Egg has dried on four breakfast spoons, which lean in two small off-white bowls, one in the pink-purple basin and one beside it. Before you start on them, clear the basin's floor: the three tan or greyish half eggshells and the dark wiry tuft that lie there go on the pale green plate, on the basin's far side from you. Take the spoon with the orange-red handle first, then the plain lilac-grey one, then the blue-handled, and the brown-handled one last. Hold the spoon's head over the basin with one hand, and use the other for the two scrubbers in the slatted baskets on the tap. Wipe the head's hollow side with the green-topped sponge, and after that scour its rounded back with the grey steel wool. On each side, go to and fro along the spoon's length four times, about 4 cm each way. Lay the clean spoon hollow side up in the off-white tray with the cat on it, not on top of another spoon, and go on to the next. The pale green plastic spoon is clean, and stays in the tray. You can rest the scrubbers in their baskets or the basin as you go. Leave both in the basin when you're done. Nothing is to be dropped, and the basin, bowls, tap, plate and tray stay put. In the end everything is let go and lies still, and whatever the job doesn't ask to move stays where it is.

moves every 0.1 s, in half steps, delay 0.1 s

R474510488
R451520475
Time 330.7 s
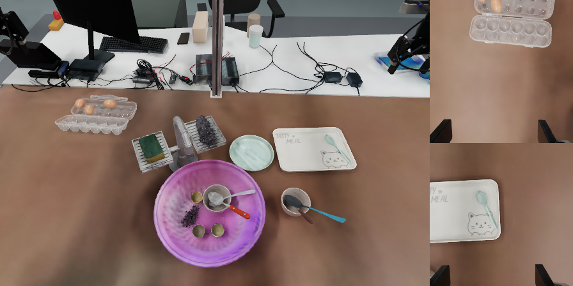C552 R639616404501600498600499501088e626558287 L361599402497600501600503501088e360552284

R448522474
R432524463502504499487
R423522454502506499487
R415524447501508497488
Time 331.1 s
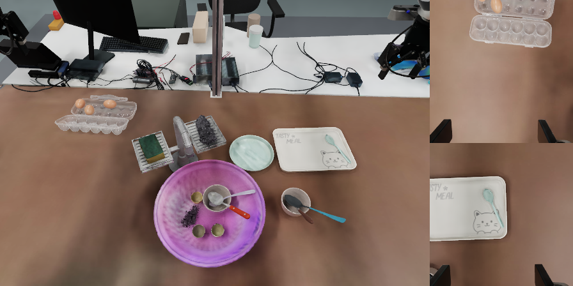C552 R632620402501600497600499502081e625557285 L361599402497600501600503501088e360552284

R436516453503508496500
R436518453503508496500
R436522453503510496500
R428528450502512495500
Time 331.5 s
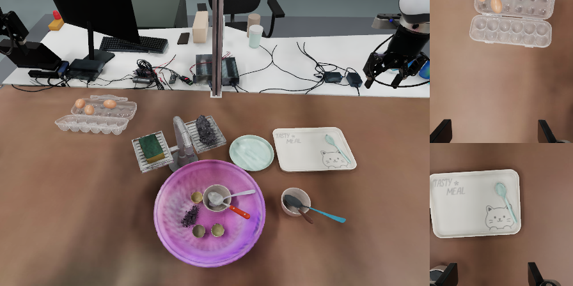C552 R621623397500600497600500500075e622554280 L361599402497600501600503501088e360552284

R444520460502510495500
R441520459504510494500
R439522460504512494500
R430526455504514494500
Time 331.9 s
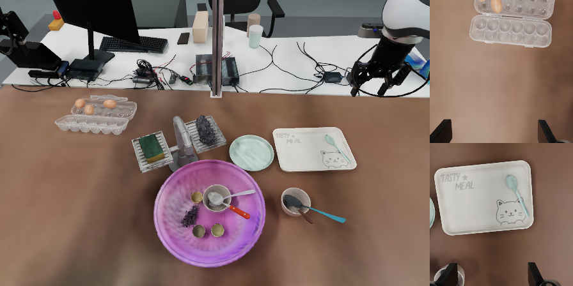C552 R611628393500600496600499496075e620553276 L361599402497600501600503501088e360552284

R449518462504510494500
R446520459504510494500
R443520458504512494500
R431524457504514494500
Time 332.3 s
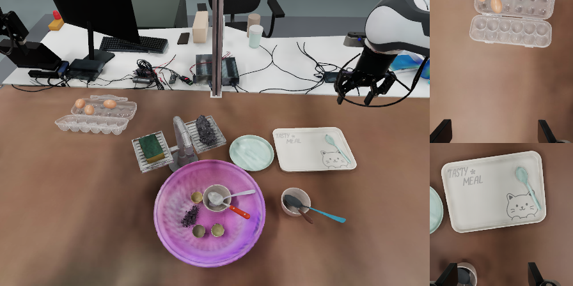C552 R601632389501600496600499491075e619552273 L361599402497600501600503501088e360552284

R448518465504510494500
R445518464504510494500
R443520463506512493500
R434524458506516493500
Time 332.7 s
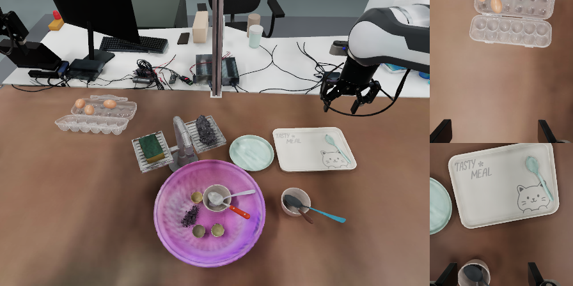C552 R591636384502600496599498487075e617551271 L361599402497600501600503501088e360552284

R450518464506512493500
R446518461504512494500
R445520462504512494500
R434524458506514493500
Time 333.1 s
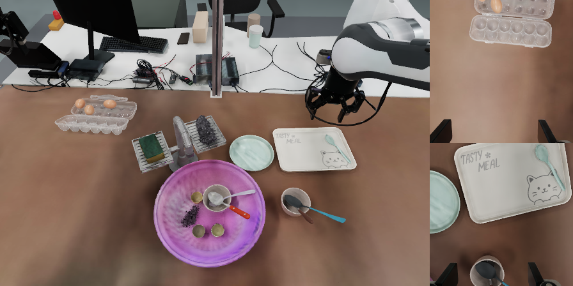C552 R581640380503600495598496482075e615551270 L361599402497600501600503501088e360552284

R449516467506512493500
R447518463506512493500
R445520462506514493500
R437524459506516493500
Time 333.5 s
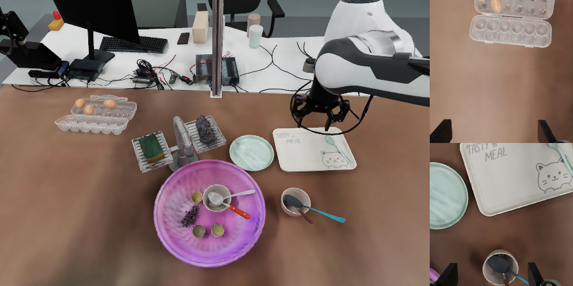C552 R571644375504600495597495477075e614551270 L361599402497600501600503501088e360552284

R452518467506512493500
R449520467505512496500
R444522466505512496500
R434528463505516496500
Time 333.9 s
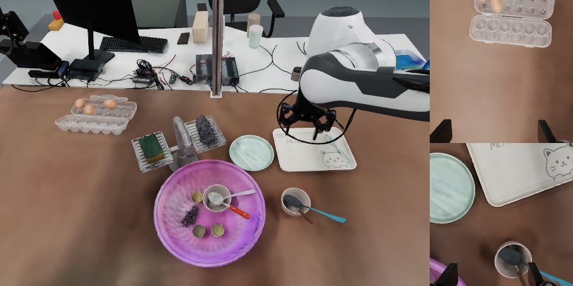C552 R562647370505600495596494471075e612551269 L361599402497600501600503501088e360552284

R448522469505512496500
R444526469504512494500
R441528468504512494500
R430534464504514494500
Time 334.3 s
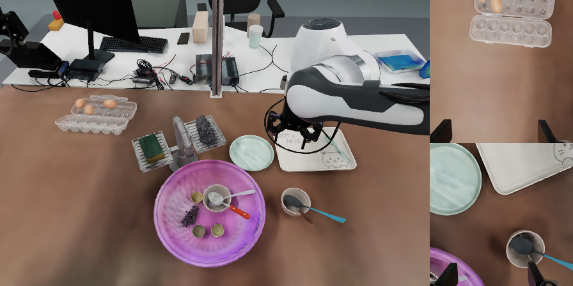C552 R554651364506600495594493466075e610551269 L361599402497600501600503501088e360552284

R446528475505512496500
R443528472505512496500
R441528468505514496500
R431530462506514495500
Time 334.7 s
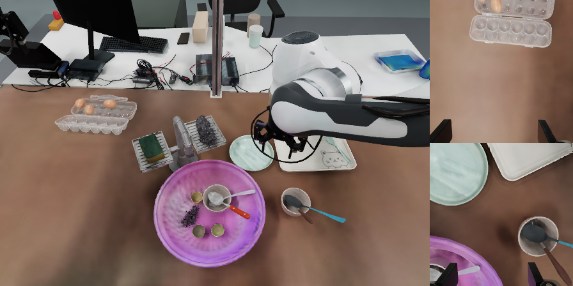C552 R544655359507600494592491461075e608552270 L361599402497600501600503501088e360552284

R447524472506510495500
R444526469505510496500
R440528466505512496500
R431530462505514496500
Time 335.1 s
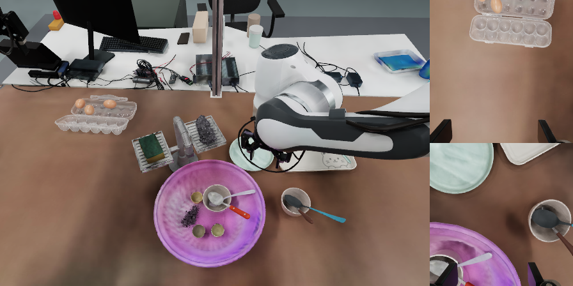C552 R535658353508600494590490457075e605553271 L361599402497600501600503501088e360552284

R445524473505512496500
R440524471505510496500
R435524471505512497500
R424526465505514497500
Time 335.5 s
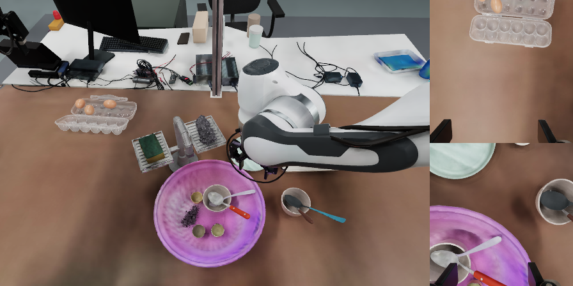C552 R527663347509599494587489452075e603554272 L361599402497600501600503501088e360552284

R438520476505510497500
R434520473505510496500
R430522473503510496500
R421524469504512498500
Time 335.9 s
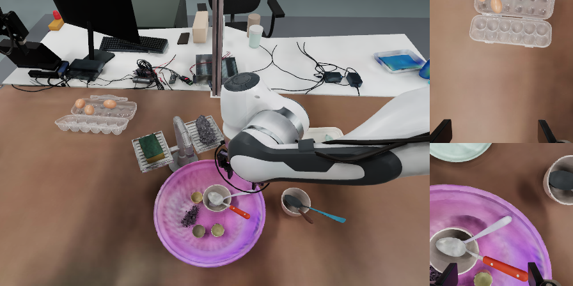C552 R519666341510599495585489448075e599555273 L361599402497600501600503501088e360552284

R436520477504510498500
R433522474504510498500
R433522474505510497500
R428520474505510497500
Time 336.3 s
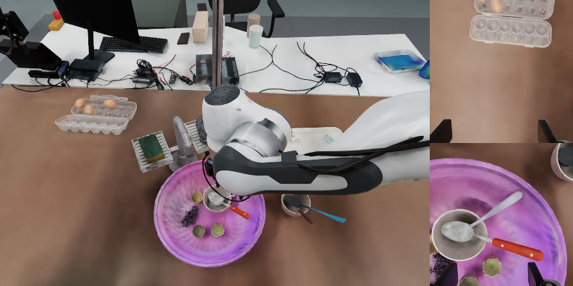C552 R510670335510599494582488445075e595557276 L361599402497600501600503501088e360552284

R433518476505508497500
R440516480504506498500
R449514486504506498500
R456512492504506498500
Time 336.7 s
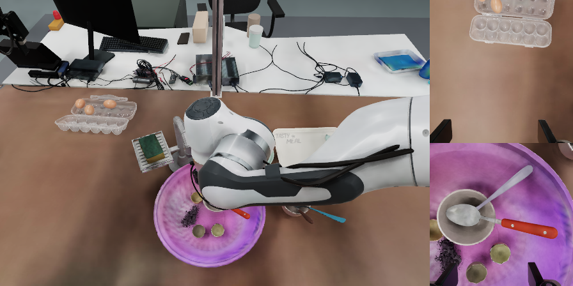C552 R502673330511599495581488442075e591560277 L361599402497600501600503501088e360552284

R463508493504506498500
R467506496504506498500
R471504496
R473504495
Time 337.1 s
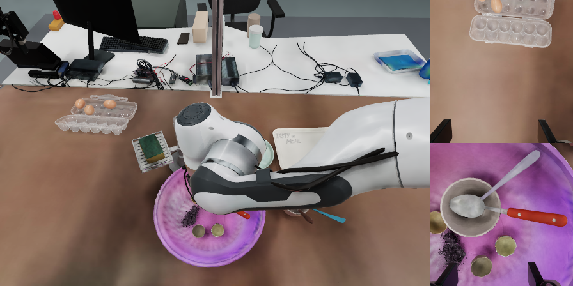C552 R498675329511599495580488441075e589562279 L361599402497600501600503501088e360552284

R473504495
R473504495
R479502497
R482500500
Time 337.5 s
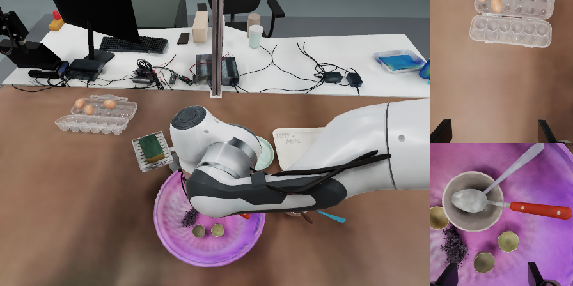C552 R495676327511599495580488441075e587563279 L361599402497600501600503501088e360552284

R487498501
R490498502
R491498504
R491498504
R491498504
R490498502
R490498502
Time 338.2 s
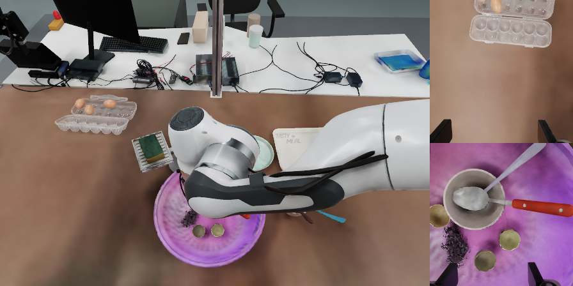C552 R495676327511599495580488441075e587563279 L361599402497600501600503501088e360552284

R492498502
R494498501
R496498500
R496498500
R496498500
R496498500
R496498500
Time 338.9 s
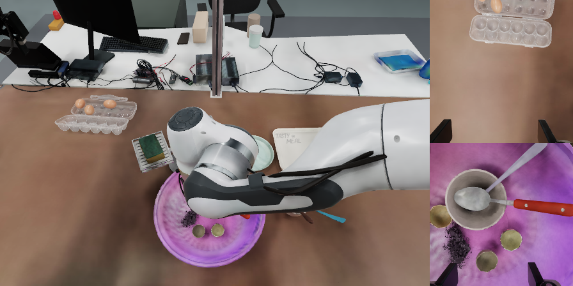C552 R494676327511599495579489440075e587563279 L361599402497600501600503501088e360552284

R496498500
hold
hold
hold
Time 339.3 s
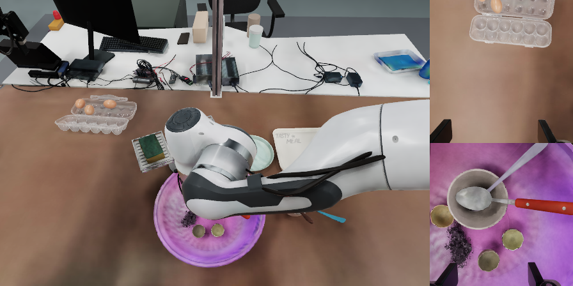C552 R493676327511599496579489440075e586563280 L361599402497600501600503501088e360552284

hold
hold
hold
hold
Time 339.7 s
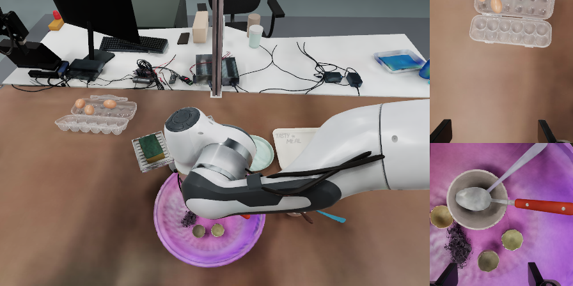C552 R493676328511599496579488439075e586564280 L361599402497600501600503501088e360552284

R512524488498502501500
R522550476
R531576468496504502500
R537592465497504504500
R538592467498504505500
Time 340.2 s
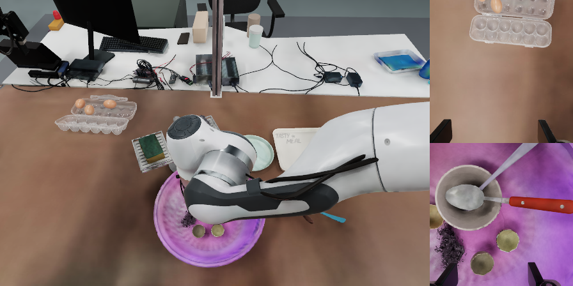C552 R495682325513599494578487439075e586564280 L361599402497600501600503501088e360552284

R535594477
R532588489504504503500
R528576498505504502500
R521568501
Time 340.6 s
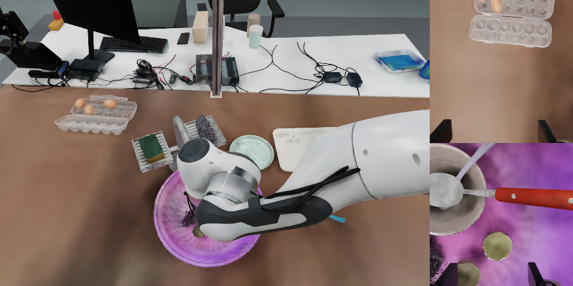C552 R499695320512599493577486438075e584566282 L361599402497600501600503501088e360552284

R516556501
R512546501
R512532501
R510526502
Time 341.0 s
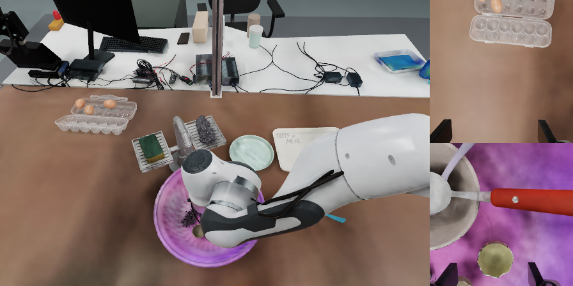C552 R500704320513599493577486437075e583569285 L361599402497600501600503501088e360552284

R512522501
R512522501
R512522501
R512522501
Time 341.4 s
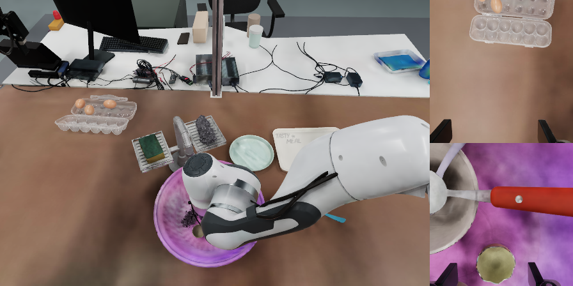C552 R500707320513599493577486437075e582570286 L361599402497600501600503501088e360552284

R512522501
R512520501
R512514501
R510510502
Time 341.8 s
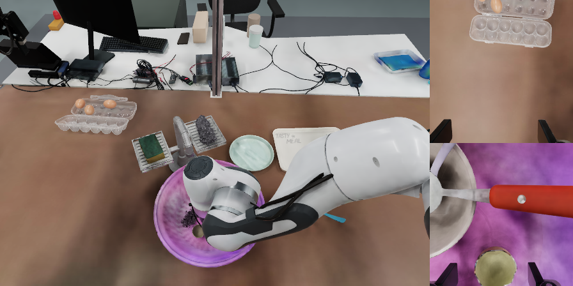C552 R501709320513599493577486437075e581571286 L361599402497600501600503501088e360552284

R511506504
R511504504
R511502504
R510502502
R510502502
R510502502
R510502502
R511502504
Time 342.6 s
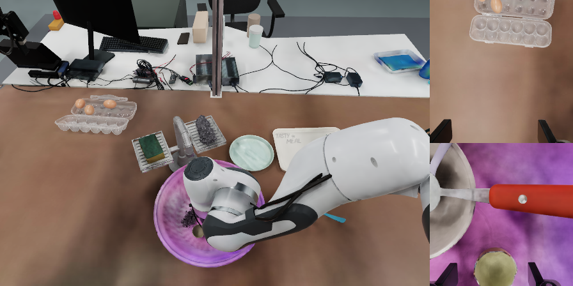C552 R501710320512599493577486437075e581571287 L361599402497600501600503501088e360552284

R512502501
R511498499
R509494500
R507492501
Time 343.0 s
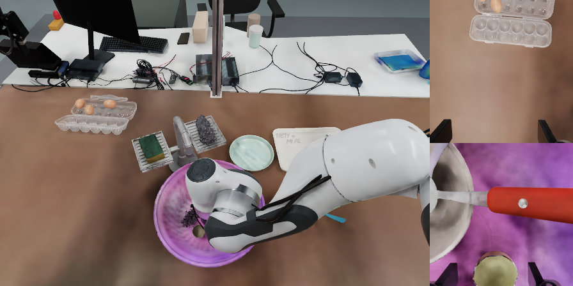C552 R501711320512599494577487437075e580571286 L361599402497600501600503501088e360552284

R507492501
R507492501501500502460
R507492501501500502460
R507492501501500502460
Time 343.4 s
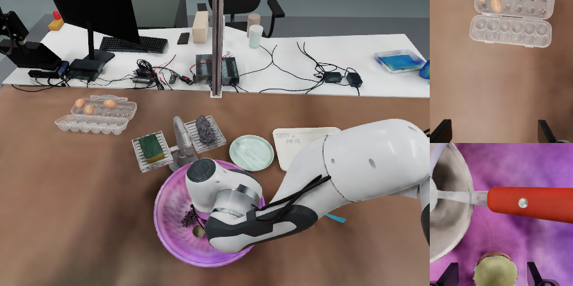C552 R501711320511599494577487437065e580571286 L361599402497600501600503501088e360552284

R509492500501500502460
R509492500501500502460
R509492500501500502460
R508492498501500502460
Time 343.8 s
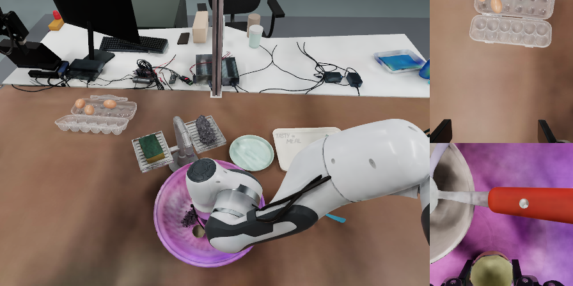C552 R501711320511599494577488437043e581571286 L361599402497600501600503501088e360552284

R508492498
R508492498
R508492498
R508492498
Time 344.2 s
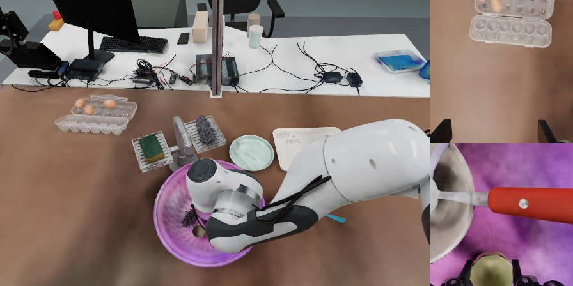C552 R501711320511599494577488437043e581571286 L361599402497600501600503501088e360552284

R508468498
R506444499
R506408504
R511380504
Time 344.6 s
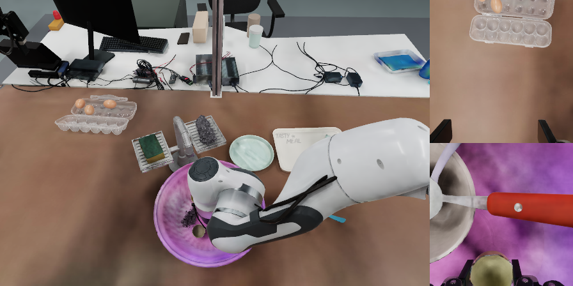C552 R501707321510599496577490437043e582569284 L361599402497600501600503501088e360552284

R517362518495504498490
R523356531493508499490
R533376560491512500490
R535396585489514501490
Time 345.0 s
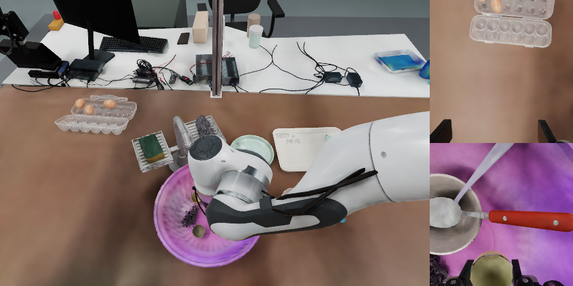C552 R504689326510599498574491433043e588562278 L361599402497600501600503501088e360552284

R533434595487512501490
R530464596486512502490
R525484590486512504490
R520496585488512503490
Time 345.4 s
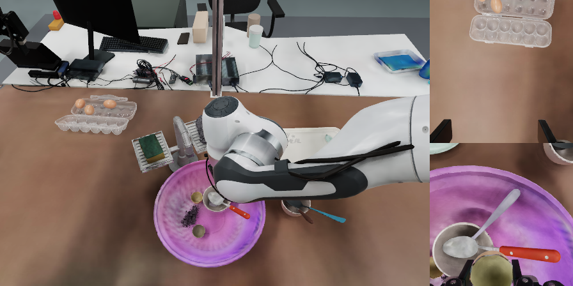C552 R511676340510599496567491427043e594559278 L361599402497600501600503501088e360552284

R516502585488510503490
R514504586487510501490
R515508588487510501490
R515510593488512503490
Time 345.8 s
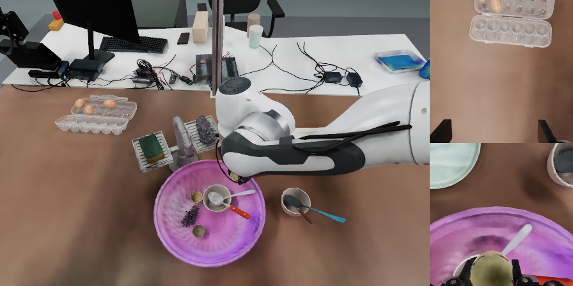C552 R517675353509600496561491421043e595561282 L361599402497600501600503501088e360552284

R516514594488512503490
R513522593488512503490
R511528594488512503490
R508534593488512503490
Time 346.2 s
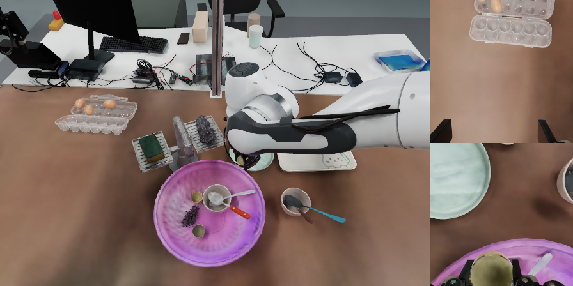C552 R523676366508600495554491416043e594564288 L361599402497600501600503501088e360552284

R503544591488510503490
R499552591490510502490
R496560590490510502490
R492568587490510502490
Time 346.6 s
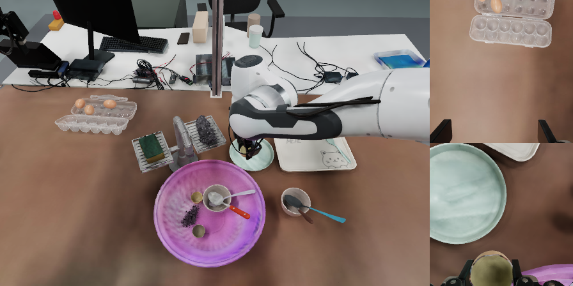C552 R526680379508600494548491413043e593571295 L361599402497600501600503501088e360552284

R491576584492510502490
R490580582492512502490
R488586574492512502490
R488586563492512502490
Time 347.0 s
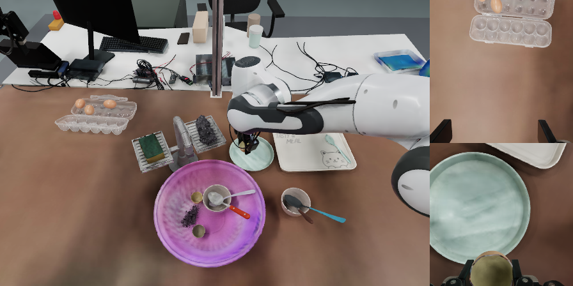C552 R527689390508600494544491410043e590581303 L361599402497600501600503501088e360552284

R487582552494510501490
R488564536494508501490
R488556526494506501490
R490548516494506501490
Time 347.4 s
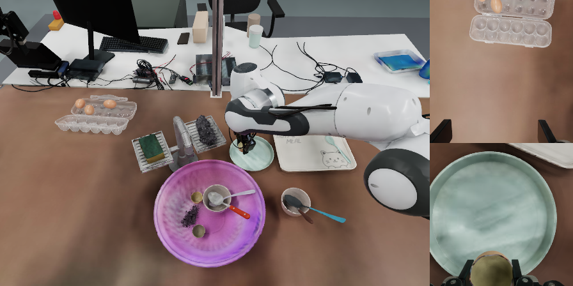C552 R527699397507599493540491409043e587590309 L361599402497600501600503501088e360552284

R491544513494506501490
R492542511496506500490
R493538508496504500490
R493536508
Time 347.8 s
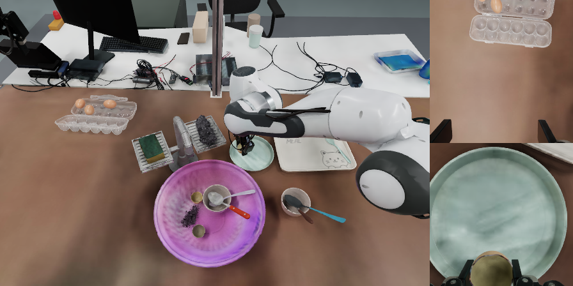C552 R526703398507599492539490408043e586594310 L361599402497600501600503501088e360552284

R493536508
R491536509
R491538509
R491534509
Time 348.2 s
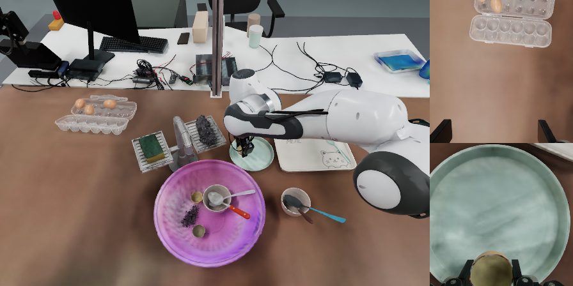C552 R527706398508599492539489408043e586596311 L361599402497600501600503501088e360552284

R491530509
R491524509
R491522509
R491520509
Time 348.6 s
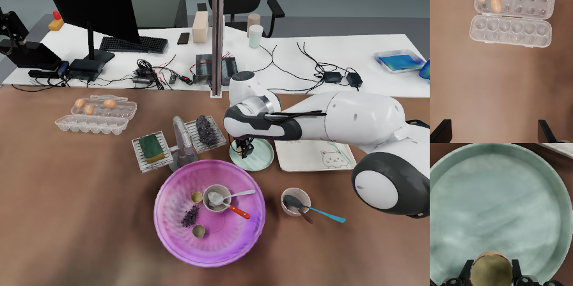C552 R527707398508599491539489408043e586597311 L361599402497600501600503501088e360552284

R491518509
R491514509
R493510508
R493508508
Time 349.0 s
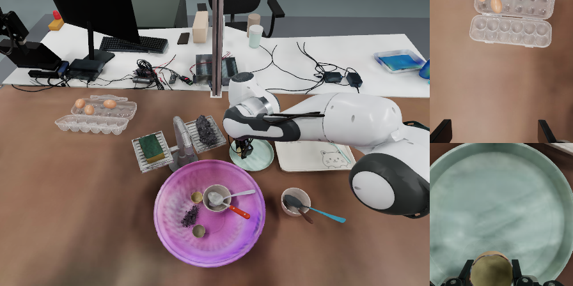C552 R526708399508599491539489408043e585598312 L361599402497600501600503501088e360552284

R494508505
R494510505
R495510504
R495510504
R495510504
R495510504
R493510503
R495510503
R494506501
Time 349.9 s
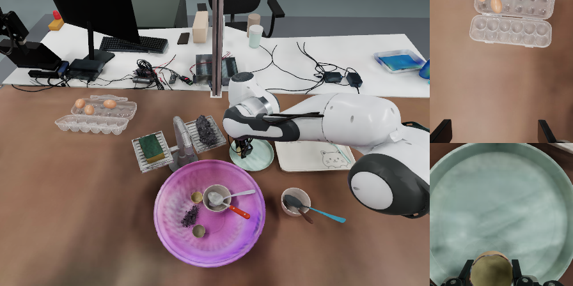C552 R526709399507599492539490408043e585599312 L361599402497600501600503501088e360552284

R496504500
hold
hold
hold
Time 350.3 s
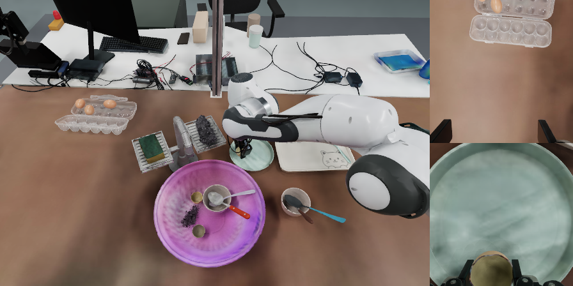C552 R526710400507599492539490408043e585600312 L361599402497600501600503501088e360552284

hold
hold
hold
hold
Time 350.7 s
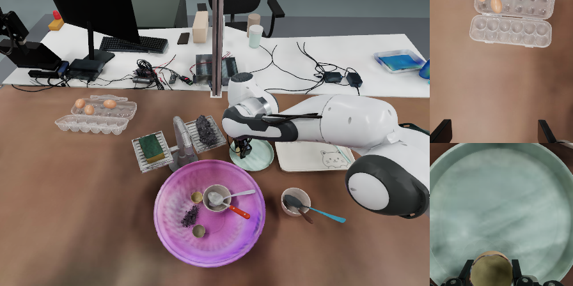C552 R525710400507599491538489408043e585600312 L361599402497600501600503501088e360552284

hold
hold
hold
hold
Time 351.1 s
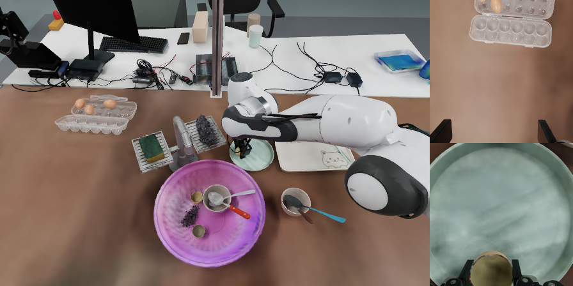C552 R525710399507599491538489408043e585600312 L361599402497600501600503501088e360552284

R502498499500500500514
R502498499500500500512
R502498499500500500512
R502498499500500500506
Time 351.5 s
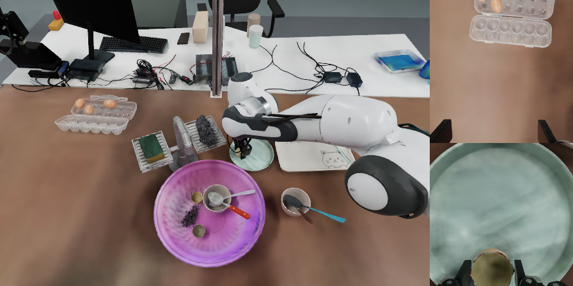C552 R525710399507599491538489408052e585600312 L361599402497600501600503501088e360552284

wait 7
R499466498
R499434498
R504396480501494502520
R508368461501488502520
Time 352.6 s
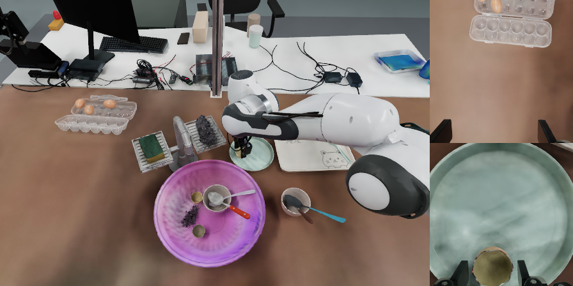C552 R525706400507599491537489408056e585598311 L361599402497600501600503501088e360552284

R514370421502474504518
R519382385502464504505
R515414367502460504500
R509440368503460505500
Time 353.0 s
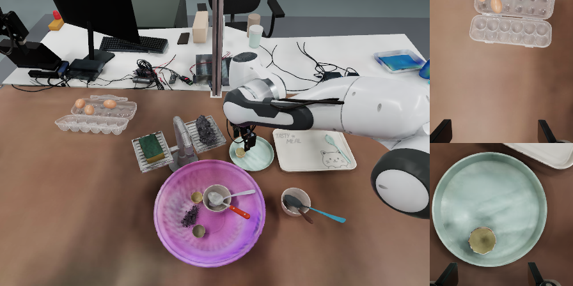C552 R525687393506600493546491412075e588584305 L361599402497600501600503501088e360552284

R503460375503460507500
R505480412503470505500
R493488419503468507500
R479490422504466509500
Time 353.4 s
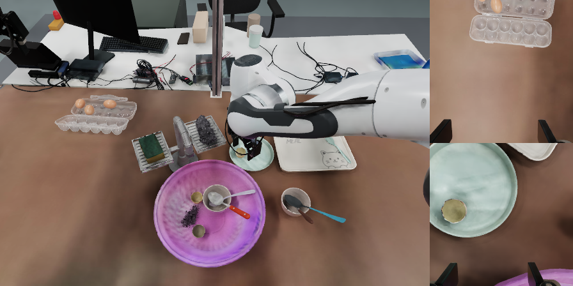C552 R524680378506600494559492420075e592571295 L361599402497600501600503501088e360552284

R465490417506462508500
R453492409507458510500
R450494407507456510500
R452496412507458510500
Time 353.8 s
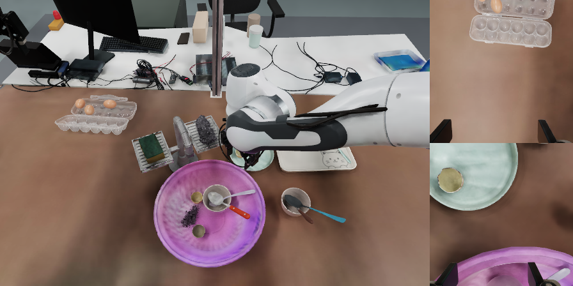C552 R518679367503600496571495430075e593566289 L361599402497600501600503501088e360552284

R454504416506458508500
R452508416507456510500
R452512421507458510500
R454518420507458510500
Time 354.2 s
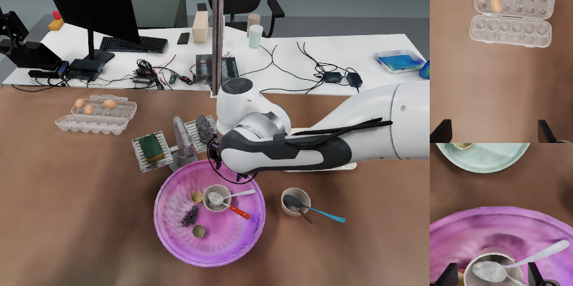C552 R510680355500600497583499444075e593563285 L361599402497600501600503501088e360552284

R453520418505458511500
R455522417505458511500
R454526416505458511500
R456528415505460511500
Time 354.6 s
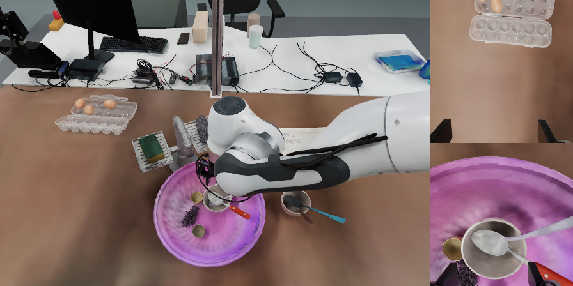C552 R502683344496600498591503459075e592563283 L361599402497600501600503501088e360552284

R454530416504460509500
R468522437505468506500
R468522442505472506500
R468524451506474508500
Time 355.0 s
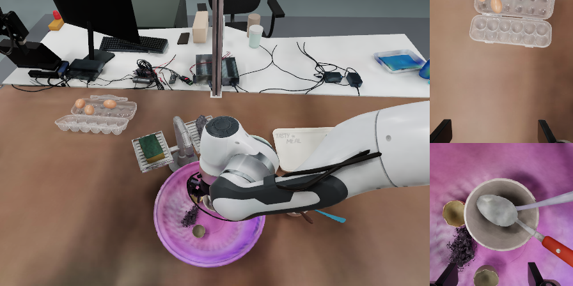C552 R496687333493600497596506473075e590563282 L361599402497600501600503501088e360552284

R468526451506474508500
R470528455505476506500
R474524464505478506500
R478522473504480505500
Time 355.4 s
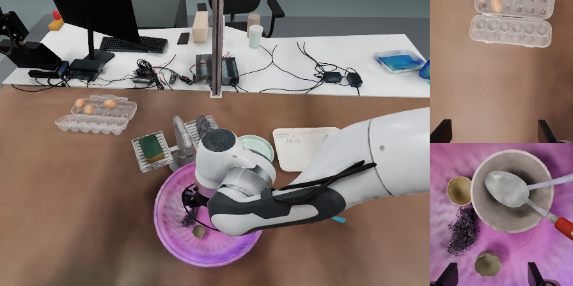C552 R492690326491600496598508480075e589563281 L361599402497600501600503501088e360552284

R481520478504482505500
R483518482504484505500
R483516482507484506500
R482516480507484506500
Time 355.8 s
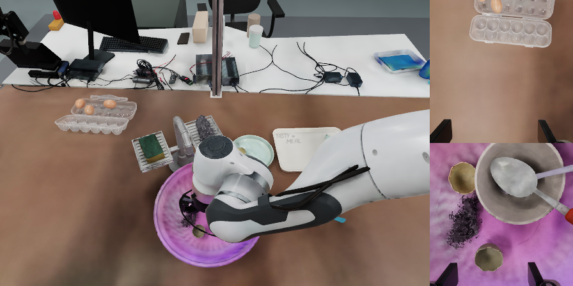C552 R490693323491599496598509484075e588564282 L361599402497600501600503501088e360552284

R482516480507484506500
R483516477504486505500
R485512483504488505500
R488510488504488505500
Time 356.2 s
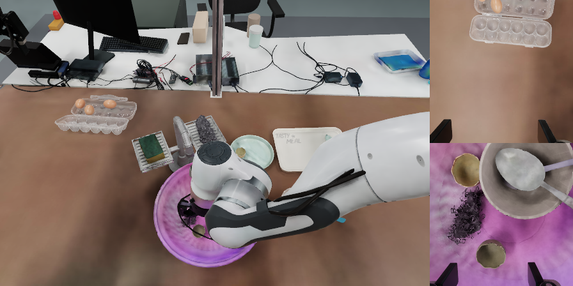C552 R489694321490599496599509486075e587564282 L361599402497600501600503501088e360552284

R489506492504488505500
R490504493506488504500
R490504493506490504500
R490504493504490505500
R490504493504490505500
R490504493504490505500
R490504493504490505500
R492504493504490505500
R492504493504490505500
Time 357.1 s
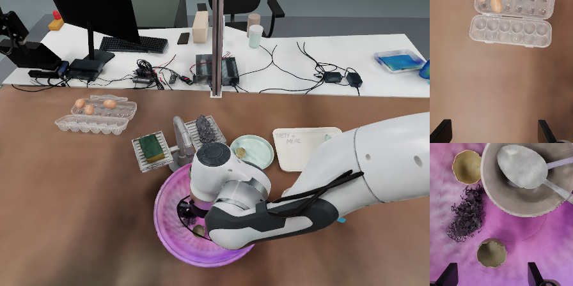C552 R489695321490599496599510487075e587564282 L361599402497600501600503501088e360552284

R495504494504492503500
R496504497504492503500
R496504497504494503500
R496504497504494503500
R496504497504494503500
R496504497503494501500
R496504497503494501500
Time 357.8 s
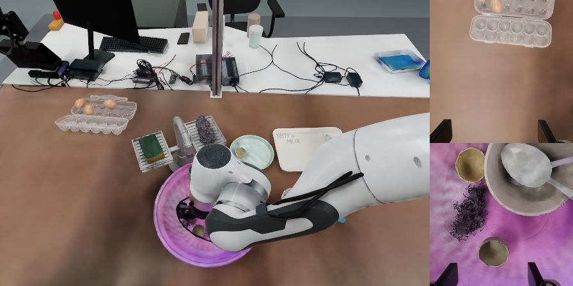C552 R488695320489599497599511489075e587565282 L361599402497600501600503501088e360552284

R496502497
hold
hold
hold
R496518500
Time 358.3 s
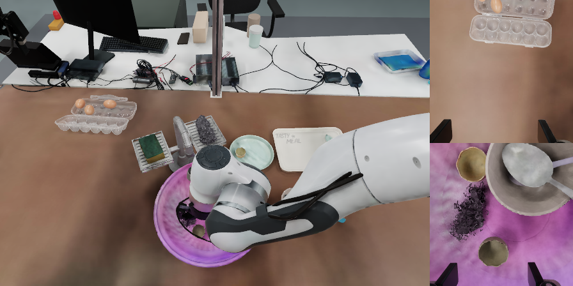C552 R488695320489599497599510490075e586565282 L361599402497600501600503501088e360552284

R493536499
R493552499
R493558499
R495546503
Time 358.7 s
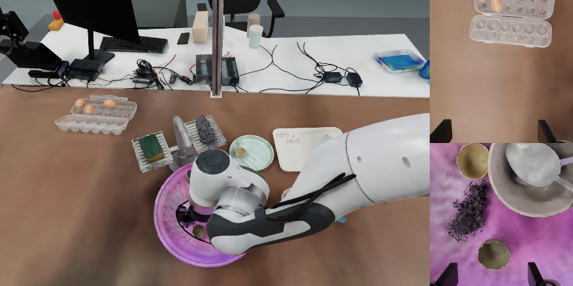C552 R487699320489599497599511492075e585566284 L361599402497600501600503501088e360552284

R494538505
R493528508503502501500
R493522508
R493516508
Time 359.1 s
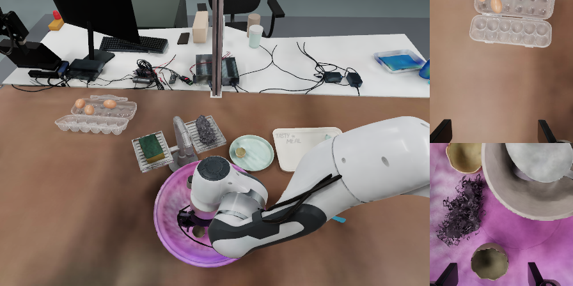C552 R487705319488599496599512493075e583569286 L361599402497600501600503501088e360552284

R493518508
R493518508
R492520506
R492518506
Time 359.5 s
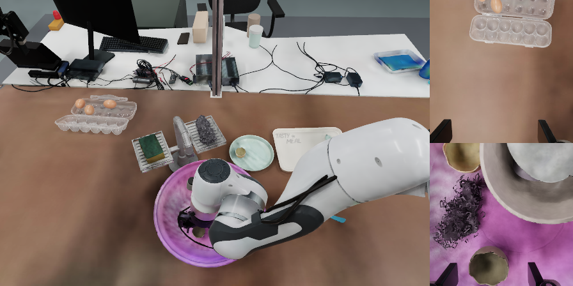C552 R487707319488599496599512494075e583570287 L361599402497600501600503501088e360552284

R490516507
R491512509
R492506511504504498500
R492504511504506498500
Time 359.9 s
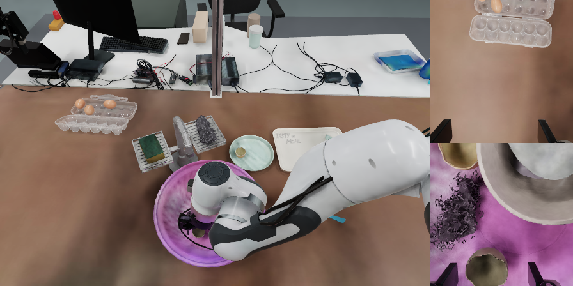C552 R487710319488599496599512494075e582571288 L361599402497600501600503501088e360552284

R492502511504506498500
R492502511504506498500
R491502509504506498500
R491502509502506499500
R491502509
R493502510
R493502510
R493502510
R493502508
R493502508
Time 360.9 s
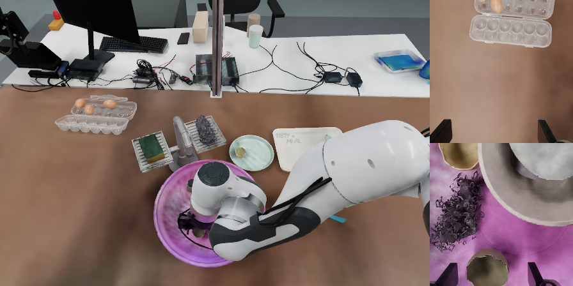C552 R487710319488599496599512494075e581572288 L361599402497600501600503501088e360552284

R493502508
R494502505
R494502505
R495502504
R495502504
R495502504
R495502504
R495502504
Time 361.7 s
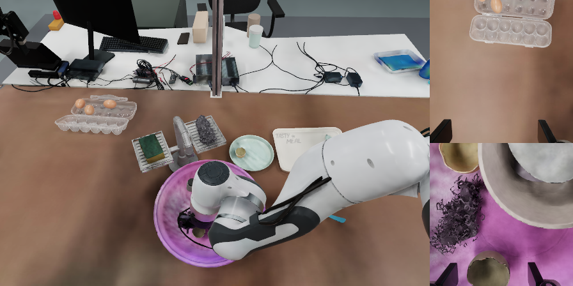C552 R487710319488599496599512493075e581572288 L361599402497600501600503501088e360552284

R495502503
R496502502
hold
hold
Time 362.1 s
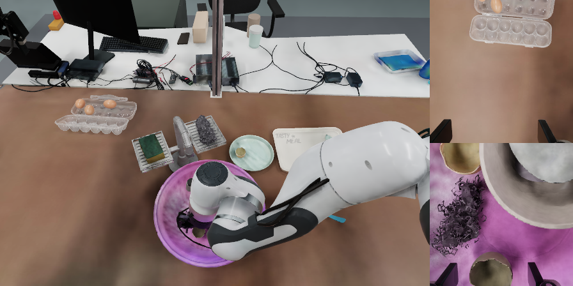C552 R486710320488599497599512492075e581572287 L361599402497600501600503501088e360552284

hold
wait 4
R500500500500500500460
R500500500500500500460
R500500500500500500460
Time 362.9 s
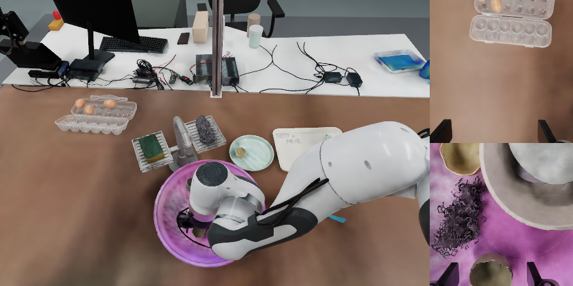C552 R486710320488599497599512492065e581572287 L361599402497600501600503501088e360552284

R500500500500500500460
R500500500499500498460
R502500499499500498460
R502500499499500498460
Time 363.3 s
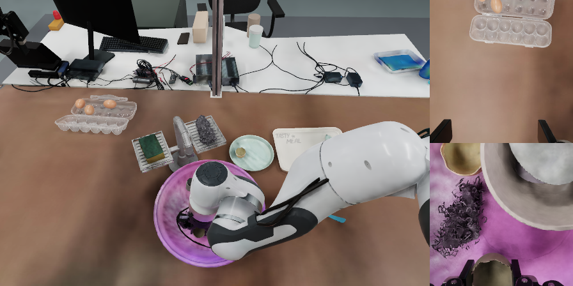C552 R486710320488599497599512492042e580572287 L361599402497600501600503501088e360552284

hold
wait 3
R502476499
R500452500
R515418513492500506490
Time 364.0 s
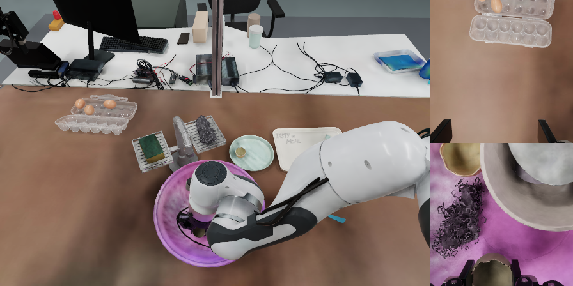C552 R486709320489599497599511492042e581572287 L361599402497600501600503501088e360552284

R531388523483502510490
R558372543478502515490
R583370565478502515490
R598384578487504510490
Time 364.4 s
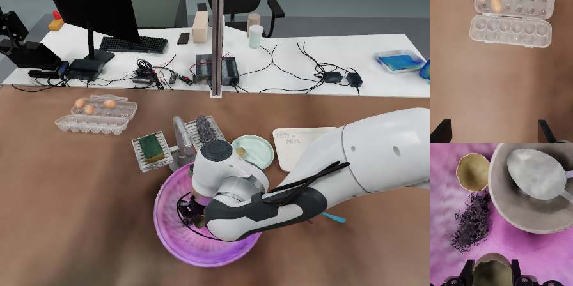C552 R488697326485598491598514488042e587568287 L361599402497600501600503501088e360552284

R602400576496504506490
R590424564504504500490
R576438548510504498490
R567448544511504495490
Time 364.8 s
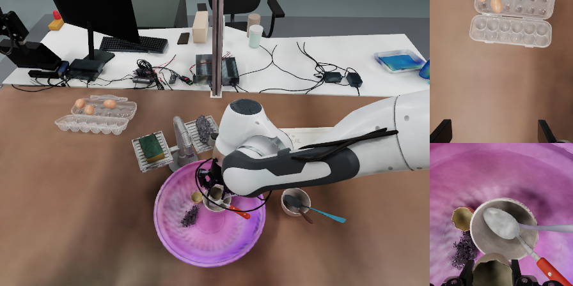C552 R500683341483598490597515482042e597562285 L361599402497600501600503501088e360552284

R552466526509500496490
R557472537508500494490
R561476549510500493490
R566476566510500493490
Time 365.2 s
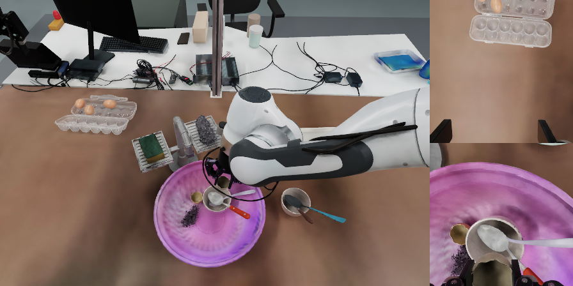C552 R506678348485599495597514480042e599559283 L361599402497600501600503501088e360552284

R553478552507498497490
R548482559
R544488566
R545492578502494499490
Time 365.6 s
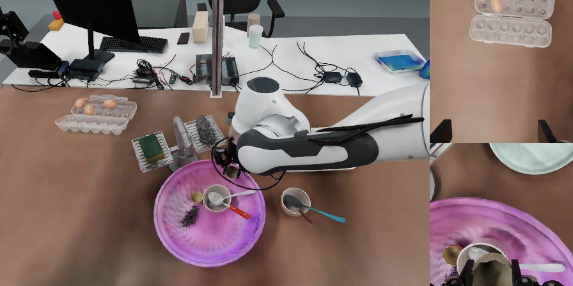C552 R513676357487599499597512479042e601559283 L361599402497600501600503501088e360552284

R533498562500494500490
R527510567498494501490
R523520573499492503490
R524526584499492503490
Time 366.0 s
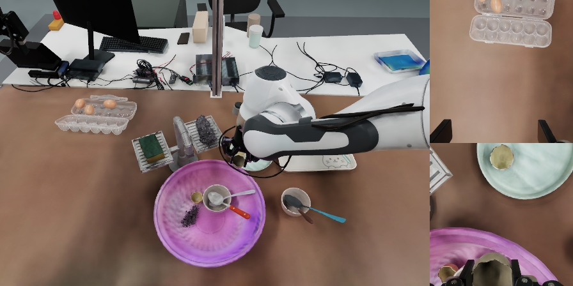C552 R519675366488599500597511478042e602561287 L361599402497600501600503501088e360552284

R518522567499492503490
R518526571499492503490
R517528574499492503490
R519532584499492503490
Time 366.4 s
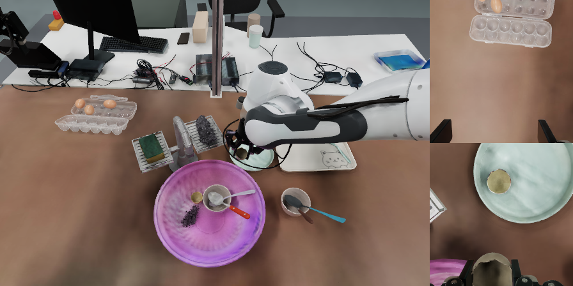C552 R522679377488599500597511478042e601565293 L361599402497600501600503501088e360552284

R515524566499492503490
R514528568497492504490
R514532573497492504490
R517536583499492503490
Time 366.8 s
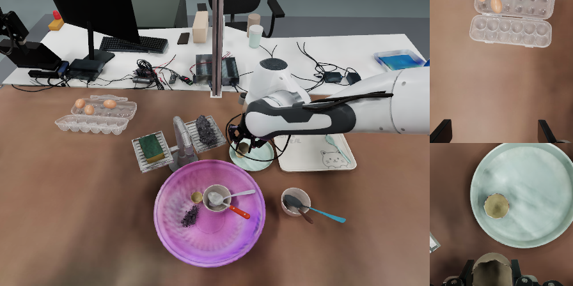C552 R525684387488599500597511478042e601571299 L361599402497600501600503501088e360552284

R514528567499492503490
R513534569499492503490
R513538571500492504490
R516542581500492504490
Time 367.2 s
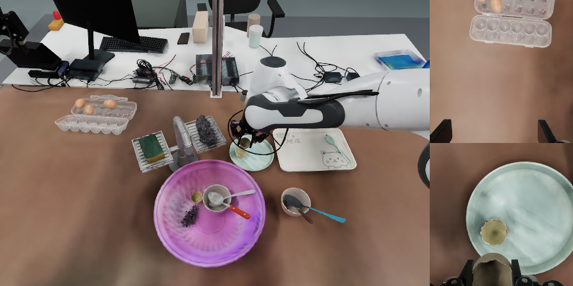C552 R527689396489599499597511478042e600578305 L361599402497600501600503501088e360552284

R513532565500492504490
R513542565500494504490
R510544559500494504490
R511544557499492503490
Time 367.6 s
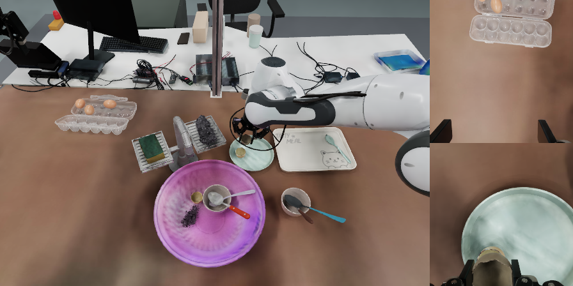C552 R530695405489599500597511478042e599586311 L361599402497600501600503501088e360552284

R509536547499492503490
R505534535500492504490
R503532525500492504490
R501528517500492504490
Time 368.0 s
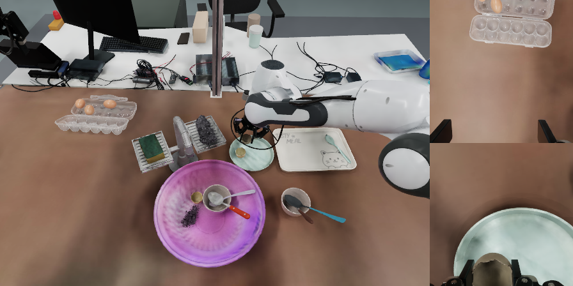C552 R531702410489599499597511478042e598593315 L361599402497600501600503501088e360552284

R502524514500492504490
R500516513502492504490
R501514511502494504490
R500514509502494504490
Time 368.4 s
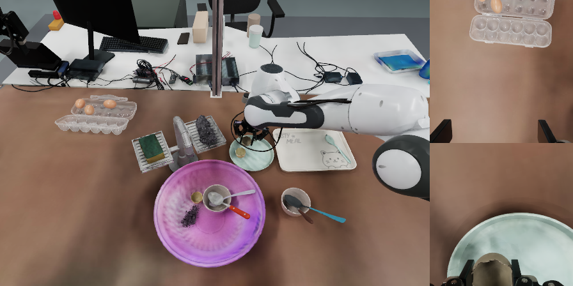C552 R532706411489599498597510478042e598596316 L361599402497600501600503501088e360552284

R500514509502494504490
R497516508504494503490
R498512510504494505490
R496508511504494505490
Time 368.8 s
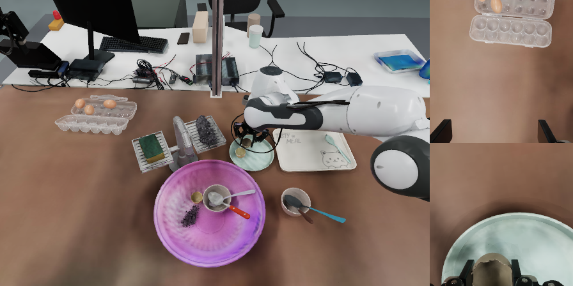C552 R532708410489599497597510478042e597597317 L361599402497600501600503501088e360552284

R497504512504494505490
R497500512504494505490
R497498512504494505490
R497498512504494505490
R497498512504494505490
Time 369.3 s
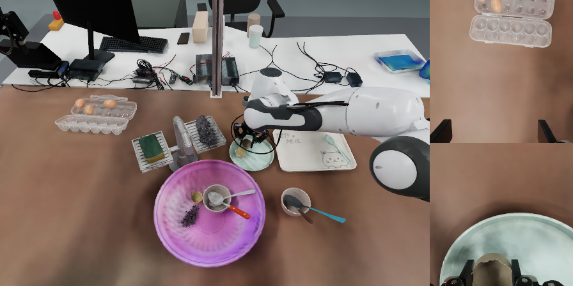C552 R532709411489599497597510478042e597598317 L361599402497600501600503501088e360552284

R498500510504494503490
R498500505
hold
hold
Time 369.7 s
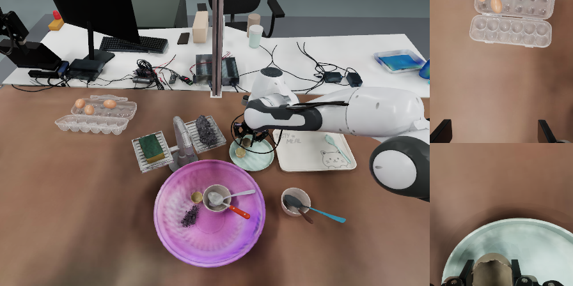C552 R532709412488599499597511481042e597598317 L361599402497600501600503501088e360552284

hold
R498500501499500503514
R498500501499500503513
R498500501499500503513
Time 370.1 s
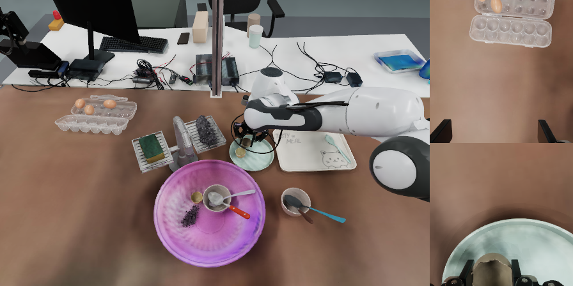C552 R532709412488599499598511481045e597598317 L361599402497600501600503501088e360552284

R498500501499500503507
hold
hold
hold
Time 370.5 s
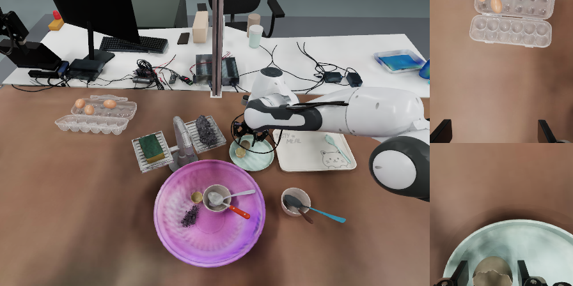C552 R532709412488599499598511481055e597598317 L361599402497600501600503501088e360552284

hold
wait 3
R500466496
R501434493
R496400462500500500507
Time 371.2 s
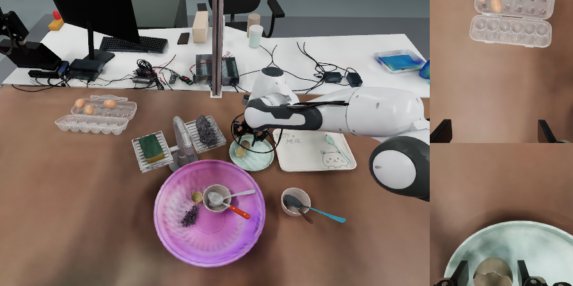C552 R531708413487599499597513481055e598597317 L361599402497600501600503501088e360552284

R495376427499500498507
R492374384496504497506
R504408390496504495500
R509420372497512493500
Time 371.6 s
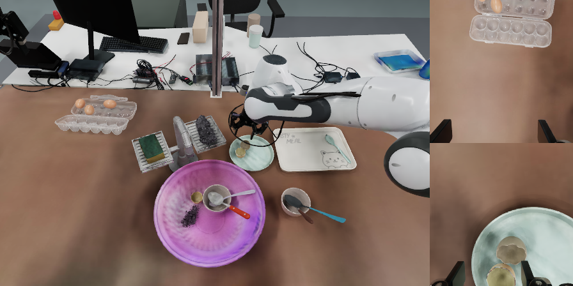C552 R527693409484599501597516482062e598588312 L361599402497600501600503501088e360552284

R509442374497516493500
R504452372499520494500
R500456374499522494500
R506468400501518493500
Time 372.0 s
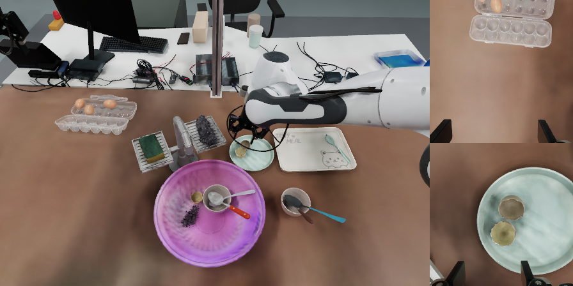C552 R525684395485599500596515478062e600576304 L361599402497600501600503501088e360552284

R502474402502520495500
R497478400502522495500
R491480392502524495500
R496482407502520495500
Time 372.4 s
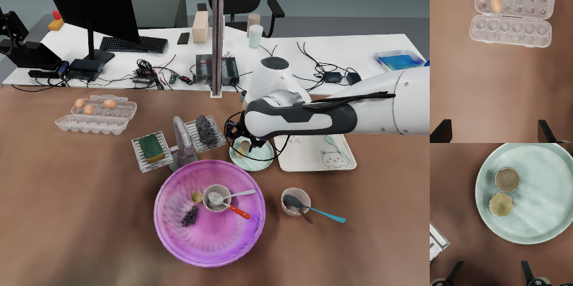C552 R522681384486599502595514471062e600568296 L361599402497600501600503501088e360552284

R489486406503522496500
R484492406503524496500
R478496397503526496500
R487498416501520497500
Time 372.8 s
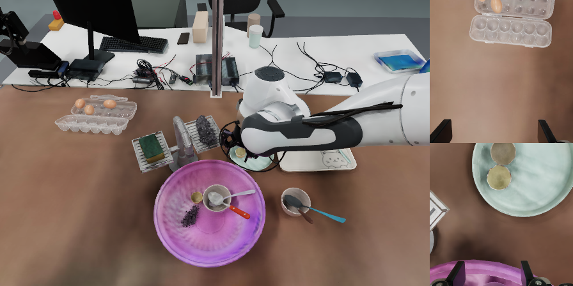C552 R517680373487599503592514463062e599564290 L361599402497600501600503501088e360552284

R481500418501520497500
R476502421501522497500
R465506415501526497500
R475504428503520496500
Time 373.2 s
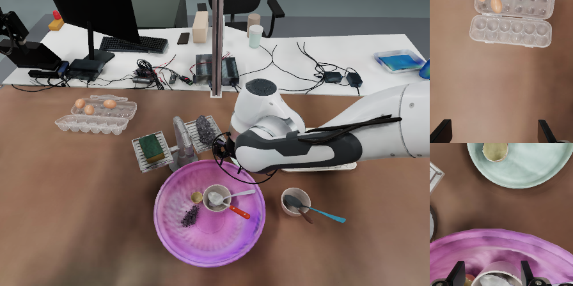C552 R511681363487599503589514456062e597562286 L361599402497600501600503501088e360552284

R470506428503520496500
R469506433503520496500
R462508429505522496500
R475506446504518494500
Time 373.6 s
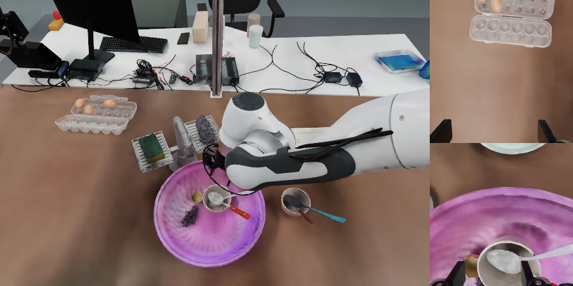C552 R503683353486599503585514448062e594562284 L361599402497600501600503501088e360552284

R468514446504518494500
R463520449505518496500
R453528447505520496500
R463526460505516496500
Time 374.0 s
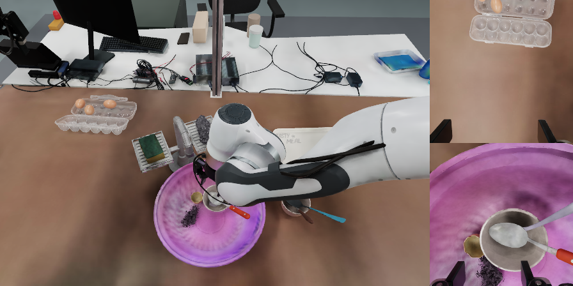C552 R495684345486599503581513442062e591562282 L361599402497600501600503501088e360552284

R462532465503514496500
R464534475505512496500
R465534481505512497500
R466532483505510497500
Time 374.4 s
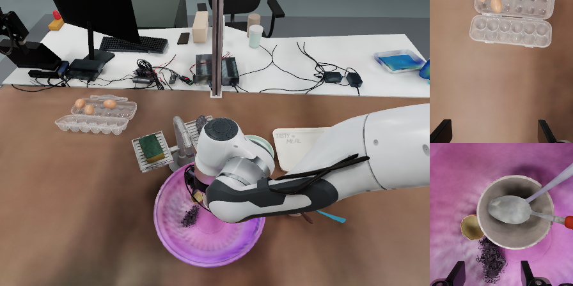C552 R488688338486599503578513438062e587564282 L361599402497600501600503501088e360552284

R474526488505510497500
R482524495505508496500
R489522501506506495500
R493522503506506495500
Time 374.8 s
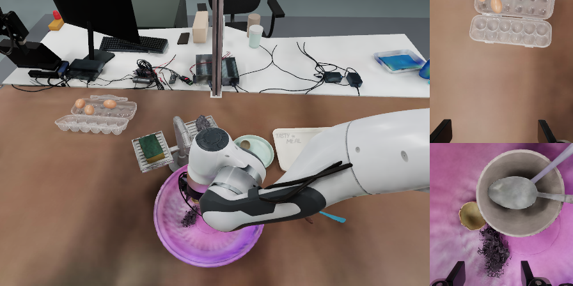C552 R484692335486599503576513437062e584567283 L361599402497600501600503501088e360552284

R495522503506504495500
R495522503507504497500
R494520501507504497500
R494520501507506497500
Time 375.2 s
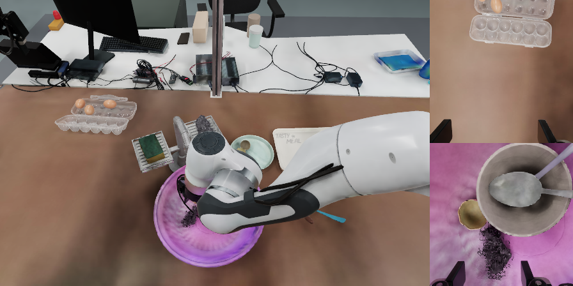C552 R482695335486599503576513437062e582569284 L361599402497600501600503501088e360552284

R498514501505506496500
R499508503505504496500
R503504505505504496500
R504502505506504495500
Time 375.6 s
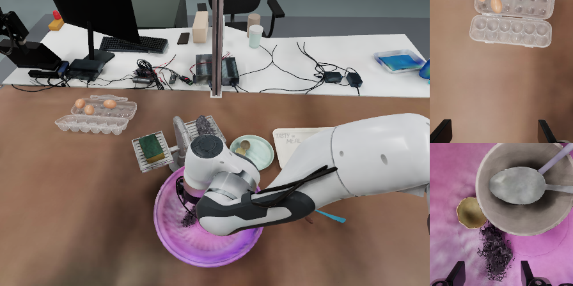C552 R481696334486599503576513436062e581570285 L361599402497600501600503501088e360552284

R505502502506504495500
R507502501506504495500
R507502501506504495500
R507502501506504495500
R508502503506504495500
R508502503506504495500
R505502502505504496500
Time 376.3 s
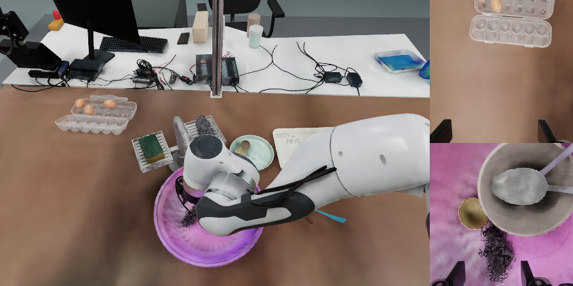C552 R481697335486599504576513437062e581570285 L361599402497600501600503501088e360552284

R504502500503504496500
R505500502503504496500
R505500502503504496500
R503518501503504496500
R501536502504506498500
R497552504504506498500
R495558503504504498500
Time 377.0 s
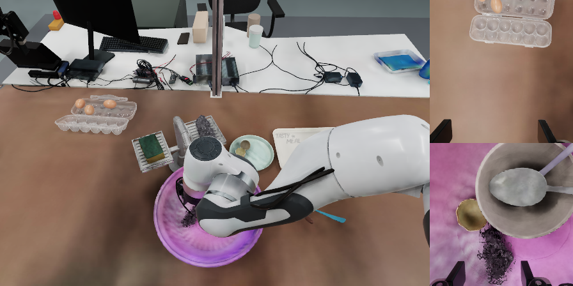C552 R481699335487599504576513436062e580571285 L361599402497600501600503501088e360552284

R495546503
R493538503
R494528505504504498500
R494524507504506498500
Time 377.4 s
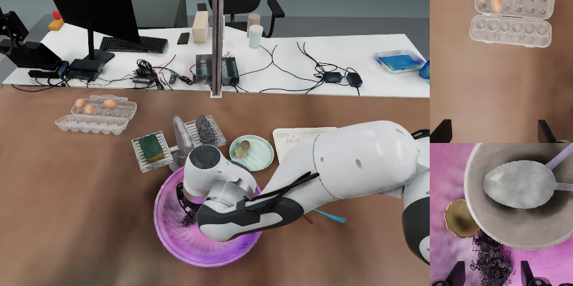C552 R481706334487599504576513436062e577575287 L361599402497600501600503501088e360552284

R496518506504506498500
R497516504504504498500
R497516504
R497516504
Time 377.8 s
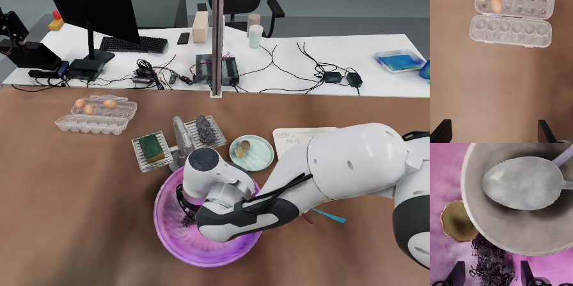C552 R480709335487599504576513436062e576577288 L361599402497600501600503501088e360552284

R499516503
R499516503504504498500
R499512503504504498500
R499508503504504498500
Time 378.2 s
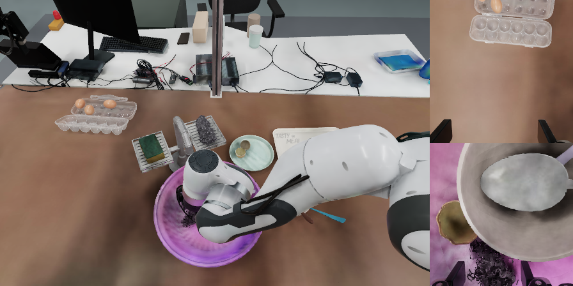C552 R480711335487599503576512436062e575578289 L361599402497600501600503501088e360552284

R500504504504504498500
R500502504504504498500
R502500504504504498500
R501500502504504498500
R501502502504504498500
R501502502504504498500
R501502502504504498460
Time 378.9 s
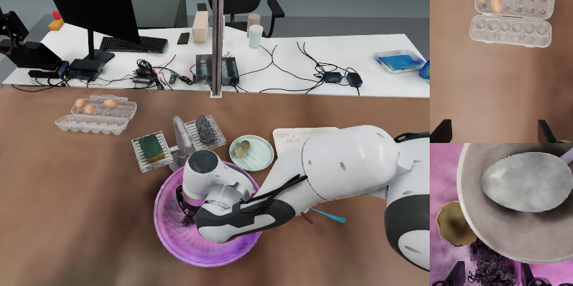C552 R480711335487599504576513436062e575578289 L361599402497600501600503501088e360552284

R501502502504504498460
R501502502504504498460
R500500500504502498460
R502500499502502499474
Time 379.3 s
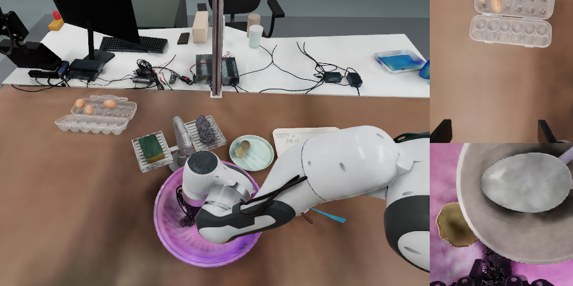C552 R479711335487599505575513435024e574578289 L361599402497600501600503501088e360552284

R508506498501502497478
R512508497501500497480
R515512495500500496485
R514514493498500496491
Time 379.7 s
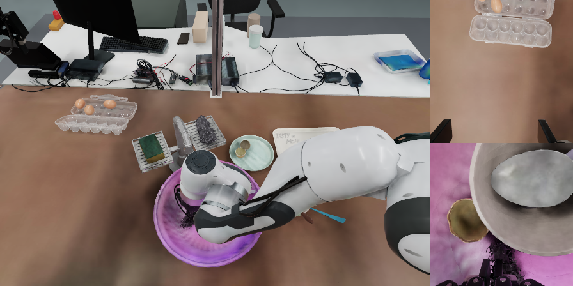C552 R478710336486599506575515435009e574578288 L361599402497600501600503501088e360552284

R514514493498500496492
R514514493498500496492
R514514493498500496492
R514514493
R514514493
R514512493
R514512493
R510490484
R506468475
R504428467499502498492
R502388457497506499492
R520352473498508501492
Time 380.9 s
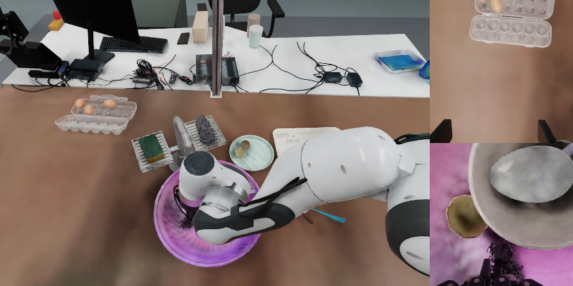C552 R477708335487599506575514435008e575577287 L361599402497600501600503501088e360552284

R542330487496510502492
R548366493496508502492
R563396508495508503492
R570426518493508503492
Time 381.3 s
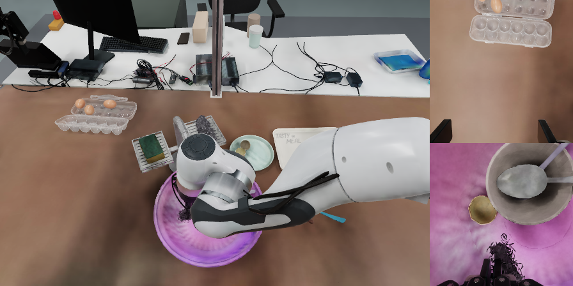C552 R480690335487599508571515431008e580568281 L361599402497600501600503501088e360552284

R577440528493506503492
R559452517493502503492
R559454521493502503492
R562454524494502505492
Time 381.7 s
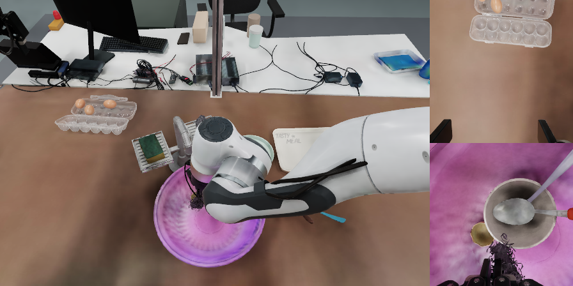C552 R489684342488599508567515427008e586564280 L361599402497600501600503501088e360552284

R568454532494502505492
R557458522495500504492
R561460527495502504492
R563462530495502503492
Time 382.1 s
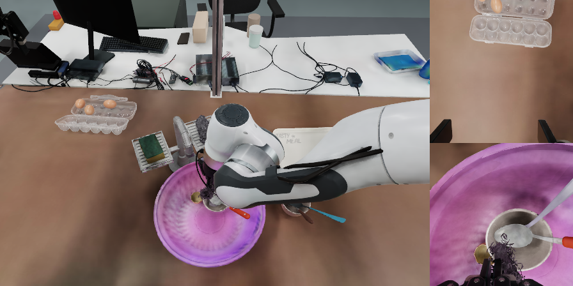C552 R496682349487599508564515424008e590562280 L361599402497600501600503501088e360552284

R571462538495504503492
R557466528
R559466532497502504492
R562466533497502504492
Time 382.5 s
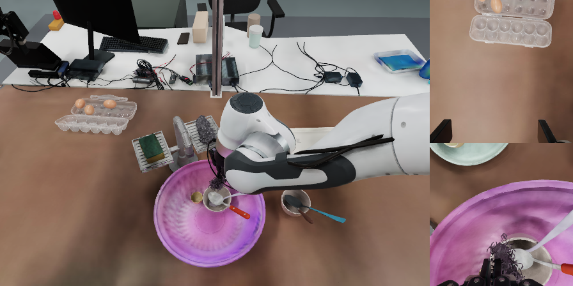C552 R505680357488599508560514421008e593561281 L361599402497600501600503501088e360552284

R570466540497502504492
R555466527
R558468530497502504492
R558470535496502502492
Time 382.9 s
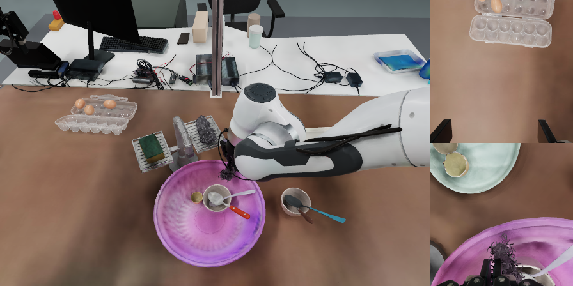C552 R513680365488599509557514419008e596560282 L361599402497600501600503501088e360552284

R566472542496504502492
R549472530
R549480534
R547488540495500504492
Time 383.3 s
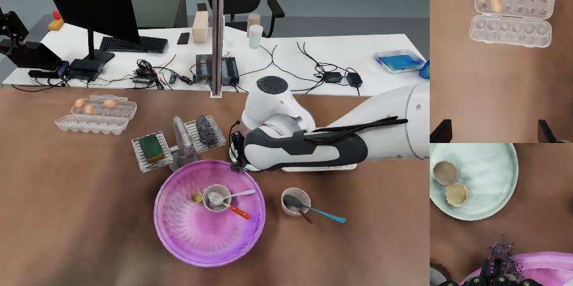C552 R522680372490599510554514417008e598560284 L361599402497600501600503501088e360552284

R553496548495502504492
R538496538495500504492
R536508543495500504492
R533516546496500506492
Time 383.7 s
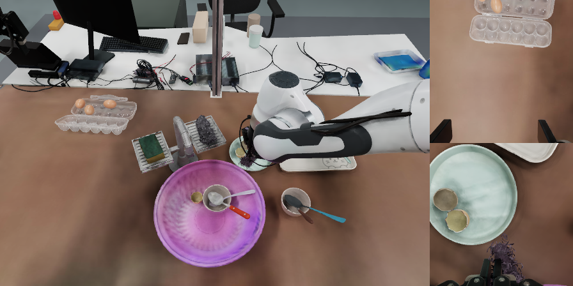C552 R531681378491599510551513415008e600561285 L361599402497600501600503501088e360552284

R538526557498500505492
R525516548498498505492
R522526552499498507492
R518534553500496509492
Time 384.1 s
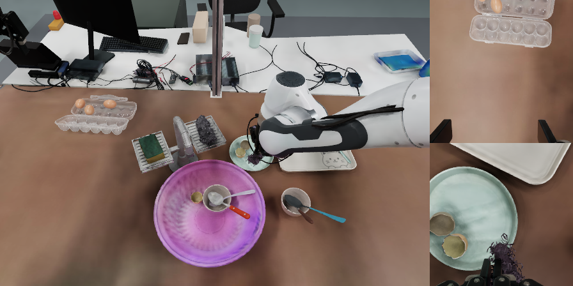C552 R539686384493599509549511414008e600563290 L361599402497600501600503501088e360552284

R523544558500494509492
R516530548500494509492
R508540545500496509492
R498544538500496509492
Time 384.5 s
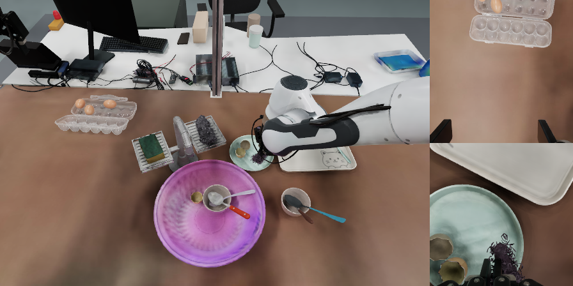C552 R544694390493599509549511414008e600568295 L361599402497600501600503501088e360552284

R494546534500496509492
R492534530500494509492
R488528526502494508492
R484520523502494508492
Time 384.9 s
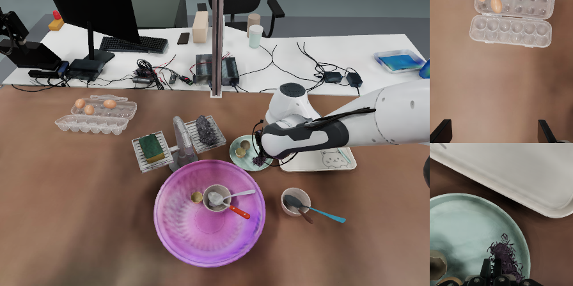C552 R545703392493599508549511414008e599572300 L361599402497600501600503501088e360552284

R483514519502496508492
R483510517502496508492
R483504517502496508492
R483502517501496506492
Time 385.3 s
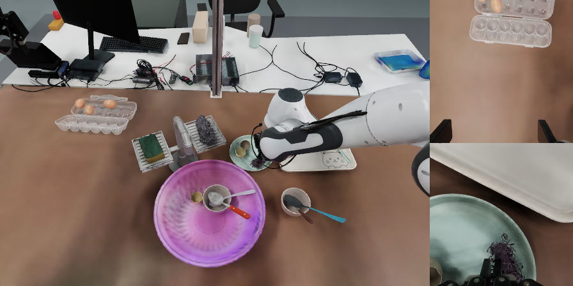C552 R545708393493599508549511414008e598575302 L361599402497600501600503501088e360552284

R483502515501496506492
R483502515501496506492
R483504515501496506492
R484502512501496506492
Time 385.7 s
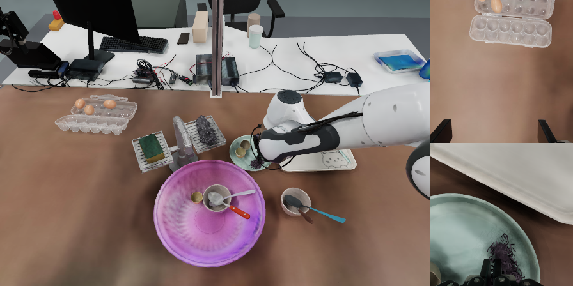C552 R544710394492599508549511414008e597577303 L361599402497600501600503501088e360552284

R485500509501496506492
R486500507501496506492
R486500507501494506492
R486500507501494506492
R486500507501496506493
R486500507501496506493
R486500507501496506493
R486500507501496506493
R486500507501496506493
R487500506501496506493
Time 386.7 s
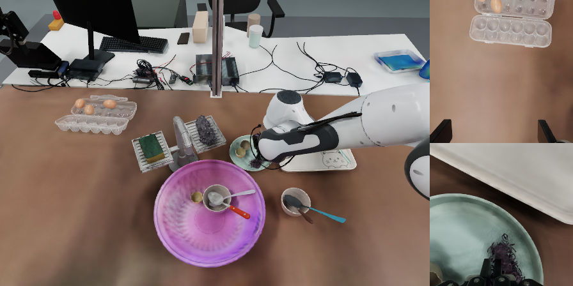C552 R544710394492599509549512414008e597577304 L361599402497600501600503501088e360552284

R489500505
R493500503
R492500502
R494500501
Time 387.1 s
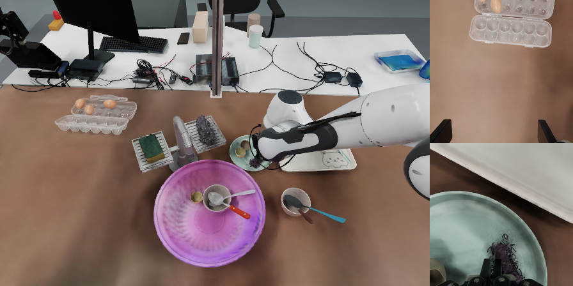C552 R543710395490599509550513415008e597577304 L361599402497600501600503501088e360552284

R494500501
R494500501
R494500501
R494500501
R494500501
R496500500
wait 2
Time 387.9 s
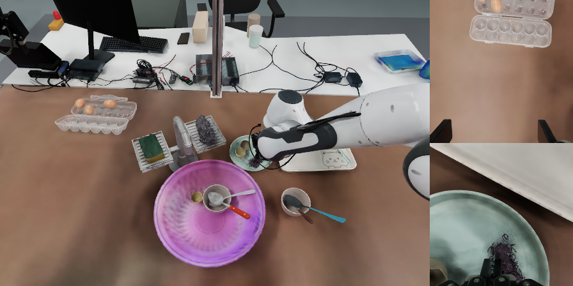C552 R543710395489599509550513415008e597578304 L361599402497600501600503501088e360552284

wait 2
R499500498500500500519
R499500498500500500519
R499500498500500500519
R502498499500500500507
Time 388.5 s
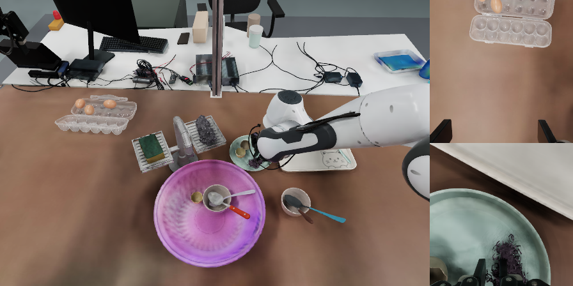C552 R542711395489599509551513415023e597578304 L361599402497600501600503501088e360552284

R504494498
R504494498
R504494498
R504494500
R504494500
R504494500
R504492500
R504492500
R504492500
R504492500
R504494500
R504494500
R504494500
R504494498
R504494498
R505494497
R505494497
R504494498
R505494497
R505494497
R505460497499496498500
R506428495498492496500
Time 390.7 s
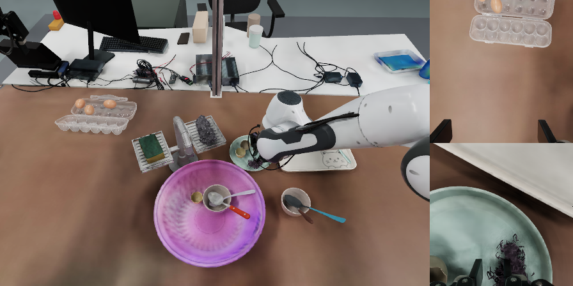C552 R542711395489599509551514415026e597578304 L361599402497600501600503501088e360552284

R497394479495476494540
R489368463494464492540
R478368444493454490539
R473382433494450487526
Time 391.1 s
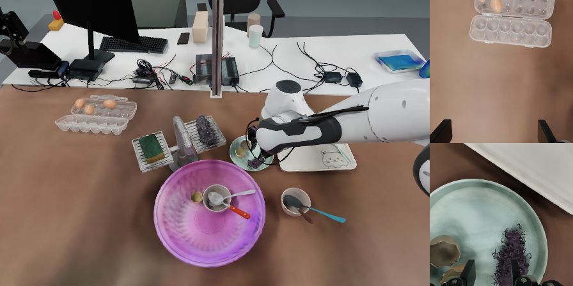C552 R539700394490599506561511421048e598574301 L361599402497600501600503501088e360552284

R473404429496448486513
R473422429497446484500
R475436432499446483500
R476442434499446483500
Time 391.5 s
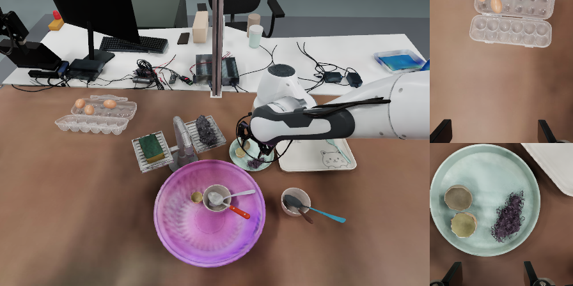C552 R532686384492600501580507440067e599568294 L361599402497600501600503501088e360552284

R474444439500446482500
R474442444502446481500
R473442447504446480500
R472442449505446482500
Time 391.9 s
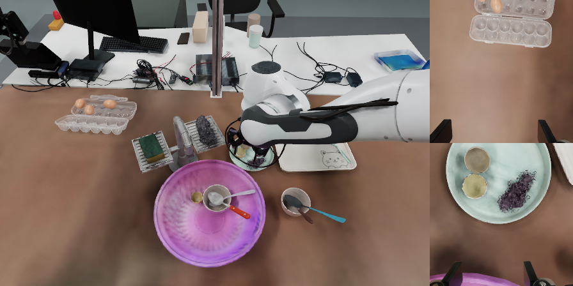C552 R525679374497600498593502464067e597565291 L361599402497600501600503501088e360552284

R471444452505446482500
R469446457505446482500
R467452458507446481500
R462458462508446483500
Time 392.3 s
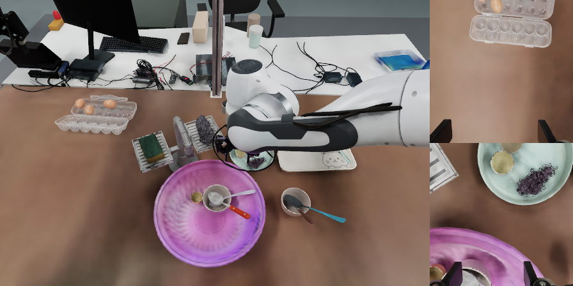C552 R517673366503600498600497491067e595564288 L361599402497600501600503501088e360552284

R458466462509446482500
R456472463509446482500
R454478464509446482500
R449484467510448484500
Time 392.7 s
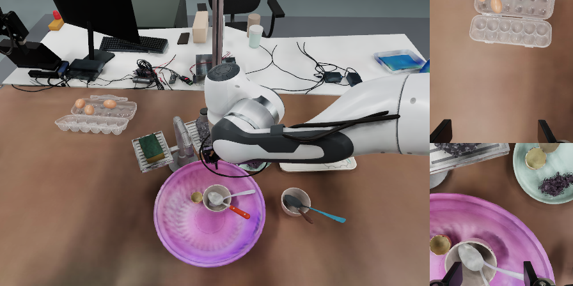C552 R508669358508600502598492519067e592564285 L361599402497600501600503501088e360552284

R446492470510448484500
R443500472510448484500
R441508473510446484500
R438514472511446486500
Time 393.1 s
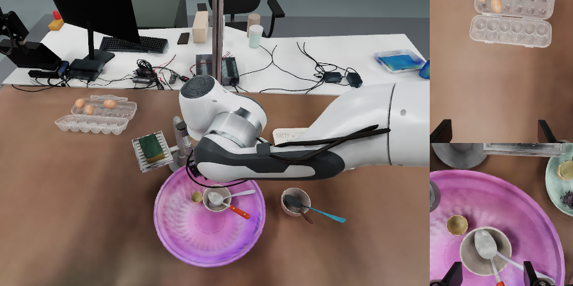C552 R498669351511599507588487545067e588565284 L361599402497600501600503501088e360552284

R438526476511446486500
R437536479512448488500
R442554490513448490500
R446568499512450492500
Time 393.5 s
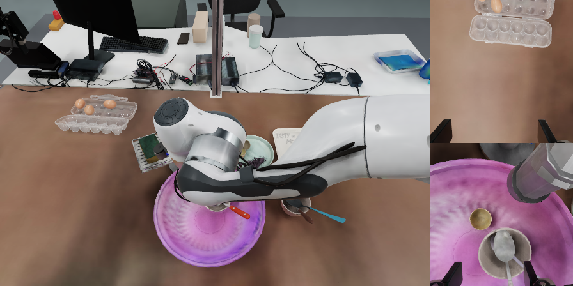C552 R489673344513598514572481567067e583569284 L361599402497600501600503501088e360552284

R462554509510462493500
R475556518511468495500
R483548526511472495500
R486544526512472497500
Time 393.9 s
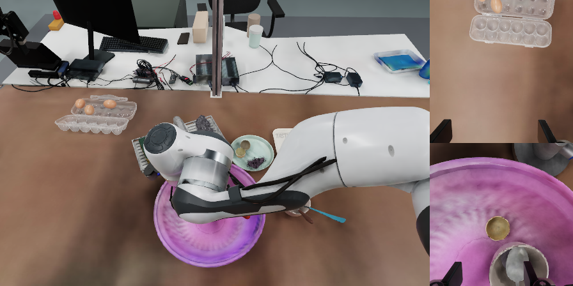C552 R484684342513598518557478579067e578573286 L361599402497600501600503501088e360552284

R489540523512476497500
R491526519510482498500
R498520519510486498500
R500514520510488498500
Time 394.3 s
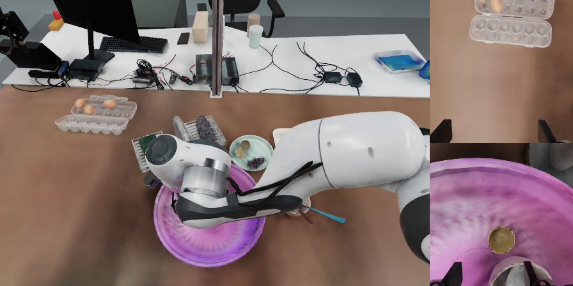C552 R482691343511597520548477585067e576576289 L361599402497600501600503501088e360552284

R501512522510488498500
R504514522510488498500
R504514522510490498500
R504516522511490499500
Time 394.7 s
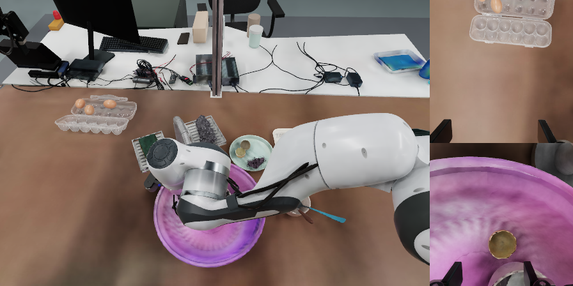C552 R482693344511597521544476587067e576578289 L361599402497600501600503501088e360552284

R505516520511490499500
R506510517510492498500
R507504514510494498500
R507498514508496498500
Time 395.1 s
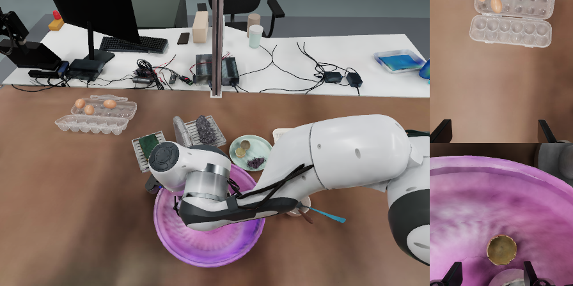C552 R481696345510597522541476588067e575579290 L361599402497600501600503501088e360552284

R507494514508496498500
R507492514508496498500
R507492514508496498500
R507492514509496500500
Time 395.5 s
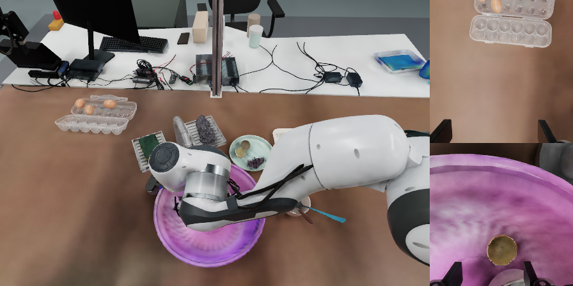C552 R482696345510597522541476588067e575579290 L361599402497600501600503501088e360552284

R507492514509496500500
R507492514508498498500
R509494514508498498500
R509494514508498498500
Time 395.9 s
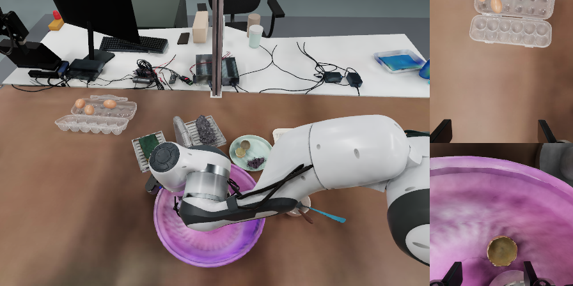C552 R481696345510597522541476588067e575579290 L361599402497600501600503501088e360552284

R509494514508498498500
R509494514508498498500
R508510518510498498500
R509528520508498498500
R508544516506500499500
R504552514
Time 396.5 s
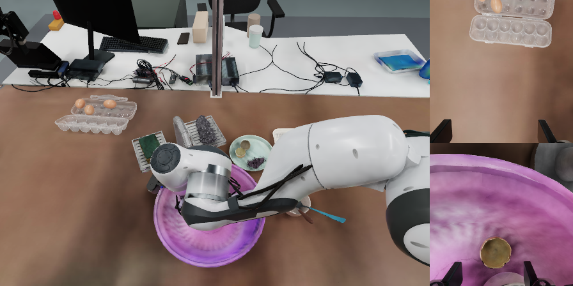C552 R482698347510596524539473588067e575580291 L361599402497600501600503501088e360552284

R501542511
R500534509504504500500
R498526510505506502500
R494520511505506502500
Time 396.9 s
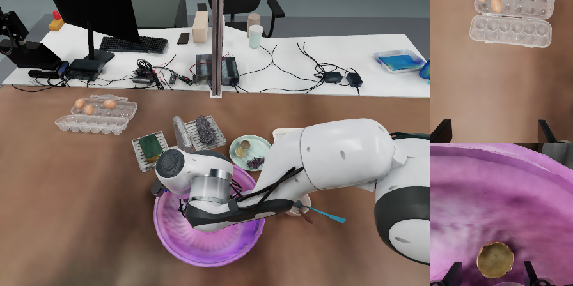C552 R484705348511596524538474589067e574583292 L361599402497600501600503501088e360552284

R494514511505506502500
R493514510505506502500
R493514510507506501500
R492516511507506501500
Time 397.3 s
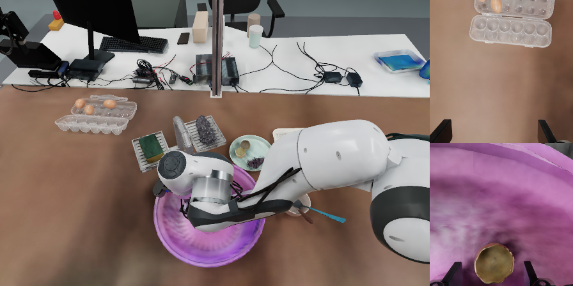C552 R484707349510597524539474588067e573584293 L361599402497600501600503501088e360552284

R492516511505506502500
R492514511505506502500
R492510511505506502500
R492504511505504502500
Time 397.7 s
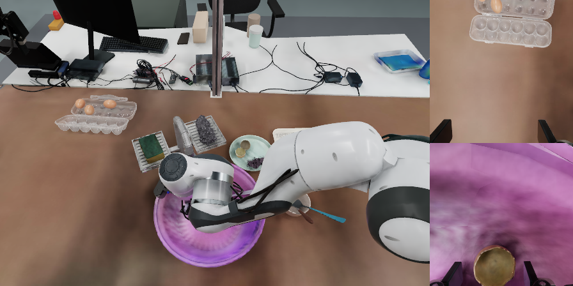C552 R484710349511596524539474588067e573585293 L361599402497600501600503501088e360552284

R491502509505504502500
R491500509504504500500
R491500509504504500500
R491500509504504500500
R491500509504504500500
R493500508504504500500
R493500508504504500500
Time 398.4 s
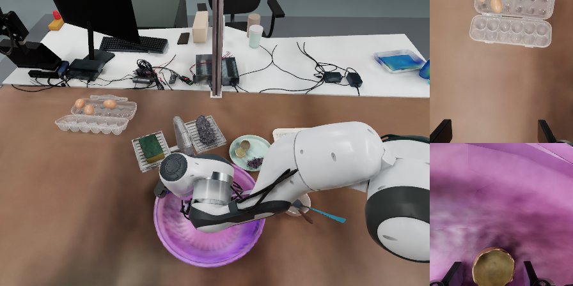C552 R484710350510596524539474588067e573585294 L361599402497600501600503501088e360552284

R494500505504504500500
R495500504504506500500
R495500504504506500500
R495500504504504500500
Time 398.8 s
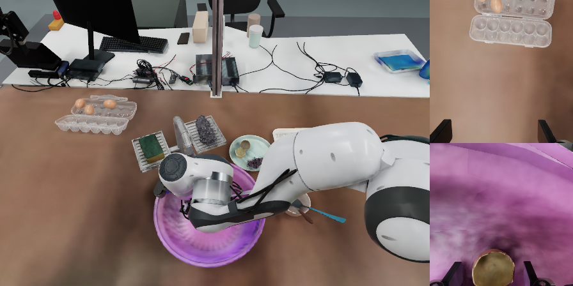C552 R484710350510596525539473588067e572585294 L361599402497600501600503501088e360552284

R496500506
R496500506
R496500506
R495500504
R497500504
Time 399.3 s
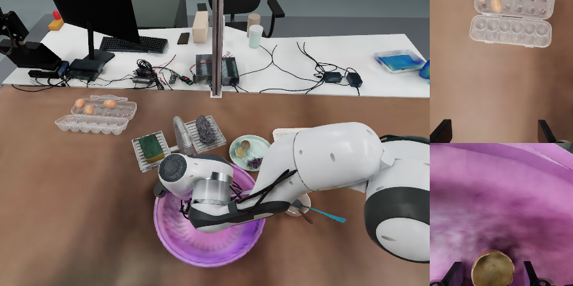C552 R484710350510596526540473588067e572585294 L361599402497600501600503501088e360552284

hold
hold
hold
hold
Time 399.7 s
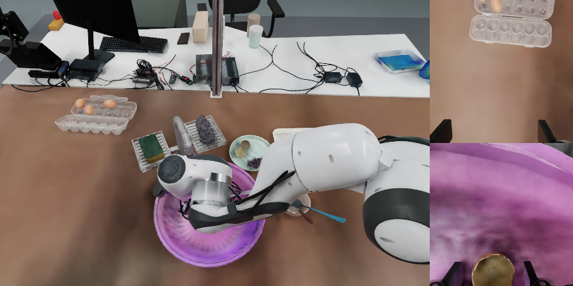C552 R483710350510596526540472587067e572586293 L361599402497600501600503501088e360552284

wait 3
R500500500499500498460
R500500500499500498460
R500500500499500498460
R501500497499500498460
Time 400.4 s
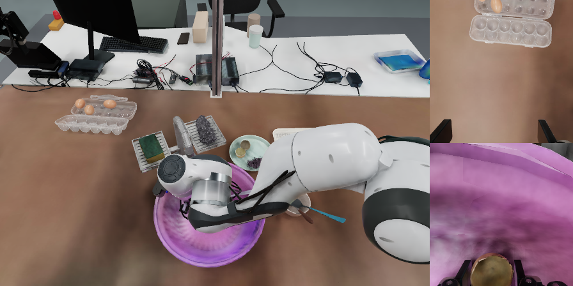C552 R483710351510596527541472587045e572586294 L361599402497600501600503501088e360552284

R503500496499500498460
R501500497499500498460
R501500497500500500460
hold
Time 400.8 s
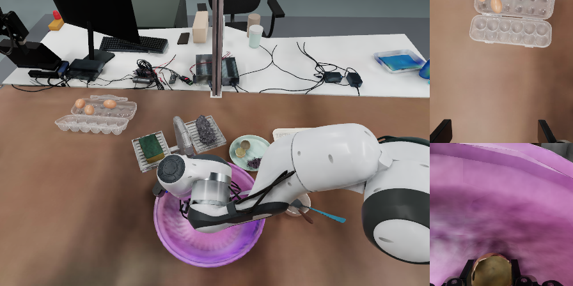C552 R483710351510596527541472587041e572586293 L361599402497600501600503501088e360552284

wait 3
R492478493
R483454488
R473414475
R469380462
R499358450498504501490
R533352443497504504490
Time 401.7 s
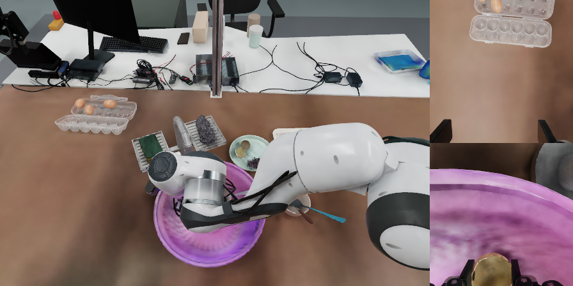C552 R478701349510595529541470586041e572583291 L361599402497600501600503501088e360552284

R572382460495504504490
R604414478495504503490
R623442493494502501490
R599468495492500502490
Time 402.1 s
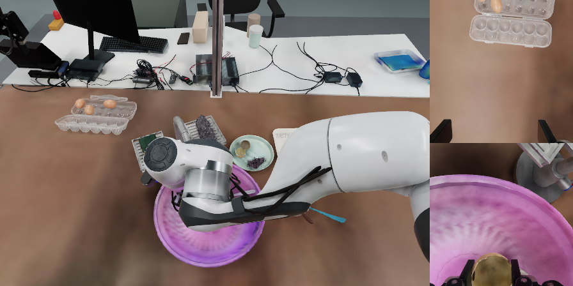C552 R483683347509595530544469584041e578572285 L361599402497600501600503501088e360552284

R591478501493498503490
R587480506494496505490
R592476512494496505490
R576478506494496505490
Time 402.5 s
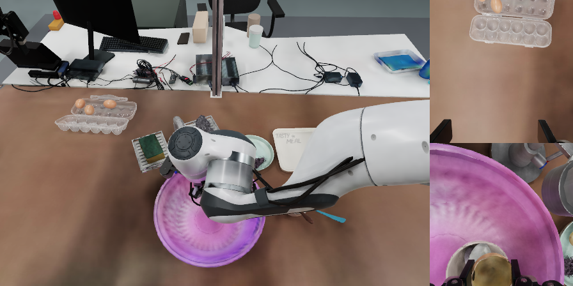C552 R495680351510595530546469583041e586566283 L361599402497600501600503501088e360552284

R579478514493496503490
R582480519493498503490
R588482527493498503490
R571486520495496504490
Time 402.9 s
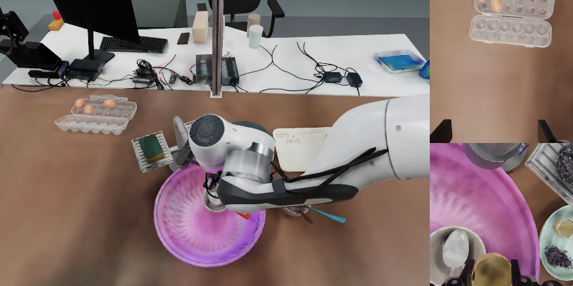C552 R505677356510595529547470583041e591562282 L361599402497600501600503501088e360552284

R572490526495496504490
R574494530495498504490
R580494538495498503490
R566494528495498503490
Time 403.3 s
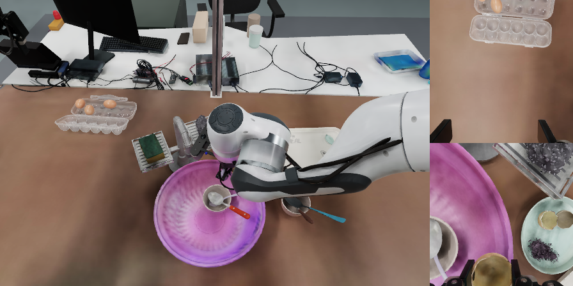C552 R514677363510595529548470582041e595561282 L361599402497600501600503501088e360552284

R564498534495498503490
R564502536495498503490
R568506546495498503490
R554506534495498504490
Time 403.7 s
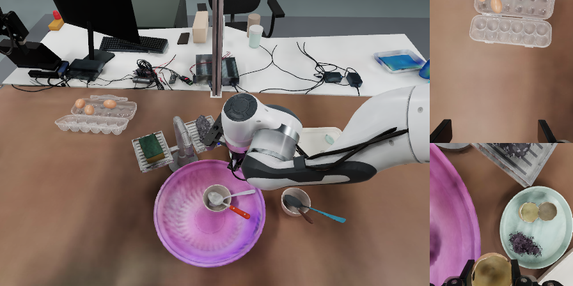C552 R523677371512595529549469581041e598560284 L361599402497600501600503501088e360552284

R550516541494498505490
R545524545493498503490
R548532555493498503490
R534528548493498503490
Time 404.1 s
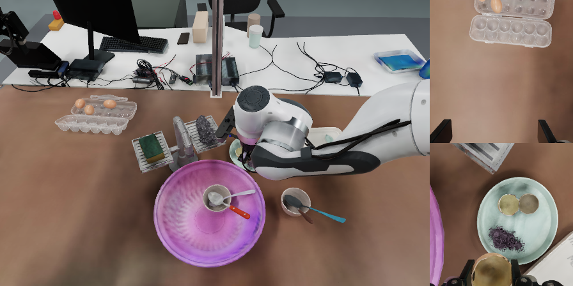C552 R532678379513595529551469580041e600561286 L361599402497600501600503501088e360552284

R529530557493498503490
R528534564495496503490
R530538574495496503490
R524532561495496503490
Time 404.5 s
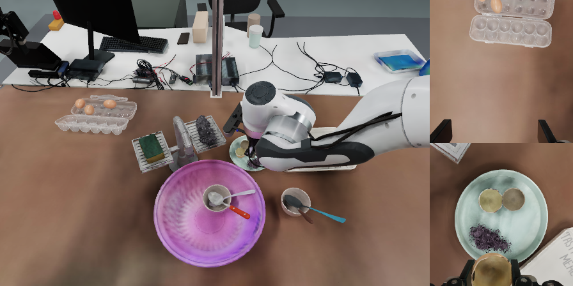C552 R538683386514595527552470580041e600564291 L361599402497600501600503501088e360552284

R522538565495496503490
R522544569
R523550578496496502490
R519540564
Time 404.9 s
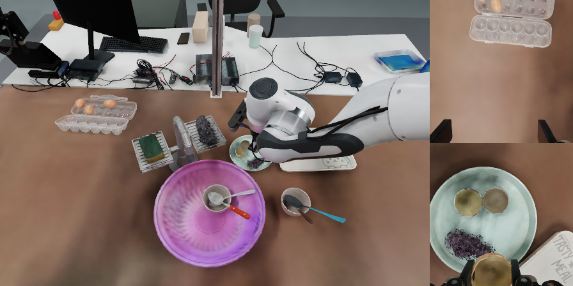C552 R543688395515596525553470580041e599569297 L361599402497600501600503501088e360552284

R515550564
R511552561499494503490
R511554561499494503490
R509546551499494503490
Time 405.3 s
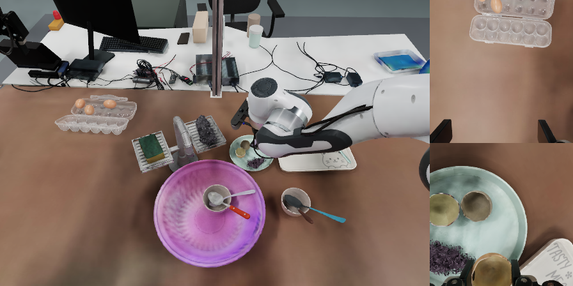C552 R546695403516596524554471579041e598576303 L361599402497600501600503501088e360552284

R504544542500494504490
R500538533500492504490
R498534525500492504490
R499528522499492503490
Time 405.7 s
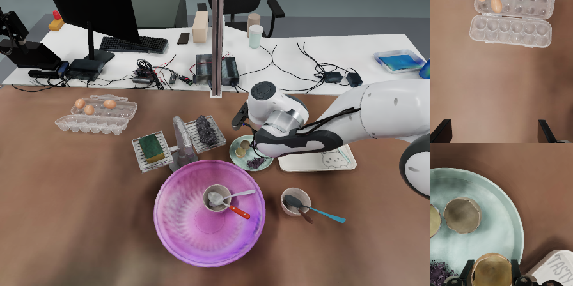C552 R546702408516596524554471579041e597581307 L361599402497600501600503501088e360552284

R500520520501492502490
R500518518501494502490
R498516514501494502490
R497518512501494502490
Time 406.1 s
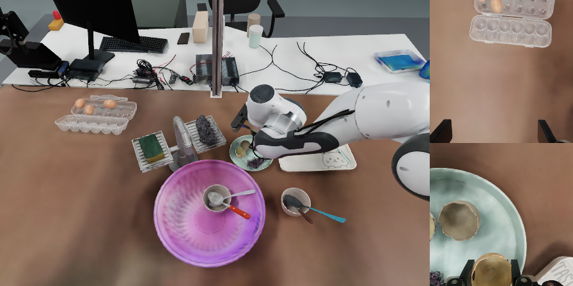C552 R546706409516596524554471579041e597584309 L361599402497600501600503501088e360552284

R496518511501494502490
R496516511501494502490
R496510511
R496506511
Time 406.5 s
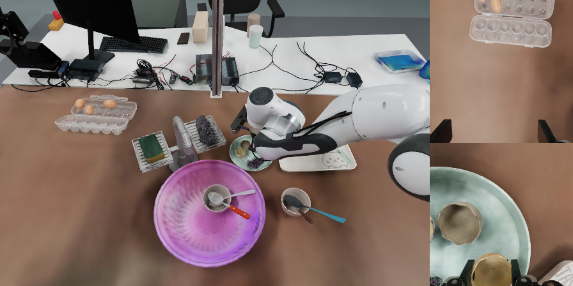C552 R546709409515596524553472580041e597585310 L361599402497600501600503501088e360552284

R498502510
R498500510
R498498510
R498498510
R498500510
R500500509
R499500507
R499500507
R499500507
R499500507
R500500509
R501500506
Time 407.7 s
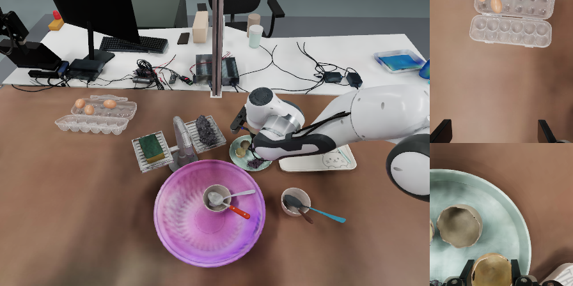C552 R546709409515596524553471580041e596586310 L361599402497600501600503501088e360552284

R500502504
hold
hold
hold
hold
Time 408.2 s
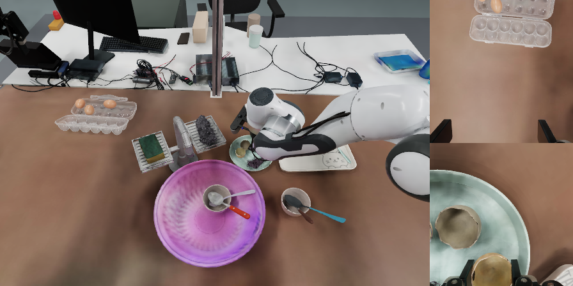C552 R546709410515596525553471580041e596586310 L361599402497600501600503501088e360552284

hold
hold
hold
hold
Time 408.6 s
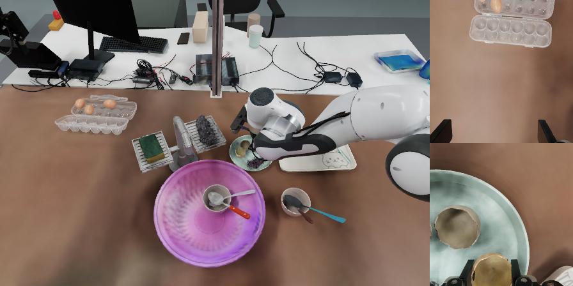C552 R546709410514596525551471581041e596586310 L361599402497600501600503501088e360552284

hold
R500500500499500503514
R500500500499500503514
R500500500498502501514
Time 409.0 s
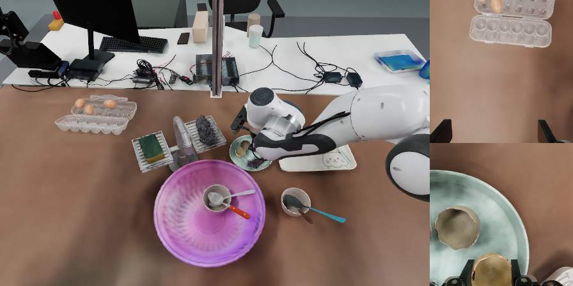C552 R546709410514596525551471581044e596586310 L361599402497600501600503501088e360552284

R502500499498502501508
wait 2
R501500497
R501500497
R500500496
R502500495
R502500495
R500470491 L522518496502514499500
R499442487 L543536493504528500500
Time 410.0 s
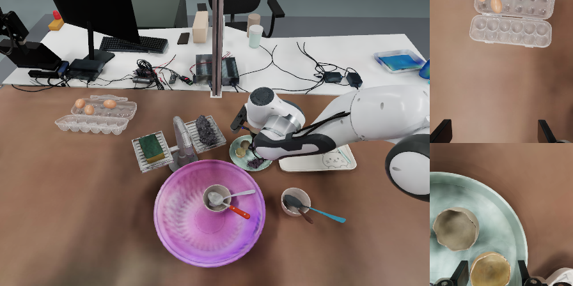C552 R545709411514596525551471581055e597586310 L361599402497600501600503501088e360552284

R498442486 L543536493504528500500
R494428463496502500483 L545540488504530500500
R489422439496502500483 L542538482504534500500
R487420420494502501484 L542536480506536499500
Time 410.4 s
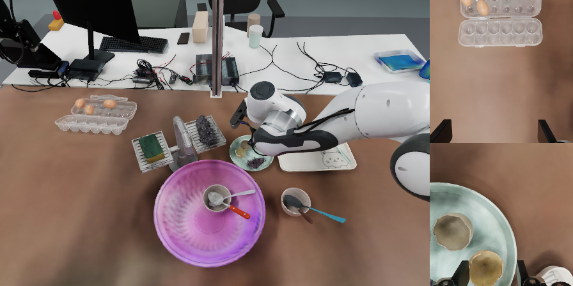C552 R544702412513595527551470580046e597583308 L368604402497600502599503488088e360552283

R488424399493502499500 L541536479506538499500
R491428387493502499500 L542534476506538499500
R493434382495504498500 L542534476507538497500
R493440377495506498500 L542532476507538497500
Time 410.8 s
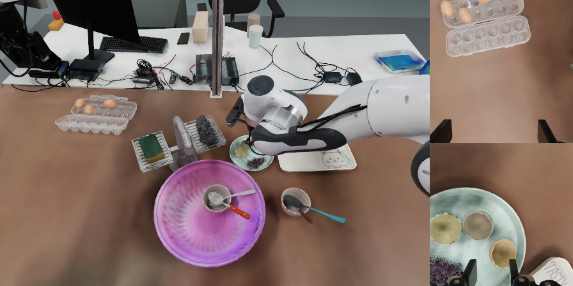C552 R539692404512595527550470582038e597576303 L374609402497600504595504470088e361551280

R494444375495508498500 L543532478506540495500
R497448376495508498500 L543532478506538495500
R497450376495508498500 L541530479506538495500
R499454375496510497500 L541530479506538495500
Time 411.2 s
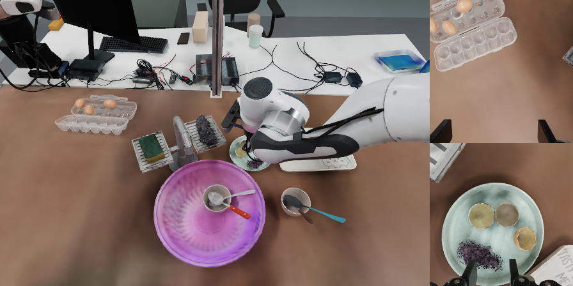C552 R535685392512596527549471582038e598568295 L379614400499600506588504452088e362550277

R499458375496510497500 L540528477506538495500
R500464372496512500500 L540528477506540493500
R499468370494512501500 L540526477506540493500
R500472372492514502500 L538526478506538493500
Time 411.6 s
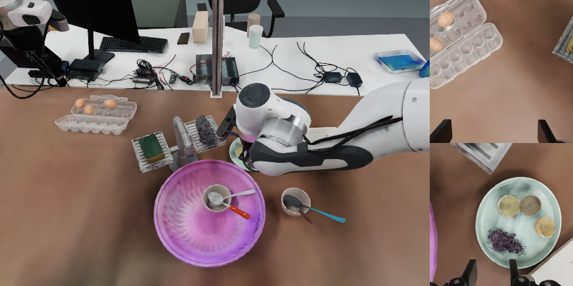C552 R531680378512596526550472582038e599562287 L384618399502600508577504436088e362550275

R499476375491516504500 L539526479506538493500
R496478374487518506500 L539526479504538494500
R498480377487520506500 L539524479504538494500
R498482377486520509500 L539524479504538494500
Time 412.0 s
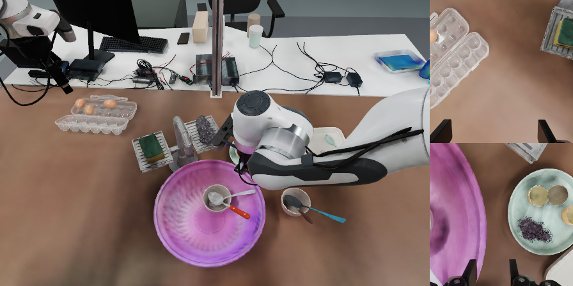C552 R527678363509598520554478581038e600558280 L389622398505600508563503423088e363549274

R495482376485520511500 L537522480506538493500
R496484378484520512500 L537522480506538493500
R495484381486520513500 L539524479506540493500
R493486382487518515500 L541526479505542491500
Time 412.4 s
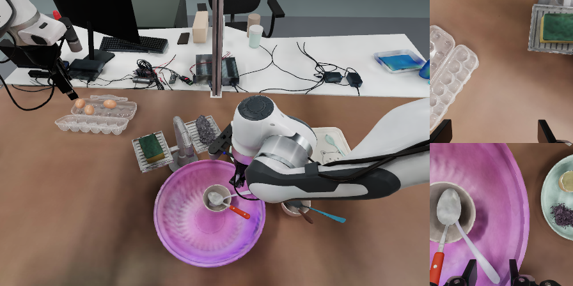C552 R522676349503599511560489579038e601555274 L394626396508599507548503412088e363549274

R496488398489516514500 L537522480503536492500
R500494405492514511500 L540526481503540492500
R501498413493512510500 L543530484503546492500
R506500433496510506500 L550534485503552492500
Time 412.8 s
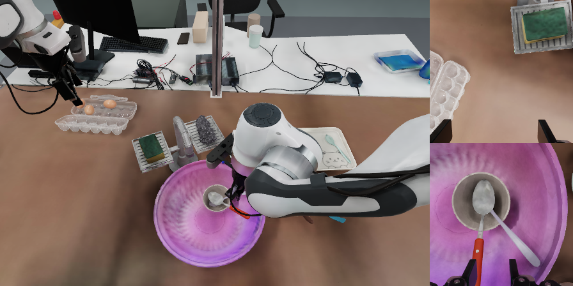C552 R518675336497600505565499576038e603552268 L399630394512599506529502404088e364549274

R513498452497508504500 L554540488502554490500
R519496469498506501500 L557544493502556490500
R518496478500506500500 L556546496500556491500
R517496479 L556548498500556491500
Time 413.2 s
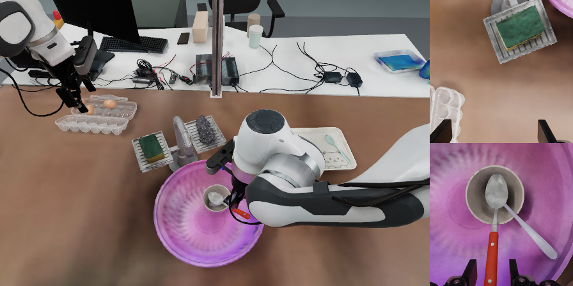C552 R517675332495600503566501575038e603552266 L406634392515599502501502400088e364550276

R517496481 L557546500500554491500
R517496481 L561544502500554491500
R517496481 L562542504498554492500
R517496481 L563542508498556492500
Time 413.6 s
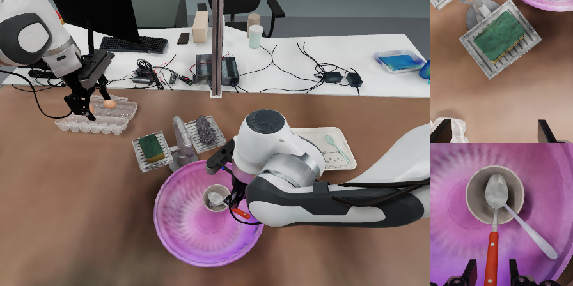C552 R517675332495600503566501575038e603551266 L413641390517598497474501404088e366551280

R517496481 L563544508496556491500
R516496482 L565546507496556491500
R513496485 L566548504494556492500
R508496489 L567548502492556493500
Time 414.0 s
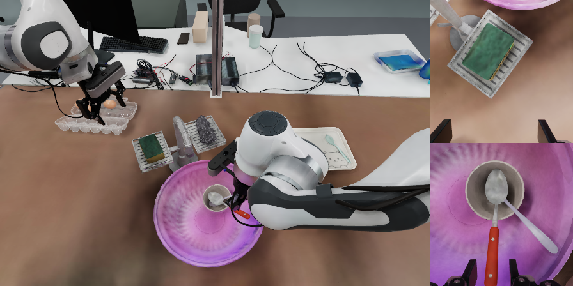C552 R519675330495600503567501574038e604551264 L420648390518598491448502415088e368554287

R503498496 L569550501493556494500
L564548501494552496500
R497502504 L554546503495546498500
R497502504 L545540506496540500500
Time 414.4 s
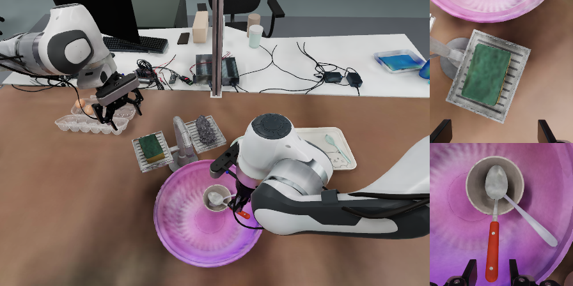C552 R520675329495600504567501574038e605550262 L430655389518597484427502432088e371558294

R497502504 L529528506496530502500
R497502504 L521522508497524504500
R497502504 L516520506499520503500
R497502504 L513518505499518503500
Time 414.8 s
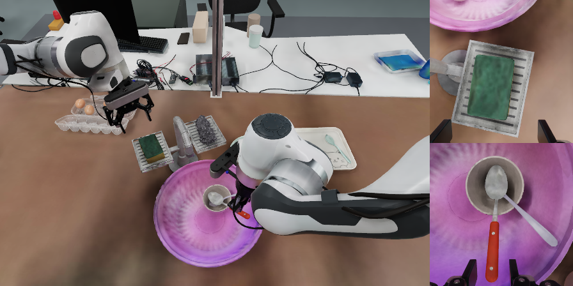C552 R520675329495600504568501574038e605550262 L435660389516597480418502442088e373561300

R497502504 L512518503499516503500
R497502504 L512518503499514503500
R496502502 L512518503499514503500
R496502502 L512518503500516504500
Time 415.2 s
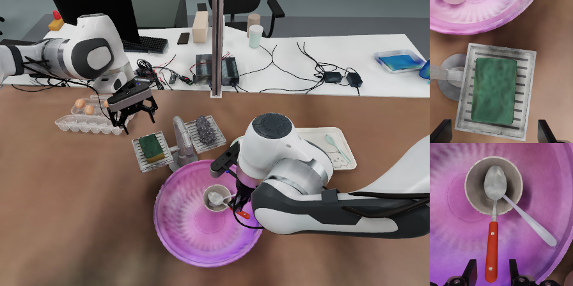C552 R520675329495600504568501573038e605550262 L437662390515597479415502447088e374563302

R496502502 L508514503500512504500
R496502502 L505510502500510504500
R496502502 L501506502499506503500
R496502502 L499504503499506503500
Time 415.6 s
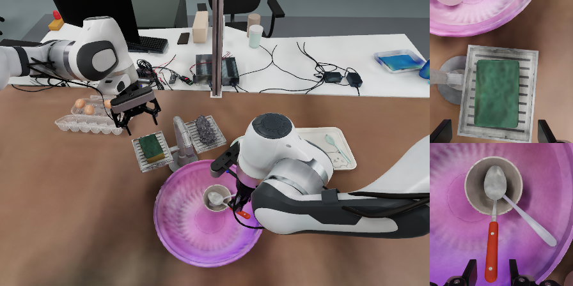C552 R520675329495600504568501573038e605550262 L439664390514597478413502451088e375564303

R496502502 L498502501499506503500
R496502502 L498502501499506503500
R496502502 L498504501
R496502502 L498504501
R496500502 L498504501
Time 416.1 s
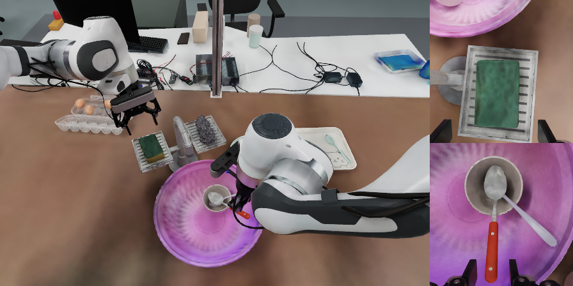C552 R520675329495600504568501573038e605550262 L439664390514597478413502451088e375564303

R496500502 L498504501
L498504501
L499504503
L499504503
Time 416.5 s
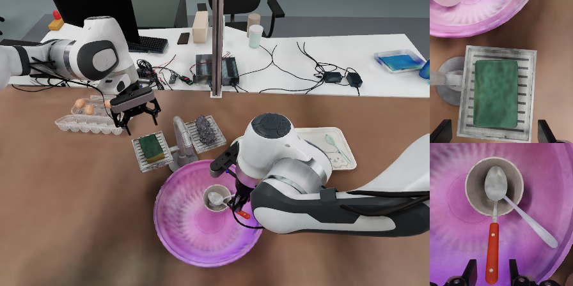C552 R519675329495600503568501573038e605550263 L439664389513597478412501452088e375564303

L501502502
hold
hold
hold
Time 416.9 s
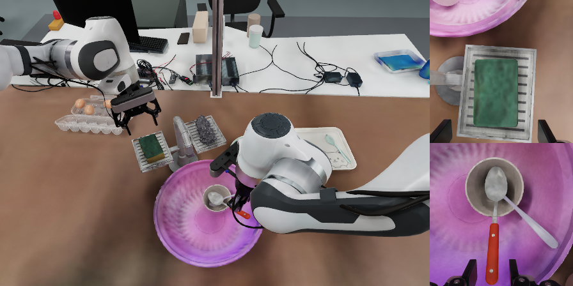C552 R519675329495600503568501573038e605551263 L439664390513597477412501453088e375565304

R499518498502500499500 L501522497496500500500
R500538496505498497500 L502542495492500497500
R499554494507498497500 L502560495489500494500
R503560492509496496500 L504566494488500493500
R505550491507496497500 L504552498491498491500
R506542493509496496500 L510540502491496491500
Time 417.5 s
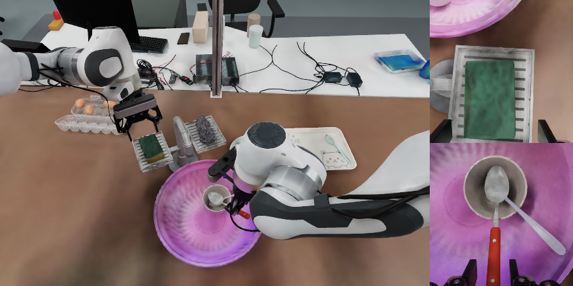C552 R518681329495600505568500573038e603552266 L438672388512595472411498454088e376567307

R507532497509496496500 L514528502493496490500
R508528498509496496500 L518522500494496487500
R510522498507496497500 L518514500494496487500
R510520498507498497500 L517512499495496489500
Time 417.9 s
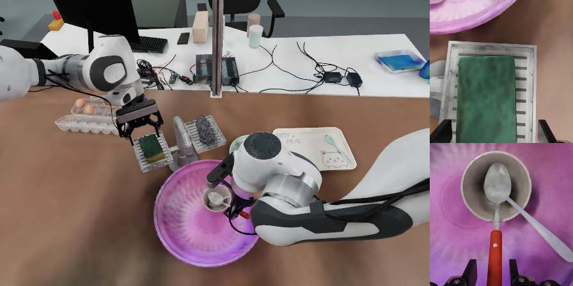C552 R518686329496600507567498574038e602553269 L438678388512594469411497455088e376570310

R511520499506498495500 L515512499498494490500
R511520499505498496500 L517514499498494490500
R511518499505498497500 L515512499498494490500
R510516502505498497500 L515512499500494491500
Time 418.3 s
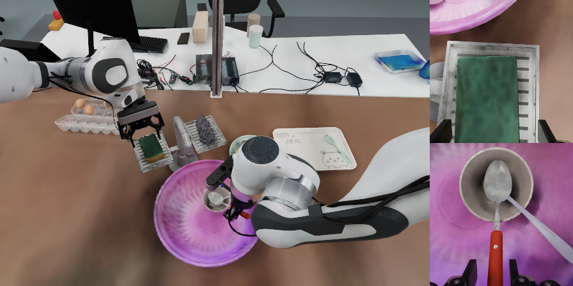C552 R518688328497600507567497574038e601554271 L439680387513594468411497455088e376571311

R510516502505498497500 L515512499500494491500
R510512502505498497500 L515508499500494491500
R510510502505496497500 L513504499500494491500
R510506502505496497500 L511502499500494491500
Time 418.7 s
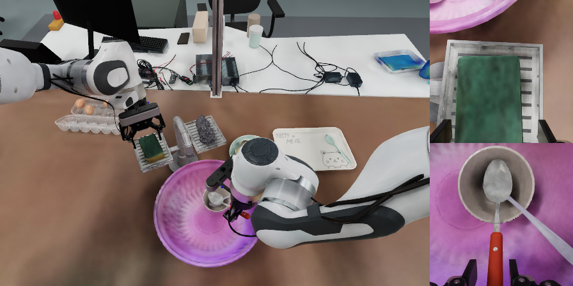C552 R517690328496600507567497574038e600554272 L440681387513594468411497455088e376572312

R512506501505498497500 L511502499500494491500
R512504501505498497500 L511500499500494491500
R512504501505498497500 L511500499498494492500
R511504499505498497500 L510500498498494492500
R511504499505498497500 L510500498498494492500
R511504499505498497500 L510500498498494492500
R511504499505498497500 L510500498498494492500
R511504499505498497500 L510500498498494492500
R511504499 L508502498501496493500
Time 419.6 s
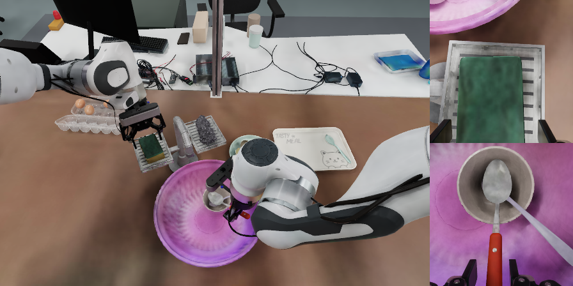C552 R518690329497600508567497574038e600554272 L440681387514594468411498454088e376572312

R508502498 L504502498
R506498499 L501502497
R504496500 L500502496
R504494500 L500500496
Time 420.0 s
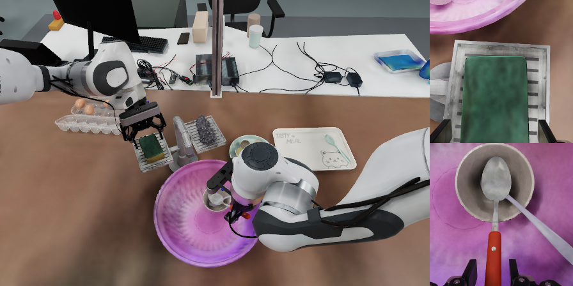C552 R518691328497600509567495574038e600554272 L441681388517593468412500453088e376572312

R505494502 L500500496
R504494500 L500500496
R504494500 L499500494
R504494500 L500500496
R504494500 L497500495
R504494500 L497500495
R504494500 L497500495
R504494500502500499462 L498500496500500500460
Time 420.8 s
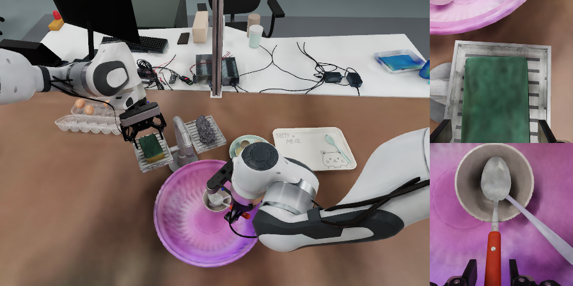C552 R518691328497600509567495574038e600554272 L441682388517593468412500453088e376572312

R504494500502500499462 L498498496500500500460
R503496501500500500464 L498498496500500500460
R502498499500500500481 L498498496500500500460
R502498499500500500483 L498498496500500500460
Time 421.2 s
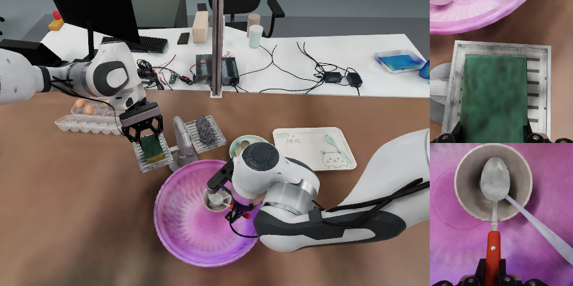C552 R519690329497599510567495574017e600554271 L441682388517593468412500453054e376572312

R502498499500500500483 L498498496500500500460
R502498499500500500483 L498498496500500500460
L498498496500500500460
L498498496
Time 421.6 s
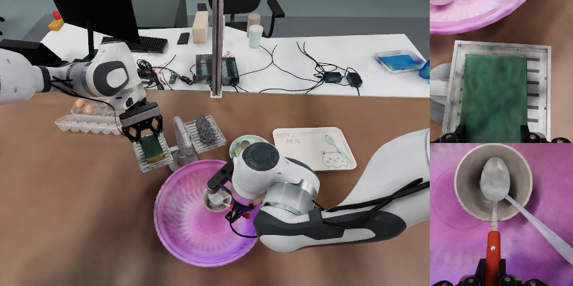C552 R519690329497599510567495574017e600554271 L441682388517593468412500453052e376572312

L498498496
L498498496
L498498496
R504478498 L498472496
R506458495 L497448499501498502490
R511428490499494503490 L506414480504484505490
R517408483499488503490 L512390459507470510490
R520414486499474507490 L518394434509458515490
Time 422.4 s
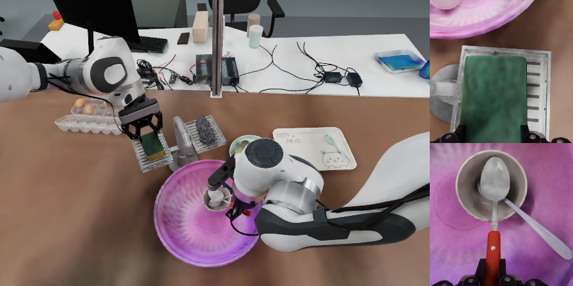C552 R519685329496599511567495574017e602552267 L442676388519594470413501450052e375569309

R524432491501466513490 L518408416510454517490
R524458495501468511490 L513438425509460515490
R524476504502464514490 L514456423509458515490
R519486511504458518490 L517464423510454517490
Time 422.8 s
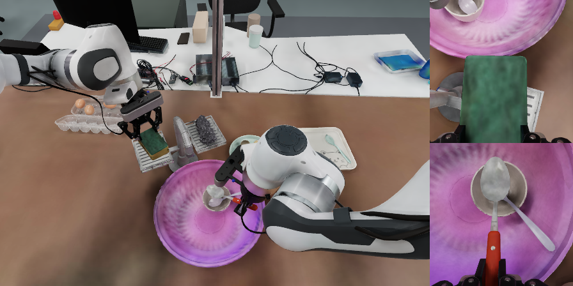C552 R521674328489599512556496583017e607549257 L446663378517596477424498435052e375560296

R512492512502466514490 L512476441509462514490
R515492517503464516490 L517474437509460514490
R514490520502460519490 L517474432511456515490
R516488524502452523490 L526474424512450516490
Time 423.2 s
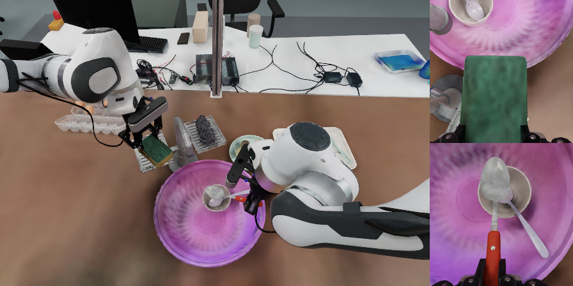C552 R524673330480597510541499591017e610548253 L449659368515597483438496421052e374554286

R517488527503450525490 L534476418513448518490
R516486525503450525490 L540476420513448518490
R510484522503450525490 L543478427514448520490
R502488510502462519490 L528482456512462516490
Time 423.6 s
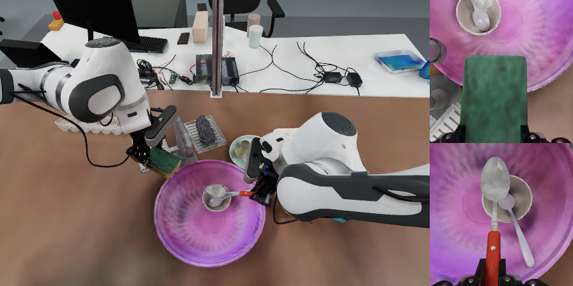C552 R528672335466594506519501598017e611548253 L456657354512599489461494408052e374551276

R501480506500462518490 L534482460511462515490
R498472505499460521490 L539482462511460515490
R494470505498464519490 L535482470512466512490
R487474506497476517490 L544482466512468512490
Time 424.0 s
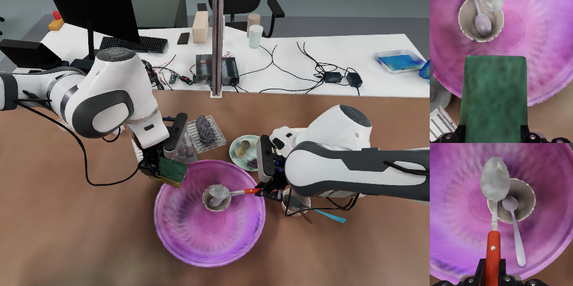C552 R532670337459591501501500600017e613548253 L462656345507599493479494402052e375550272

R479480503497486512490 L543478469511470510490
R475488498497490508490 L542478472511470510490
R476490496496492506490 L538476478511474508490
R477490498496492506490 L527476492508482507490
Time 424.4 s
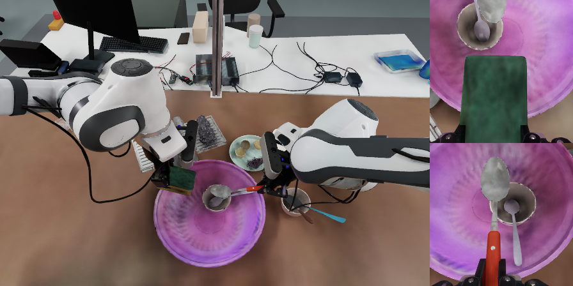C552 R533669338457590499496499600017e614548253 L468656338504600496494496400052e376550270

R477490498496492506490 L523478498508486507490
R478490499496492506490 L521480503508488507490
R478490499496492506490 L522480501506488508490
R478490499496492506490 L524482500505490506490
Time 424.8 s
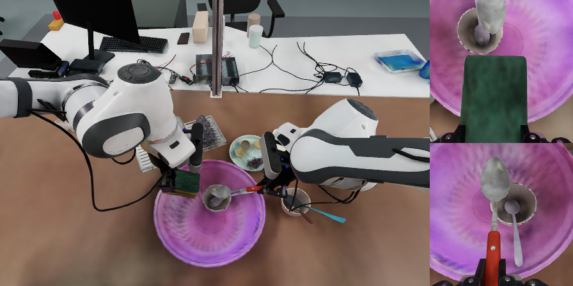C552 R532669338457590499496500600017e614548253 L471655335503600498500498400052e376550270

R478492499496492506490 L524484500505490506490
R479492499496492506490 L523486502505490506490
R481494502496494506490 L523486502503490507490
R483496501498496505490 L522488505503492507490
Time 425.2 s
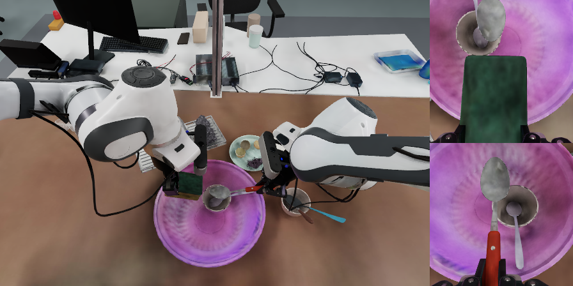C552 R532668337456590498495500600017e614548253 L473654333502600498504498400052e377550269

R486498502498496505490 L520488510503494507490
R486498502498496505490 L518490514503496505490
R486498502498496505490 L516490515503496505490
R486498502498498505490 L514490516504496505490
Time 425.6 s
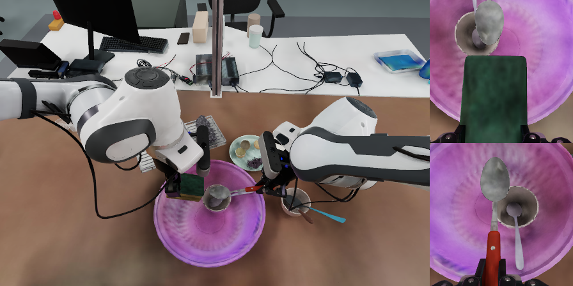C552 R531668337456590498494500600017e614548253 L474654332502600498505498400052e377550269

R486498502498498505490 L514490516504496505490
R487498501 L514490516504496505490
R487498501 L514490516504498505490
R487500501 L514490516504498505490
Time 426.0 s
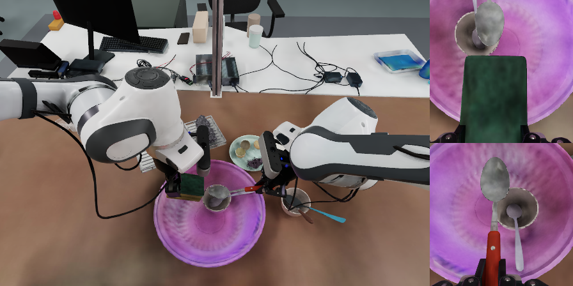C552 R531668337455589497494500600017e614548253 L474654332502600498506498400052e377550270

R487500501 L514490516504498505490
R487500501 L514490516504498505490
R487500501 L514490516504498505490
R487500501 L512492512
R490500502 L511494508
R492502502 L505498506
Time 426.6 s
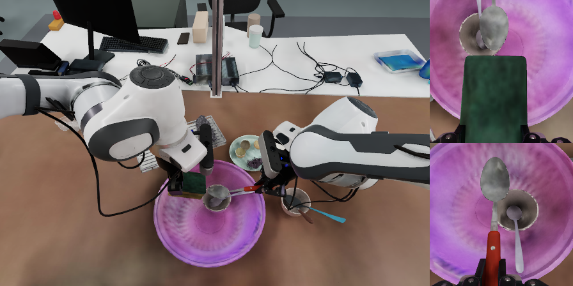C552 R530667337455589497494500600017e614548253 L476653333500600500506500400052e378551270

R495504503 L500500504
R496506502 L497500504
R496506502 L497500504
R497506504 L495498504
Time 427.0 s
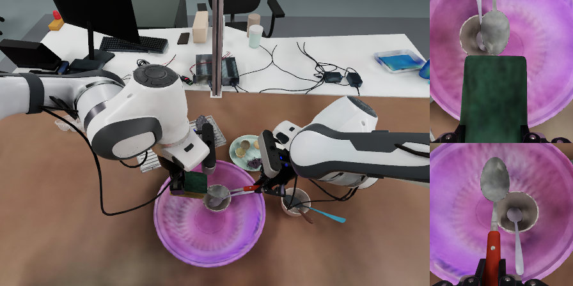C552 R530667337454589497493500600016e613548253 L476653333500600500506500400052e379551271

R497506504 L497498504
R497506504 L497498504
R497506504 L497498504
R497506504 L497498504
R497506504 L497498504
R496506502 L497500504
R498504501
hold
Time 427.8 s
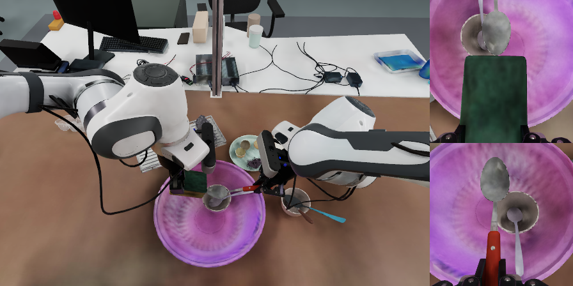C552 R530668337454589496493501600016e613548254 L476653334500600500506500400052e379551271

hold
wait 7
L518506500
L537514503503498501490
L554526503
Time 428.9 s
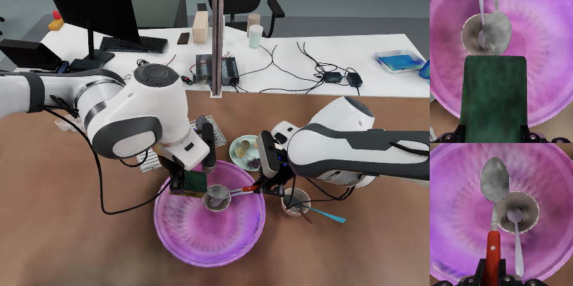C552 R529668337454589496493501600016e613548255 L476653334499600501507501400052e379551272

L563538503
L564552505501500497490
L562560509
L557552509
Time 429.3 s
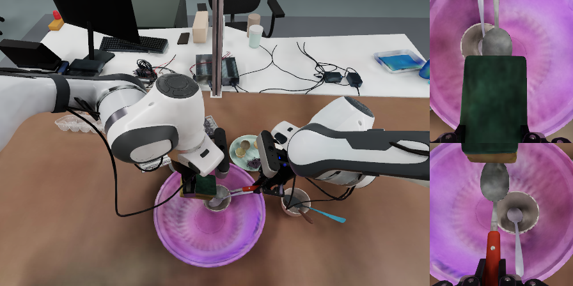C552 R529668337454589496493501600017e613548255 L483658334498600502507502400052e384554278

L554538508
L529520504
L503506501
L468496497
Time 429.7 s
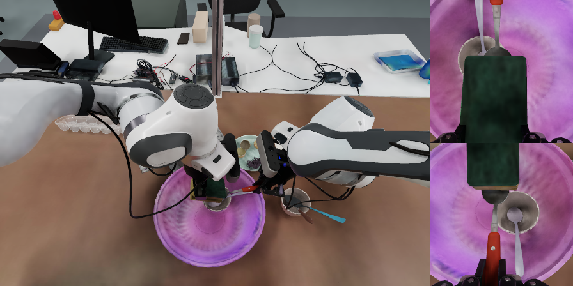C552 R529668337454589496493501600017e613548255 L489664335498600502508502400052e388557282

L440488495
L429486494
L421486491
L450492488
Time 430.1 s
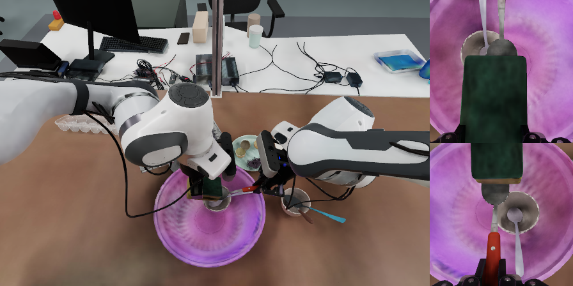C552 R529668337454589496493501600017e613548255 L485663336498600503508503400052e386556281

L481500487
L521510488499504494490
L551516491497504495490
L563520493497504495490
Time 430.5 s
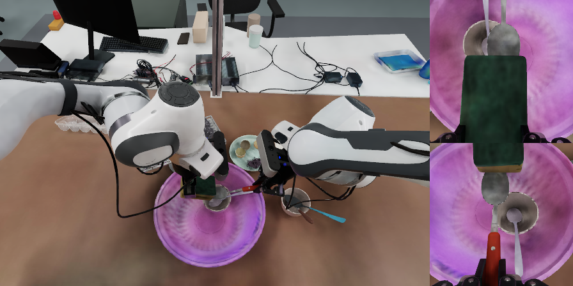C552 R529667338454589496493501600017e613548254 L482662336497600504508504400051e385555279

L567520497
L537516498
L505508497
L465498496
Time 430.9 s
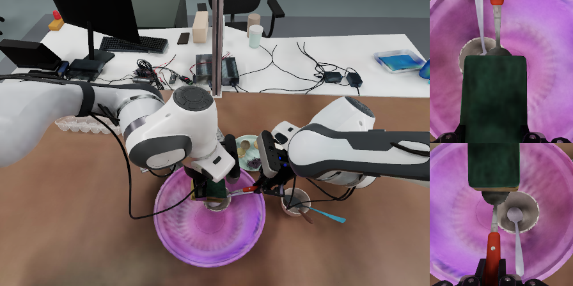C552 R530668337454589496493501600017e613548254 L489664335499600503507503400051e388557282

R498496501 L440488495
L428486492
L422486488
L449494486
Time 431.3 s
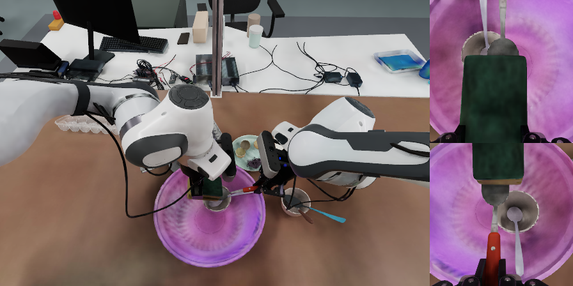C552 R530668337454589497493500600017e613548254 L486664336498600503508503400051e387556282

L480500485
L520510486497502495490
L550516490497502495490
L562518491497502495490
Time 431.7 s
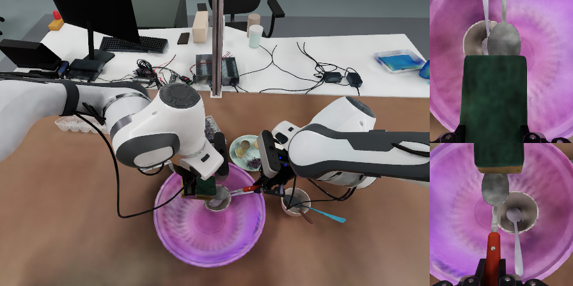C552 R530667337454589497493500600017e613548254 L482663336497600504508504400051e385555280

L570518494497502495490
L540514497
L507510497
L467500496
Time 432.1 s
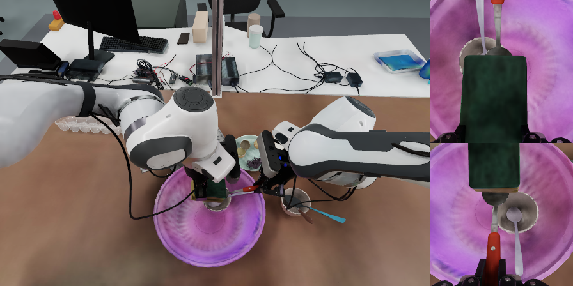C552 R530668337454589497493500600017e613548254 L489665335499600503508503400051e388557283

L440492495
L428490492
L422490488
L449494486
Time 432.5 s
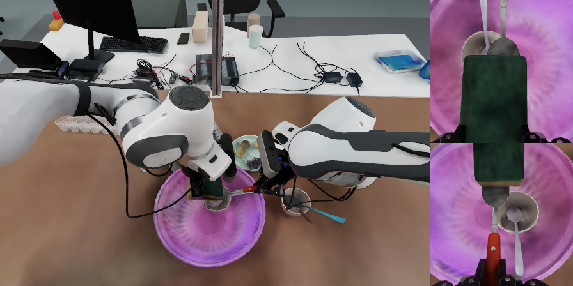C552 R530668337454589497493500600017e613548254 L486665336498600503508504400051e387556282

L482500484497504495490
L522508485497504495490
L551514487497504495490
L564516490497504495490
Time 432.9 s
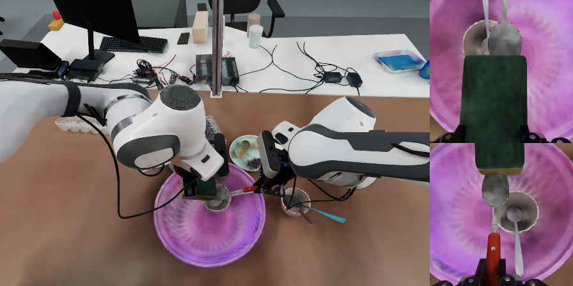C552 R530668337454589497493500600016e613548254 L483664336497600504508504400051e385555280

L569516496497502495490
L539512497
L506506499
L466498498
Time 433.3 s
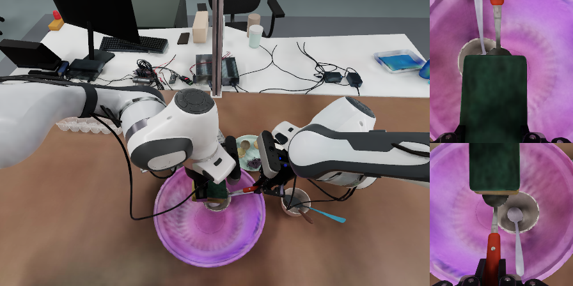C552 R530668337454589496493500600016e613548254 L490666335499600503507503400051e388558283

L438492494
L426492493
L419492487
L448496484
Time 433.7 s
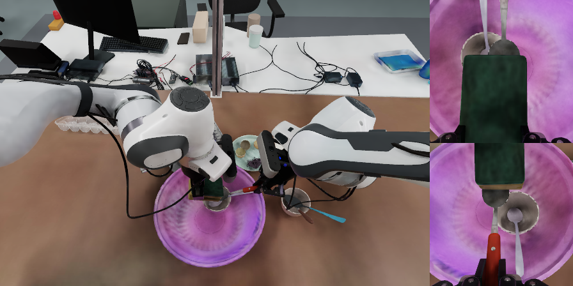C552 R529667337454589496493500600016e613548254 L486665336498600503508504400051e387557282

L479500483
L519508484497504495490
L550512488497504495490
L562514491497502495490
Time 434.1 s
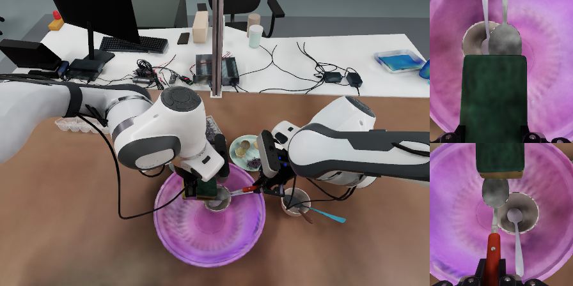C552 R529667337454589496493500600016e613548254 L483665336498600504508504400051e385556281

L567516497
L539510497
L505502497
L471470496
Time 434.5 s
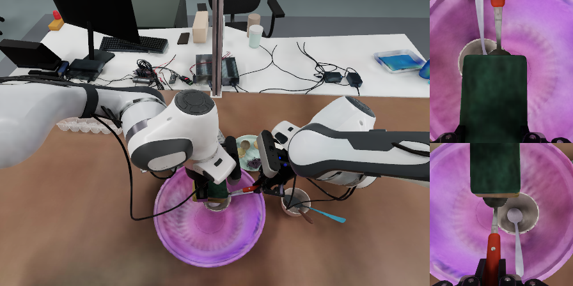C552 R529667337454589496493500600016e613548254 L490666335499600504508504400051e388558283

L450442492
L450444492
L458452486
L469472481
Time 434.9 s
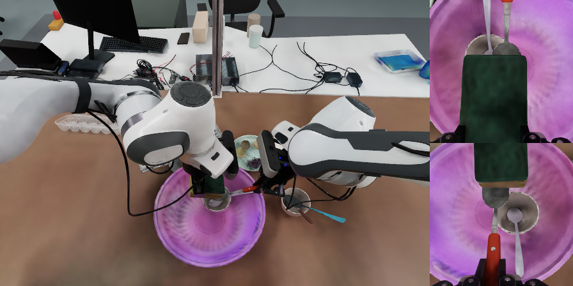C552 R529667337454589496493501600016e613548254 L487661337498600504509505401051e387557282

L478490477495504498490
L483498477494506496490
L484498479494504496490
L486496480494504496490
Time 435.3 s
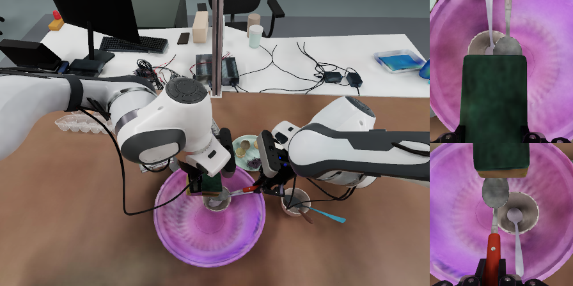C552 R530667337454589496493501600016e613548254 L486660337498600505509505401051e386555280

L487494482496504495490
L488494484496504495490
L488494484496504495490
L488494484496504495490
L488494484496504495490
L488494484496504495490
L487492486496504495490
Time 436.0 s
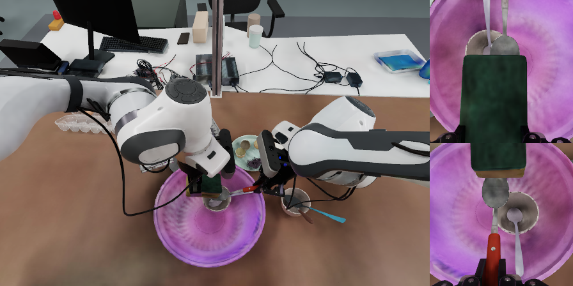C552 R530667337454589496493501600016e613548254 L486660336498600504508504400051e385555280

L489492492
L494494496
hold
hold
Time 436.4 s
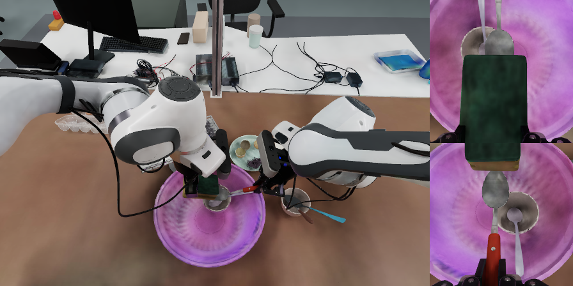C552 R530667337454589496493501600016e613548254 L484659335499600503507503400051e384554278

hold
hold
hold
hold
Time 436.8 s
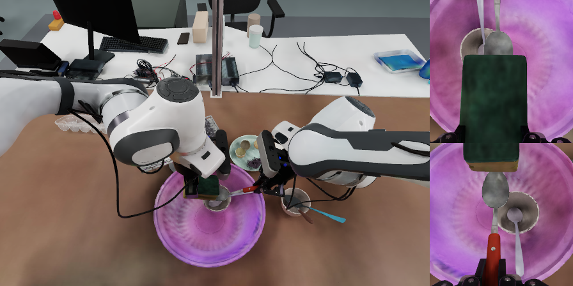C552 R530668337454589496493501600016e613548254 L484659334500600503507503400051e383554278

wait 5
L474488501500484500490
L447476505501468497490
L424472512503454496490
L410472516505446497490
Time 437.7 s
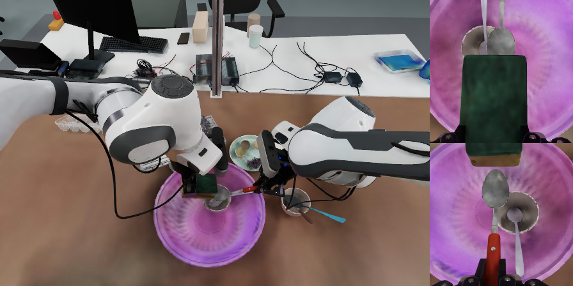C552 R530668337454589496493501600016e613548254 L481658335501600501514501401051e382553276

L412480519505442497490
L419488520507442497490
L429494522506440495490
L435498526506440495490
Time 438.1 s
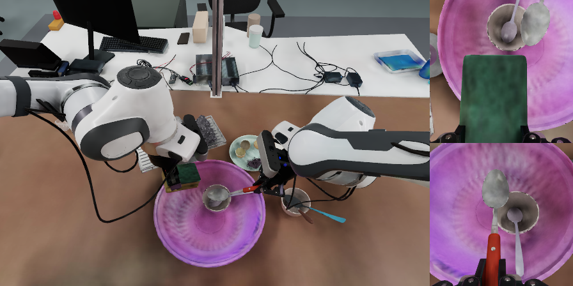C552 R530668337454589496493501600016e613548254 L469655338502600503540502408051e376550268

L442498532505440496490
L446496536506442495490
L455496541506442493490
L460498543506442493490
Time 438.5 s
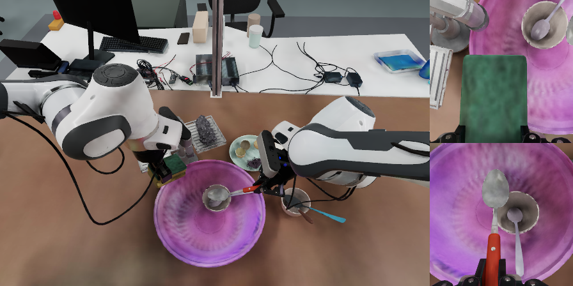C552 R530668337454589496493501600016e613548254 L460655343503600507564503423051e372549264

L465500547506442495490
L470502549506442495490
L475504554509442496490
L476506558509442496490
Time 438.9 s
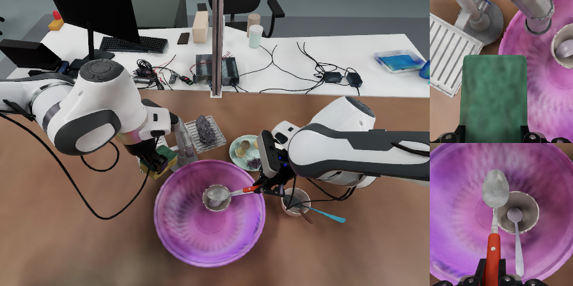C552 R530668337454589496493501600016e613548254 L454655349504599509583502444051e371548263

L476510562511442499490
L478516566511442499490
L481522568511444499490
L484530569511444499490
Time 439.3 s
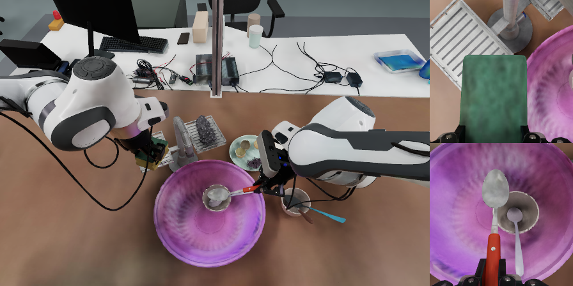C552 R530668337454589496493501600016e613548254 L450656357503599514596501471051e371549265

L485536571512444501490
L487540572512444501490
L491544575512444501490
L492546577512444501490
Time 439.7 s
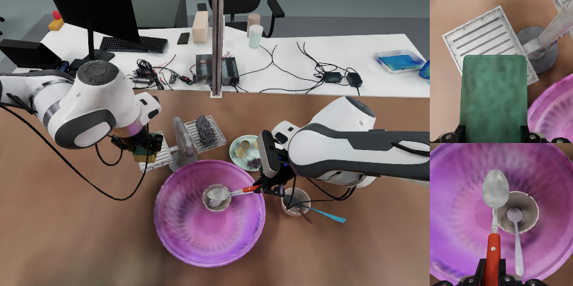C552 R530668337454589496493501600016e613548254 L445660364499598520600501498051e372549269

L494554578512446501490
L498558576510450502490
L503550563507460501490
L507550552507468501490
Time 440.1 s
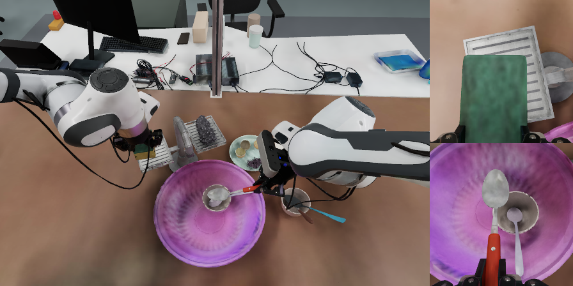C552 R530668337454589496493501600016e613548254 L442666372493597523597501525051e373551276

L511546543508474503490
L511542537508478503490
L514538531508482503490
L515530528506486504490
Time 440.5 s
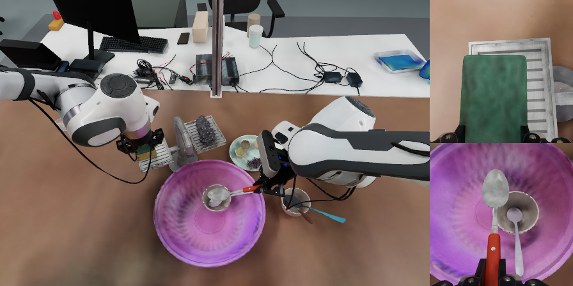C552 R530668337454589496493501600016e613548254 L441672375490597524593500537051e375553282

L515528526506492504490
L516526524506494504490
L515528522506496504490
L515530522504498503490
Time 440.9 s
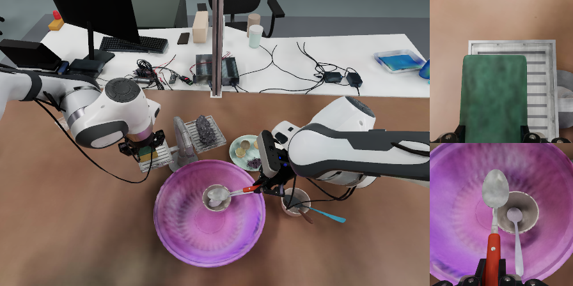C552 R530668337454589496493501600016e613548254 L441675376489597524591500541051e376554284

L514528520
L512522521
L512518521506498504490
L512512521506498504490
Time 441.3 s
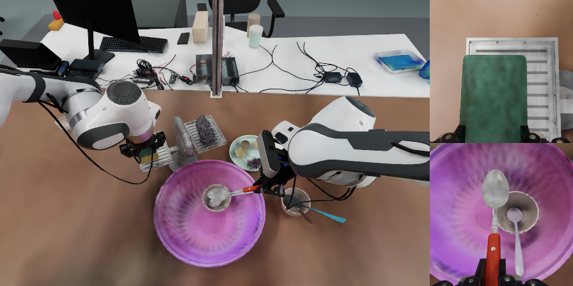C552 R530668337454589496493501600016e613548254 L441677376489597523591500541051e376554285

L514512520506498504490
L513512518504498505490
L513512518504498505490
L513512518504498505490
L511512519504498505490
L512512521504498505490
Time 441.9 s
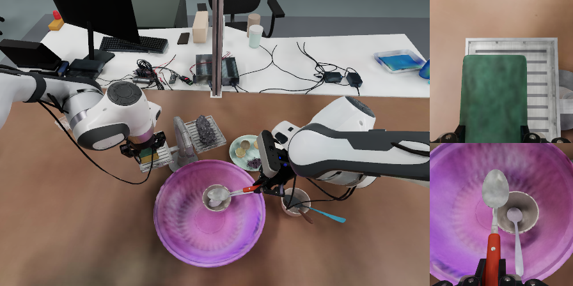C552 R530668337454589496493501600016e613548254 L441677376489596524591500541051e376555286

L512512516
L509510515
L507506514
L507506514
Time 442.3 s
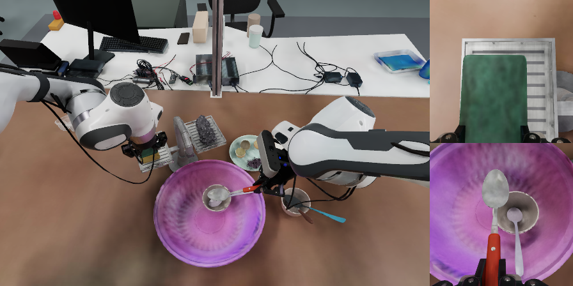C552 R530668337454589496493501600016e613548254 L442678377489596524591500541051e377555286

L506506513
L506506513
L506506513
L506506513
L506506513
L506506513
L505506511
L503506507
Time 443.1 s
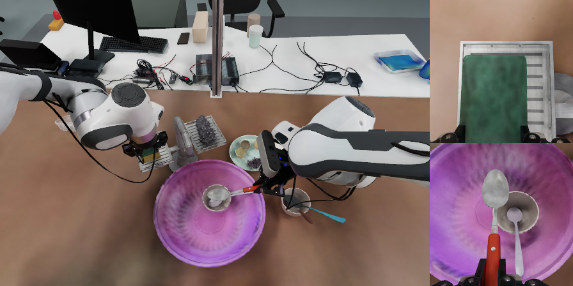C552 R530668337454589496493501600016e613548254 L443678378488596525591500541051e377556287

L500502504
hold
L497498499
L496496497
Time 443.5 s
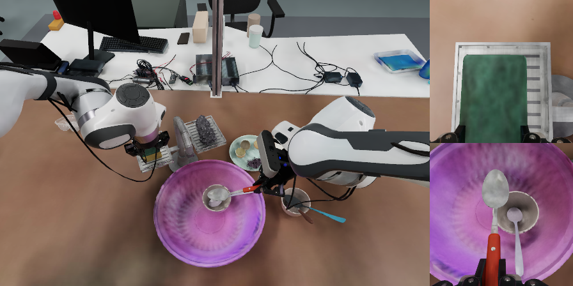C552 R530668337454589496493501600016e613548254 L443679379487596525591501542051e378556289

L496496497
L496496497
L496496497
L496496497
L496496495
L496496495
L496496497500500500527
L498496496500500500527
L498496496500500500527
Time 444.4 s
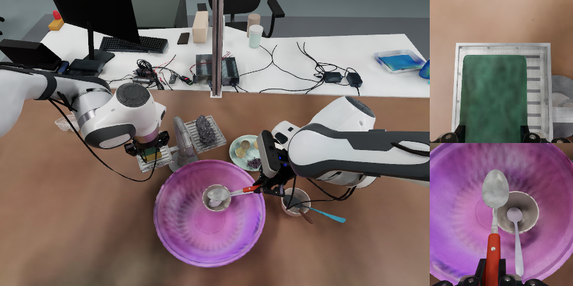C552 R530668337454589496493501600016e613548254 L443679379487596525591501542054e378556289

L498496496500500500522
L498496496500500500508
L496498497
L496498497
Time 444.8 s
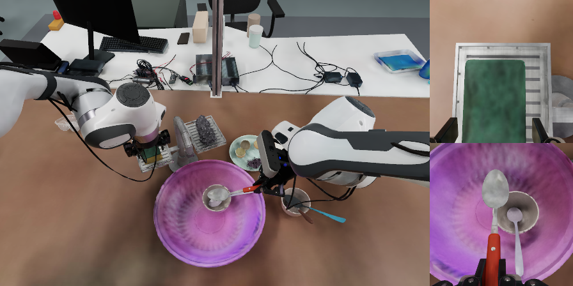C552 R530668337454589496493501600016e613548254 L443679379487596525591501542078e378556288

L498498496
L498498496
L498498496
L496498497
L496498497
L499462494501500497500
L500428491
L502384486502500490510
L505350478502502486510
L507332472500504482510
L504328471502504481500
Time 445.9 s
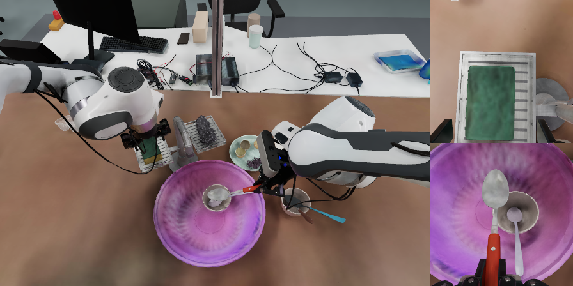C552 R530668337454589496493501600016e613548254 L445665379491596527590496543087e376553282

L509334476500504482500
L515342480501506484500
L527348487499506485500
L540354492498506486500
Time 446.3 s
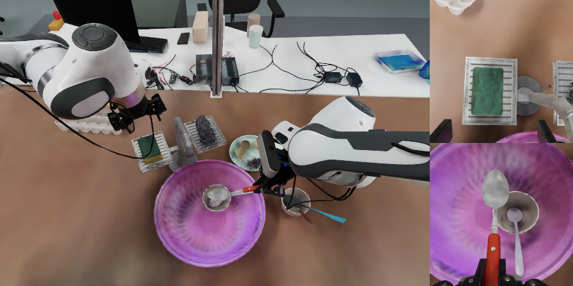C552 R530668337454589496493501600016e613548254 L447639377498595530590488543088e371549269

L566368504497506488500
L589384516496506491500
L602432525495506494500
L610478537494506496500
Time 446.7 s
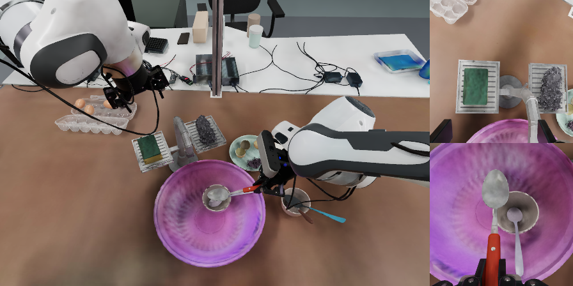C552 R530668337454589496493501600016e613548254 L455618377502595532590484542088e372549268

L612514549493504499500
L587526545494502501500
L586532546
L583532545496502502500
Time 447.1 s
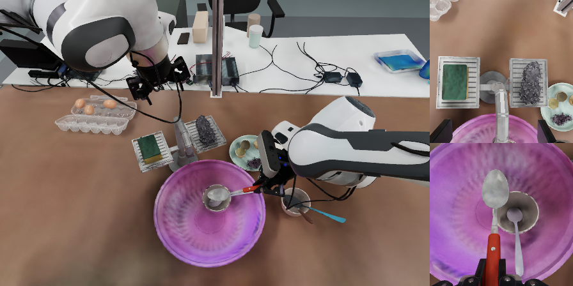C552 R530668337454589496493501600016e613548254 L468617381503595530590485540088e378553279

L587532545497502504500
L572526535
L576532535495500504500
L577536537496500506500
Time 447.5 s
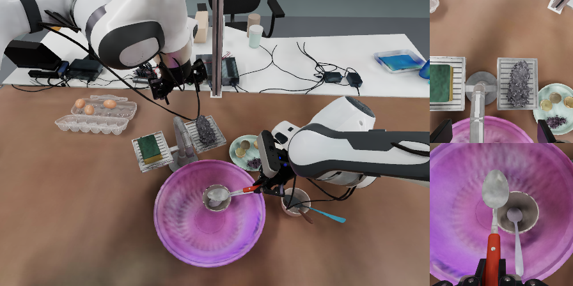C552 R530668337454589496493501600016e613548254 L478622386500596529591488540088e385559289

L586540541497500508500
L576534535
L573548534495502504500
L569558534496502506500
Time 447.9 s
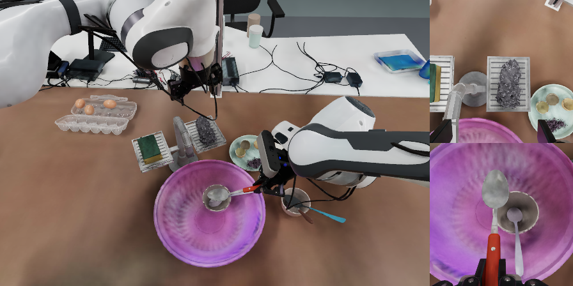C552 R530668337454589496493501600016e613548254 L487627390495596529591492541088e395568297

L570566536497502508500
L557552528498502505500
L547564524497502504500
L532574525497502504500
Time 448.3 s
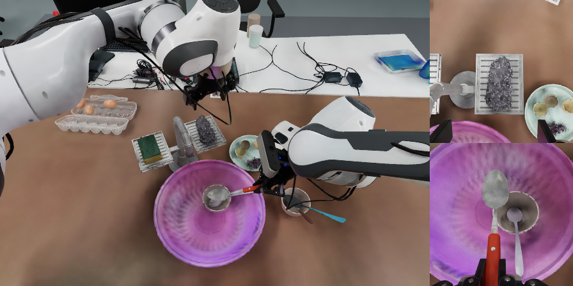C552 R530668337454589496493501600016e613548254 L495636393491596528591497541088e404579303

L521584526496502506500
L515566522
L511568519
L507564514
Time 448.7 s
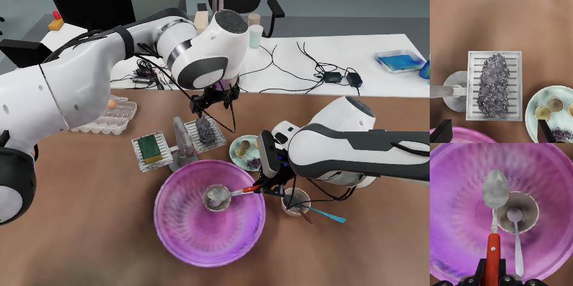C552 R530668337454589496493501600016e613548254 L497647396488596526591501541088e409587306

L502562514
L502556514
L502546510
L500540509
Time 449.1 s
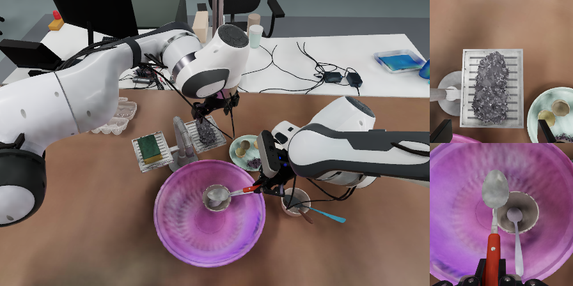C552 R530668337454589496493501600016e613548254 L497656397486596526591502541088e410590307

L499534507
L497532508
L496530506
L496528506
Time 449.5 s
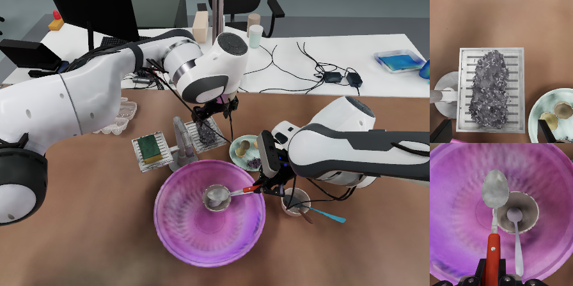C552 R530668337454589496493501600016e613548254 L497660398486596526591502541088e410591308

L496528506
L498526505
L498522505
L499516503
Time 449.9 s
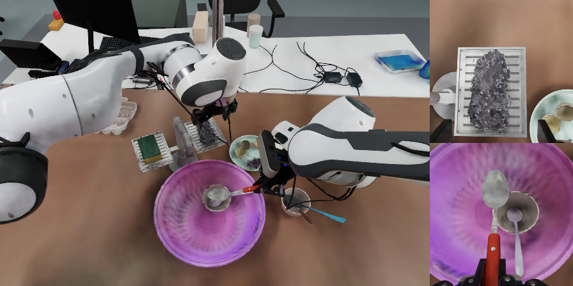C552 R530668337454589496493501600016e613548254 L496663398486596526591502541088e410591308

L500512504
L502508504
L502506504
L502506504
L502506504
L502506504
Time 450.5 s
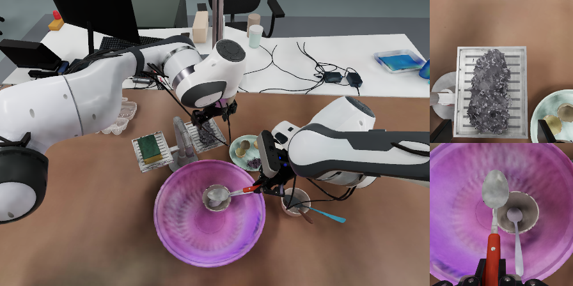C552 R530668337454589496493501600016e613548254 L496664398486596526591502541088e409591308

L499506503
L497504499
L498500496
L499496494
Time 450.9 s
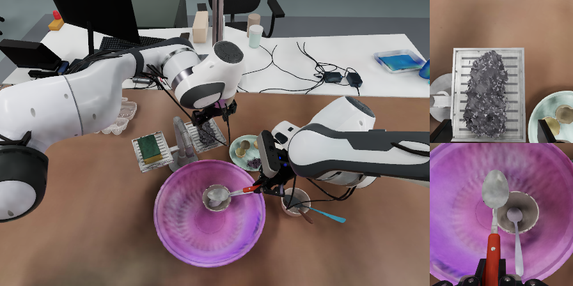C552 R530668337454589496493501600016e613548254 L496665399488596526591500541088e409591309

L499494494
L499494494
L491514495500504500500
L486534498500508500500
L478552499498510501500
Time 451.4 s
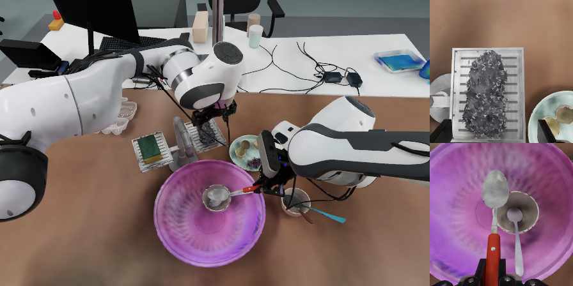C552 R530668337454589496493501600016e613548254 L496666399488596527592500540088e409591309

L473556499498510501500
L477540498498510501500
L480530496498510501500
L487520495498510501500
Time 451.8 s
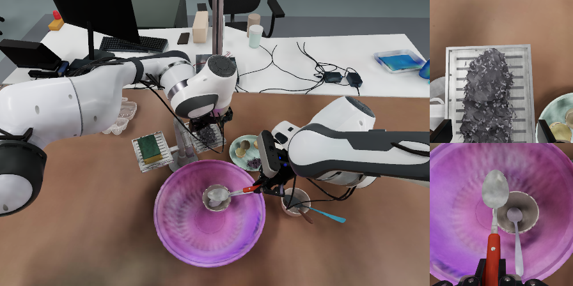C552 R530668337454589496493501600016e613548254 L494675400489596527593500537088e407590310

L489516496498512501500
L492510497498510501500
L493510499498508501500
L491510500500506500500
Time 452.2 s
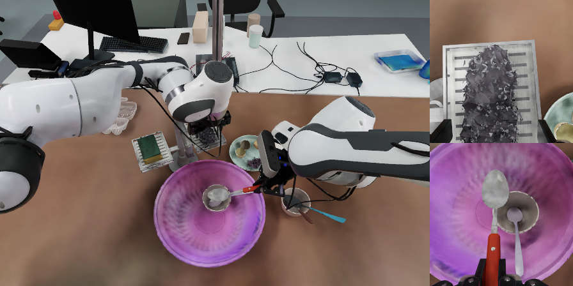C552 R530668337454589496493501600016e613548254 L493679400490596527594500535088e405589310

L492512502
L494508501
L491506500
L494506501
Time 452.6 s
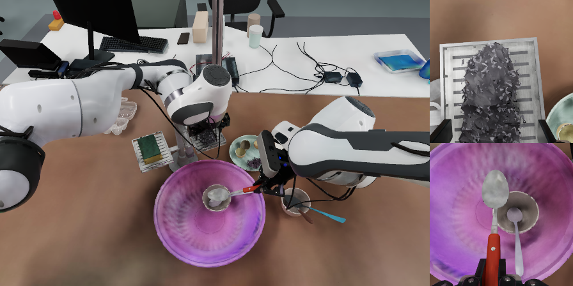C552 R530668337454589496493501600016e613548254 L492681400491596527594500534088e405589311

L494502501
L495500503
L495496503
L495496503
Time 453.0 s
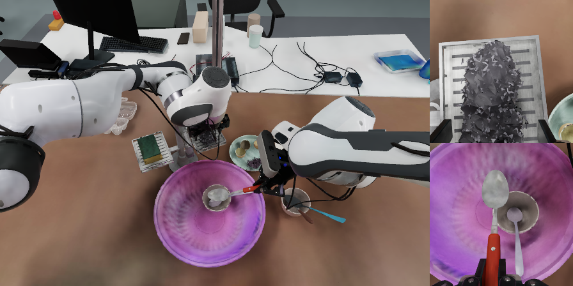C552 R530668337454589496493501600016e613548254 L492682400491596527594500534088e405589311

L496496502
L496496502
L496494502
L496494502
L496494502
L496494502
L496494502
L496496502
L496496502
L496498502
hold
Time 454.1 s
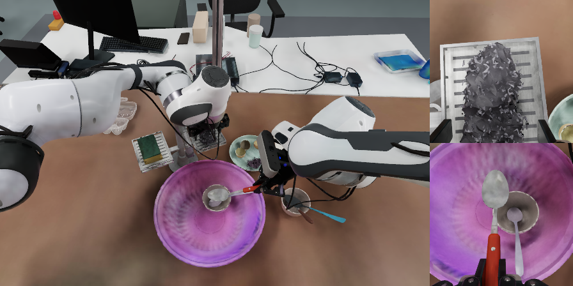C552 R530668337454589496493501600016e613548254 L492682400491596527594500533088e405589311

hold
hold
hold
L500500500498500501460
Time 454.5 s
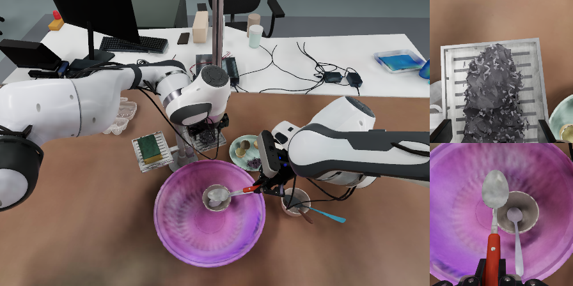C552 R530668337454589496493501600016e613548254 L491682400491596527594500533088e404589311

L500500500498500501460
L500500500498500501460
L500500500498500501460
L502500499498500501460
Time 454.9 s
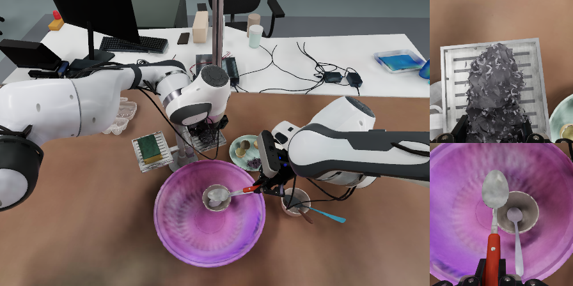C552 R530668337454589496493501600016e613548254 L491681400491596527595500532056e404588311

L501502497498500501460
L501502497500498500460
L501502497500498500460
hold
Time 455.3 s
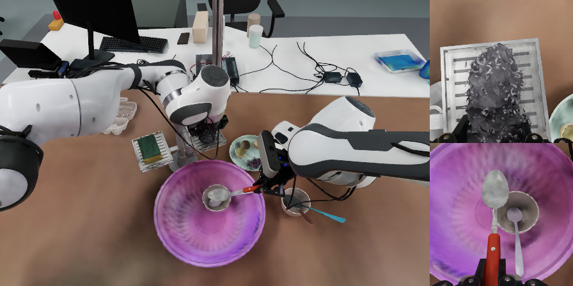C552 R530668337454589496493501600016e613548254 L491681400491596527595500532054e404588311

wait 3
L502476499
L502450499
L519414484498508501490
L535386470499518503490
L552376442497532504490
L565380421495542504490
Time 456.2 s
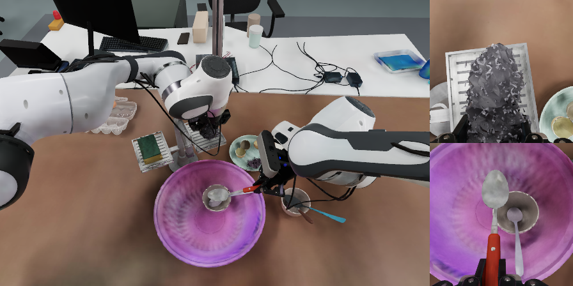C552 R530668337454589496493501600016e613548254 L494671399492595529596499527054e404585308

L554394404495548504490
L540408393494552505490
L509422387494552505490
L483430384494554505490
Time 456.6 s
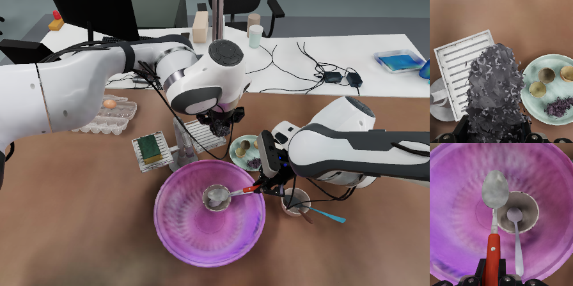C552 R530668337454589496493501600016e613548254 L504654386498595531600501503054e402577302

L461440394493552503490
L450448402493548503490
L449464424494538501490
L446470428494538501490
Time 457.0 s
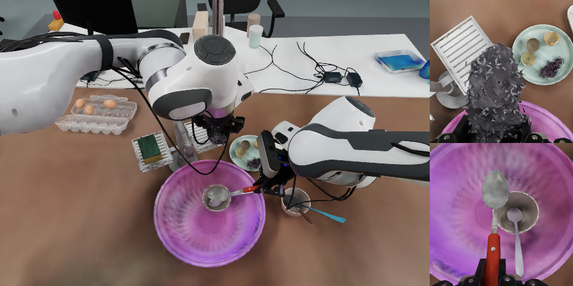C552 R530668337454589496493501600016e613548254 L501644371503595530597504477054e394565294

L447474425494540501490
L454478435493536499490
L449478433495536498490
L445480431495540498490
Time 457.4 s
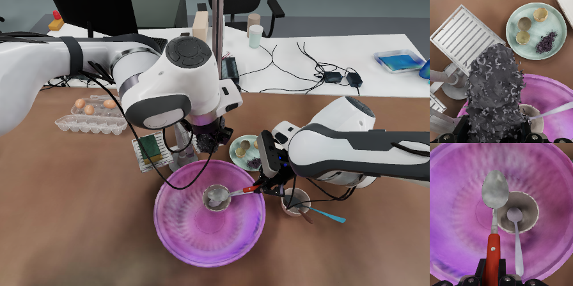C552 R530668337454589496493501600016e613548254 L495641361507596527591505458054e386557285

L452482441495534498490
L445488440497536499490
L442492439497538499490
L451494448496534497490
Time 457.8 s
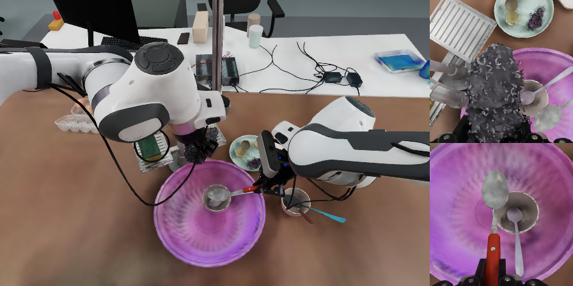C552 R530668337454589496493501600016e613548254 L487641351510597523581505442054e379552275

L446504450496536497490
L444512451496538497490
L455512461496534497490
L455522466498534496490
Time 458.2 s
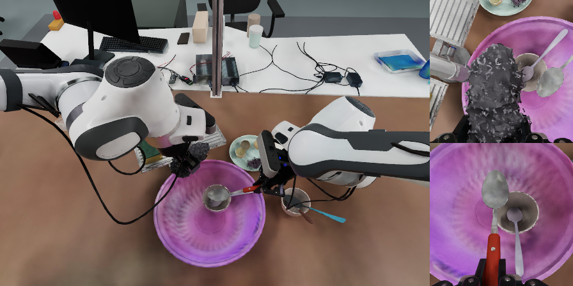C552 R530668337454589496493501600016e613548254 L478645343512598518568505427054e375549265

L457530469498538496490
L466528474497534495490
L468538475496536497490
L474546477496536497490
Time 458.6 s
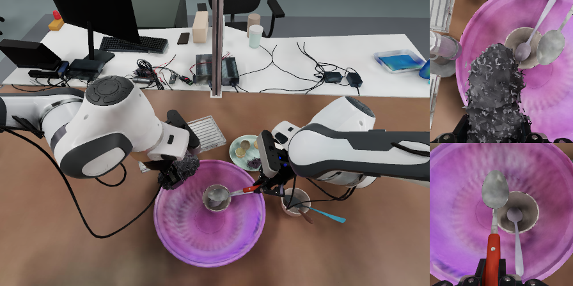C552 R530668337454589496493501600016e613548254 L470653339513598514554505416054e372548259

L483544477496536497490
L492552479496536495490
L500558482496536495490
L508564485494536496490
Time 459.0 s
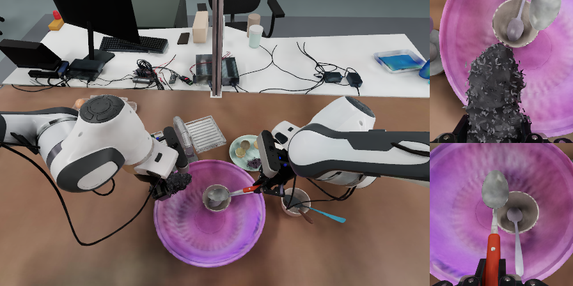C552 R530668337454589496493501600016e613548254 L463664335512599511538506408054e372548259

L531570490494534496490
L551568496492532497490
L563560502494528496490
L563550508494524496490
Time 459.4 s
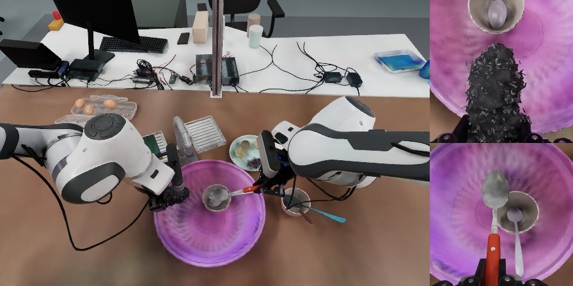C552 R530668337454589496493501600016e613548254 L461675332512599508522505403054e374549264

L561530511496518495490
L563516517496514495490
L564504519498512496490
L564498519498512496490
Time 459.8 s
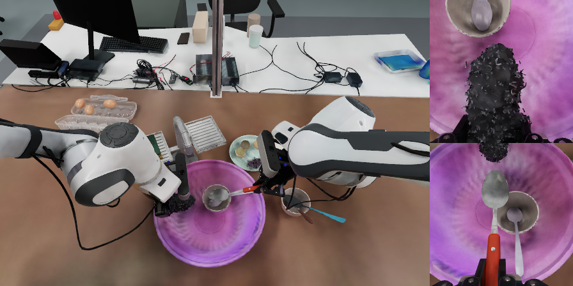C552 R530668337454589496493501600016e613548254 L465682331511599505514503401054e377551271

L561498518498510496490
L557498518496508497490
L554500517496506497490
L552500517496506497490
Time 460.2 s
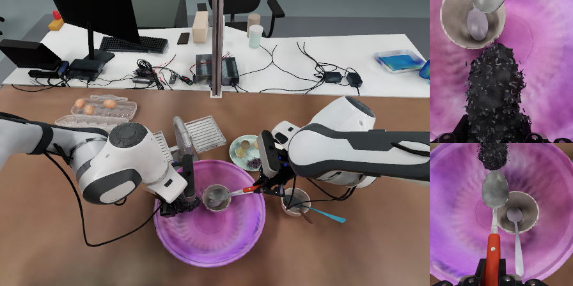C552 R530668337454589496493501600016e613548254 L469683332512599505510503401054e378552275

L550500516496506497490
L543498515
L538494515
L534492515
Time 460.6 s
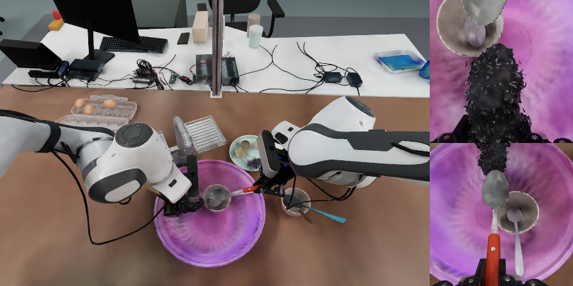C552 R530668337454589496493501600016e613548254 L471684332512599504508503400054e380553277

L532492516
L531492514
L531492514
L531492514
L529492515
L529492515
L526492514
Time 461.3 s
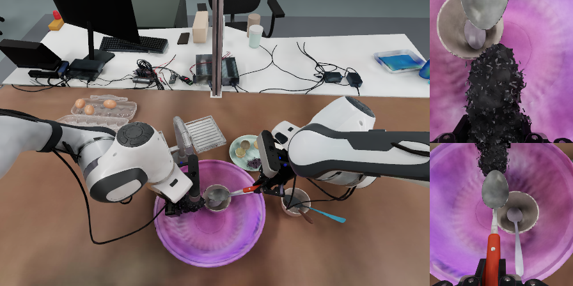C552 R530668337454589496493501600016e613548254 L472684332513599504508503400054e380553278

L523494511
L520494510
L520492510
L520492510
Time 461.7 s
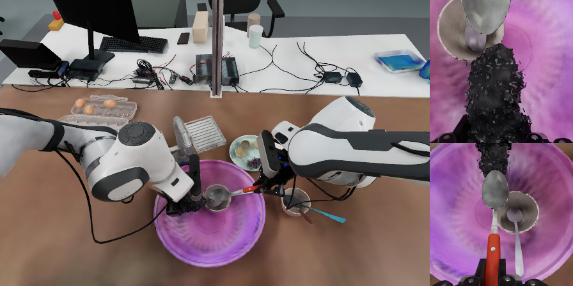C552 R530668337454589496493501600016e613548254 L473684333513599503507502400054e380553279

L519492511
L519492511
L519492511
L519492511
L519492511
L518494509
L511498506
L507500501
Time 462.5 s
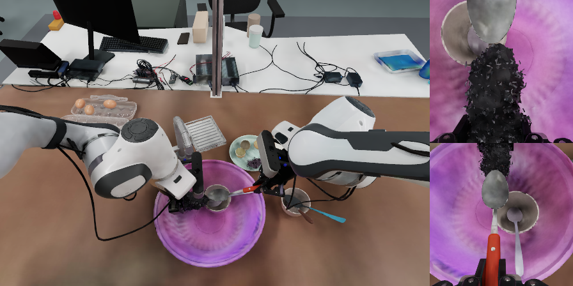C552 R530668337454589496493501600016e613548254 L475683334513599503507502400054e381554279

hold
hold
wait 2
L525502502
L550504503
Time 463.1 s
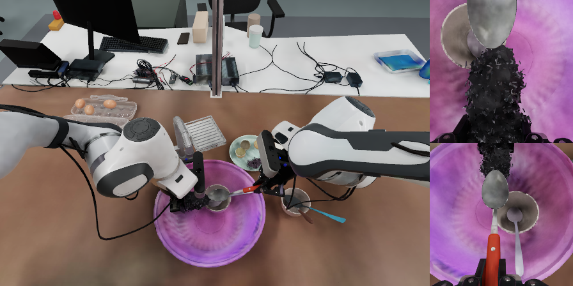C552 R530668337454589496493501600016e613548254 L475683334513599503507502400054e382554280

L574502503
L588502503
L588492505496494500490
L582484506496494500490
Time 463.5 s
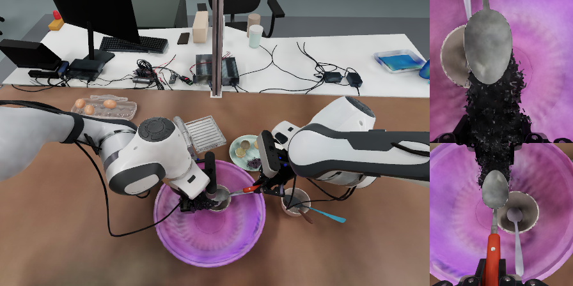C552 R530668337454589496493501600016e613548254 L484682334513599503504503400054e385557284

L570484509497494499490
L562486509499494498490
L534484506499494498490
L508480503501494497490
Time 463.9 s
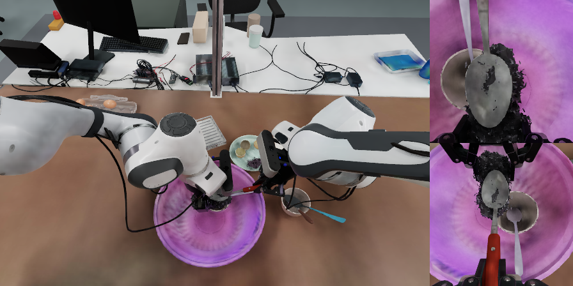C552 R530668338454589497493500600016e613548254 L493682334512599501504501400054e389560288

L471472500501494497490
L446466497501494497490
L434458496501494497490
L430452491
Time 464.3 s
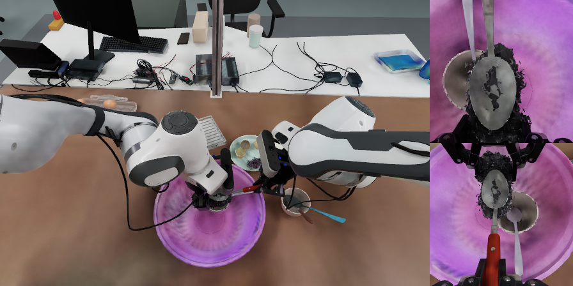C552 R530667338454589497493500600016e613548254 L491681335511599501505501400054e389560288

L456458487
L484470485
L522486485
L550498488
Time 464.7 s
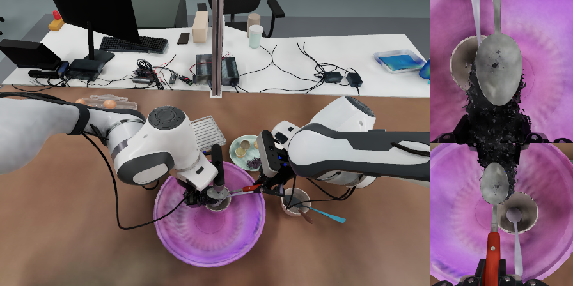C552 R530667338454589497493500600017e613548254 L486678336511599502506502400054e386557285

L562502491499496498490
L568504495
L540500497
L509494500
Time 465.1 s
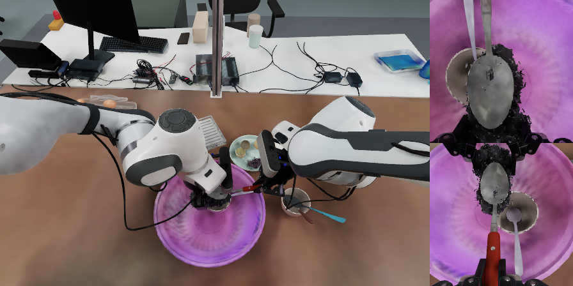C552 R530667338454589497493500600017e613548254 L492678335511599502505502400054e388559287

L470482501
L439472498
L429464494500496500490
L425458487
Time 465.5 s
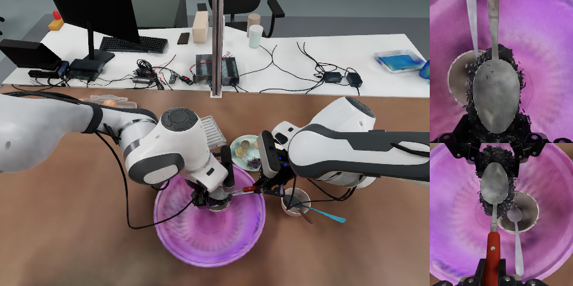C552 R530668337454589496493501600017e613548254 L491679336511599502506501400054e388559287

L455464484
L485474483
L524488484
L553500486
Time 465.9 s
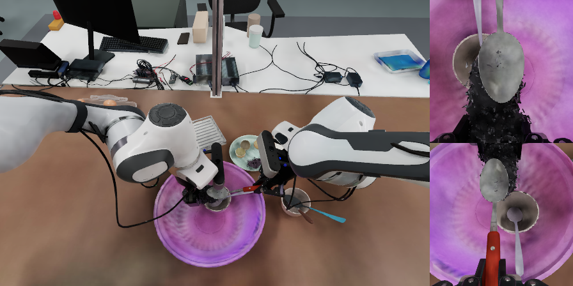C552 R530668337454589496493501600017e613548254 L486676336510599503505502400054e385557284

L564504490
L568508495497496499490
L540500497
L509494500497494499490
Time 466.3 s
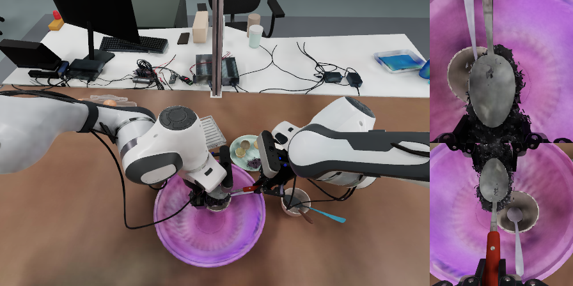C552 R530668337454589496493501600016e613548254 L492677335510600502504501400054e388558286

L469482499500494500490
L441472497500494500490
L430464493
L427458486
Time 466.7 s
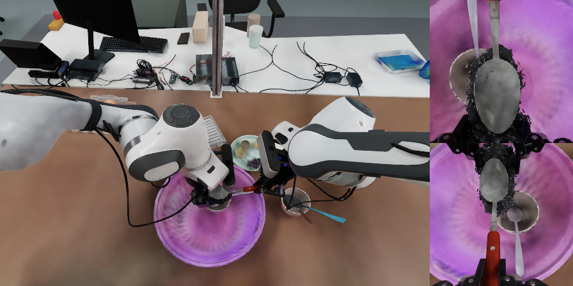C552 R530668337454589496493501600016e613548254 L491677336509600502505501400054e388559287

L456466481
L486476480
L525490482
R502504499 L553502486
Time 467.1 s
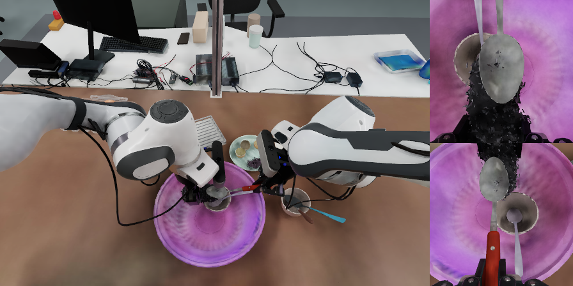C552 R529667337454589496493501600016e613548254 L486674336508600502506502400054e385557284

R503504501 L562506491
R503504501 L568510495499496498490
R503504501 L540502497
R503504501 L510494498
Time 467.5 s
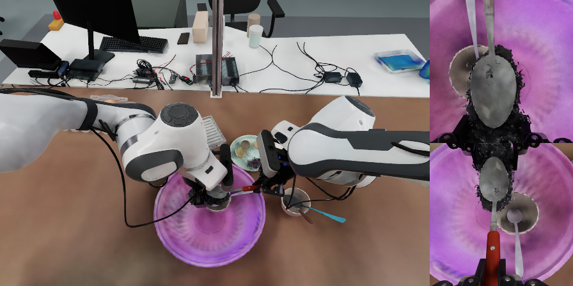C552 R529667337454589496493501600016e613548254 L491675335508600502504501400054e387558286

R503504501 L471480498
L440468495
L430460493
L427454486
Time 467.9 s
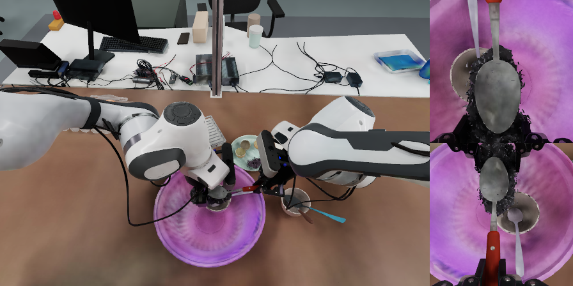C552 R529667337454589496493501600016e613548254 L491675336508600502505501400054e388559286

L455464484500496500490
L485474483
L525492484
L554504488
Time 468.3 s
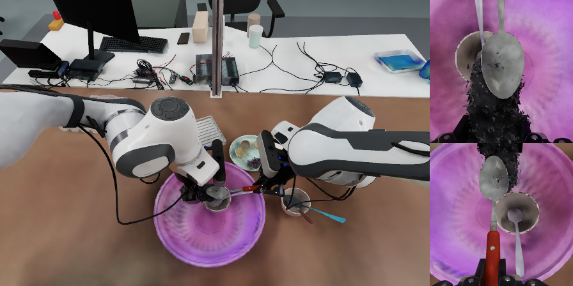C552 R529667337454589496493501600016e613548254 L485672336507600502506502400054e385556283

L565510492
L570512494
L542508496
L512500497
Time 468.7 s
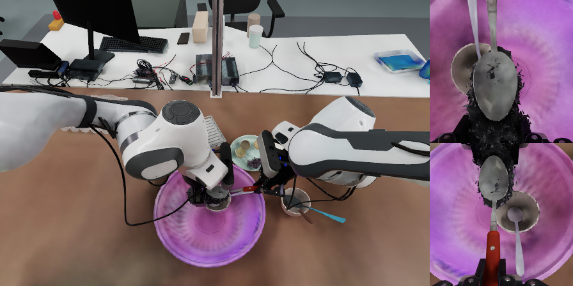C552 R530668337454589496493501600016e613548254 L491674335507600502505502400054e387558286

L486500498
L474502497
R498496501 L469506495
R498496501 L466506494
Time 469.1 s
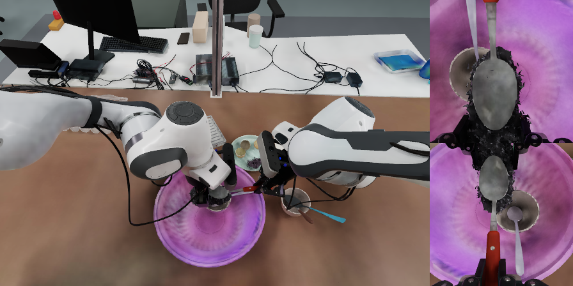C552 R530668337454589496494501600016e613548255 L491675335507600501505501400054e388559287

R498496501 L468504493
R498496501 L468502493
R498496501 L470500492
R497496499 L470500492
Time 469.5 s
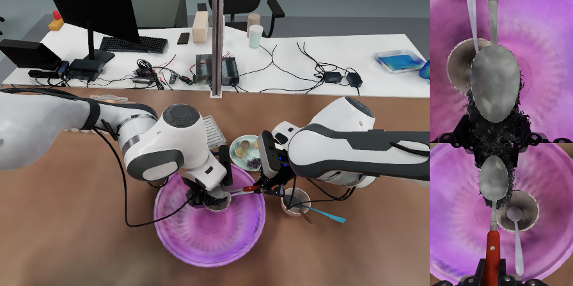C552 R530668337454589496494501600016e613548255 L488678335506600501506500400054e388559287

R497496499 L474496492
R497496499 L479494492
R497496499 L483490492
R497496499 L487490491
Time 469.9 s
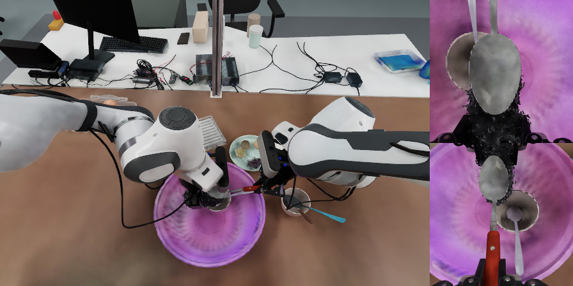C552 R530668338454589496494501600016e613548255 L487679335506600501506501400054e387558287

R497496499 L488490493
R497496499 L488490493
R497496499 L488490493
R497496499 L488490493
R497496499 L488490493
R498496501 L489490490
L490492489
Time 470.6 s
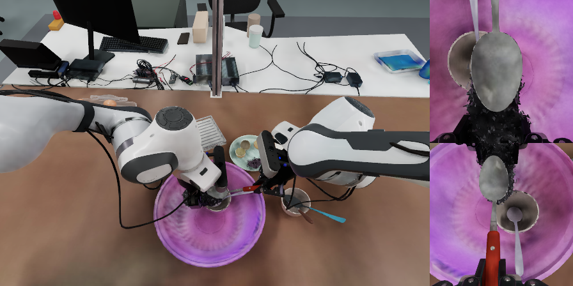C552 R530668338454589496493501600016e613548255 L486678336507600502507502400054e386558286

L496494491
L501498493
L504500494
L506502495
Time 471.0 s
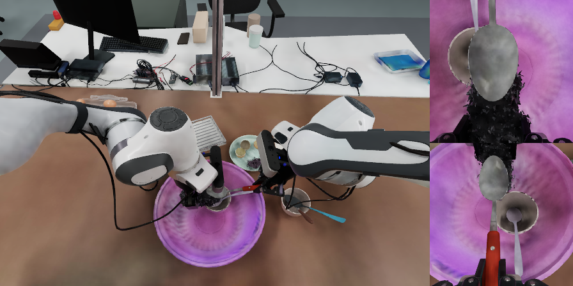C552 R529668338454589496493501600016e613548255 L484677335507600503507502400054e385556284

L506502495
L506500495
L507500497
L507500497
L507500497
L507500497
L507500497
L507500497
L505500497
L504502498
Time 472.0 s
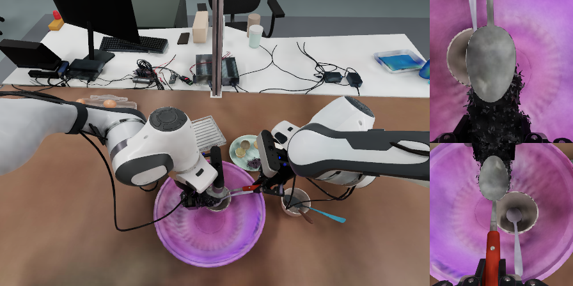C552 R529668338454589496493501600016e613548255 L484677334508600502507502400054e385556284

hold
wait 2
R520502519 L477490489498494501490
R537504542 L453480476498488501490
R546504551 L438474472499486503490
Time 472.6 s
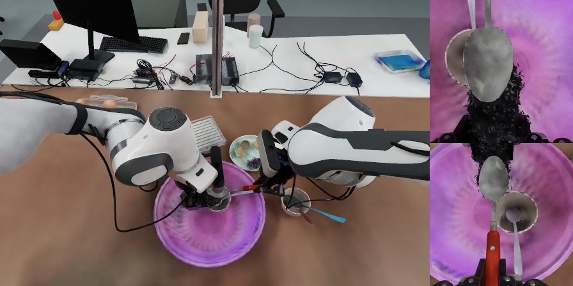C552 R530667338454589497494500600016e613548255 L484677333508600501509500400054e384556283

R557508564 L420462467502482504490
R557514570 L411452465504480503490
R560522576 L404448461504476503490
R542524562496496497490 L422458470504482503490
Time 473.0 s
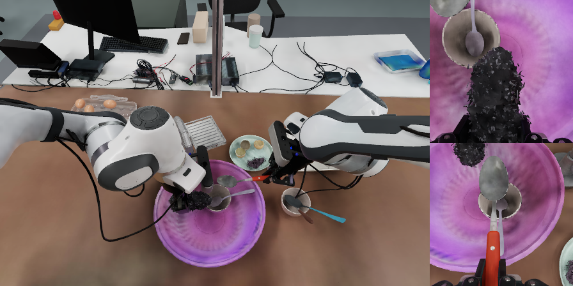C552 R538667346453588499495499600016e614548256 L476673329509600500518498402054e379552274

R541530565495496498490 L420452471504480505490
R542530566495494498490 L419448474502478504490
R551532576496494497490 L415440474502474504490
R542528562496496497490 L430448482502478504490
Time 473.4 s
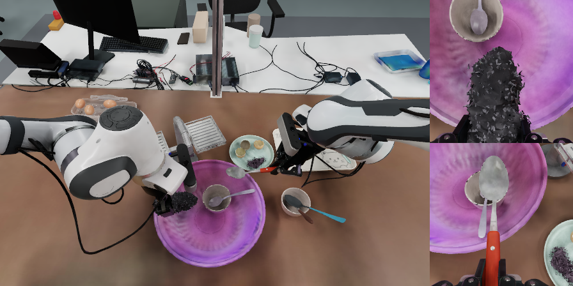C552 R545668355453588498495499600016e614549261 L466667325509600501528498404054e373549261

R546530565 L433436489504476503490
R547532566496496497490 L438426496501472502490
R555534574496496497490 L438414500501466502490
R544530561496496497490 L452430501501472502490
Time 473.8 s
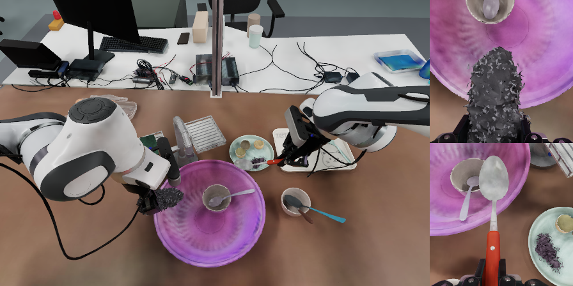C552 R552670363453588498495499600016e614550267 L457660324508600502538499408054e368548250

R546534565496496497490 L468426513501470502490
R548536568 L482424524500468500490
R554538576 L491414537500462500490
R543534559 L497428532498470501490
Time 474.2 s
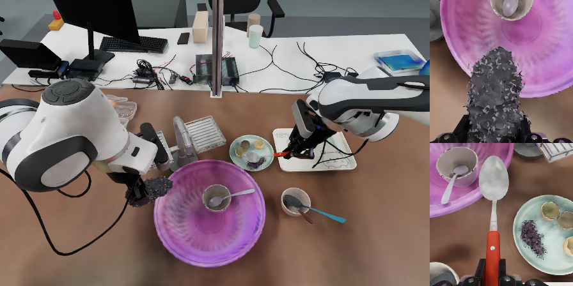C552 R559672372453588499495499600016e614552273 L453650327508600504550500414054e365549243

R548538564495498498490 L513430542498470501490
R549542567 L522434552498468501490
R555546576 L532432563498462501490
R561552582 L541438573499460503490
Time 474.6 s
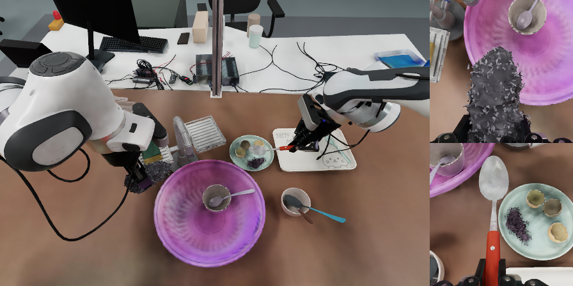C552 R566674380453588499496499600016e615555280 L454641332510599506562498422054e366549244

R563558583497498499490 L551446580498460505490
R563560583 L557452584498460505490
R562564581 L562460586497460504490
R562564579 L564464589497460504490
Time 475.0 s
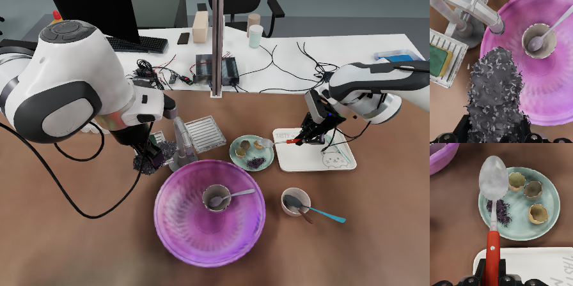C552 R575679391452588500497499600016e616560289 L460633341510599508576498435054e369548251

R561564578496498500490 L562468590497460504490
R563566577 L564474589497460504490
R564566576 L567480590499460503490
R564566576 L567484590499458503490
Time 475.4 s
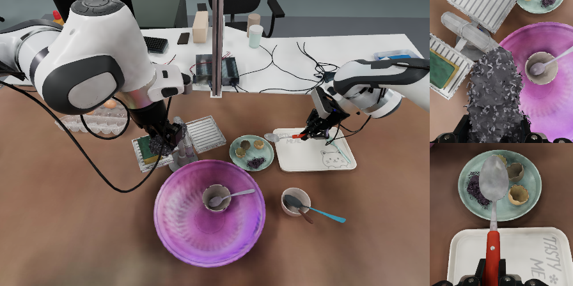C552 R583684402452587500498499600016e618566298 L468629351509599510586497450054e373549264

R566570575495498498490 L569496591500458504490
R566572575 L571504590502458504490
R565574573 L575512589502458504490
R560578567 L576526586502458504490
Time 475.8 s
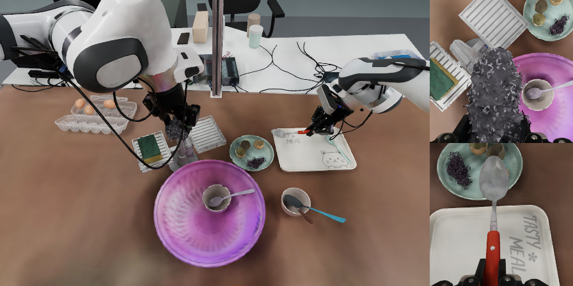C552 R592690412451587500499499600016e621574306 L477627362508599512594497466054e378553279

R556580562497496499490 L572536588502458504490
R551582558 L568546589503458505490
R540580543 L561556588503458507490
R530576530 L556566586505458506490
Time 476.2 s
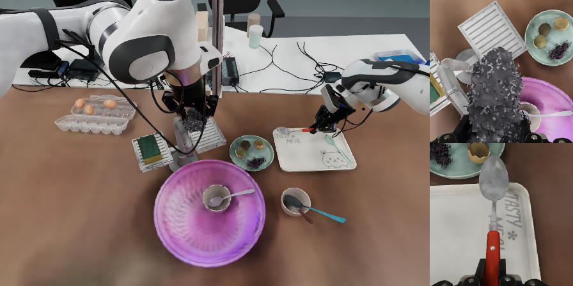C552 R600698420451587501500499600016e623584313 L487631372506599514599496484054e385560291

R521574521 L553570585505458506490
R514560511496496497490 L538556566505466506490
R510554507 L527560567506468508490
R510550502 L519564568507466510490
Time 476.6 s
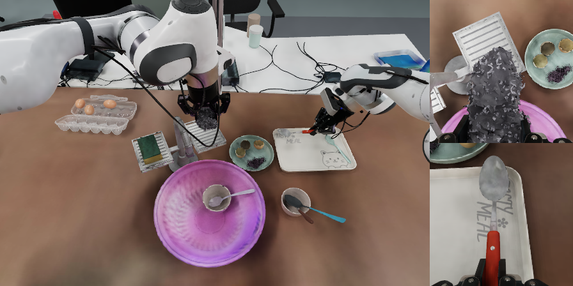C552 R602704423451587501500499600016e625590317 L494640381504599515600496500054e393569300

R509550500 L515574575509462509490
R509546500 L513562560509470509490
R509540500 L507570558509472509490
R510536502 L500576557510470511490
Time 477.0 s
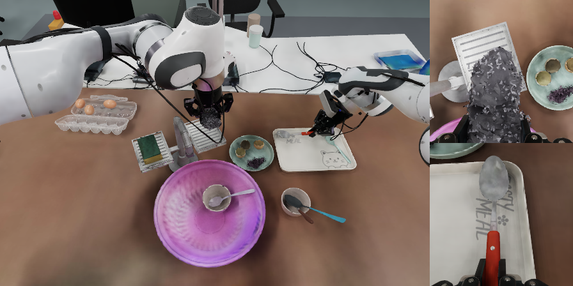C552 R602707423451587500500500600016e625592318 L496648389502599516599496513054e398577305

R510532502 L494584562510466511490
R510530502 L496570553509474509490
R509530500 L498578547511474508490
R509532500 L497578541511476508490
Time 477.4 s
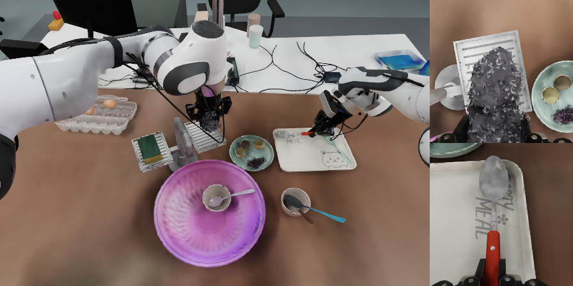C552 R602707423451587500500500600016e625592318 L494658394498599516597498524054e402583309

R509532500 L496580539513476509490
R509532500 L499566531511480510490
R509532500 L501560526511482508490
R509532500 L504552522512484507490
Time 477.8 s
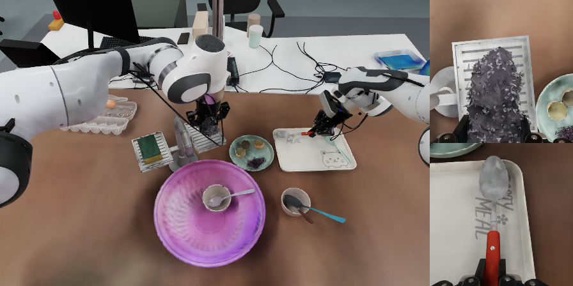C552 R602707423451587500499500600016e625592318 L493668398496599516594499533054e403587311

R507528501 L503548521512486507490
R504520503 L502544519512488507490
R500510504 L501538517511490508490
L501534515511492508490
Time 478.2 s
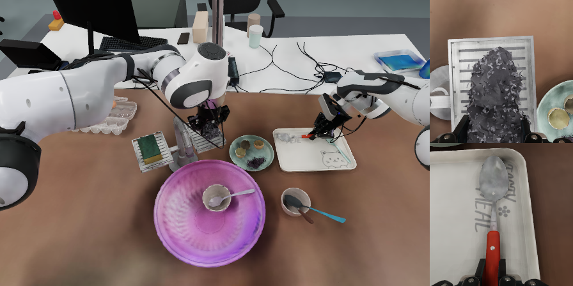C552 R603711423452587499498501600016e625595320 L493673398495599516593499537054e404589312

L501534515511494508490
R498496496 L501534515511494508490
R498496496 L501536515511494508490
R498496496 L500534513511494508490
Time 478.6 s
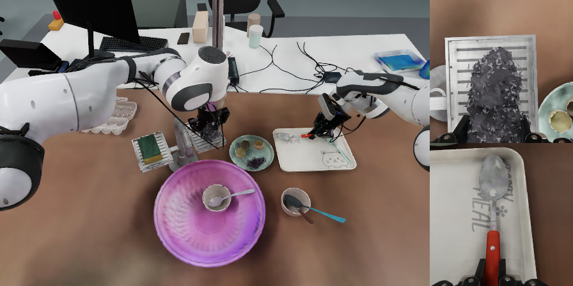C552 R603711424452588499498500600016e625595320 L493675399495599516593499538054e405590312

R498496496 L500528513511496508490
R498496496 L500522513511496508490
R498498496 L499518512511496510490
R498498496 L499516512511496510490
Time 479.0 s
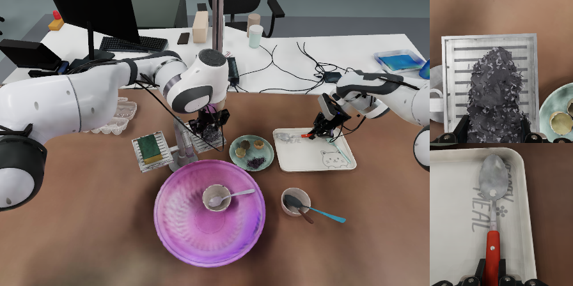C552 R603711424452588499498500600016e625595320 L494677399495599516593499538054e405591312

R500498496 L499516512511496508490
R500498496 L499516512511494508490
R500498496 L497516512511494508490
R500498496 L497516512511494508490
R498498496 L499516512511494508490
R498498496 L499516512511496508490
R498498496 L499516512511496508490
R500498496 L499516512511496508490
R500498496 L499516512511496508490
R500498496 L499516512511496508490
R500498496 L500516509508496507490
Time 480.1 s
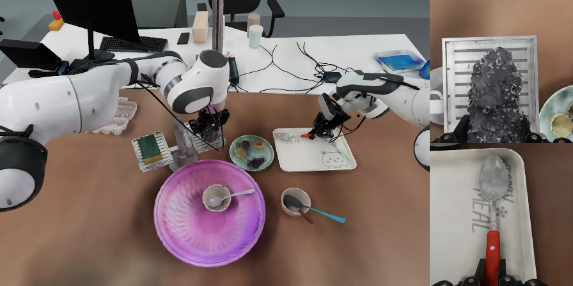C552 R603711424451587499498500600016e625595320 L493677399493598518592499538054e406591312

R500498496 L503512505504496505490
R500498496 L503506505
R500498496 L500500509
R500498496 L499500507
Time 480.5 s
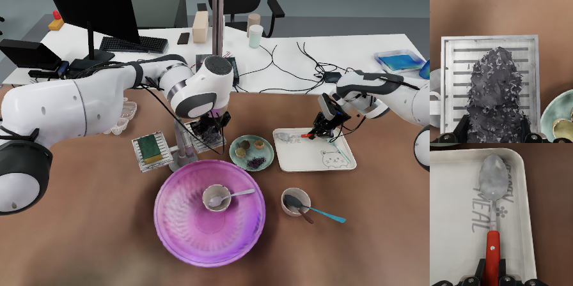C552 R603711424451587499498500600016e625595320 L494679399491598520592500539054e407592312

R500498496 L499500507
R500498496 L498500505
R500496496 L498500505
R500496496 L498500505
R501496497 L498500505
R499496498 L498500505
L500500504
hold
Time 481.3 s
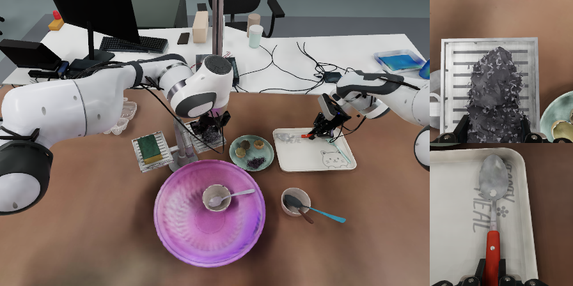C552 R603711424451587499498500600016e625595320 L494679400491597520592500540054e407593312

hold
hold
hold
hold
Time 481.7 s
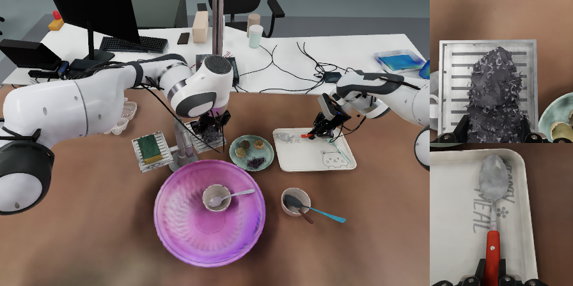C552 R603711424451587499498500600016e625595320 L494679401491597521592500540054e407593312

hold
hold
hold
hold
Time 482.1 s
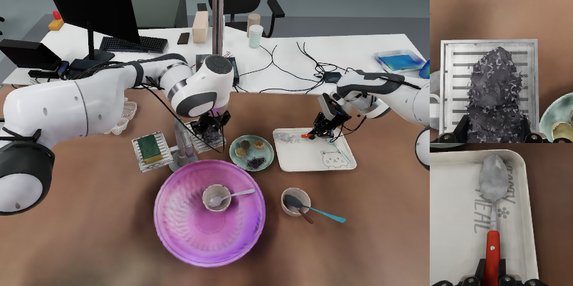C552 R603711423451587499498500600016e625595320 L494679400491597520592501540054e407593312

hold
R501502502500502500514 L500500500500500500517
R501502502500502500514 L500500500500500500517
R501502502500500500514 L500500500500500500517
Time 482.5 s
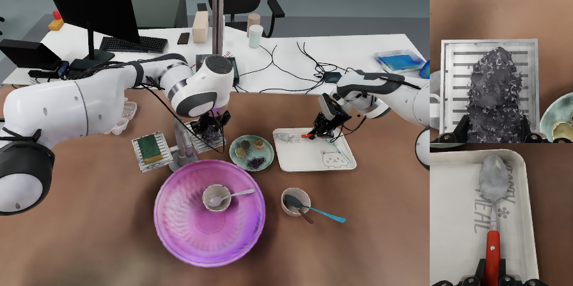C552 R603711423451587499498501600021e625595320 L493679400490597520592501540055e407593312

R501502502500500500506 L500500500500500500514
hold
hold
hold
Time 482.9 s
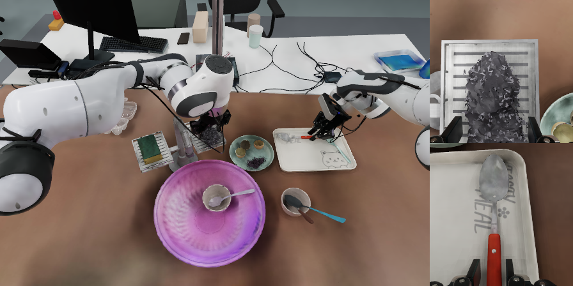C552 R603711423451587499498501600030e625594319 L493679400490597520592501540070e407593312

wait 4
R504468498 L507468497
R507432497 L515438495503500501500
R483402473500500500519 L523396492505500502518
R455380446498500501519 L527368487508502503518
R436396424496500497518 L523368483509502505518
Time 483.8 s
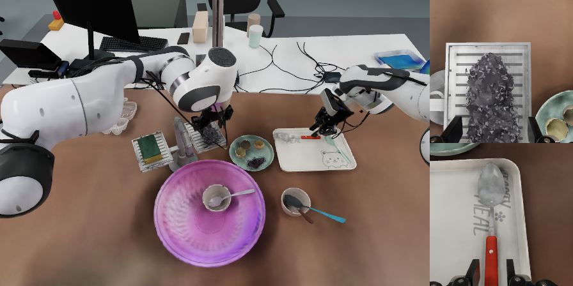C552 R603703424452588500499499600039e625590317 L496671400490597521591501541077e409593310

R425418411497498493500 L516378482509502505505
R427442411497498488500 L508392483509504505500
R445468431499500489500 L502426490506504504500
R450478435499502489500 L490432487507504506500
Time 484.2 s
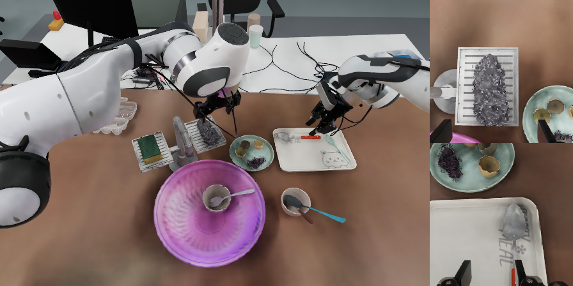C552 R592690414453588498498501600050e621577309 L499653397488596525591500541088e411592307

R451480439500502487500 L478430482507504506500
R445476435499502485500 L470420474510504507500
R454476449500502487500 L469432472507504506500
R448472445502502486500 L450440464508502507500
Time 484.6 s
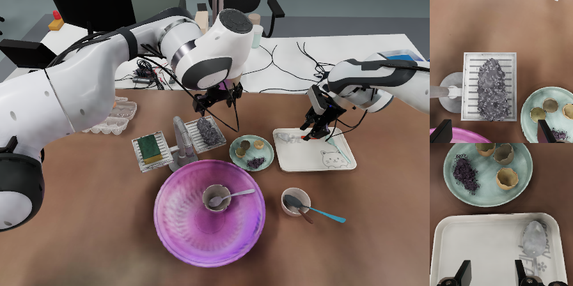C552 R584688406459591497498502600050e617570302 L499644396488595529591499541088e411588304

R447472443502502486500 L431450457509502509500
R442472439501502484500 L415456451509500509500
R454476449500502487500 L423466459507502506500
R451476448502502486500 L412472459507502506500
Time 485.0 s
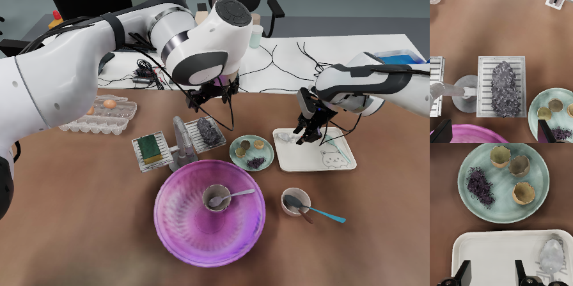C552 R575684398465594497498502600050e613565296 L494635391485594532591501541088e406578300

R450476446501502484500 L405478458509502505500
R443476440502502481500 L397482455508500503500
R453478451502502486500 L411488460508500503500
R448480449502502486500 L404492456508500503500
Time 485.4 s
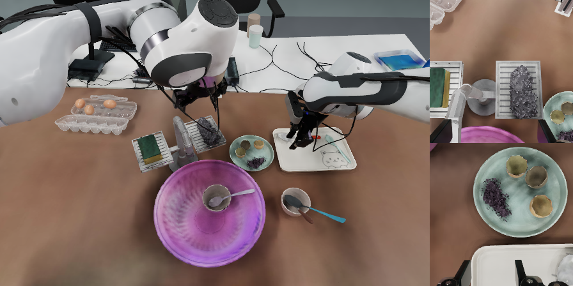C552 R567681390473596496498503600050e610561290 L485631386483592535591501541088e398568294

R449482447502502486500 L401498454507502501500
R442482443503502483500 L395504450507502501500
R452486454503502488500 L408504459507502501500
R446488450502502486500 L404512456506500499500
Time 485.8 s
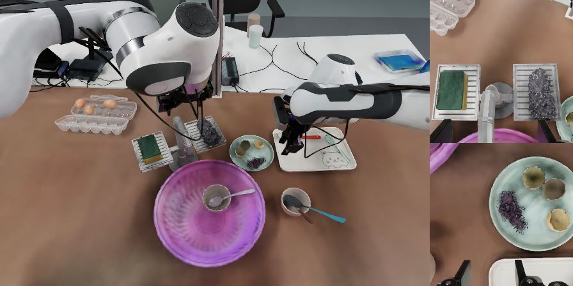C552 R558679383481598497498503600050e607559285 L475630381481591538591502540088e390559286

R445490449502502486500 L402520456506500499500
R438492443501502484500 L396528452506500499500
R449492453501500488500 L408524459506500499500
R446492450500500487500 L410532463505500497500
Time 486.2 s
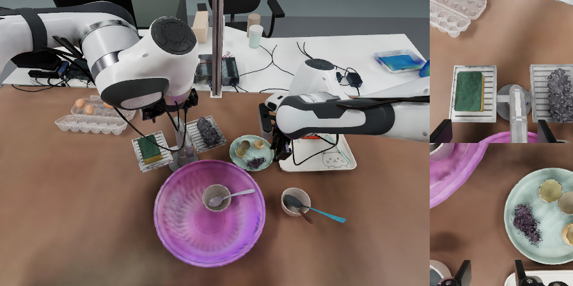C552 R549679375489599497498503600050e604558282 L465632376480589540591503540088e383554279

R447494448499500485500 L411542465505500497500
R441496439499502483500 L407554466507500497500
R449494449499502487500 L418546472505500497500
R447494448497502488500 L425554478
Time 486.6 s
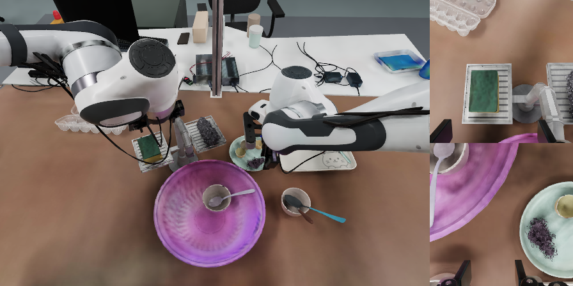C552 R540679367496600498498502600050e601557280 L456638372479589541592502540088e377551273

R445496449499502487500 L431560486
R439498445498502486500 L431572490505500497500
R447496457499500487500 L441562492
R444498460497500488500 L450562497
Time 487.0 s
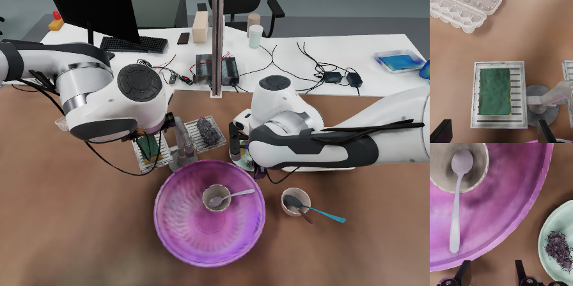C552 R532680359502600498498502600050e598557278 L449647371479588543592503540088e375550270

R447500467497500488500 L459558502
R449504471498502490500 L465554505
R449508475498502490500 L468554508
R457510485498502492500 L475546507
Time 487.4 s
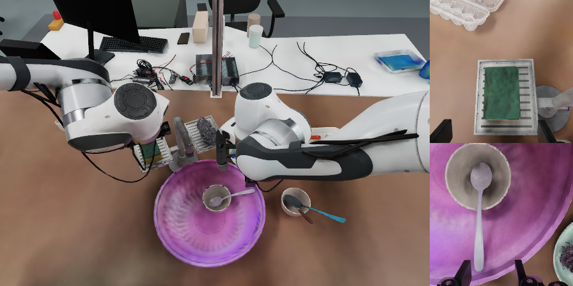C552 R525679351506600498498502600050e595558276 L445655371479587544592502540088e375550271

R464510488497502493500 L480542509
R469510495497502495500 L482536508
R471508496 L484534508
R474508497 L484530508
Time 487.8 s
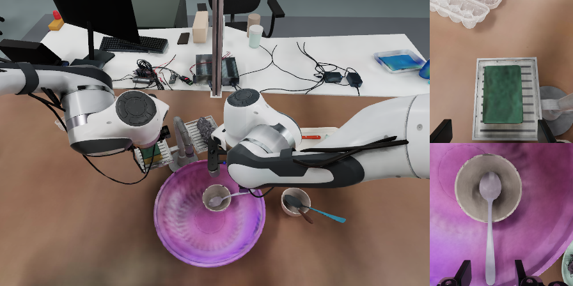C552 R521680348508600498498502600050e593559276 L445659372479587544592502540088e376551273

R473508495 L484530508
R473508495 L483528506
R473508495 L483528506
R478506499 L483524506
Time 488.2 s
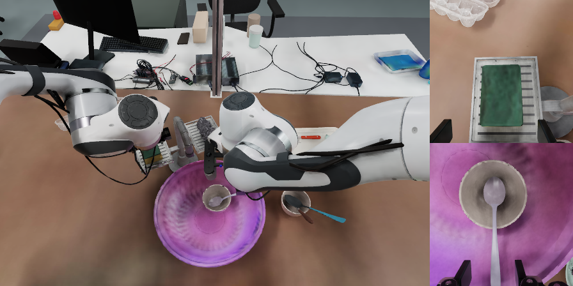C552 R519681346508600498498503600050e592559277 L445662373479587544592502540088e377551275

R482504504 L484518503
R486504507 L483514501
R488504508 L485510501
R490504507 L485508501
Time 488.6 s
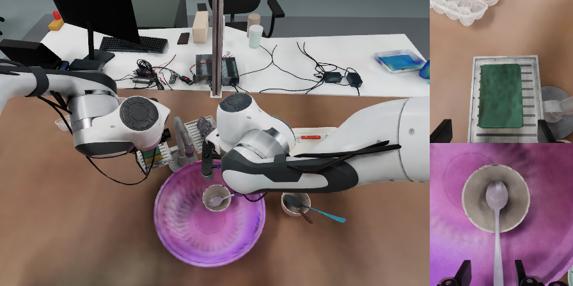C552 R517681346508600497499503600050e592559277 L444664374479587544592503540088e377552276

R492504506 L485508501
R494502505 L485508501
R493502503 L485508501
R493502503 L484508499
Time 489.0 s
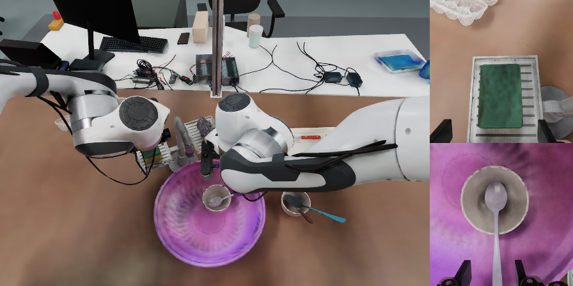C552 R517681346508600497499503600050e591560277 L444664374479587544592502540088e377552276

R495502503 L486504498
R495502503 L489498496
R495502504 L494494496
R495502504 L496492495
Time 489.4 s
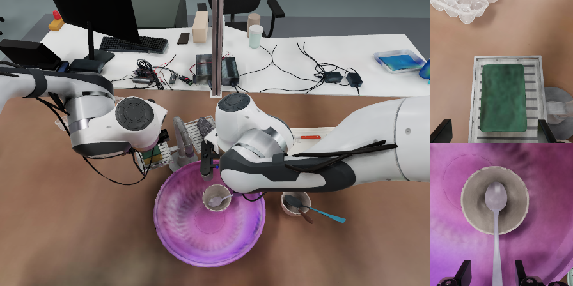C552 R517681346508600497499503600050e591560277 L443666374480588543592501540088e377552276

R495502504 L496492495
R495502504 L496492495
R495502504 L496492495
R495502504 L496492495
R495502504 L496494495
R497502504 L496494495
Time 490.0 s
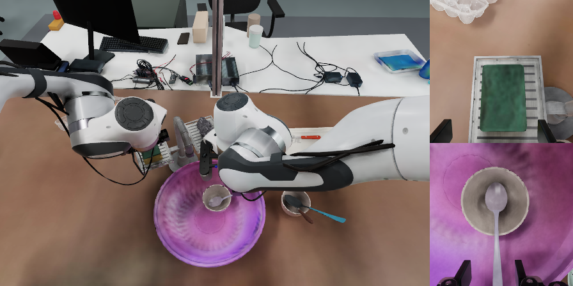C552 R516682346509600497499503600050e590560278 L443666374480588544592501540088e376552276

L496496497
hold
R503498501
R503498501
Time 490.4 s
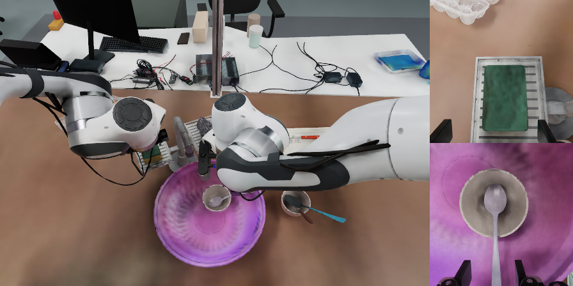C552 R516682346510599497499503600050e590561278 L442665374480588544592501540088e376551275

hold
hold
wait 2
R504518498 L501520506
R505536497 L501540513
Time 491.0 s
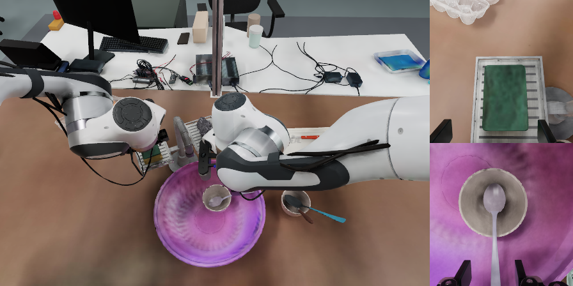C552 R516682346510599497499503600050e589561278 L442665374480588544592501540088e376551276

R505554497500498500500 L504558518503498501500
R505562497 L508568521
R502554499 L511562519
R502546499 L513558518
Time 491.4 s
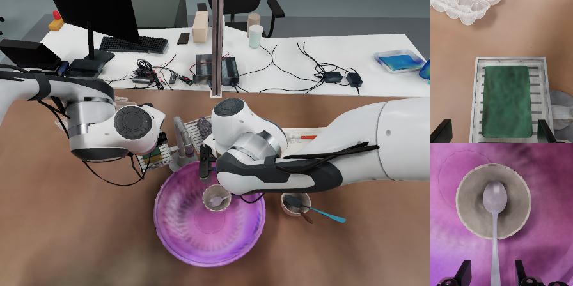C552 R517687346511599496499504600050e588563280 L441670375480587546591500541088e377552278

R502538499 L513548523
R502532499 L514540524
R504524498 L514530524
R504522498 L516528524
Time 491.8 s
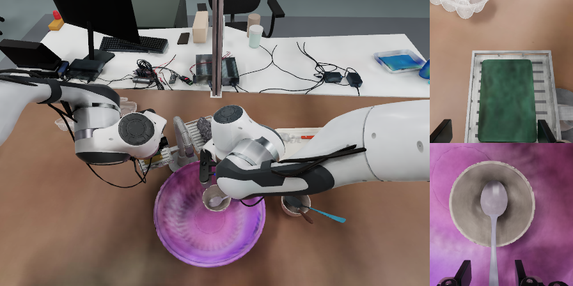C552 R517692346511599496498505600050e587564281 L441676376480587545591500541088e379554281

R504522498 L516528524
R504524498 L516530524
R502522499 L515528522
R502522499 L515528522
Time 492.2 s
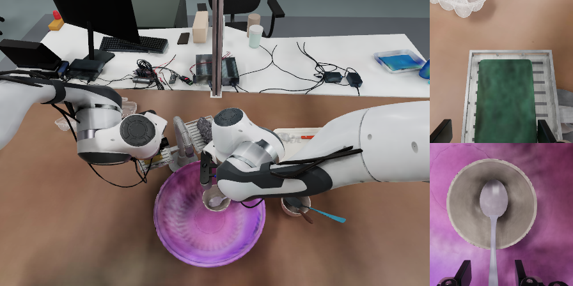C552 R517694346511599496498505600050e586565282 L441678377480587545591500541088e380554283

R502520499 L515526522
R502516499 L516522519
R502512499 L516518519
R502510499 L515516517
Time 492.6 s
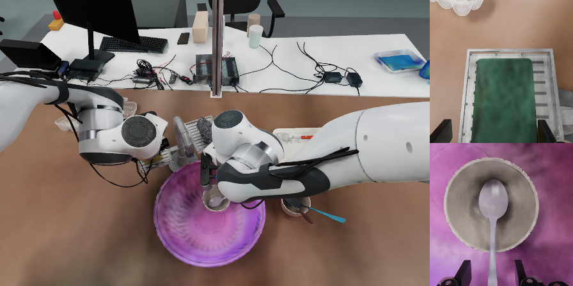C552 R517696346511599496498505600050e586565282 L441679377480587545591500541088e380555284

R502508499 L515514517
R504508498 L514514516
R505504497 L514514516
R504500498 L514516516
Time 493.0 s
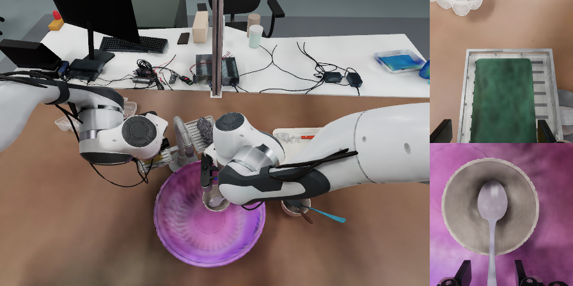C552 R517697346510599497498504600050e586566282 L441680378480587545591500541088e380555284

R503496501 L514516516
R503496501 L514516516
R503496501 L514514516
R503496501 L514514516
R503494501 L511514515
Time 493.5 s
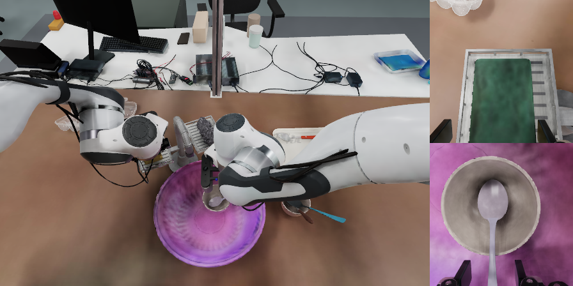C552 R517698346510599497498504600050e586566282 L441680378480587545591500541088e380555284

R503496501 L510512513
R502496499 L508510512
R502496499 L507508510
R502496499 L507508510
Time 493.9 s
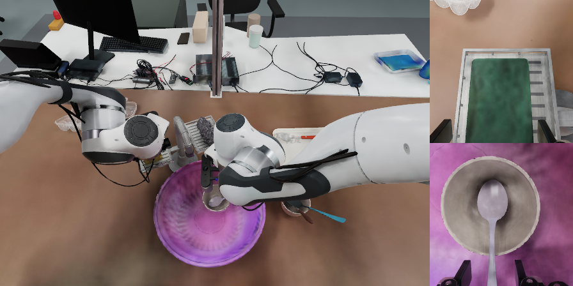C552 R517698346510599497498503600050e586566282 L442680378480587545591500541088e381556285

R502496499 L507508510
R502496499 L507508510
R502496499 L507508510
R502496499 L507508510
R502496499 L505506506
R502496499 L504504503
R502496499
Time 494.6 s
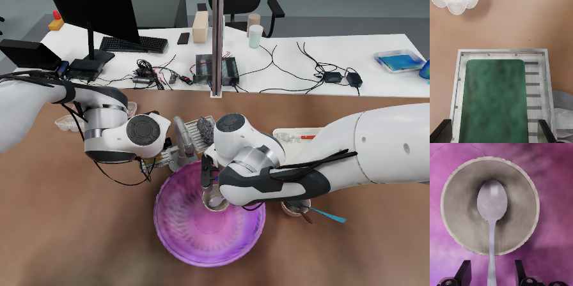C552 R517698346510599497498503600050e586565282 L443681380480587545591500541088e382556286

R504496498
R504496498
hold
hold
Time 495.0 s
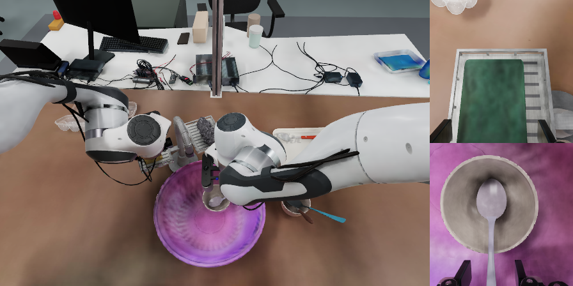C552 R517697346510599497498503600050e586565282 L443682380480587545591500541088e382557287

hold
hold
hold
R497500499500498500460 L499498498503500501460
R497500499500498500460 L499498498503500501460
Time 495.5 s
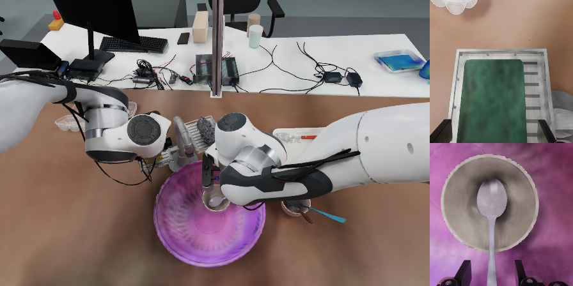C552 R518697346510599497498503600049e586565282 L443682380480587545591500541088e382557287

R497500499500498500460 L499500498501500502460
R497500499500500500469 L498500496501500502460
R500500500500500500485 L498500496500500500460
R500500500500500500490 L498500496498500501460
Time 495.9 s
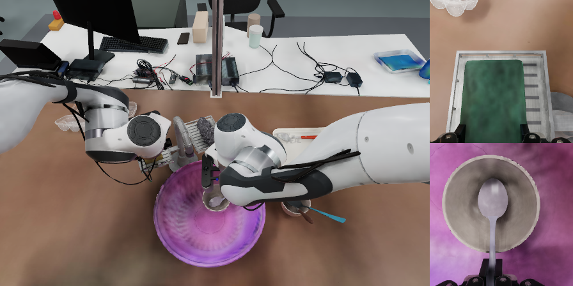C552 R517697346510599497498503600010e586565282 L443681380480587546591500541051e382557287

R500500500500500500491 L500500496498500501460
R500500500500500500491 L500500496498500501460
L500500496
L500500496
L500500496
L500500496
R503480501 L500476496
R507460501 L500450496498504501490
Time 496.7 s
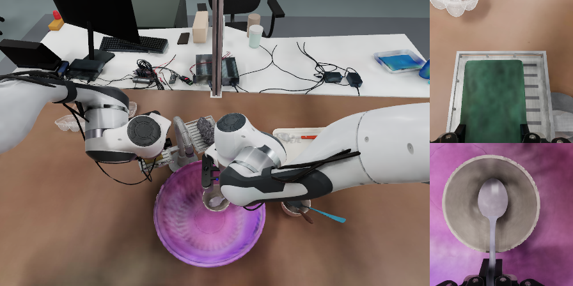C552 R517697346510599497498503600010e586565282 L443681380480586546591500541051e382556286

R513430500500500504491 L504422485495520498490
R521408497499498507491 L503398474490536498490
R521416492497494521491 L501394460489546496490
R518432487496490533491 L497402446489552494490
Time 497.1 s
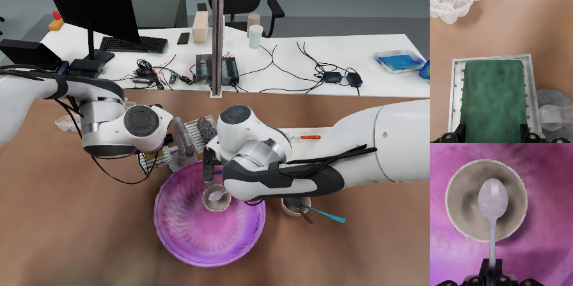C552 R518689348507600499498501600010e590562279 L446673380484588545595501532051e380554283

R514452482494488545491 L496420435489554494490
R512468483495488551491 L495436429487554495490
R510474484495488551491 L499446428488554497490
R508474485496486553491 L503452430488556497490
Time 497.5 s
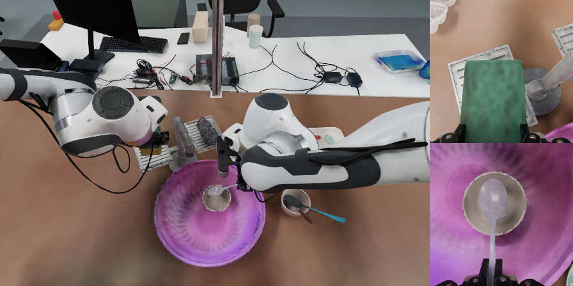C552 R519681347486599497494502600010e599555274 L448661372496591541600502506051e373550272

R505472487496486553491 L506454433488556497490
R501468488498486552491 L509456434489556496490
R500466491498488552491 L511458435490554498490
R497462493498488552491 L510460436489554501490
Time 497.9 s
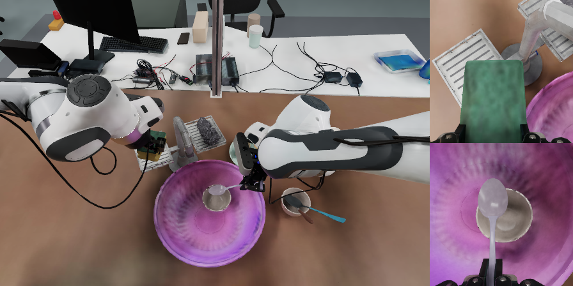C552 R521678345461592492487503599010e605553270 L451655364506594533597501477051e369548264

R497458493496488553491 L511462435488554503490
R495452489494486554491 L511462435488554503490
R490458493496490539491 L519462438486554504490
R488466497498494525491 L524462442486554504490
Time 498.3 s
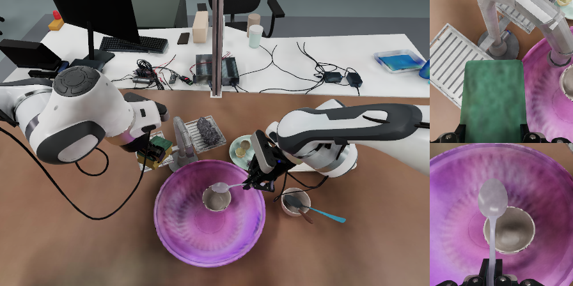C552 R523675343441580488482501598010e608551269 L454651354512596524587502451051e366548259

R482472500501496515491 L533464447487554506490
R476476496501496513491 L541468450487554506490
R476478496501496513491 L549472455487552506490
R479478497501498511491 L556478460488552508490
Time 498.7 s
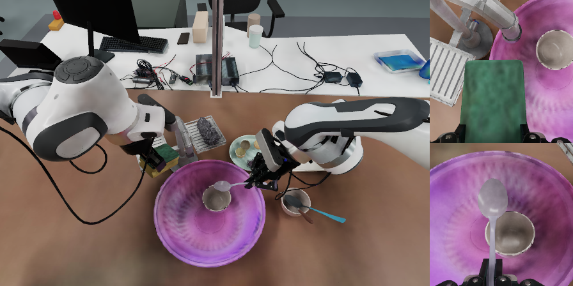C552 R524674343438578487481501598010e609551269 L458647345512598515571502429051e366548259

R479480499501498511491 L567484469488554508490
R481480498501498511491 L578492472487554510490
R481480498501498511491 L582498477487550510490
R481480498501498511491 L580500482489544510490
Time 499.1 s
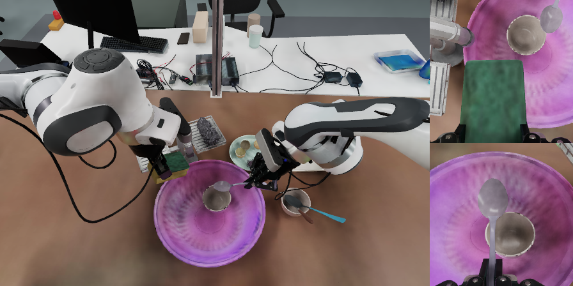C552 R523673343438577487480501598010e609551269 L466644339508599508549503413051e369548261

R479480499501498511491 L572502488490538507490
R479478499501498511491 L552502498494528505490
R484482499500498509491 L541500503495522504490
R485484501500498509491 L534500506497518504490
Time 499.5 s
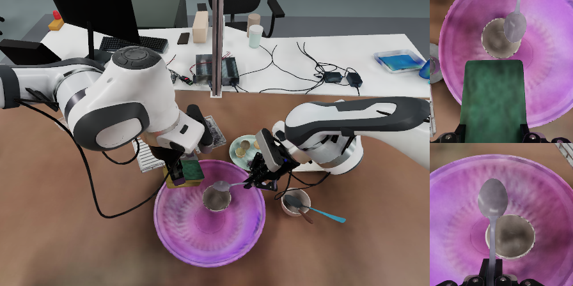C552 R523673343437577487480501598010e609551268 L475645335504600502533500406051e375550267

R485486501501498506491 L529498506499516503490
R487486501501498506491 L526500508501514502490
R487486501501498506491 L524500509502514504490
R487486501501498506491 L522500509502514504490
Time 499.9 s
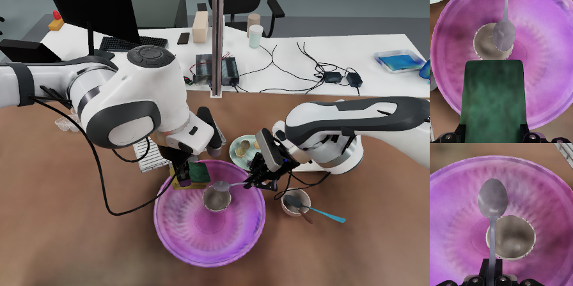C552 R523673343437576487480500598010e609551268 L479645334503600500527499404051e378551270

R487486501501498506491 L522500509502514504490
R487488501501498506491 L520500510502512504490
R487488501501498506491 L514500511501508502490
R488488503501500506491 L510500511501506502490
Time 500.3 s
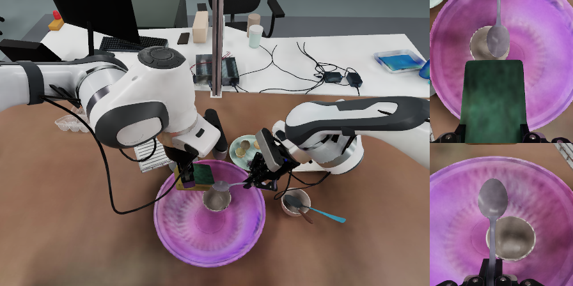C552 R522672343437576487480500598010e609551268 L482645334502600500523499403051e380552271

R488490503 L504500514
R490490502 L503498512
R490492502 L501498513
R490492502 L501498513
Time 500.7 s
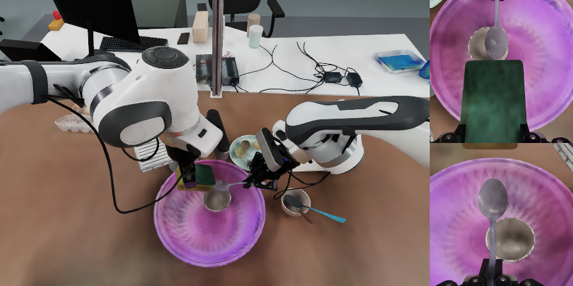C552 R522672343436576487480500598010e609551268 L482646334502600499522499403051e381552272

R490492502 L501498513
R490492502 L501498513
R490492502 L501498513
R492492502 L502500510
R494494501 L502500508
R495496503 L501502506
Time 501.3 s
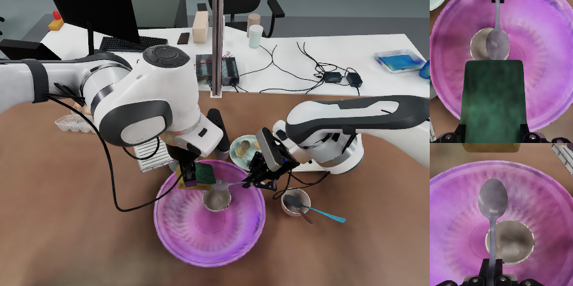C552 R522671343435575487480500598010e609551268 L483645334501600500521500402051e382552272

R496496502 L498500505
R496498502 L497500504
R496498502 L497500504
R497498504 L497500504
R497498504 L497500504
R497498504 L497500504
R497498504 L497500504
R497498504
R497498504
R497498504
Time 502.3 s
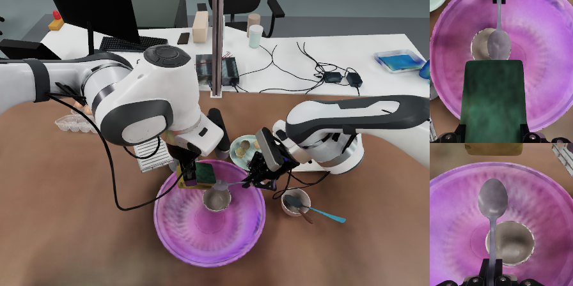C552 R521671343435575487480499598010e609551268 L483645335501600500521500402051e382552273

R497498504
hold
hold
hold
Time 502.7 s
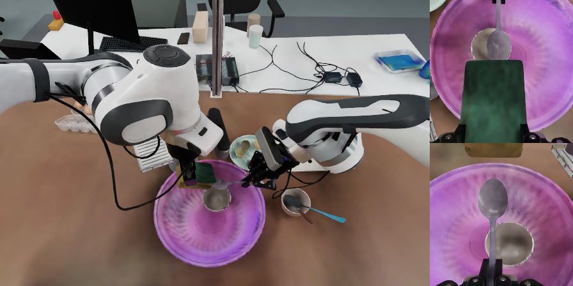C552 R521671343435574487480499598009e609551268 L483645335501600500521500402051e382552273

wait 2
L517510503501500497490
L534520506
L548534508501500493490
L562546510501500493490
L562560509501500493490
L559566508501500493490
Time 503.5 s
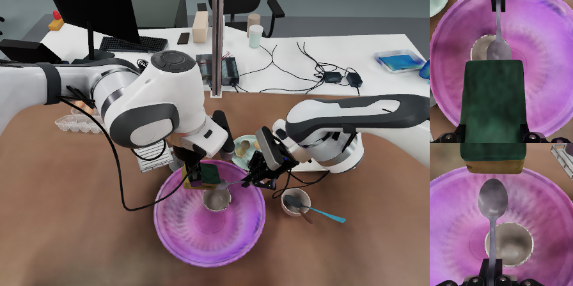C552 R521671343434574487480499598009e609551268 L487650336503600500520500402051e385554275

L556556507502498495490
L554542506
L529522500
L506510493
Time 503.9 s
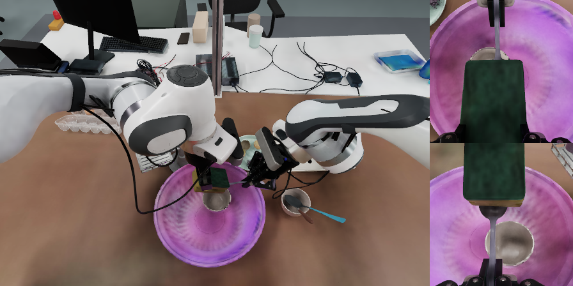C552 R521671343435575487480500598010e609551268 L493657338505600500518499402051e389556279

R498496501 L473498489
R498496501 L448488483
R498496501 L435484480
L429484476
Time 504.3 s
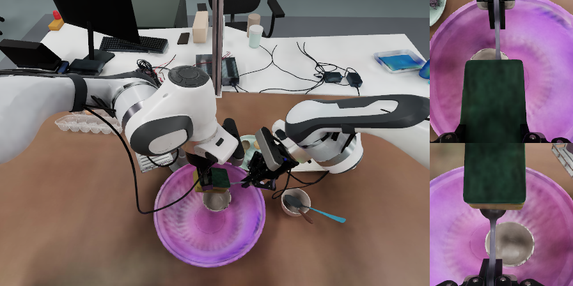C552 R521671343435574487480500598009e609551268 L492656338504600500518500402051e389556279

L455494479
L483504483
L523518492
L552528498
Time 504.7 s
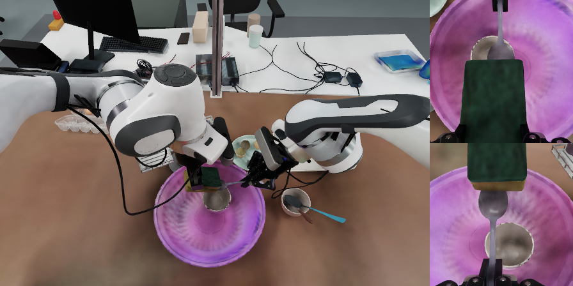C552 R521671343435574487480499598009e609551268 L487655337503600502519501402051e385554276

L563530502
L568532503
L540524501
L514514496
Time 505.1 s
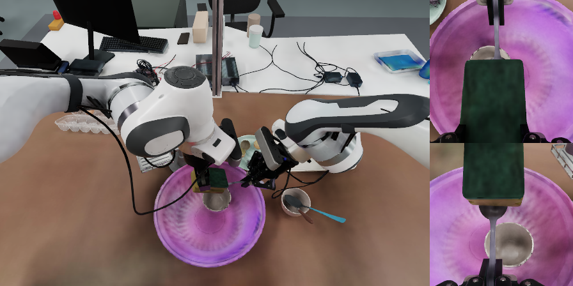C552 R521671343435574487480499598009e609551268 L492657338505600501518500402051e388556279

L474502488
L447492481
L435490480
L429488476
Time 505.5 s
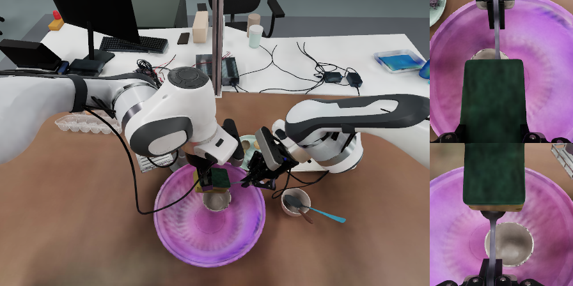C552 R521671343435574487480500598009e609551268 L492657338505600501518500402051e389556279

L455496479
L483506483
L522518490
L551526496
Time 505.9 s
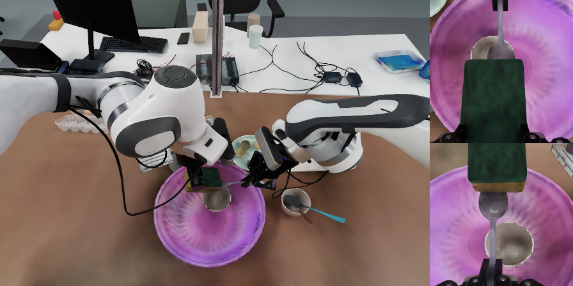C552 R521671343435574487480500598009e609551268 L487655337504600502519501402051e386554276

L562530500
L567532502
L542524500
L514514496
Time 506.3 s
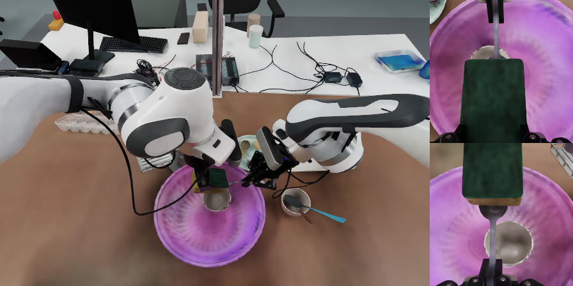C552 R521671343435574487480500598009e609551268 L492657338505600501518500402051e388556279

L474502488
R497498499 L447494481
L435492480
L427490477
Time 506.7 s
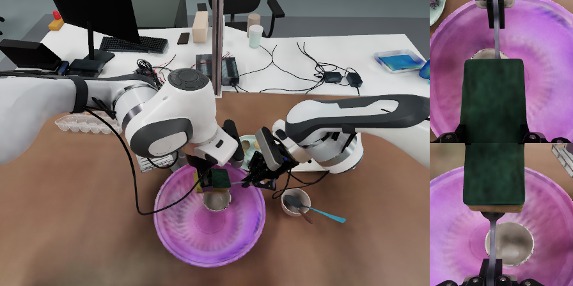C552 R521671343435574487480499598009e609551268 L492658338505600501518500402051e389556279

L453498480
R504500505 L482506484
R504502505 L520518491
R504502503 L549526497
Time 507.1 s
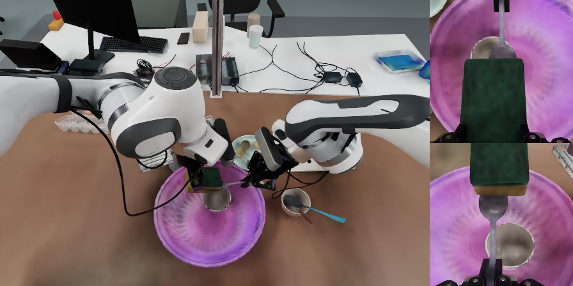C552 R521671343435574487479499598009e609551268 L487656337504600502519501402051e386554277

R504502503 L561530498
L567532502
L541524498
L513516494
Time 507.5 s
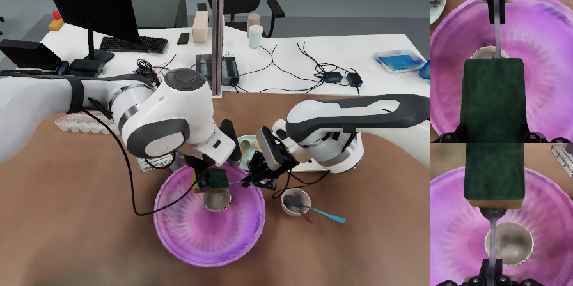C552 R521671343434574487480499598009e609551268 L492658338505600501518500402051e388556279

L474506486
L444498480
L433494479
L425492476
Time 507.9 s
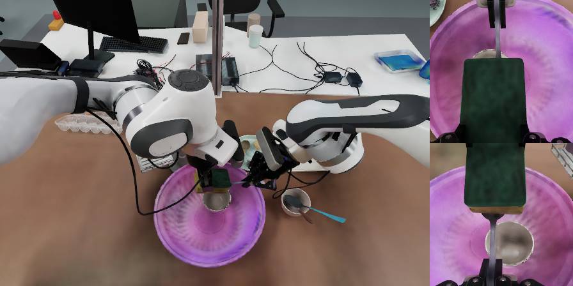C552 R521671343435574487480499598009e609551268 L492658338505600501518500402051e389557280

L450500477
L480508481
L521518488
L550526494
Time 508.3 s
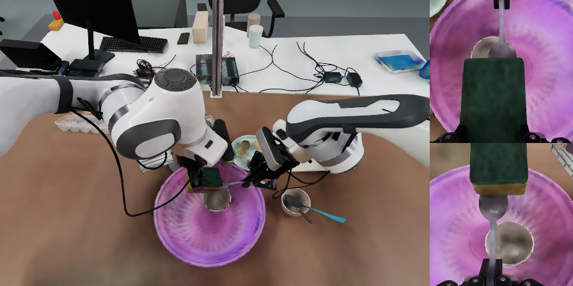C552 R521671343435574487480499598009e609551268 L487657338504600502519501402051e386555277

L563528497
L569530501
L542520500
L513510494
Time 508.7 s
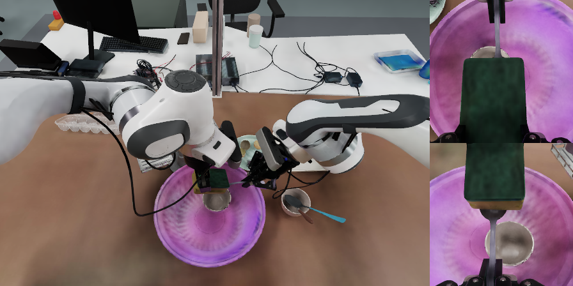C552 R521671343435574487480499598009e609551268 L492659338505600501518500402051e388556279

L481476489
L462446485
L462448485
L467456482
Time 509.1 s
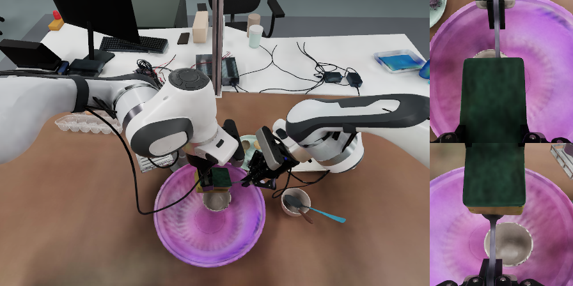C552 R521670344434574487480499598009e609551268 L493657338505600501518500402051e389557280

R500506496 L478476482
R501506497 L484492479
R503506496 L486500480
R503506496 L487500482
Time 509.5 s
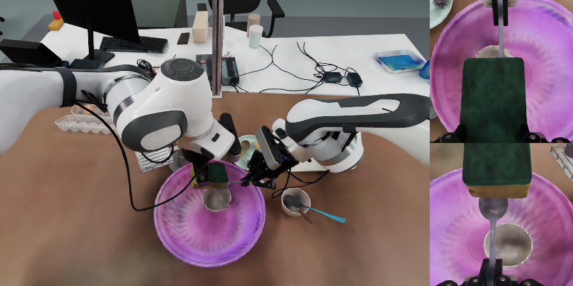C552 R521670343434574487480499598009e609551268 L491653338504600502519501402051e387555278

R504506498 L490498483
R504506498 L490498483
R503506496 L492496484
R503506496 L492496484
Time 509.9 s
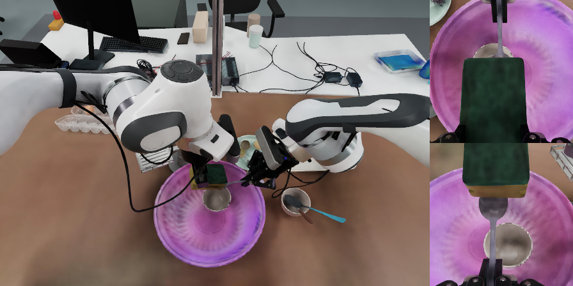C552 R521670344434574487480499598009e609551268 L490653338504600502519501402051e387555278

R503506496 L495494485
R503506496 L495494485
R503506496 L495494485496498495490
R503506496 L495496485496498495490
R503506496 L495496485
R503506496 L495496485
R501504497 L495494485
L495494485
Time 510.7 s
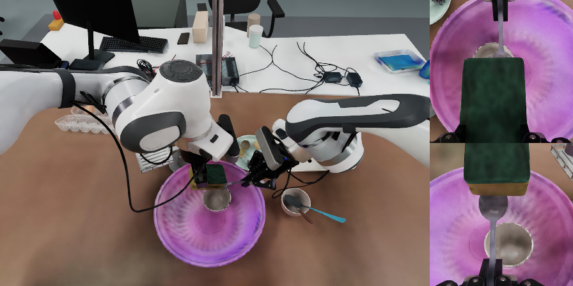C552 R521671343434574487480499598009e609551268 L490653338504600501519501402051e386555277

L497494488
L498496490
L498498492
L498498492
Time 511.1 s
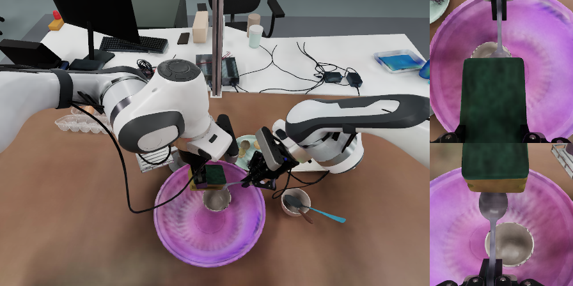C552 R521671343435574487480499598009e609551268 L489653337504600501519500402051e386555277

L498498492
L500498491
L499498494
L500498496
hold
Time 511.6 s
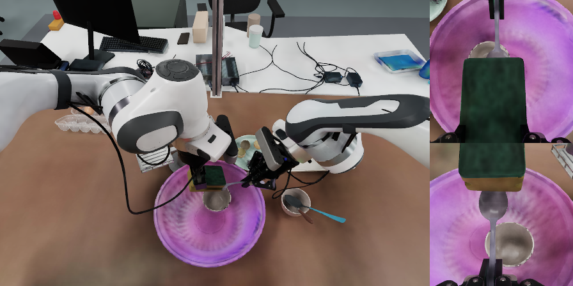C552 R521671343435574487480499598009e609551268 L489653336505600500520499402051e385554277

hold
hold
hold
hold
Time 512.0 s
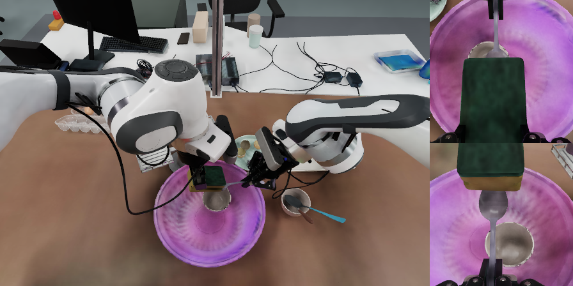C552 R521671343435574487480499598009e609551268 L489653336505600500520499402051e385554276

hold
hold
hold
L473482499502484499490
L444464498503470496490
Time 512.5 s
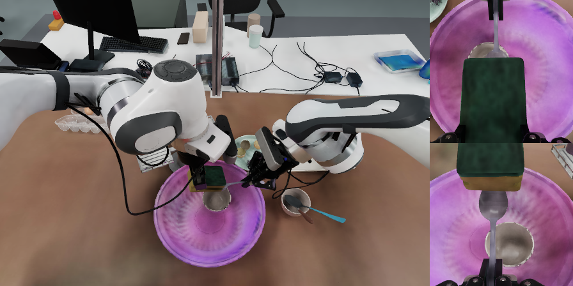C552 R521671343435574487480499598009e609551268 L489652336506600500520499402051e384554276

L417458502505454496490
L401456506508446494490
L398468513508442494490
L402480517508440494490
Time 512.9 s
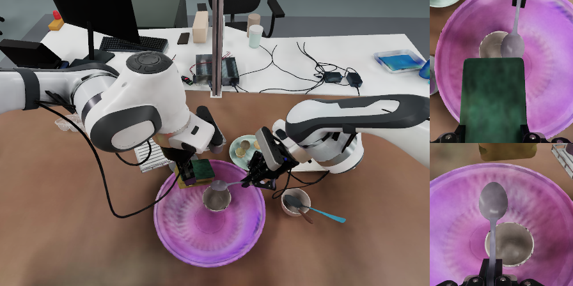C552 R521671343435574487480499598009e609551268 L479647337508600503538500407051e378551270

L411492522508440494490
L421500528508440494490
L428504536508440494490
L434506542508440494490
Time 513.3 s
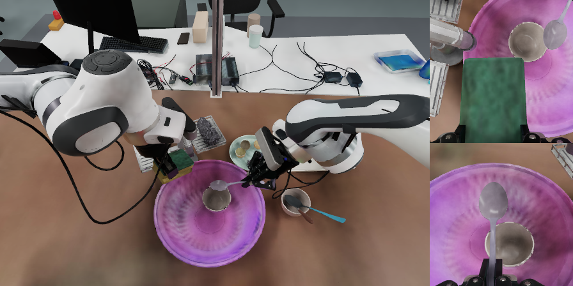C552 R521671343435574487480499598009e609551268 L466646341509599509563501422051e370548262

L440508550509442496490
L445508557511442495490
L452512562513442499490
L456514567513442499490
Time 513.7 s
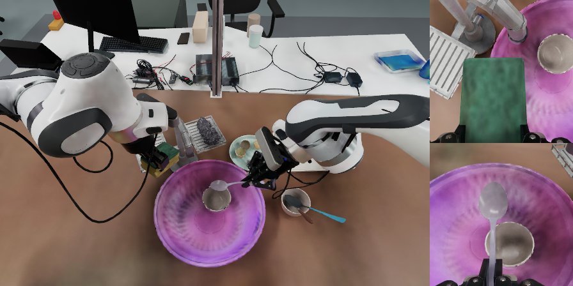C552 R521671343435574487480499598009e609551268 L457648347510598514582500443051e367548259

L461518567513442500490
L469522570513442500490
L474530572513442500490
L481538573513444500490
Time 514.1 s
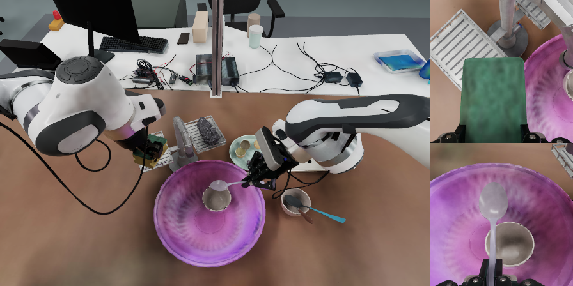C552 R521671343435574487480499598009e609551268 L450650356506597522595501469051e367548260

L485546576512444501490
L488552578512444501490
L489556580512444501490
L493558585513444500490
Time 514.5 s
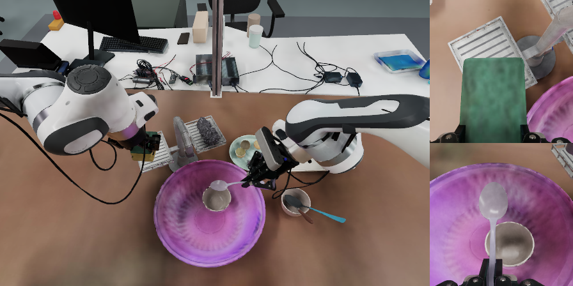C552 R521671343435574487480499598009e609551268 L445656364499596528600501497051e369548265

L497564583513446500490
L501566577512450501490
L505560568510460502490
L509554557510468502490
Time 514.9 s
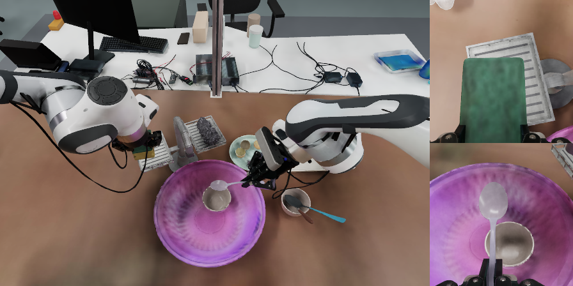C552 R521671343435574487480499598009e609551268 L442665372492595531597501524051e373550273

L510548549510474502490
L511540541508480503490
L511534537508484503490
L512526534508488503490
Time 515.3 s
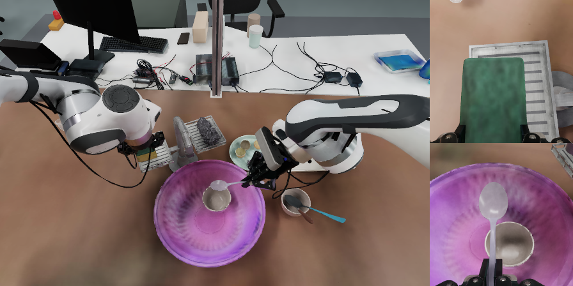C552 R521671343435574487480499598009e609551268 L441672375488594531594501535051e376552279

L513522532508492503490
L514522529506494504490
L515524526505496502490
L515524526505496502490
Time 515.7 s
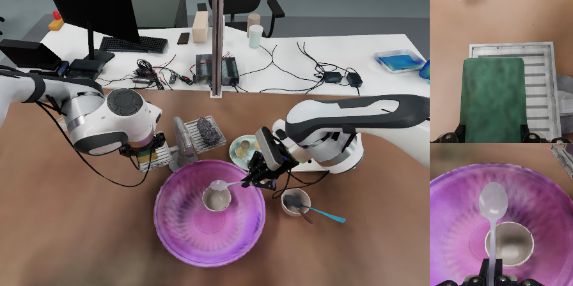C552 R521671343435574487480499598009e609551268 L441675376487594531592500538051e377553282

L515524526506498504490
L512518525506498504490
L514514524506498504490
L514508524506498504490
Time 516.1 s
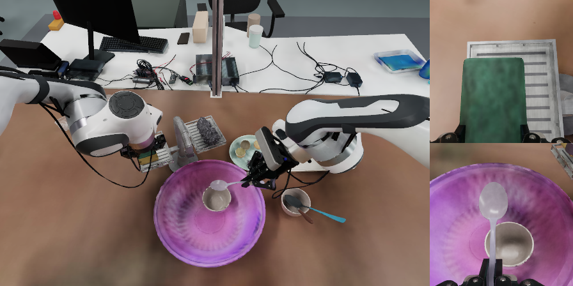C552 R521671343435574487480499598009e609551268 L441678376487594531592501539051e377554283

L514506524508498503490
L514506524508498503490
L514506524506498504490
L513506523506498504490
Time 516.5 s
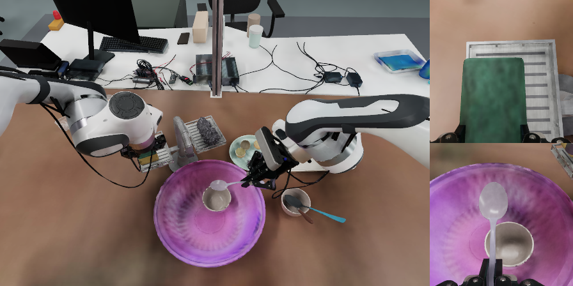C552 R521671343435574487480499598009e609551268 L441678376487594531592500539051e378554283

L511506524506498504490
L511506524506498504490
L511506524506498504490
L513506523506498504490
L513506523506498504490
L514508520
L510506517
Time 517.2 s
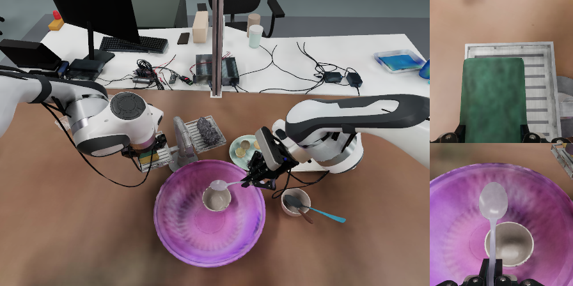C552 R521671343435574487480499598009e609551268 L441678377486594532592500539051e378554284

L508506518
L508504516
L508504516
L508504516
L508504516
L508504516
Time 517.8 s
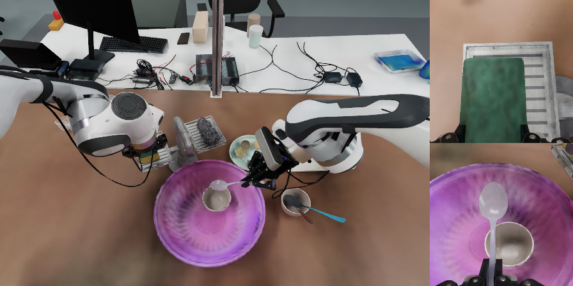C552 R521671343435574487480499598009e609551268 L441678377486594532592500539051e378555284

L506504513
L504504509
L502502504
hold
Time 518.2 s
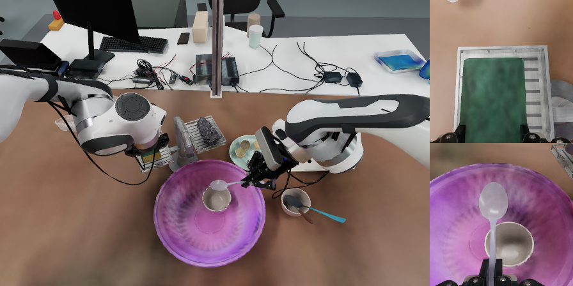C552 R521671343435574487480499598009e609551268 L443679379486593534592500539051e379555285

L496498500
L496498500
L495498498
L495498498
L495498498
L495498498
L495498498
L495498498
L496498497
L497496499
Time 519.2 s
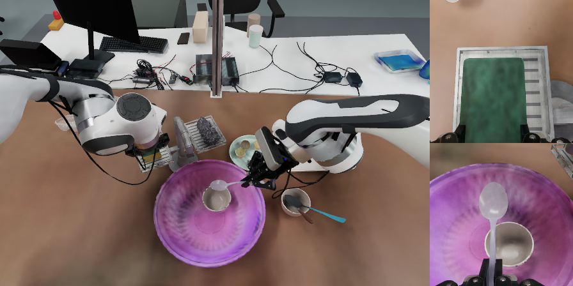C552 R521671343435574487480499598009e609551268 L443679379485593534592500539051e380556286

hold
hold
L500496500500500500527
L500496500500500500527
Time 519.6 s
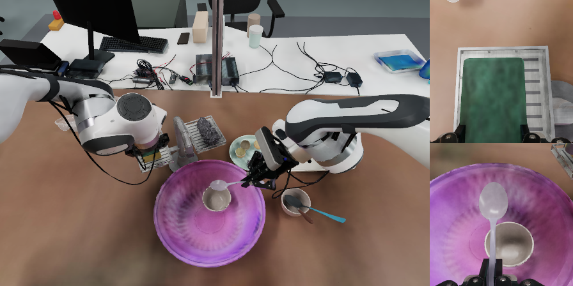C552 R521671343435574487480499598009e609551268 L443679379485593533592501539051e380556286

L499498498500500500527
L499498498500500500522
L499498498500500500508
hold
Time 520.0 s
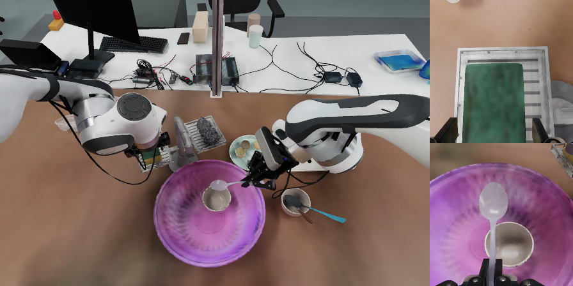C552 R521671343435574487480499598009e609551268 L443679379485593534592501539079e380556286

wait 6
L500464496501500497500
L502430490
L504386485504500489510
L509354476505500482510
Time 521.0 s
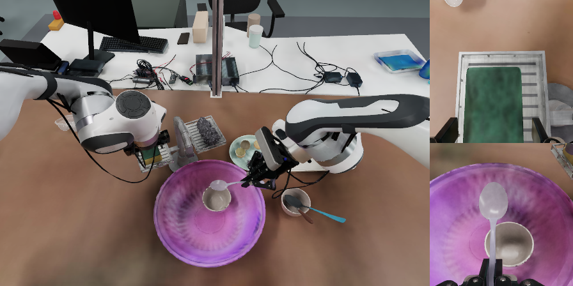C552 R521671343435574487480499598009e609551268 L443675380486593535592499540078e378554283

L509336472505502478510
L504334467507504477500
L504340467507504477500
L507348468506504480500
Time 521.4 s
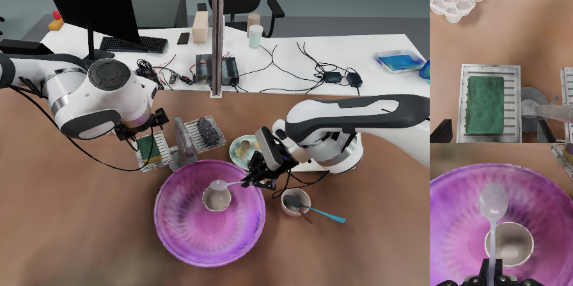C552 R521671343435574487480499598009e609551268 L446650379495592539590488541088e372550271

L516354473505504482500
L527358478504504485500
L556374498504504489500
L585390516503504492500
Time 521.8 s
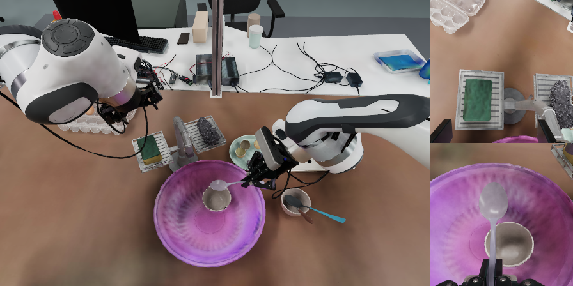C552 R521671343435574487480499598009e609551268 L448627376502590544589478540088e367548261

L601444528
L608492538499502498500
L611532547
L587540545
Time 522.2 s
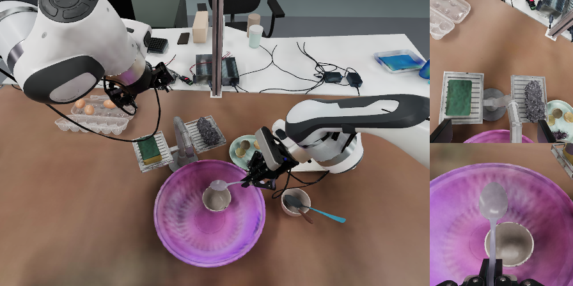C552 R521671343435574487480499598009e609551268 L459615378504588547589475538088e369548263

L587544543497500504500
L584540542499500507500
L592538541500498509500
L579532531499500507500
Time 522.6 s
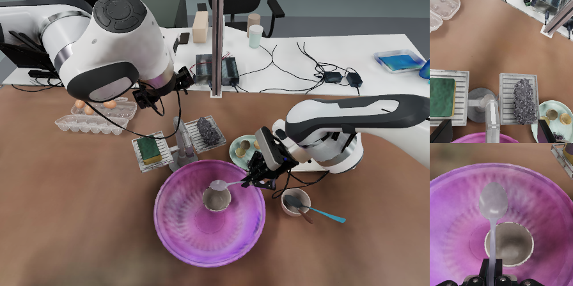C552 R521671343435574487480499598009e609551268 L470621382502588547589477539088e377551274

L582538532499500507500
L582544534498500510500
L589550535499500512500
L578544530498500510500
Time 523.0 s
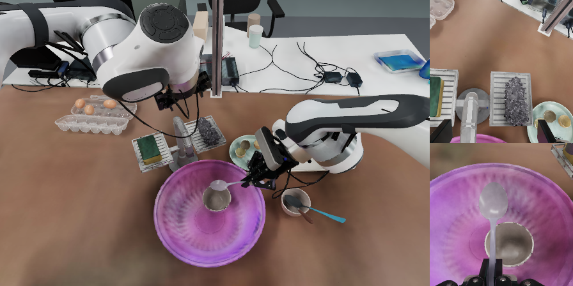C552 R521671343435574487480499598009e609551268 L480626385497588548590482539088e385556283

L578552530498500510500
L576560531498500510500
L579566531497500512500
L566556528498500510500
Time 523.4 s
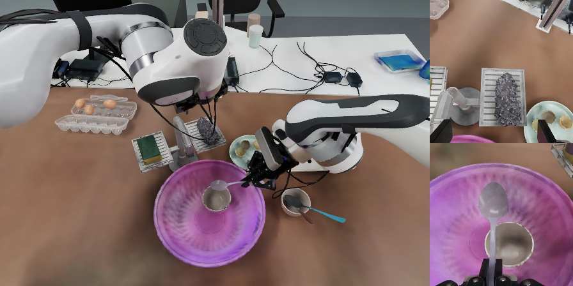C552 R521671343435574487480499598009e609551268 L490633388491587548591488539088e394564290

L556568531499500512500
L547580533497500512500
L540592534498500514500
L534576530499500512500
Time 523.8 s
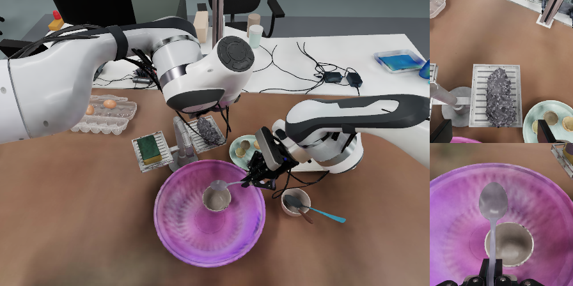C552 R521671343435574487480499598009e609551268 L496642390485587547591494540088e404573296

L525578530497500508500
L515572528498500505500
L506568526
L502562523499502503500
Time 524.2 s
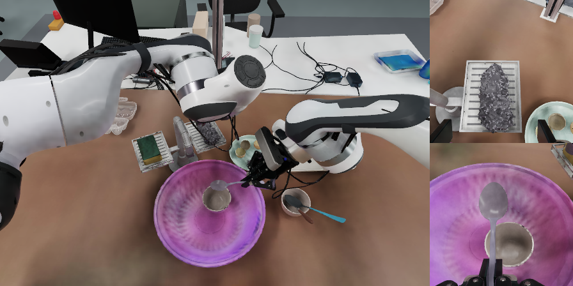C552 R521671343435574487480499598009e609551268 L499652393480586547591499541088e410581299

L505550520
L508544518
L508540516
L508538516
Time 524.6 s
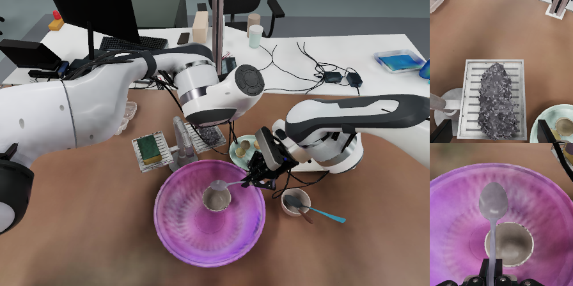C552 R521671343435574487480499598009e609551268 L497658395478586546591501541088e411584301

L507538514
L506538513
L505538511
L503538512
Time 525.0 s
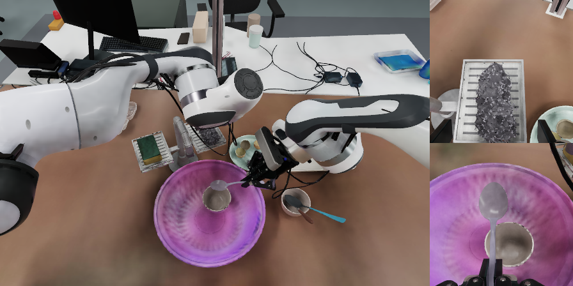C552 R521671343435574487480499598009e609551268 L497661396478586547591501541088e411585301

L502532510
L504528509
L503524507
L505520506
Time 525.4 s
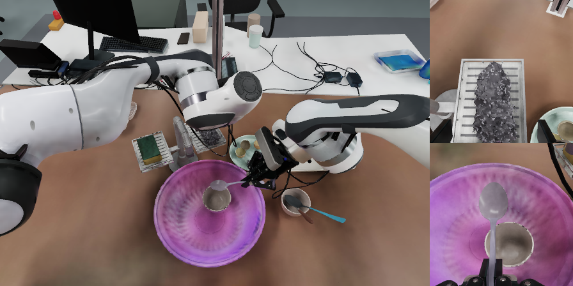C552 R521671343435574487480499598009e609551268 L497663397478586547591501541088e411586302

L505520506
L505520506
L505520506
L505520506
L503518505
L499514503
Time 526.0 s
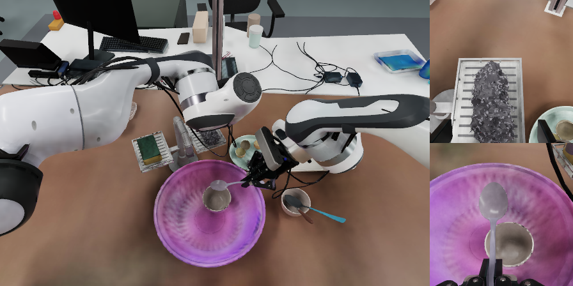C552 R521671343435574487480499598009e609551268 L498664397479586547591500541088e411586302

L498508501
hold
hold
hold
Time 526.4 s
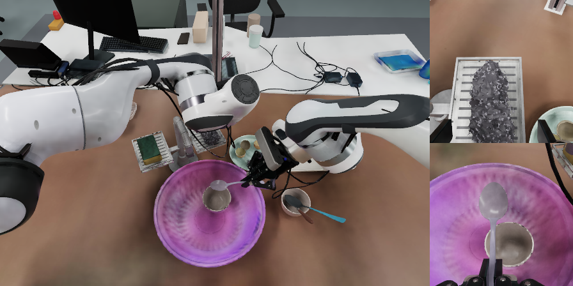C552 R521671343435574487480499598009e609551268 L498666398480586547592500540088e411586303

hold
L494518501
L488536503
L485552505
L483556506
L487544506
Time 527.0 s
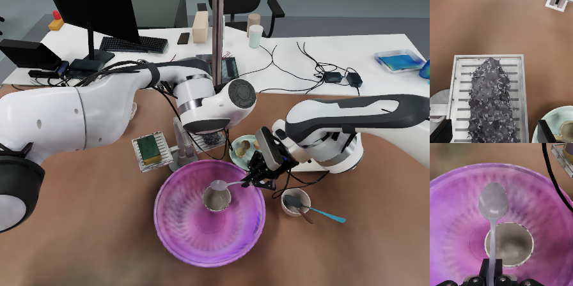C552 R521671343435574487480499598009e609551268 L496670398480586547592500539088e411586303

L490536507
L491528509
L492524511501500502500
L493518510
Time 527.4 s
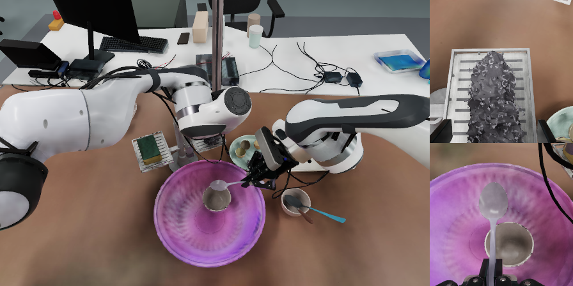C552 R521671343435574487480499598009e609551268 L495676398480586546592500539088e410587304

L493518510
L495518509
L494518511
L495514509
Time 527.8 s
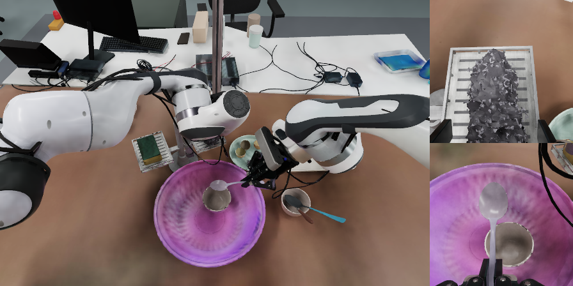C552 R521671343435574487480499598009e609551268 L494679399480586546592501539088e410588305

L495514509
L495512509
L495510509
L497506508
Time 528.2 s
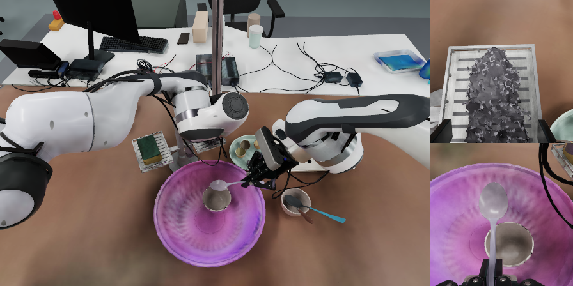C552 R521671343435574487480499598009e609551268 L493681399480586546592501539088e410588305

L497504508
L499502507
L499500507
L499502507
L499500507
L499502507
L499500507
L499502507
L499500507
L499500507
L499502507
L499502507502500499460
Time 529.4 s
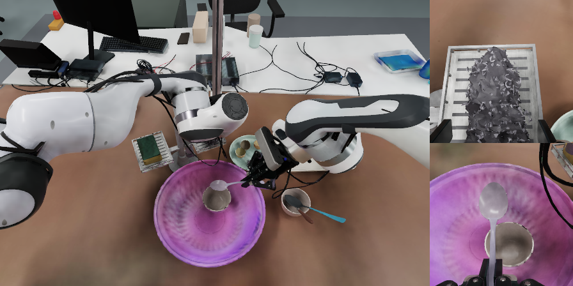C552 R521671343435574487480499598009e609551268 L493681400480586546592501539088e410589306

L499502507502500499460
L498502505502498499460
L496500506501498502460
L496500506501498502460
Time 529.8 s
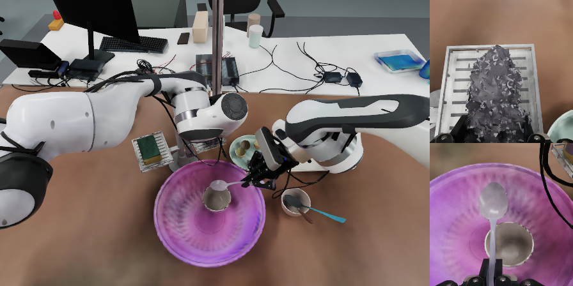C552 R521671343435574487480499598009e609551268 L494682400480586546592500539058e410589306

L496500506501498502460
L496500506501498502460
L496500506
L496500506
L497500504
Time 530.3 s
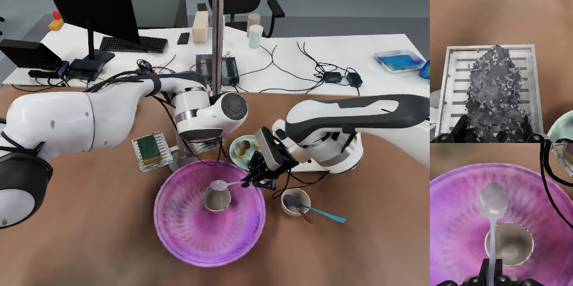C552 R521671343435574487480499598009e609551268 L493682400480586546592500539057e410589306

hold
L502476499
L502452499
L510414489
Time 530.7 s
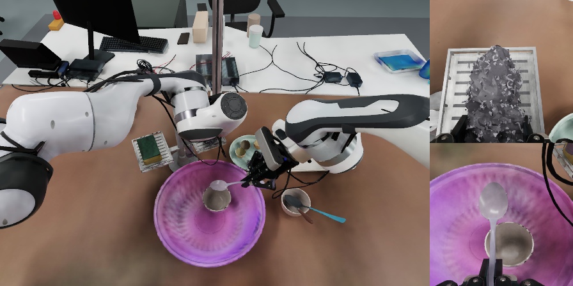C552 R521671343435574487480499598009e609551268 L493681401480586547592500539057e410588306

L518382476
L533364447496512502490
L542362425494522501490
L538374403489536501490
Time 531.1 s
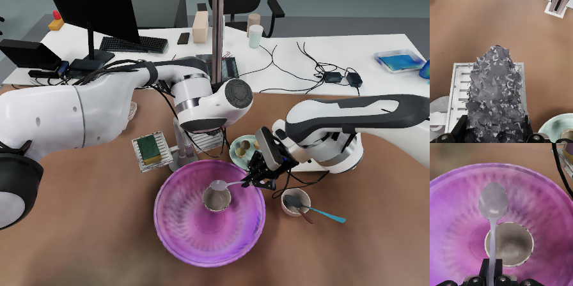C552 R521671343435574487480499598009e609551268 L496666400481585549593498538057e409585303

L527390392486544502490
L503408388484550503490
L486418390486552502490
L469430395485554501490
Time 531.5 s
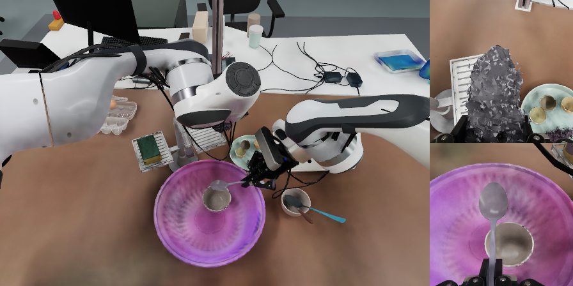C552 R521671343435574487480499598009e609551268 L504649387491586549598500518057e405575296

L454436398485556501490
L442444399486556502490
L436450402486554502490
L430458403486554504490
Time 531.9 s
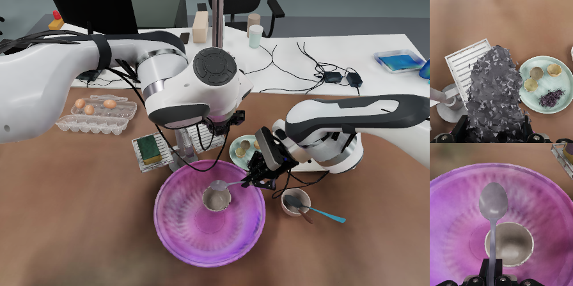C552 R521671343435574487480499598009e609551268 L501640375504589545600500491057e394563289

L428462403488554503490
L425472405488554503490
L422478409490554502490
L419488412491554504490
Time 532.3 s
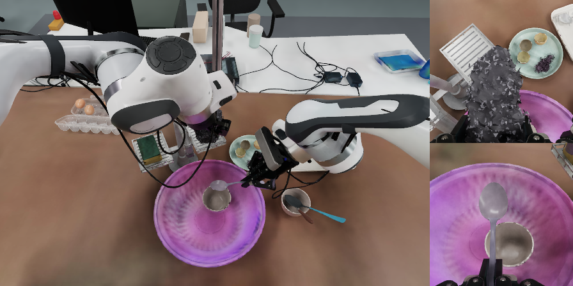C552 R521671343435574487480499598009e609551268 L494635363513592536594500465057e383554278

L418496415493554503490
L420510418493552503490
L421520422493552503490
L425534429494552505490
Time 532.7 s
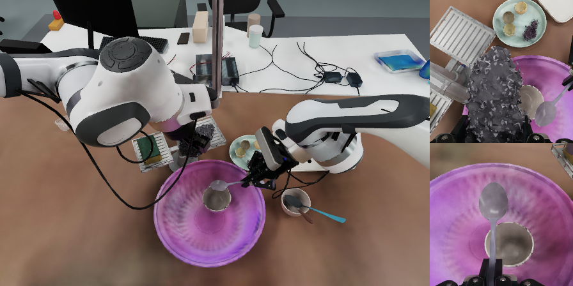C552 R521671343435574487480499598009e609551268 L484636351519595526580500440057e375550267

L427542435494552505490
L449528453496536502490
L459536455496536500490
L464542453496540500490
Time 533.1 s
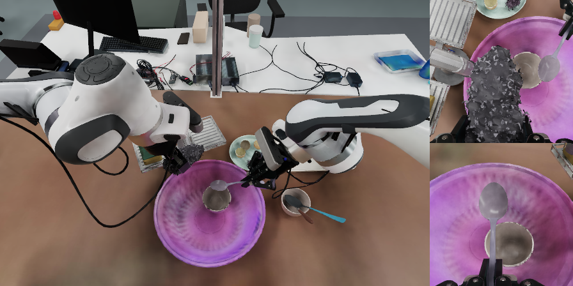C552 R521671343435574487480499598009e609551268 L475643343519597518564501424057e371548260

L474534459496534500490
L475544461496534500490
L479550459496536502490
L483544464496534500490
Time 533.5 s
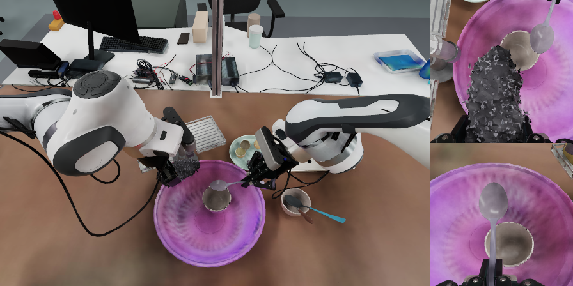C552 R521671343435574487480499598009e609551268 L470652338518598512550501413057e370548259

L498552468496532500490
L511552477496530500490
L522552481496528500490
L524550486495524498490
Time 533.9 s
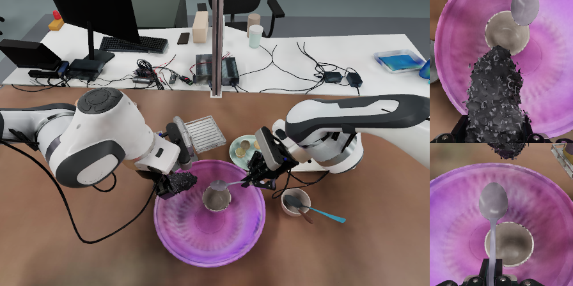C552 R521671343435574487480499598009e609551268 L468660334516598508536502407057e371548260

L523534492496518497490
L526524499496514497490
L529514502499512498490
L532506503499512498490
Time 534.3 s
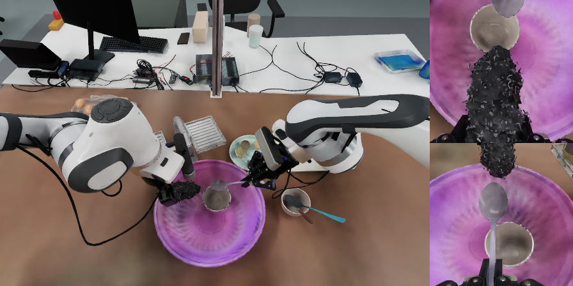C552 R521671343435574487480499598009e609551268 L469667333516599505529500404057e374549265

L534504506501512497490
L534504506499512498490
L535506508499512498490
L535506508499512498490
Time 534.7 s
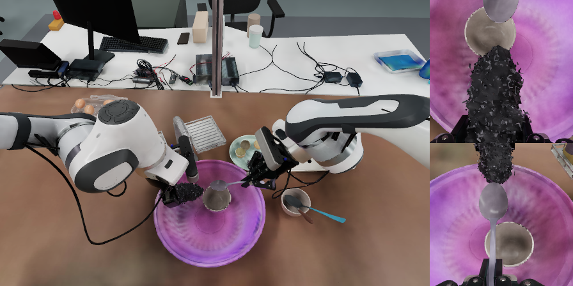C552 R521671343435574487480499598009e609551268 L471668333515599504526500403057e375550267

L529504506499510498490
L525500506501508497490
L520498504501506497490
L517494503501506497490
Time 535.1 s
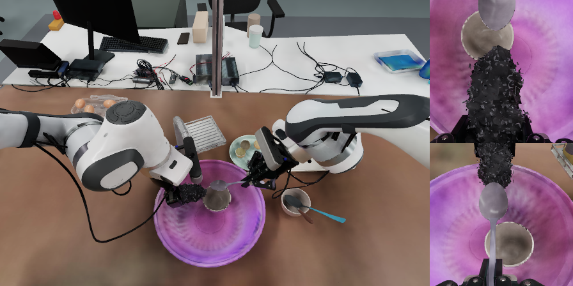C552 R521671343435574487480499598009e609551268 L473670333515599503523499403057e377550269

L517494503
L515492504
L515492504
L515494504
L515494504
L515494504
L515494504
L515494504
L514494502
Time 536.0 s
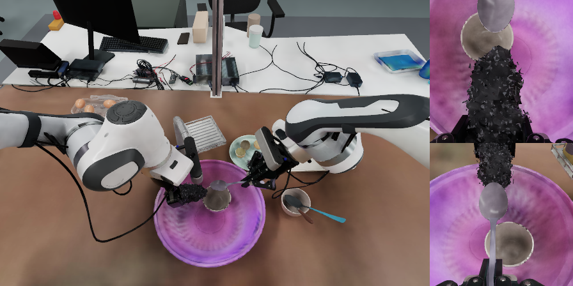C552 R521671343435574487480499598009e609551268 L474670333515599503522499402057e377550270

L510496502
L505500502
L503500501
hold
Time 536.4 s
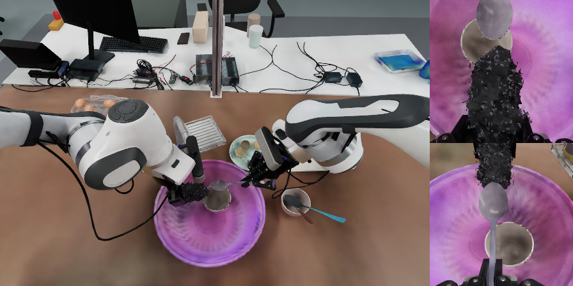C552 R521671343435574487480499598009e609551268 L475669333516599503521500402056e377551270

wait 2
L521506503
L542512509
L563514512
L578516516
L583504516
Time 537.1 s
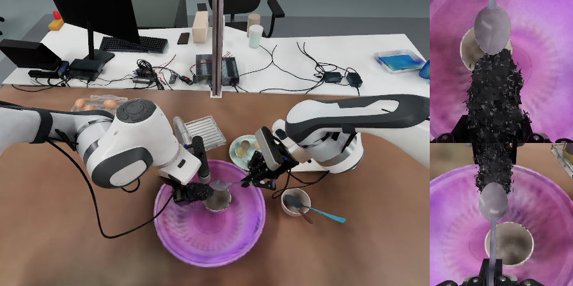C552 R521671343435574487480499598009e609551268 L480670335516599503519500402056e380552274

L583494516
L569492516
L559494512
L528486507
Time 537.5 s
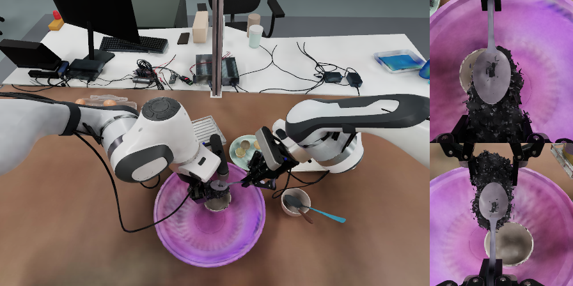C552 R521671343435574487480499598009e609551268 L491671337517599503518500402056e385555280

L503476501501494502490
L469462495502494504490
L442448490502494504490
L434440487502494504490
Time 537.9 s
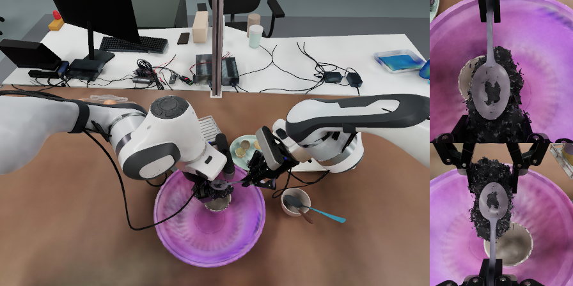C552 R521671344434574487480499598009e609551268 L493671337516599502518499402056e387556282

R501504497 L431434486502494504490
R505506497 L455448488
R505508497 L481466491
R506508499 L515490495
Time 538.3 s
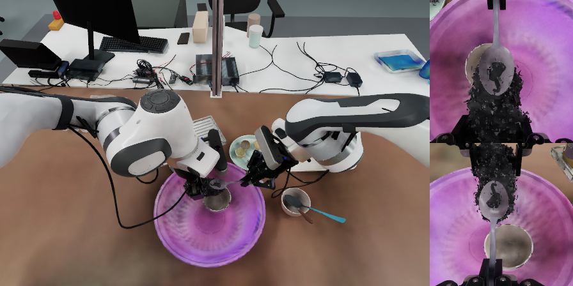C552 R520670343434574487479499598009e609551268 L488666337514599504519501402056e384554278

R506508499 L540508501496498500490
R506508499 L550514503
R504506500 L558518506
R504506500 L535504504497496504490
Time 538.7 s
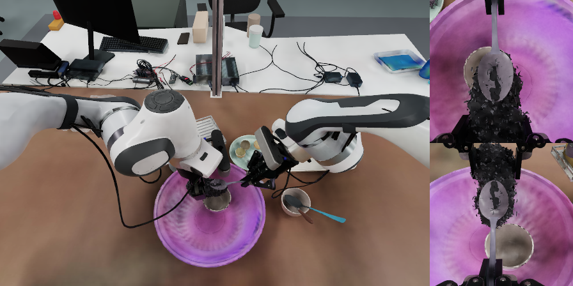C552 R520670343434574487480499598009e609551268 L490667337514599503518501402056e385555280

R503504501 L508488498499494503490
R502504504 L474464492499494503490
R502502504 L446448488500494504490
R502502504 L439438487500494504490
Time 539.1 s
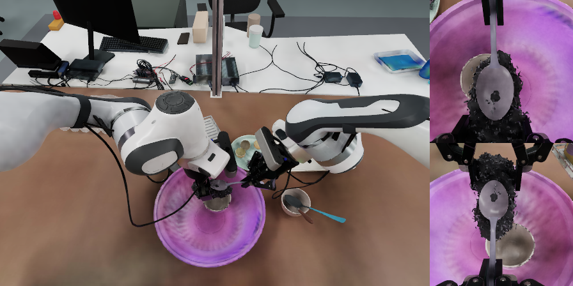C552 R521671343434574487480500598009e609551268 L493669337513599502518500402056e387557282

R502502504 L437434483501494502490
R502502504 L462450485
R502502504 L485468487498496501490
R502502504 L515492491
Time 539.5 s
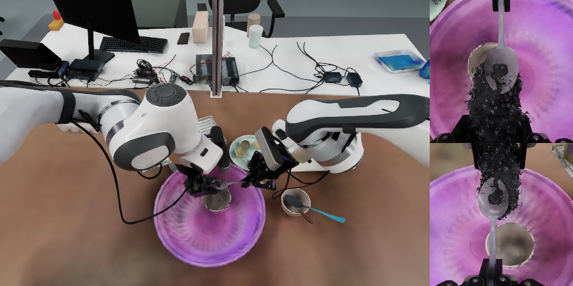C552 R521671343434574487480500598009e609551268 L488663338511599503519501402056e384555279

R502502504 L540510497
R502502504 L551518500
L556522502
L535506499497496504490
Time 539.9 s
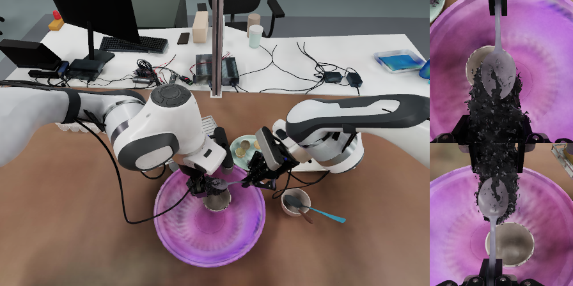C552 R521671343434574487480500598009e609551268 L491665338510599503519501402056e386556280

L509490496
L474464492499494503490
L448448487500494504490
L439438487500494504490
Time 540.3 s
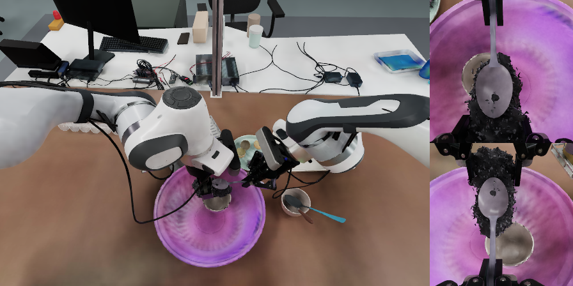C552 R521671343434574487480500598009e609551268 L493667338509600501518500402056e388557283

L437432483
L462450485
L486470484
L519496489
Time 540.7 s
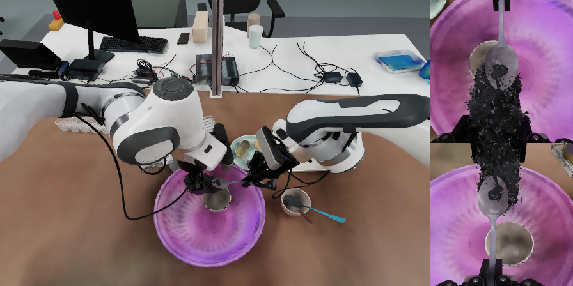C552 R521671343434574487480500598009e609551268 L488661338507600503520501402056e385555280

L541516494496498500490
L550522499
L556526502
L535508499496496502490
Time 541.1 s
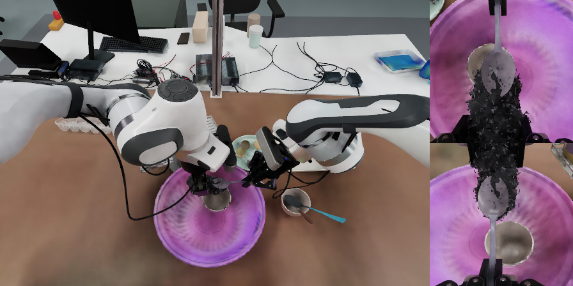C552 R521671343435575487480499598009e609551268 L491663338507600502518501402056e386556281

L512490497
L479464492499494503490
R496500497 L453442489502494504490
L447434485502494504490
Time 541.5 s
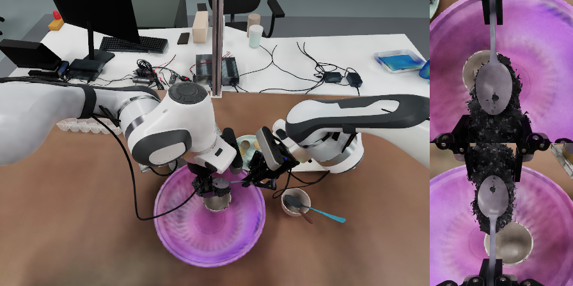C552 R521671343435575487480499598009e609551268 L493665338506600500518499402056e389558283

L444428484
L466448485
L489470485498496501490
L517498490
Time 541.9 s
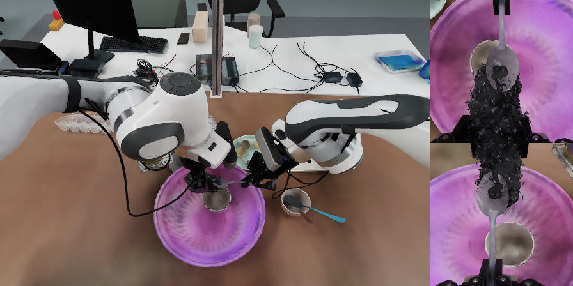C552 R521671343435575487479499598010e609551268 L488659338504600503519502402056e386556280

L540520497
L550526499
R501496502 L556528502496496502490
R499494503 L534514497
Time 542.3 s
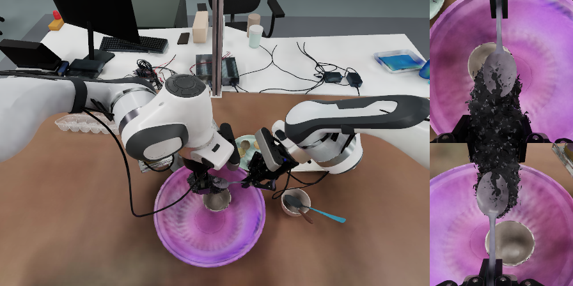C552 R521672343435575487480500598010e609551268 L491661338504600502519501402056e388557282

R498494501 L508496494
R497494499 L484488494
R497494499 L470486492
R497494499 L462488489
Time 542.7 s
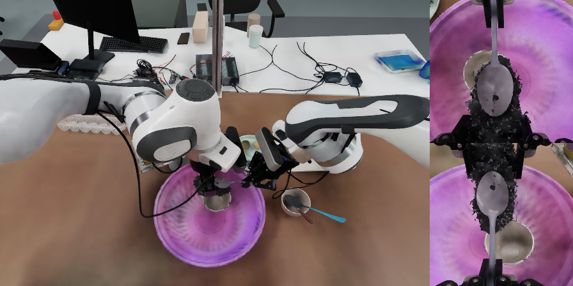C552 R521672343435575487480500598009e609551268 L494664338503600500518500402056e390559285

R497494499 L458490486
R497494499 L456492485
R497494499 L457492485
R497494499 L457494485
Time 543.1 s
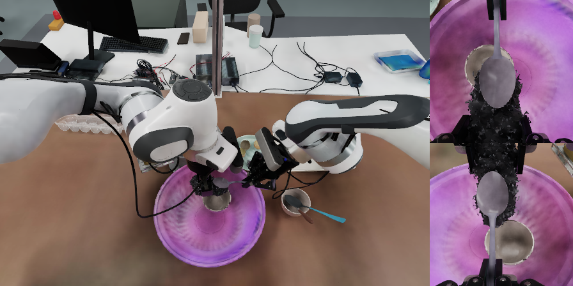C552 R521672343435575487480500598009e609551268 L492664338503600501519500402056e389558284

R497494499 L458494482
R497494499 L464494484
R497494499 L470492483
R498494501 L477490484
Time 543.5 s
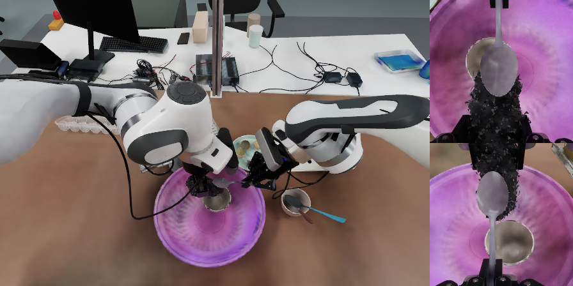C552 R521672343435575487480500598009e609551268 L489665338502600502519501402056e388557283

R498494501 L480490485
R500496500 L482490484
L482490484
L482490484
L482490484
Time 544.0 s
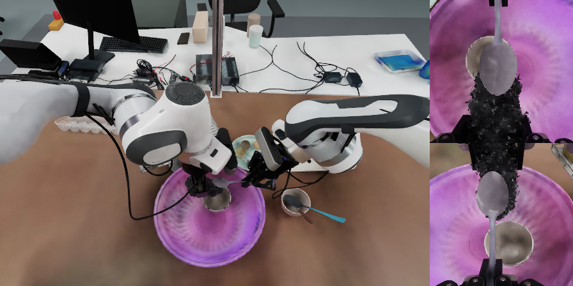C552 R521671343435575487480499598009e609551268 L488665337502600502520501402056e387557282

L483490488
L487492491
L493496494
hold
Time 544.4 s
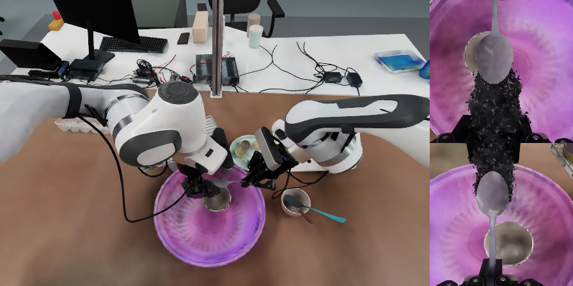C552 R521671343435575487480499598009e609551268 L486663336503600501521500402056e385555280

hold
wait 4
R525502519
R546506538
R553508543
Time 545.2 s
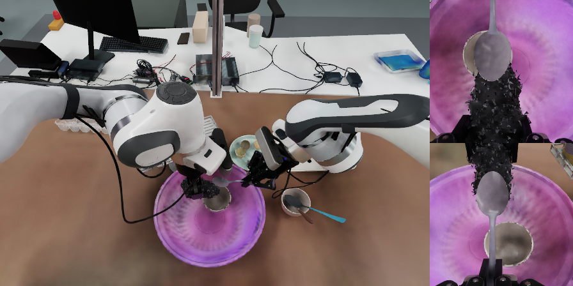C552 R521671344434574487480499598009e609551268 L486663336503600501521500402056e385555280

R568516554500498496491 L507482514501492497490
R573522561501498493491 L510464526502482495490
R575530566501496488491 L513446538503474492490
R575536571500498487491 L517436545505468491490
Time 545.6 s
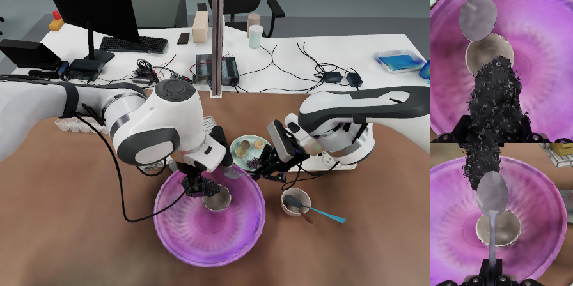C552 R531671351434575489482499598009e611551270 L487662337505600501523500403056e385555280

R577542574501498484491 L519436546505464491490
R575544575500498482491 L519438544506462493490
R575544575500500480491 L519446544504460494490
R575544575499502478491 L519452544504460494490
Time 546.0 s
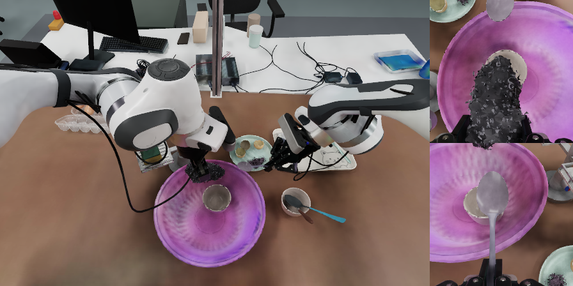C552 R542674360439579491482497598009e612552274 L490653344511599505538500407056e384555280

R575542575497502479491 L519456544505460496490
R575542575498504477491 L519464546506460495490
R578544576498504477491 L523470549507460497490
R578544576498504477491 L526476552509460496490
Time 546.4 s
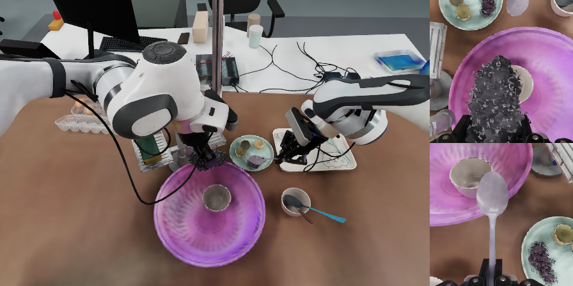C552 R553677369445583493483497599009e613554278 L492646350515599508554499416056e384555280

R578546576498504477491 L531484556510460498490
R577546579497506475491 L535492561512462497490
R577548579497506475491 L539498564512462497490
R575550580499506474491 L539506564512462497490
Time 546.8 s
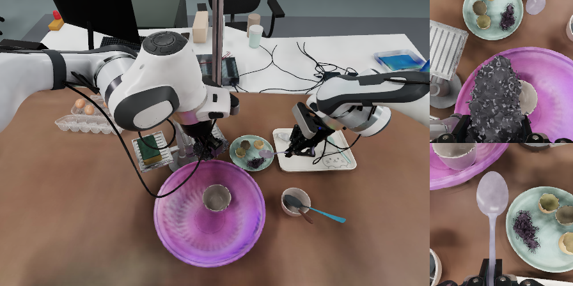C552 R564680378453588495485498599009e613557284 L495642356516598514569499427056e385556281

R575554580499504474491 L539510564513462499490
R575556580500504476491 L539512564513462499490
R576558582498506477491 L539516564513462499490
R578560582498506477491 L538518562514460498490
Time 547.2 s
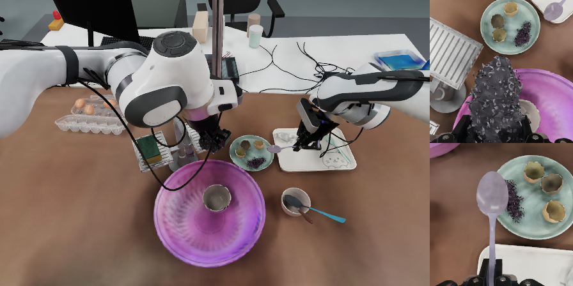C552 R573684388461592496487498599009e613560290 L498643363516597520580500440056e388558284

R578562582498506477491 L536520563514460498490
R577564579499504478491 L533524562515460499490
R576566577499504478491 L532526563515462499490
R575568575497504479491 L529528562515462499490
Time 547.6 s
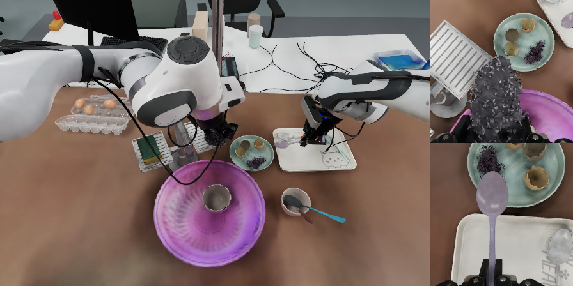C552 R584690397468595498489498599009e613566297 L501645370513595527590500456056e392561288

R574574573497502484491 L526532565517460499490
R571580571498502486491 L525534568520458500490
R562574561497500488491 L523530562518462500490
R552580549498498490491 L518536567518458500490
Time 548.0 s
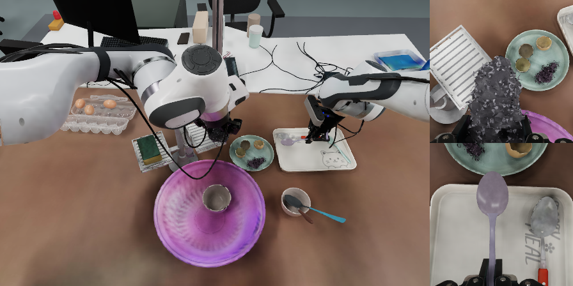C552 R592697406472596499492499600009e614572304 L503650377509594534596500473056e397565290

R540582539498496490491 L512540572521454501490
R528578527498494492491 L499546578523448502490
R520574519498494492491 L491552579524446504490
R514556516501494493491 L479554578523444507490
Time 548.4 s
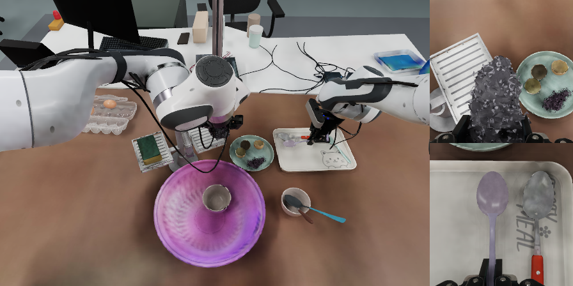C552 R597706410473596498493500600009e615578309 L503656385503591541600499495056e402570293

R512540516501494493491 L472554577523444507490
R512528516504494494491 L467556571524448509490
R511522515504494494491 L470554563524454509490
R510522513502496495491 L475548551521460508490
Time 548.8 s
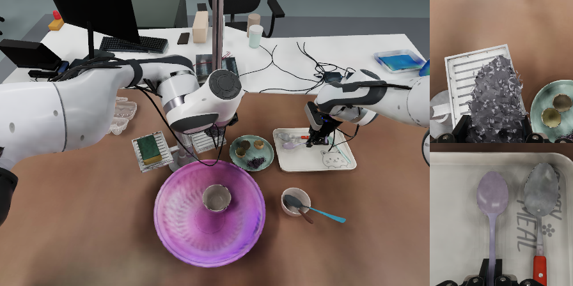C552 R597709410474596497492501600009e615581311 L497665394491589545598500521056e408577296

R512522512502496495491 L485540538519470509490
R512524512502496495491 L492532530518476509490
R511524510501496493491 L498524523518482509490
R511524510501496493491 L500518520517484508490
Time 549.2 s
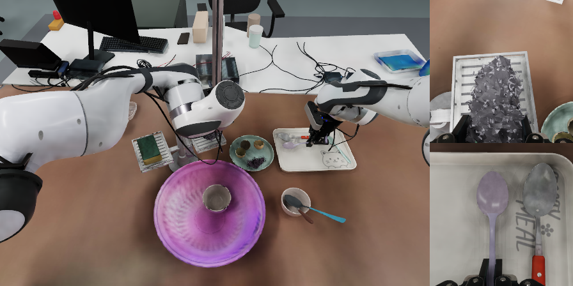C552 R597709410474596497492501600009e615581311 L493673399483587546594500534056e412582298

R511524510501496493491 L501512517515488508490
R511524510501496493491 L502508514515490508490
R511524510501496493491 L502508514515494508490
R510522511502496495491 L504508514514494507490
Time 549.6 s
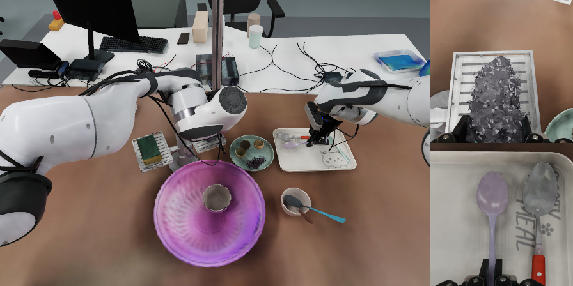C552 R597709411474597497492501600009e615581311 L493676399481587546592500538055e413585299

R507518510 L504510514512496507490
R503512507 L504508514512496507490
R503504505 L506502513514496507490
L507498514514496507490
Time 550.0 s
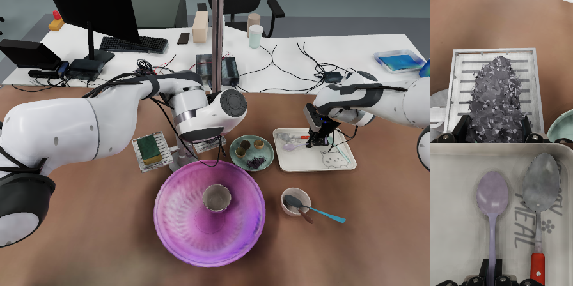C552 R598712412476597497491501600009e615583313 L493679399480587546592500539055e414586299

L507496514514498507490
L507496514514498507490
L507496514514498507490
L506496513514498507490
L506496513514498507490
L506496513514498507490
L506496513513498505490
L506496513513498505490
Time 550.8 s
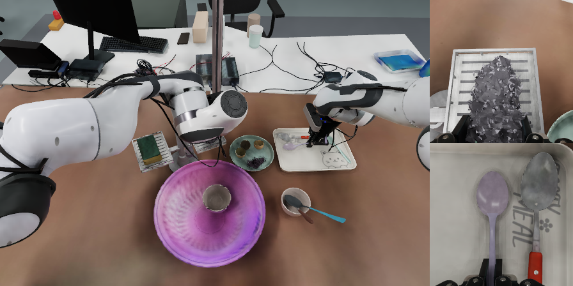C552 R599712412476597498490500600009e615583313 L493679399480586547592500539055e414586299

L507498510511498504490
L507498510509498505490
L505498511509498505490
L505498511509498505490
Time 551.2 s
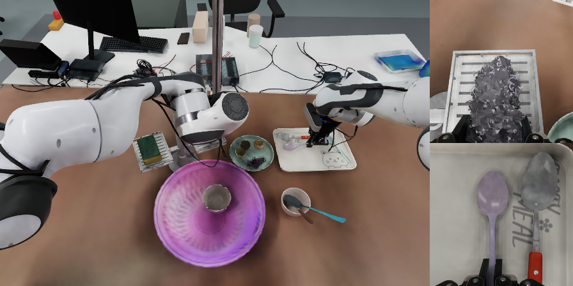C552 R599712412476597498490500600009e615583313 L493679400479585548592500539055e414586299

L504496509509498505490
L504496509509498505490
L504496509508498503490
L504496509508498503490
L504496509508498503490
L504496509508498503490
R499500498500500500521 L504496509508498503515
R499500498500500500521 L505498506506498504515
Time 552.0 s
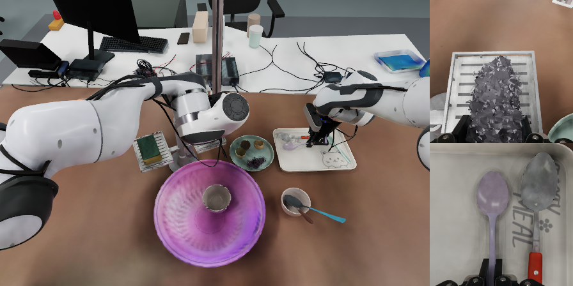C552 R599712412476597498490500600009e615583313 L493679400479585549592500539055e415587299

R499500498500500500521 L504498505504498503515
R501500497500500500510 L501498502502498504512
hold
L496498502
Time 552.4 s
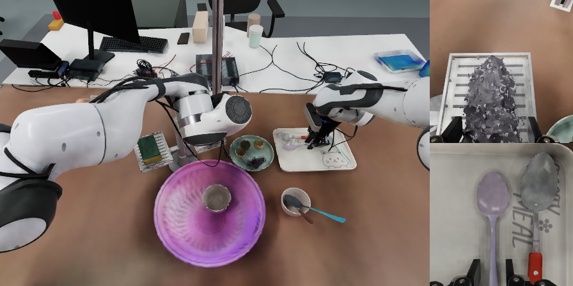C552 R598712412476597498490500600030e615583313 L494678401478583551592500540070e416588298

L496498500
L496498500
L496498500
L496498500
L496498500
R503470496 L499468494
R505440496 L502436490
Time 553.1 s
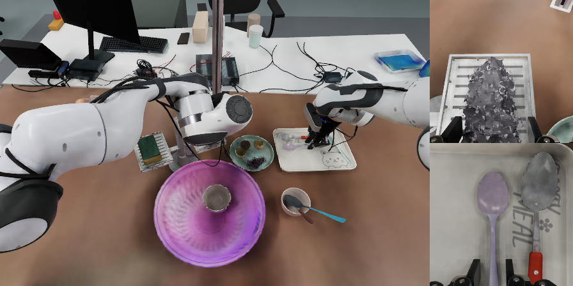C552 R599712412476597498490500600030e615583312 L494678401478583551592500540070e416588298

R503406468499504498520 L514394491501500502518
R499382436497508499520 L522364490498502501518
R493390406496514497518 L519362489496504500518
R491406387494518496505 L516374486493504499505
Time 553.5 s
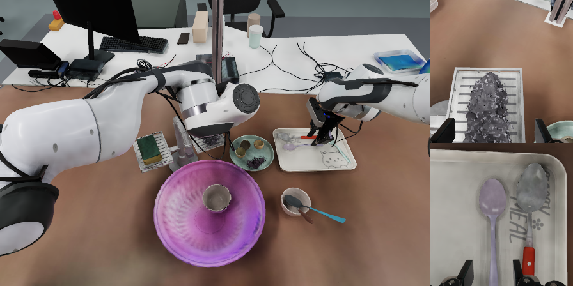C552 R599702411476597500491498600048e615577308 L496664402477582553591499541086e416587297

R488426380496522495500 L512394483490504498500
R490452408496518495500 L508436483489504496500
R491462411497522495500 L495444471487504495500
R491466411498524492500 L481444460487504495500
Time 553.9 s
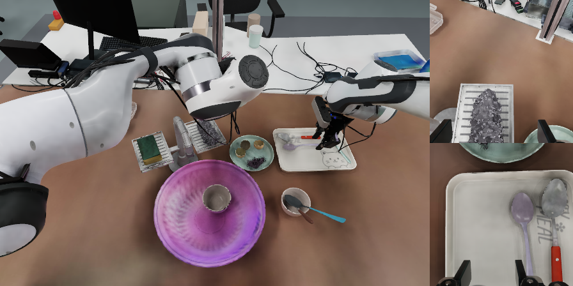C552 R597692398477597500499500600050e616565296 L498648402477581554591497542088e415584296

R493466404498528492500 L470430450484504494500
R491464396498530492500 L450430435484504494500
R491462392498532492500 L434438425481504493500
R492460389498534492500 L419450417481506493500
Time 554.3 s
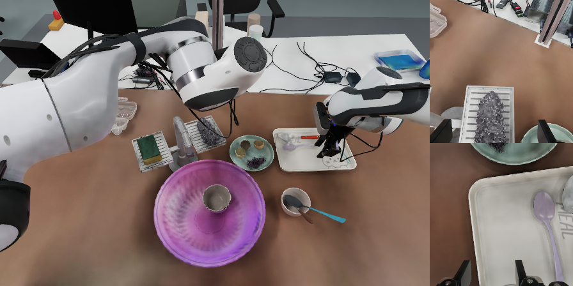C552 R595690387481598501510501599050e615559287 L496638399479582553591495542088e412579293

R496466416499526494500 L433472428482506495500
R496468416500526496500 L428482426481508493500
R496470416498530496500 L425492425482508491500
R496470407497534495500 L417494422482508491500
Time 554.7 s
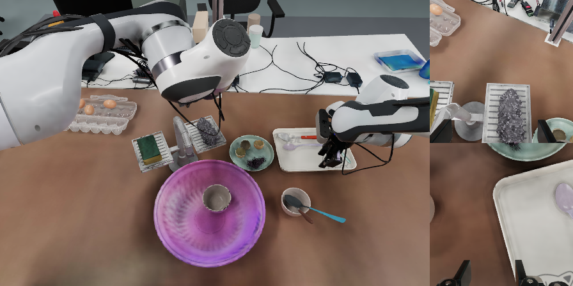C552 R594687374484599502522501598050e616553276 L487631392480584550590496543088e403568288

R496472427498526496500 L431496433483508492500
R494470421500526496500 L426498431483508492500
R492468417500528496500 L421504431483508492500
R492468407498532496500 L412508426482508491500
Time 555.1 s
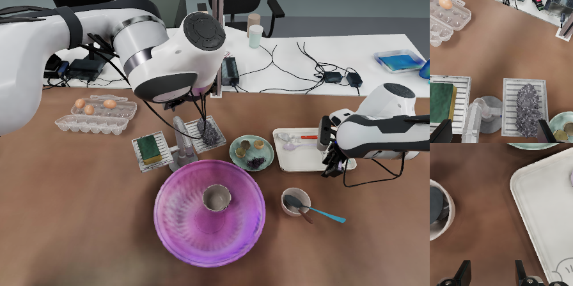C552 R593685364488599502534502594050e618550267 L478629386481587546590496543088e394560283

R489470425499524498500 L429508438485508492500
R488468422499524498500 L423514439485508492500
R488468417499524498500 L418520439483508492500
R487468407498528496500 L411528438481508491500
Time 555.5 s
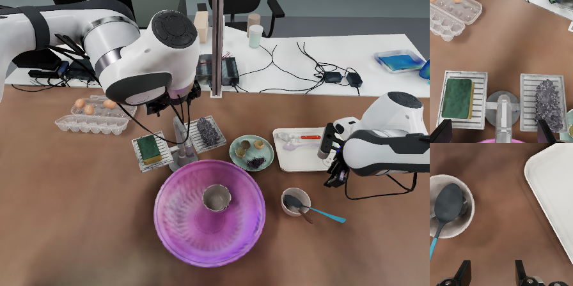C552 R593682353491600503544502590050e620548257 L468629381483589542590497544088e386555278

R488472424499522498500 L429524447485508492500
R489470421497520499500 L429532452485508492500
R491470420497520499500 L428544454485508492500
R491470414496522497500 L420556456483508492500
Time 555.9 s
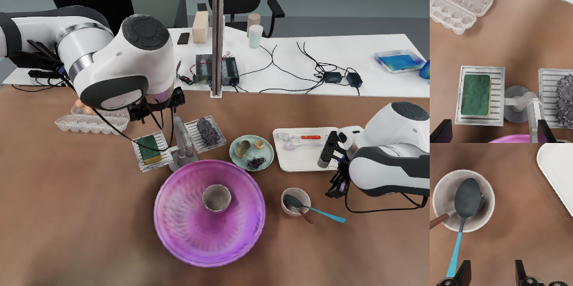C552 R591681343493600503552501585050e622547247 L457633377484591537590498543088e379552274

R492472431497516499500 L436544464486506493500
R493474437497514499500 L444552469486506493500
R496476444498512501500 L451562472485506492500
R493480443498512501500 L453576476485506492500
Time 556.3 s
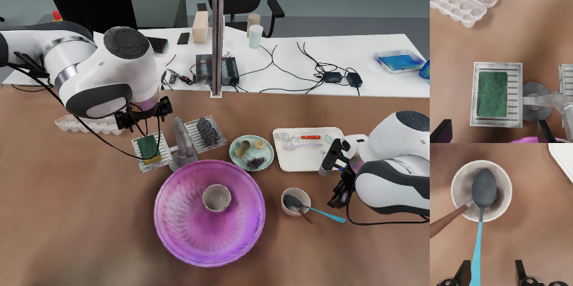C552 R590679334494600502557501582050e624547239 L449640375484593533590501543088e375550272

R492482455498510501500 L461562478488506493500
R491482467498508501500 L470562483489506492500
R492482477498506501500 L482558486492506493500
R492482484499506503500 L488560488492504493500
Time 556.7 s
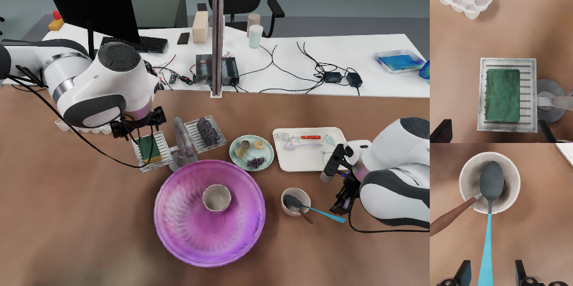C552 R590679330495600503559501581050e625548234 L443650375485594529591502542088e374550273

R491484486499506503500 L491558491492504493500
R491484486499506503500 L495548494493504494500
R491484486499506503500 L496542495495504494500
R491484486499506503500 L498534496495504494500
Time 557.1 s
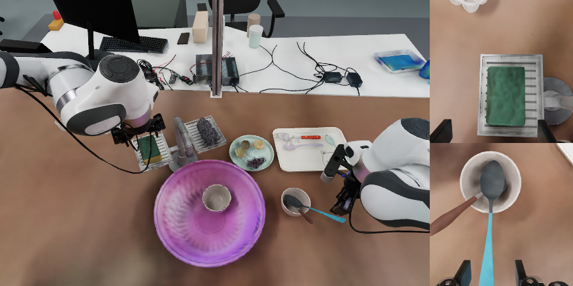C552 R591678329495600503559501581050e625548233 L442657375485595528591502542088e375551274

R492484488499506503500 L499530494495504494500
R490484489499506503500 L497528495495504494500
R490486489 L497526495496504495500
R490488489 L497526495497504495500
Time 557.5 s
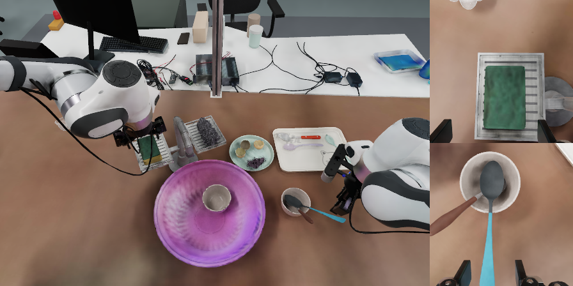C552 R591678329495600503560501580050e625548232 L442661376485595527591502542088e376551276

R490490489 L497526495497504495500
R490490489 L497522495497502495500
R490490489 L497516493497502495500
R491490491 L497510493497502495500
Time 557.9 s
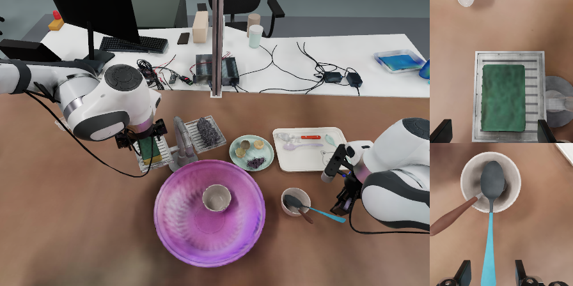C552 R590678329495600503560501580050e626548232 L442663376486595527591502541088e377552277

R495492494 L497506493497502495500
R498496496 L497506493497502495500
L497506493497502495500
L497506493497502495500
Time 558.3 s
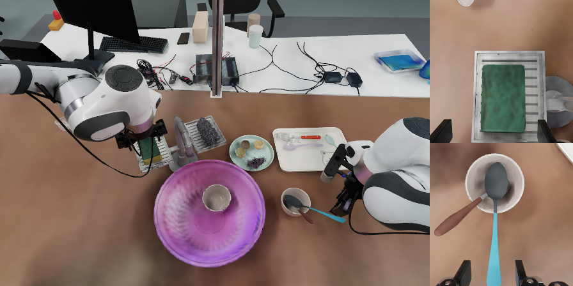C552 R589676328494600503561501579050e627548230 L442664376486595527591502541088e377552277

L497506493497502495500
L497506493497502495500
L496506491
L498502490
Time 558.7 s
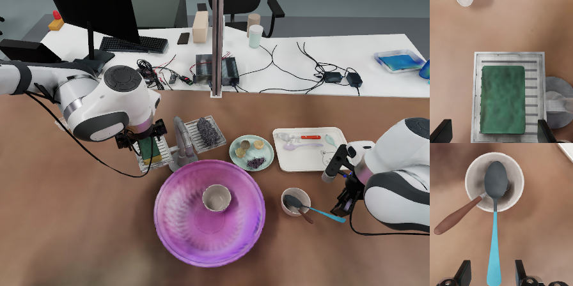C552 R590676328494600502561502579050e627548230 L442664376487595527591501542088e377552277

L499498489
L502496490
L504494489
L502494490
R498520501501496497500 L505516491500502500500
R498540501503494496500 L506536495503502501500
R497558499504492494500 L506554499506502504500
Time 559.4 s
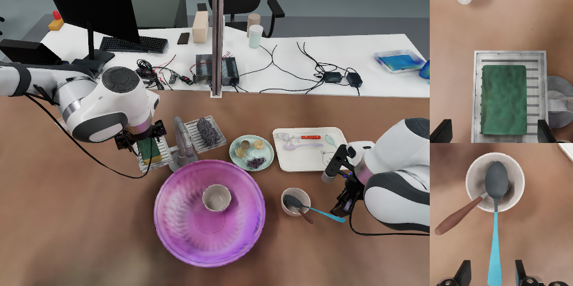C552 R589677327494600502561502579050e627548230 L441666376488596527591500541088e377552277

R498566501505490491500 L506560504509502505500
R499556503503492492500 L505550506509500505500
R501550506505490491500 L506540508509500505500
R502540510505492491500 L507530510511500504500
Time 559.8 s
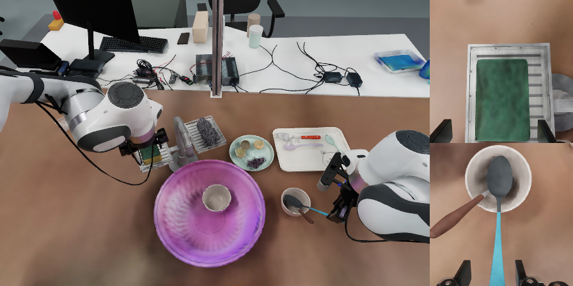C552 R589684326495600503560500580050e625547235 L442674376487595529592500540088e380553280

R502536510507492490500 L505524511511500504500
R504528509505492491500 L503518507508498503500
R504526509506494493500 L503516505506498504500
R506526508504496494500 L503516505
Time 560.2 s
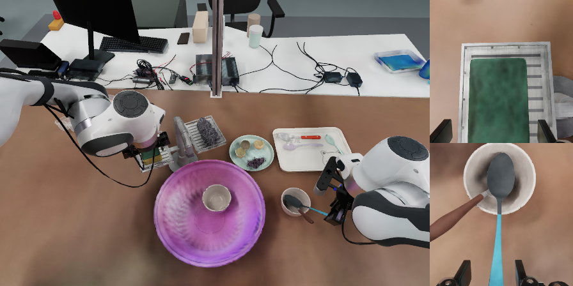C552 R588688326496600505557498582050e623547239 L442678377486594531592500540088e382555282

R506526508504498494500 L503516507
R506524508502498495500 L504514509
R506524508502498495500 L504512509
R506522508502498495500 L503512512
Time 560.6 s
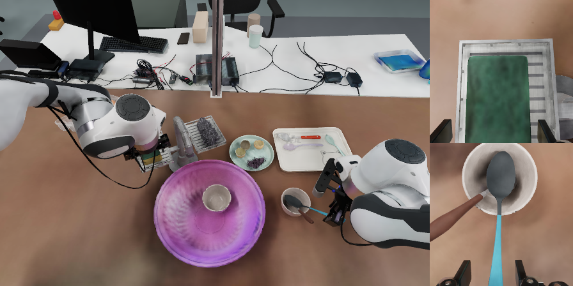C552 R588690326497600505557498582050e623547241 L442680377486594531592501540088e383555283

R506520508502498495500 L503506512
R506516508504498494500 L503502512
R504512509504498494500 L502500510
R504510509504498494500 L503498512
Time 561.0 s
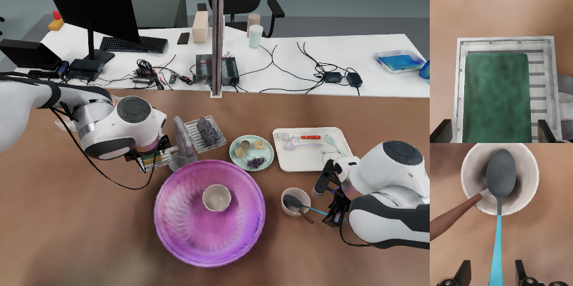C552 R588691326497600505557498582050e622547242 L442682377486594531592501539088e383556284

R506510508 L503498512
R506510508 L502498510
R507510510 L502498510
R507510510 L502498510
R506510508 L502498510
R506510508 L502498510
R506510508 L502498510
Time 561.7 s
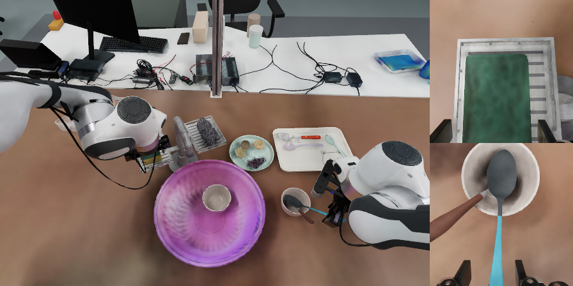C552 R588691327497600505556498583050e622547242 L442682377485594532592501540088e383556284

R506510508 L503500507
R506510508 L504500505
R508510507 L504500505
R507508506 L504500503
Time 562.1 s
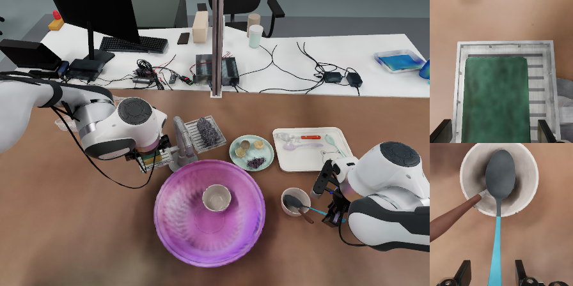C552 R588691327498600506556496583050e622547243 L442682378485593533592501540088e383556284

R504504505 L504498503
R504502503 L504498503
R502498504 L504498503
R502498504
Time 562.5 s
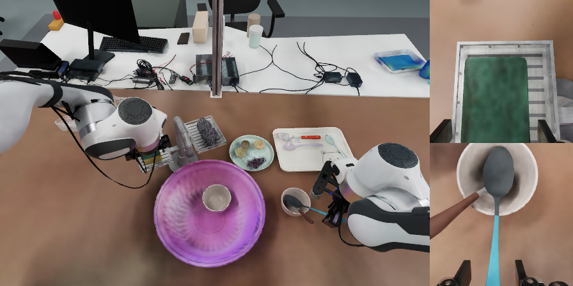C552 R589692327499600506556496583050e621547244 L442681378485593533592501540088e384556284

R502498504
R502498504
R502498504
R502498504
R502498504
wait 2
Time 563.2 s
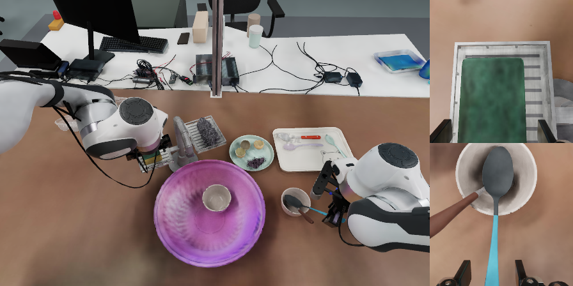C552 R589692327499600506556495583050e621547244 L443681379485593533592500540088e384556284

hold
hold
R498498501500500500460 L497500499500500500460
R498498501500500500460 L497500499500500500460
R499498503500500500460 L497500499500500500460
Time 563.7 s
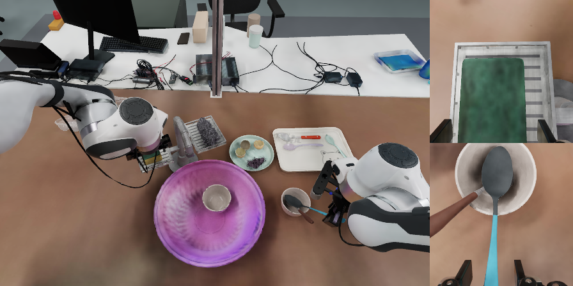C552 R589692327499600506556495583040e621547244 L443681379485593533592500540080e384556284

R499498503500500500469 L499500498500500500460
R499498503500500500485 L499500498500500500460
R499498503500500500486 L499500498500500500460
R499498503500500500486 L499500498500500500460
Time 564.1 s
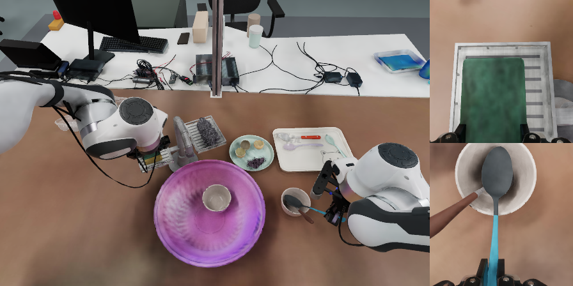C552 R589692327499600506556495583014e621547244 L443681379485593534592500540051e384556284

R498498501 L499500498500500500460
R500500500
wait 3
R504480498 L499476498
R506460495 L499452498499502498490
R512426492499498503490 L503422488495518498490
R516392486501494502490 L505396473489532496490
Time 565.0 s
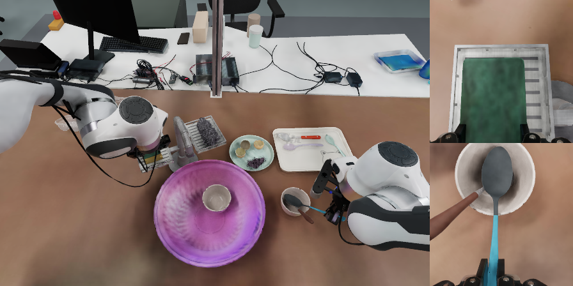C552 R589691328500600506556495583014e621547242 L443680379485593534592500539051e383556283

R494372496503482507490 L510390451485544496490
R469362506508468512490 L511396435482548495490
R444384513510460517490 L508418423480548496490
R424410516507456519490 L506438418480548496490
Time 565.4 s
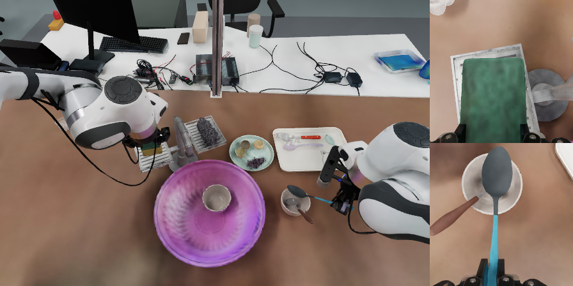C552 R589675331499600509550493586014e626548231 L447665376493594532598501521051e378552277

R428444507502462519490 L499458432483538497490
R421464511500460518490 L499466432483540497490
R416474515500458520490 L502466428483542497490
R429484513499466516490 L501472440486534498490
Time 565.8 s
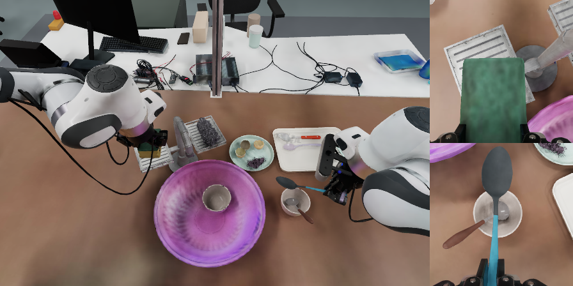C552 R580665334491599514535490593014e629549228 L449659368498597526600501501051e372550271

R422494521500464518490 L504468434486538498490
R412500530500458520490 L507468426484542499490
R402508535502452523490 L517468419480550500490
R395514540503450525490 L524468414480552500490
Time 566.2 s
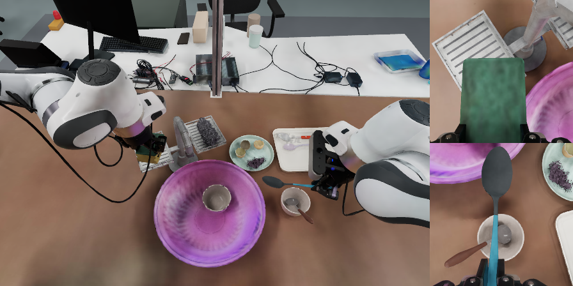C552 R570663337483598514518489598014e629548233 L450656361501598520598502482051e370549267

R393520539505450524490 L533470416480552500490
R393522539505450524490 L540472421480552500490
R419518529504464518490 L533478443485540501490
R421516528504464518490 L538478449485538501490
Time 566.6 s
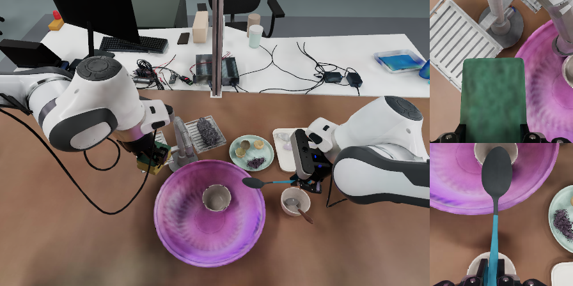C552 R556665342470595511496487599014e626547244 L454653351502599512591503459051e369548265

R416514528505462520490 L542480449483540501490
R425508524504466518490 L540484454485536501490
R418508527504468518490 L548486456485536501490
R409510527505466520490 L554490455484538503490
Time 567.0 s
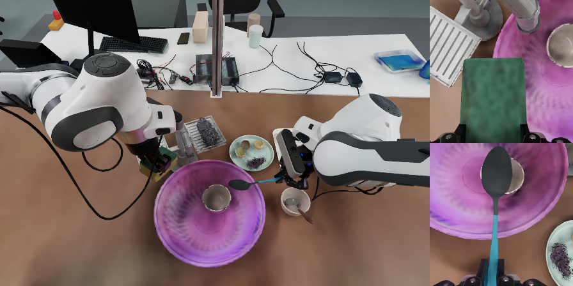C552 R546667346462592507481485597014e621547253 L458651345501600508583504444051e369548265

R416508524504468518490 L552492460484536503490
R415508522503470516490 L563492455482540504490
R417506521501472515490 L571490449481546507490
R437502516500480513490 L578490446481546507490
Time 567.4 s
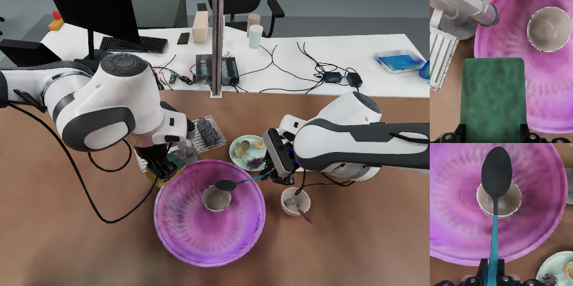C552 R535669349455589504470480593014e614548259 L463650339497600504572504431051e373549266

R459498511501486511490 L577490448483544506490
R476496505500492509490 L572492455484536503490
R486494498499494507490 L555494466486530502490
R487492495499494507490 L545496472487524501490
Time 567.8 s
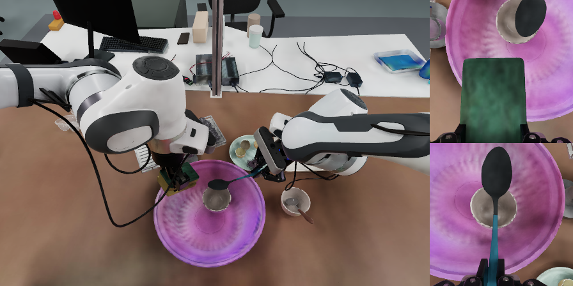C552 R530670351453588502465479592014e610550263 L472649332493600500557504418051e378551269

R489492494499494507490 L538496478489520501490
R489492494499494507490 L535494479489518501490
R488494493499494507490 L533494480491516500490
R488494493499494507490 L531494481491514500490
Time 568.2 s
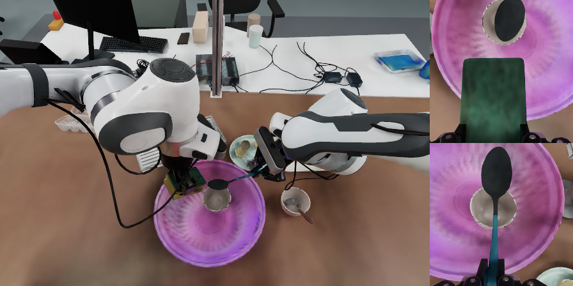C552 R530670351453588502465479592014e610550263 L476649330491600499551503414051e382552271

R488494493499494507490 L529496482491514500490
R488494493499494507490 L529496482492514502490
R489494494499494507490 L524496484492514502490
R491494495499496507490 L519496489493512499490
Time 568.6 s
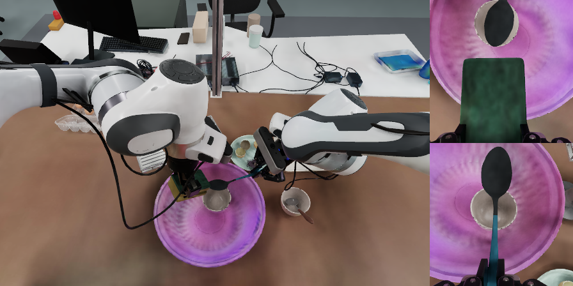C552 R529669351452588502465479591014e610550263 L479649328490599498548503413051e384553272

R495496498 L514496491493510499490
R497496499 L510496493495508498490
L508496494495508498490
L508496494495508498490
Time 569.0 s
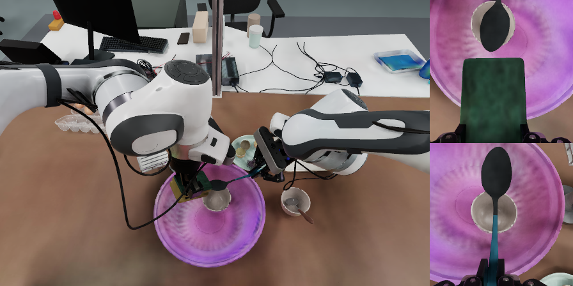C552 R529669351451587501465479591014e610550263 L480649328489599497547503412051e385553272

L508496494495508498490
L508496494495508498490
L508496494495508498490
L508496494495506498490
L508498494495502498490
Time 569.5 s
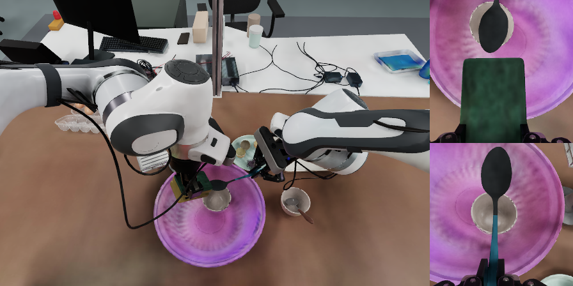C552 R528669351450587501464479591014e610550263 L480648328489599497545502411051e385553272

L506500495
L503500496
L501500497
hold
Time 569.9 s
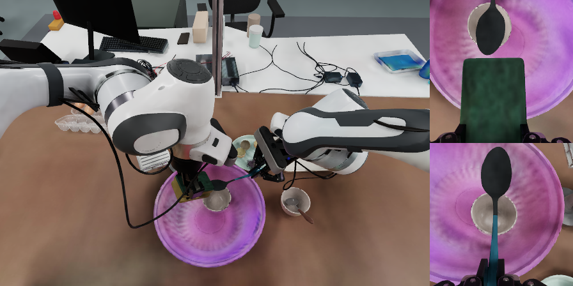C552 R528669351450587501464479591014e610550263 L481648327489599497544502410051e385553272

L500500496
L500500496
hold
hold
hold
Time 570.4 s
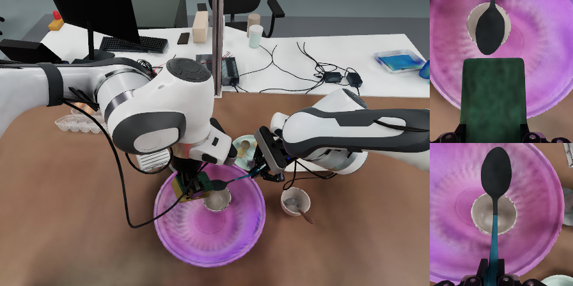C552 R528669351450587501464479591014e610550263 L481648327490599496544501410051e385553272

hold
hold
hold
hold
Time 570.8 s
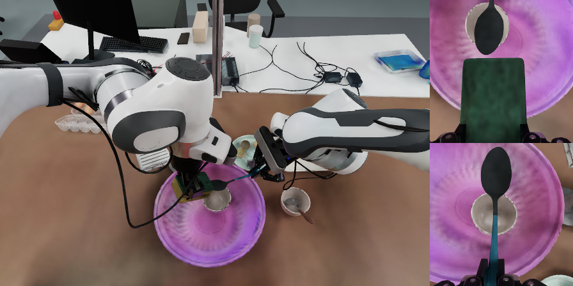C552 R528669351450587501464479591014e610550263 L481648327490599495545500410051e385553273

hold
L498498510498506501490
L496498520496510500490
L496496524494512501490
L498498528494510501490
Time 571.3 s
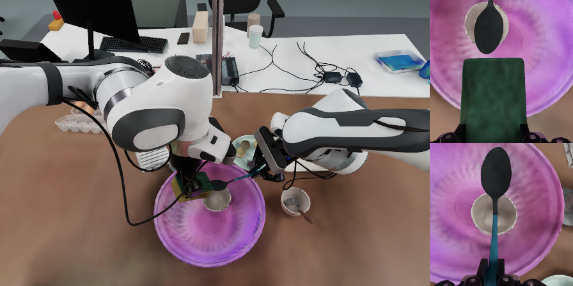C552 R528669351450587501464479591014e610550263 L480648328490599494542499409051e385553273

L501498526496510500490
L502498523496508500490
L503498521496508500490
L500498520496508500490
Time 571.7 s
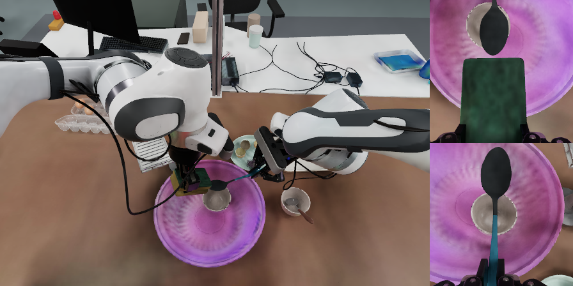C552 R528669351450587501464479591014e610550263 L479647331490599492537496407051e386554275

L503498516497506499490
L503500512
L503500507
L502500504
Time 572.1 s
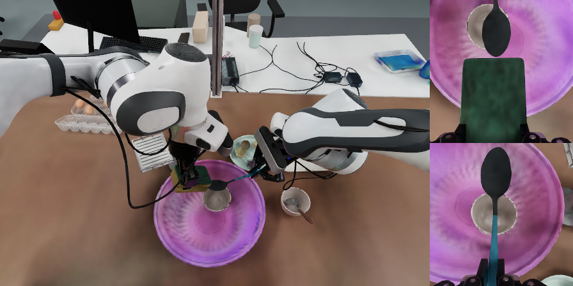C552 R528669351450587501464479591014e610550263 L479647333490599491534495406051e387555276

hold
hold
hold
hold
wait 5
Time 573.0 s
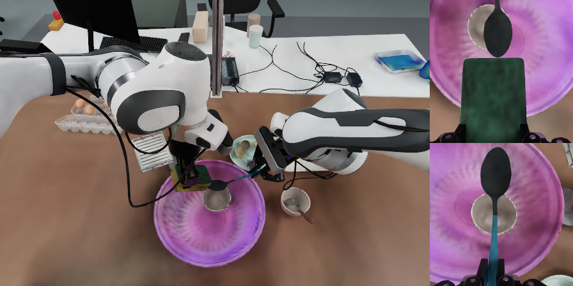C552 R528669351450587501464479591014e610550263 L479647334490599491534495406051e387555276

hold
hold
hold
hold
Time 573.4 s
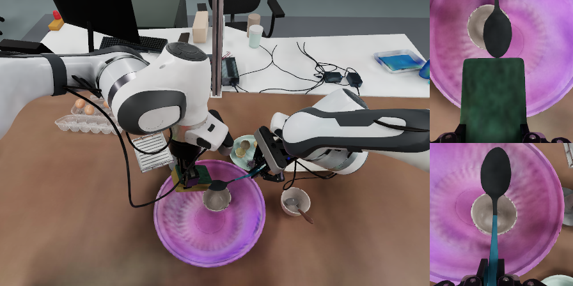C552 R528669351450587501464479591014e610550263 L479647334490599491534495406051e387555276

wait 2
L513512505499498498490
L527522510500498496490
L540538514499498494490
L549550519500498491490
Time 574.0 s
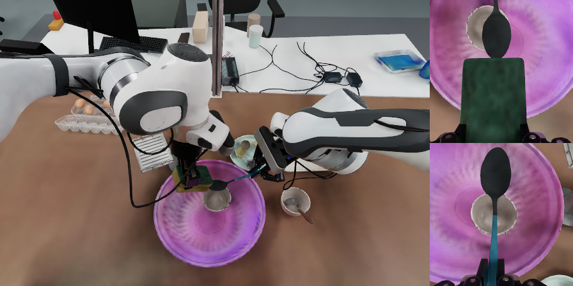C552 R528669351450587501464478591014e610550263 L480648334490599490534494406051e388555277

L550562516500498491490
L549568515500498491490
L546556514501498493490
L545544512501498493490
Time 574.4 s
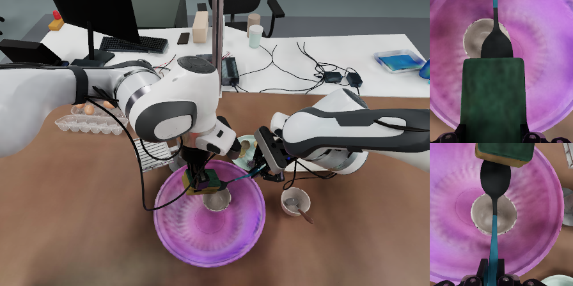C552 R528669351450587501464479591014e610550263 L486657336493599489535492406051e392558280

L524520504
L504506498
L472490487
L449480480
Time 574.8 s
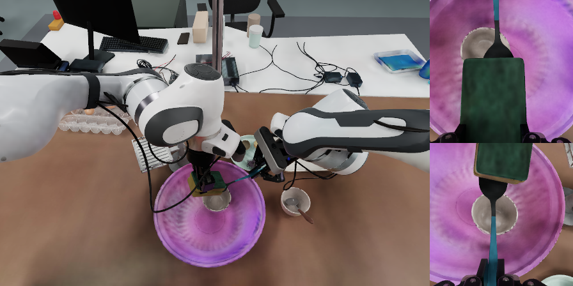C552 R528669350450587501464479591014e610550263 L489660337494599489535492407051e394560282

L436476477
L431476475
L456488485
L483500492
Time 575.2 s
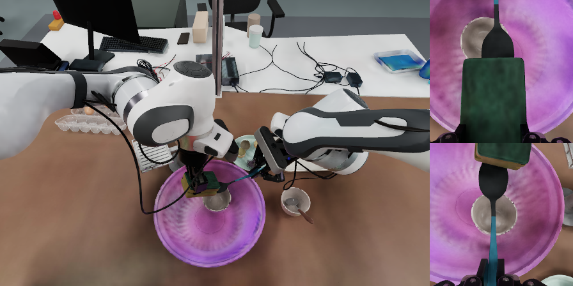C552 R528669350450586501464478591014e610549263 L484658335494599489535491407051e391557280

L519516507
L547528515
L555532518
L560532520
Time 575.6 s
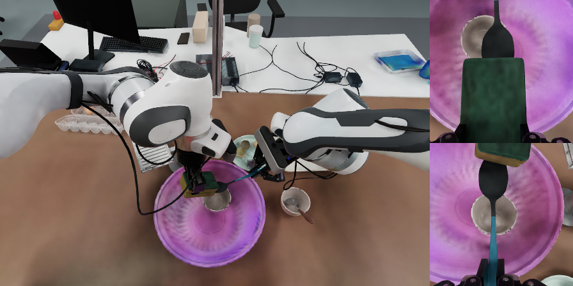C552 R528668350450586501464478591014e610549263 L485658335495599489535491407051e391557279

L535520512
L509508505
L473492490
L448482483
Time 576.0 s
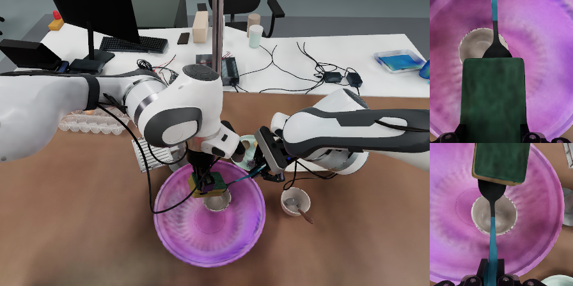C552 R528669350450586501464478591014e610549263 L489661336495599488534490407051e394560282

L434478478
L429476476
L453488485
L481500493
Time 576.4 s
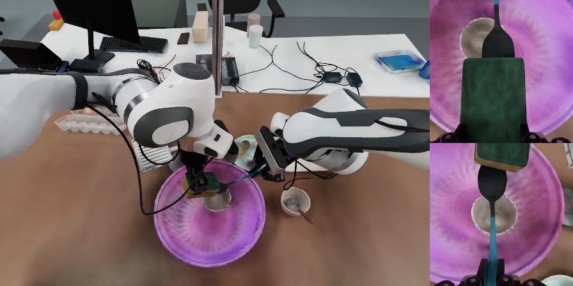C552 R528669350450586501464478591014e610549263 L484659335495599489535491407051e391558280

L518516505
L547526515
L558530519
L561530522
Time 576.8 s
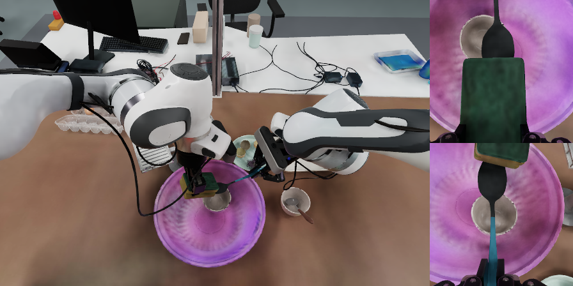C552 R528669350450586501464478591014e610549263 L485659335495599489535491407051e391557280

L535518514
L507506506
L470492492
L443484482
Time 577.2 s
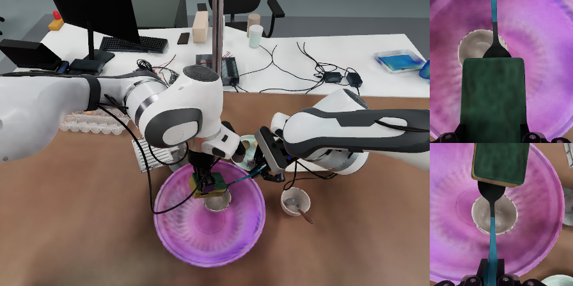C552 R528669350450587501464479591014e610549263 L490662336496599488534490407051e394560283

L433480479
L427480477
L453488485
L481500493
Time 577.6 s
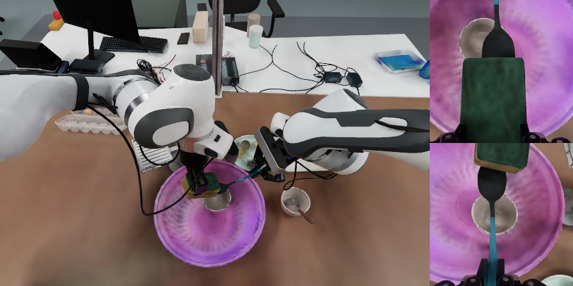C552 R528669350450587501464479591014e610549263 L484660335495599488535491407051e391558280

L518514505
L545526516
L556528520
L561528522
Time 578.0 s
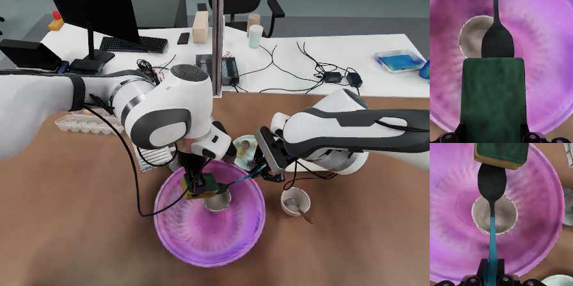C552 R528669350450587501464479591014e610549263 L485660334495599488535491407051e391557280

L534518515
L507508506
L470496492
L443486482
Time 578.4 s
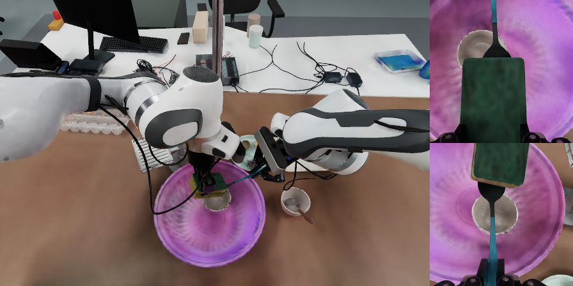C552 R528669350450587501464479591014e610550263 L490662336496599488534490407051e394560283

L433482479
L425482478
L451490485
L480502494
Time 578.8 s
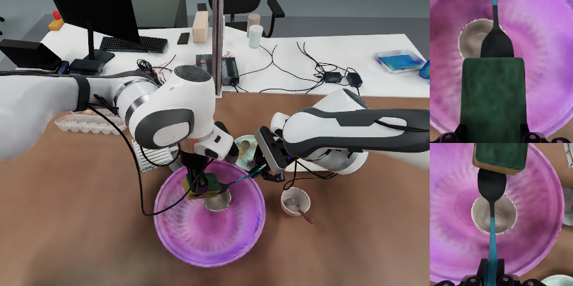C552 R528669350450586501464478591014e610550263 L485660334495599488535491407051e391558281

L518514505
L545524516
L556528520
L559528523
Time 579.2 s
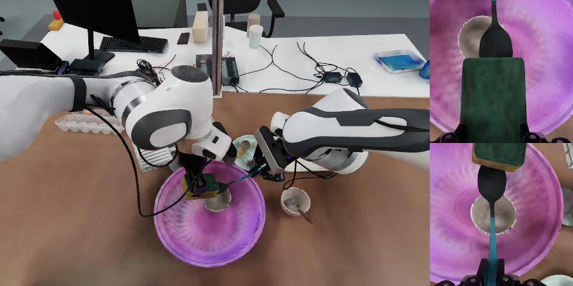C552 R528668351450586501464478591014e610550263 L485660334495599488535490407051e391558280

L534518515
L508504507
L479470499
L461438496
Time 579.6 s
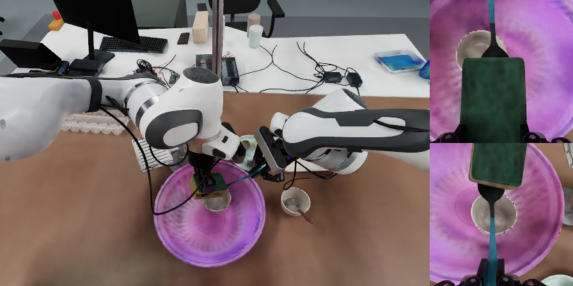C552 R528669351450587501464479591014e610550263 L490663336496599487534489407051e394560283

L461440496
L465450496
L472472498
L478492495
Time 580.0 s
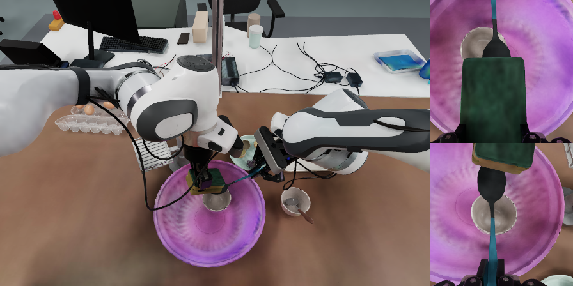C552 R528669351450587501464479591014e610550263 L488655336497599488534490407051e392558281

L479502497
L480502496
L481500498
L481498498
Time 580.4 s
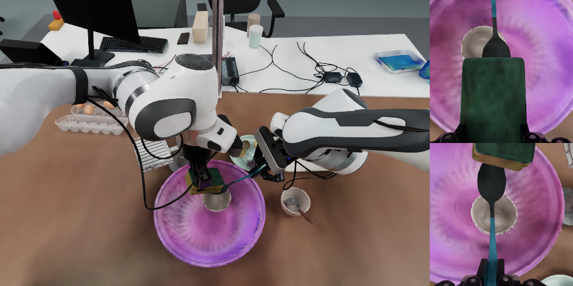C552 R528669351450587501464479591014e610550263 L488655336496599488534490407051e391558281

L481498498
L481498498
L481498498
L481498498
L483498497
L488496499
L494496501
L499498503
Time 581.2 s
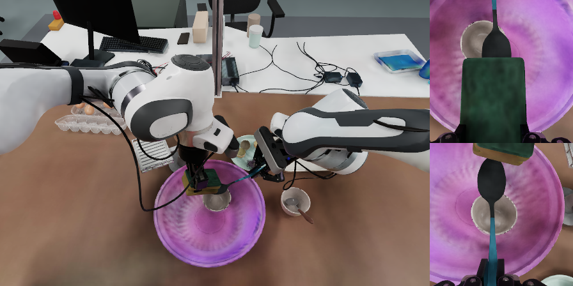C552 R528669351450587501464479591014e610550263 L485655335496599488535490407051e390557280

L503502505
L503504507
L504504509
L504504509
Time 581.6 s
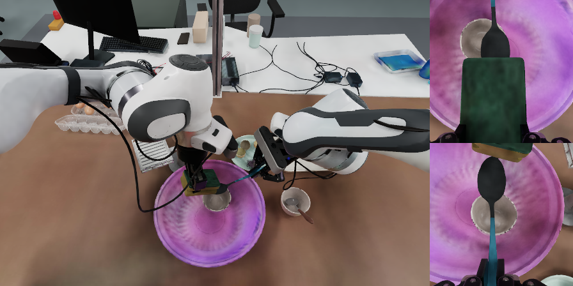C552 R528669351450587501464478591014e610550263 L485655334496599488535490407051e389556279

L506502508
L506502508
L506502508
L506502508
L476496509505486497490
L447490509509474496490
L445488506507476497490
L427484505508468494490
L421482506509460491490
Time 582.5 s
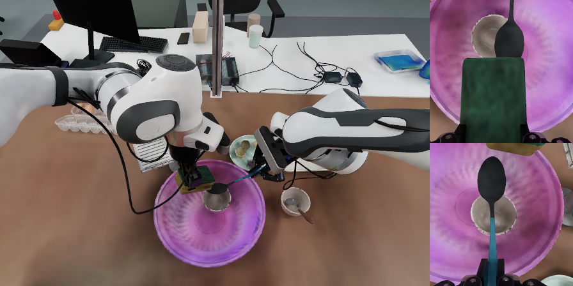C552 R528669351450586501464478591014e610550263 L480654336498600491544493410051e385554277

L419486511510452489490
L416488513510450489490
L423490519510448489490
L431492522510448489490
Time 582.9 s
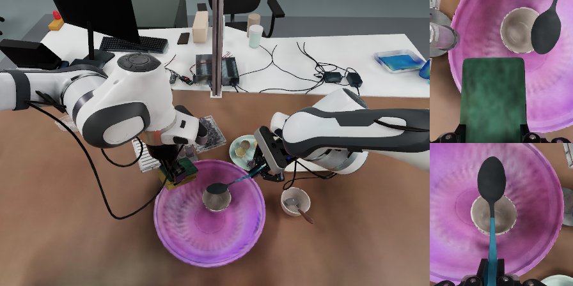C552 R528669351450586501464478591014e610550263 L468653340502600498562497422051e376550270

L439496531510448489490
L447498538511448490490
L454502548512448492490
L457504555513448494490
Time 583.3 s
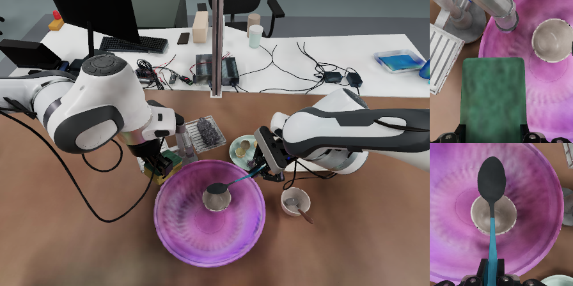C552 R528669351450586501464478591014e610550263 L459652344507600505581497441051e370548264

L464506559513448494490
L466508560514450496490
L469512561514450496490
L472514564513450499490
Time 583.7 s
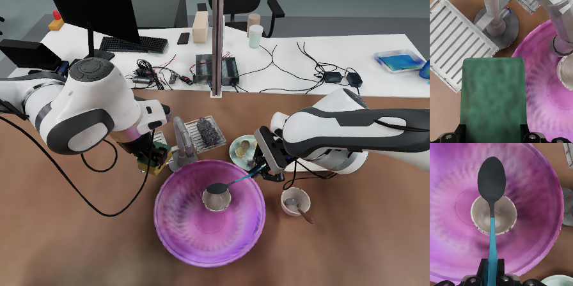C552 R528669351450586501464478591014e610550263 L453654352506599514593499464051e368548264

L475518565513448499490
L479524569513448499490
L484534574511450499490
L487540575512450501490
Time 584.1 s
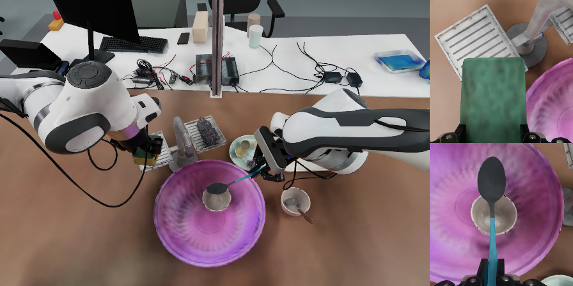C552 R528669351450587501464479591014e610550263 L447656360502598522599500490051e369548265

L488548578510450502490
L492550581510450502490
L496556581510452502490
L501560577510456502490
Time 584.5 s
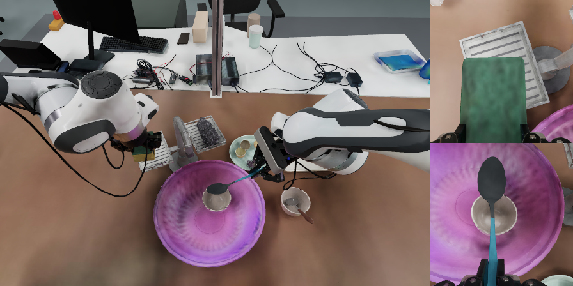C552 R528669350450587501464479591014e610550263 L443662368495596528599501515051e372550271

L503556567508464503490
L506552555505472502490
L510544544504478503490
L509538538503482501490
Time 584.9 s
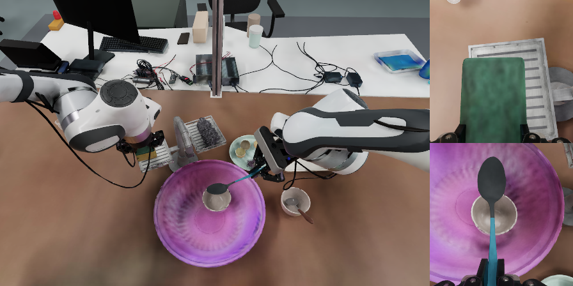C552 R528669350450587501464479591014e610550263 L441670374488595529594502533051e376552278

L511532532503486501490
L510524531503490501490
L511522528503494501490
L510522526
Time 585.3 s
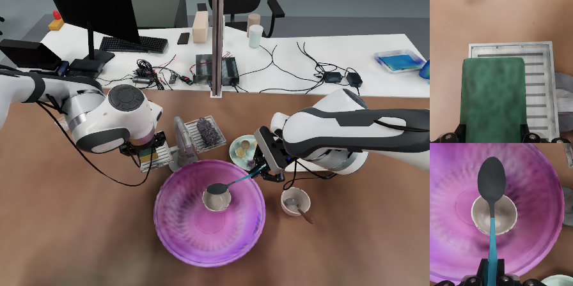C552 R528669350450587501464479591014e610550263 L441674376486595529592501539051e378553281

L511524524
L511526524
L510522522
L510518522
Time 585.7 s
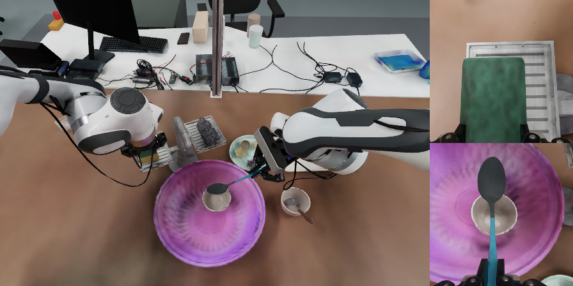C552 R528669350450587501464479591014e610550263 L441677376486595529592501539051e379554282

L510512522
L510508522
L508506523
L508506523
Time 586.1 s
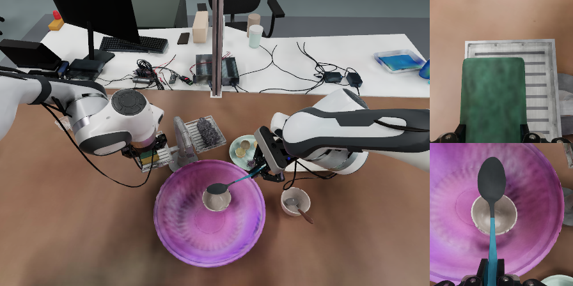C552 R528669350450587501464479591014e610550263 L441678376486595529592501539051e379554283

L508508518
L509508515
L509506514
L509504514
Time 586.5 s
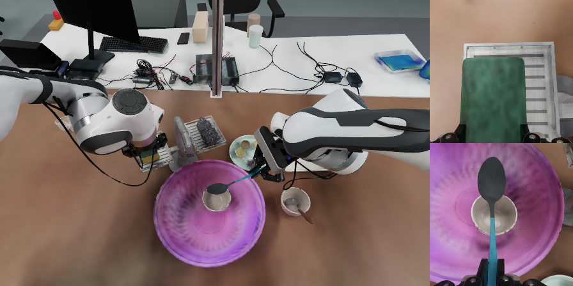C552 R528669350450587501464479591014e610550263 L441678377486595529592501540051e380555284

L509504514
L509504514
L508506512
L507506510
L503506507
L503502505
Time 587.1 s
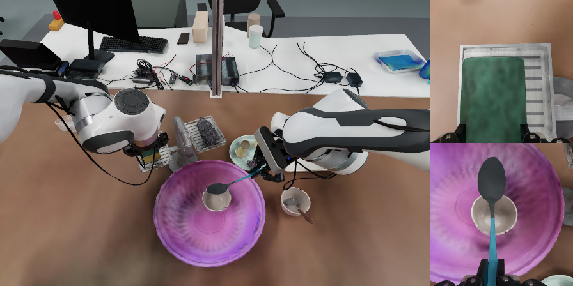C552 R528669350450587501464479591014e610550263 L442678378486594530592501540051e380555284

L500500504
L500500504
hold
hold
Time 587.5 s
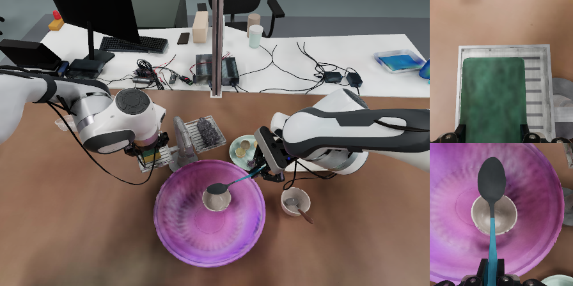C552 R528669350450587501464479591014e610550263 L442678379486594530592501540051e381555285

hold
L501500502501500502527
L500500500501500502527
L500500500501500502527
L500500500498500501522
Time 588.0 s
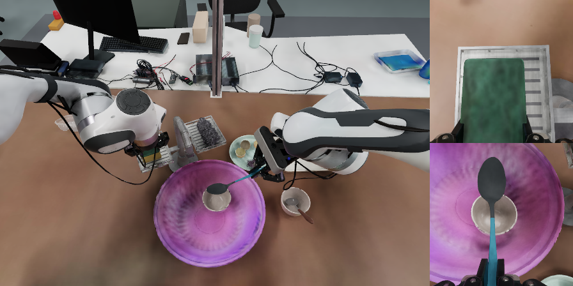C552 R528669350450587501464479591014e610550263 L443679379486594530592501540063e381556285

L500500500498500501508
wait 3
L496500497
L496500497
L496500497
L496500497
L499468494499500498500
L500434491
L504392485500500491510
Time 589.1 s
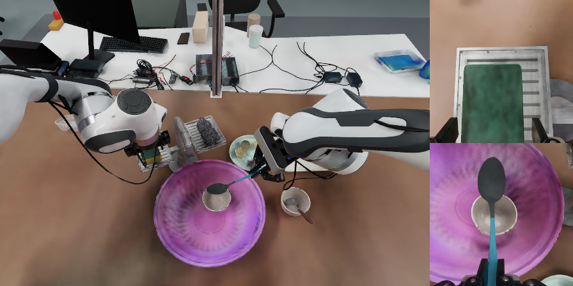C552 R528669350450587501464479591014e610550263 L443678380486594531592501540078e381555284

L507356477502500486510
L508336470504502480510
L505330464504502480500
L505334464504502480500
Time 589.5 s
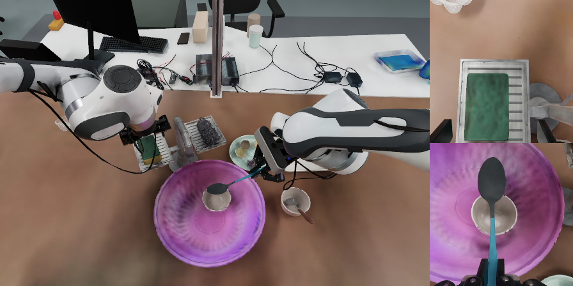C552 R528669350450587501464479591014e610550263 L446660380492594533591494541088e376552277

L509342467503504483500
L521348475502504486500
L531352481501504488500
L557370495499502494500
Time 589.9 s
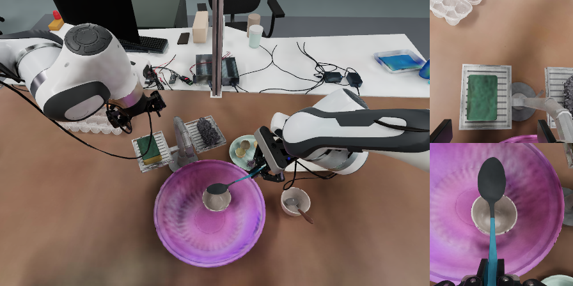C552 R528669350450587501464479591014e610550263 L448635378499593536590485540088e370549267

L579384509499502498500
L593436520496502502500
L604482533495502504500
L605520546496500506500
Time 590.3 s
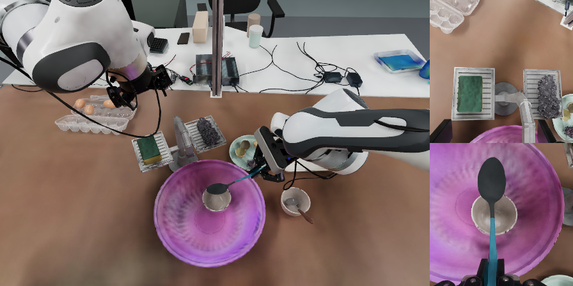C552 R528669350450587501464479591014e610550263 L457618378500593538590484539088e371549268

L577530541496500506500
L572534541497498508500
L570532540498498510500
L577530541501498513500
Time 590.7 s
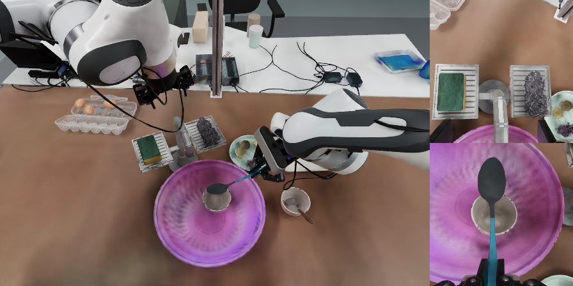C552 R528669350450587501464479591014e610550263 L468623383497593536591488539088e381553279

L563522530502498508500
L568528532500498509500
L569534534501498511500
L573538539500498513500
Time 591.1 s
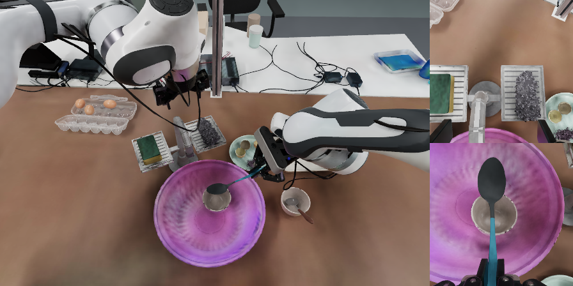C552 R528669350450587501464479591014e610550263 L477628387492593535592493539088e389560287

L561530531501498511500
L565538531500498509500
L566542533501498506500
L572548535501498506500
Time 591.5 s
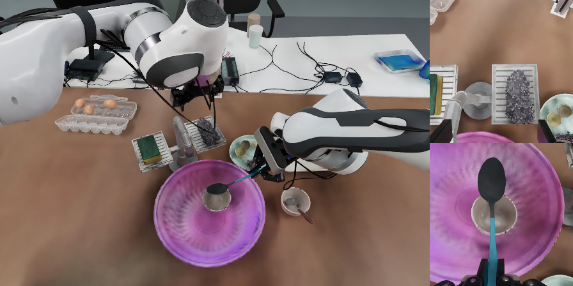C552 R528669350450587501464479591014e610550263 L486634391487593535592498539088e399569294

L558536530
L554546525
L548556522
L546566518
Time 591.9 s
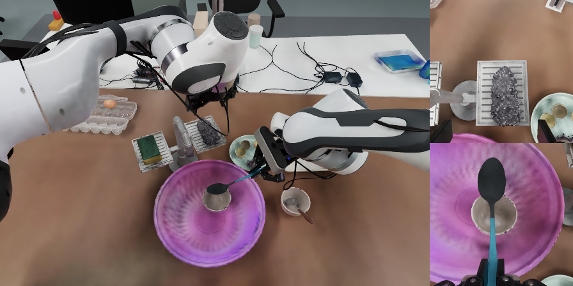C552 R528669350450587501464479591013e610550263 L494642394485593534592501539088e407579299

L532574516
L518572516
L509562515
L502548514
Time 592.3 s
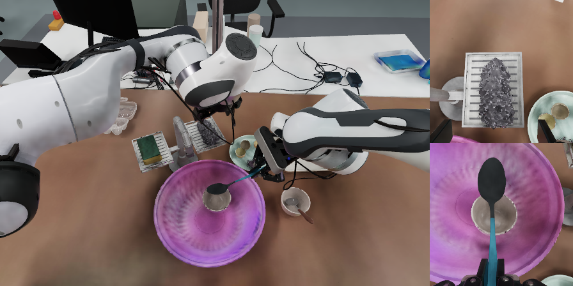C552 R528669350450587501464479591013e610550263 L498654395483593534592502540088e412586301

L500532509
L496526506
L494520505
L494520505
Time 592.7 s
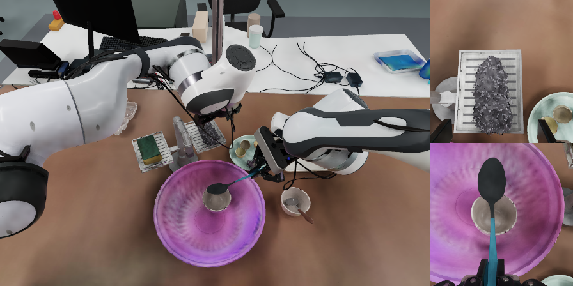C552 R528669350450587501464479591013e610550263 L498660396483593534591502540088e412588302

L492520506
L492518506
L492518506
L492518506
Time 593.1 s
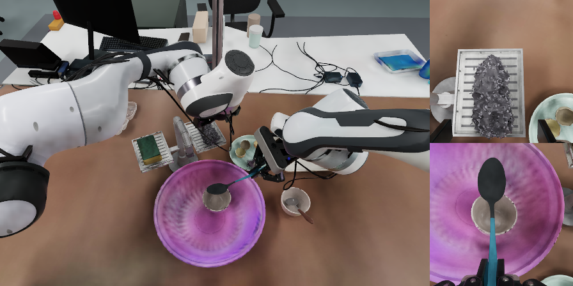C552 R528669350450587501464479591013e610550263 L498663397483592534591502540088e412588303

L494512505
L495508504
L497502504
hold
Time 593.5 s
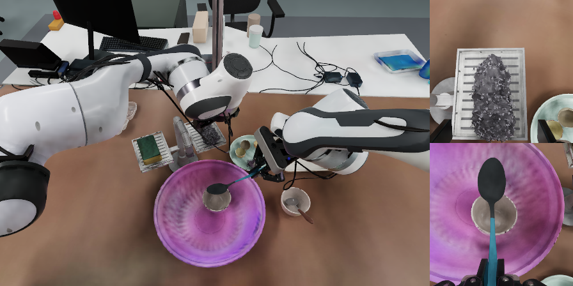C552 R528669350450587501464479591013e610550263 L497665397483592534591502540088e412588303

hold
hold
hold
hold
L496498497
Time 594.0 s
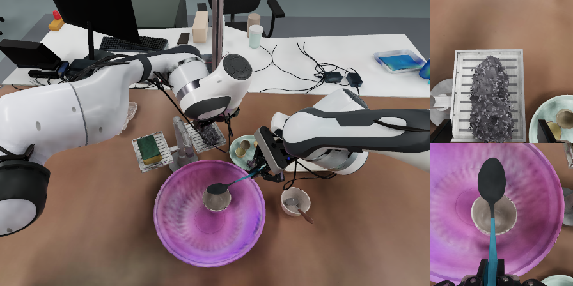C552 R528669350450587501464479591013e610550263 L497665398484592535592501540088e412588303

L496496495
L497494493
L497494495
L498496496
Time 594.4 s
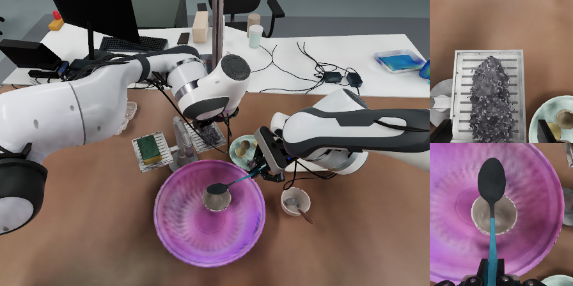C552 R528669350450587501464479591013e610550263 L497665398484592535592500540088e411587303

hold
hold
hold
hold
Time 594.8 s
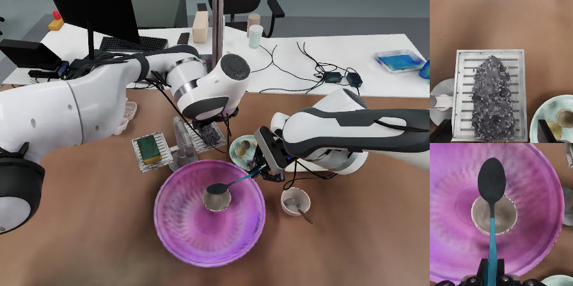C552 R528669350450587501464479591013e610550263 L497665397484592535592500540088e411586303

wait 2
L499520503500498500500
L498540505500494500500
L497558508500492500500
L499566512500492500500
L501554513500494500500
L501546515501494502500
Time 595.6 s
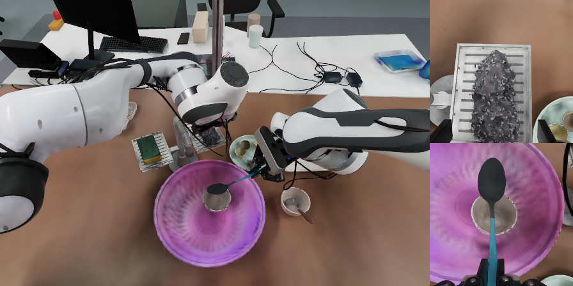C552 R528669350450587501464479591013e610550263 L496671397483593534590500543088e411587304

L499538516503494501500
L499532516503494501500
L501524515
L502524514
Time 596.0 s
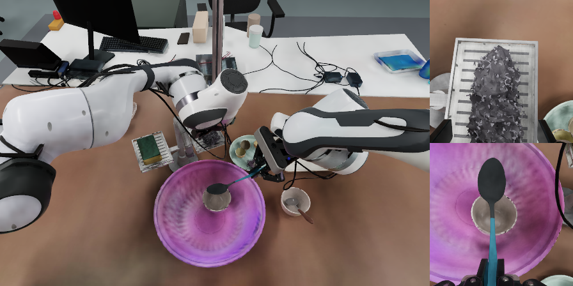C552 R528669350450587501464479591013e610550263 L495676398482593533589501546088e412589305

L502522514
L502524514
L502522514
L500522513
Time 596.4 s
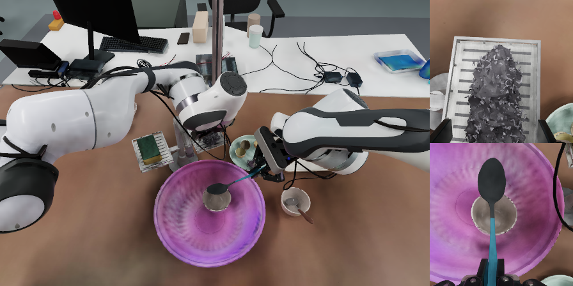C552 R528669350450587501464479591013e610550263 L494679398482593533589501546088e412590305

L500520513
L501516511
L501512511
L502510510
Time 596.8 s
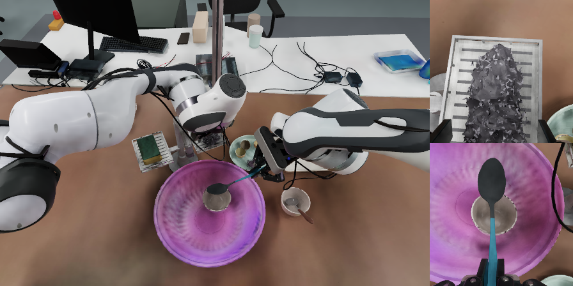C552 R528669350450587501464479591013e610550263 L494680398482593533589501546088e412591306

L502510510
L502508510
L502508510
L502508510
L502508510
L502508510
L504508509
L505506506
L506502504
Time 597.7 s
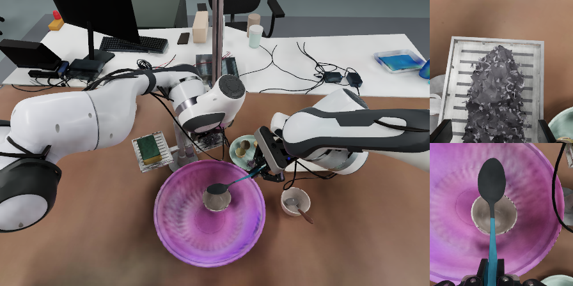C552 R528669350450587501464479591013e610550263 L493681399482592533588501547088e412591306

L508498503
L508496503
L508496503
L508496503
L508496503
L506498504
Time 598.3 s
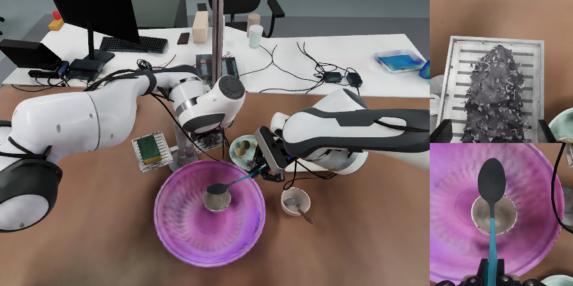C552 R528669350450587501464479591013e610550263 L494682399482592534588501547088e412592306

L505500502
hold
hold
hold
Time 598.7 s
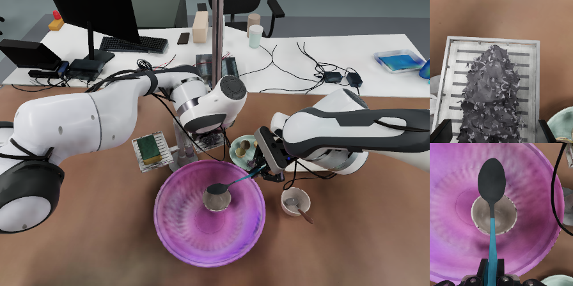C552 R528669350450587501464479591013e610550263 L495682400482592534589500546088e413592306

hold
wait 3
L496500497
L496500497498500501460
L497498499498500501460
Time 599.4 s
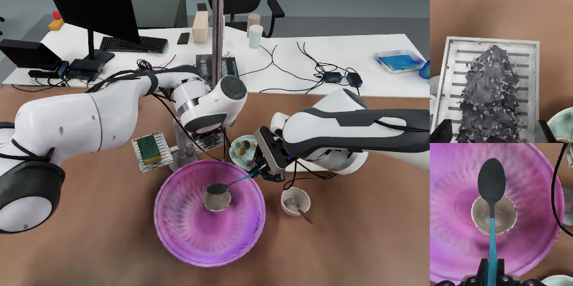C552 R528669350450587501464479591013e610550263 L495682400482592534589500546088e413593306

L497498499500500500460
L499500498500500500460
L499500498500500500460
L499500498500500500460
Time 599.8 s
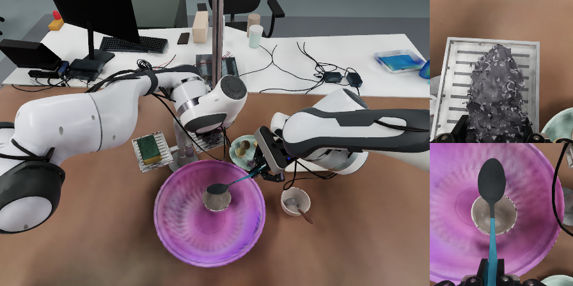C552 R528669350450587501464479591013e610550263 L494681400482592534588500547057e413593306

L499500498500500500460
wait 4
R507480510 L497478499
R512458521 L497454499
R522452514505492502490 L502426490498506501490
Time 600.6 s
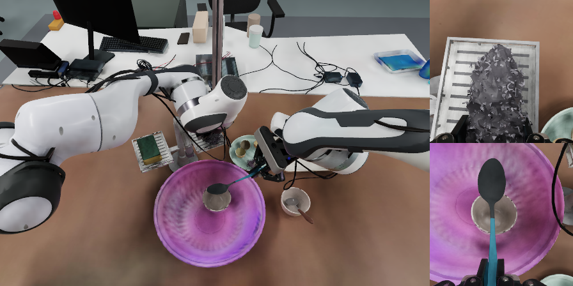C552 R529668351451587501464478591013e610549262 L495681400482592534588500547057e413592306

R528454502509484505490 L507404481497514499490
R530464493509480505490 L510402473496520500490
R518494483510476507490 L513404456494526501490
R506518480511476506490 L511412444491530500490
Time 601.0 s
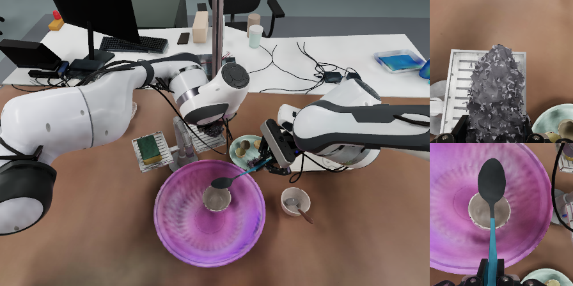C552 R532662353450586504461474588013e614548260 L497669400484592537590499543057e412589304

R492534479512476507490 L511418435491532500490
R475532498508482507490 L506424422489536501490
R460524514507488506490 L499426414489538501490
R449520528504494505490 L496432411488538499490
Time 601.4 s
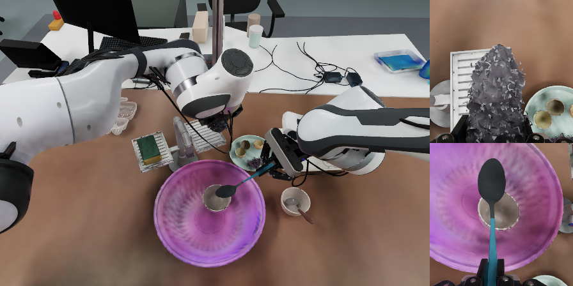C552 R533665349448585502453469583013e615548259 L501657394489592538595499530057e409582300

R453516531504496505490 L487438407488540499490
R461514529503496505490 L479442404488542497490
R470514525502496504490 L475452408488540497490
R475510523502496504490 L467458405488540497490
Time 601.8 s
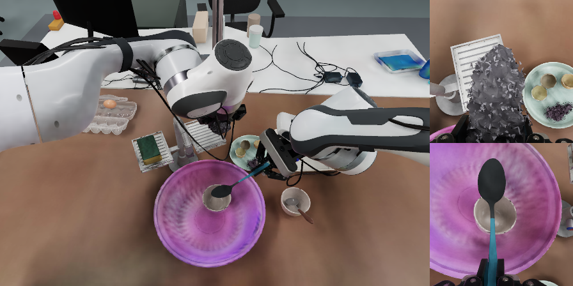C552 R530666351448585502453469582013e613549260 L502647383495593537599501513056e404572294

R476508520502496504490 L460462400488542497490
R477508517502496504490 L459470409488540497490
R479508516502496504490 L451474406488540499490
R479510516502496504490 L445478402488542499490
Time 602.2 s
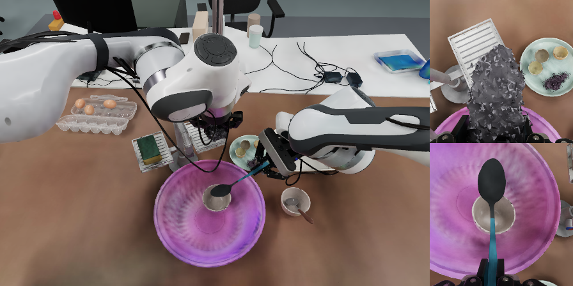C552 R529666351448585503453469582013e612549261 L500641371501594533600501495056e396563288

R479510516502496504490 L449484411490538498490
R479510516502496504490 L444492409490540498490
R479510516502496504490 L441496406490542498490
R479510516502496504490 L445500415491538500490
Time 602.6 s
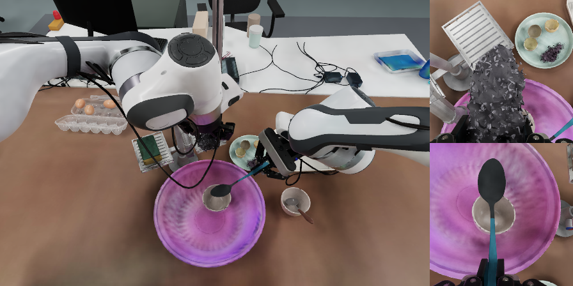C552 R529666351448585503453468582013e612549261 L495639360506596528597501477056e388557281

R481510516 L440508415493538499490
R485508511 L437514413491540500490
R493504508 L441516422493536499490
L437524423493536499490
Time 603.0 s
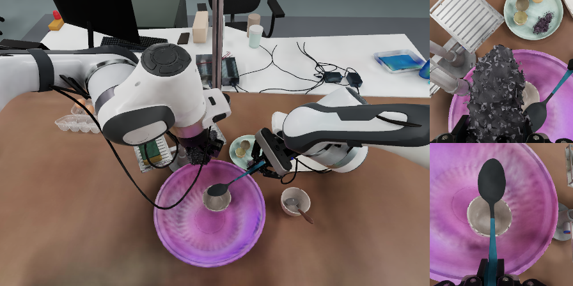C552 R527667353447585502452468581013e609550263 L489641348508597522591501459056e381552273

R503494501 L437530423493538499490
R506492499 L443532430493536499490
R505494497 L441540431494536501490
R505494496 L442546432494536501490
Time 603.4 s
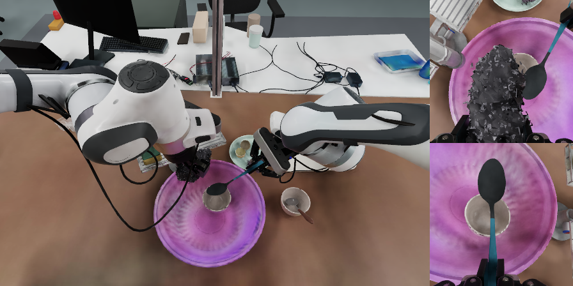C552 R526668354447585503452467581013e608550264 L482646338510598516583501444056e376550267

R504494494 L445548435494536501490
R504494494 L449556438494534501490
R504494494 L453562438496534502490
R504494494 L459566440496534500490
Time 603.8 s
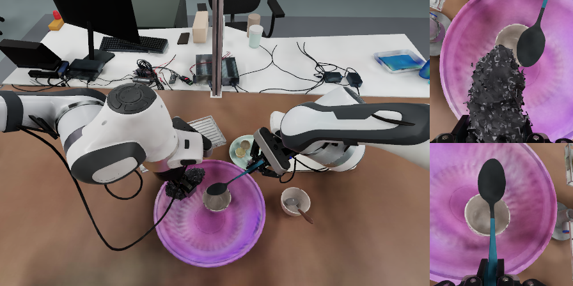C552 R526668354447585503452467581013e609550264 L475655330508599510572501430056e374549263

R504494494 L474570448496532500490
R504494494 L486566460496528500490
R504494494 L498558472496524500490
R504494494 L507552481496520500490
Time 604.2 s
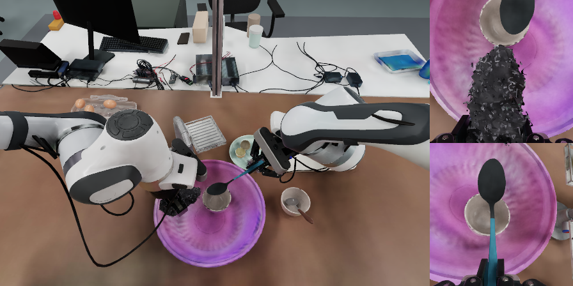C552 R526667354447585503452467581013e609550264 L471665324506600507561502421056e374549263

R504494494 L510538489496516497490
R503496492 L516530497498514496490
R503498492 L520522504499512498490
R503500492 L521516508499510498490
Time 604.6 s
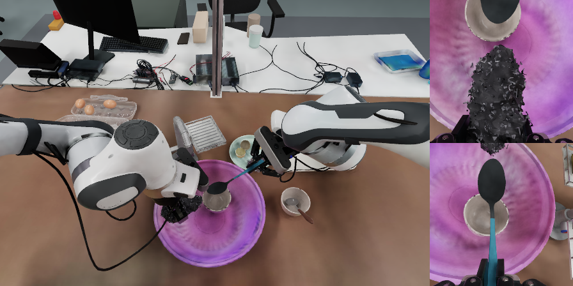C552 R526667354447584503452467581013e609550264 L472671322506600505556501417056e376550266

R503502492 L525512510501510497490
R504504494 L526510512501510497490
R504504494 L526512512501510497490
R504504494 L525512510501510497490
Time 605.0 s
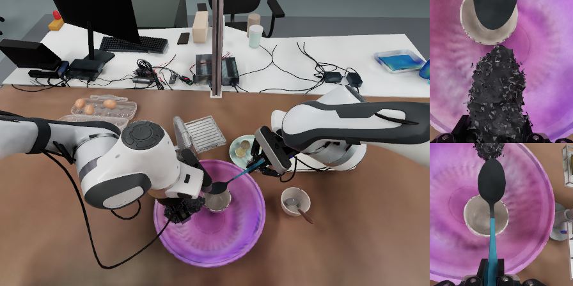C552 R526666354446584503452467581013e609550264 L474673323505600504554500416056e378550268

R504504494 L520510510501510497490
R504502494 L517506508501508497490
R504502494 L511502506501508497490
R503500496 L511500504501506497490
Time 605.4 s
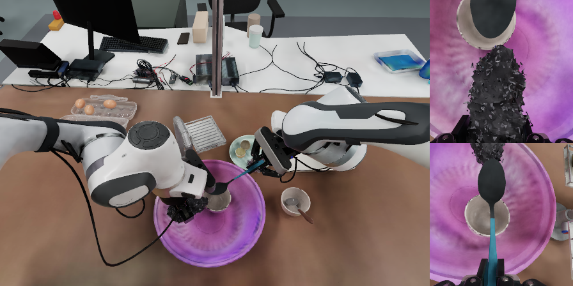C552 R527667354447584503452467581013e609550264 L476674323505600503553500415056e380551270

L509498505501506497490
L508498503501506497490
L506500504502506499490
L506500504502506499490
L505500502502506499490
L505500502
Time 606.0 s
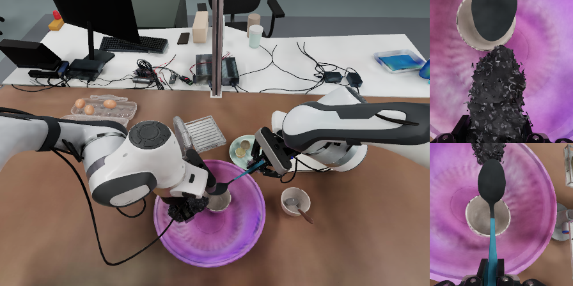C552 R527667353446584502452467581013e609550263 L476674324505600504552500415056e380551271

L505500502
L505500502
L505500502
L505500502
L504500503
L504500505
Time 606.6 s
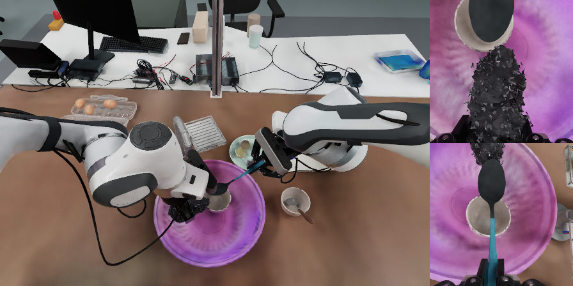C552 R527667353446584502452467581013e609550263 L477674323505600504551501414056e380551271

L502500504
L500500504
hold
hold
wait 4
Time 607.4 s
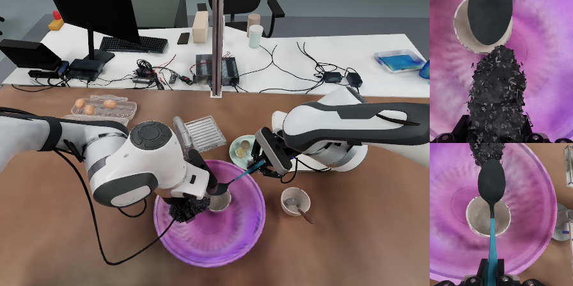C552 R527667353446584502452467581013e609550263 L477674324506600504550501414056e380551271

hold
hold
hold
L512508507499500498490
L526514517498500496490
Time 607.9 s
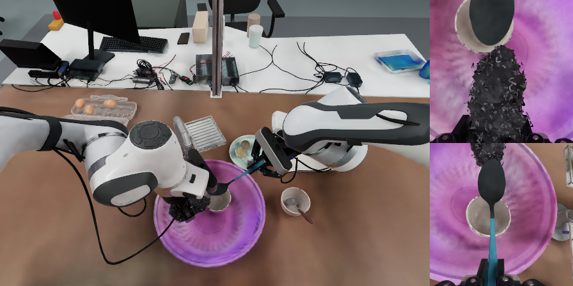C552 R527667353446584502452467581013e609550263 L477674324506600504550501414056e381552271

L541514527497502495490
L554512534496502495490
L562500537496502495490
L565488540
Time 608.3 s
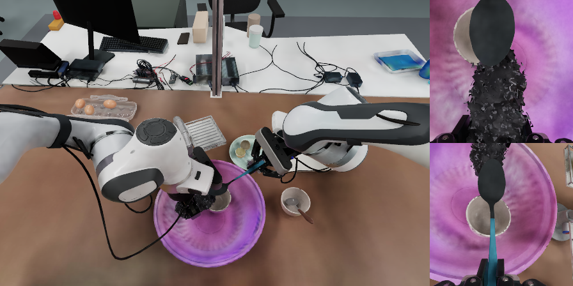C552 R527667353446584502452467581013e609550263 L482675327509600504550499413056e383553275

L558488535
L549492528
L521488512
R496504497 L499482498
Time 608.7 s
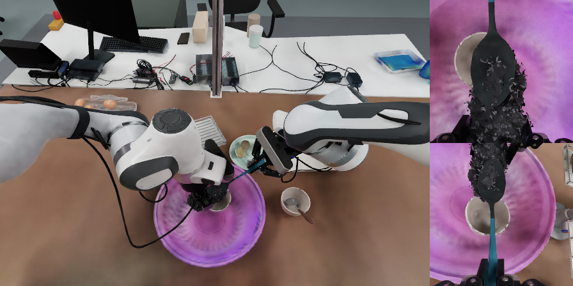C552 R527666354446584503452467581013e610550263 L490675332511599502549497413056e387556280

R496504495 L468470480
R496504497 L445458468
R496504497 L436450462
R497504499 L432444459
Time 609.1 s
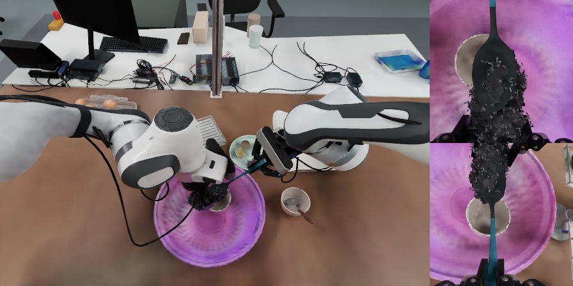C552 R527666353446584502452467581013e610550263 L489674332510599502549497413056e387556280

R497504499 L453456471
R497504499 L477470484
R497504499 L509492500
R497504499 L533508513496496500490
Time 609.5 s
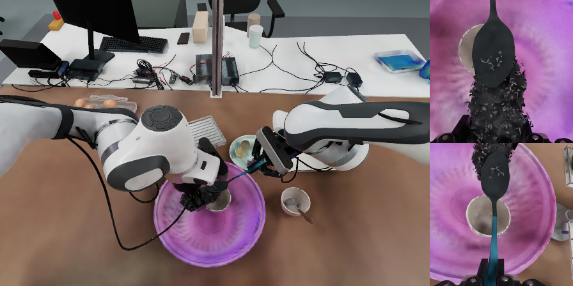C552 R527666353446584502452467581013e610550263 L485670330510599504548498412056e384554276

R497504499 L542514520494496501490
R497504499 L549518524496496502490
R497504499 L525508510
R498504501 L501496497497496504490
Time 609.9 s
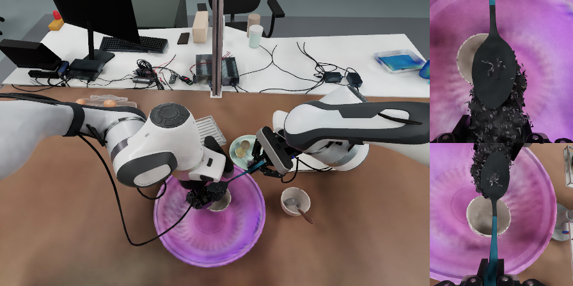C552 R527666353446584502452467581013e610550263 L490672332511599502548497412056e386555279

R498504501 L467478478497496504490
R500502504 L444462465498496505490
R498502505 L435452460498496505490
R500502504 L431446457
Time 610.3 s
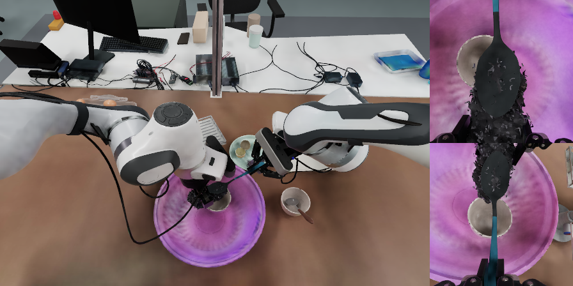C552 R527667352446584502452468581013e610550263 L489672332510600502548497412055e386556280

R500502504 L456460468
R501502506 L478474482
R501502506 L511494499
R501502506 L535510512
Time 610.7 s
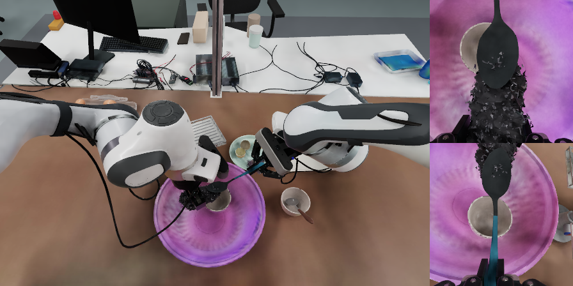C552 R527667352446584502451468581013e610550263 L485668330508600502548498412055e383553276

R501502506 L544516519
R501502506 L550518521
R501502506 L528508509
R501502506 L505496496496494502490
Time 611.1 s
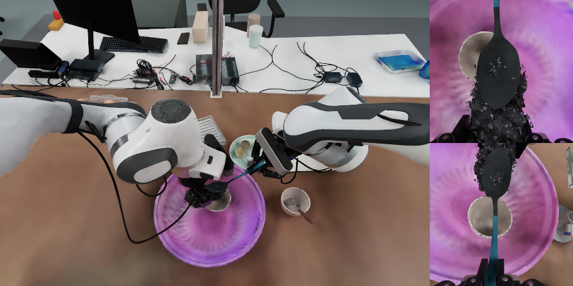C552 R527667352446584502451468581013e610550263 L489670332509600501547497412055e386555279

R501502506 L474478477499494503490
R501502506 L447462463500494504490
R500502504 L438454458500494504490
L433448456497494504490
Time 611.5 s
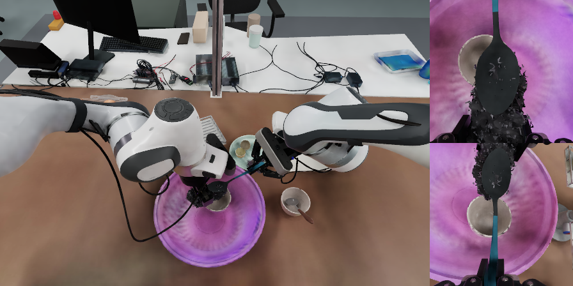C552 R527667353446584502452467581013e610550263 L489670332509600501547497412055e386555280

L456460468496494502490
L478476482
L511496499
L535512512
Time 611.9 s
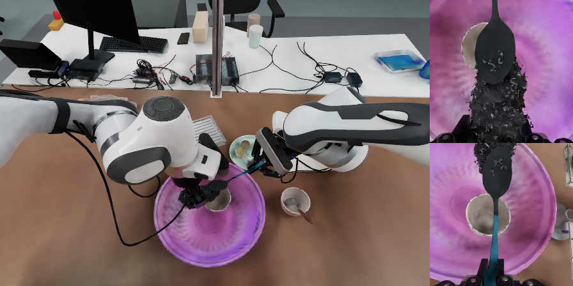C552 R527667353446584503452467581013e610550263 L484666330508600502548498412055e383553276

L543518517
L550520523
L532506512
R497496499 L507494497
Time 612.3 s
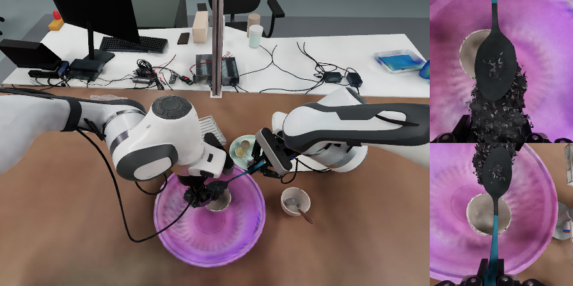C552 R527667353447585503452467581013e609550263 L488669332508600500548496412055e385555279

R497496499 L476474478499496503490
R497494499 L451458466
R498494501 L442450461
R498496501 L436444457
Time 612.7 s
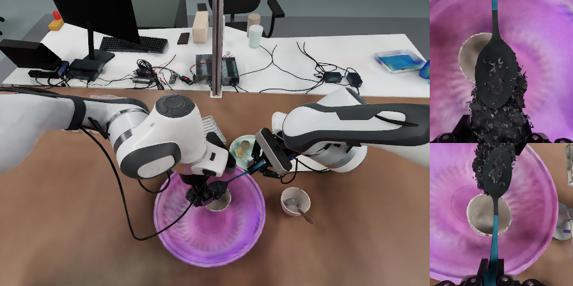C552 R527667353447585503452467581013e609550263 L488668332508600500548496412055e386555280

L457458469
L479474483
L511496499
R502502495 L533514513
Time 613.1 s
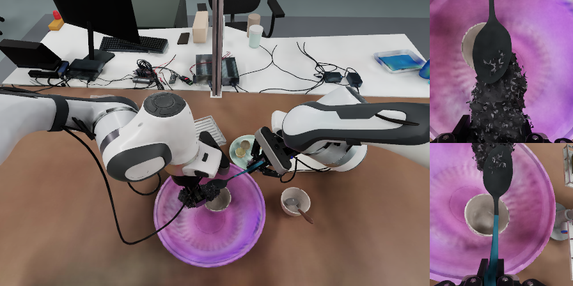C552 R527667354447584503452467581013e609550263 L484664330507600501548498412055e383553275

R502502495 L544518519
R500500496 L550522523496496502490
R501500497 L529512511
R501498497 L506502495
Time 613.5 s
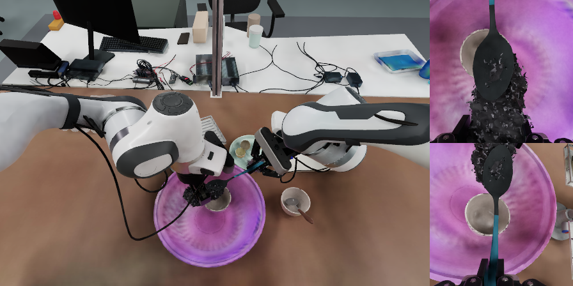C552 R527667354447585503452467581013e609550264 L488667332507600500547496412055e385555279

R501498497 L487498482
R501496497 L476496476501494502490
R501496497 L468500473501494502490
R501494497 L465500472501494502490
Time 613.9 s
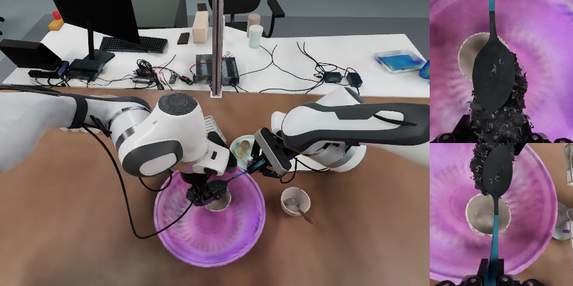C552 R527667354447585503452467581013e609550264 L489669332507600499547496412055e386556281

R501494497 L465498472503494501490
R501494497 L465496472503494501490
R501494497 L466496474502494499490
R501494497 L466496474500494500490
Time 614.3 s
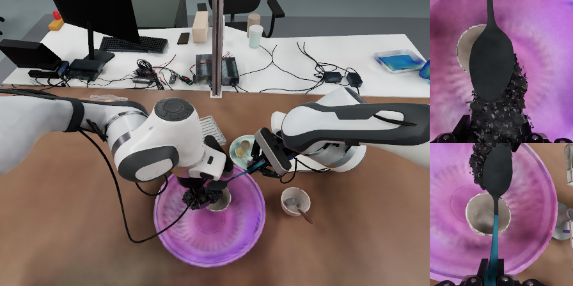C552 R527667354447585503452467581013e609550264 L486670331506600499547496412055e385555279

R501494497 L471494476500494500490
R501494497 L475492481500494500490
R501494497 L481490483499494498490
R501494497 L483490483499494498490
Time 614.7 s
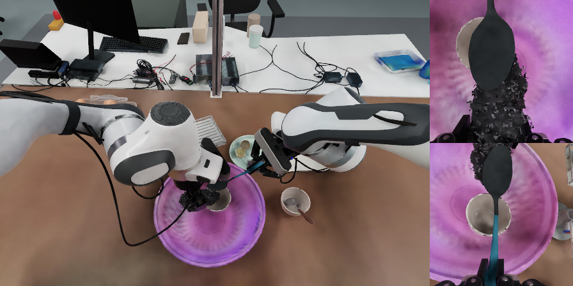C552 R527668353447585502452467581013e609550264 L484671330505600500547497412055e385554278

R501494497 L483490483499494498490
R502494499 L485490483499494498490
R502494499 L485488483499494498490
R502496499 L485488483499494498490
L485488483499494498490
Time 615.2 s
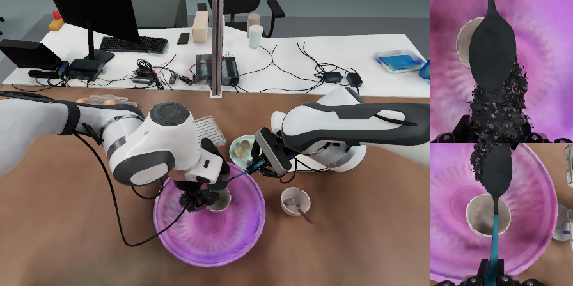C552 R527667353447585502452467581013e609550264 L484671330505600500547497412055e384554278

L485488483499494498490
L485488483499494498490
L486490484499494498490
L488492488
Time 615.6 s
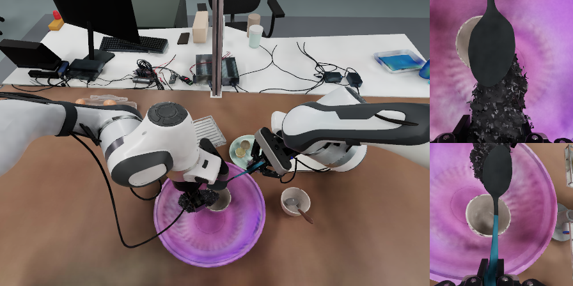C552 R527667353447585502452467581013e609550263 L483671329506600500548497412055e384554277

L495496494
hold
hold
hold
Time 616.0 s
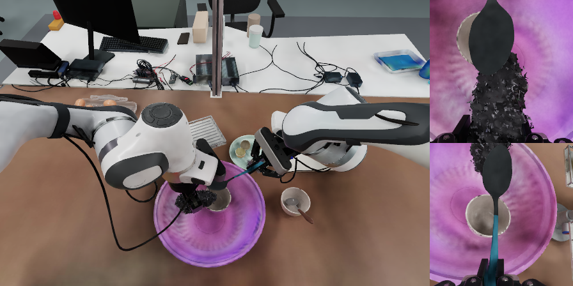C552 R526667353446584502452467581013e609550263 L482669328506600500549497413055e382553275

hold
hold
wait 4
R524504513 L482482491
R549510528 L464462479
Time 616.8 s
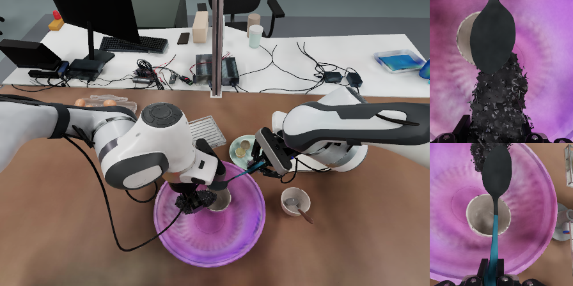C552 R527667353447584502452467581013e610550263 L482669328506600500550497413055e382553274

R558512535 L452452474500498500490
R571518542501502497490 L434436472503494501490
R571522544503504496490 L419424469505490502490
R572528546502504495490 L412418468505488502490
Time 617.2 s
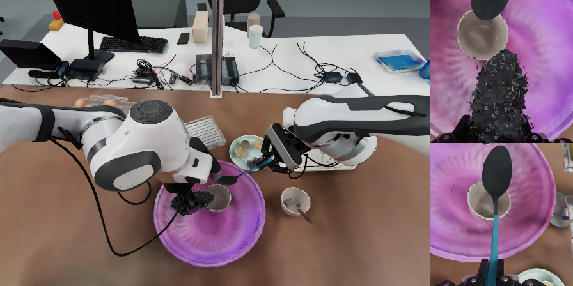C552 R536668358447585503454468583013e611550264 L479664324508600499553495416055e378551269

R551524533 L427438477505490502490
R553528537502502495490 L430434482504486500490
R556532544501504493490 L431432486504482500490
R566538551500506491490 L430422487504478500490
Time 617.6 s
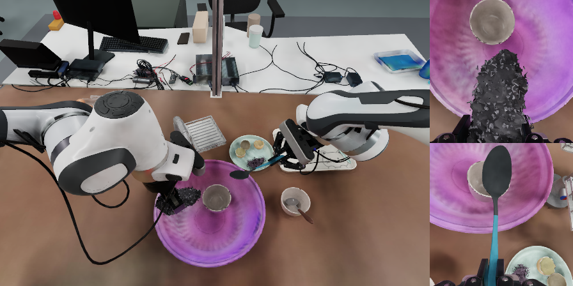C552 R546670363448585505457469585013e612550265 L471655321509600502559496419055e370548257

R551536542501502493490 L442438490503484501490
R553538548501504493490 L453430504504480500490
R556538553501504493490 L464424517504476500490
R566540562500506491490 L469416528504472500490
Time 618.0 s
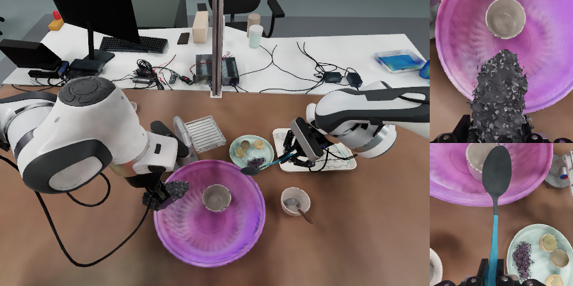C552 R555673367450586507460470587013e613550267 L465645321510599505567497425055e364548249

R573542570500508491490 L489420547504470500490
R574542573500508491490 L509426562506470499490
R574544573500508491490 L527436576506468499490
R550536558500504491490 L522458560504478503490
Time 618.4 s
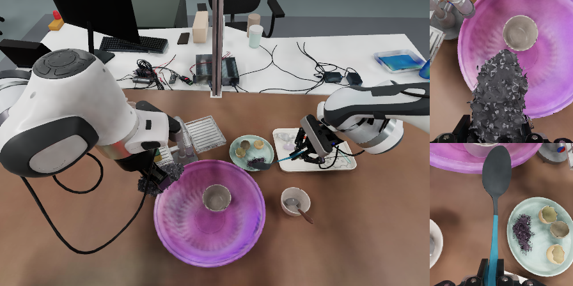C552 R567677373453588509465472590013e612551271 L464635327513599509578496437055e363548246

R548538559500504491490 L535474565504478505490
R549542561501504493490 L546484574505476506490
R561546569500506491490 L555484585505470506490
R548540559501504493490 L548488568504478505490
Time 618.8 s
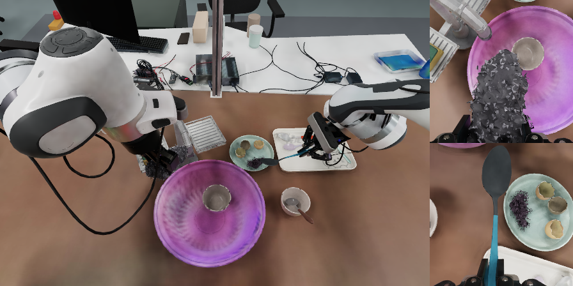C552 R576680379456589511469474591013e611553275 L468630335512598514585496448055e366548251

R551544562499504494490 L552492573504478503490
R554548563500504496490 L554494576504476505490
R561552569500506496490 L561492584506470504490
R567558572502506495490 L570496589508468503490
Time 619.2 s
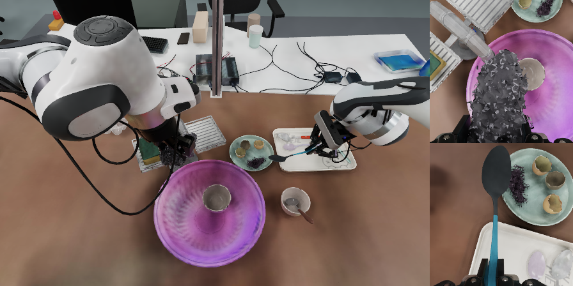C552 R585684384459591512473476593013e611556280 L476629343511598517592497460055e372549261

R568562574502506495490 L571502590508466503490
R565564573501506497490 L571506590506466504490
R557568570501506497490 L569512591507466506490
R552570568 L570516593507466506490
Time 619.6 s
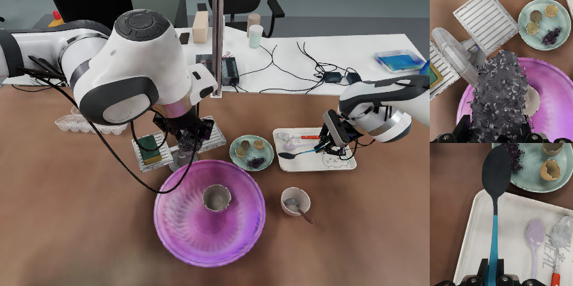C552 R596691391462592513477477594013e610560288 L485629354509597523597497477055e379552273

R546572565502504499490 L568520592507466506490
R531570556 L557526599507466506490
R518570547 L547530606507464506490
R505566539 L538532610510464507490
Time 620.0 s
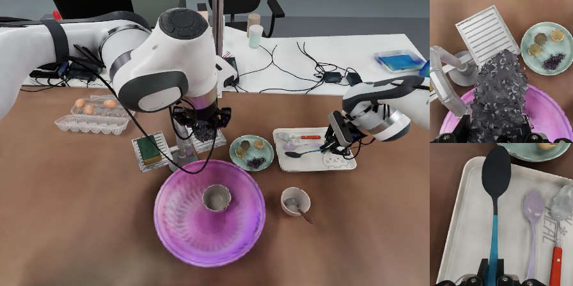C552 R605698396464592513480478595013e610565295 L494632365505596527600497494055e387558285

R496552533 L527524585508474507490
R492546530 L515526584508476507490
R489542529505498502490 L504530589510474507490
R490544527505498502490 L496534599511470508490
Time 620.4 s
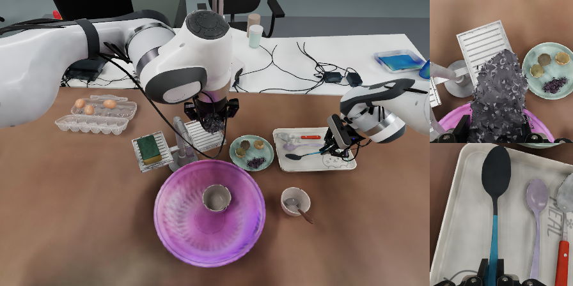C552 R606704397464592513480479596013e609568299 L498637376501596529600497508055e395566294

R492538526505498502490 L495528580509476509490
R494534525506498499490e507524525 L494540576509476509490
R494528525506498499490e508520523 L492552572511474508490
R494524525506498499490 L486564577511472510490
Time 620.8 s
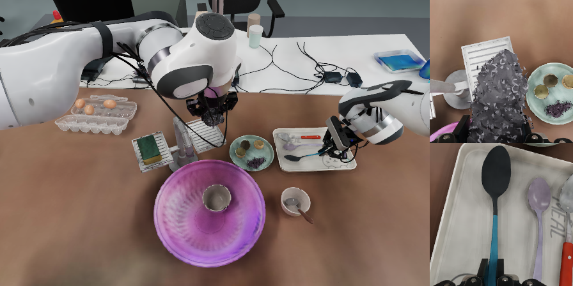C552 R606706397463592513480479596013e609569300 L497642387496595531598497520055e399572299

R498522523506498499490 L489550561510478511490
R499520522505496497490 L490558553510480511490
R498520523505496497490 L490566549511478510490
R497520521505496497490 L487578548511476510490
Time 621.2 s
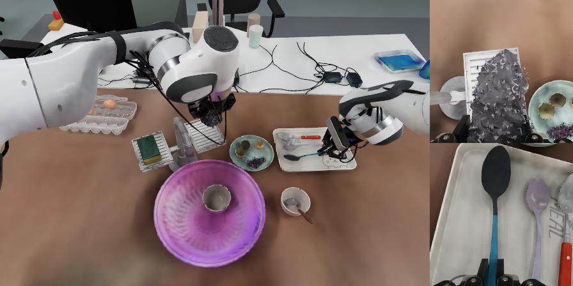C552 R605706398462592513480478596013e611570301 L495651394491594532595498532055e403578302

R496520520505496497490 L490562540511482508490
R498522519505496497490 L493568537511484508490
R498522519 L496566533511486508490
R498522519 L497568530511486508490
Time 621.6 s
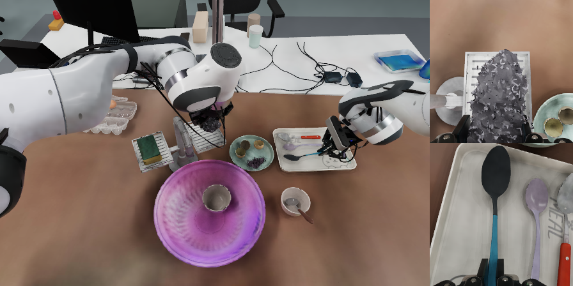C552 R605706398462592513480478595013e611570301 L493662397486594532591499541055e406583305

R498522519 L500554529511490508490
R498522519e510516517 L501548526510494507490
R498520519e510514517 L501540526510496507490
R499518516 L500534524510498507490
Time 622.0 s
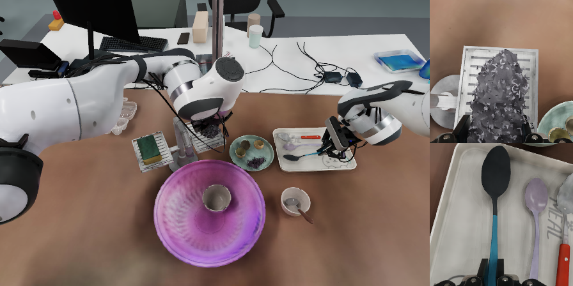C552 R605707399463592514479477595013e611570301 L493671398483593532589500546055e408587306

R502512510 L499530522510500507490
R504508509 L499524522510500507490
R503508507 L499520521510500507490
R501508506 L498520519510500507490
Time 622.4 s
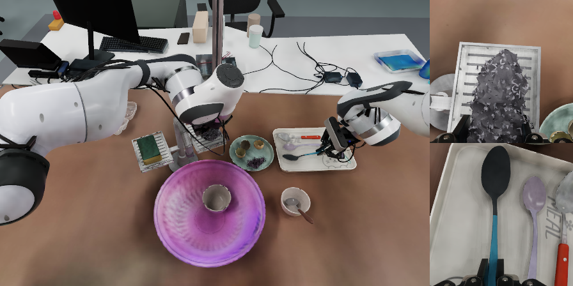C552 R605708400462591515480476595013e612571302 L493675398483593532588500547054e409589307

R501508506 L498520519510502507490
R501508506 L498522519509502505490
R503508505 L497520517509502505490
R503508505 L494516516508502507490
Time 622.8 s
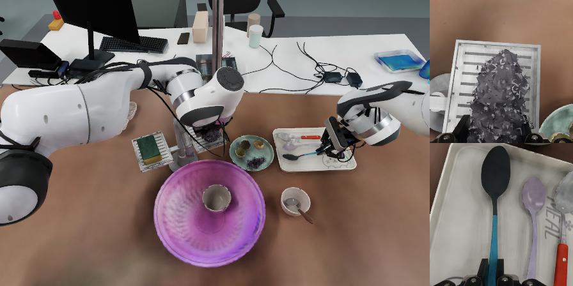C552 R605708400462591515480476595013e612571302 L494677399483593532588499547054e410590307

R503510505 L493512514508500507490
R503510505 L493508514508500507490
R503510505 L493506514508502507490
R503510505 L493504514508502507490
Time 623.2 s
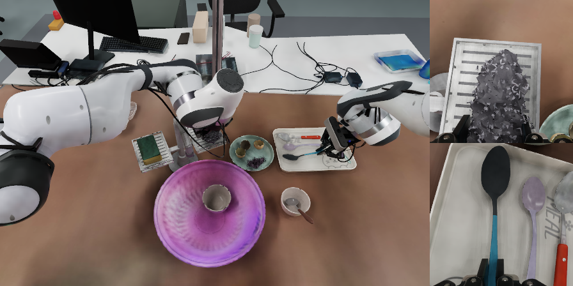C552 R605708400462591515480476595013e612571302 L494678399484593532588499547054e410590307

R503510505 L493504514508502507490
R502508504 L493504514508502507490
R502506504 L493504514508502507490
L493504514508502507490
L494506511507500506490
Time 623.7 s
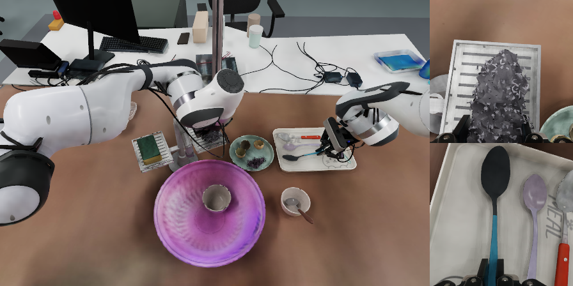C552 R605709400463592515479476595013e612571303 L494678400483593533588500547054e410590307

L497504508504500505490
L500502504
L500500504
L500498504
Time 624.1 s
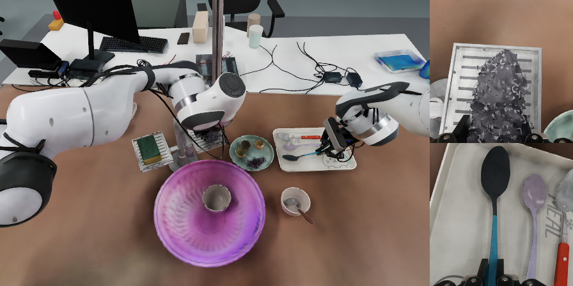C552 R605709400463592515478476595013e612571303 L493679400481592535589500546054e411591307

L500498504
L500498504
L500498504
L500498504
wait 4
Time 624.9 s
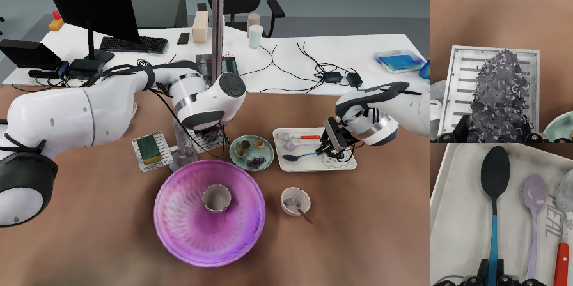C552 R605709400463592515478476595013e612571303 L493679401481591536589500547054e411591307

hold
hold
hold
hold
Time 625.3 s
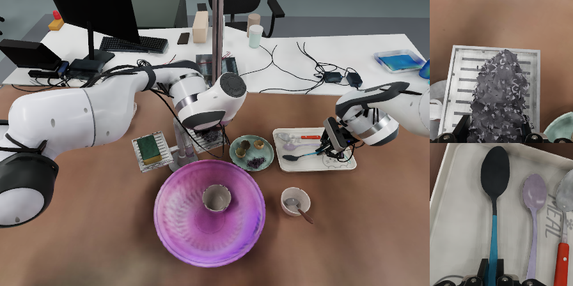C552 R605709400463592515478476595013e612571303 L493679401481591536588500547054e411592307

R500500500500502500518 L500500500500500500516
R500500500500502500518 L500500500500500500516
R499500498500502500518 L500500500500500500516
R499500498498500501508 L500500500500500500513
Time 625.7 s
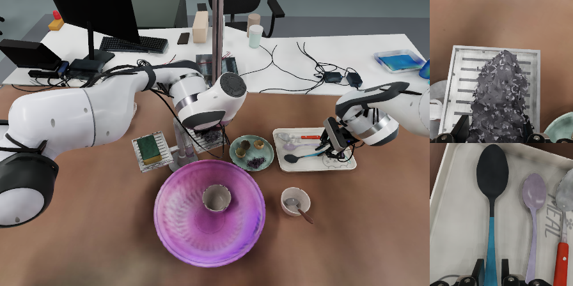C552 R605709401463592515478476595026e612571303 L493679401481591536588500547064e411592307

hold
hold
hold
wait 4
R500468496497506499500 L502468495
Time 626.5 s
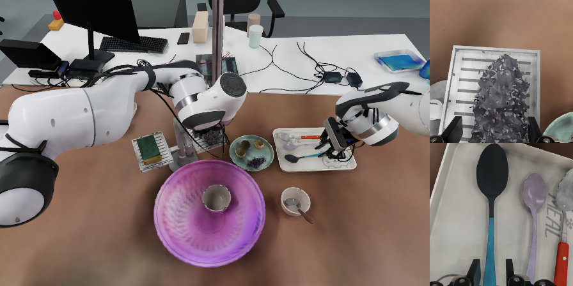C552 R605709401463592515478476595030e612571303 L493679401481591536588500547070e411592307

R506434495496510497500 L505436491
R503400479491526495508 L518396487500500500518
R499376461488538493508 L531366481499502498518
R490386441486542493507 L530364475497504499518
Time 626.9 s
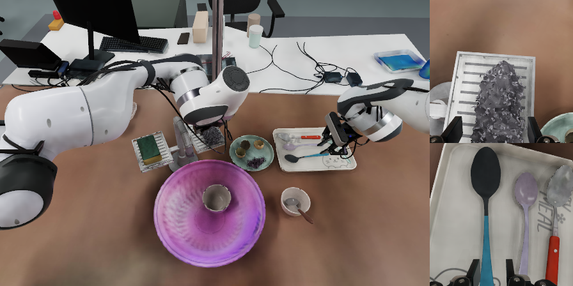C552 R607702402466593515484479596035e612569300 L494671401480591537588500548077e412591306

R480406425487540495500 L528376471495504498505
R479430417489538494500 L523394469493504499500
R487458431491528495500 L516434477490504498500
R492468435493528494500 L502442471491506495500
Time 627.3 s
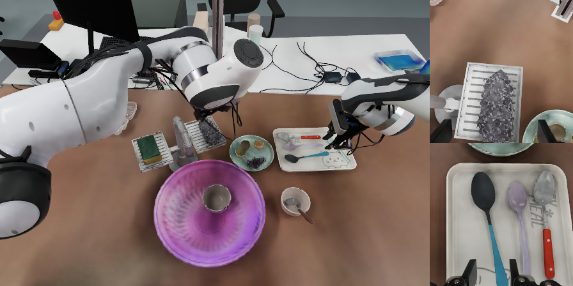C552 R605688396472595514502486599038e612560289 L498651398478589539587500549088e414590303

R493470437493530494500 L489444468494508492500
R492466435493534494500 L476434458494508492500
R489470448496526497500 L474446459494508492500
R487470444498526496500 L457448452496508491500
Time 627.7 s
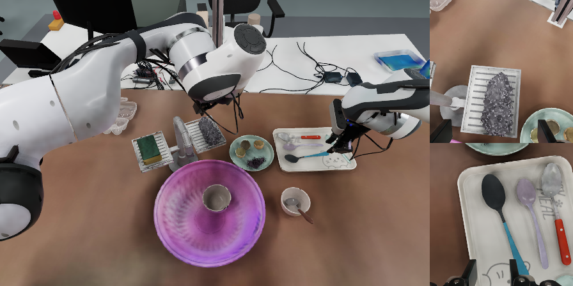C552 R604685389477597512515491599038e612556282 L497642397480589540587498549088e412586301

R490472441496528497500 L443456445495508489500
R489472434496534495500 L428458436497508488500
R488478446496526497500 L436470444496504491500
R483480444497526499500 L425476438496504491500
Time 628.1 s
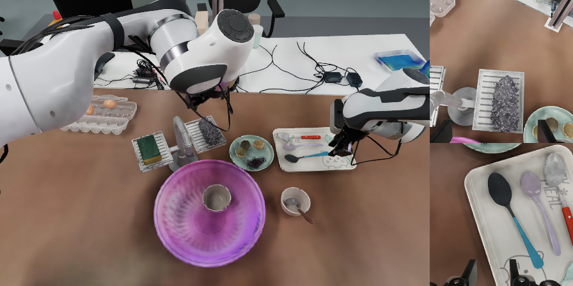C552 R603682383482598511527494596038e614553276 L492634393483589542589495546088e404574297

R482482442497528499500 L418484433496504491500
R481484436496532497500 L410488430495504489500
R482486447499524498500 L425494440496504491500
R476486445498526501500 L417498437494504492500
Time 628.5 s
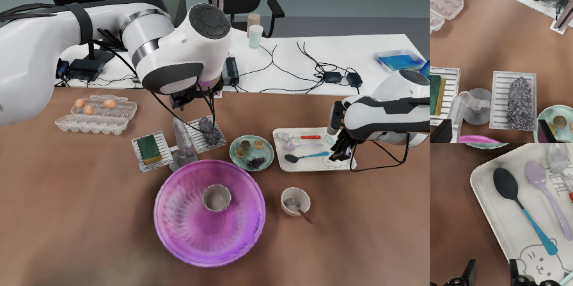C552 R602680377487599509540497592038e616551271 L483630388485589543589493545088e395564290

R475488443497528499500 L413504437494504492500
R474490439495532498500 L404508432492506493500
R474490448498524501500 L423508444493506494500
R468490446496524502500 L416514444492508497500
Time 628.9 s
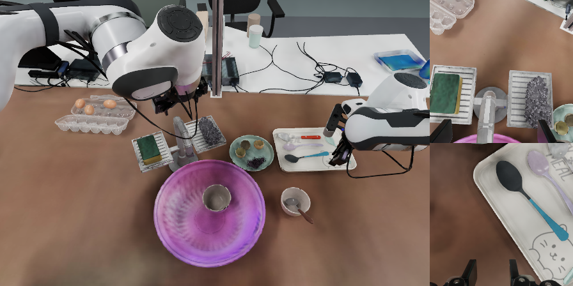C552 R601679371492599508552498585038e618550267 L473629383487590542589492545088e386556283

R466490441496526500500 L415520445492508497500
R461490436493530499500 L407530442489508496500
R465490444494522501500 L425524453491508495500
R462490443494524501500 L422532457490508498500
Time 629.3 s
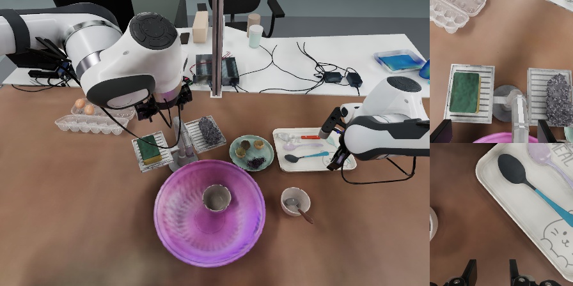C552 R598679366495600506563498578038e620549264 L462631378486591540590495544088e379552276

R463490440494526501500 L421542460488508499500
R459490435491530500500 L417556459487506500500
R463492445494522501500 L436544466490506498500
R462490443494522501500 L443554474492506497500
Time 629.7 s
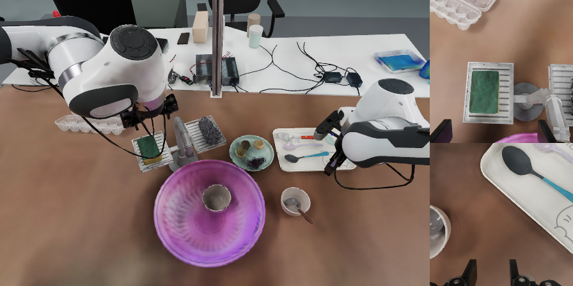C552 R595679360498600503572500569038e621548262 L453637374484592536590499543088e375550272

R463490440493526499500 L450564477491506495500
R458490434490530498500 L446578479491506495500
R463492445493522499500 L454560482491504495500
R459492442493524499500 L462566489494504496500
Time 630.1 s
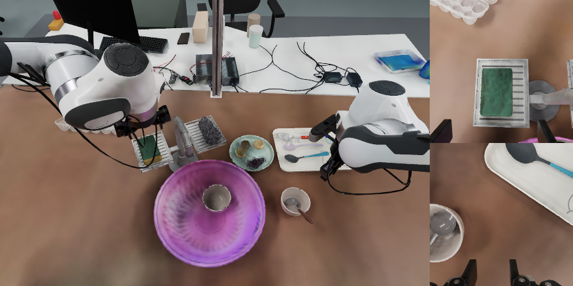C552 R591679355501600499581500559038e621548260 L446646373483593534591502542088e374550271

R459492435492528497500 L471570496496504495500
R457492432489530496500 L478574501497504495500
R447490421487536495500 L484580508499504494500
R440490411486540493500 L487580515
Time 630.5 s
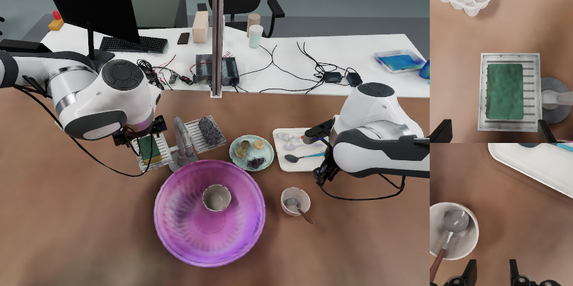C552 R586678349503600493588500547038e620548259 L443656373483593532591502541088e374550273

R450490426489530496500 L490560511
R447490430490528498500 L493538508
R451490433489526501500 L495516503
R452492432489526501500 L494504501
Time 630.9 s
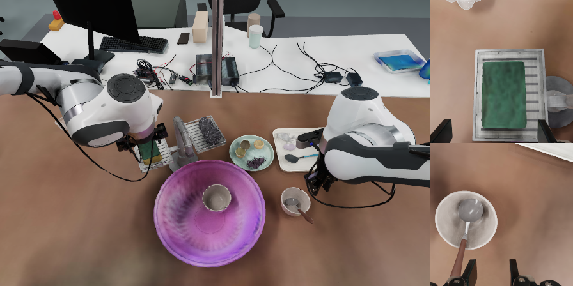C552 R581678340507599487595497533038e620548257 L442664374484594531592502540088e376552277

R452492436490524502500 L494498501
R458492449494518505500 L494498501
R463492453494516505500 L494498501
R465494454494514505500 L494500501
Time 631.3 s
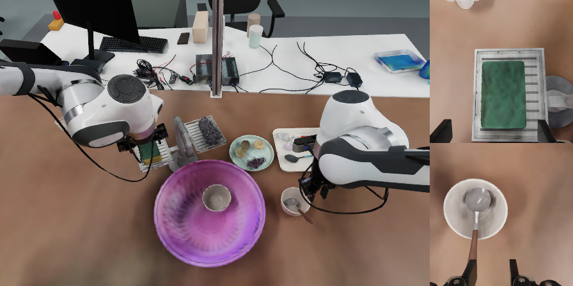C552 R577678335508598483597496523038e619548257 L443665374484594531592502540088e376552277

R465494454494512505500 L494498501
R465494454494510507500 L491500500
R464494457494510507500 L490500498
R466496456494510507500 L492500497
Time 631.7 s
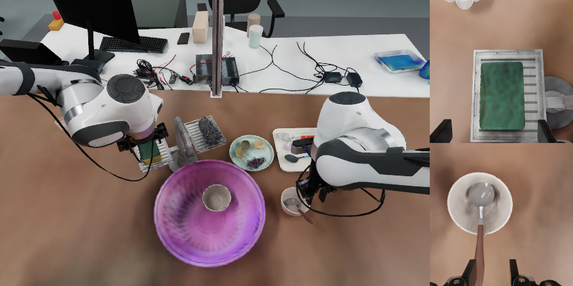C552 R575678333508598481598496519038e619548257 L443664375485594532592501540088e376552277

R468496455494510505500 L491500495
R472496460496508506500 L491500495
R474496464496506506500 L491500495
R477496469496506506500 L491500495
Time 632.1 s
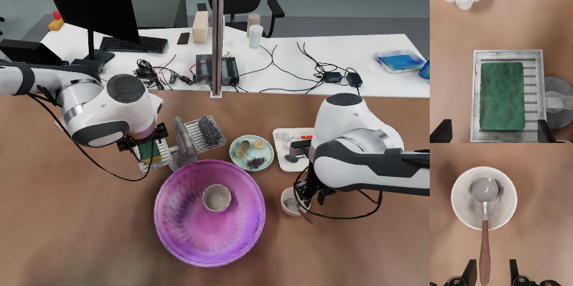C552 R573678331508598480599495516038e618548256 L443664375485594532592501540088e376552277

R479494470497506508500 L491500495
R479494470497504508500 L491500495
R479494470497504508500 L491498495
R480494472497504508500 L493496494
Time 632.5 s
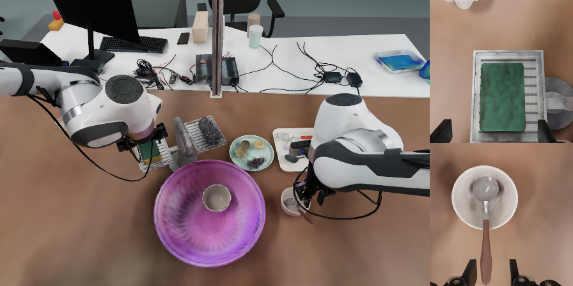C552 R573678330508598479599495516038e618548256 L442665375486594532591500540088e376552277

R480494472497504508500 L497494495
R480494472497504508500 L497494495
R480494472497504508500 L497494495
R480494472497504508500 L497494495
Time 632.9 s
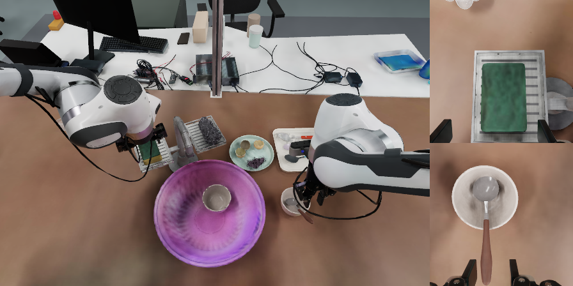C552 R573678330508598479599496515038e619547256 L442665375486594532591500541088e375552277

R484496475498502505500 L497494495
R492496482 L497494495
R498498490 L497496495
R500498496 L498496496
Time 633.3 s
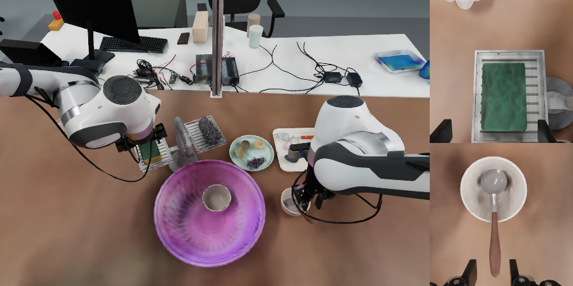C552 R571678327505597478599498515038e619547255 L442665375486594532591500540088e375551276

hold
hold
hold
hold
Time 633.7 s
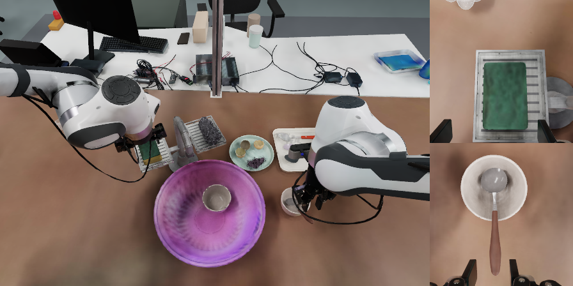C552 R571677327505597478599498515038e620547255 L442664374486594532591500540088e375551276

R501516497 L503522505
R502532495 L504542509498500501500
R503546492500498500500 L507560514496498500500
R500552496 L510570517
R498548501 L513562518
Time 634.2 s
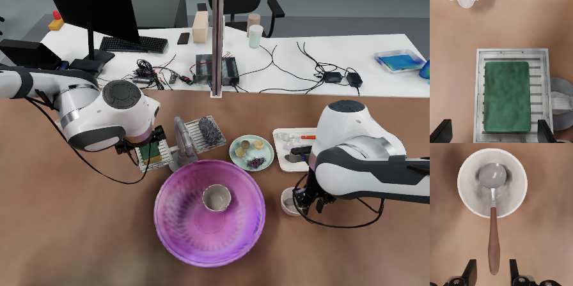C552 R571680325505597477599498514038e620547255 L441668374486593532591500541088e375552277

R498546505 L514556520
R497544508500496500500 L513546523496500500500
R496542511 L513540523
R496536511501494502500 L511530524
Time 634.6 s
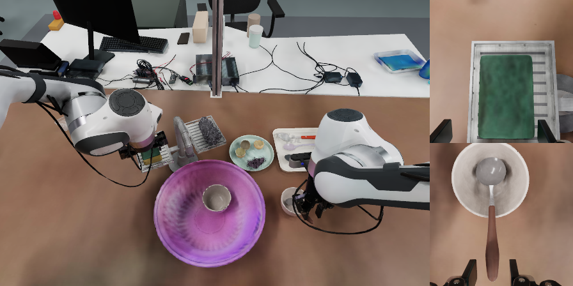C552 R572684323505597477599498514038e619547256 L441675375486594531591500541088e377553281

R496534511501494502500 L512528525
R496532511501494502500 L514528524
R496534511501494502500 L514530524
R496530511501492502500 L513528523
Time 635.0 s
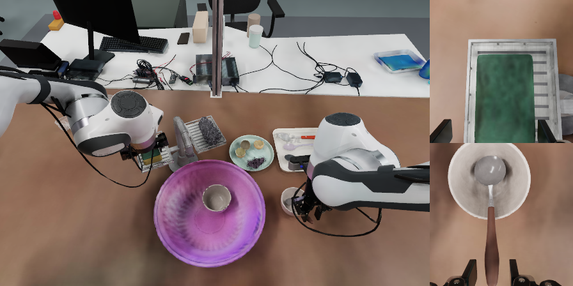C552 R572687322505597477599498514038e618548257 L441677375486594530591501541088e378554283

R496530511501492502500 L511526524
R496530511501492502500 L510526522
R496526511501494502500 L510522522
R496524511501494502500 L511518519
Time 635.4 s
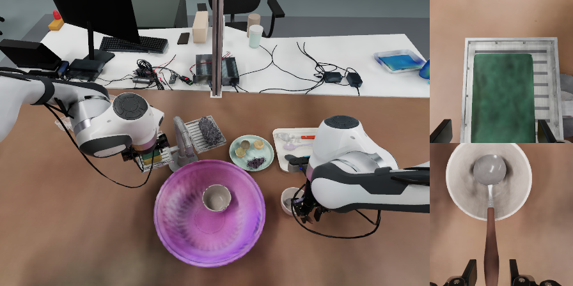C552 R572688322505597477599498514038e617548258 L441679376486594530591501541088e379555284

R495520513501494502500 L511516519
R495518513501494502500 L511514519
R495518513501494502500 L511512519
R495518513501492502500 L511512519
R495518513501492502500 L511514519
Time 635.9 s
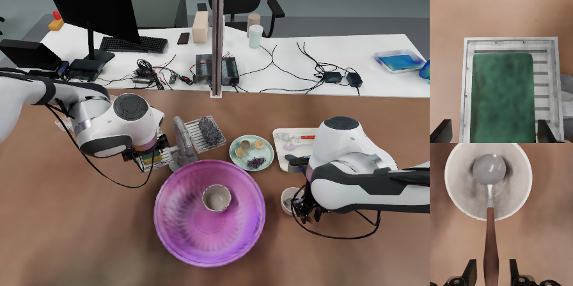C552 R572689322505597477599498514038e617548258 L442680376486594530591501541088e379555285

R496516511501494502500 L511514519
R496514511 L510514517
R496512511 L510514517
R496512511 L510514517
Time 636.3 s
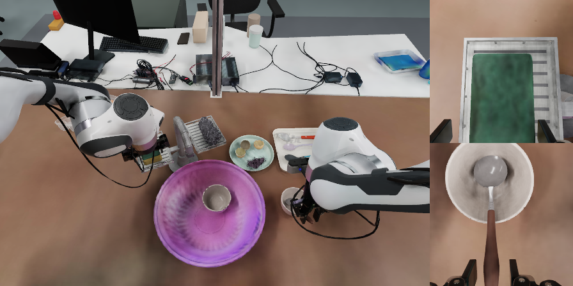C552 R572690322505597478599498515038e616548259 L442680376486594530591500541088e379555285

R498512510 L510514517
R498512510 L510514517
R497510508 L509514515
R497510508 L508510512
R498510510 L507506506
R497510508 L504500500
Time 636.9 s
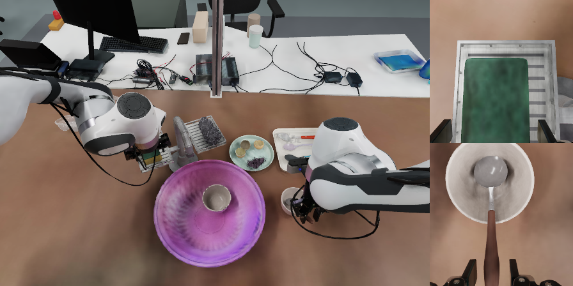C552 R572690323505597478599498515038e616548259 L442682378486594530591501541088e380556287

R497510508 L503496496
R497510508 L500494496
R497510508 L500492496
R497510508 L498494496
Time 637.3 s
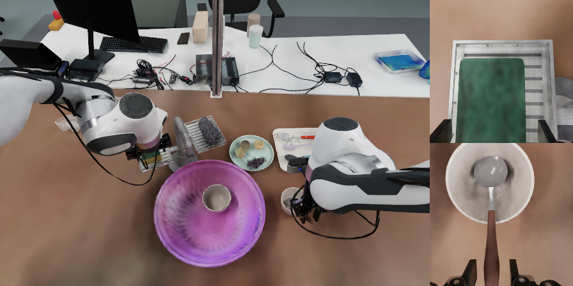C552 R572690323505597478599498515038e616548259 L443682379486595529591501541088e381557288

R497510508 L498494496
R499508507 L496494497
R499504507 L496494497
R498502505 L496494497
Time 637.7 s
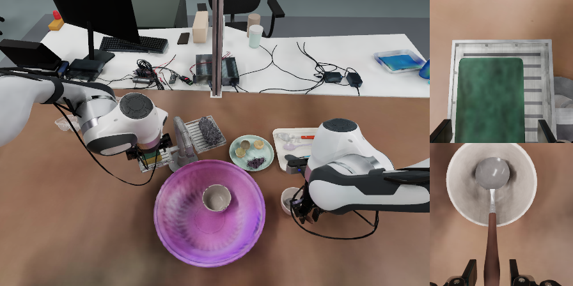C552 R572691323505597478599499516038e615548260 L443682379486594530591501541088e381557288

R498498505 L496494495
R498498505 L496494495
R498498505 L496494495
R498498505 L496494495
R498498505 L496494495
R498498505 L496494495
R498498505 L496494495
R498498505 L496494495
L496494495
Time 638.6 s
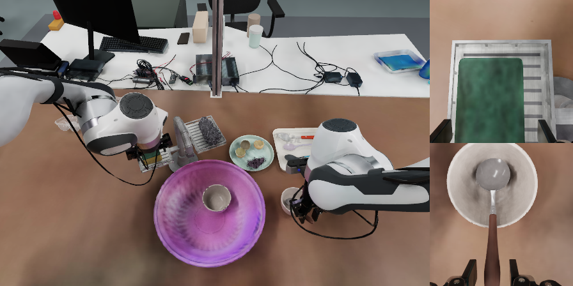C552 R571691323505597478599499517038e615548260 L443682379486594530591501541088e381557288

L496496495
L496498495
L495502494
L495502494
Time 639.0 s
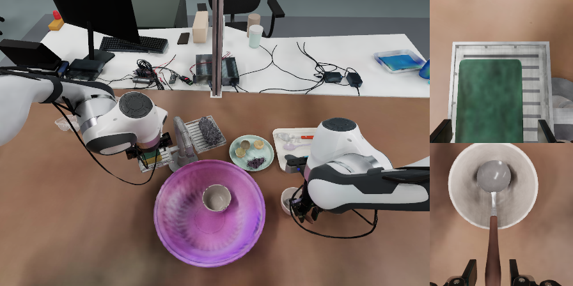C552 R571691324505597478599499517038e615548260 L443681379486594530591500541088e381557287

L496502495
L496502495
L496502497
R502500499497500499462 L496502495500498500460
R502500499497500499462 L496502497500498500460
R502500499497500499464 L496502497500500500460
R504498498499500498481 L496500497500500500460
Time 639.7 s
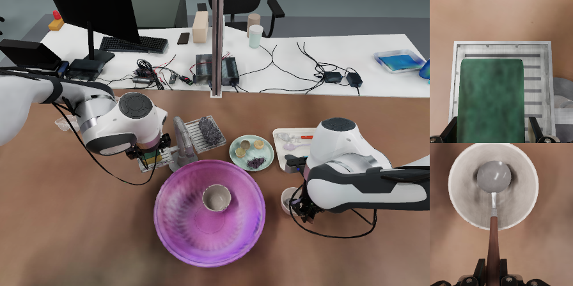C552 R571691324505597478599499517018e615548260 L443681379486594530591500541064e381557287

R504498498499500498483 L496500497500500500460
R503500496500500500483 L496502497500500500460
R503500496500500500483 L498502496498500501460
R504500498 L498502496498500501460
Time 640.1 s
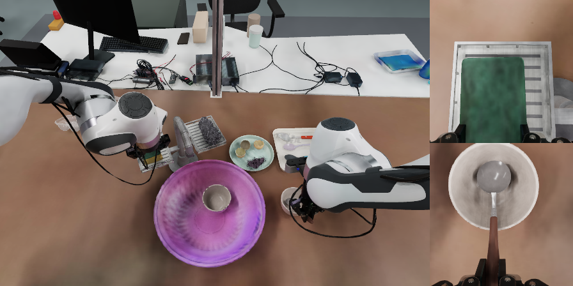C552 R571691324505597478599499517016e614548260 L443681379486594530591500541051e381556287

L498502496
L498502496
L498502496
L498502496
R504478494 L498476496499502498490
R504456489 L501450497499506498490
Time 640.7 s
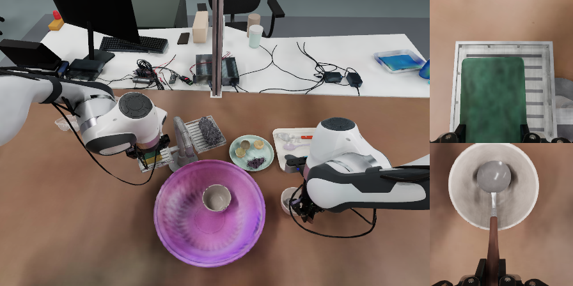C552 R571691324505597478599499517016e615548260 L443681379486594530591501542051e380556287

R504424485501494502490 L503426488496522497490
R504394480504490505490 L506410475492538497490
R495386494511476508490 L510414460490548498490
R488392503519464511490 L508424450490554498490
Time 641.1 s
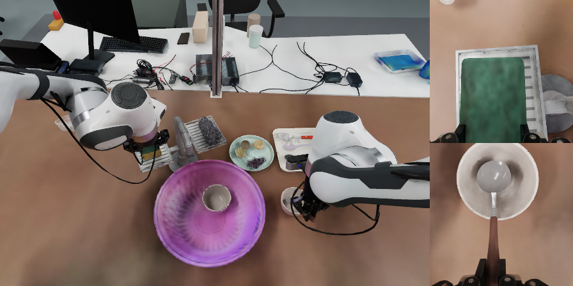C552 R570684323504597476598501519016e618548257 L444672378489595530595501531051e378554282

R482414517522456514490 L509442443490556498490
R476434524522452514490 L508454441490556498490
R472456529522452514490 L510462442490556498490
R468468535522452514490 L512466446490556498490
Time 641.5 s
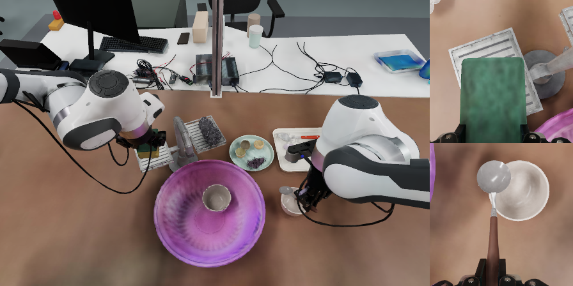C552 R567672326499599484592507539016e625547249 L446662370497596528600502504051e373550272

R463478539525452515490 L515468447490556498490
R459482539523452516490 L515470447490556498490
R458488537521452517490 L517472446491556500490
R455492536520452519490 L520472444489558501490
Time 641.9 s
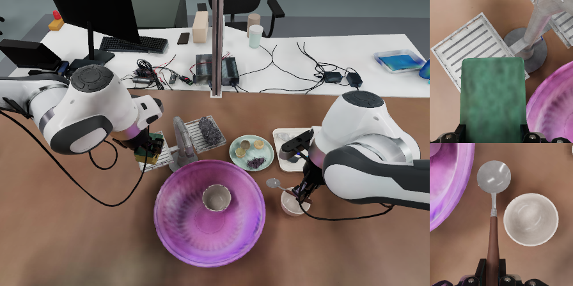C552 R562669331494600493579510561016e625547248 L448658362504597523597502476051e370549266

R452502534518454520490 L526474443490558502490
R451510532517456523490 L530474446490558502490
R449520528517456523490 L535478448490556502490
R449526524517456523490 L539480451489556501490
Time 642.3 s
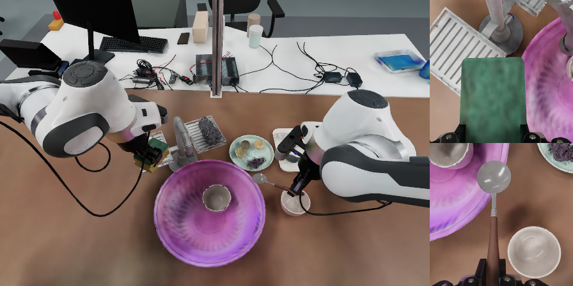C552 R555669336484599498560511579016e625547250 L451655354507598517586503450051e368548262

R450528517517456523490 L545482455490556502490
R448528511517456523490 L551482458490558502490
R447526505517456523490 L557484462488558503490
R444522504517456523490 L564486463488558503490
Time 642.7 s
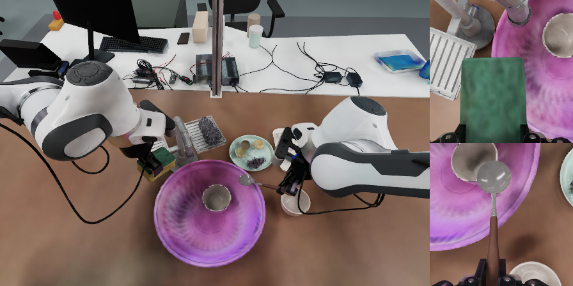C552 R548672339471596500538512592016e621547254 L455653346507599511569503427051e368548260

R443518500516456524490 L572490466489558505490
R440514499516456525490 L580496467487558506490
R437506503514458524490 L584502472488554508490
R440502508513462523490 L582506477490548507490
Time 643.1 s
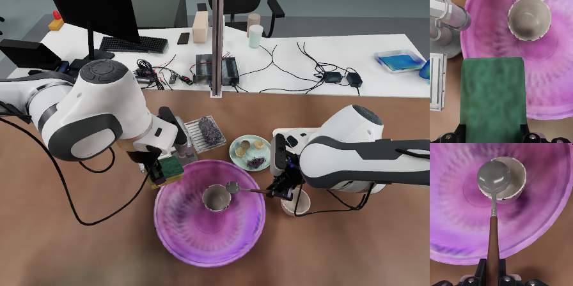C552 R540675338458591497514509599016e617548258 L461651338504600506546503411051e369548261

R444500508511468519490 L575508485491542504490
R461498507508480512490 L556508498495528503490
R468496506504484509490 L546508505495524503490
R470494503502486508490 L542506509497520504490
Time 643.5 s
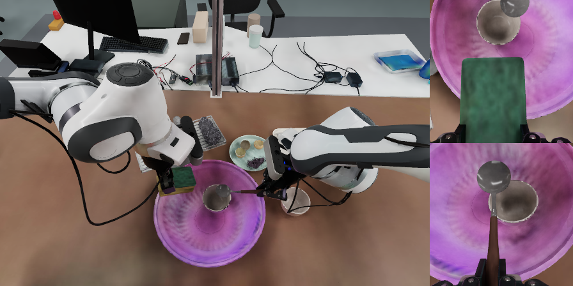C552 R533675339450587495498504600016e613549260 L469651333502600502529501404051e373549265

R472492502502486508490 L540506510497520504490
R473494504502488508490 L541506507499518503490
R475494503501490506490 L541506507499518503490
R475496503501490506490 L539508508499516503490
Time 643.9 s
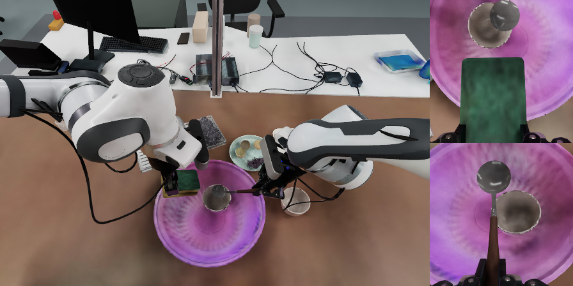C552 R529675339447585493491503600016e611549261 L472651332500600501522501402051e376550267

R478496504501490506490 L537506509499516503490
R479498503501492506490 L534506511498514501490
R486498502 L530506512498512501490
R492500502 L525506515498508501490
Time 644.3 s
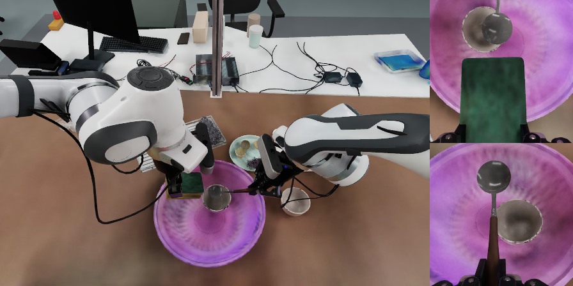C552 R527674339445583491486502599016e610549262 L474652330499600501517501401051e377550268

R494500501 L521506517498508501490
R496498500 L520504515498506501490
R496498500 L520504515498506501490
R496498500 L520504515
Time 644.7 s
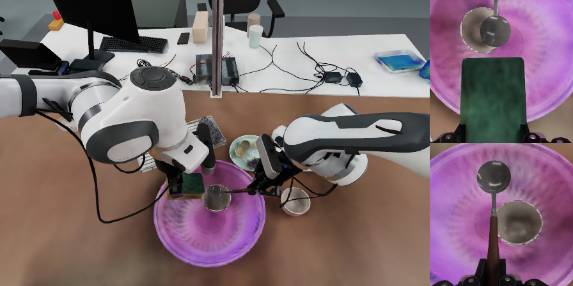C552 R526674339445583491486502599016e609550263 L474652330498600500516501401051e378550269

R496498500 L520504515
L521506517
L521506517
L518506514
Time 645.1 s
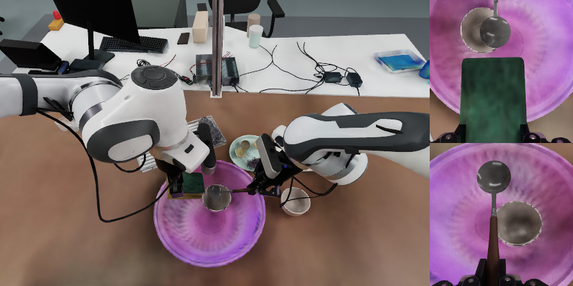C552 R526674339444583490486502599016e609550263 L475652331498600500516501401051e378550269

L515506513
L513504509
L511502510
L511502510
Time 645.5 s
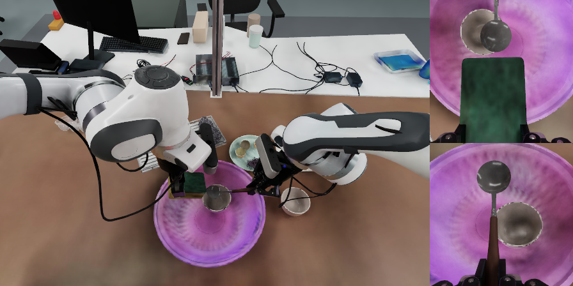C552 R526674339444582490486502599016e609550263 L476652331498600500515500401051e379551270

L511502510
L511502510
L511502510
L509502509
L508502507
L503502505
hold
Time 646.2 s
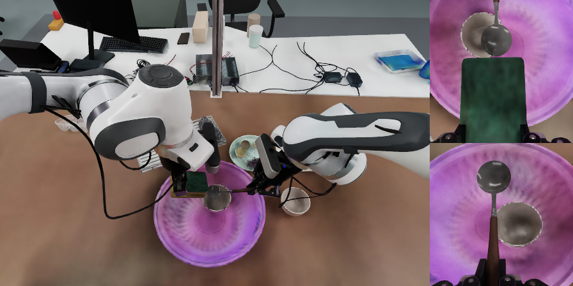C552 R526674339444583490486502599016e609550263 L477652332498600500514500401051e380551271

hold
hold
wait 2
L515506504
L533514504502502499490
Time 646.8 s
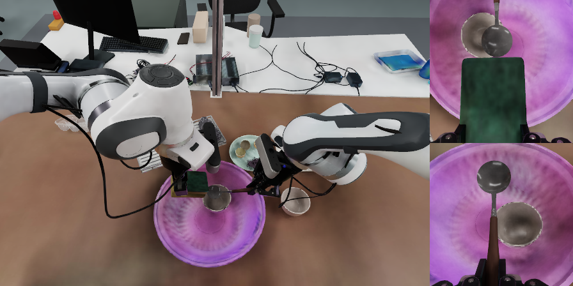C552 R526674339444583490486502599016e609550263 L477653332498600500514500401051e380552272

L549528506
L561540507
L564552510503498496490
L566562509503496496490
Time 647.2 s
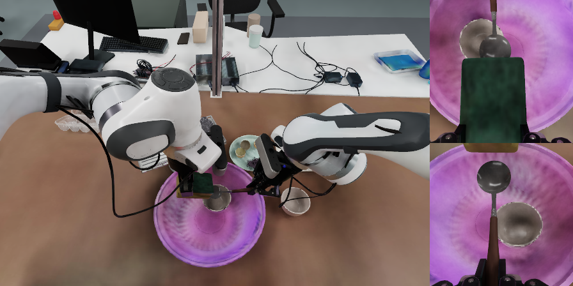C552 R526674339444583490486502599016e609550263 L482655333498600500511501401051e383553275

L562554506503496496490
L560542505503494496490
L533522500503494496490
L505510497503494496490
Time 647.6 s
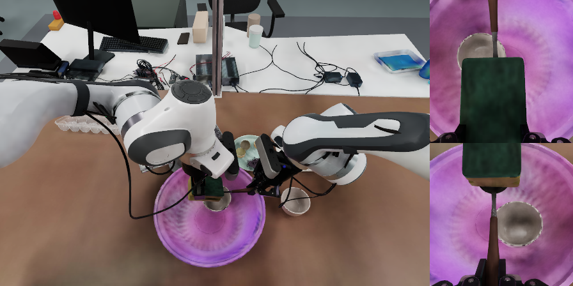C552 R526674339445583490486502599016e609550263 L489662334498600500510501401051e388556280

L470500492504494498490
L444494489504494498490
L431492486504494498490
L423492483
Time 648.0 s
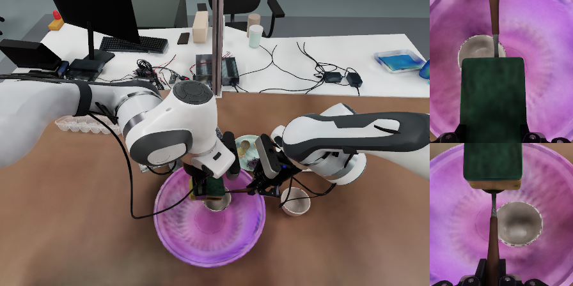C552 R526674339445583490486502599016e609550263 L488662335498600501511501401051e388557280

L450498484
L482506484
L521516488
L551522491
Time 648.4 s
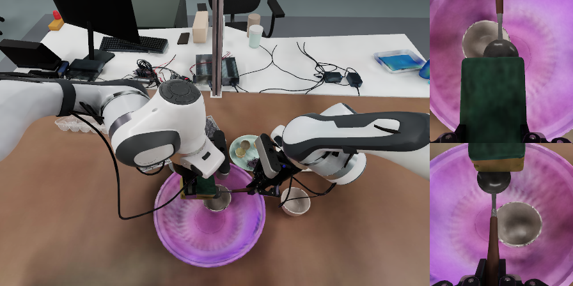C552 R526674339444583490486502599016e609550263 L482661335497600503512503401051e385554277

L564524494
L570526498
L541522498
L511514495
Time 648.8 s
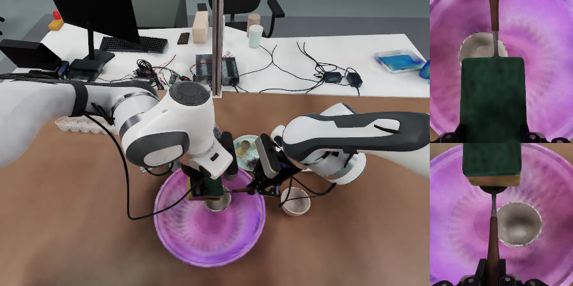C552 R526674339444583490486502599016e609550263 L488662334498600502510502401051e388556280

L471504489
L442496485
L431494484
L423494481
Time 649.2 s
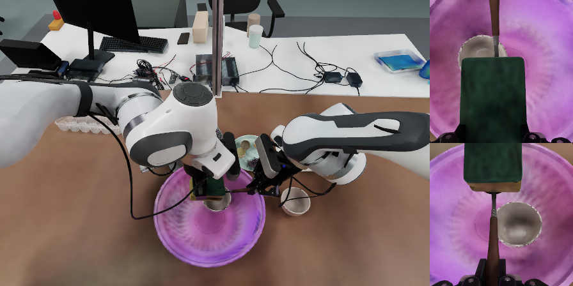C552 R526674339444583490486502599016e609550263 L488663335498600502511502401051e388557280

L449500482
L481508483
L520516486
L550522490496498495490
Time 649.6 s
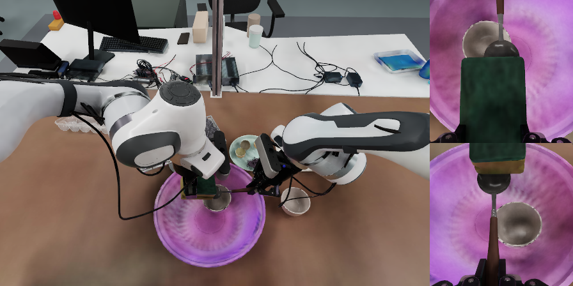C552 R526674339444583490486502599016e609550263 L482661335497600503512503401051e385555278

L563524493496498495490
L569526496
L539522495
L508514494
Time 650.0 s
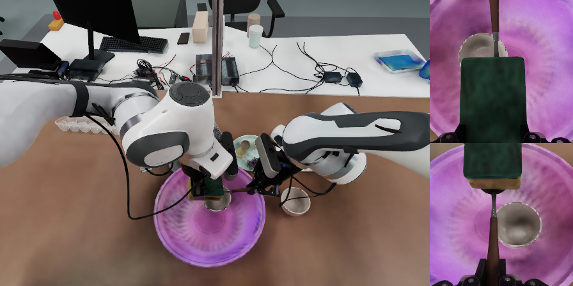C552 R526674340444582490486502599016e609550263 L489663335499600501510501401051e388556280

L468506488
L440498484
L428496483
L422496479
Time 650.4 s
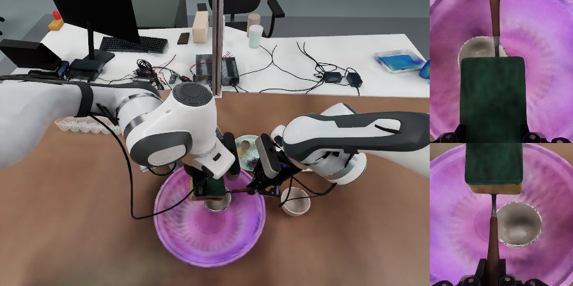C552 R526674339444583490486502599016e609550263 L488664335499600501511501401051e388557281

L449502480
L480508481
L521516484
L550520490
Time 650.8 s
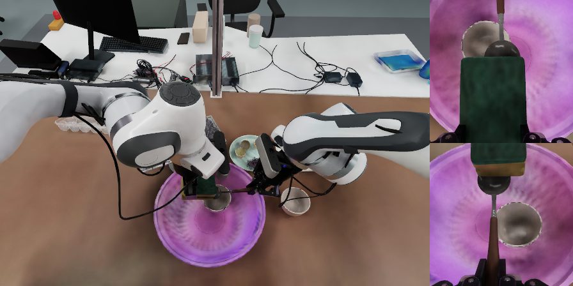C552 R526674339444582490486502599016e609550263 L482662335497600502511503401051e386555278

L563522493
L569524496
L539520495
L508514494
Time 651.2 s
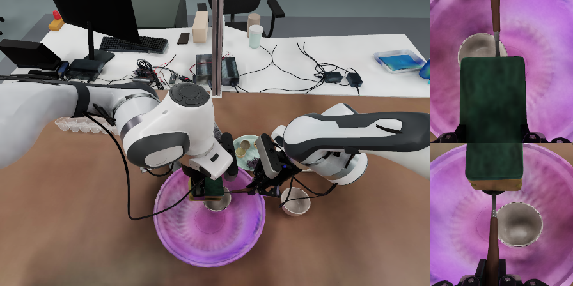C552 R526674339444582490486502599016e609550263 L489664335499600501510501401051e388556281

L468506488
L440500484503494501490
L428498483503494501490
L420498480
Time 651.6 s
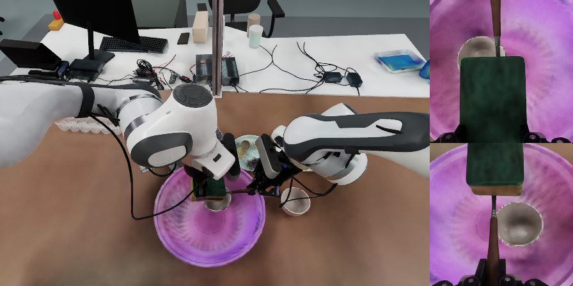C552 R526674339444582490486502599016e609550263 L488664335499600501510501401051e389557281

L448502483
L479508483
L520514486
L551518491
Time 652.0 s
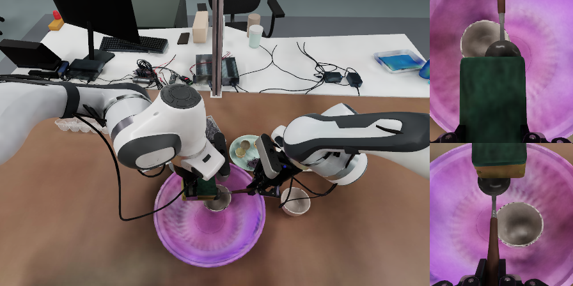C552 R526674339444582490486502599016e609550263 L483663335497600503512503401051e386555278

L563520493
L567520497
L539516497
L508508494
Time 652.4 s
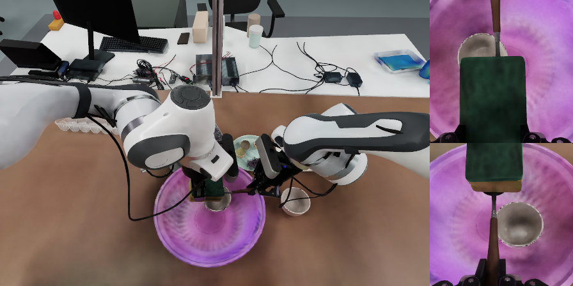C552 R526674339444582490486502599016e609550263 L489664335499600502510502401051e388557281

L473476490
L452448487
L454448486
L461458483
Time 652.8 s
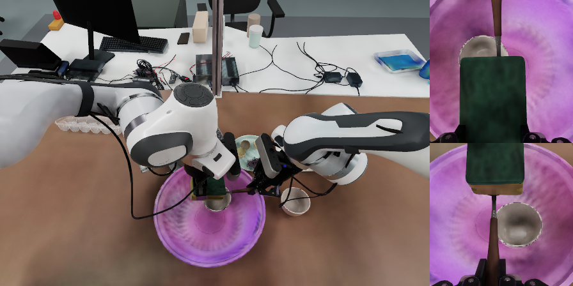C552 R526674339444582490486502599016e609550263 L488662336498600502511502401051e389557281

R502504499 L472478478
R502504499 L480494476
R502504499 L484502476494498496490
R502504499 L488502479494498496490
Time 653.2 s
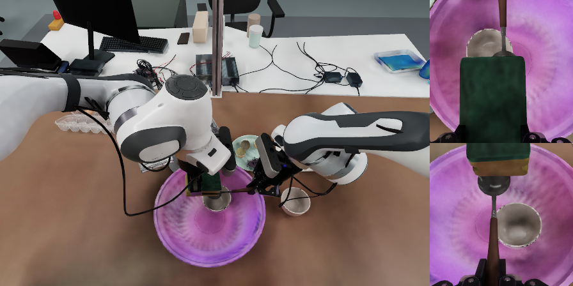C552 R526673339444582490486502599016e609550263 L486658336497600504512504401051e386555278

R502504499 L489500481496498495490
R502504499 L491498480496498495490
R502504499 L491498480496498495490
R502504499 L491498480496498495490
R502504499 L491498480496498495490
R502504499 L491498480496498495490
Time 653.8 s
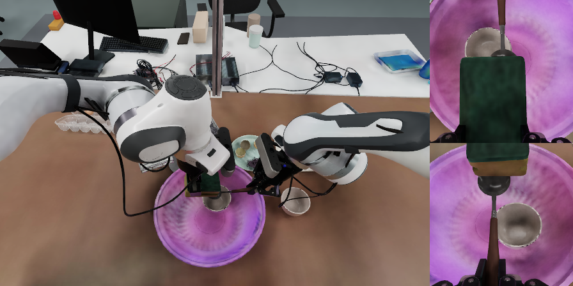C552 R526673339444582490486502599016e609550263 L485659335497600503511503401051e386555278

R502504499 L491496485
R502504499 L494496492
R502504499 L496496497
R502504499
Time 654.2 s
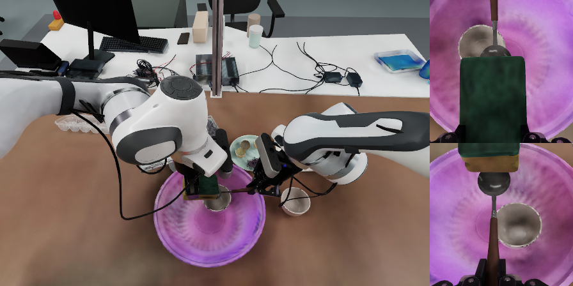C552 R526673339444582490486502599016e609550263 L484659333498600501512501401051e385554277

R502504499
L504500503
L505500502
hold
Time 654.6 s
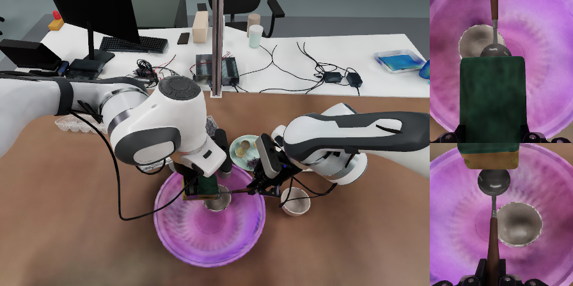C552 R526674339444582490486502599016e609550263 L484658333498600501512501401051e384554277

hold
hold
hold
hold
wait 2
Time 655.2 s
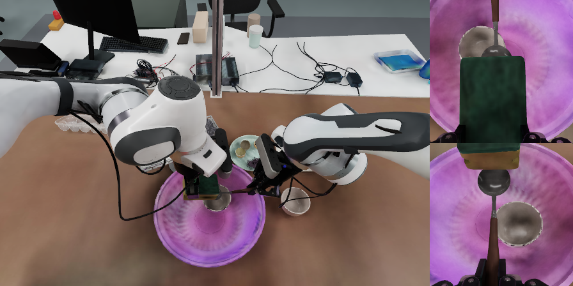C552 R526674339444582490486502599016e609550263 L484658333499600501512501401051e384554276

hold
L476494482502486504490
L456486463503472507490
L446492446504458509490
L442498432505452511490
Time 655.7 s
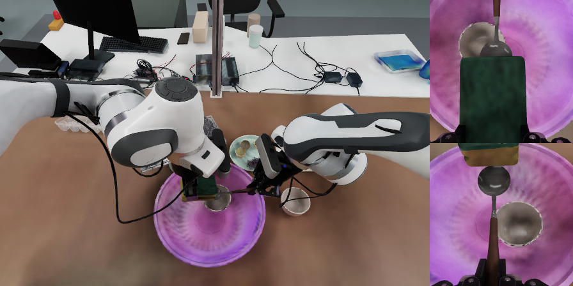C552 R526674339444583490486502599016e609550263 L482658331498600501519501402051e383553275

L455514428504448509490
L470530430503448507490
L489542439503446505490
L505550449504446500490
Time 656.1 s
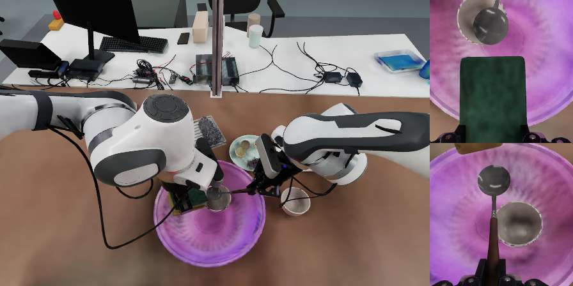C552 R526674339444583490486502599016e609550263 L475660322494600502542504409051e379551269

L521554459505446497490
L528554465506448495490
L539556471508448494490
L545558474510450493490
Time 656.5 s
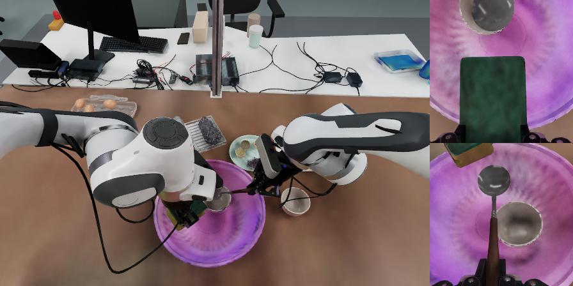C552 R526674339444583490486502599016e609550263 L476667316496600503564505423051e380551268

L555560481514450491490
L561562489516450492490
L559568494520450491490
L559574499521452488490
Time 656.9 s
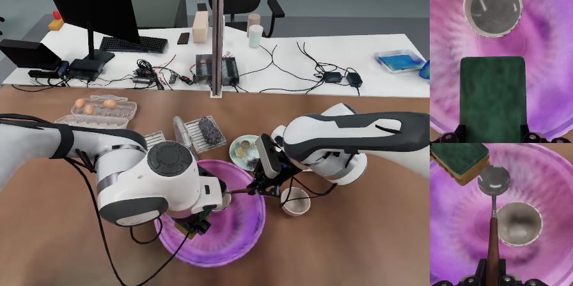C552 R526674339444583490486502599016e609550263 L482674313500600508582505443051e383552270

L547586502523454487490
L537596503524458489490
L526594503516470492490
L521588501510484498490
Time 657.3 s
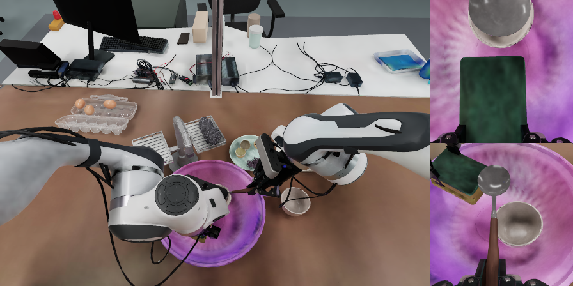C552 R526674339444583490486502599016e609550263 L487685313503598519593504463051e389555273

L517562503506492499490
L516552506504496500490
L517546508
L518538505
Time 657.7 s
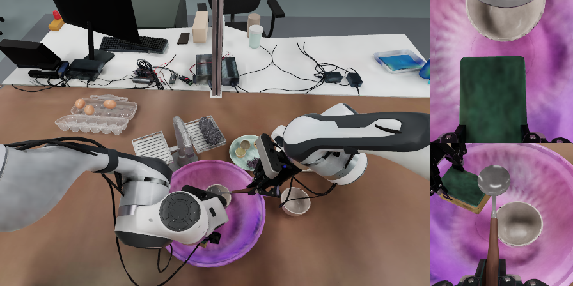C552 R526674339444583490486502599016e609550263 L487694312503598520595504468051e394558277

L518540505
L519538502
L519538502
L519534502
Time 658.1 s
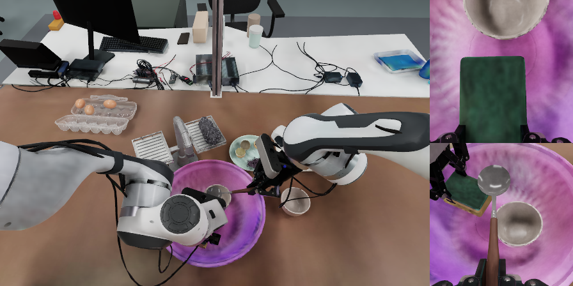C552 R526674339444583490486502599016e609550263 L487698313503598520595504468051e396559278

L520532504
L520532504
L521532503
L521530503
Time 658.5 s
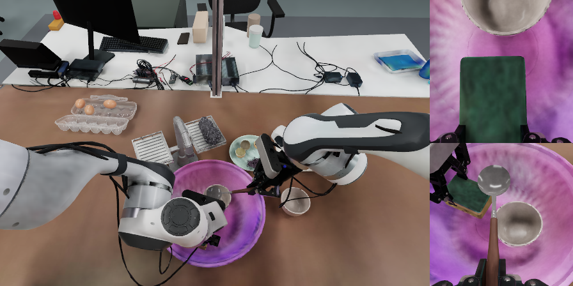C552 R526674339444583490486502599016e609550263 L486701313503598520595504468051e397560279

L521526503
L522520505
L522516505
L523514507
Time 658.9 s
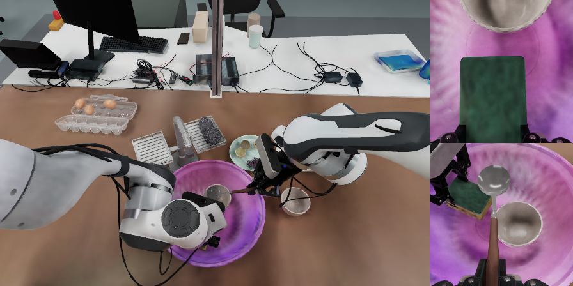C552 R526674339444583490486502599016e609550263 L486702312503598520595504468051e398561280

L522514505
L522514505
L520516506
L520516506
L520516506
L522516505
L521516503
L519514502
L515512504
L513510505
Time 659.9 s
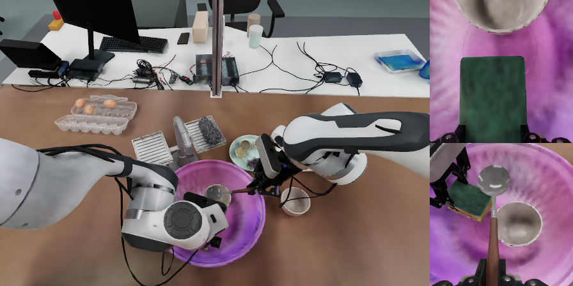C552 R526674339444583490486502599016e609550263 L487703312503598521595504468051e399562280

L513508505
L513508505
L513508505
L513508505
L510508502
L507508501
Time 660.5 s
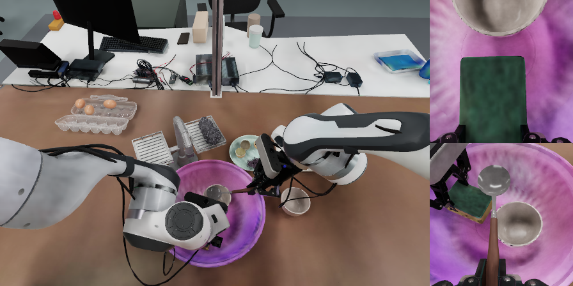C552 R526674339444583490486502599016e609550263 L489703313504598522595504468051e399562280

L503506501
hold
hold
L496498502
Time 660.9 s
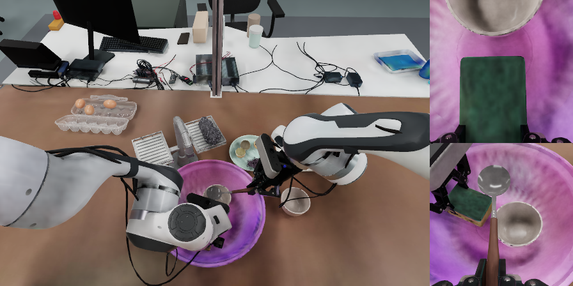C552 R526674339444583490486502599016e609550263 L490705313504598522595504468051e401563281

L496498502
L496498502
L496498502
L496498500
L497498499
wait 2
L497498499500500500527
L497498499500500500527
L497498499500500500527
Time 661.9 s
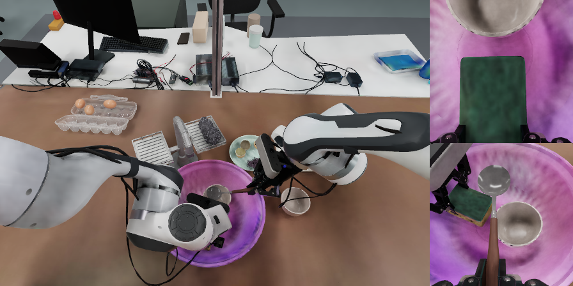C552 R526674339444583490486502599016e609550263 L490705313503597522595504468054e401563281

L497498499500500500522
L497498499500500500508
hold
hold
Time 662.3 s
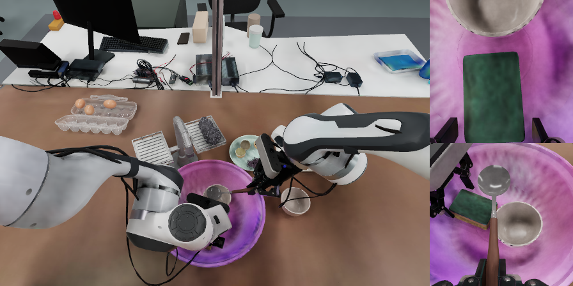C552 R526674339444583490486502599016e609550263 L490705313503597522595504468078e401563281

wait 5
L496462497498496501500
L496428495496494500500
L498382501488482499505
L499350507483476497505
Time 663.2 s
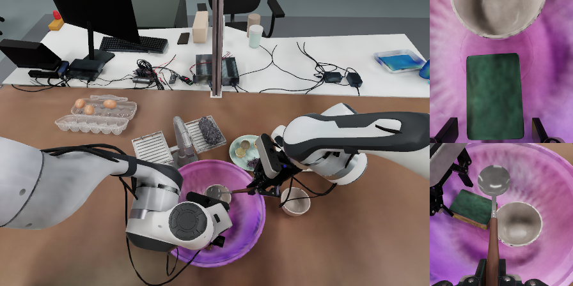C552 R526674339444583490486502599016e609550263 L490701313503598521596504471078e399561280

L503338534480468494505
L507342552479462492500
L515364579482458491500
L526386594485456492500
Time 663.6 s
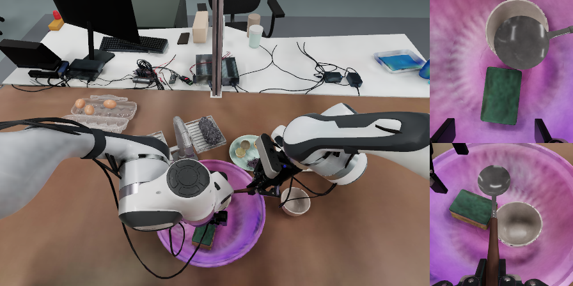C552 R526674339444583490486502599016e609550263 L490677319502599515599500490083e390555275

L533422595490460493500
L536448591493460494500
L541468582494462496500
L539490559494472496500
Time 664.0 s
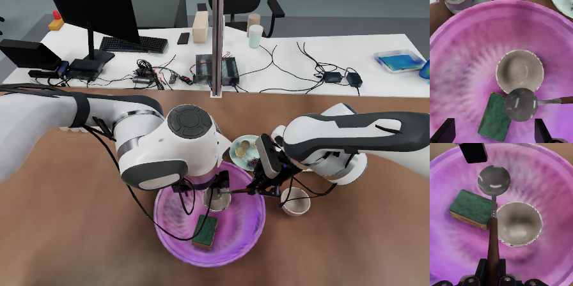C552 R526674339444583490486502599016e609550263 L491662334501599515599497511083e388555276

L540496565497476499500
L540496576503474501500
L542490589506472504500
L539492574506478504500
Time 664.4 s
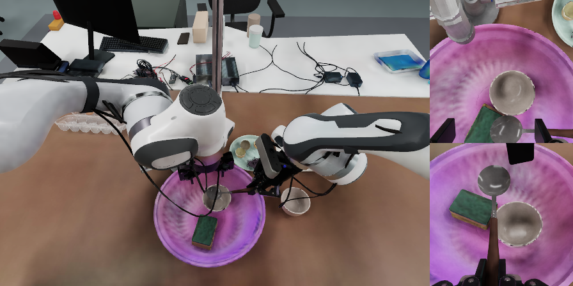C552 R526674339444583490486502599016e609550263 L494659343499599516597497525083e391558281

L542492575507480506500
L544494579509480509500
L544492590511476510500
L544496574508482507500
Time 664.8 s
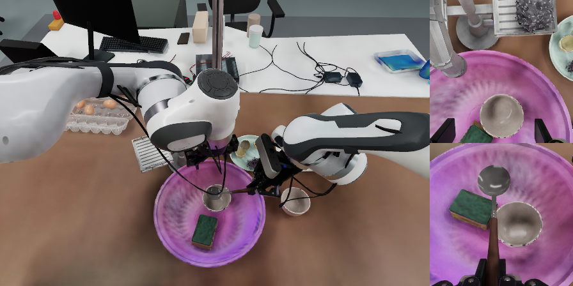C552 R526674339444583490486502599016e609550263 L496656355494598521593498537083e397563285

L544502579505486506500
L542504584505490506500
L541504596505490506500
L537506578504492505500
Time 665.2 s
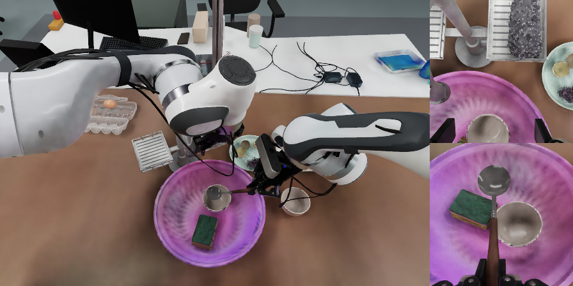C552 R526674339444583490486502599016e609550263 L499653366488596525590500544083e404570290

L531514580
L524522584
L518524595
L515522579496506502500
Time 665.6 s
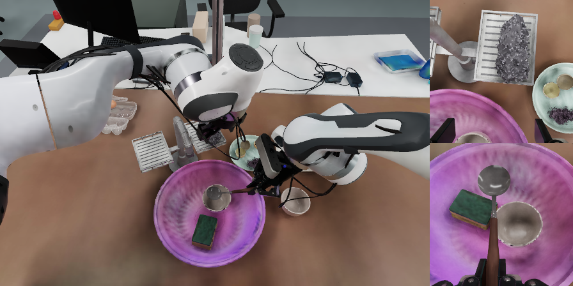C552 R526674339444583490486502599016e609550263 L501653378485595527587500549083e409578295

L512530576496506500500
L509536571496508500500
L505538568496508500500
L504538560496508500500
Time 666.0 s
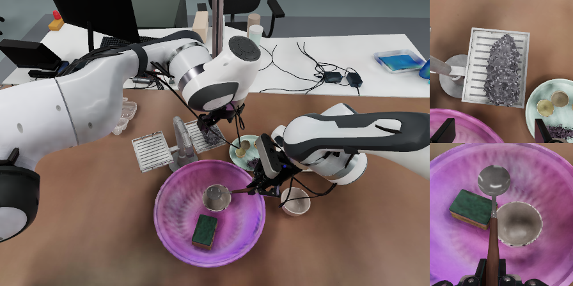C552 R526674339444583490486502599016e609550263 L501655389485595527587500550083e413586300

L507532548496508500500
L507532534495508498500
L509532524495508498500
L508532518496508500500
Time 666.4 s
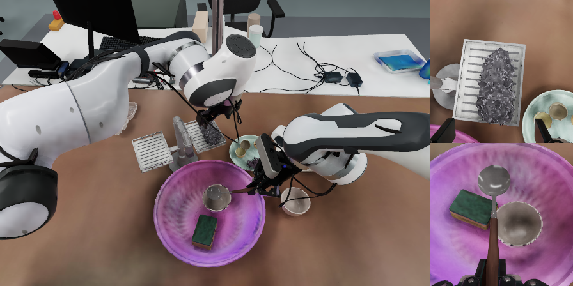C552 R526674339444583490486502599016e609550263 L500658395485595527587500550083e414592304

L507532514496508500500
L507532514496508500500
L505532515496508500500
L505532515496510497500
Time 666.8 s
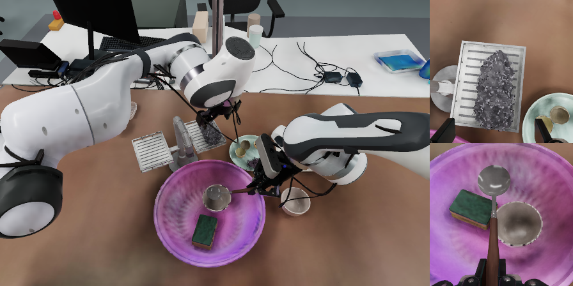C552 R526674339444583490486502599016e609550263 L499661397484595527587500550083e415594305

L507528514496510497500
L510524511496510497500
L511522508496510497500
L511520506496510497500
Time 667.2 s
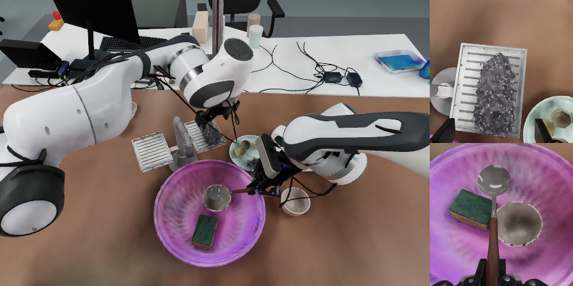C552 R526674339444583490486502599016e609550263 L498662398484595526587501550083e415595305

L513520505496510497500
L513518505496510497500
L513518505496510497500
L513518505496508497500
L513518505496508497500
L513518505496508497500
L513518505496508497500
L513518505496508497500
L513518505496508497500
L511514504496506497500
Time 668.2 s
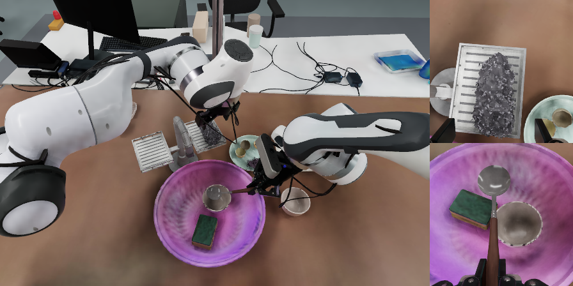C552 R526674339444583490486502599016e609550263 L498663398484595526587501548083e415595306

L510508502
L507502501
L506500499
L505500497
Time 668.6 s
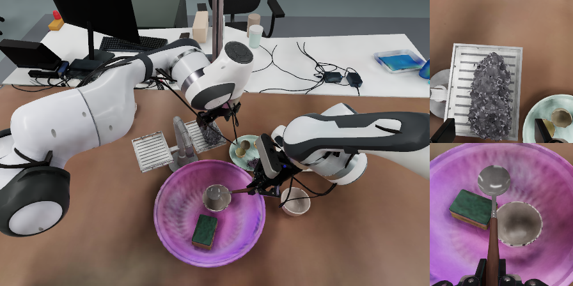C552 R526674339444583490486502599016e609550263 L499665399485595526588501547083e415597306

L505500496
L504500494
L502500495
L502500495
L502500495
L502500495
L502500495
L498522496
L495542498498498496500
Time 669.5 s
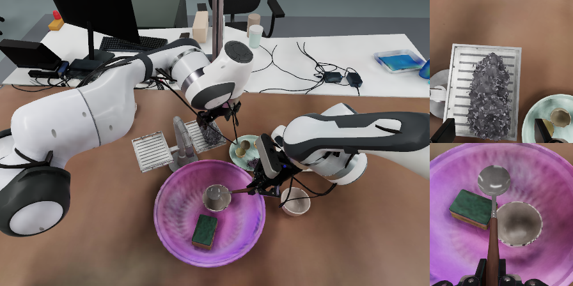C552 R526674339444583490486502599016e609550263 L499665399485595526588501547083e415597306

L491558500
L486566498
L487552495
L486542493500492500500
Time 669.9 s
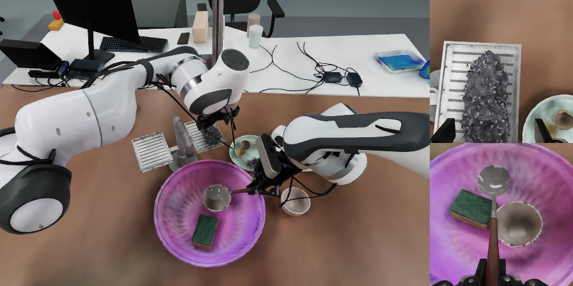C552 R526674339444583490486502599016e609550263 L499672401486596526589500546083e415597307

L489532494500492500500
L490530493500492500500
L491524495502492499500
L490522498502494499500
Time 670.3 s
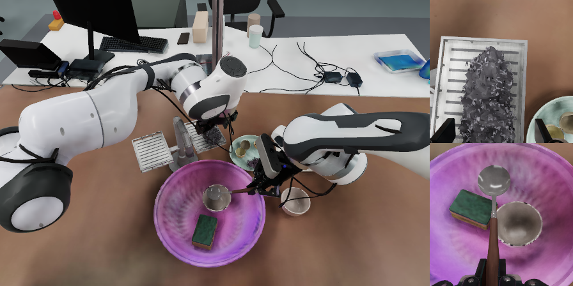C552 R526674339444583490486502599016e609550263 L498677400486596525589501546083e414598308

L490522498502494499500
L488522499502494499500
L490518498502494499500
L490518498502494499500
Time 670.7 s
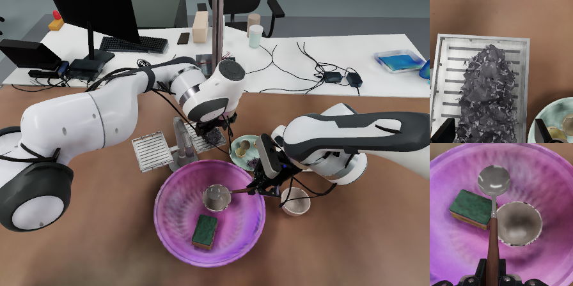C552 R526674339444583490486502599016e609550263 L497679401486596525589501546083e414598308

L490516498503494501500
L492514497503494501500
L492510497503494501500
L494508496502494499500
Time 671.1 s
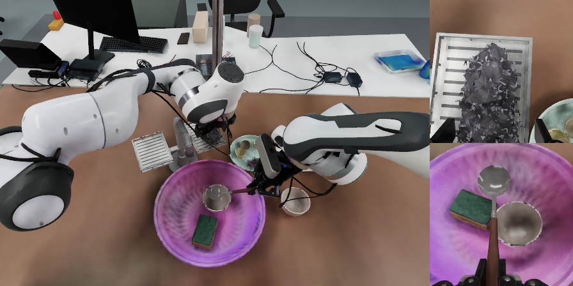C552 R526674339444583490486502599016e609550263 L497681401486596525589501547083e414598308

L494506496502494499500
L494504496502494499500
L494504496503494501500
L494504496503494501500
L494504496
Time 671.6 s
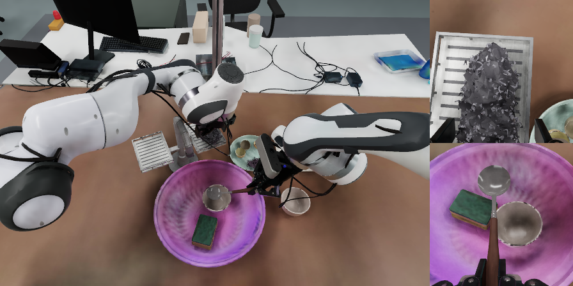C552 R526674339444583490486502599016e609550263 L497681401486596525588501547083e414598308

L495502498
L495502498
L496500497
L496500497
L496500497
L496500497
L496500497
L496500497
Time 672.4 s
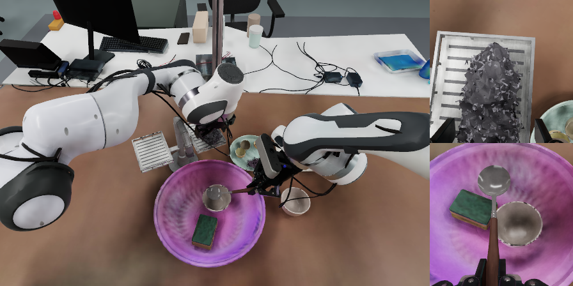C552 R526674339444583490486502599016e609550263 L497682401486596525588501548083e414598308

L496500497
L496498497
L496496497
L496494497
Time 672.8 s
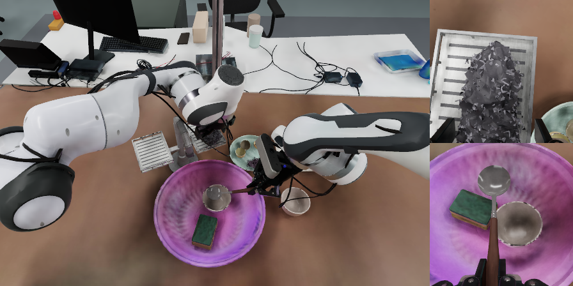C552 R526674339444583490486502599016e609550263 L497683401485596525587500549083e414598308

L497492499
L496492500
L496492500500500500460
L497494499500500500460
L496494497500500500460
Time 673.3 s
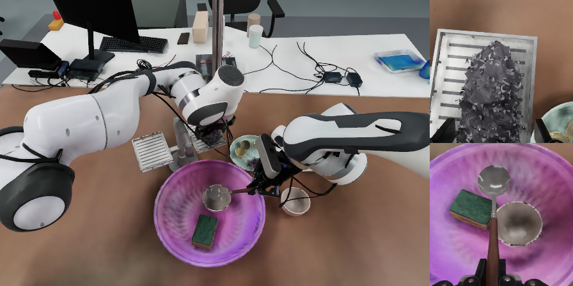C552 R526674339444583490486502599016e609550263 L497682401486596525587500549075e414598308

L494496496499500503460
L491500495499500503460
L493500494499500503460
L493500494499500503460
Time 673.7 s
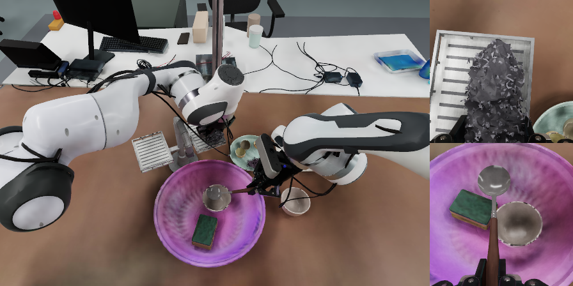C552 R526674339444583490486502599016e609550263 L497682401486596526587499549059e414598308

L493500494
L494500496
L491500495
L493500494
L493474494499502503490
L494448496
L497406484499518503490
L501370473496532502490
L504358447495546503490
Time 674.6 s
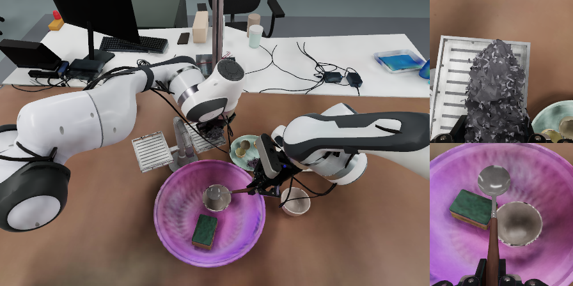C552 R526674339444583490486502599016e609550263 L498676401487595527589499546059e413594307

L504360423493554503490
L501382402493558503490
L495402394491560504490
L488422391490560502490
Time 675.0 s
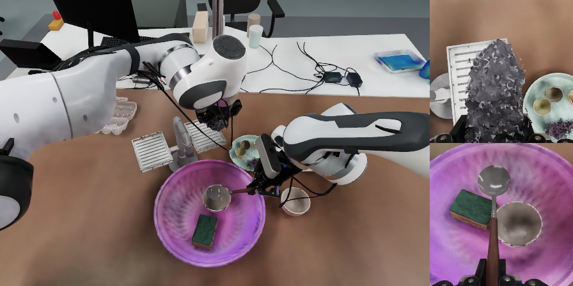C552 R526674339444583490486502599016e609550263 L501655392493595529597499524059e408581301

L485432392492562502490
L478444396491560500490
L471452401491558500490
L471464423493544499490
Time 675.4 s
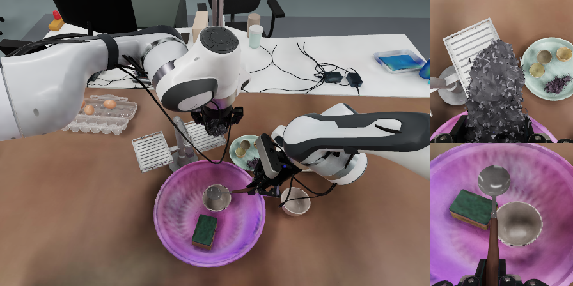C552 R526674339444583490486502599016e609550263 L501645377500596527600501495059e400569293

L465468426494544501490
L462470425493548499490
L468476437495542498490
L460478435495544498490
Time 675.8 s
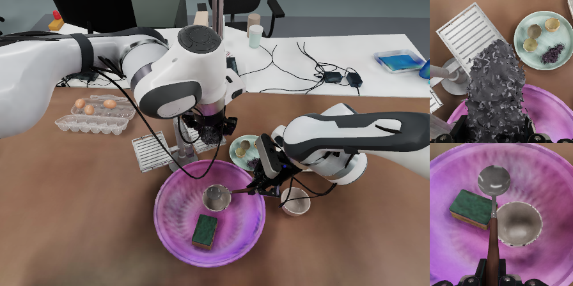C552 R526674339444583490486502599016e609550263 L497641366505597524597502474058e392560286

L452480430496546500490
L462482443496540500490
L454486440496542500490
L450492435496546500490
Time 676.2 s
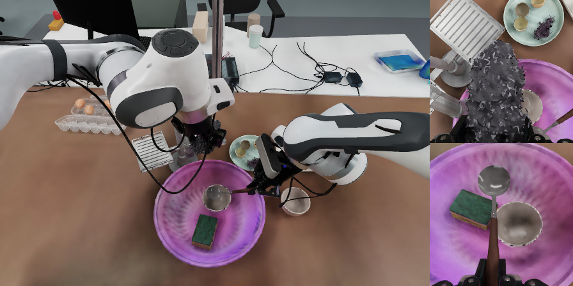C552 R526674339444583490486502599016e609550263 L491640356508598520590502456058e385555279

L458494449497540499490
L451502448497542499490
L448510445496546500490
L458508453497540499490
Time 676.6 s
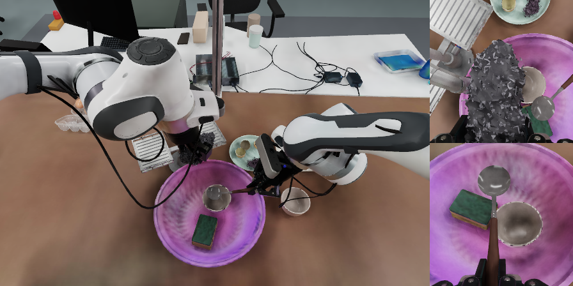C552 R526674339444583490486502599016e609550263 L484642348510598515580502440058e379551272

L455518457497542499490
L455528457498546501490
L463524464497540499490
L462534467498542501490
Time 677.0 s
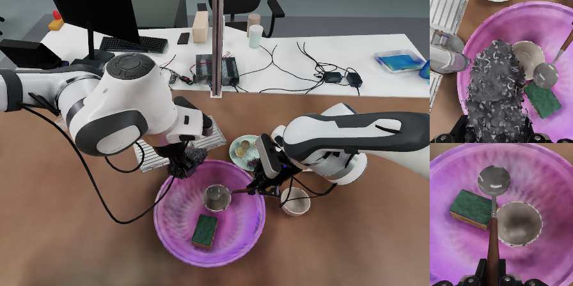C552 R526674339444583490486502599016e609550263 L476648341510599511567501425058e375549267

L463540469498544501490
L469536472497540499490
L473544475497540499490
L476552478500542500490
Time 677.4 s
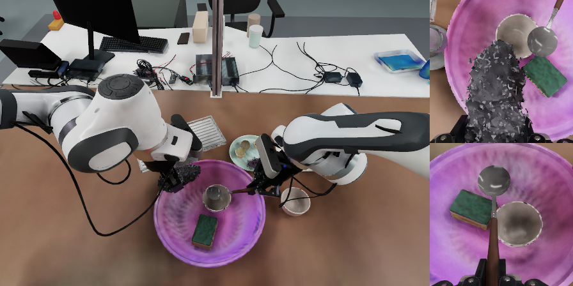C552 R526674339444583490486502599016e609550263 L469657336509599506552501414058e373549264

L480552481500542500490
L492558484498540501490
L506558489498538501490
L519554493497534499490
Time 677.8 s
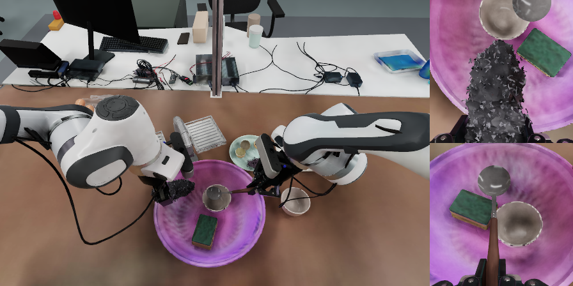C552 R526674339444583490486502599016e609550263 L464667332507600504536502407058e373549264

L528550498497530499490
L531536501499524498490
L539524504499522498490
L545514507502520499490
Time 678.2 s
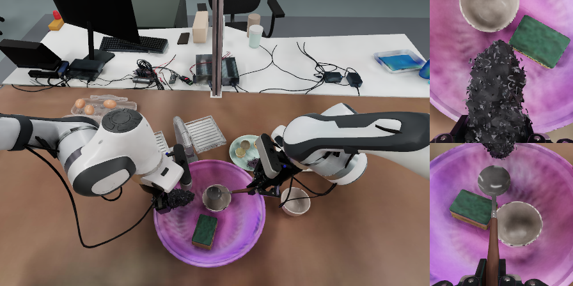C552 R526674339444583490486502599016e609550263 L463675330507600502526500403058e375550268

L547508511502520499490
L550504512502518499490
L552504516502516499490
L552504516502516499490
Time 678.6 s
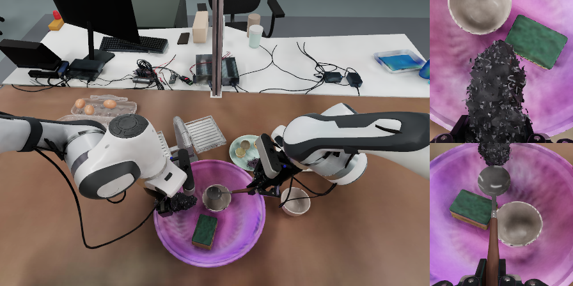C552 R526674339444583490486502599016e609550263 L465678330506600501522500402058e377550270

L552504516502516499490
L549502515501514497490
L544498515501512497490
L538496515501512497490
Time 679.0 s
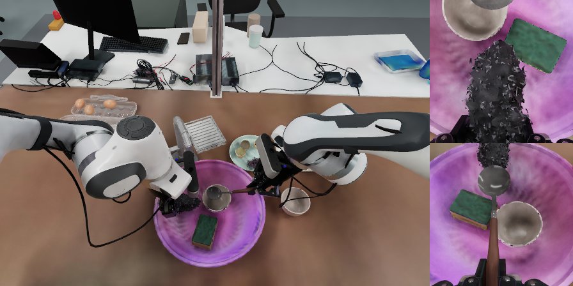C552 R526674339444583490486502599016e609550263 L467679330505600501519500402058e379551272

L534492515501512497490
L534492515502510499490
L534492515502510499490
L533492513502510499490
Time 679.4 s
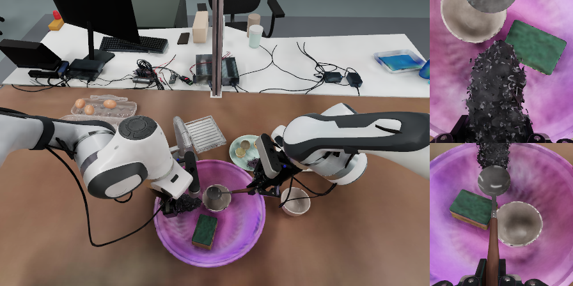C552 R526674339444583490486502599016e609550263 L468680330506600501518500402058e379552273

L533492513501508497490
L530492512501508497490
L530492512501508497490
L530492512501508497490
L530492512501508497490
L530492512501508497490
L527492511501508497490
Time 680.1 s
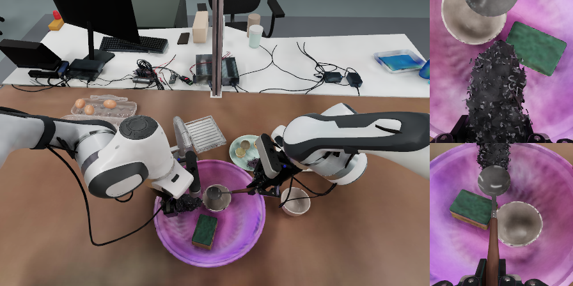C552 R526674339444583490486502599016e609550263 L469679330506600501517500401058e380552274

L520496510500506500490
L510500507
L503500505
hold
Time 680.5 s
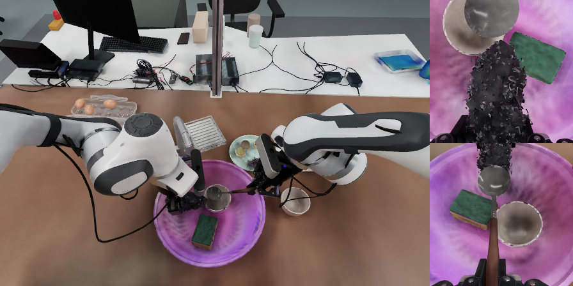C552 R526674339444583490486502599016e609550263 L472679332507600501515500401058e381552275

hold
L496498502
L496498500
L496498500
L496498500
L496498500
L496498500
L496498500
L496498502
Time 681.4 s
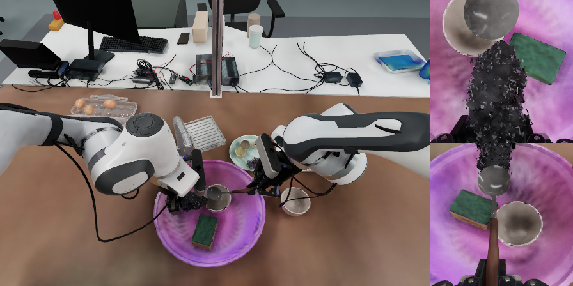C552 R526674339444583490486502599016e609550263 L472679332507600501514500401057e381553275

hold
hold
hold
hold
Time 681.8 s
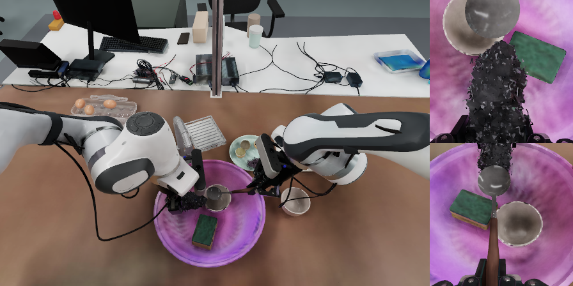C552 R526674339444583490486502599016e609550263 L472679332506600501514500401057e381553276

hold
L523504502
L548508504497500499490
L571508506
L585508507496496500490
L587498508494496501490
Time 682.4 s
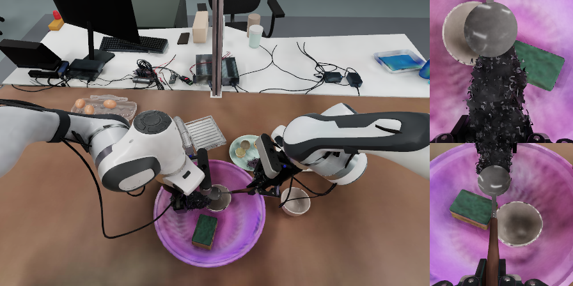C552 R526674339444583490486502599016e609550263 L477678333507600501512500401057e383554278

L587488508494494501490
L578488506496494500490
L567492506
L538492500
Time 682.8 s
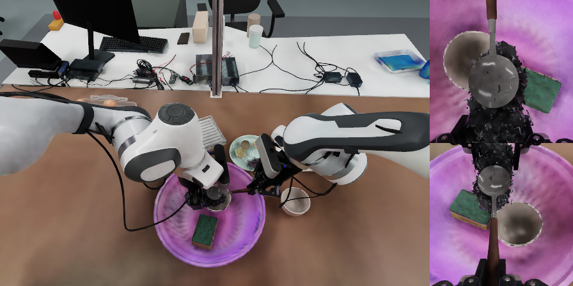C552 R526674339444582490486502599016e609550263 L487677334506600498512497401057e388558284

L512488497
L476476491
L450466488
L440458486503496501490
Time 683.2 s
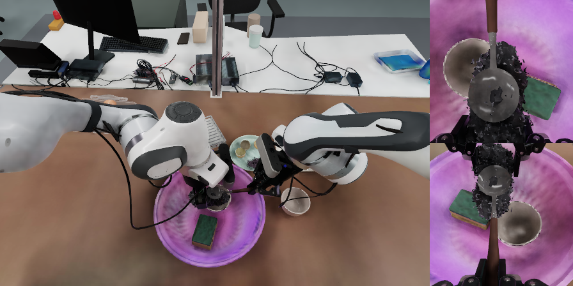C552 R526674339444582490486502599016e609550263 L489678335506600497512496401057e389559286

L434450482
L465460481
L493472481
L530492484
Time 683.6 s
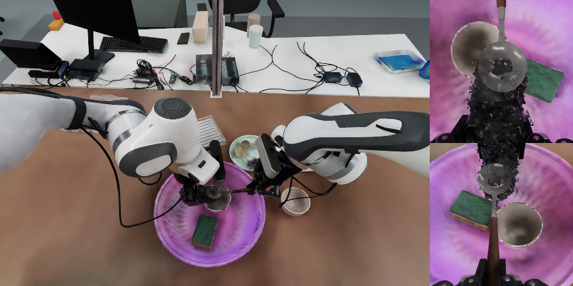C552 R526674339444582490486502599016e609550263 L483674335504600499513498401057e386556282

L555506490
L565512494
L572516497497496499490
L547506496
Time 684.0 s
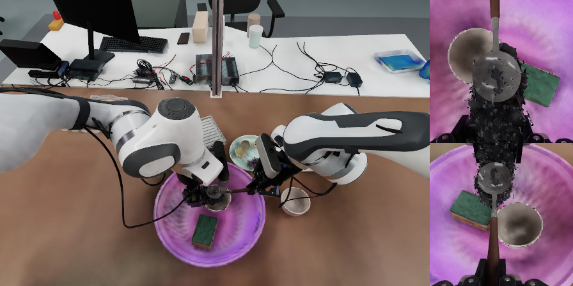C552 R526674339444582490485502599016e609550263 L486674335504600498512498401057e387557283

L520494495500494500490
L481478491502494499490
L450466488502494499490
L440458486503494501490
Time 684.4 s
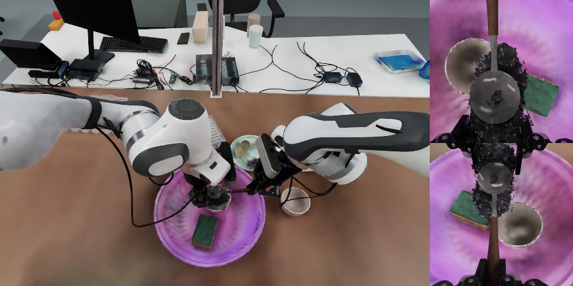C552 R526674339444582490485502599016e609550263 L489675335504600497512497401056e389559285

L435452484
L465462481
L493474481
L530494484
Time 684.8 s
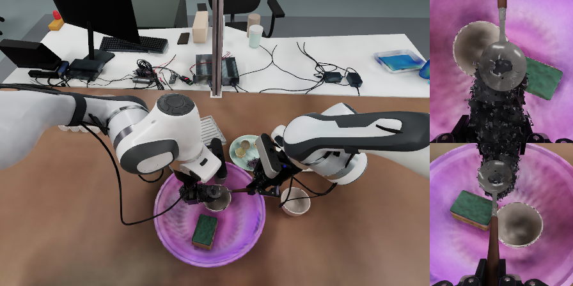C552 R526674339444582490486502599016e609550263 L483672336502600499513499401056e386556282

L556510487
L566514491
L572518497
L547506496499496498490
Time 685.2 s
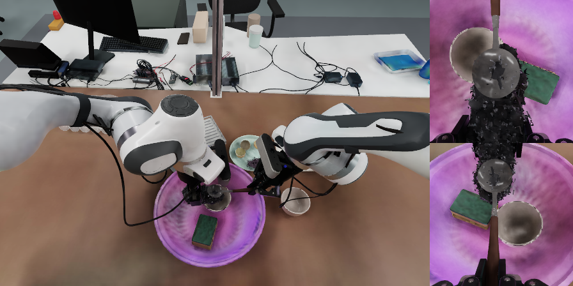C552 R526674339444582490486502599016e609550263 L486673335502600498512498401056e387557283

L520494495
L481478491
L452464487
L442456485501494502490
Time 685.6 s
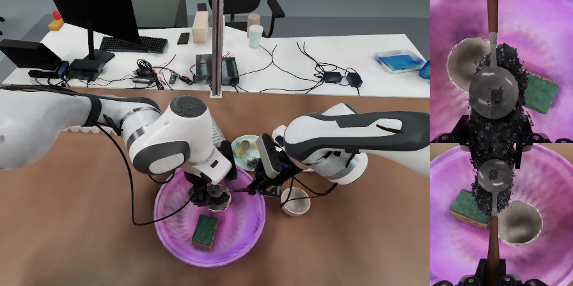C552 R526674339444582490486502599016e609550263 L489674335502600497512497401056e389559285

L439450482
L467462482
L496476482
L530496484
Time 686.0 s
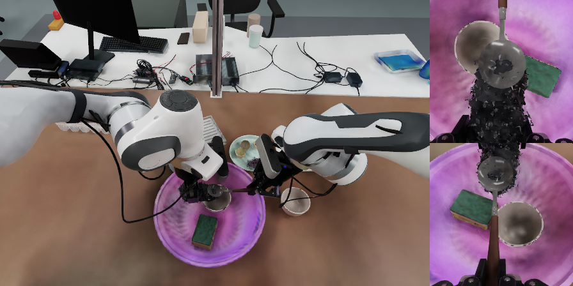C552 R526674339444582490486502599016e609550263 L483670336500600498513498401056e386556282

L556512487
L566518491
L571520495
L547510496
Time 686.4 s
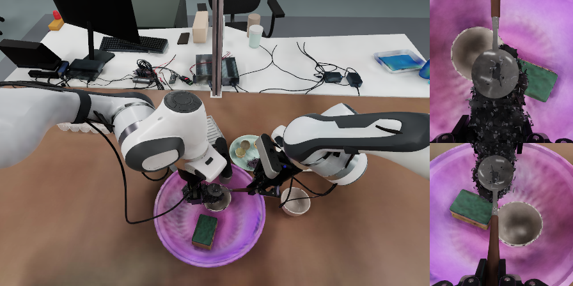C552 R526674339444583490486502599016e609550263 L486671335501600498512498401056e388557283

L520496495500496500490
L481478493
L453464489
L445456486
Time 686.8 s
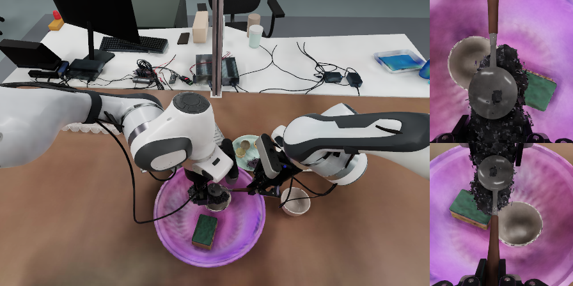C552 R526674339444583490486502599016e609550263 L489672335501600496512496401056e389559285

L441450483
L467462482
L495476480
L530498484
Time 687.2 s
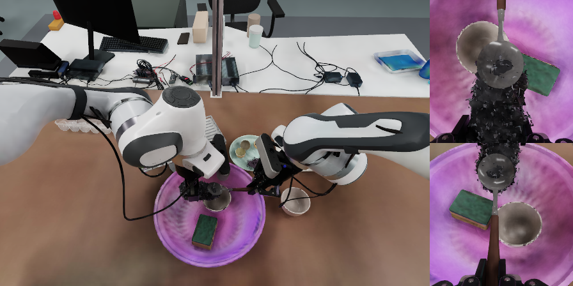C552 R526674339444582491486502599016e609550263 L483668336499600498513499401056e387557282

L556514487496498497490
L566520491
L573522495
L546516494
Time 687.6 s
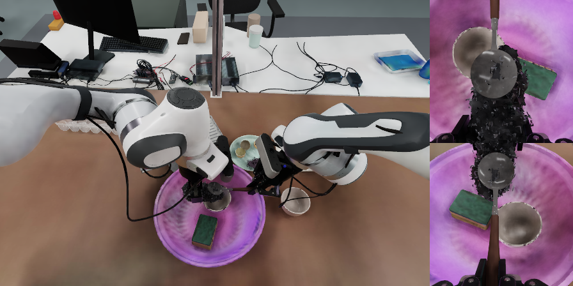C552 R526674339444583491486502599016e609550263 L487669335499600497512497401056e388558284

L517504494
L492502493
L480502490502494499490
L473504489
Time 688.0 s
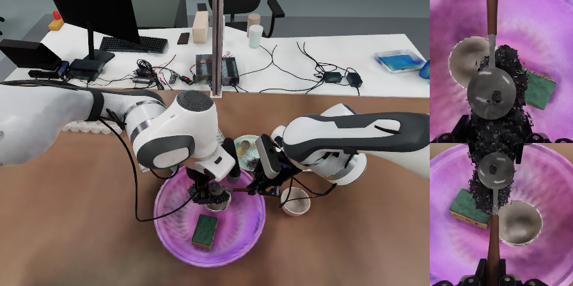C552 R526674339445583490486502599016e609550263 L490671335499600496512496401056e390560286

R498496501 L470506488
R498496501 L469504486
R498496501 L471504485504496498490
R498496501 L471502485503496496490
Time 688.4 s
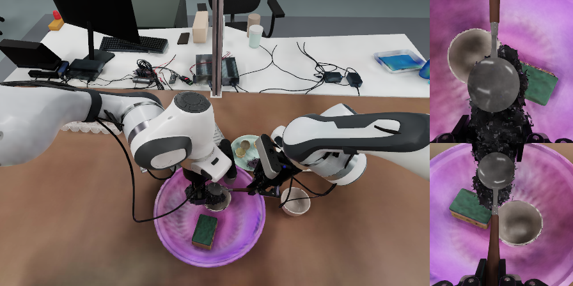C552 R526674339445583490486502599016e609550263 L487673335498600496513496401056e390559286

R498496501 L474502486503496496490
R498496501 L478500486505496496490
R498496501 L483498488502498495490
R498496501 L488496488502498495490
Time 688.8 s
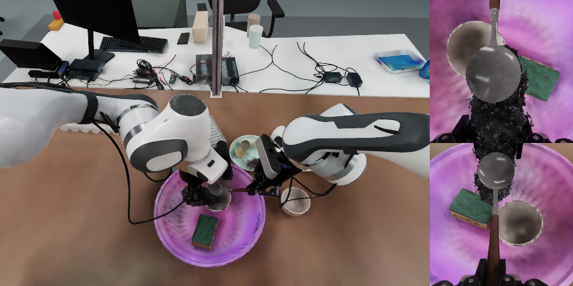C552 R526674339445583490486502599016e609550263 L484674334497600496513496401056e389559285

L490496489
L492496488
L492496488
L492496488
L492494488
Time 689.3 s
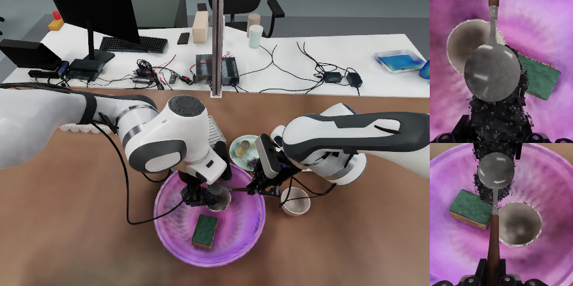C552 R526674339444583491486502599016e609550263 L484674334498600496513497401056e388558285

L492494488
L493494490
L497496493
L497498495
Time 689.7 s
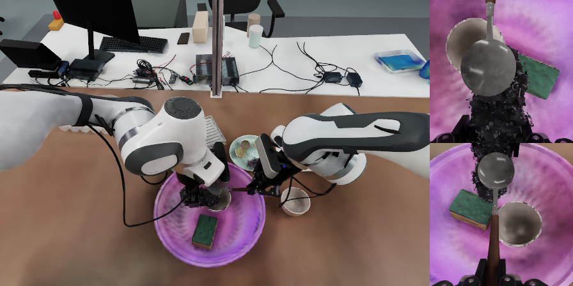C552 R526674339444583491486502599016e609550263 L483673334499600498513498401056e387557283

L499498494
L498498496
L500498496
L500498496
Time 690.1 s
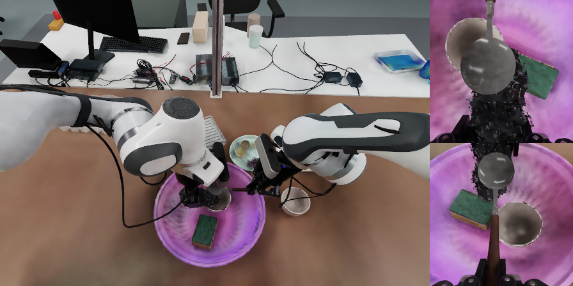C552 R526674339444583490486502599016e609550263 L483673333499600497514497401056e387557283

L500498496
L500498496
L500498496
L500498496
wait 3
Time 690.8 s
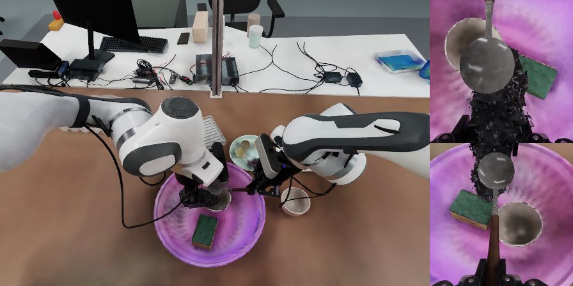C552 R526674339444583490486502599016e609550263 L483673333500600497514497401056e387557283

hold
hold
hold
R528500513501500497490 L517486481501492497490
R555502527502500495490 L533472462501482493490
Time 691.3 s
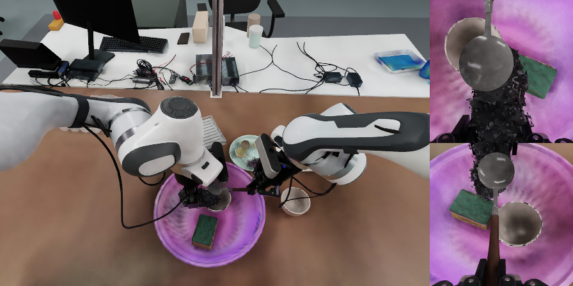C552 R526674339444583490486502599016e609550263 L483673333500600497514497401056e387556282

R565504531501500493490 L537466456501478493490
R579506536500500491490 L543468451503472492490
R584508538500500491490 L545474450505468491490
R588510541502500490490 L551482449504466489490
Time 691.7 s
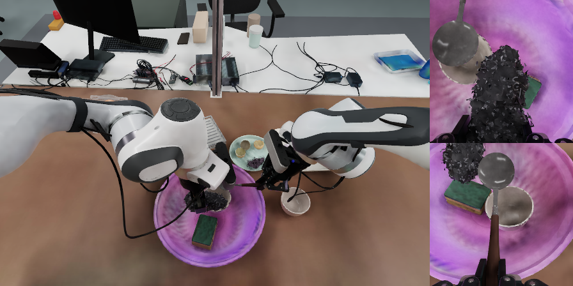C552 R535675344447584491486502599016e610550264 L489669327505600497522496403056e387555279

R565508529501498493490 L537490461501472493490
R565510529503498492490 L537508470502472495490
R568512532502496490490 L540524477504470494490
R580516540503496488490 L547536478504466494490
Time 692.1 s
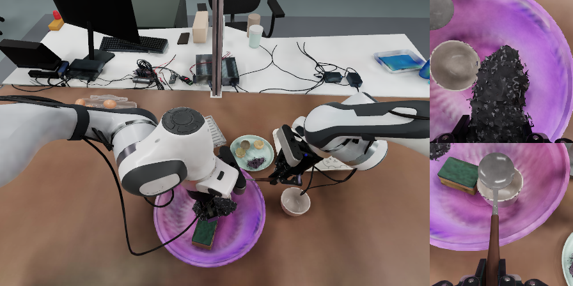C552 R545676350450586492488502599016e612550265 L495667321510600500535496406056e387555277

R564514532502496490490 L539536484505474496490
R568516537502496490490 L536552496505474497490
R572520541503494488490 L535566508508472498490
R582526548505494487490 L537580513508468498490
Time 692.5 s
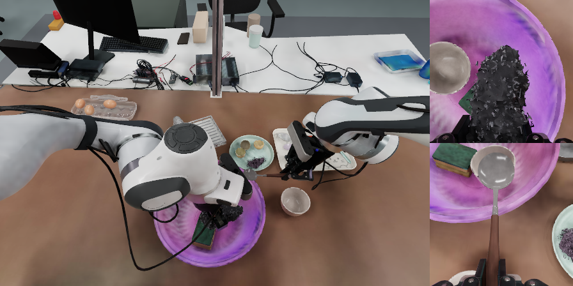C552 R555677354454588493489502599016e614550266 L500671317513599503547496412056e389556277

R565526540504494489490 L532568512506474499490
R569528543503494488490 L528570507504478500490
R574532545503492488490 L522570509504478500490
R584534551502492486490 L520574510507476501490
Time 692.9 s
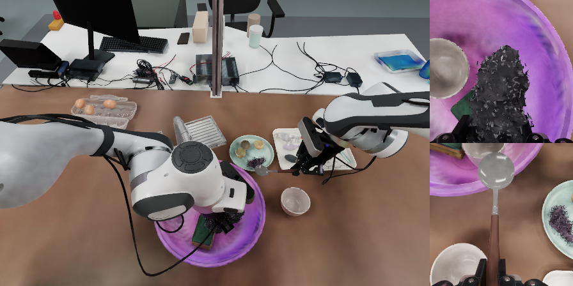C552 R565678359457590494490502600016e614550267 L502680318514599506558497418056e393559280

R566530542503492488490 L517562508505482502490
R570532545503492488490 L515558504505488502490
R572532546503492488490 L513554505503494501490
R584536551503492488490 L512556507
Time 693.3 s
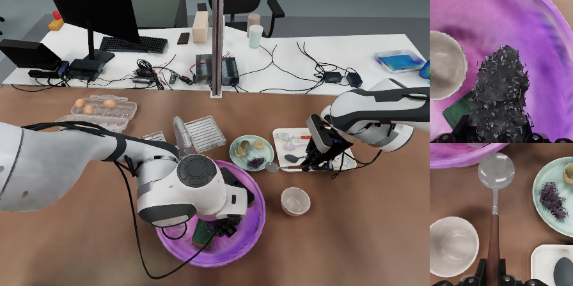C552 R575680364461592495491502600016e613551271 L503687318513599509564498423056e397561282

R569532543501492488490 L511546508
R572536546501490488490 L511548508
R573538547501490488490 L511548506
R582542552503490488490 L511550504
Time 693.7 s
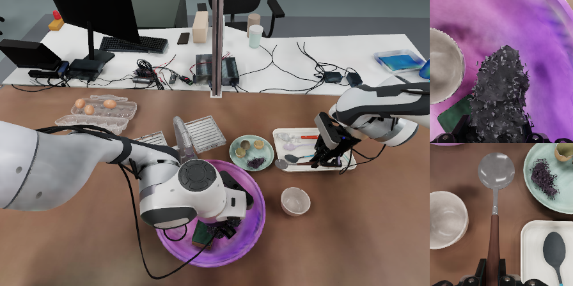C552 R585683370464593495491502600016e611553275 L503692318513599508564498423056e399563283

R567538544502492490490 L512542503
R570540545502492490490 L512542503
R570542546503492492490 L511540504
R578544554503492492490 L511542506
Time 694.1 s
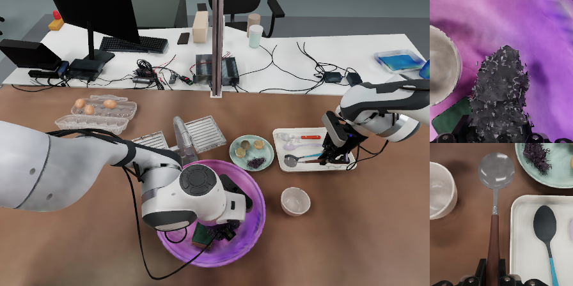C552 R595687375467594496491501600016e609556280 L503696318513599508564498423056e401565284

R561538544502492495490 L511536506
R562542548502494495490 L511538504
R563546550503494496490 L512538503
R570552555503494496490 L512538503
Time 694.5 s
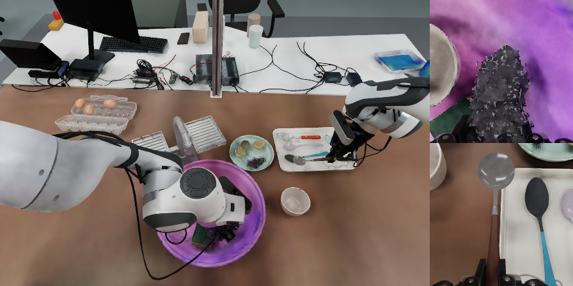C552 R605691380470595496490502600016e608559286 L503699318513599508564498423056e402566285

R555544547503492496490 L512534503
R557552546501492497490e497546563 L512528503
R550554545502492499490e500548562 L513522505
R547556544503494501490 L513518505
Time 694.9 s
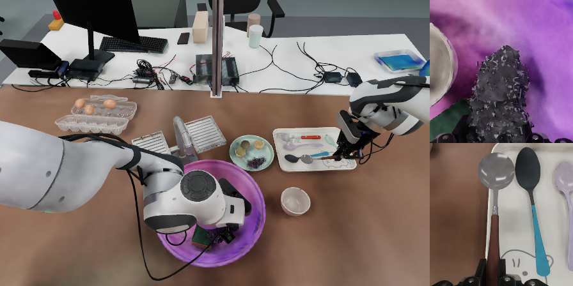C552 R614696385472596496490502600016e608564293 L503701318513599509564498423056e403567286

R538550538503494501490 L513516505
R528552531503494501490 L513514505
R516550525503492501490 L513512505
R508548521503492501490 L511512504
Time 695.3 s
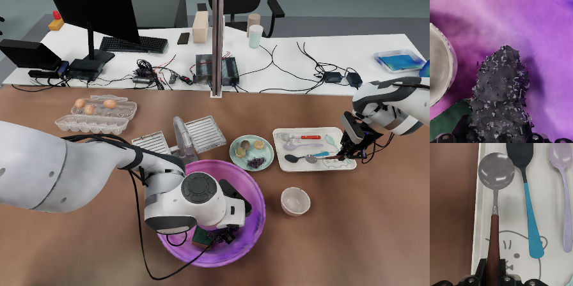C552 R621701389472596496491502600016e609568299 L503702318513599510564499423056e404568286

R507544519503492501490 L508508503
R506538517503492501490 L503506501
R505534515504494500490 L500502500
R502534514504494500490
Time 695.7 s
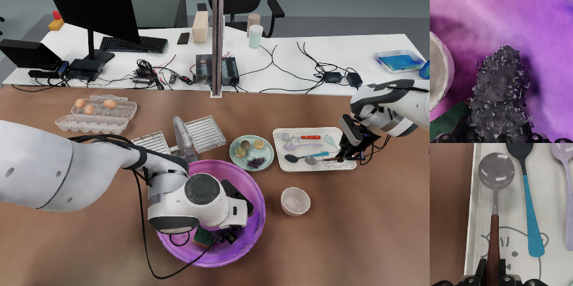C552 R622706390472596495490502599016e609571302 L505704319513599510565499424055e405569287

R501534513504494500490
R501536513504494500490
R504534514504494500490
R505530515505494497490
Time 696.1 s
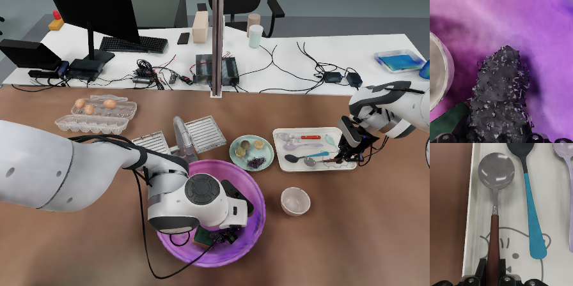C552 R621708390471596494490503599016e609572303 L505704319513599510565499424055e405569287

R505524515505494497490
R505520515505494497490
R505518515506494499490
R504518514506494499490
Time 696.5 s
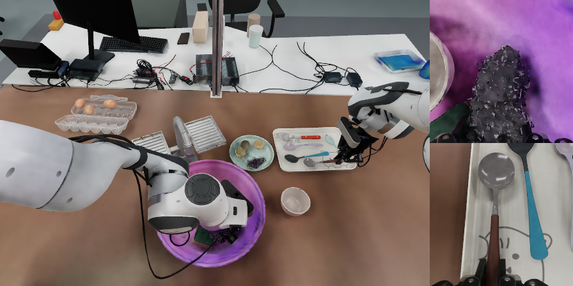C552 R621709390471596494490503599016e608573304 L505704319513599510565499424055e405569287

R506520513506494499490
R504520514506494499490
R504520514505494497490
R504520514505494497490
R504520514505494497490
R506520513505494497490
R506520513505494497490
R506520513505494497490
R506520513505494497490
R506520513505494497490
R505518511504496498490
R503514507
R503506505
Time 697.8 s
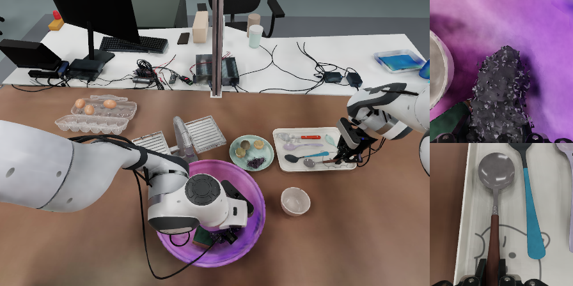C552 R622711391471596495488502599016e608574305 L505704318513599510565499424055e405569287

R500500504
R500498504
hold
hold
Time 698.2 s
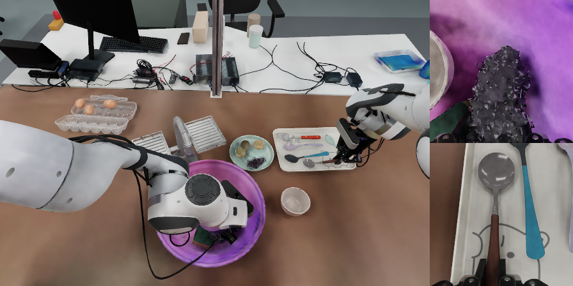C552 R622712391472596495488501599016e608575306 L505704318513599510565499424055e405569287

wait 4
R502498499502500499515 L501500502500500500515
R502498499502500499515 L501500502500500500515
R501498497500500500515 L501500502500500500515
R500498496500500500506 L501500502500500500512
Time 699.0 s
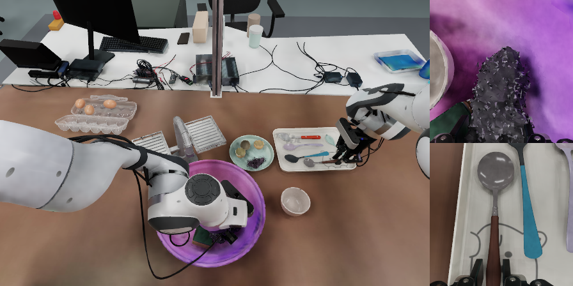C552 R622711392472596496488501599028e608575306 L504704318512599510565499424064e405569287

R500498496
R500498496
R500498496
R500500496
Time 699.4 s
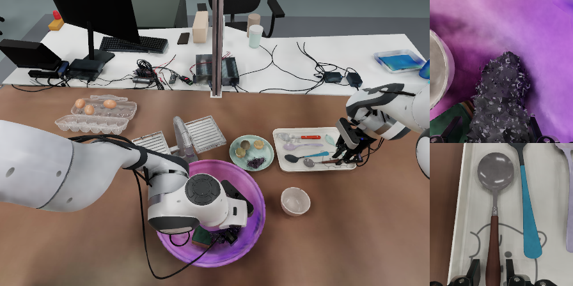C552 R622711392472596496488501599031e608575306 L504704319512599510565499424070e405569287

R500498496
R500500496
R500500496
R500476496 L500478500
R500454496 L500456500
R500418496 L498420501503500501500
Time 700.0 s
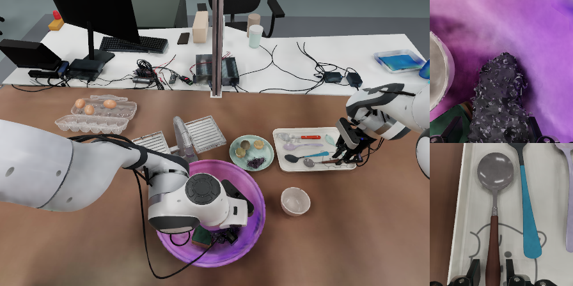C552 R622711392472596496488500599031e608575305 L505703319513599510565499424070e405568287

R498386490499500503500 L496390500
R495360485 L489366496504500503500
R494348478494500505500 L488354493
R494346474492502502500 L486354489
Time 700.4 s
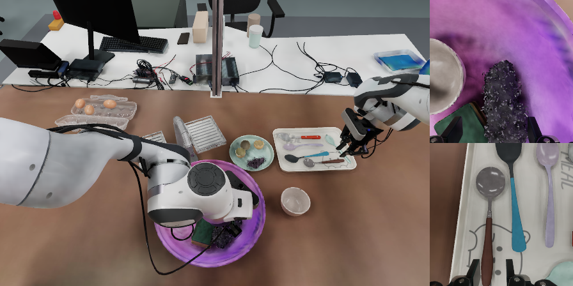C552 R622698395470595498486497599031e609570300 L506690320512599512566501425070e400564284

R496350473493502499500 L486356489
R497364475493504494500 L486370489495504498500
R495374476492504493500 L489380490492504497500
R495414476492504493500 L489420490492504497500
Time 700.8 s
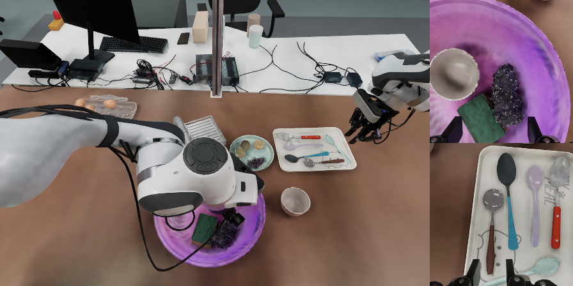C552 R622677394469595499486497599031e612562292 L506669320512598513566502425070e393558278

R498450477493504494500e516478468 L490456489493504499500
R502480477491504495500 L494484487493504499500
R505494478491504495500 L497498484493504499500
R502498477491504495500 L498500486493504499500
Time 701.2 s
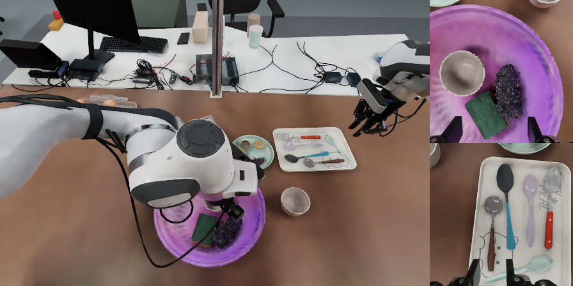C552 R621669394470595499486497599031e614559287 L505661321512598513566502425070e390556275

R503498479491504495500 L498498486493504499500
R503496479491504495500 L498498486493504499500
R506496480491504495500 L498498486493504499500
R506496480491504495500 L499498485495504498500
R506496480491504495500 L499498485495504498500
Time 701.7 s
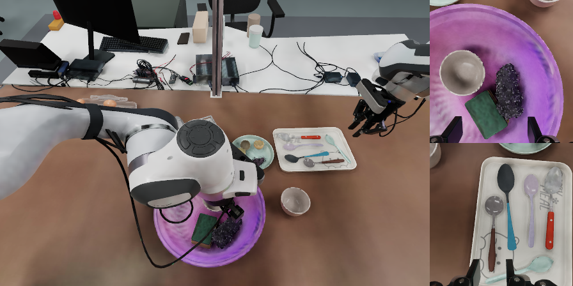C552 R621669394470595499486497599031e614559287 L505661320512599513566502425070e390556275

R506496480492504497500 L499498489495504498500
R504496480492504497500 L498498490
R503494483495502498500 L498498490
R502494486495502498500 L498498492
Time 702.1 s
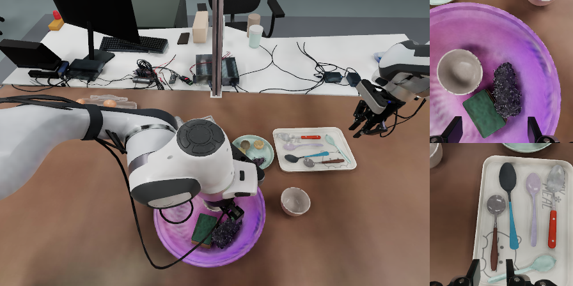C552 R622670393471596498486498599031e614559288 L505661320512599512566501425070e390556275

R502494486495502498500 L498498492
R502494486495502498500 L498498492
R502492486495502498500 L498498492
R502492486 L498498492
R499492489 L497498495
R498490492 L496498497
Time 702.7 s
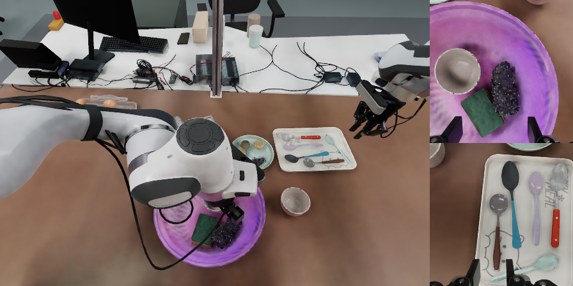C552 R622670393471596496486500599031e614559288 L505661319512599510565500424070e390556275

R498490492 L496498500
R500490491 L496498500
R500490491 L496498500
R500490491 L496498500
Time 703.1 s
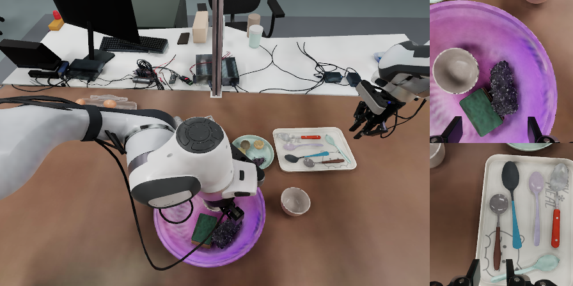C552 R622670393471596496486500599031e614559288 L505661319513599509565499424070e390556275

R498490492 L496498500
R498490492
R499490494
R499492494
R500494496
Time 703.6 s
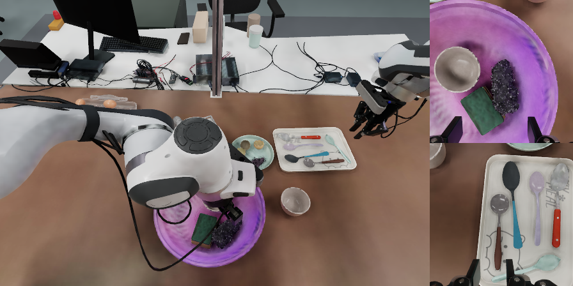C552 R622670392472596496487500599031e614559287 L504661319512599510565499424070e389555275

R498494496
R498496496 L504500500
R498496496 L504500500
R498496496
R498496496
R498496496
hold
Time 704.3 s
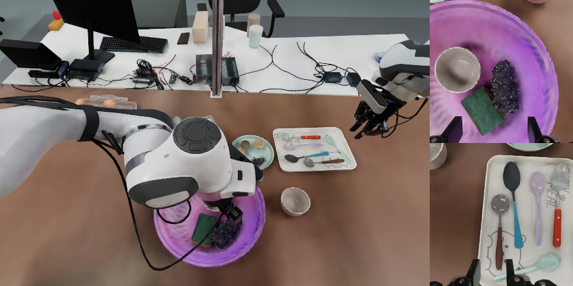C552 R622669392472596495487501599031e615559287 L504661319513599510565499424070e389555275

hold
hold
hold
hold
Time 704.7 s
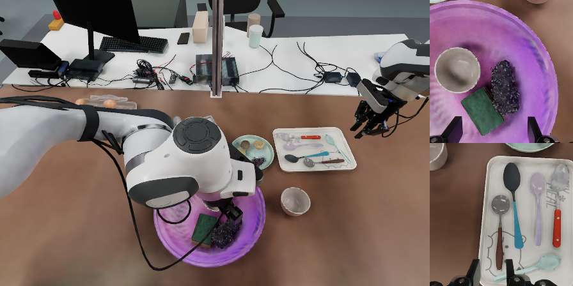C552 R622668392472596495487501599031e615558287 L504661319513599510565499424070e389555275

hold
hold
hold
hold
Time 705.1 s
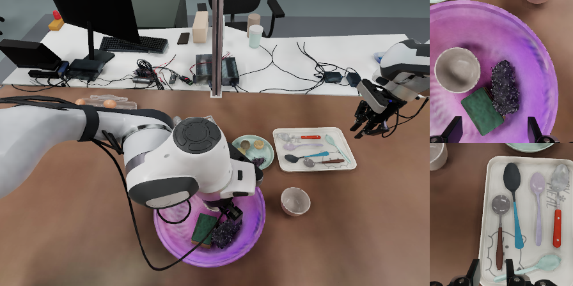C552 R622669392472596495487501599031e615558287 L504661319513599510565499424070e389555275

hold
hold
hold
hold
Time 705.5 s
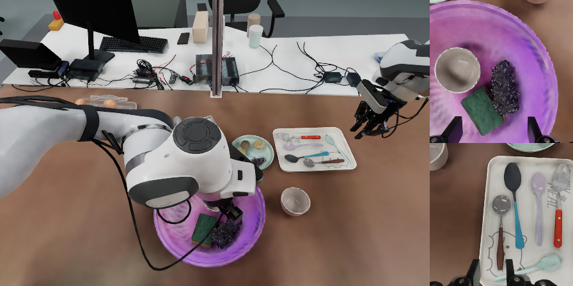C552 R622669391472596495487501599031e615558287 L504661319513599510565499424070e389555275

hold
hold
hold
hold
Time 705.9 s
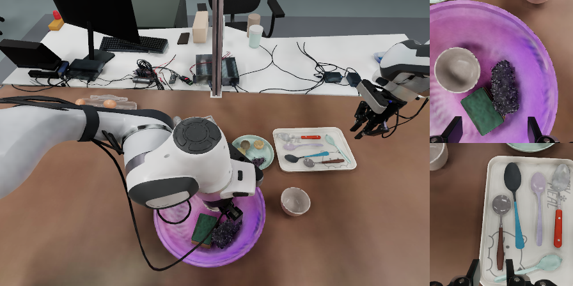C552 R622669391472596495487501599031e615558287 L505661319513599510565499424070e389555275

done
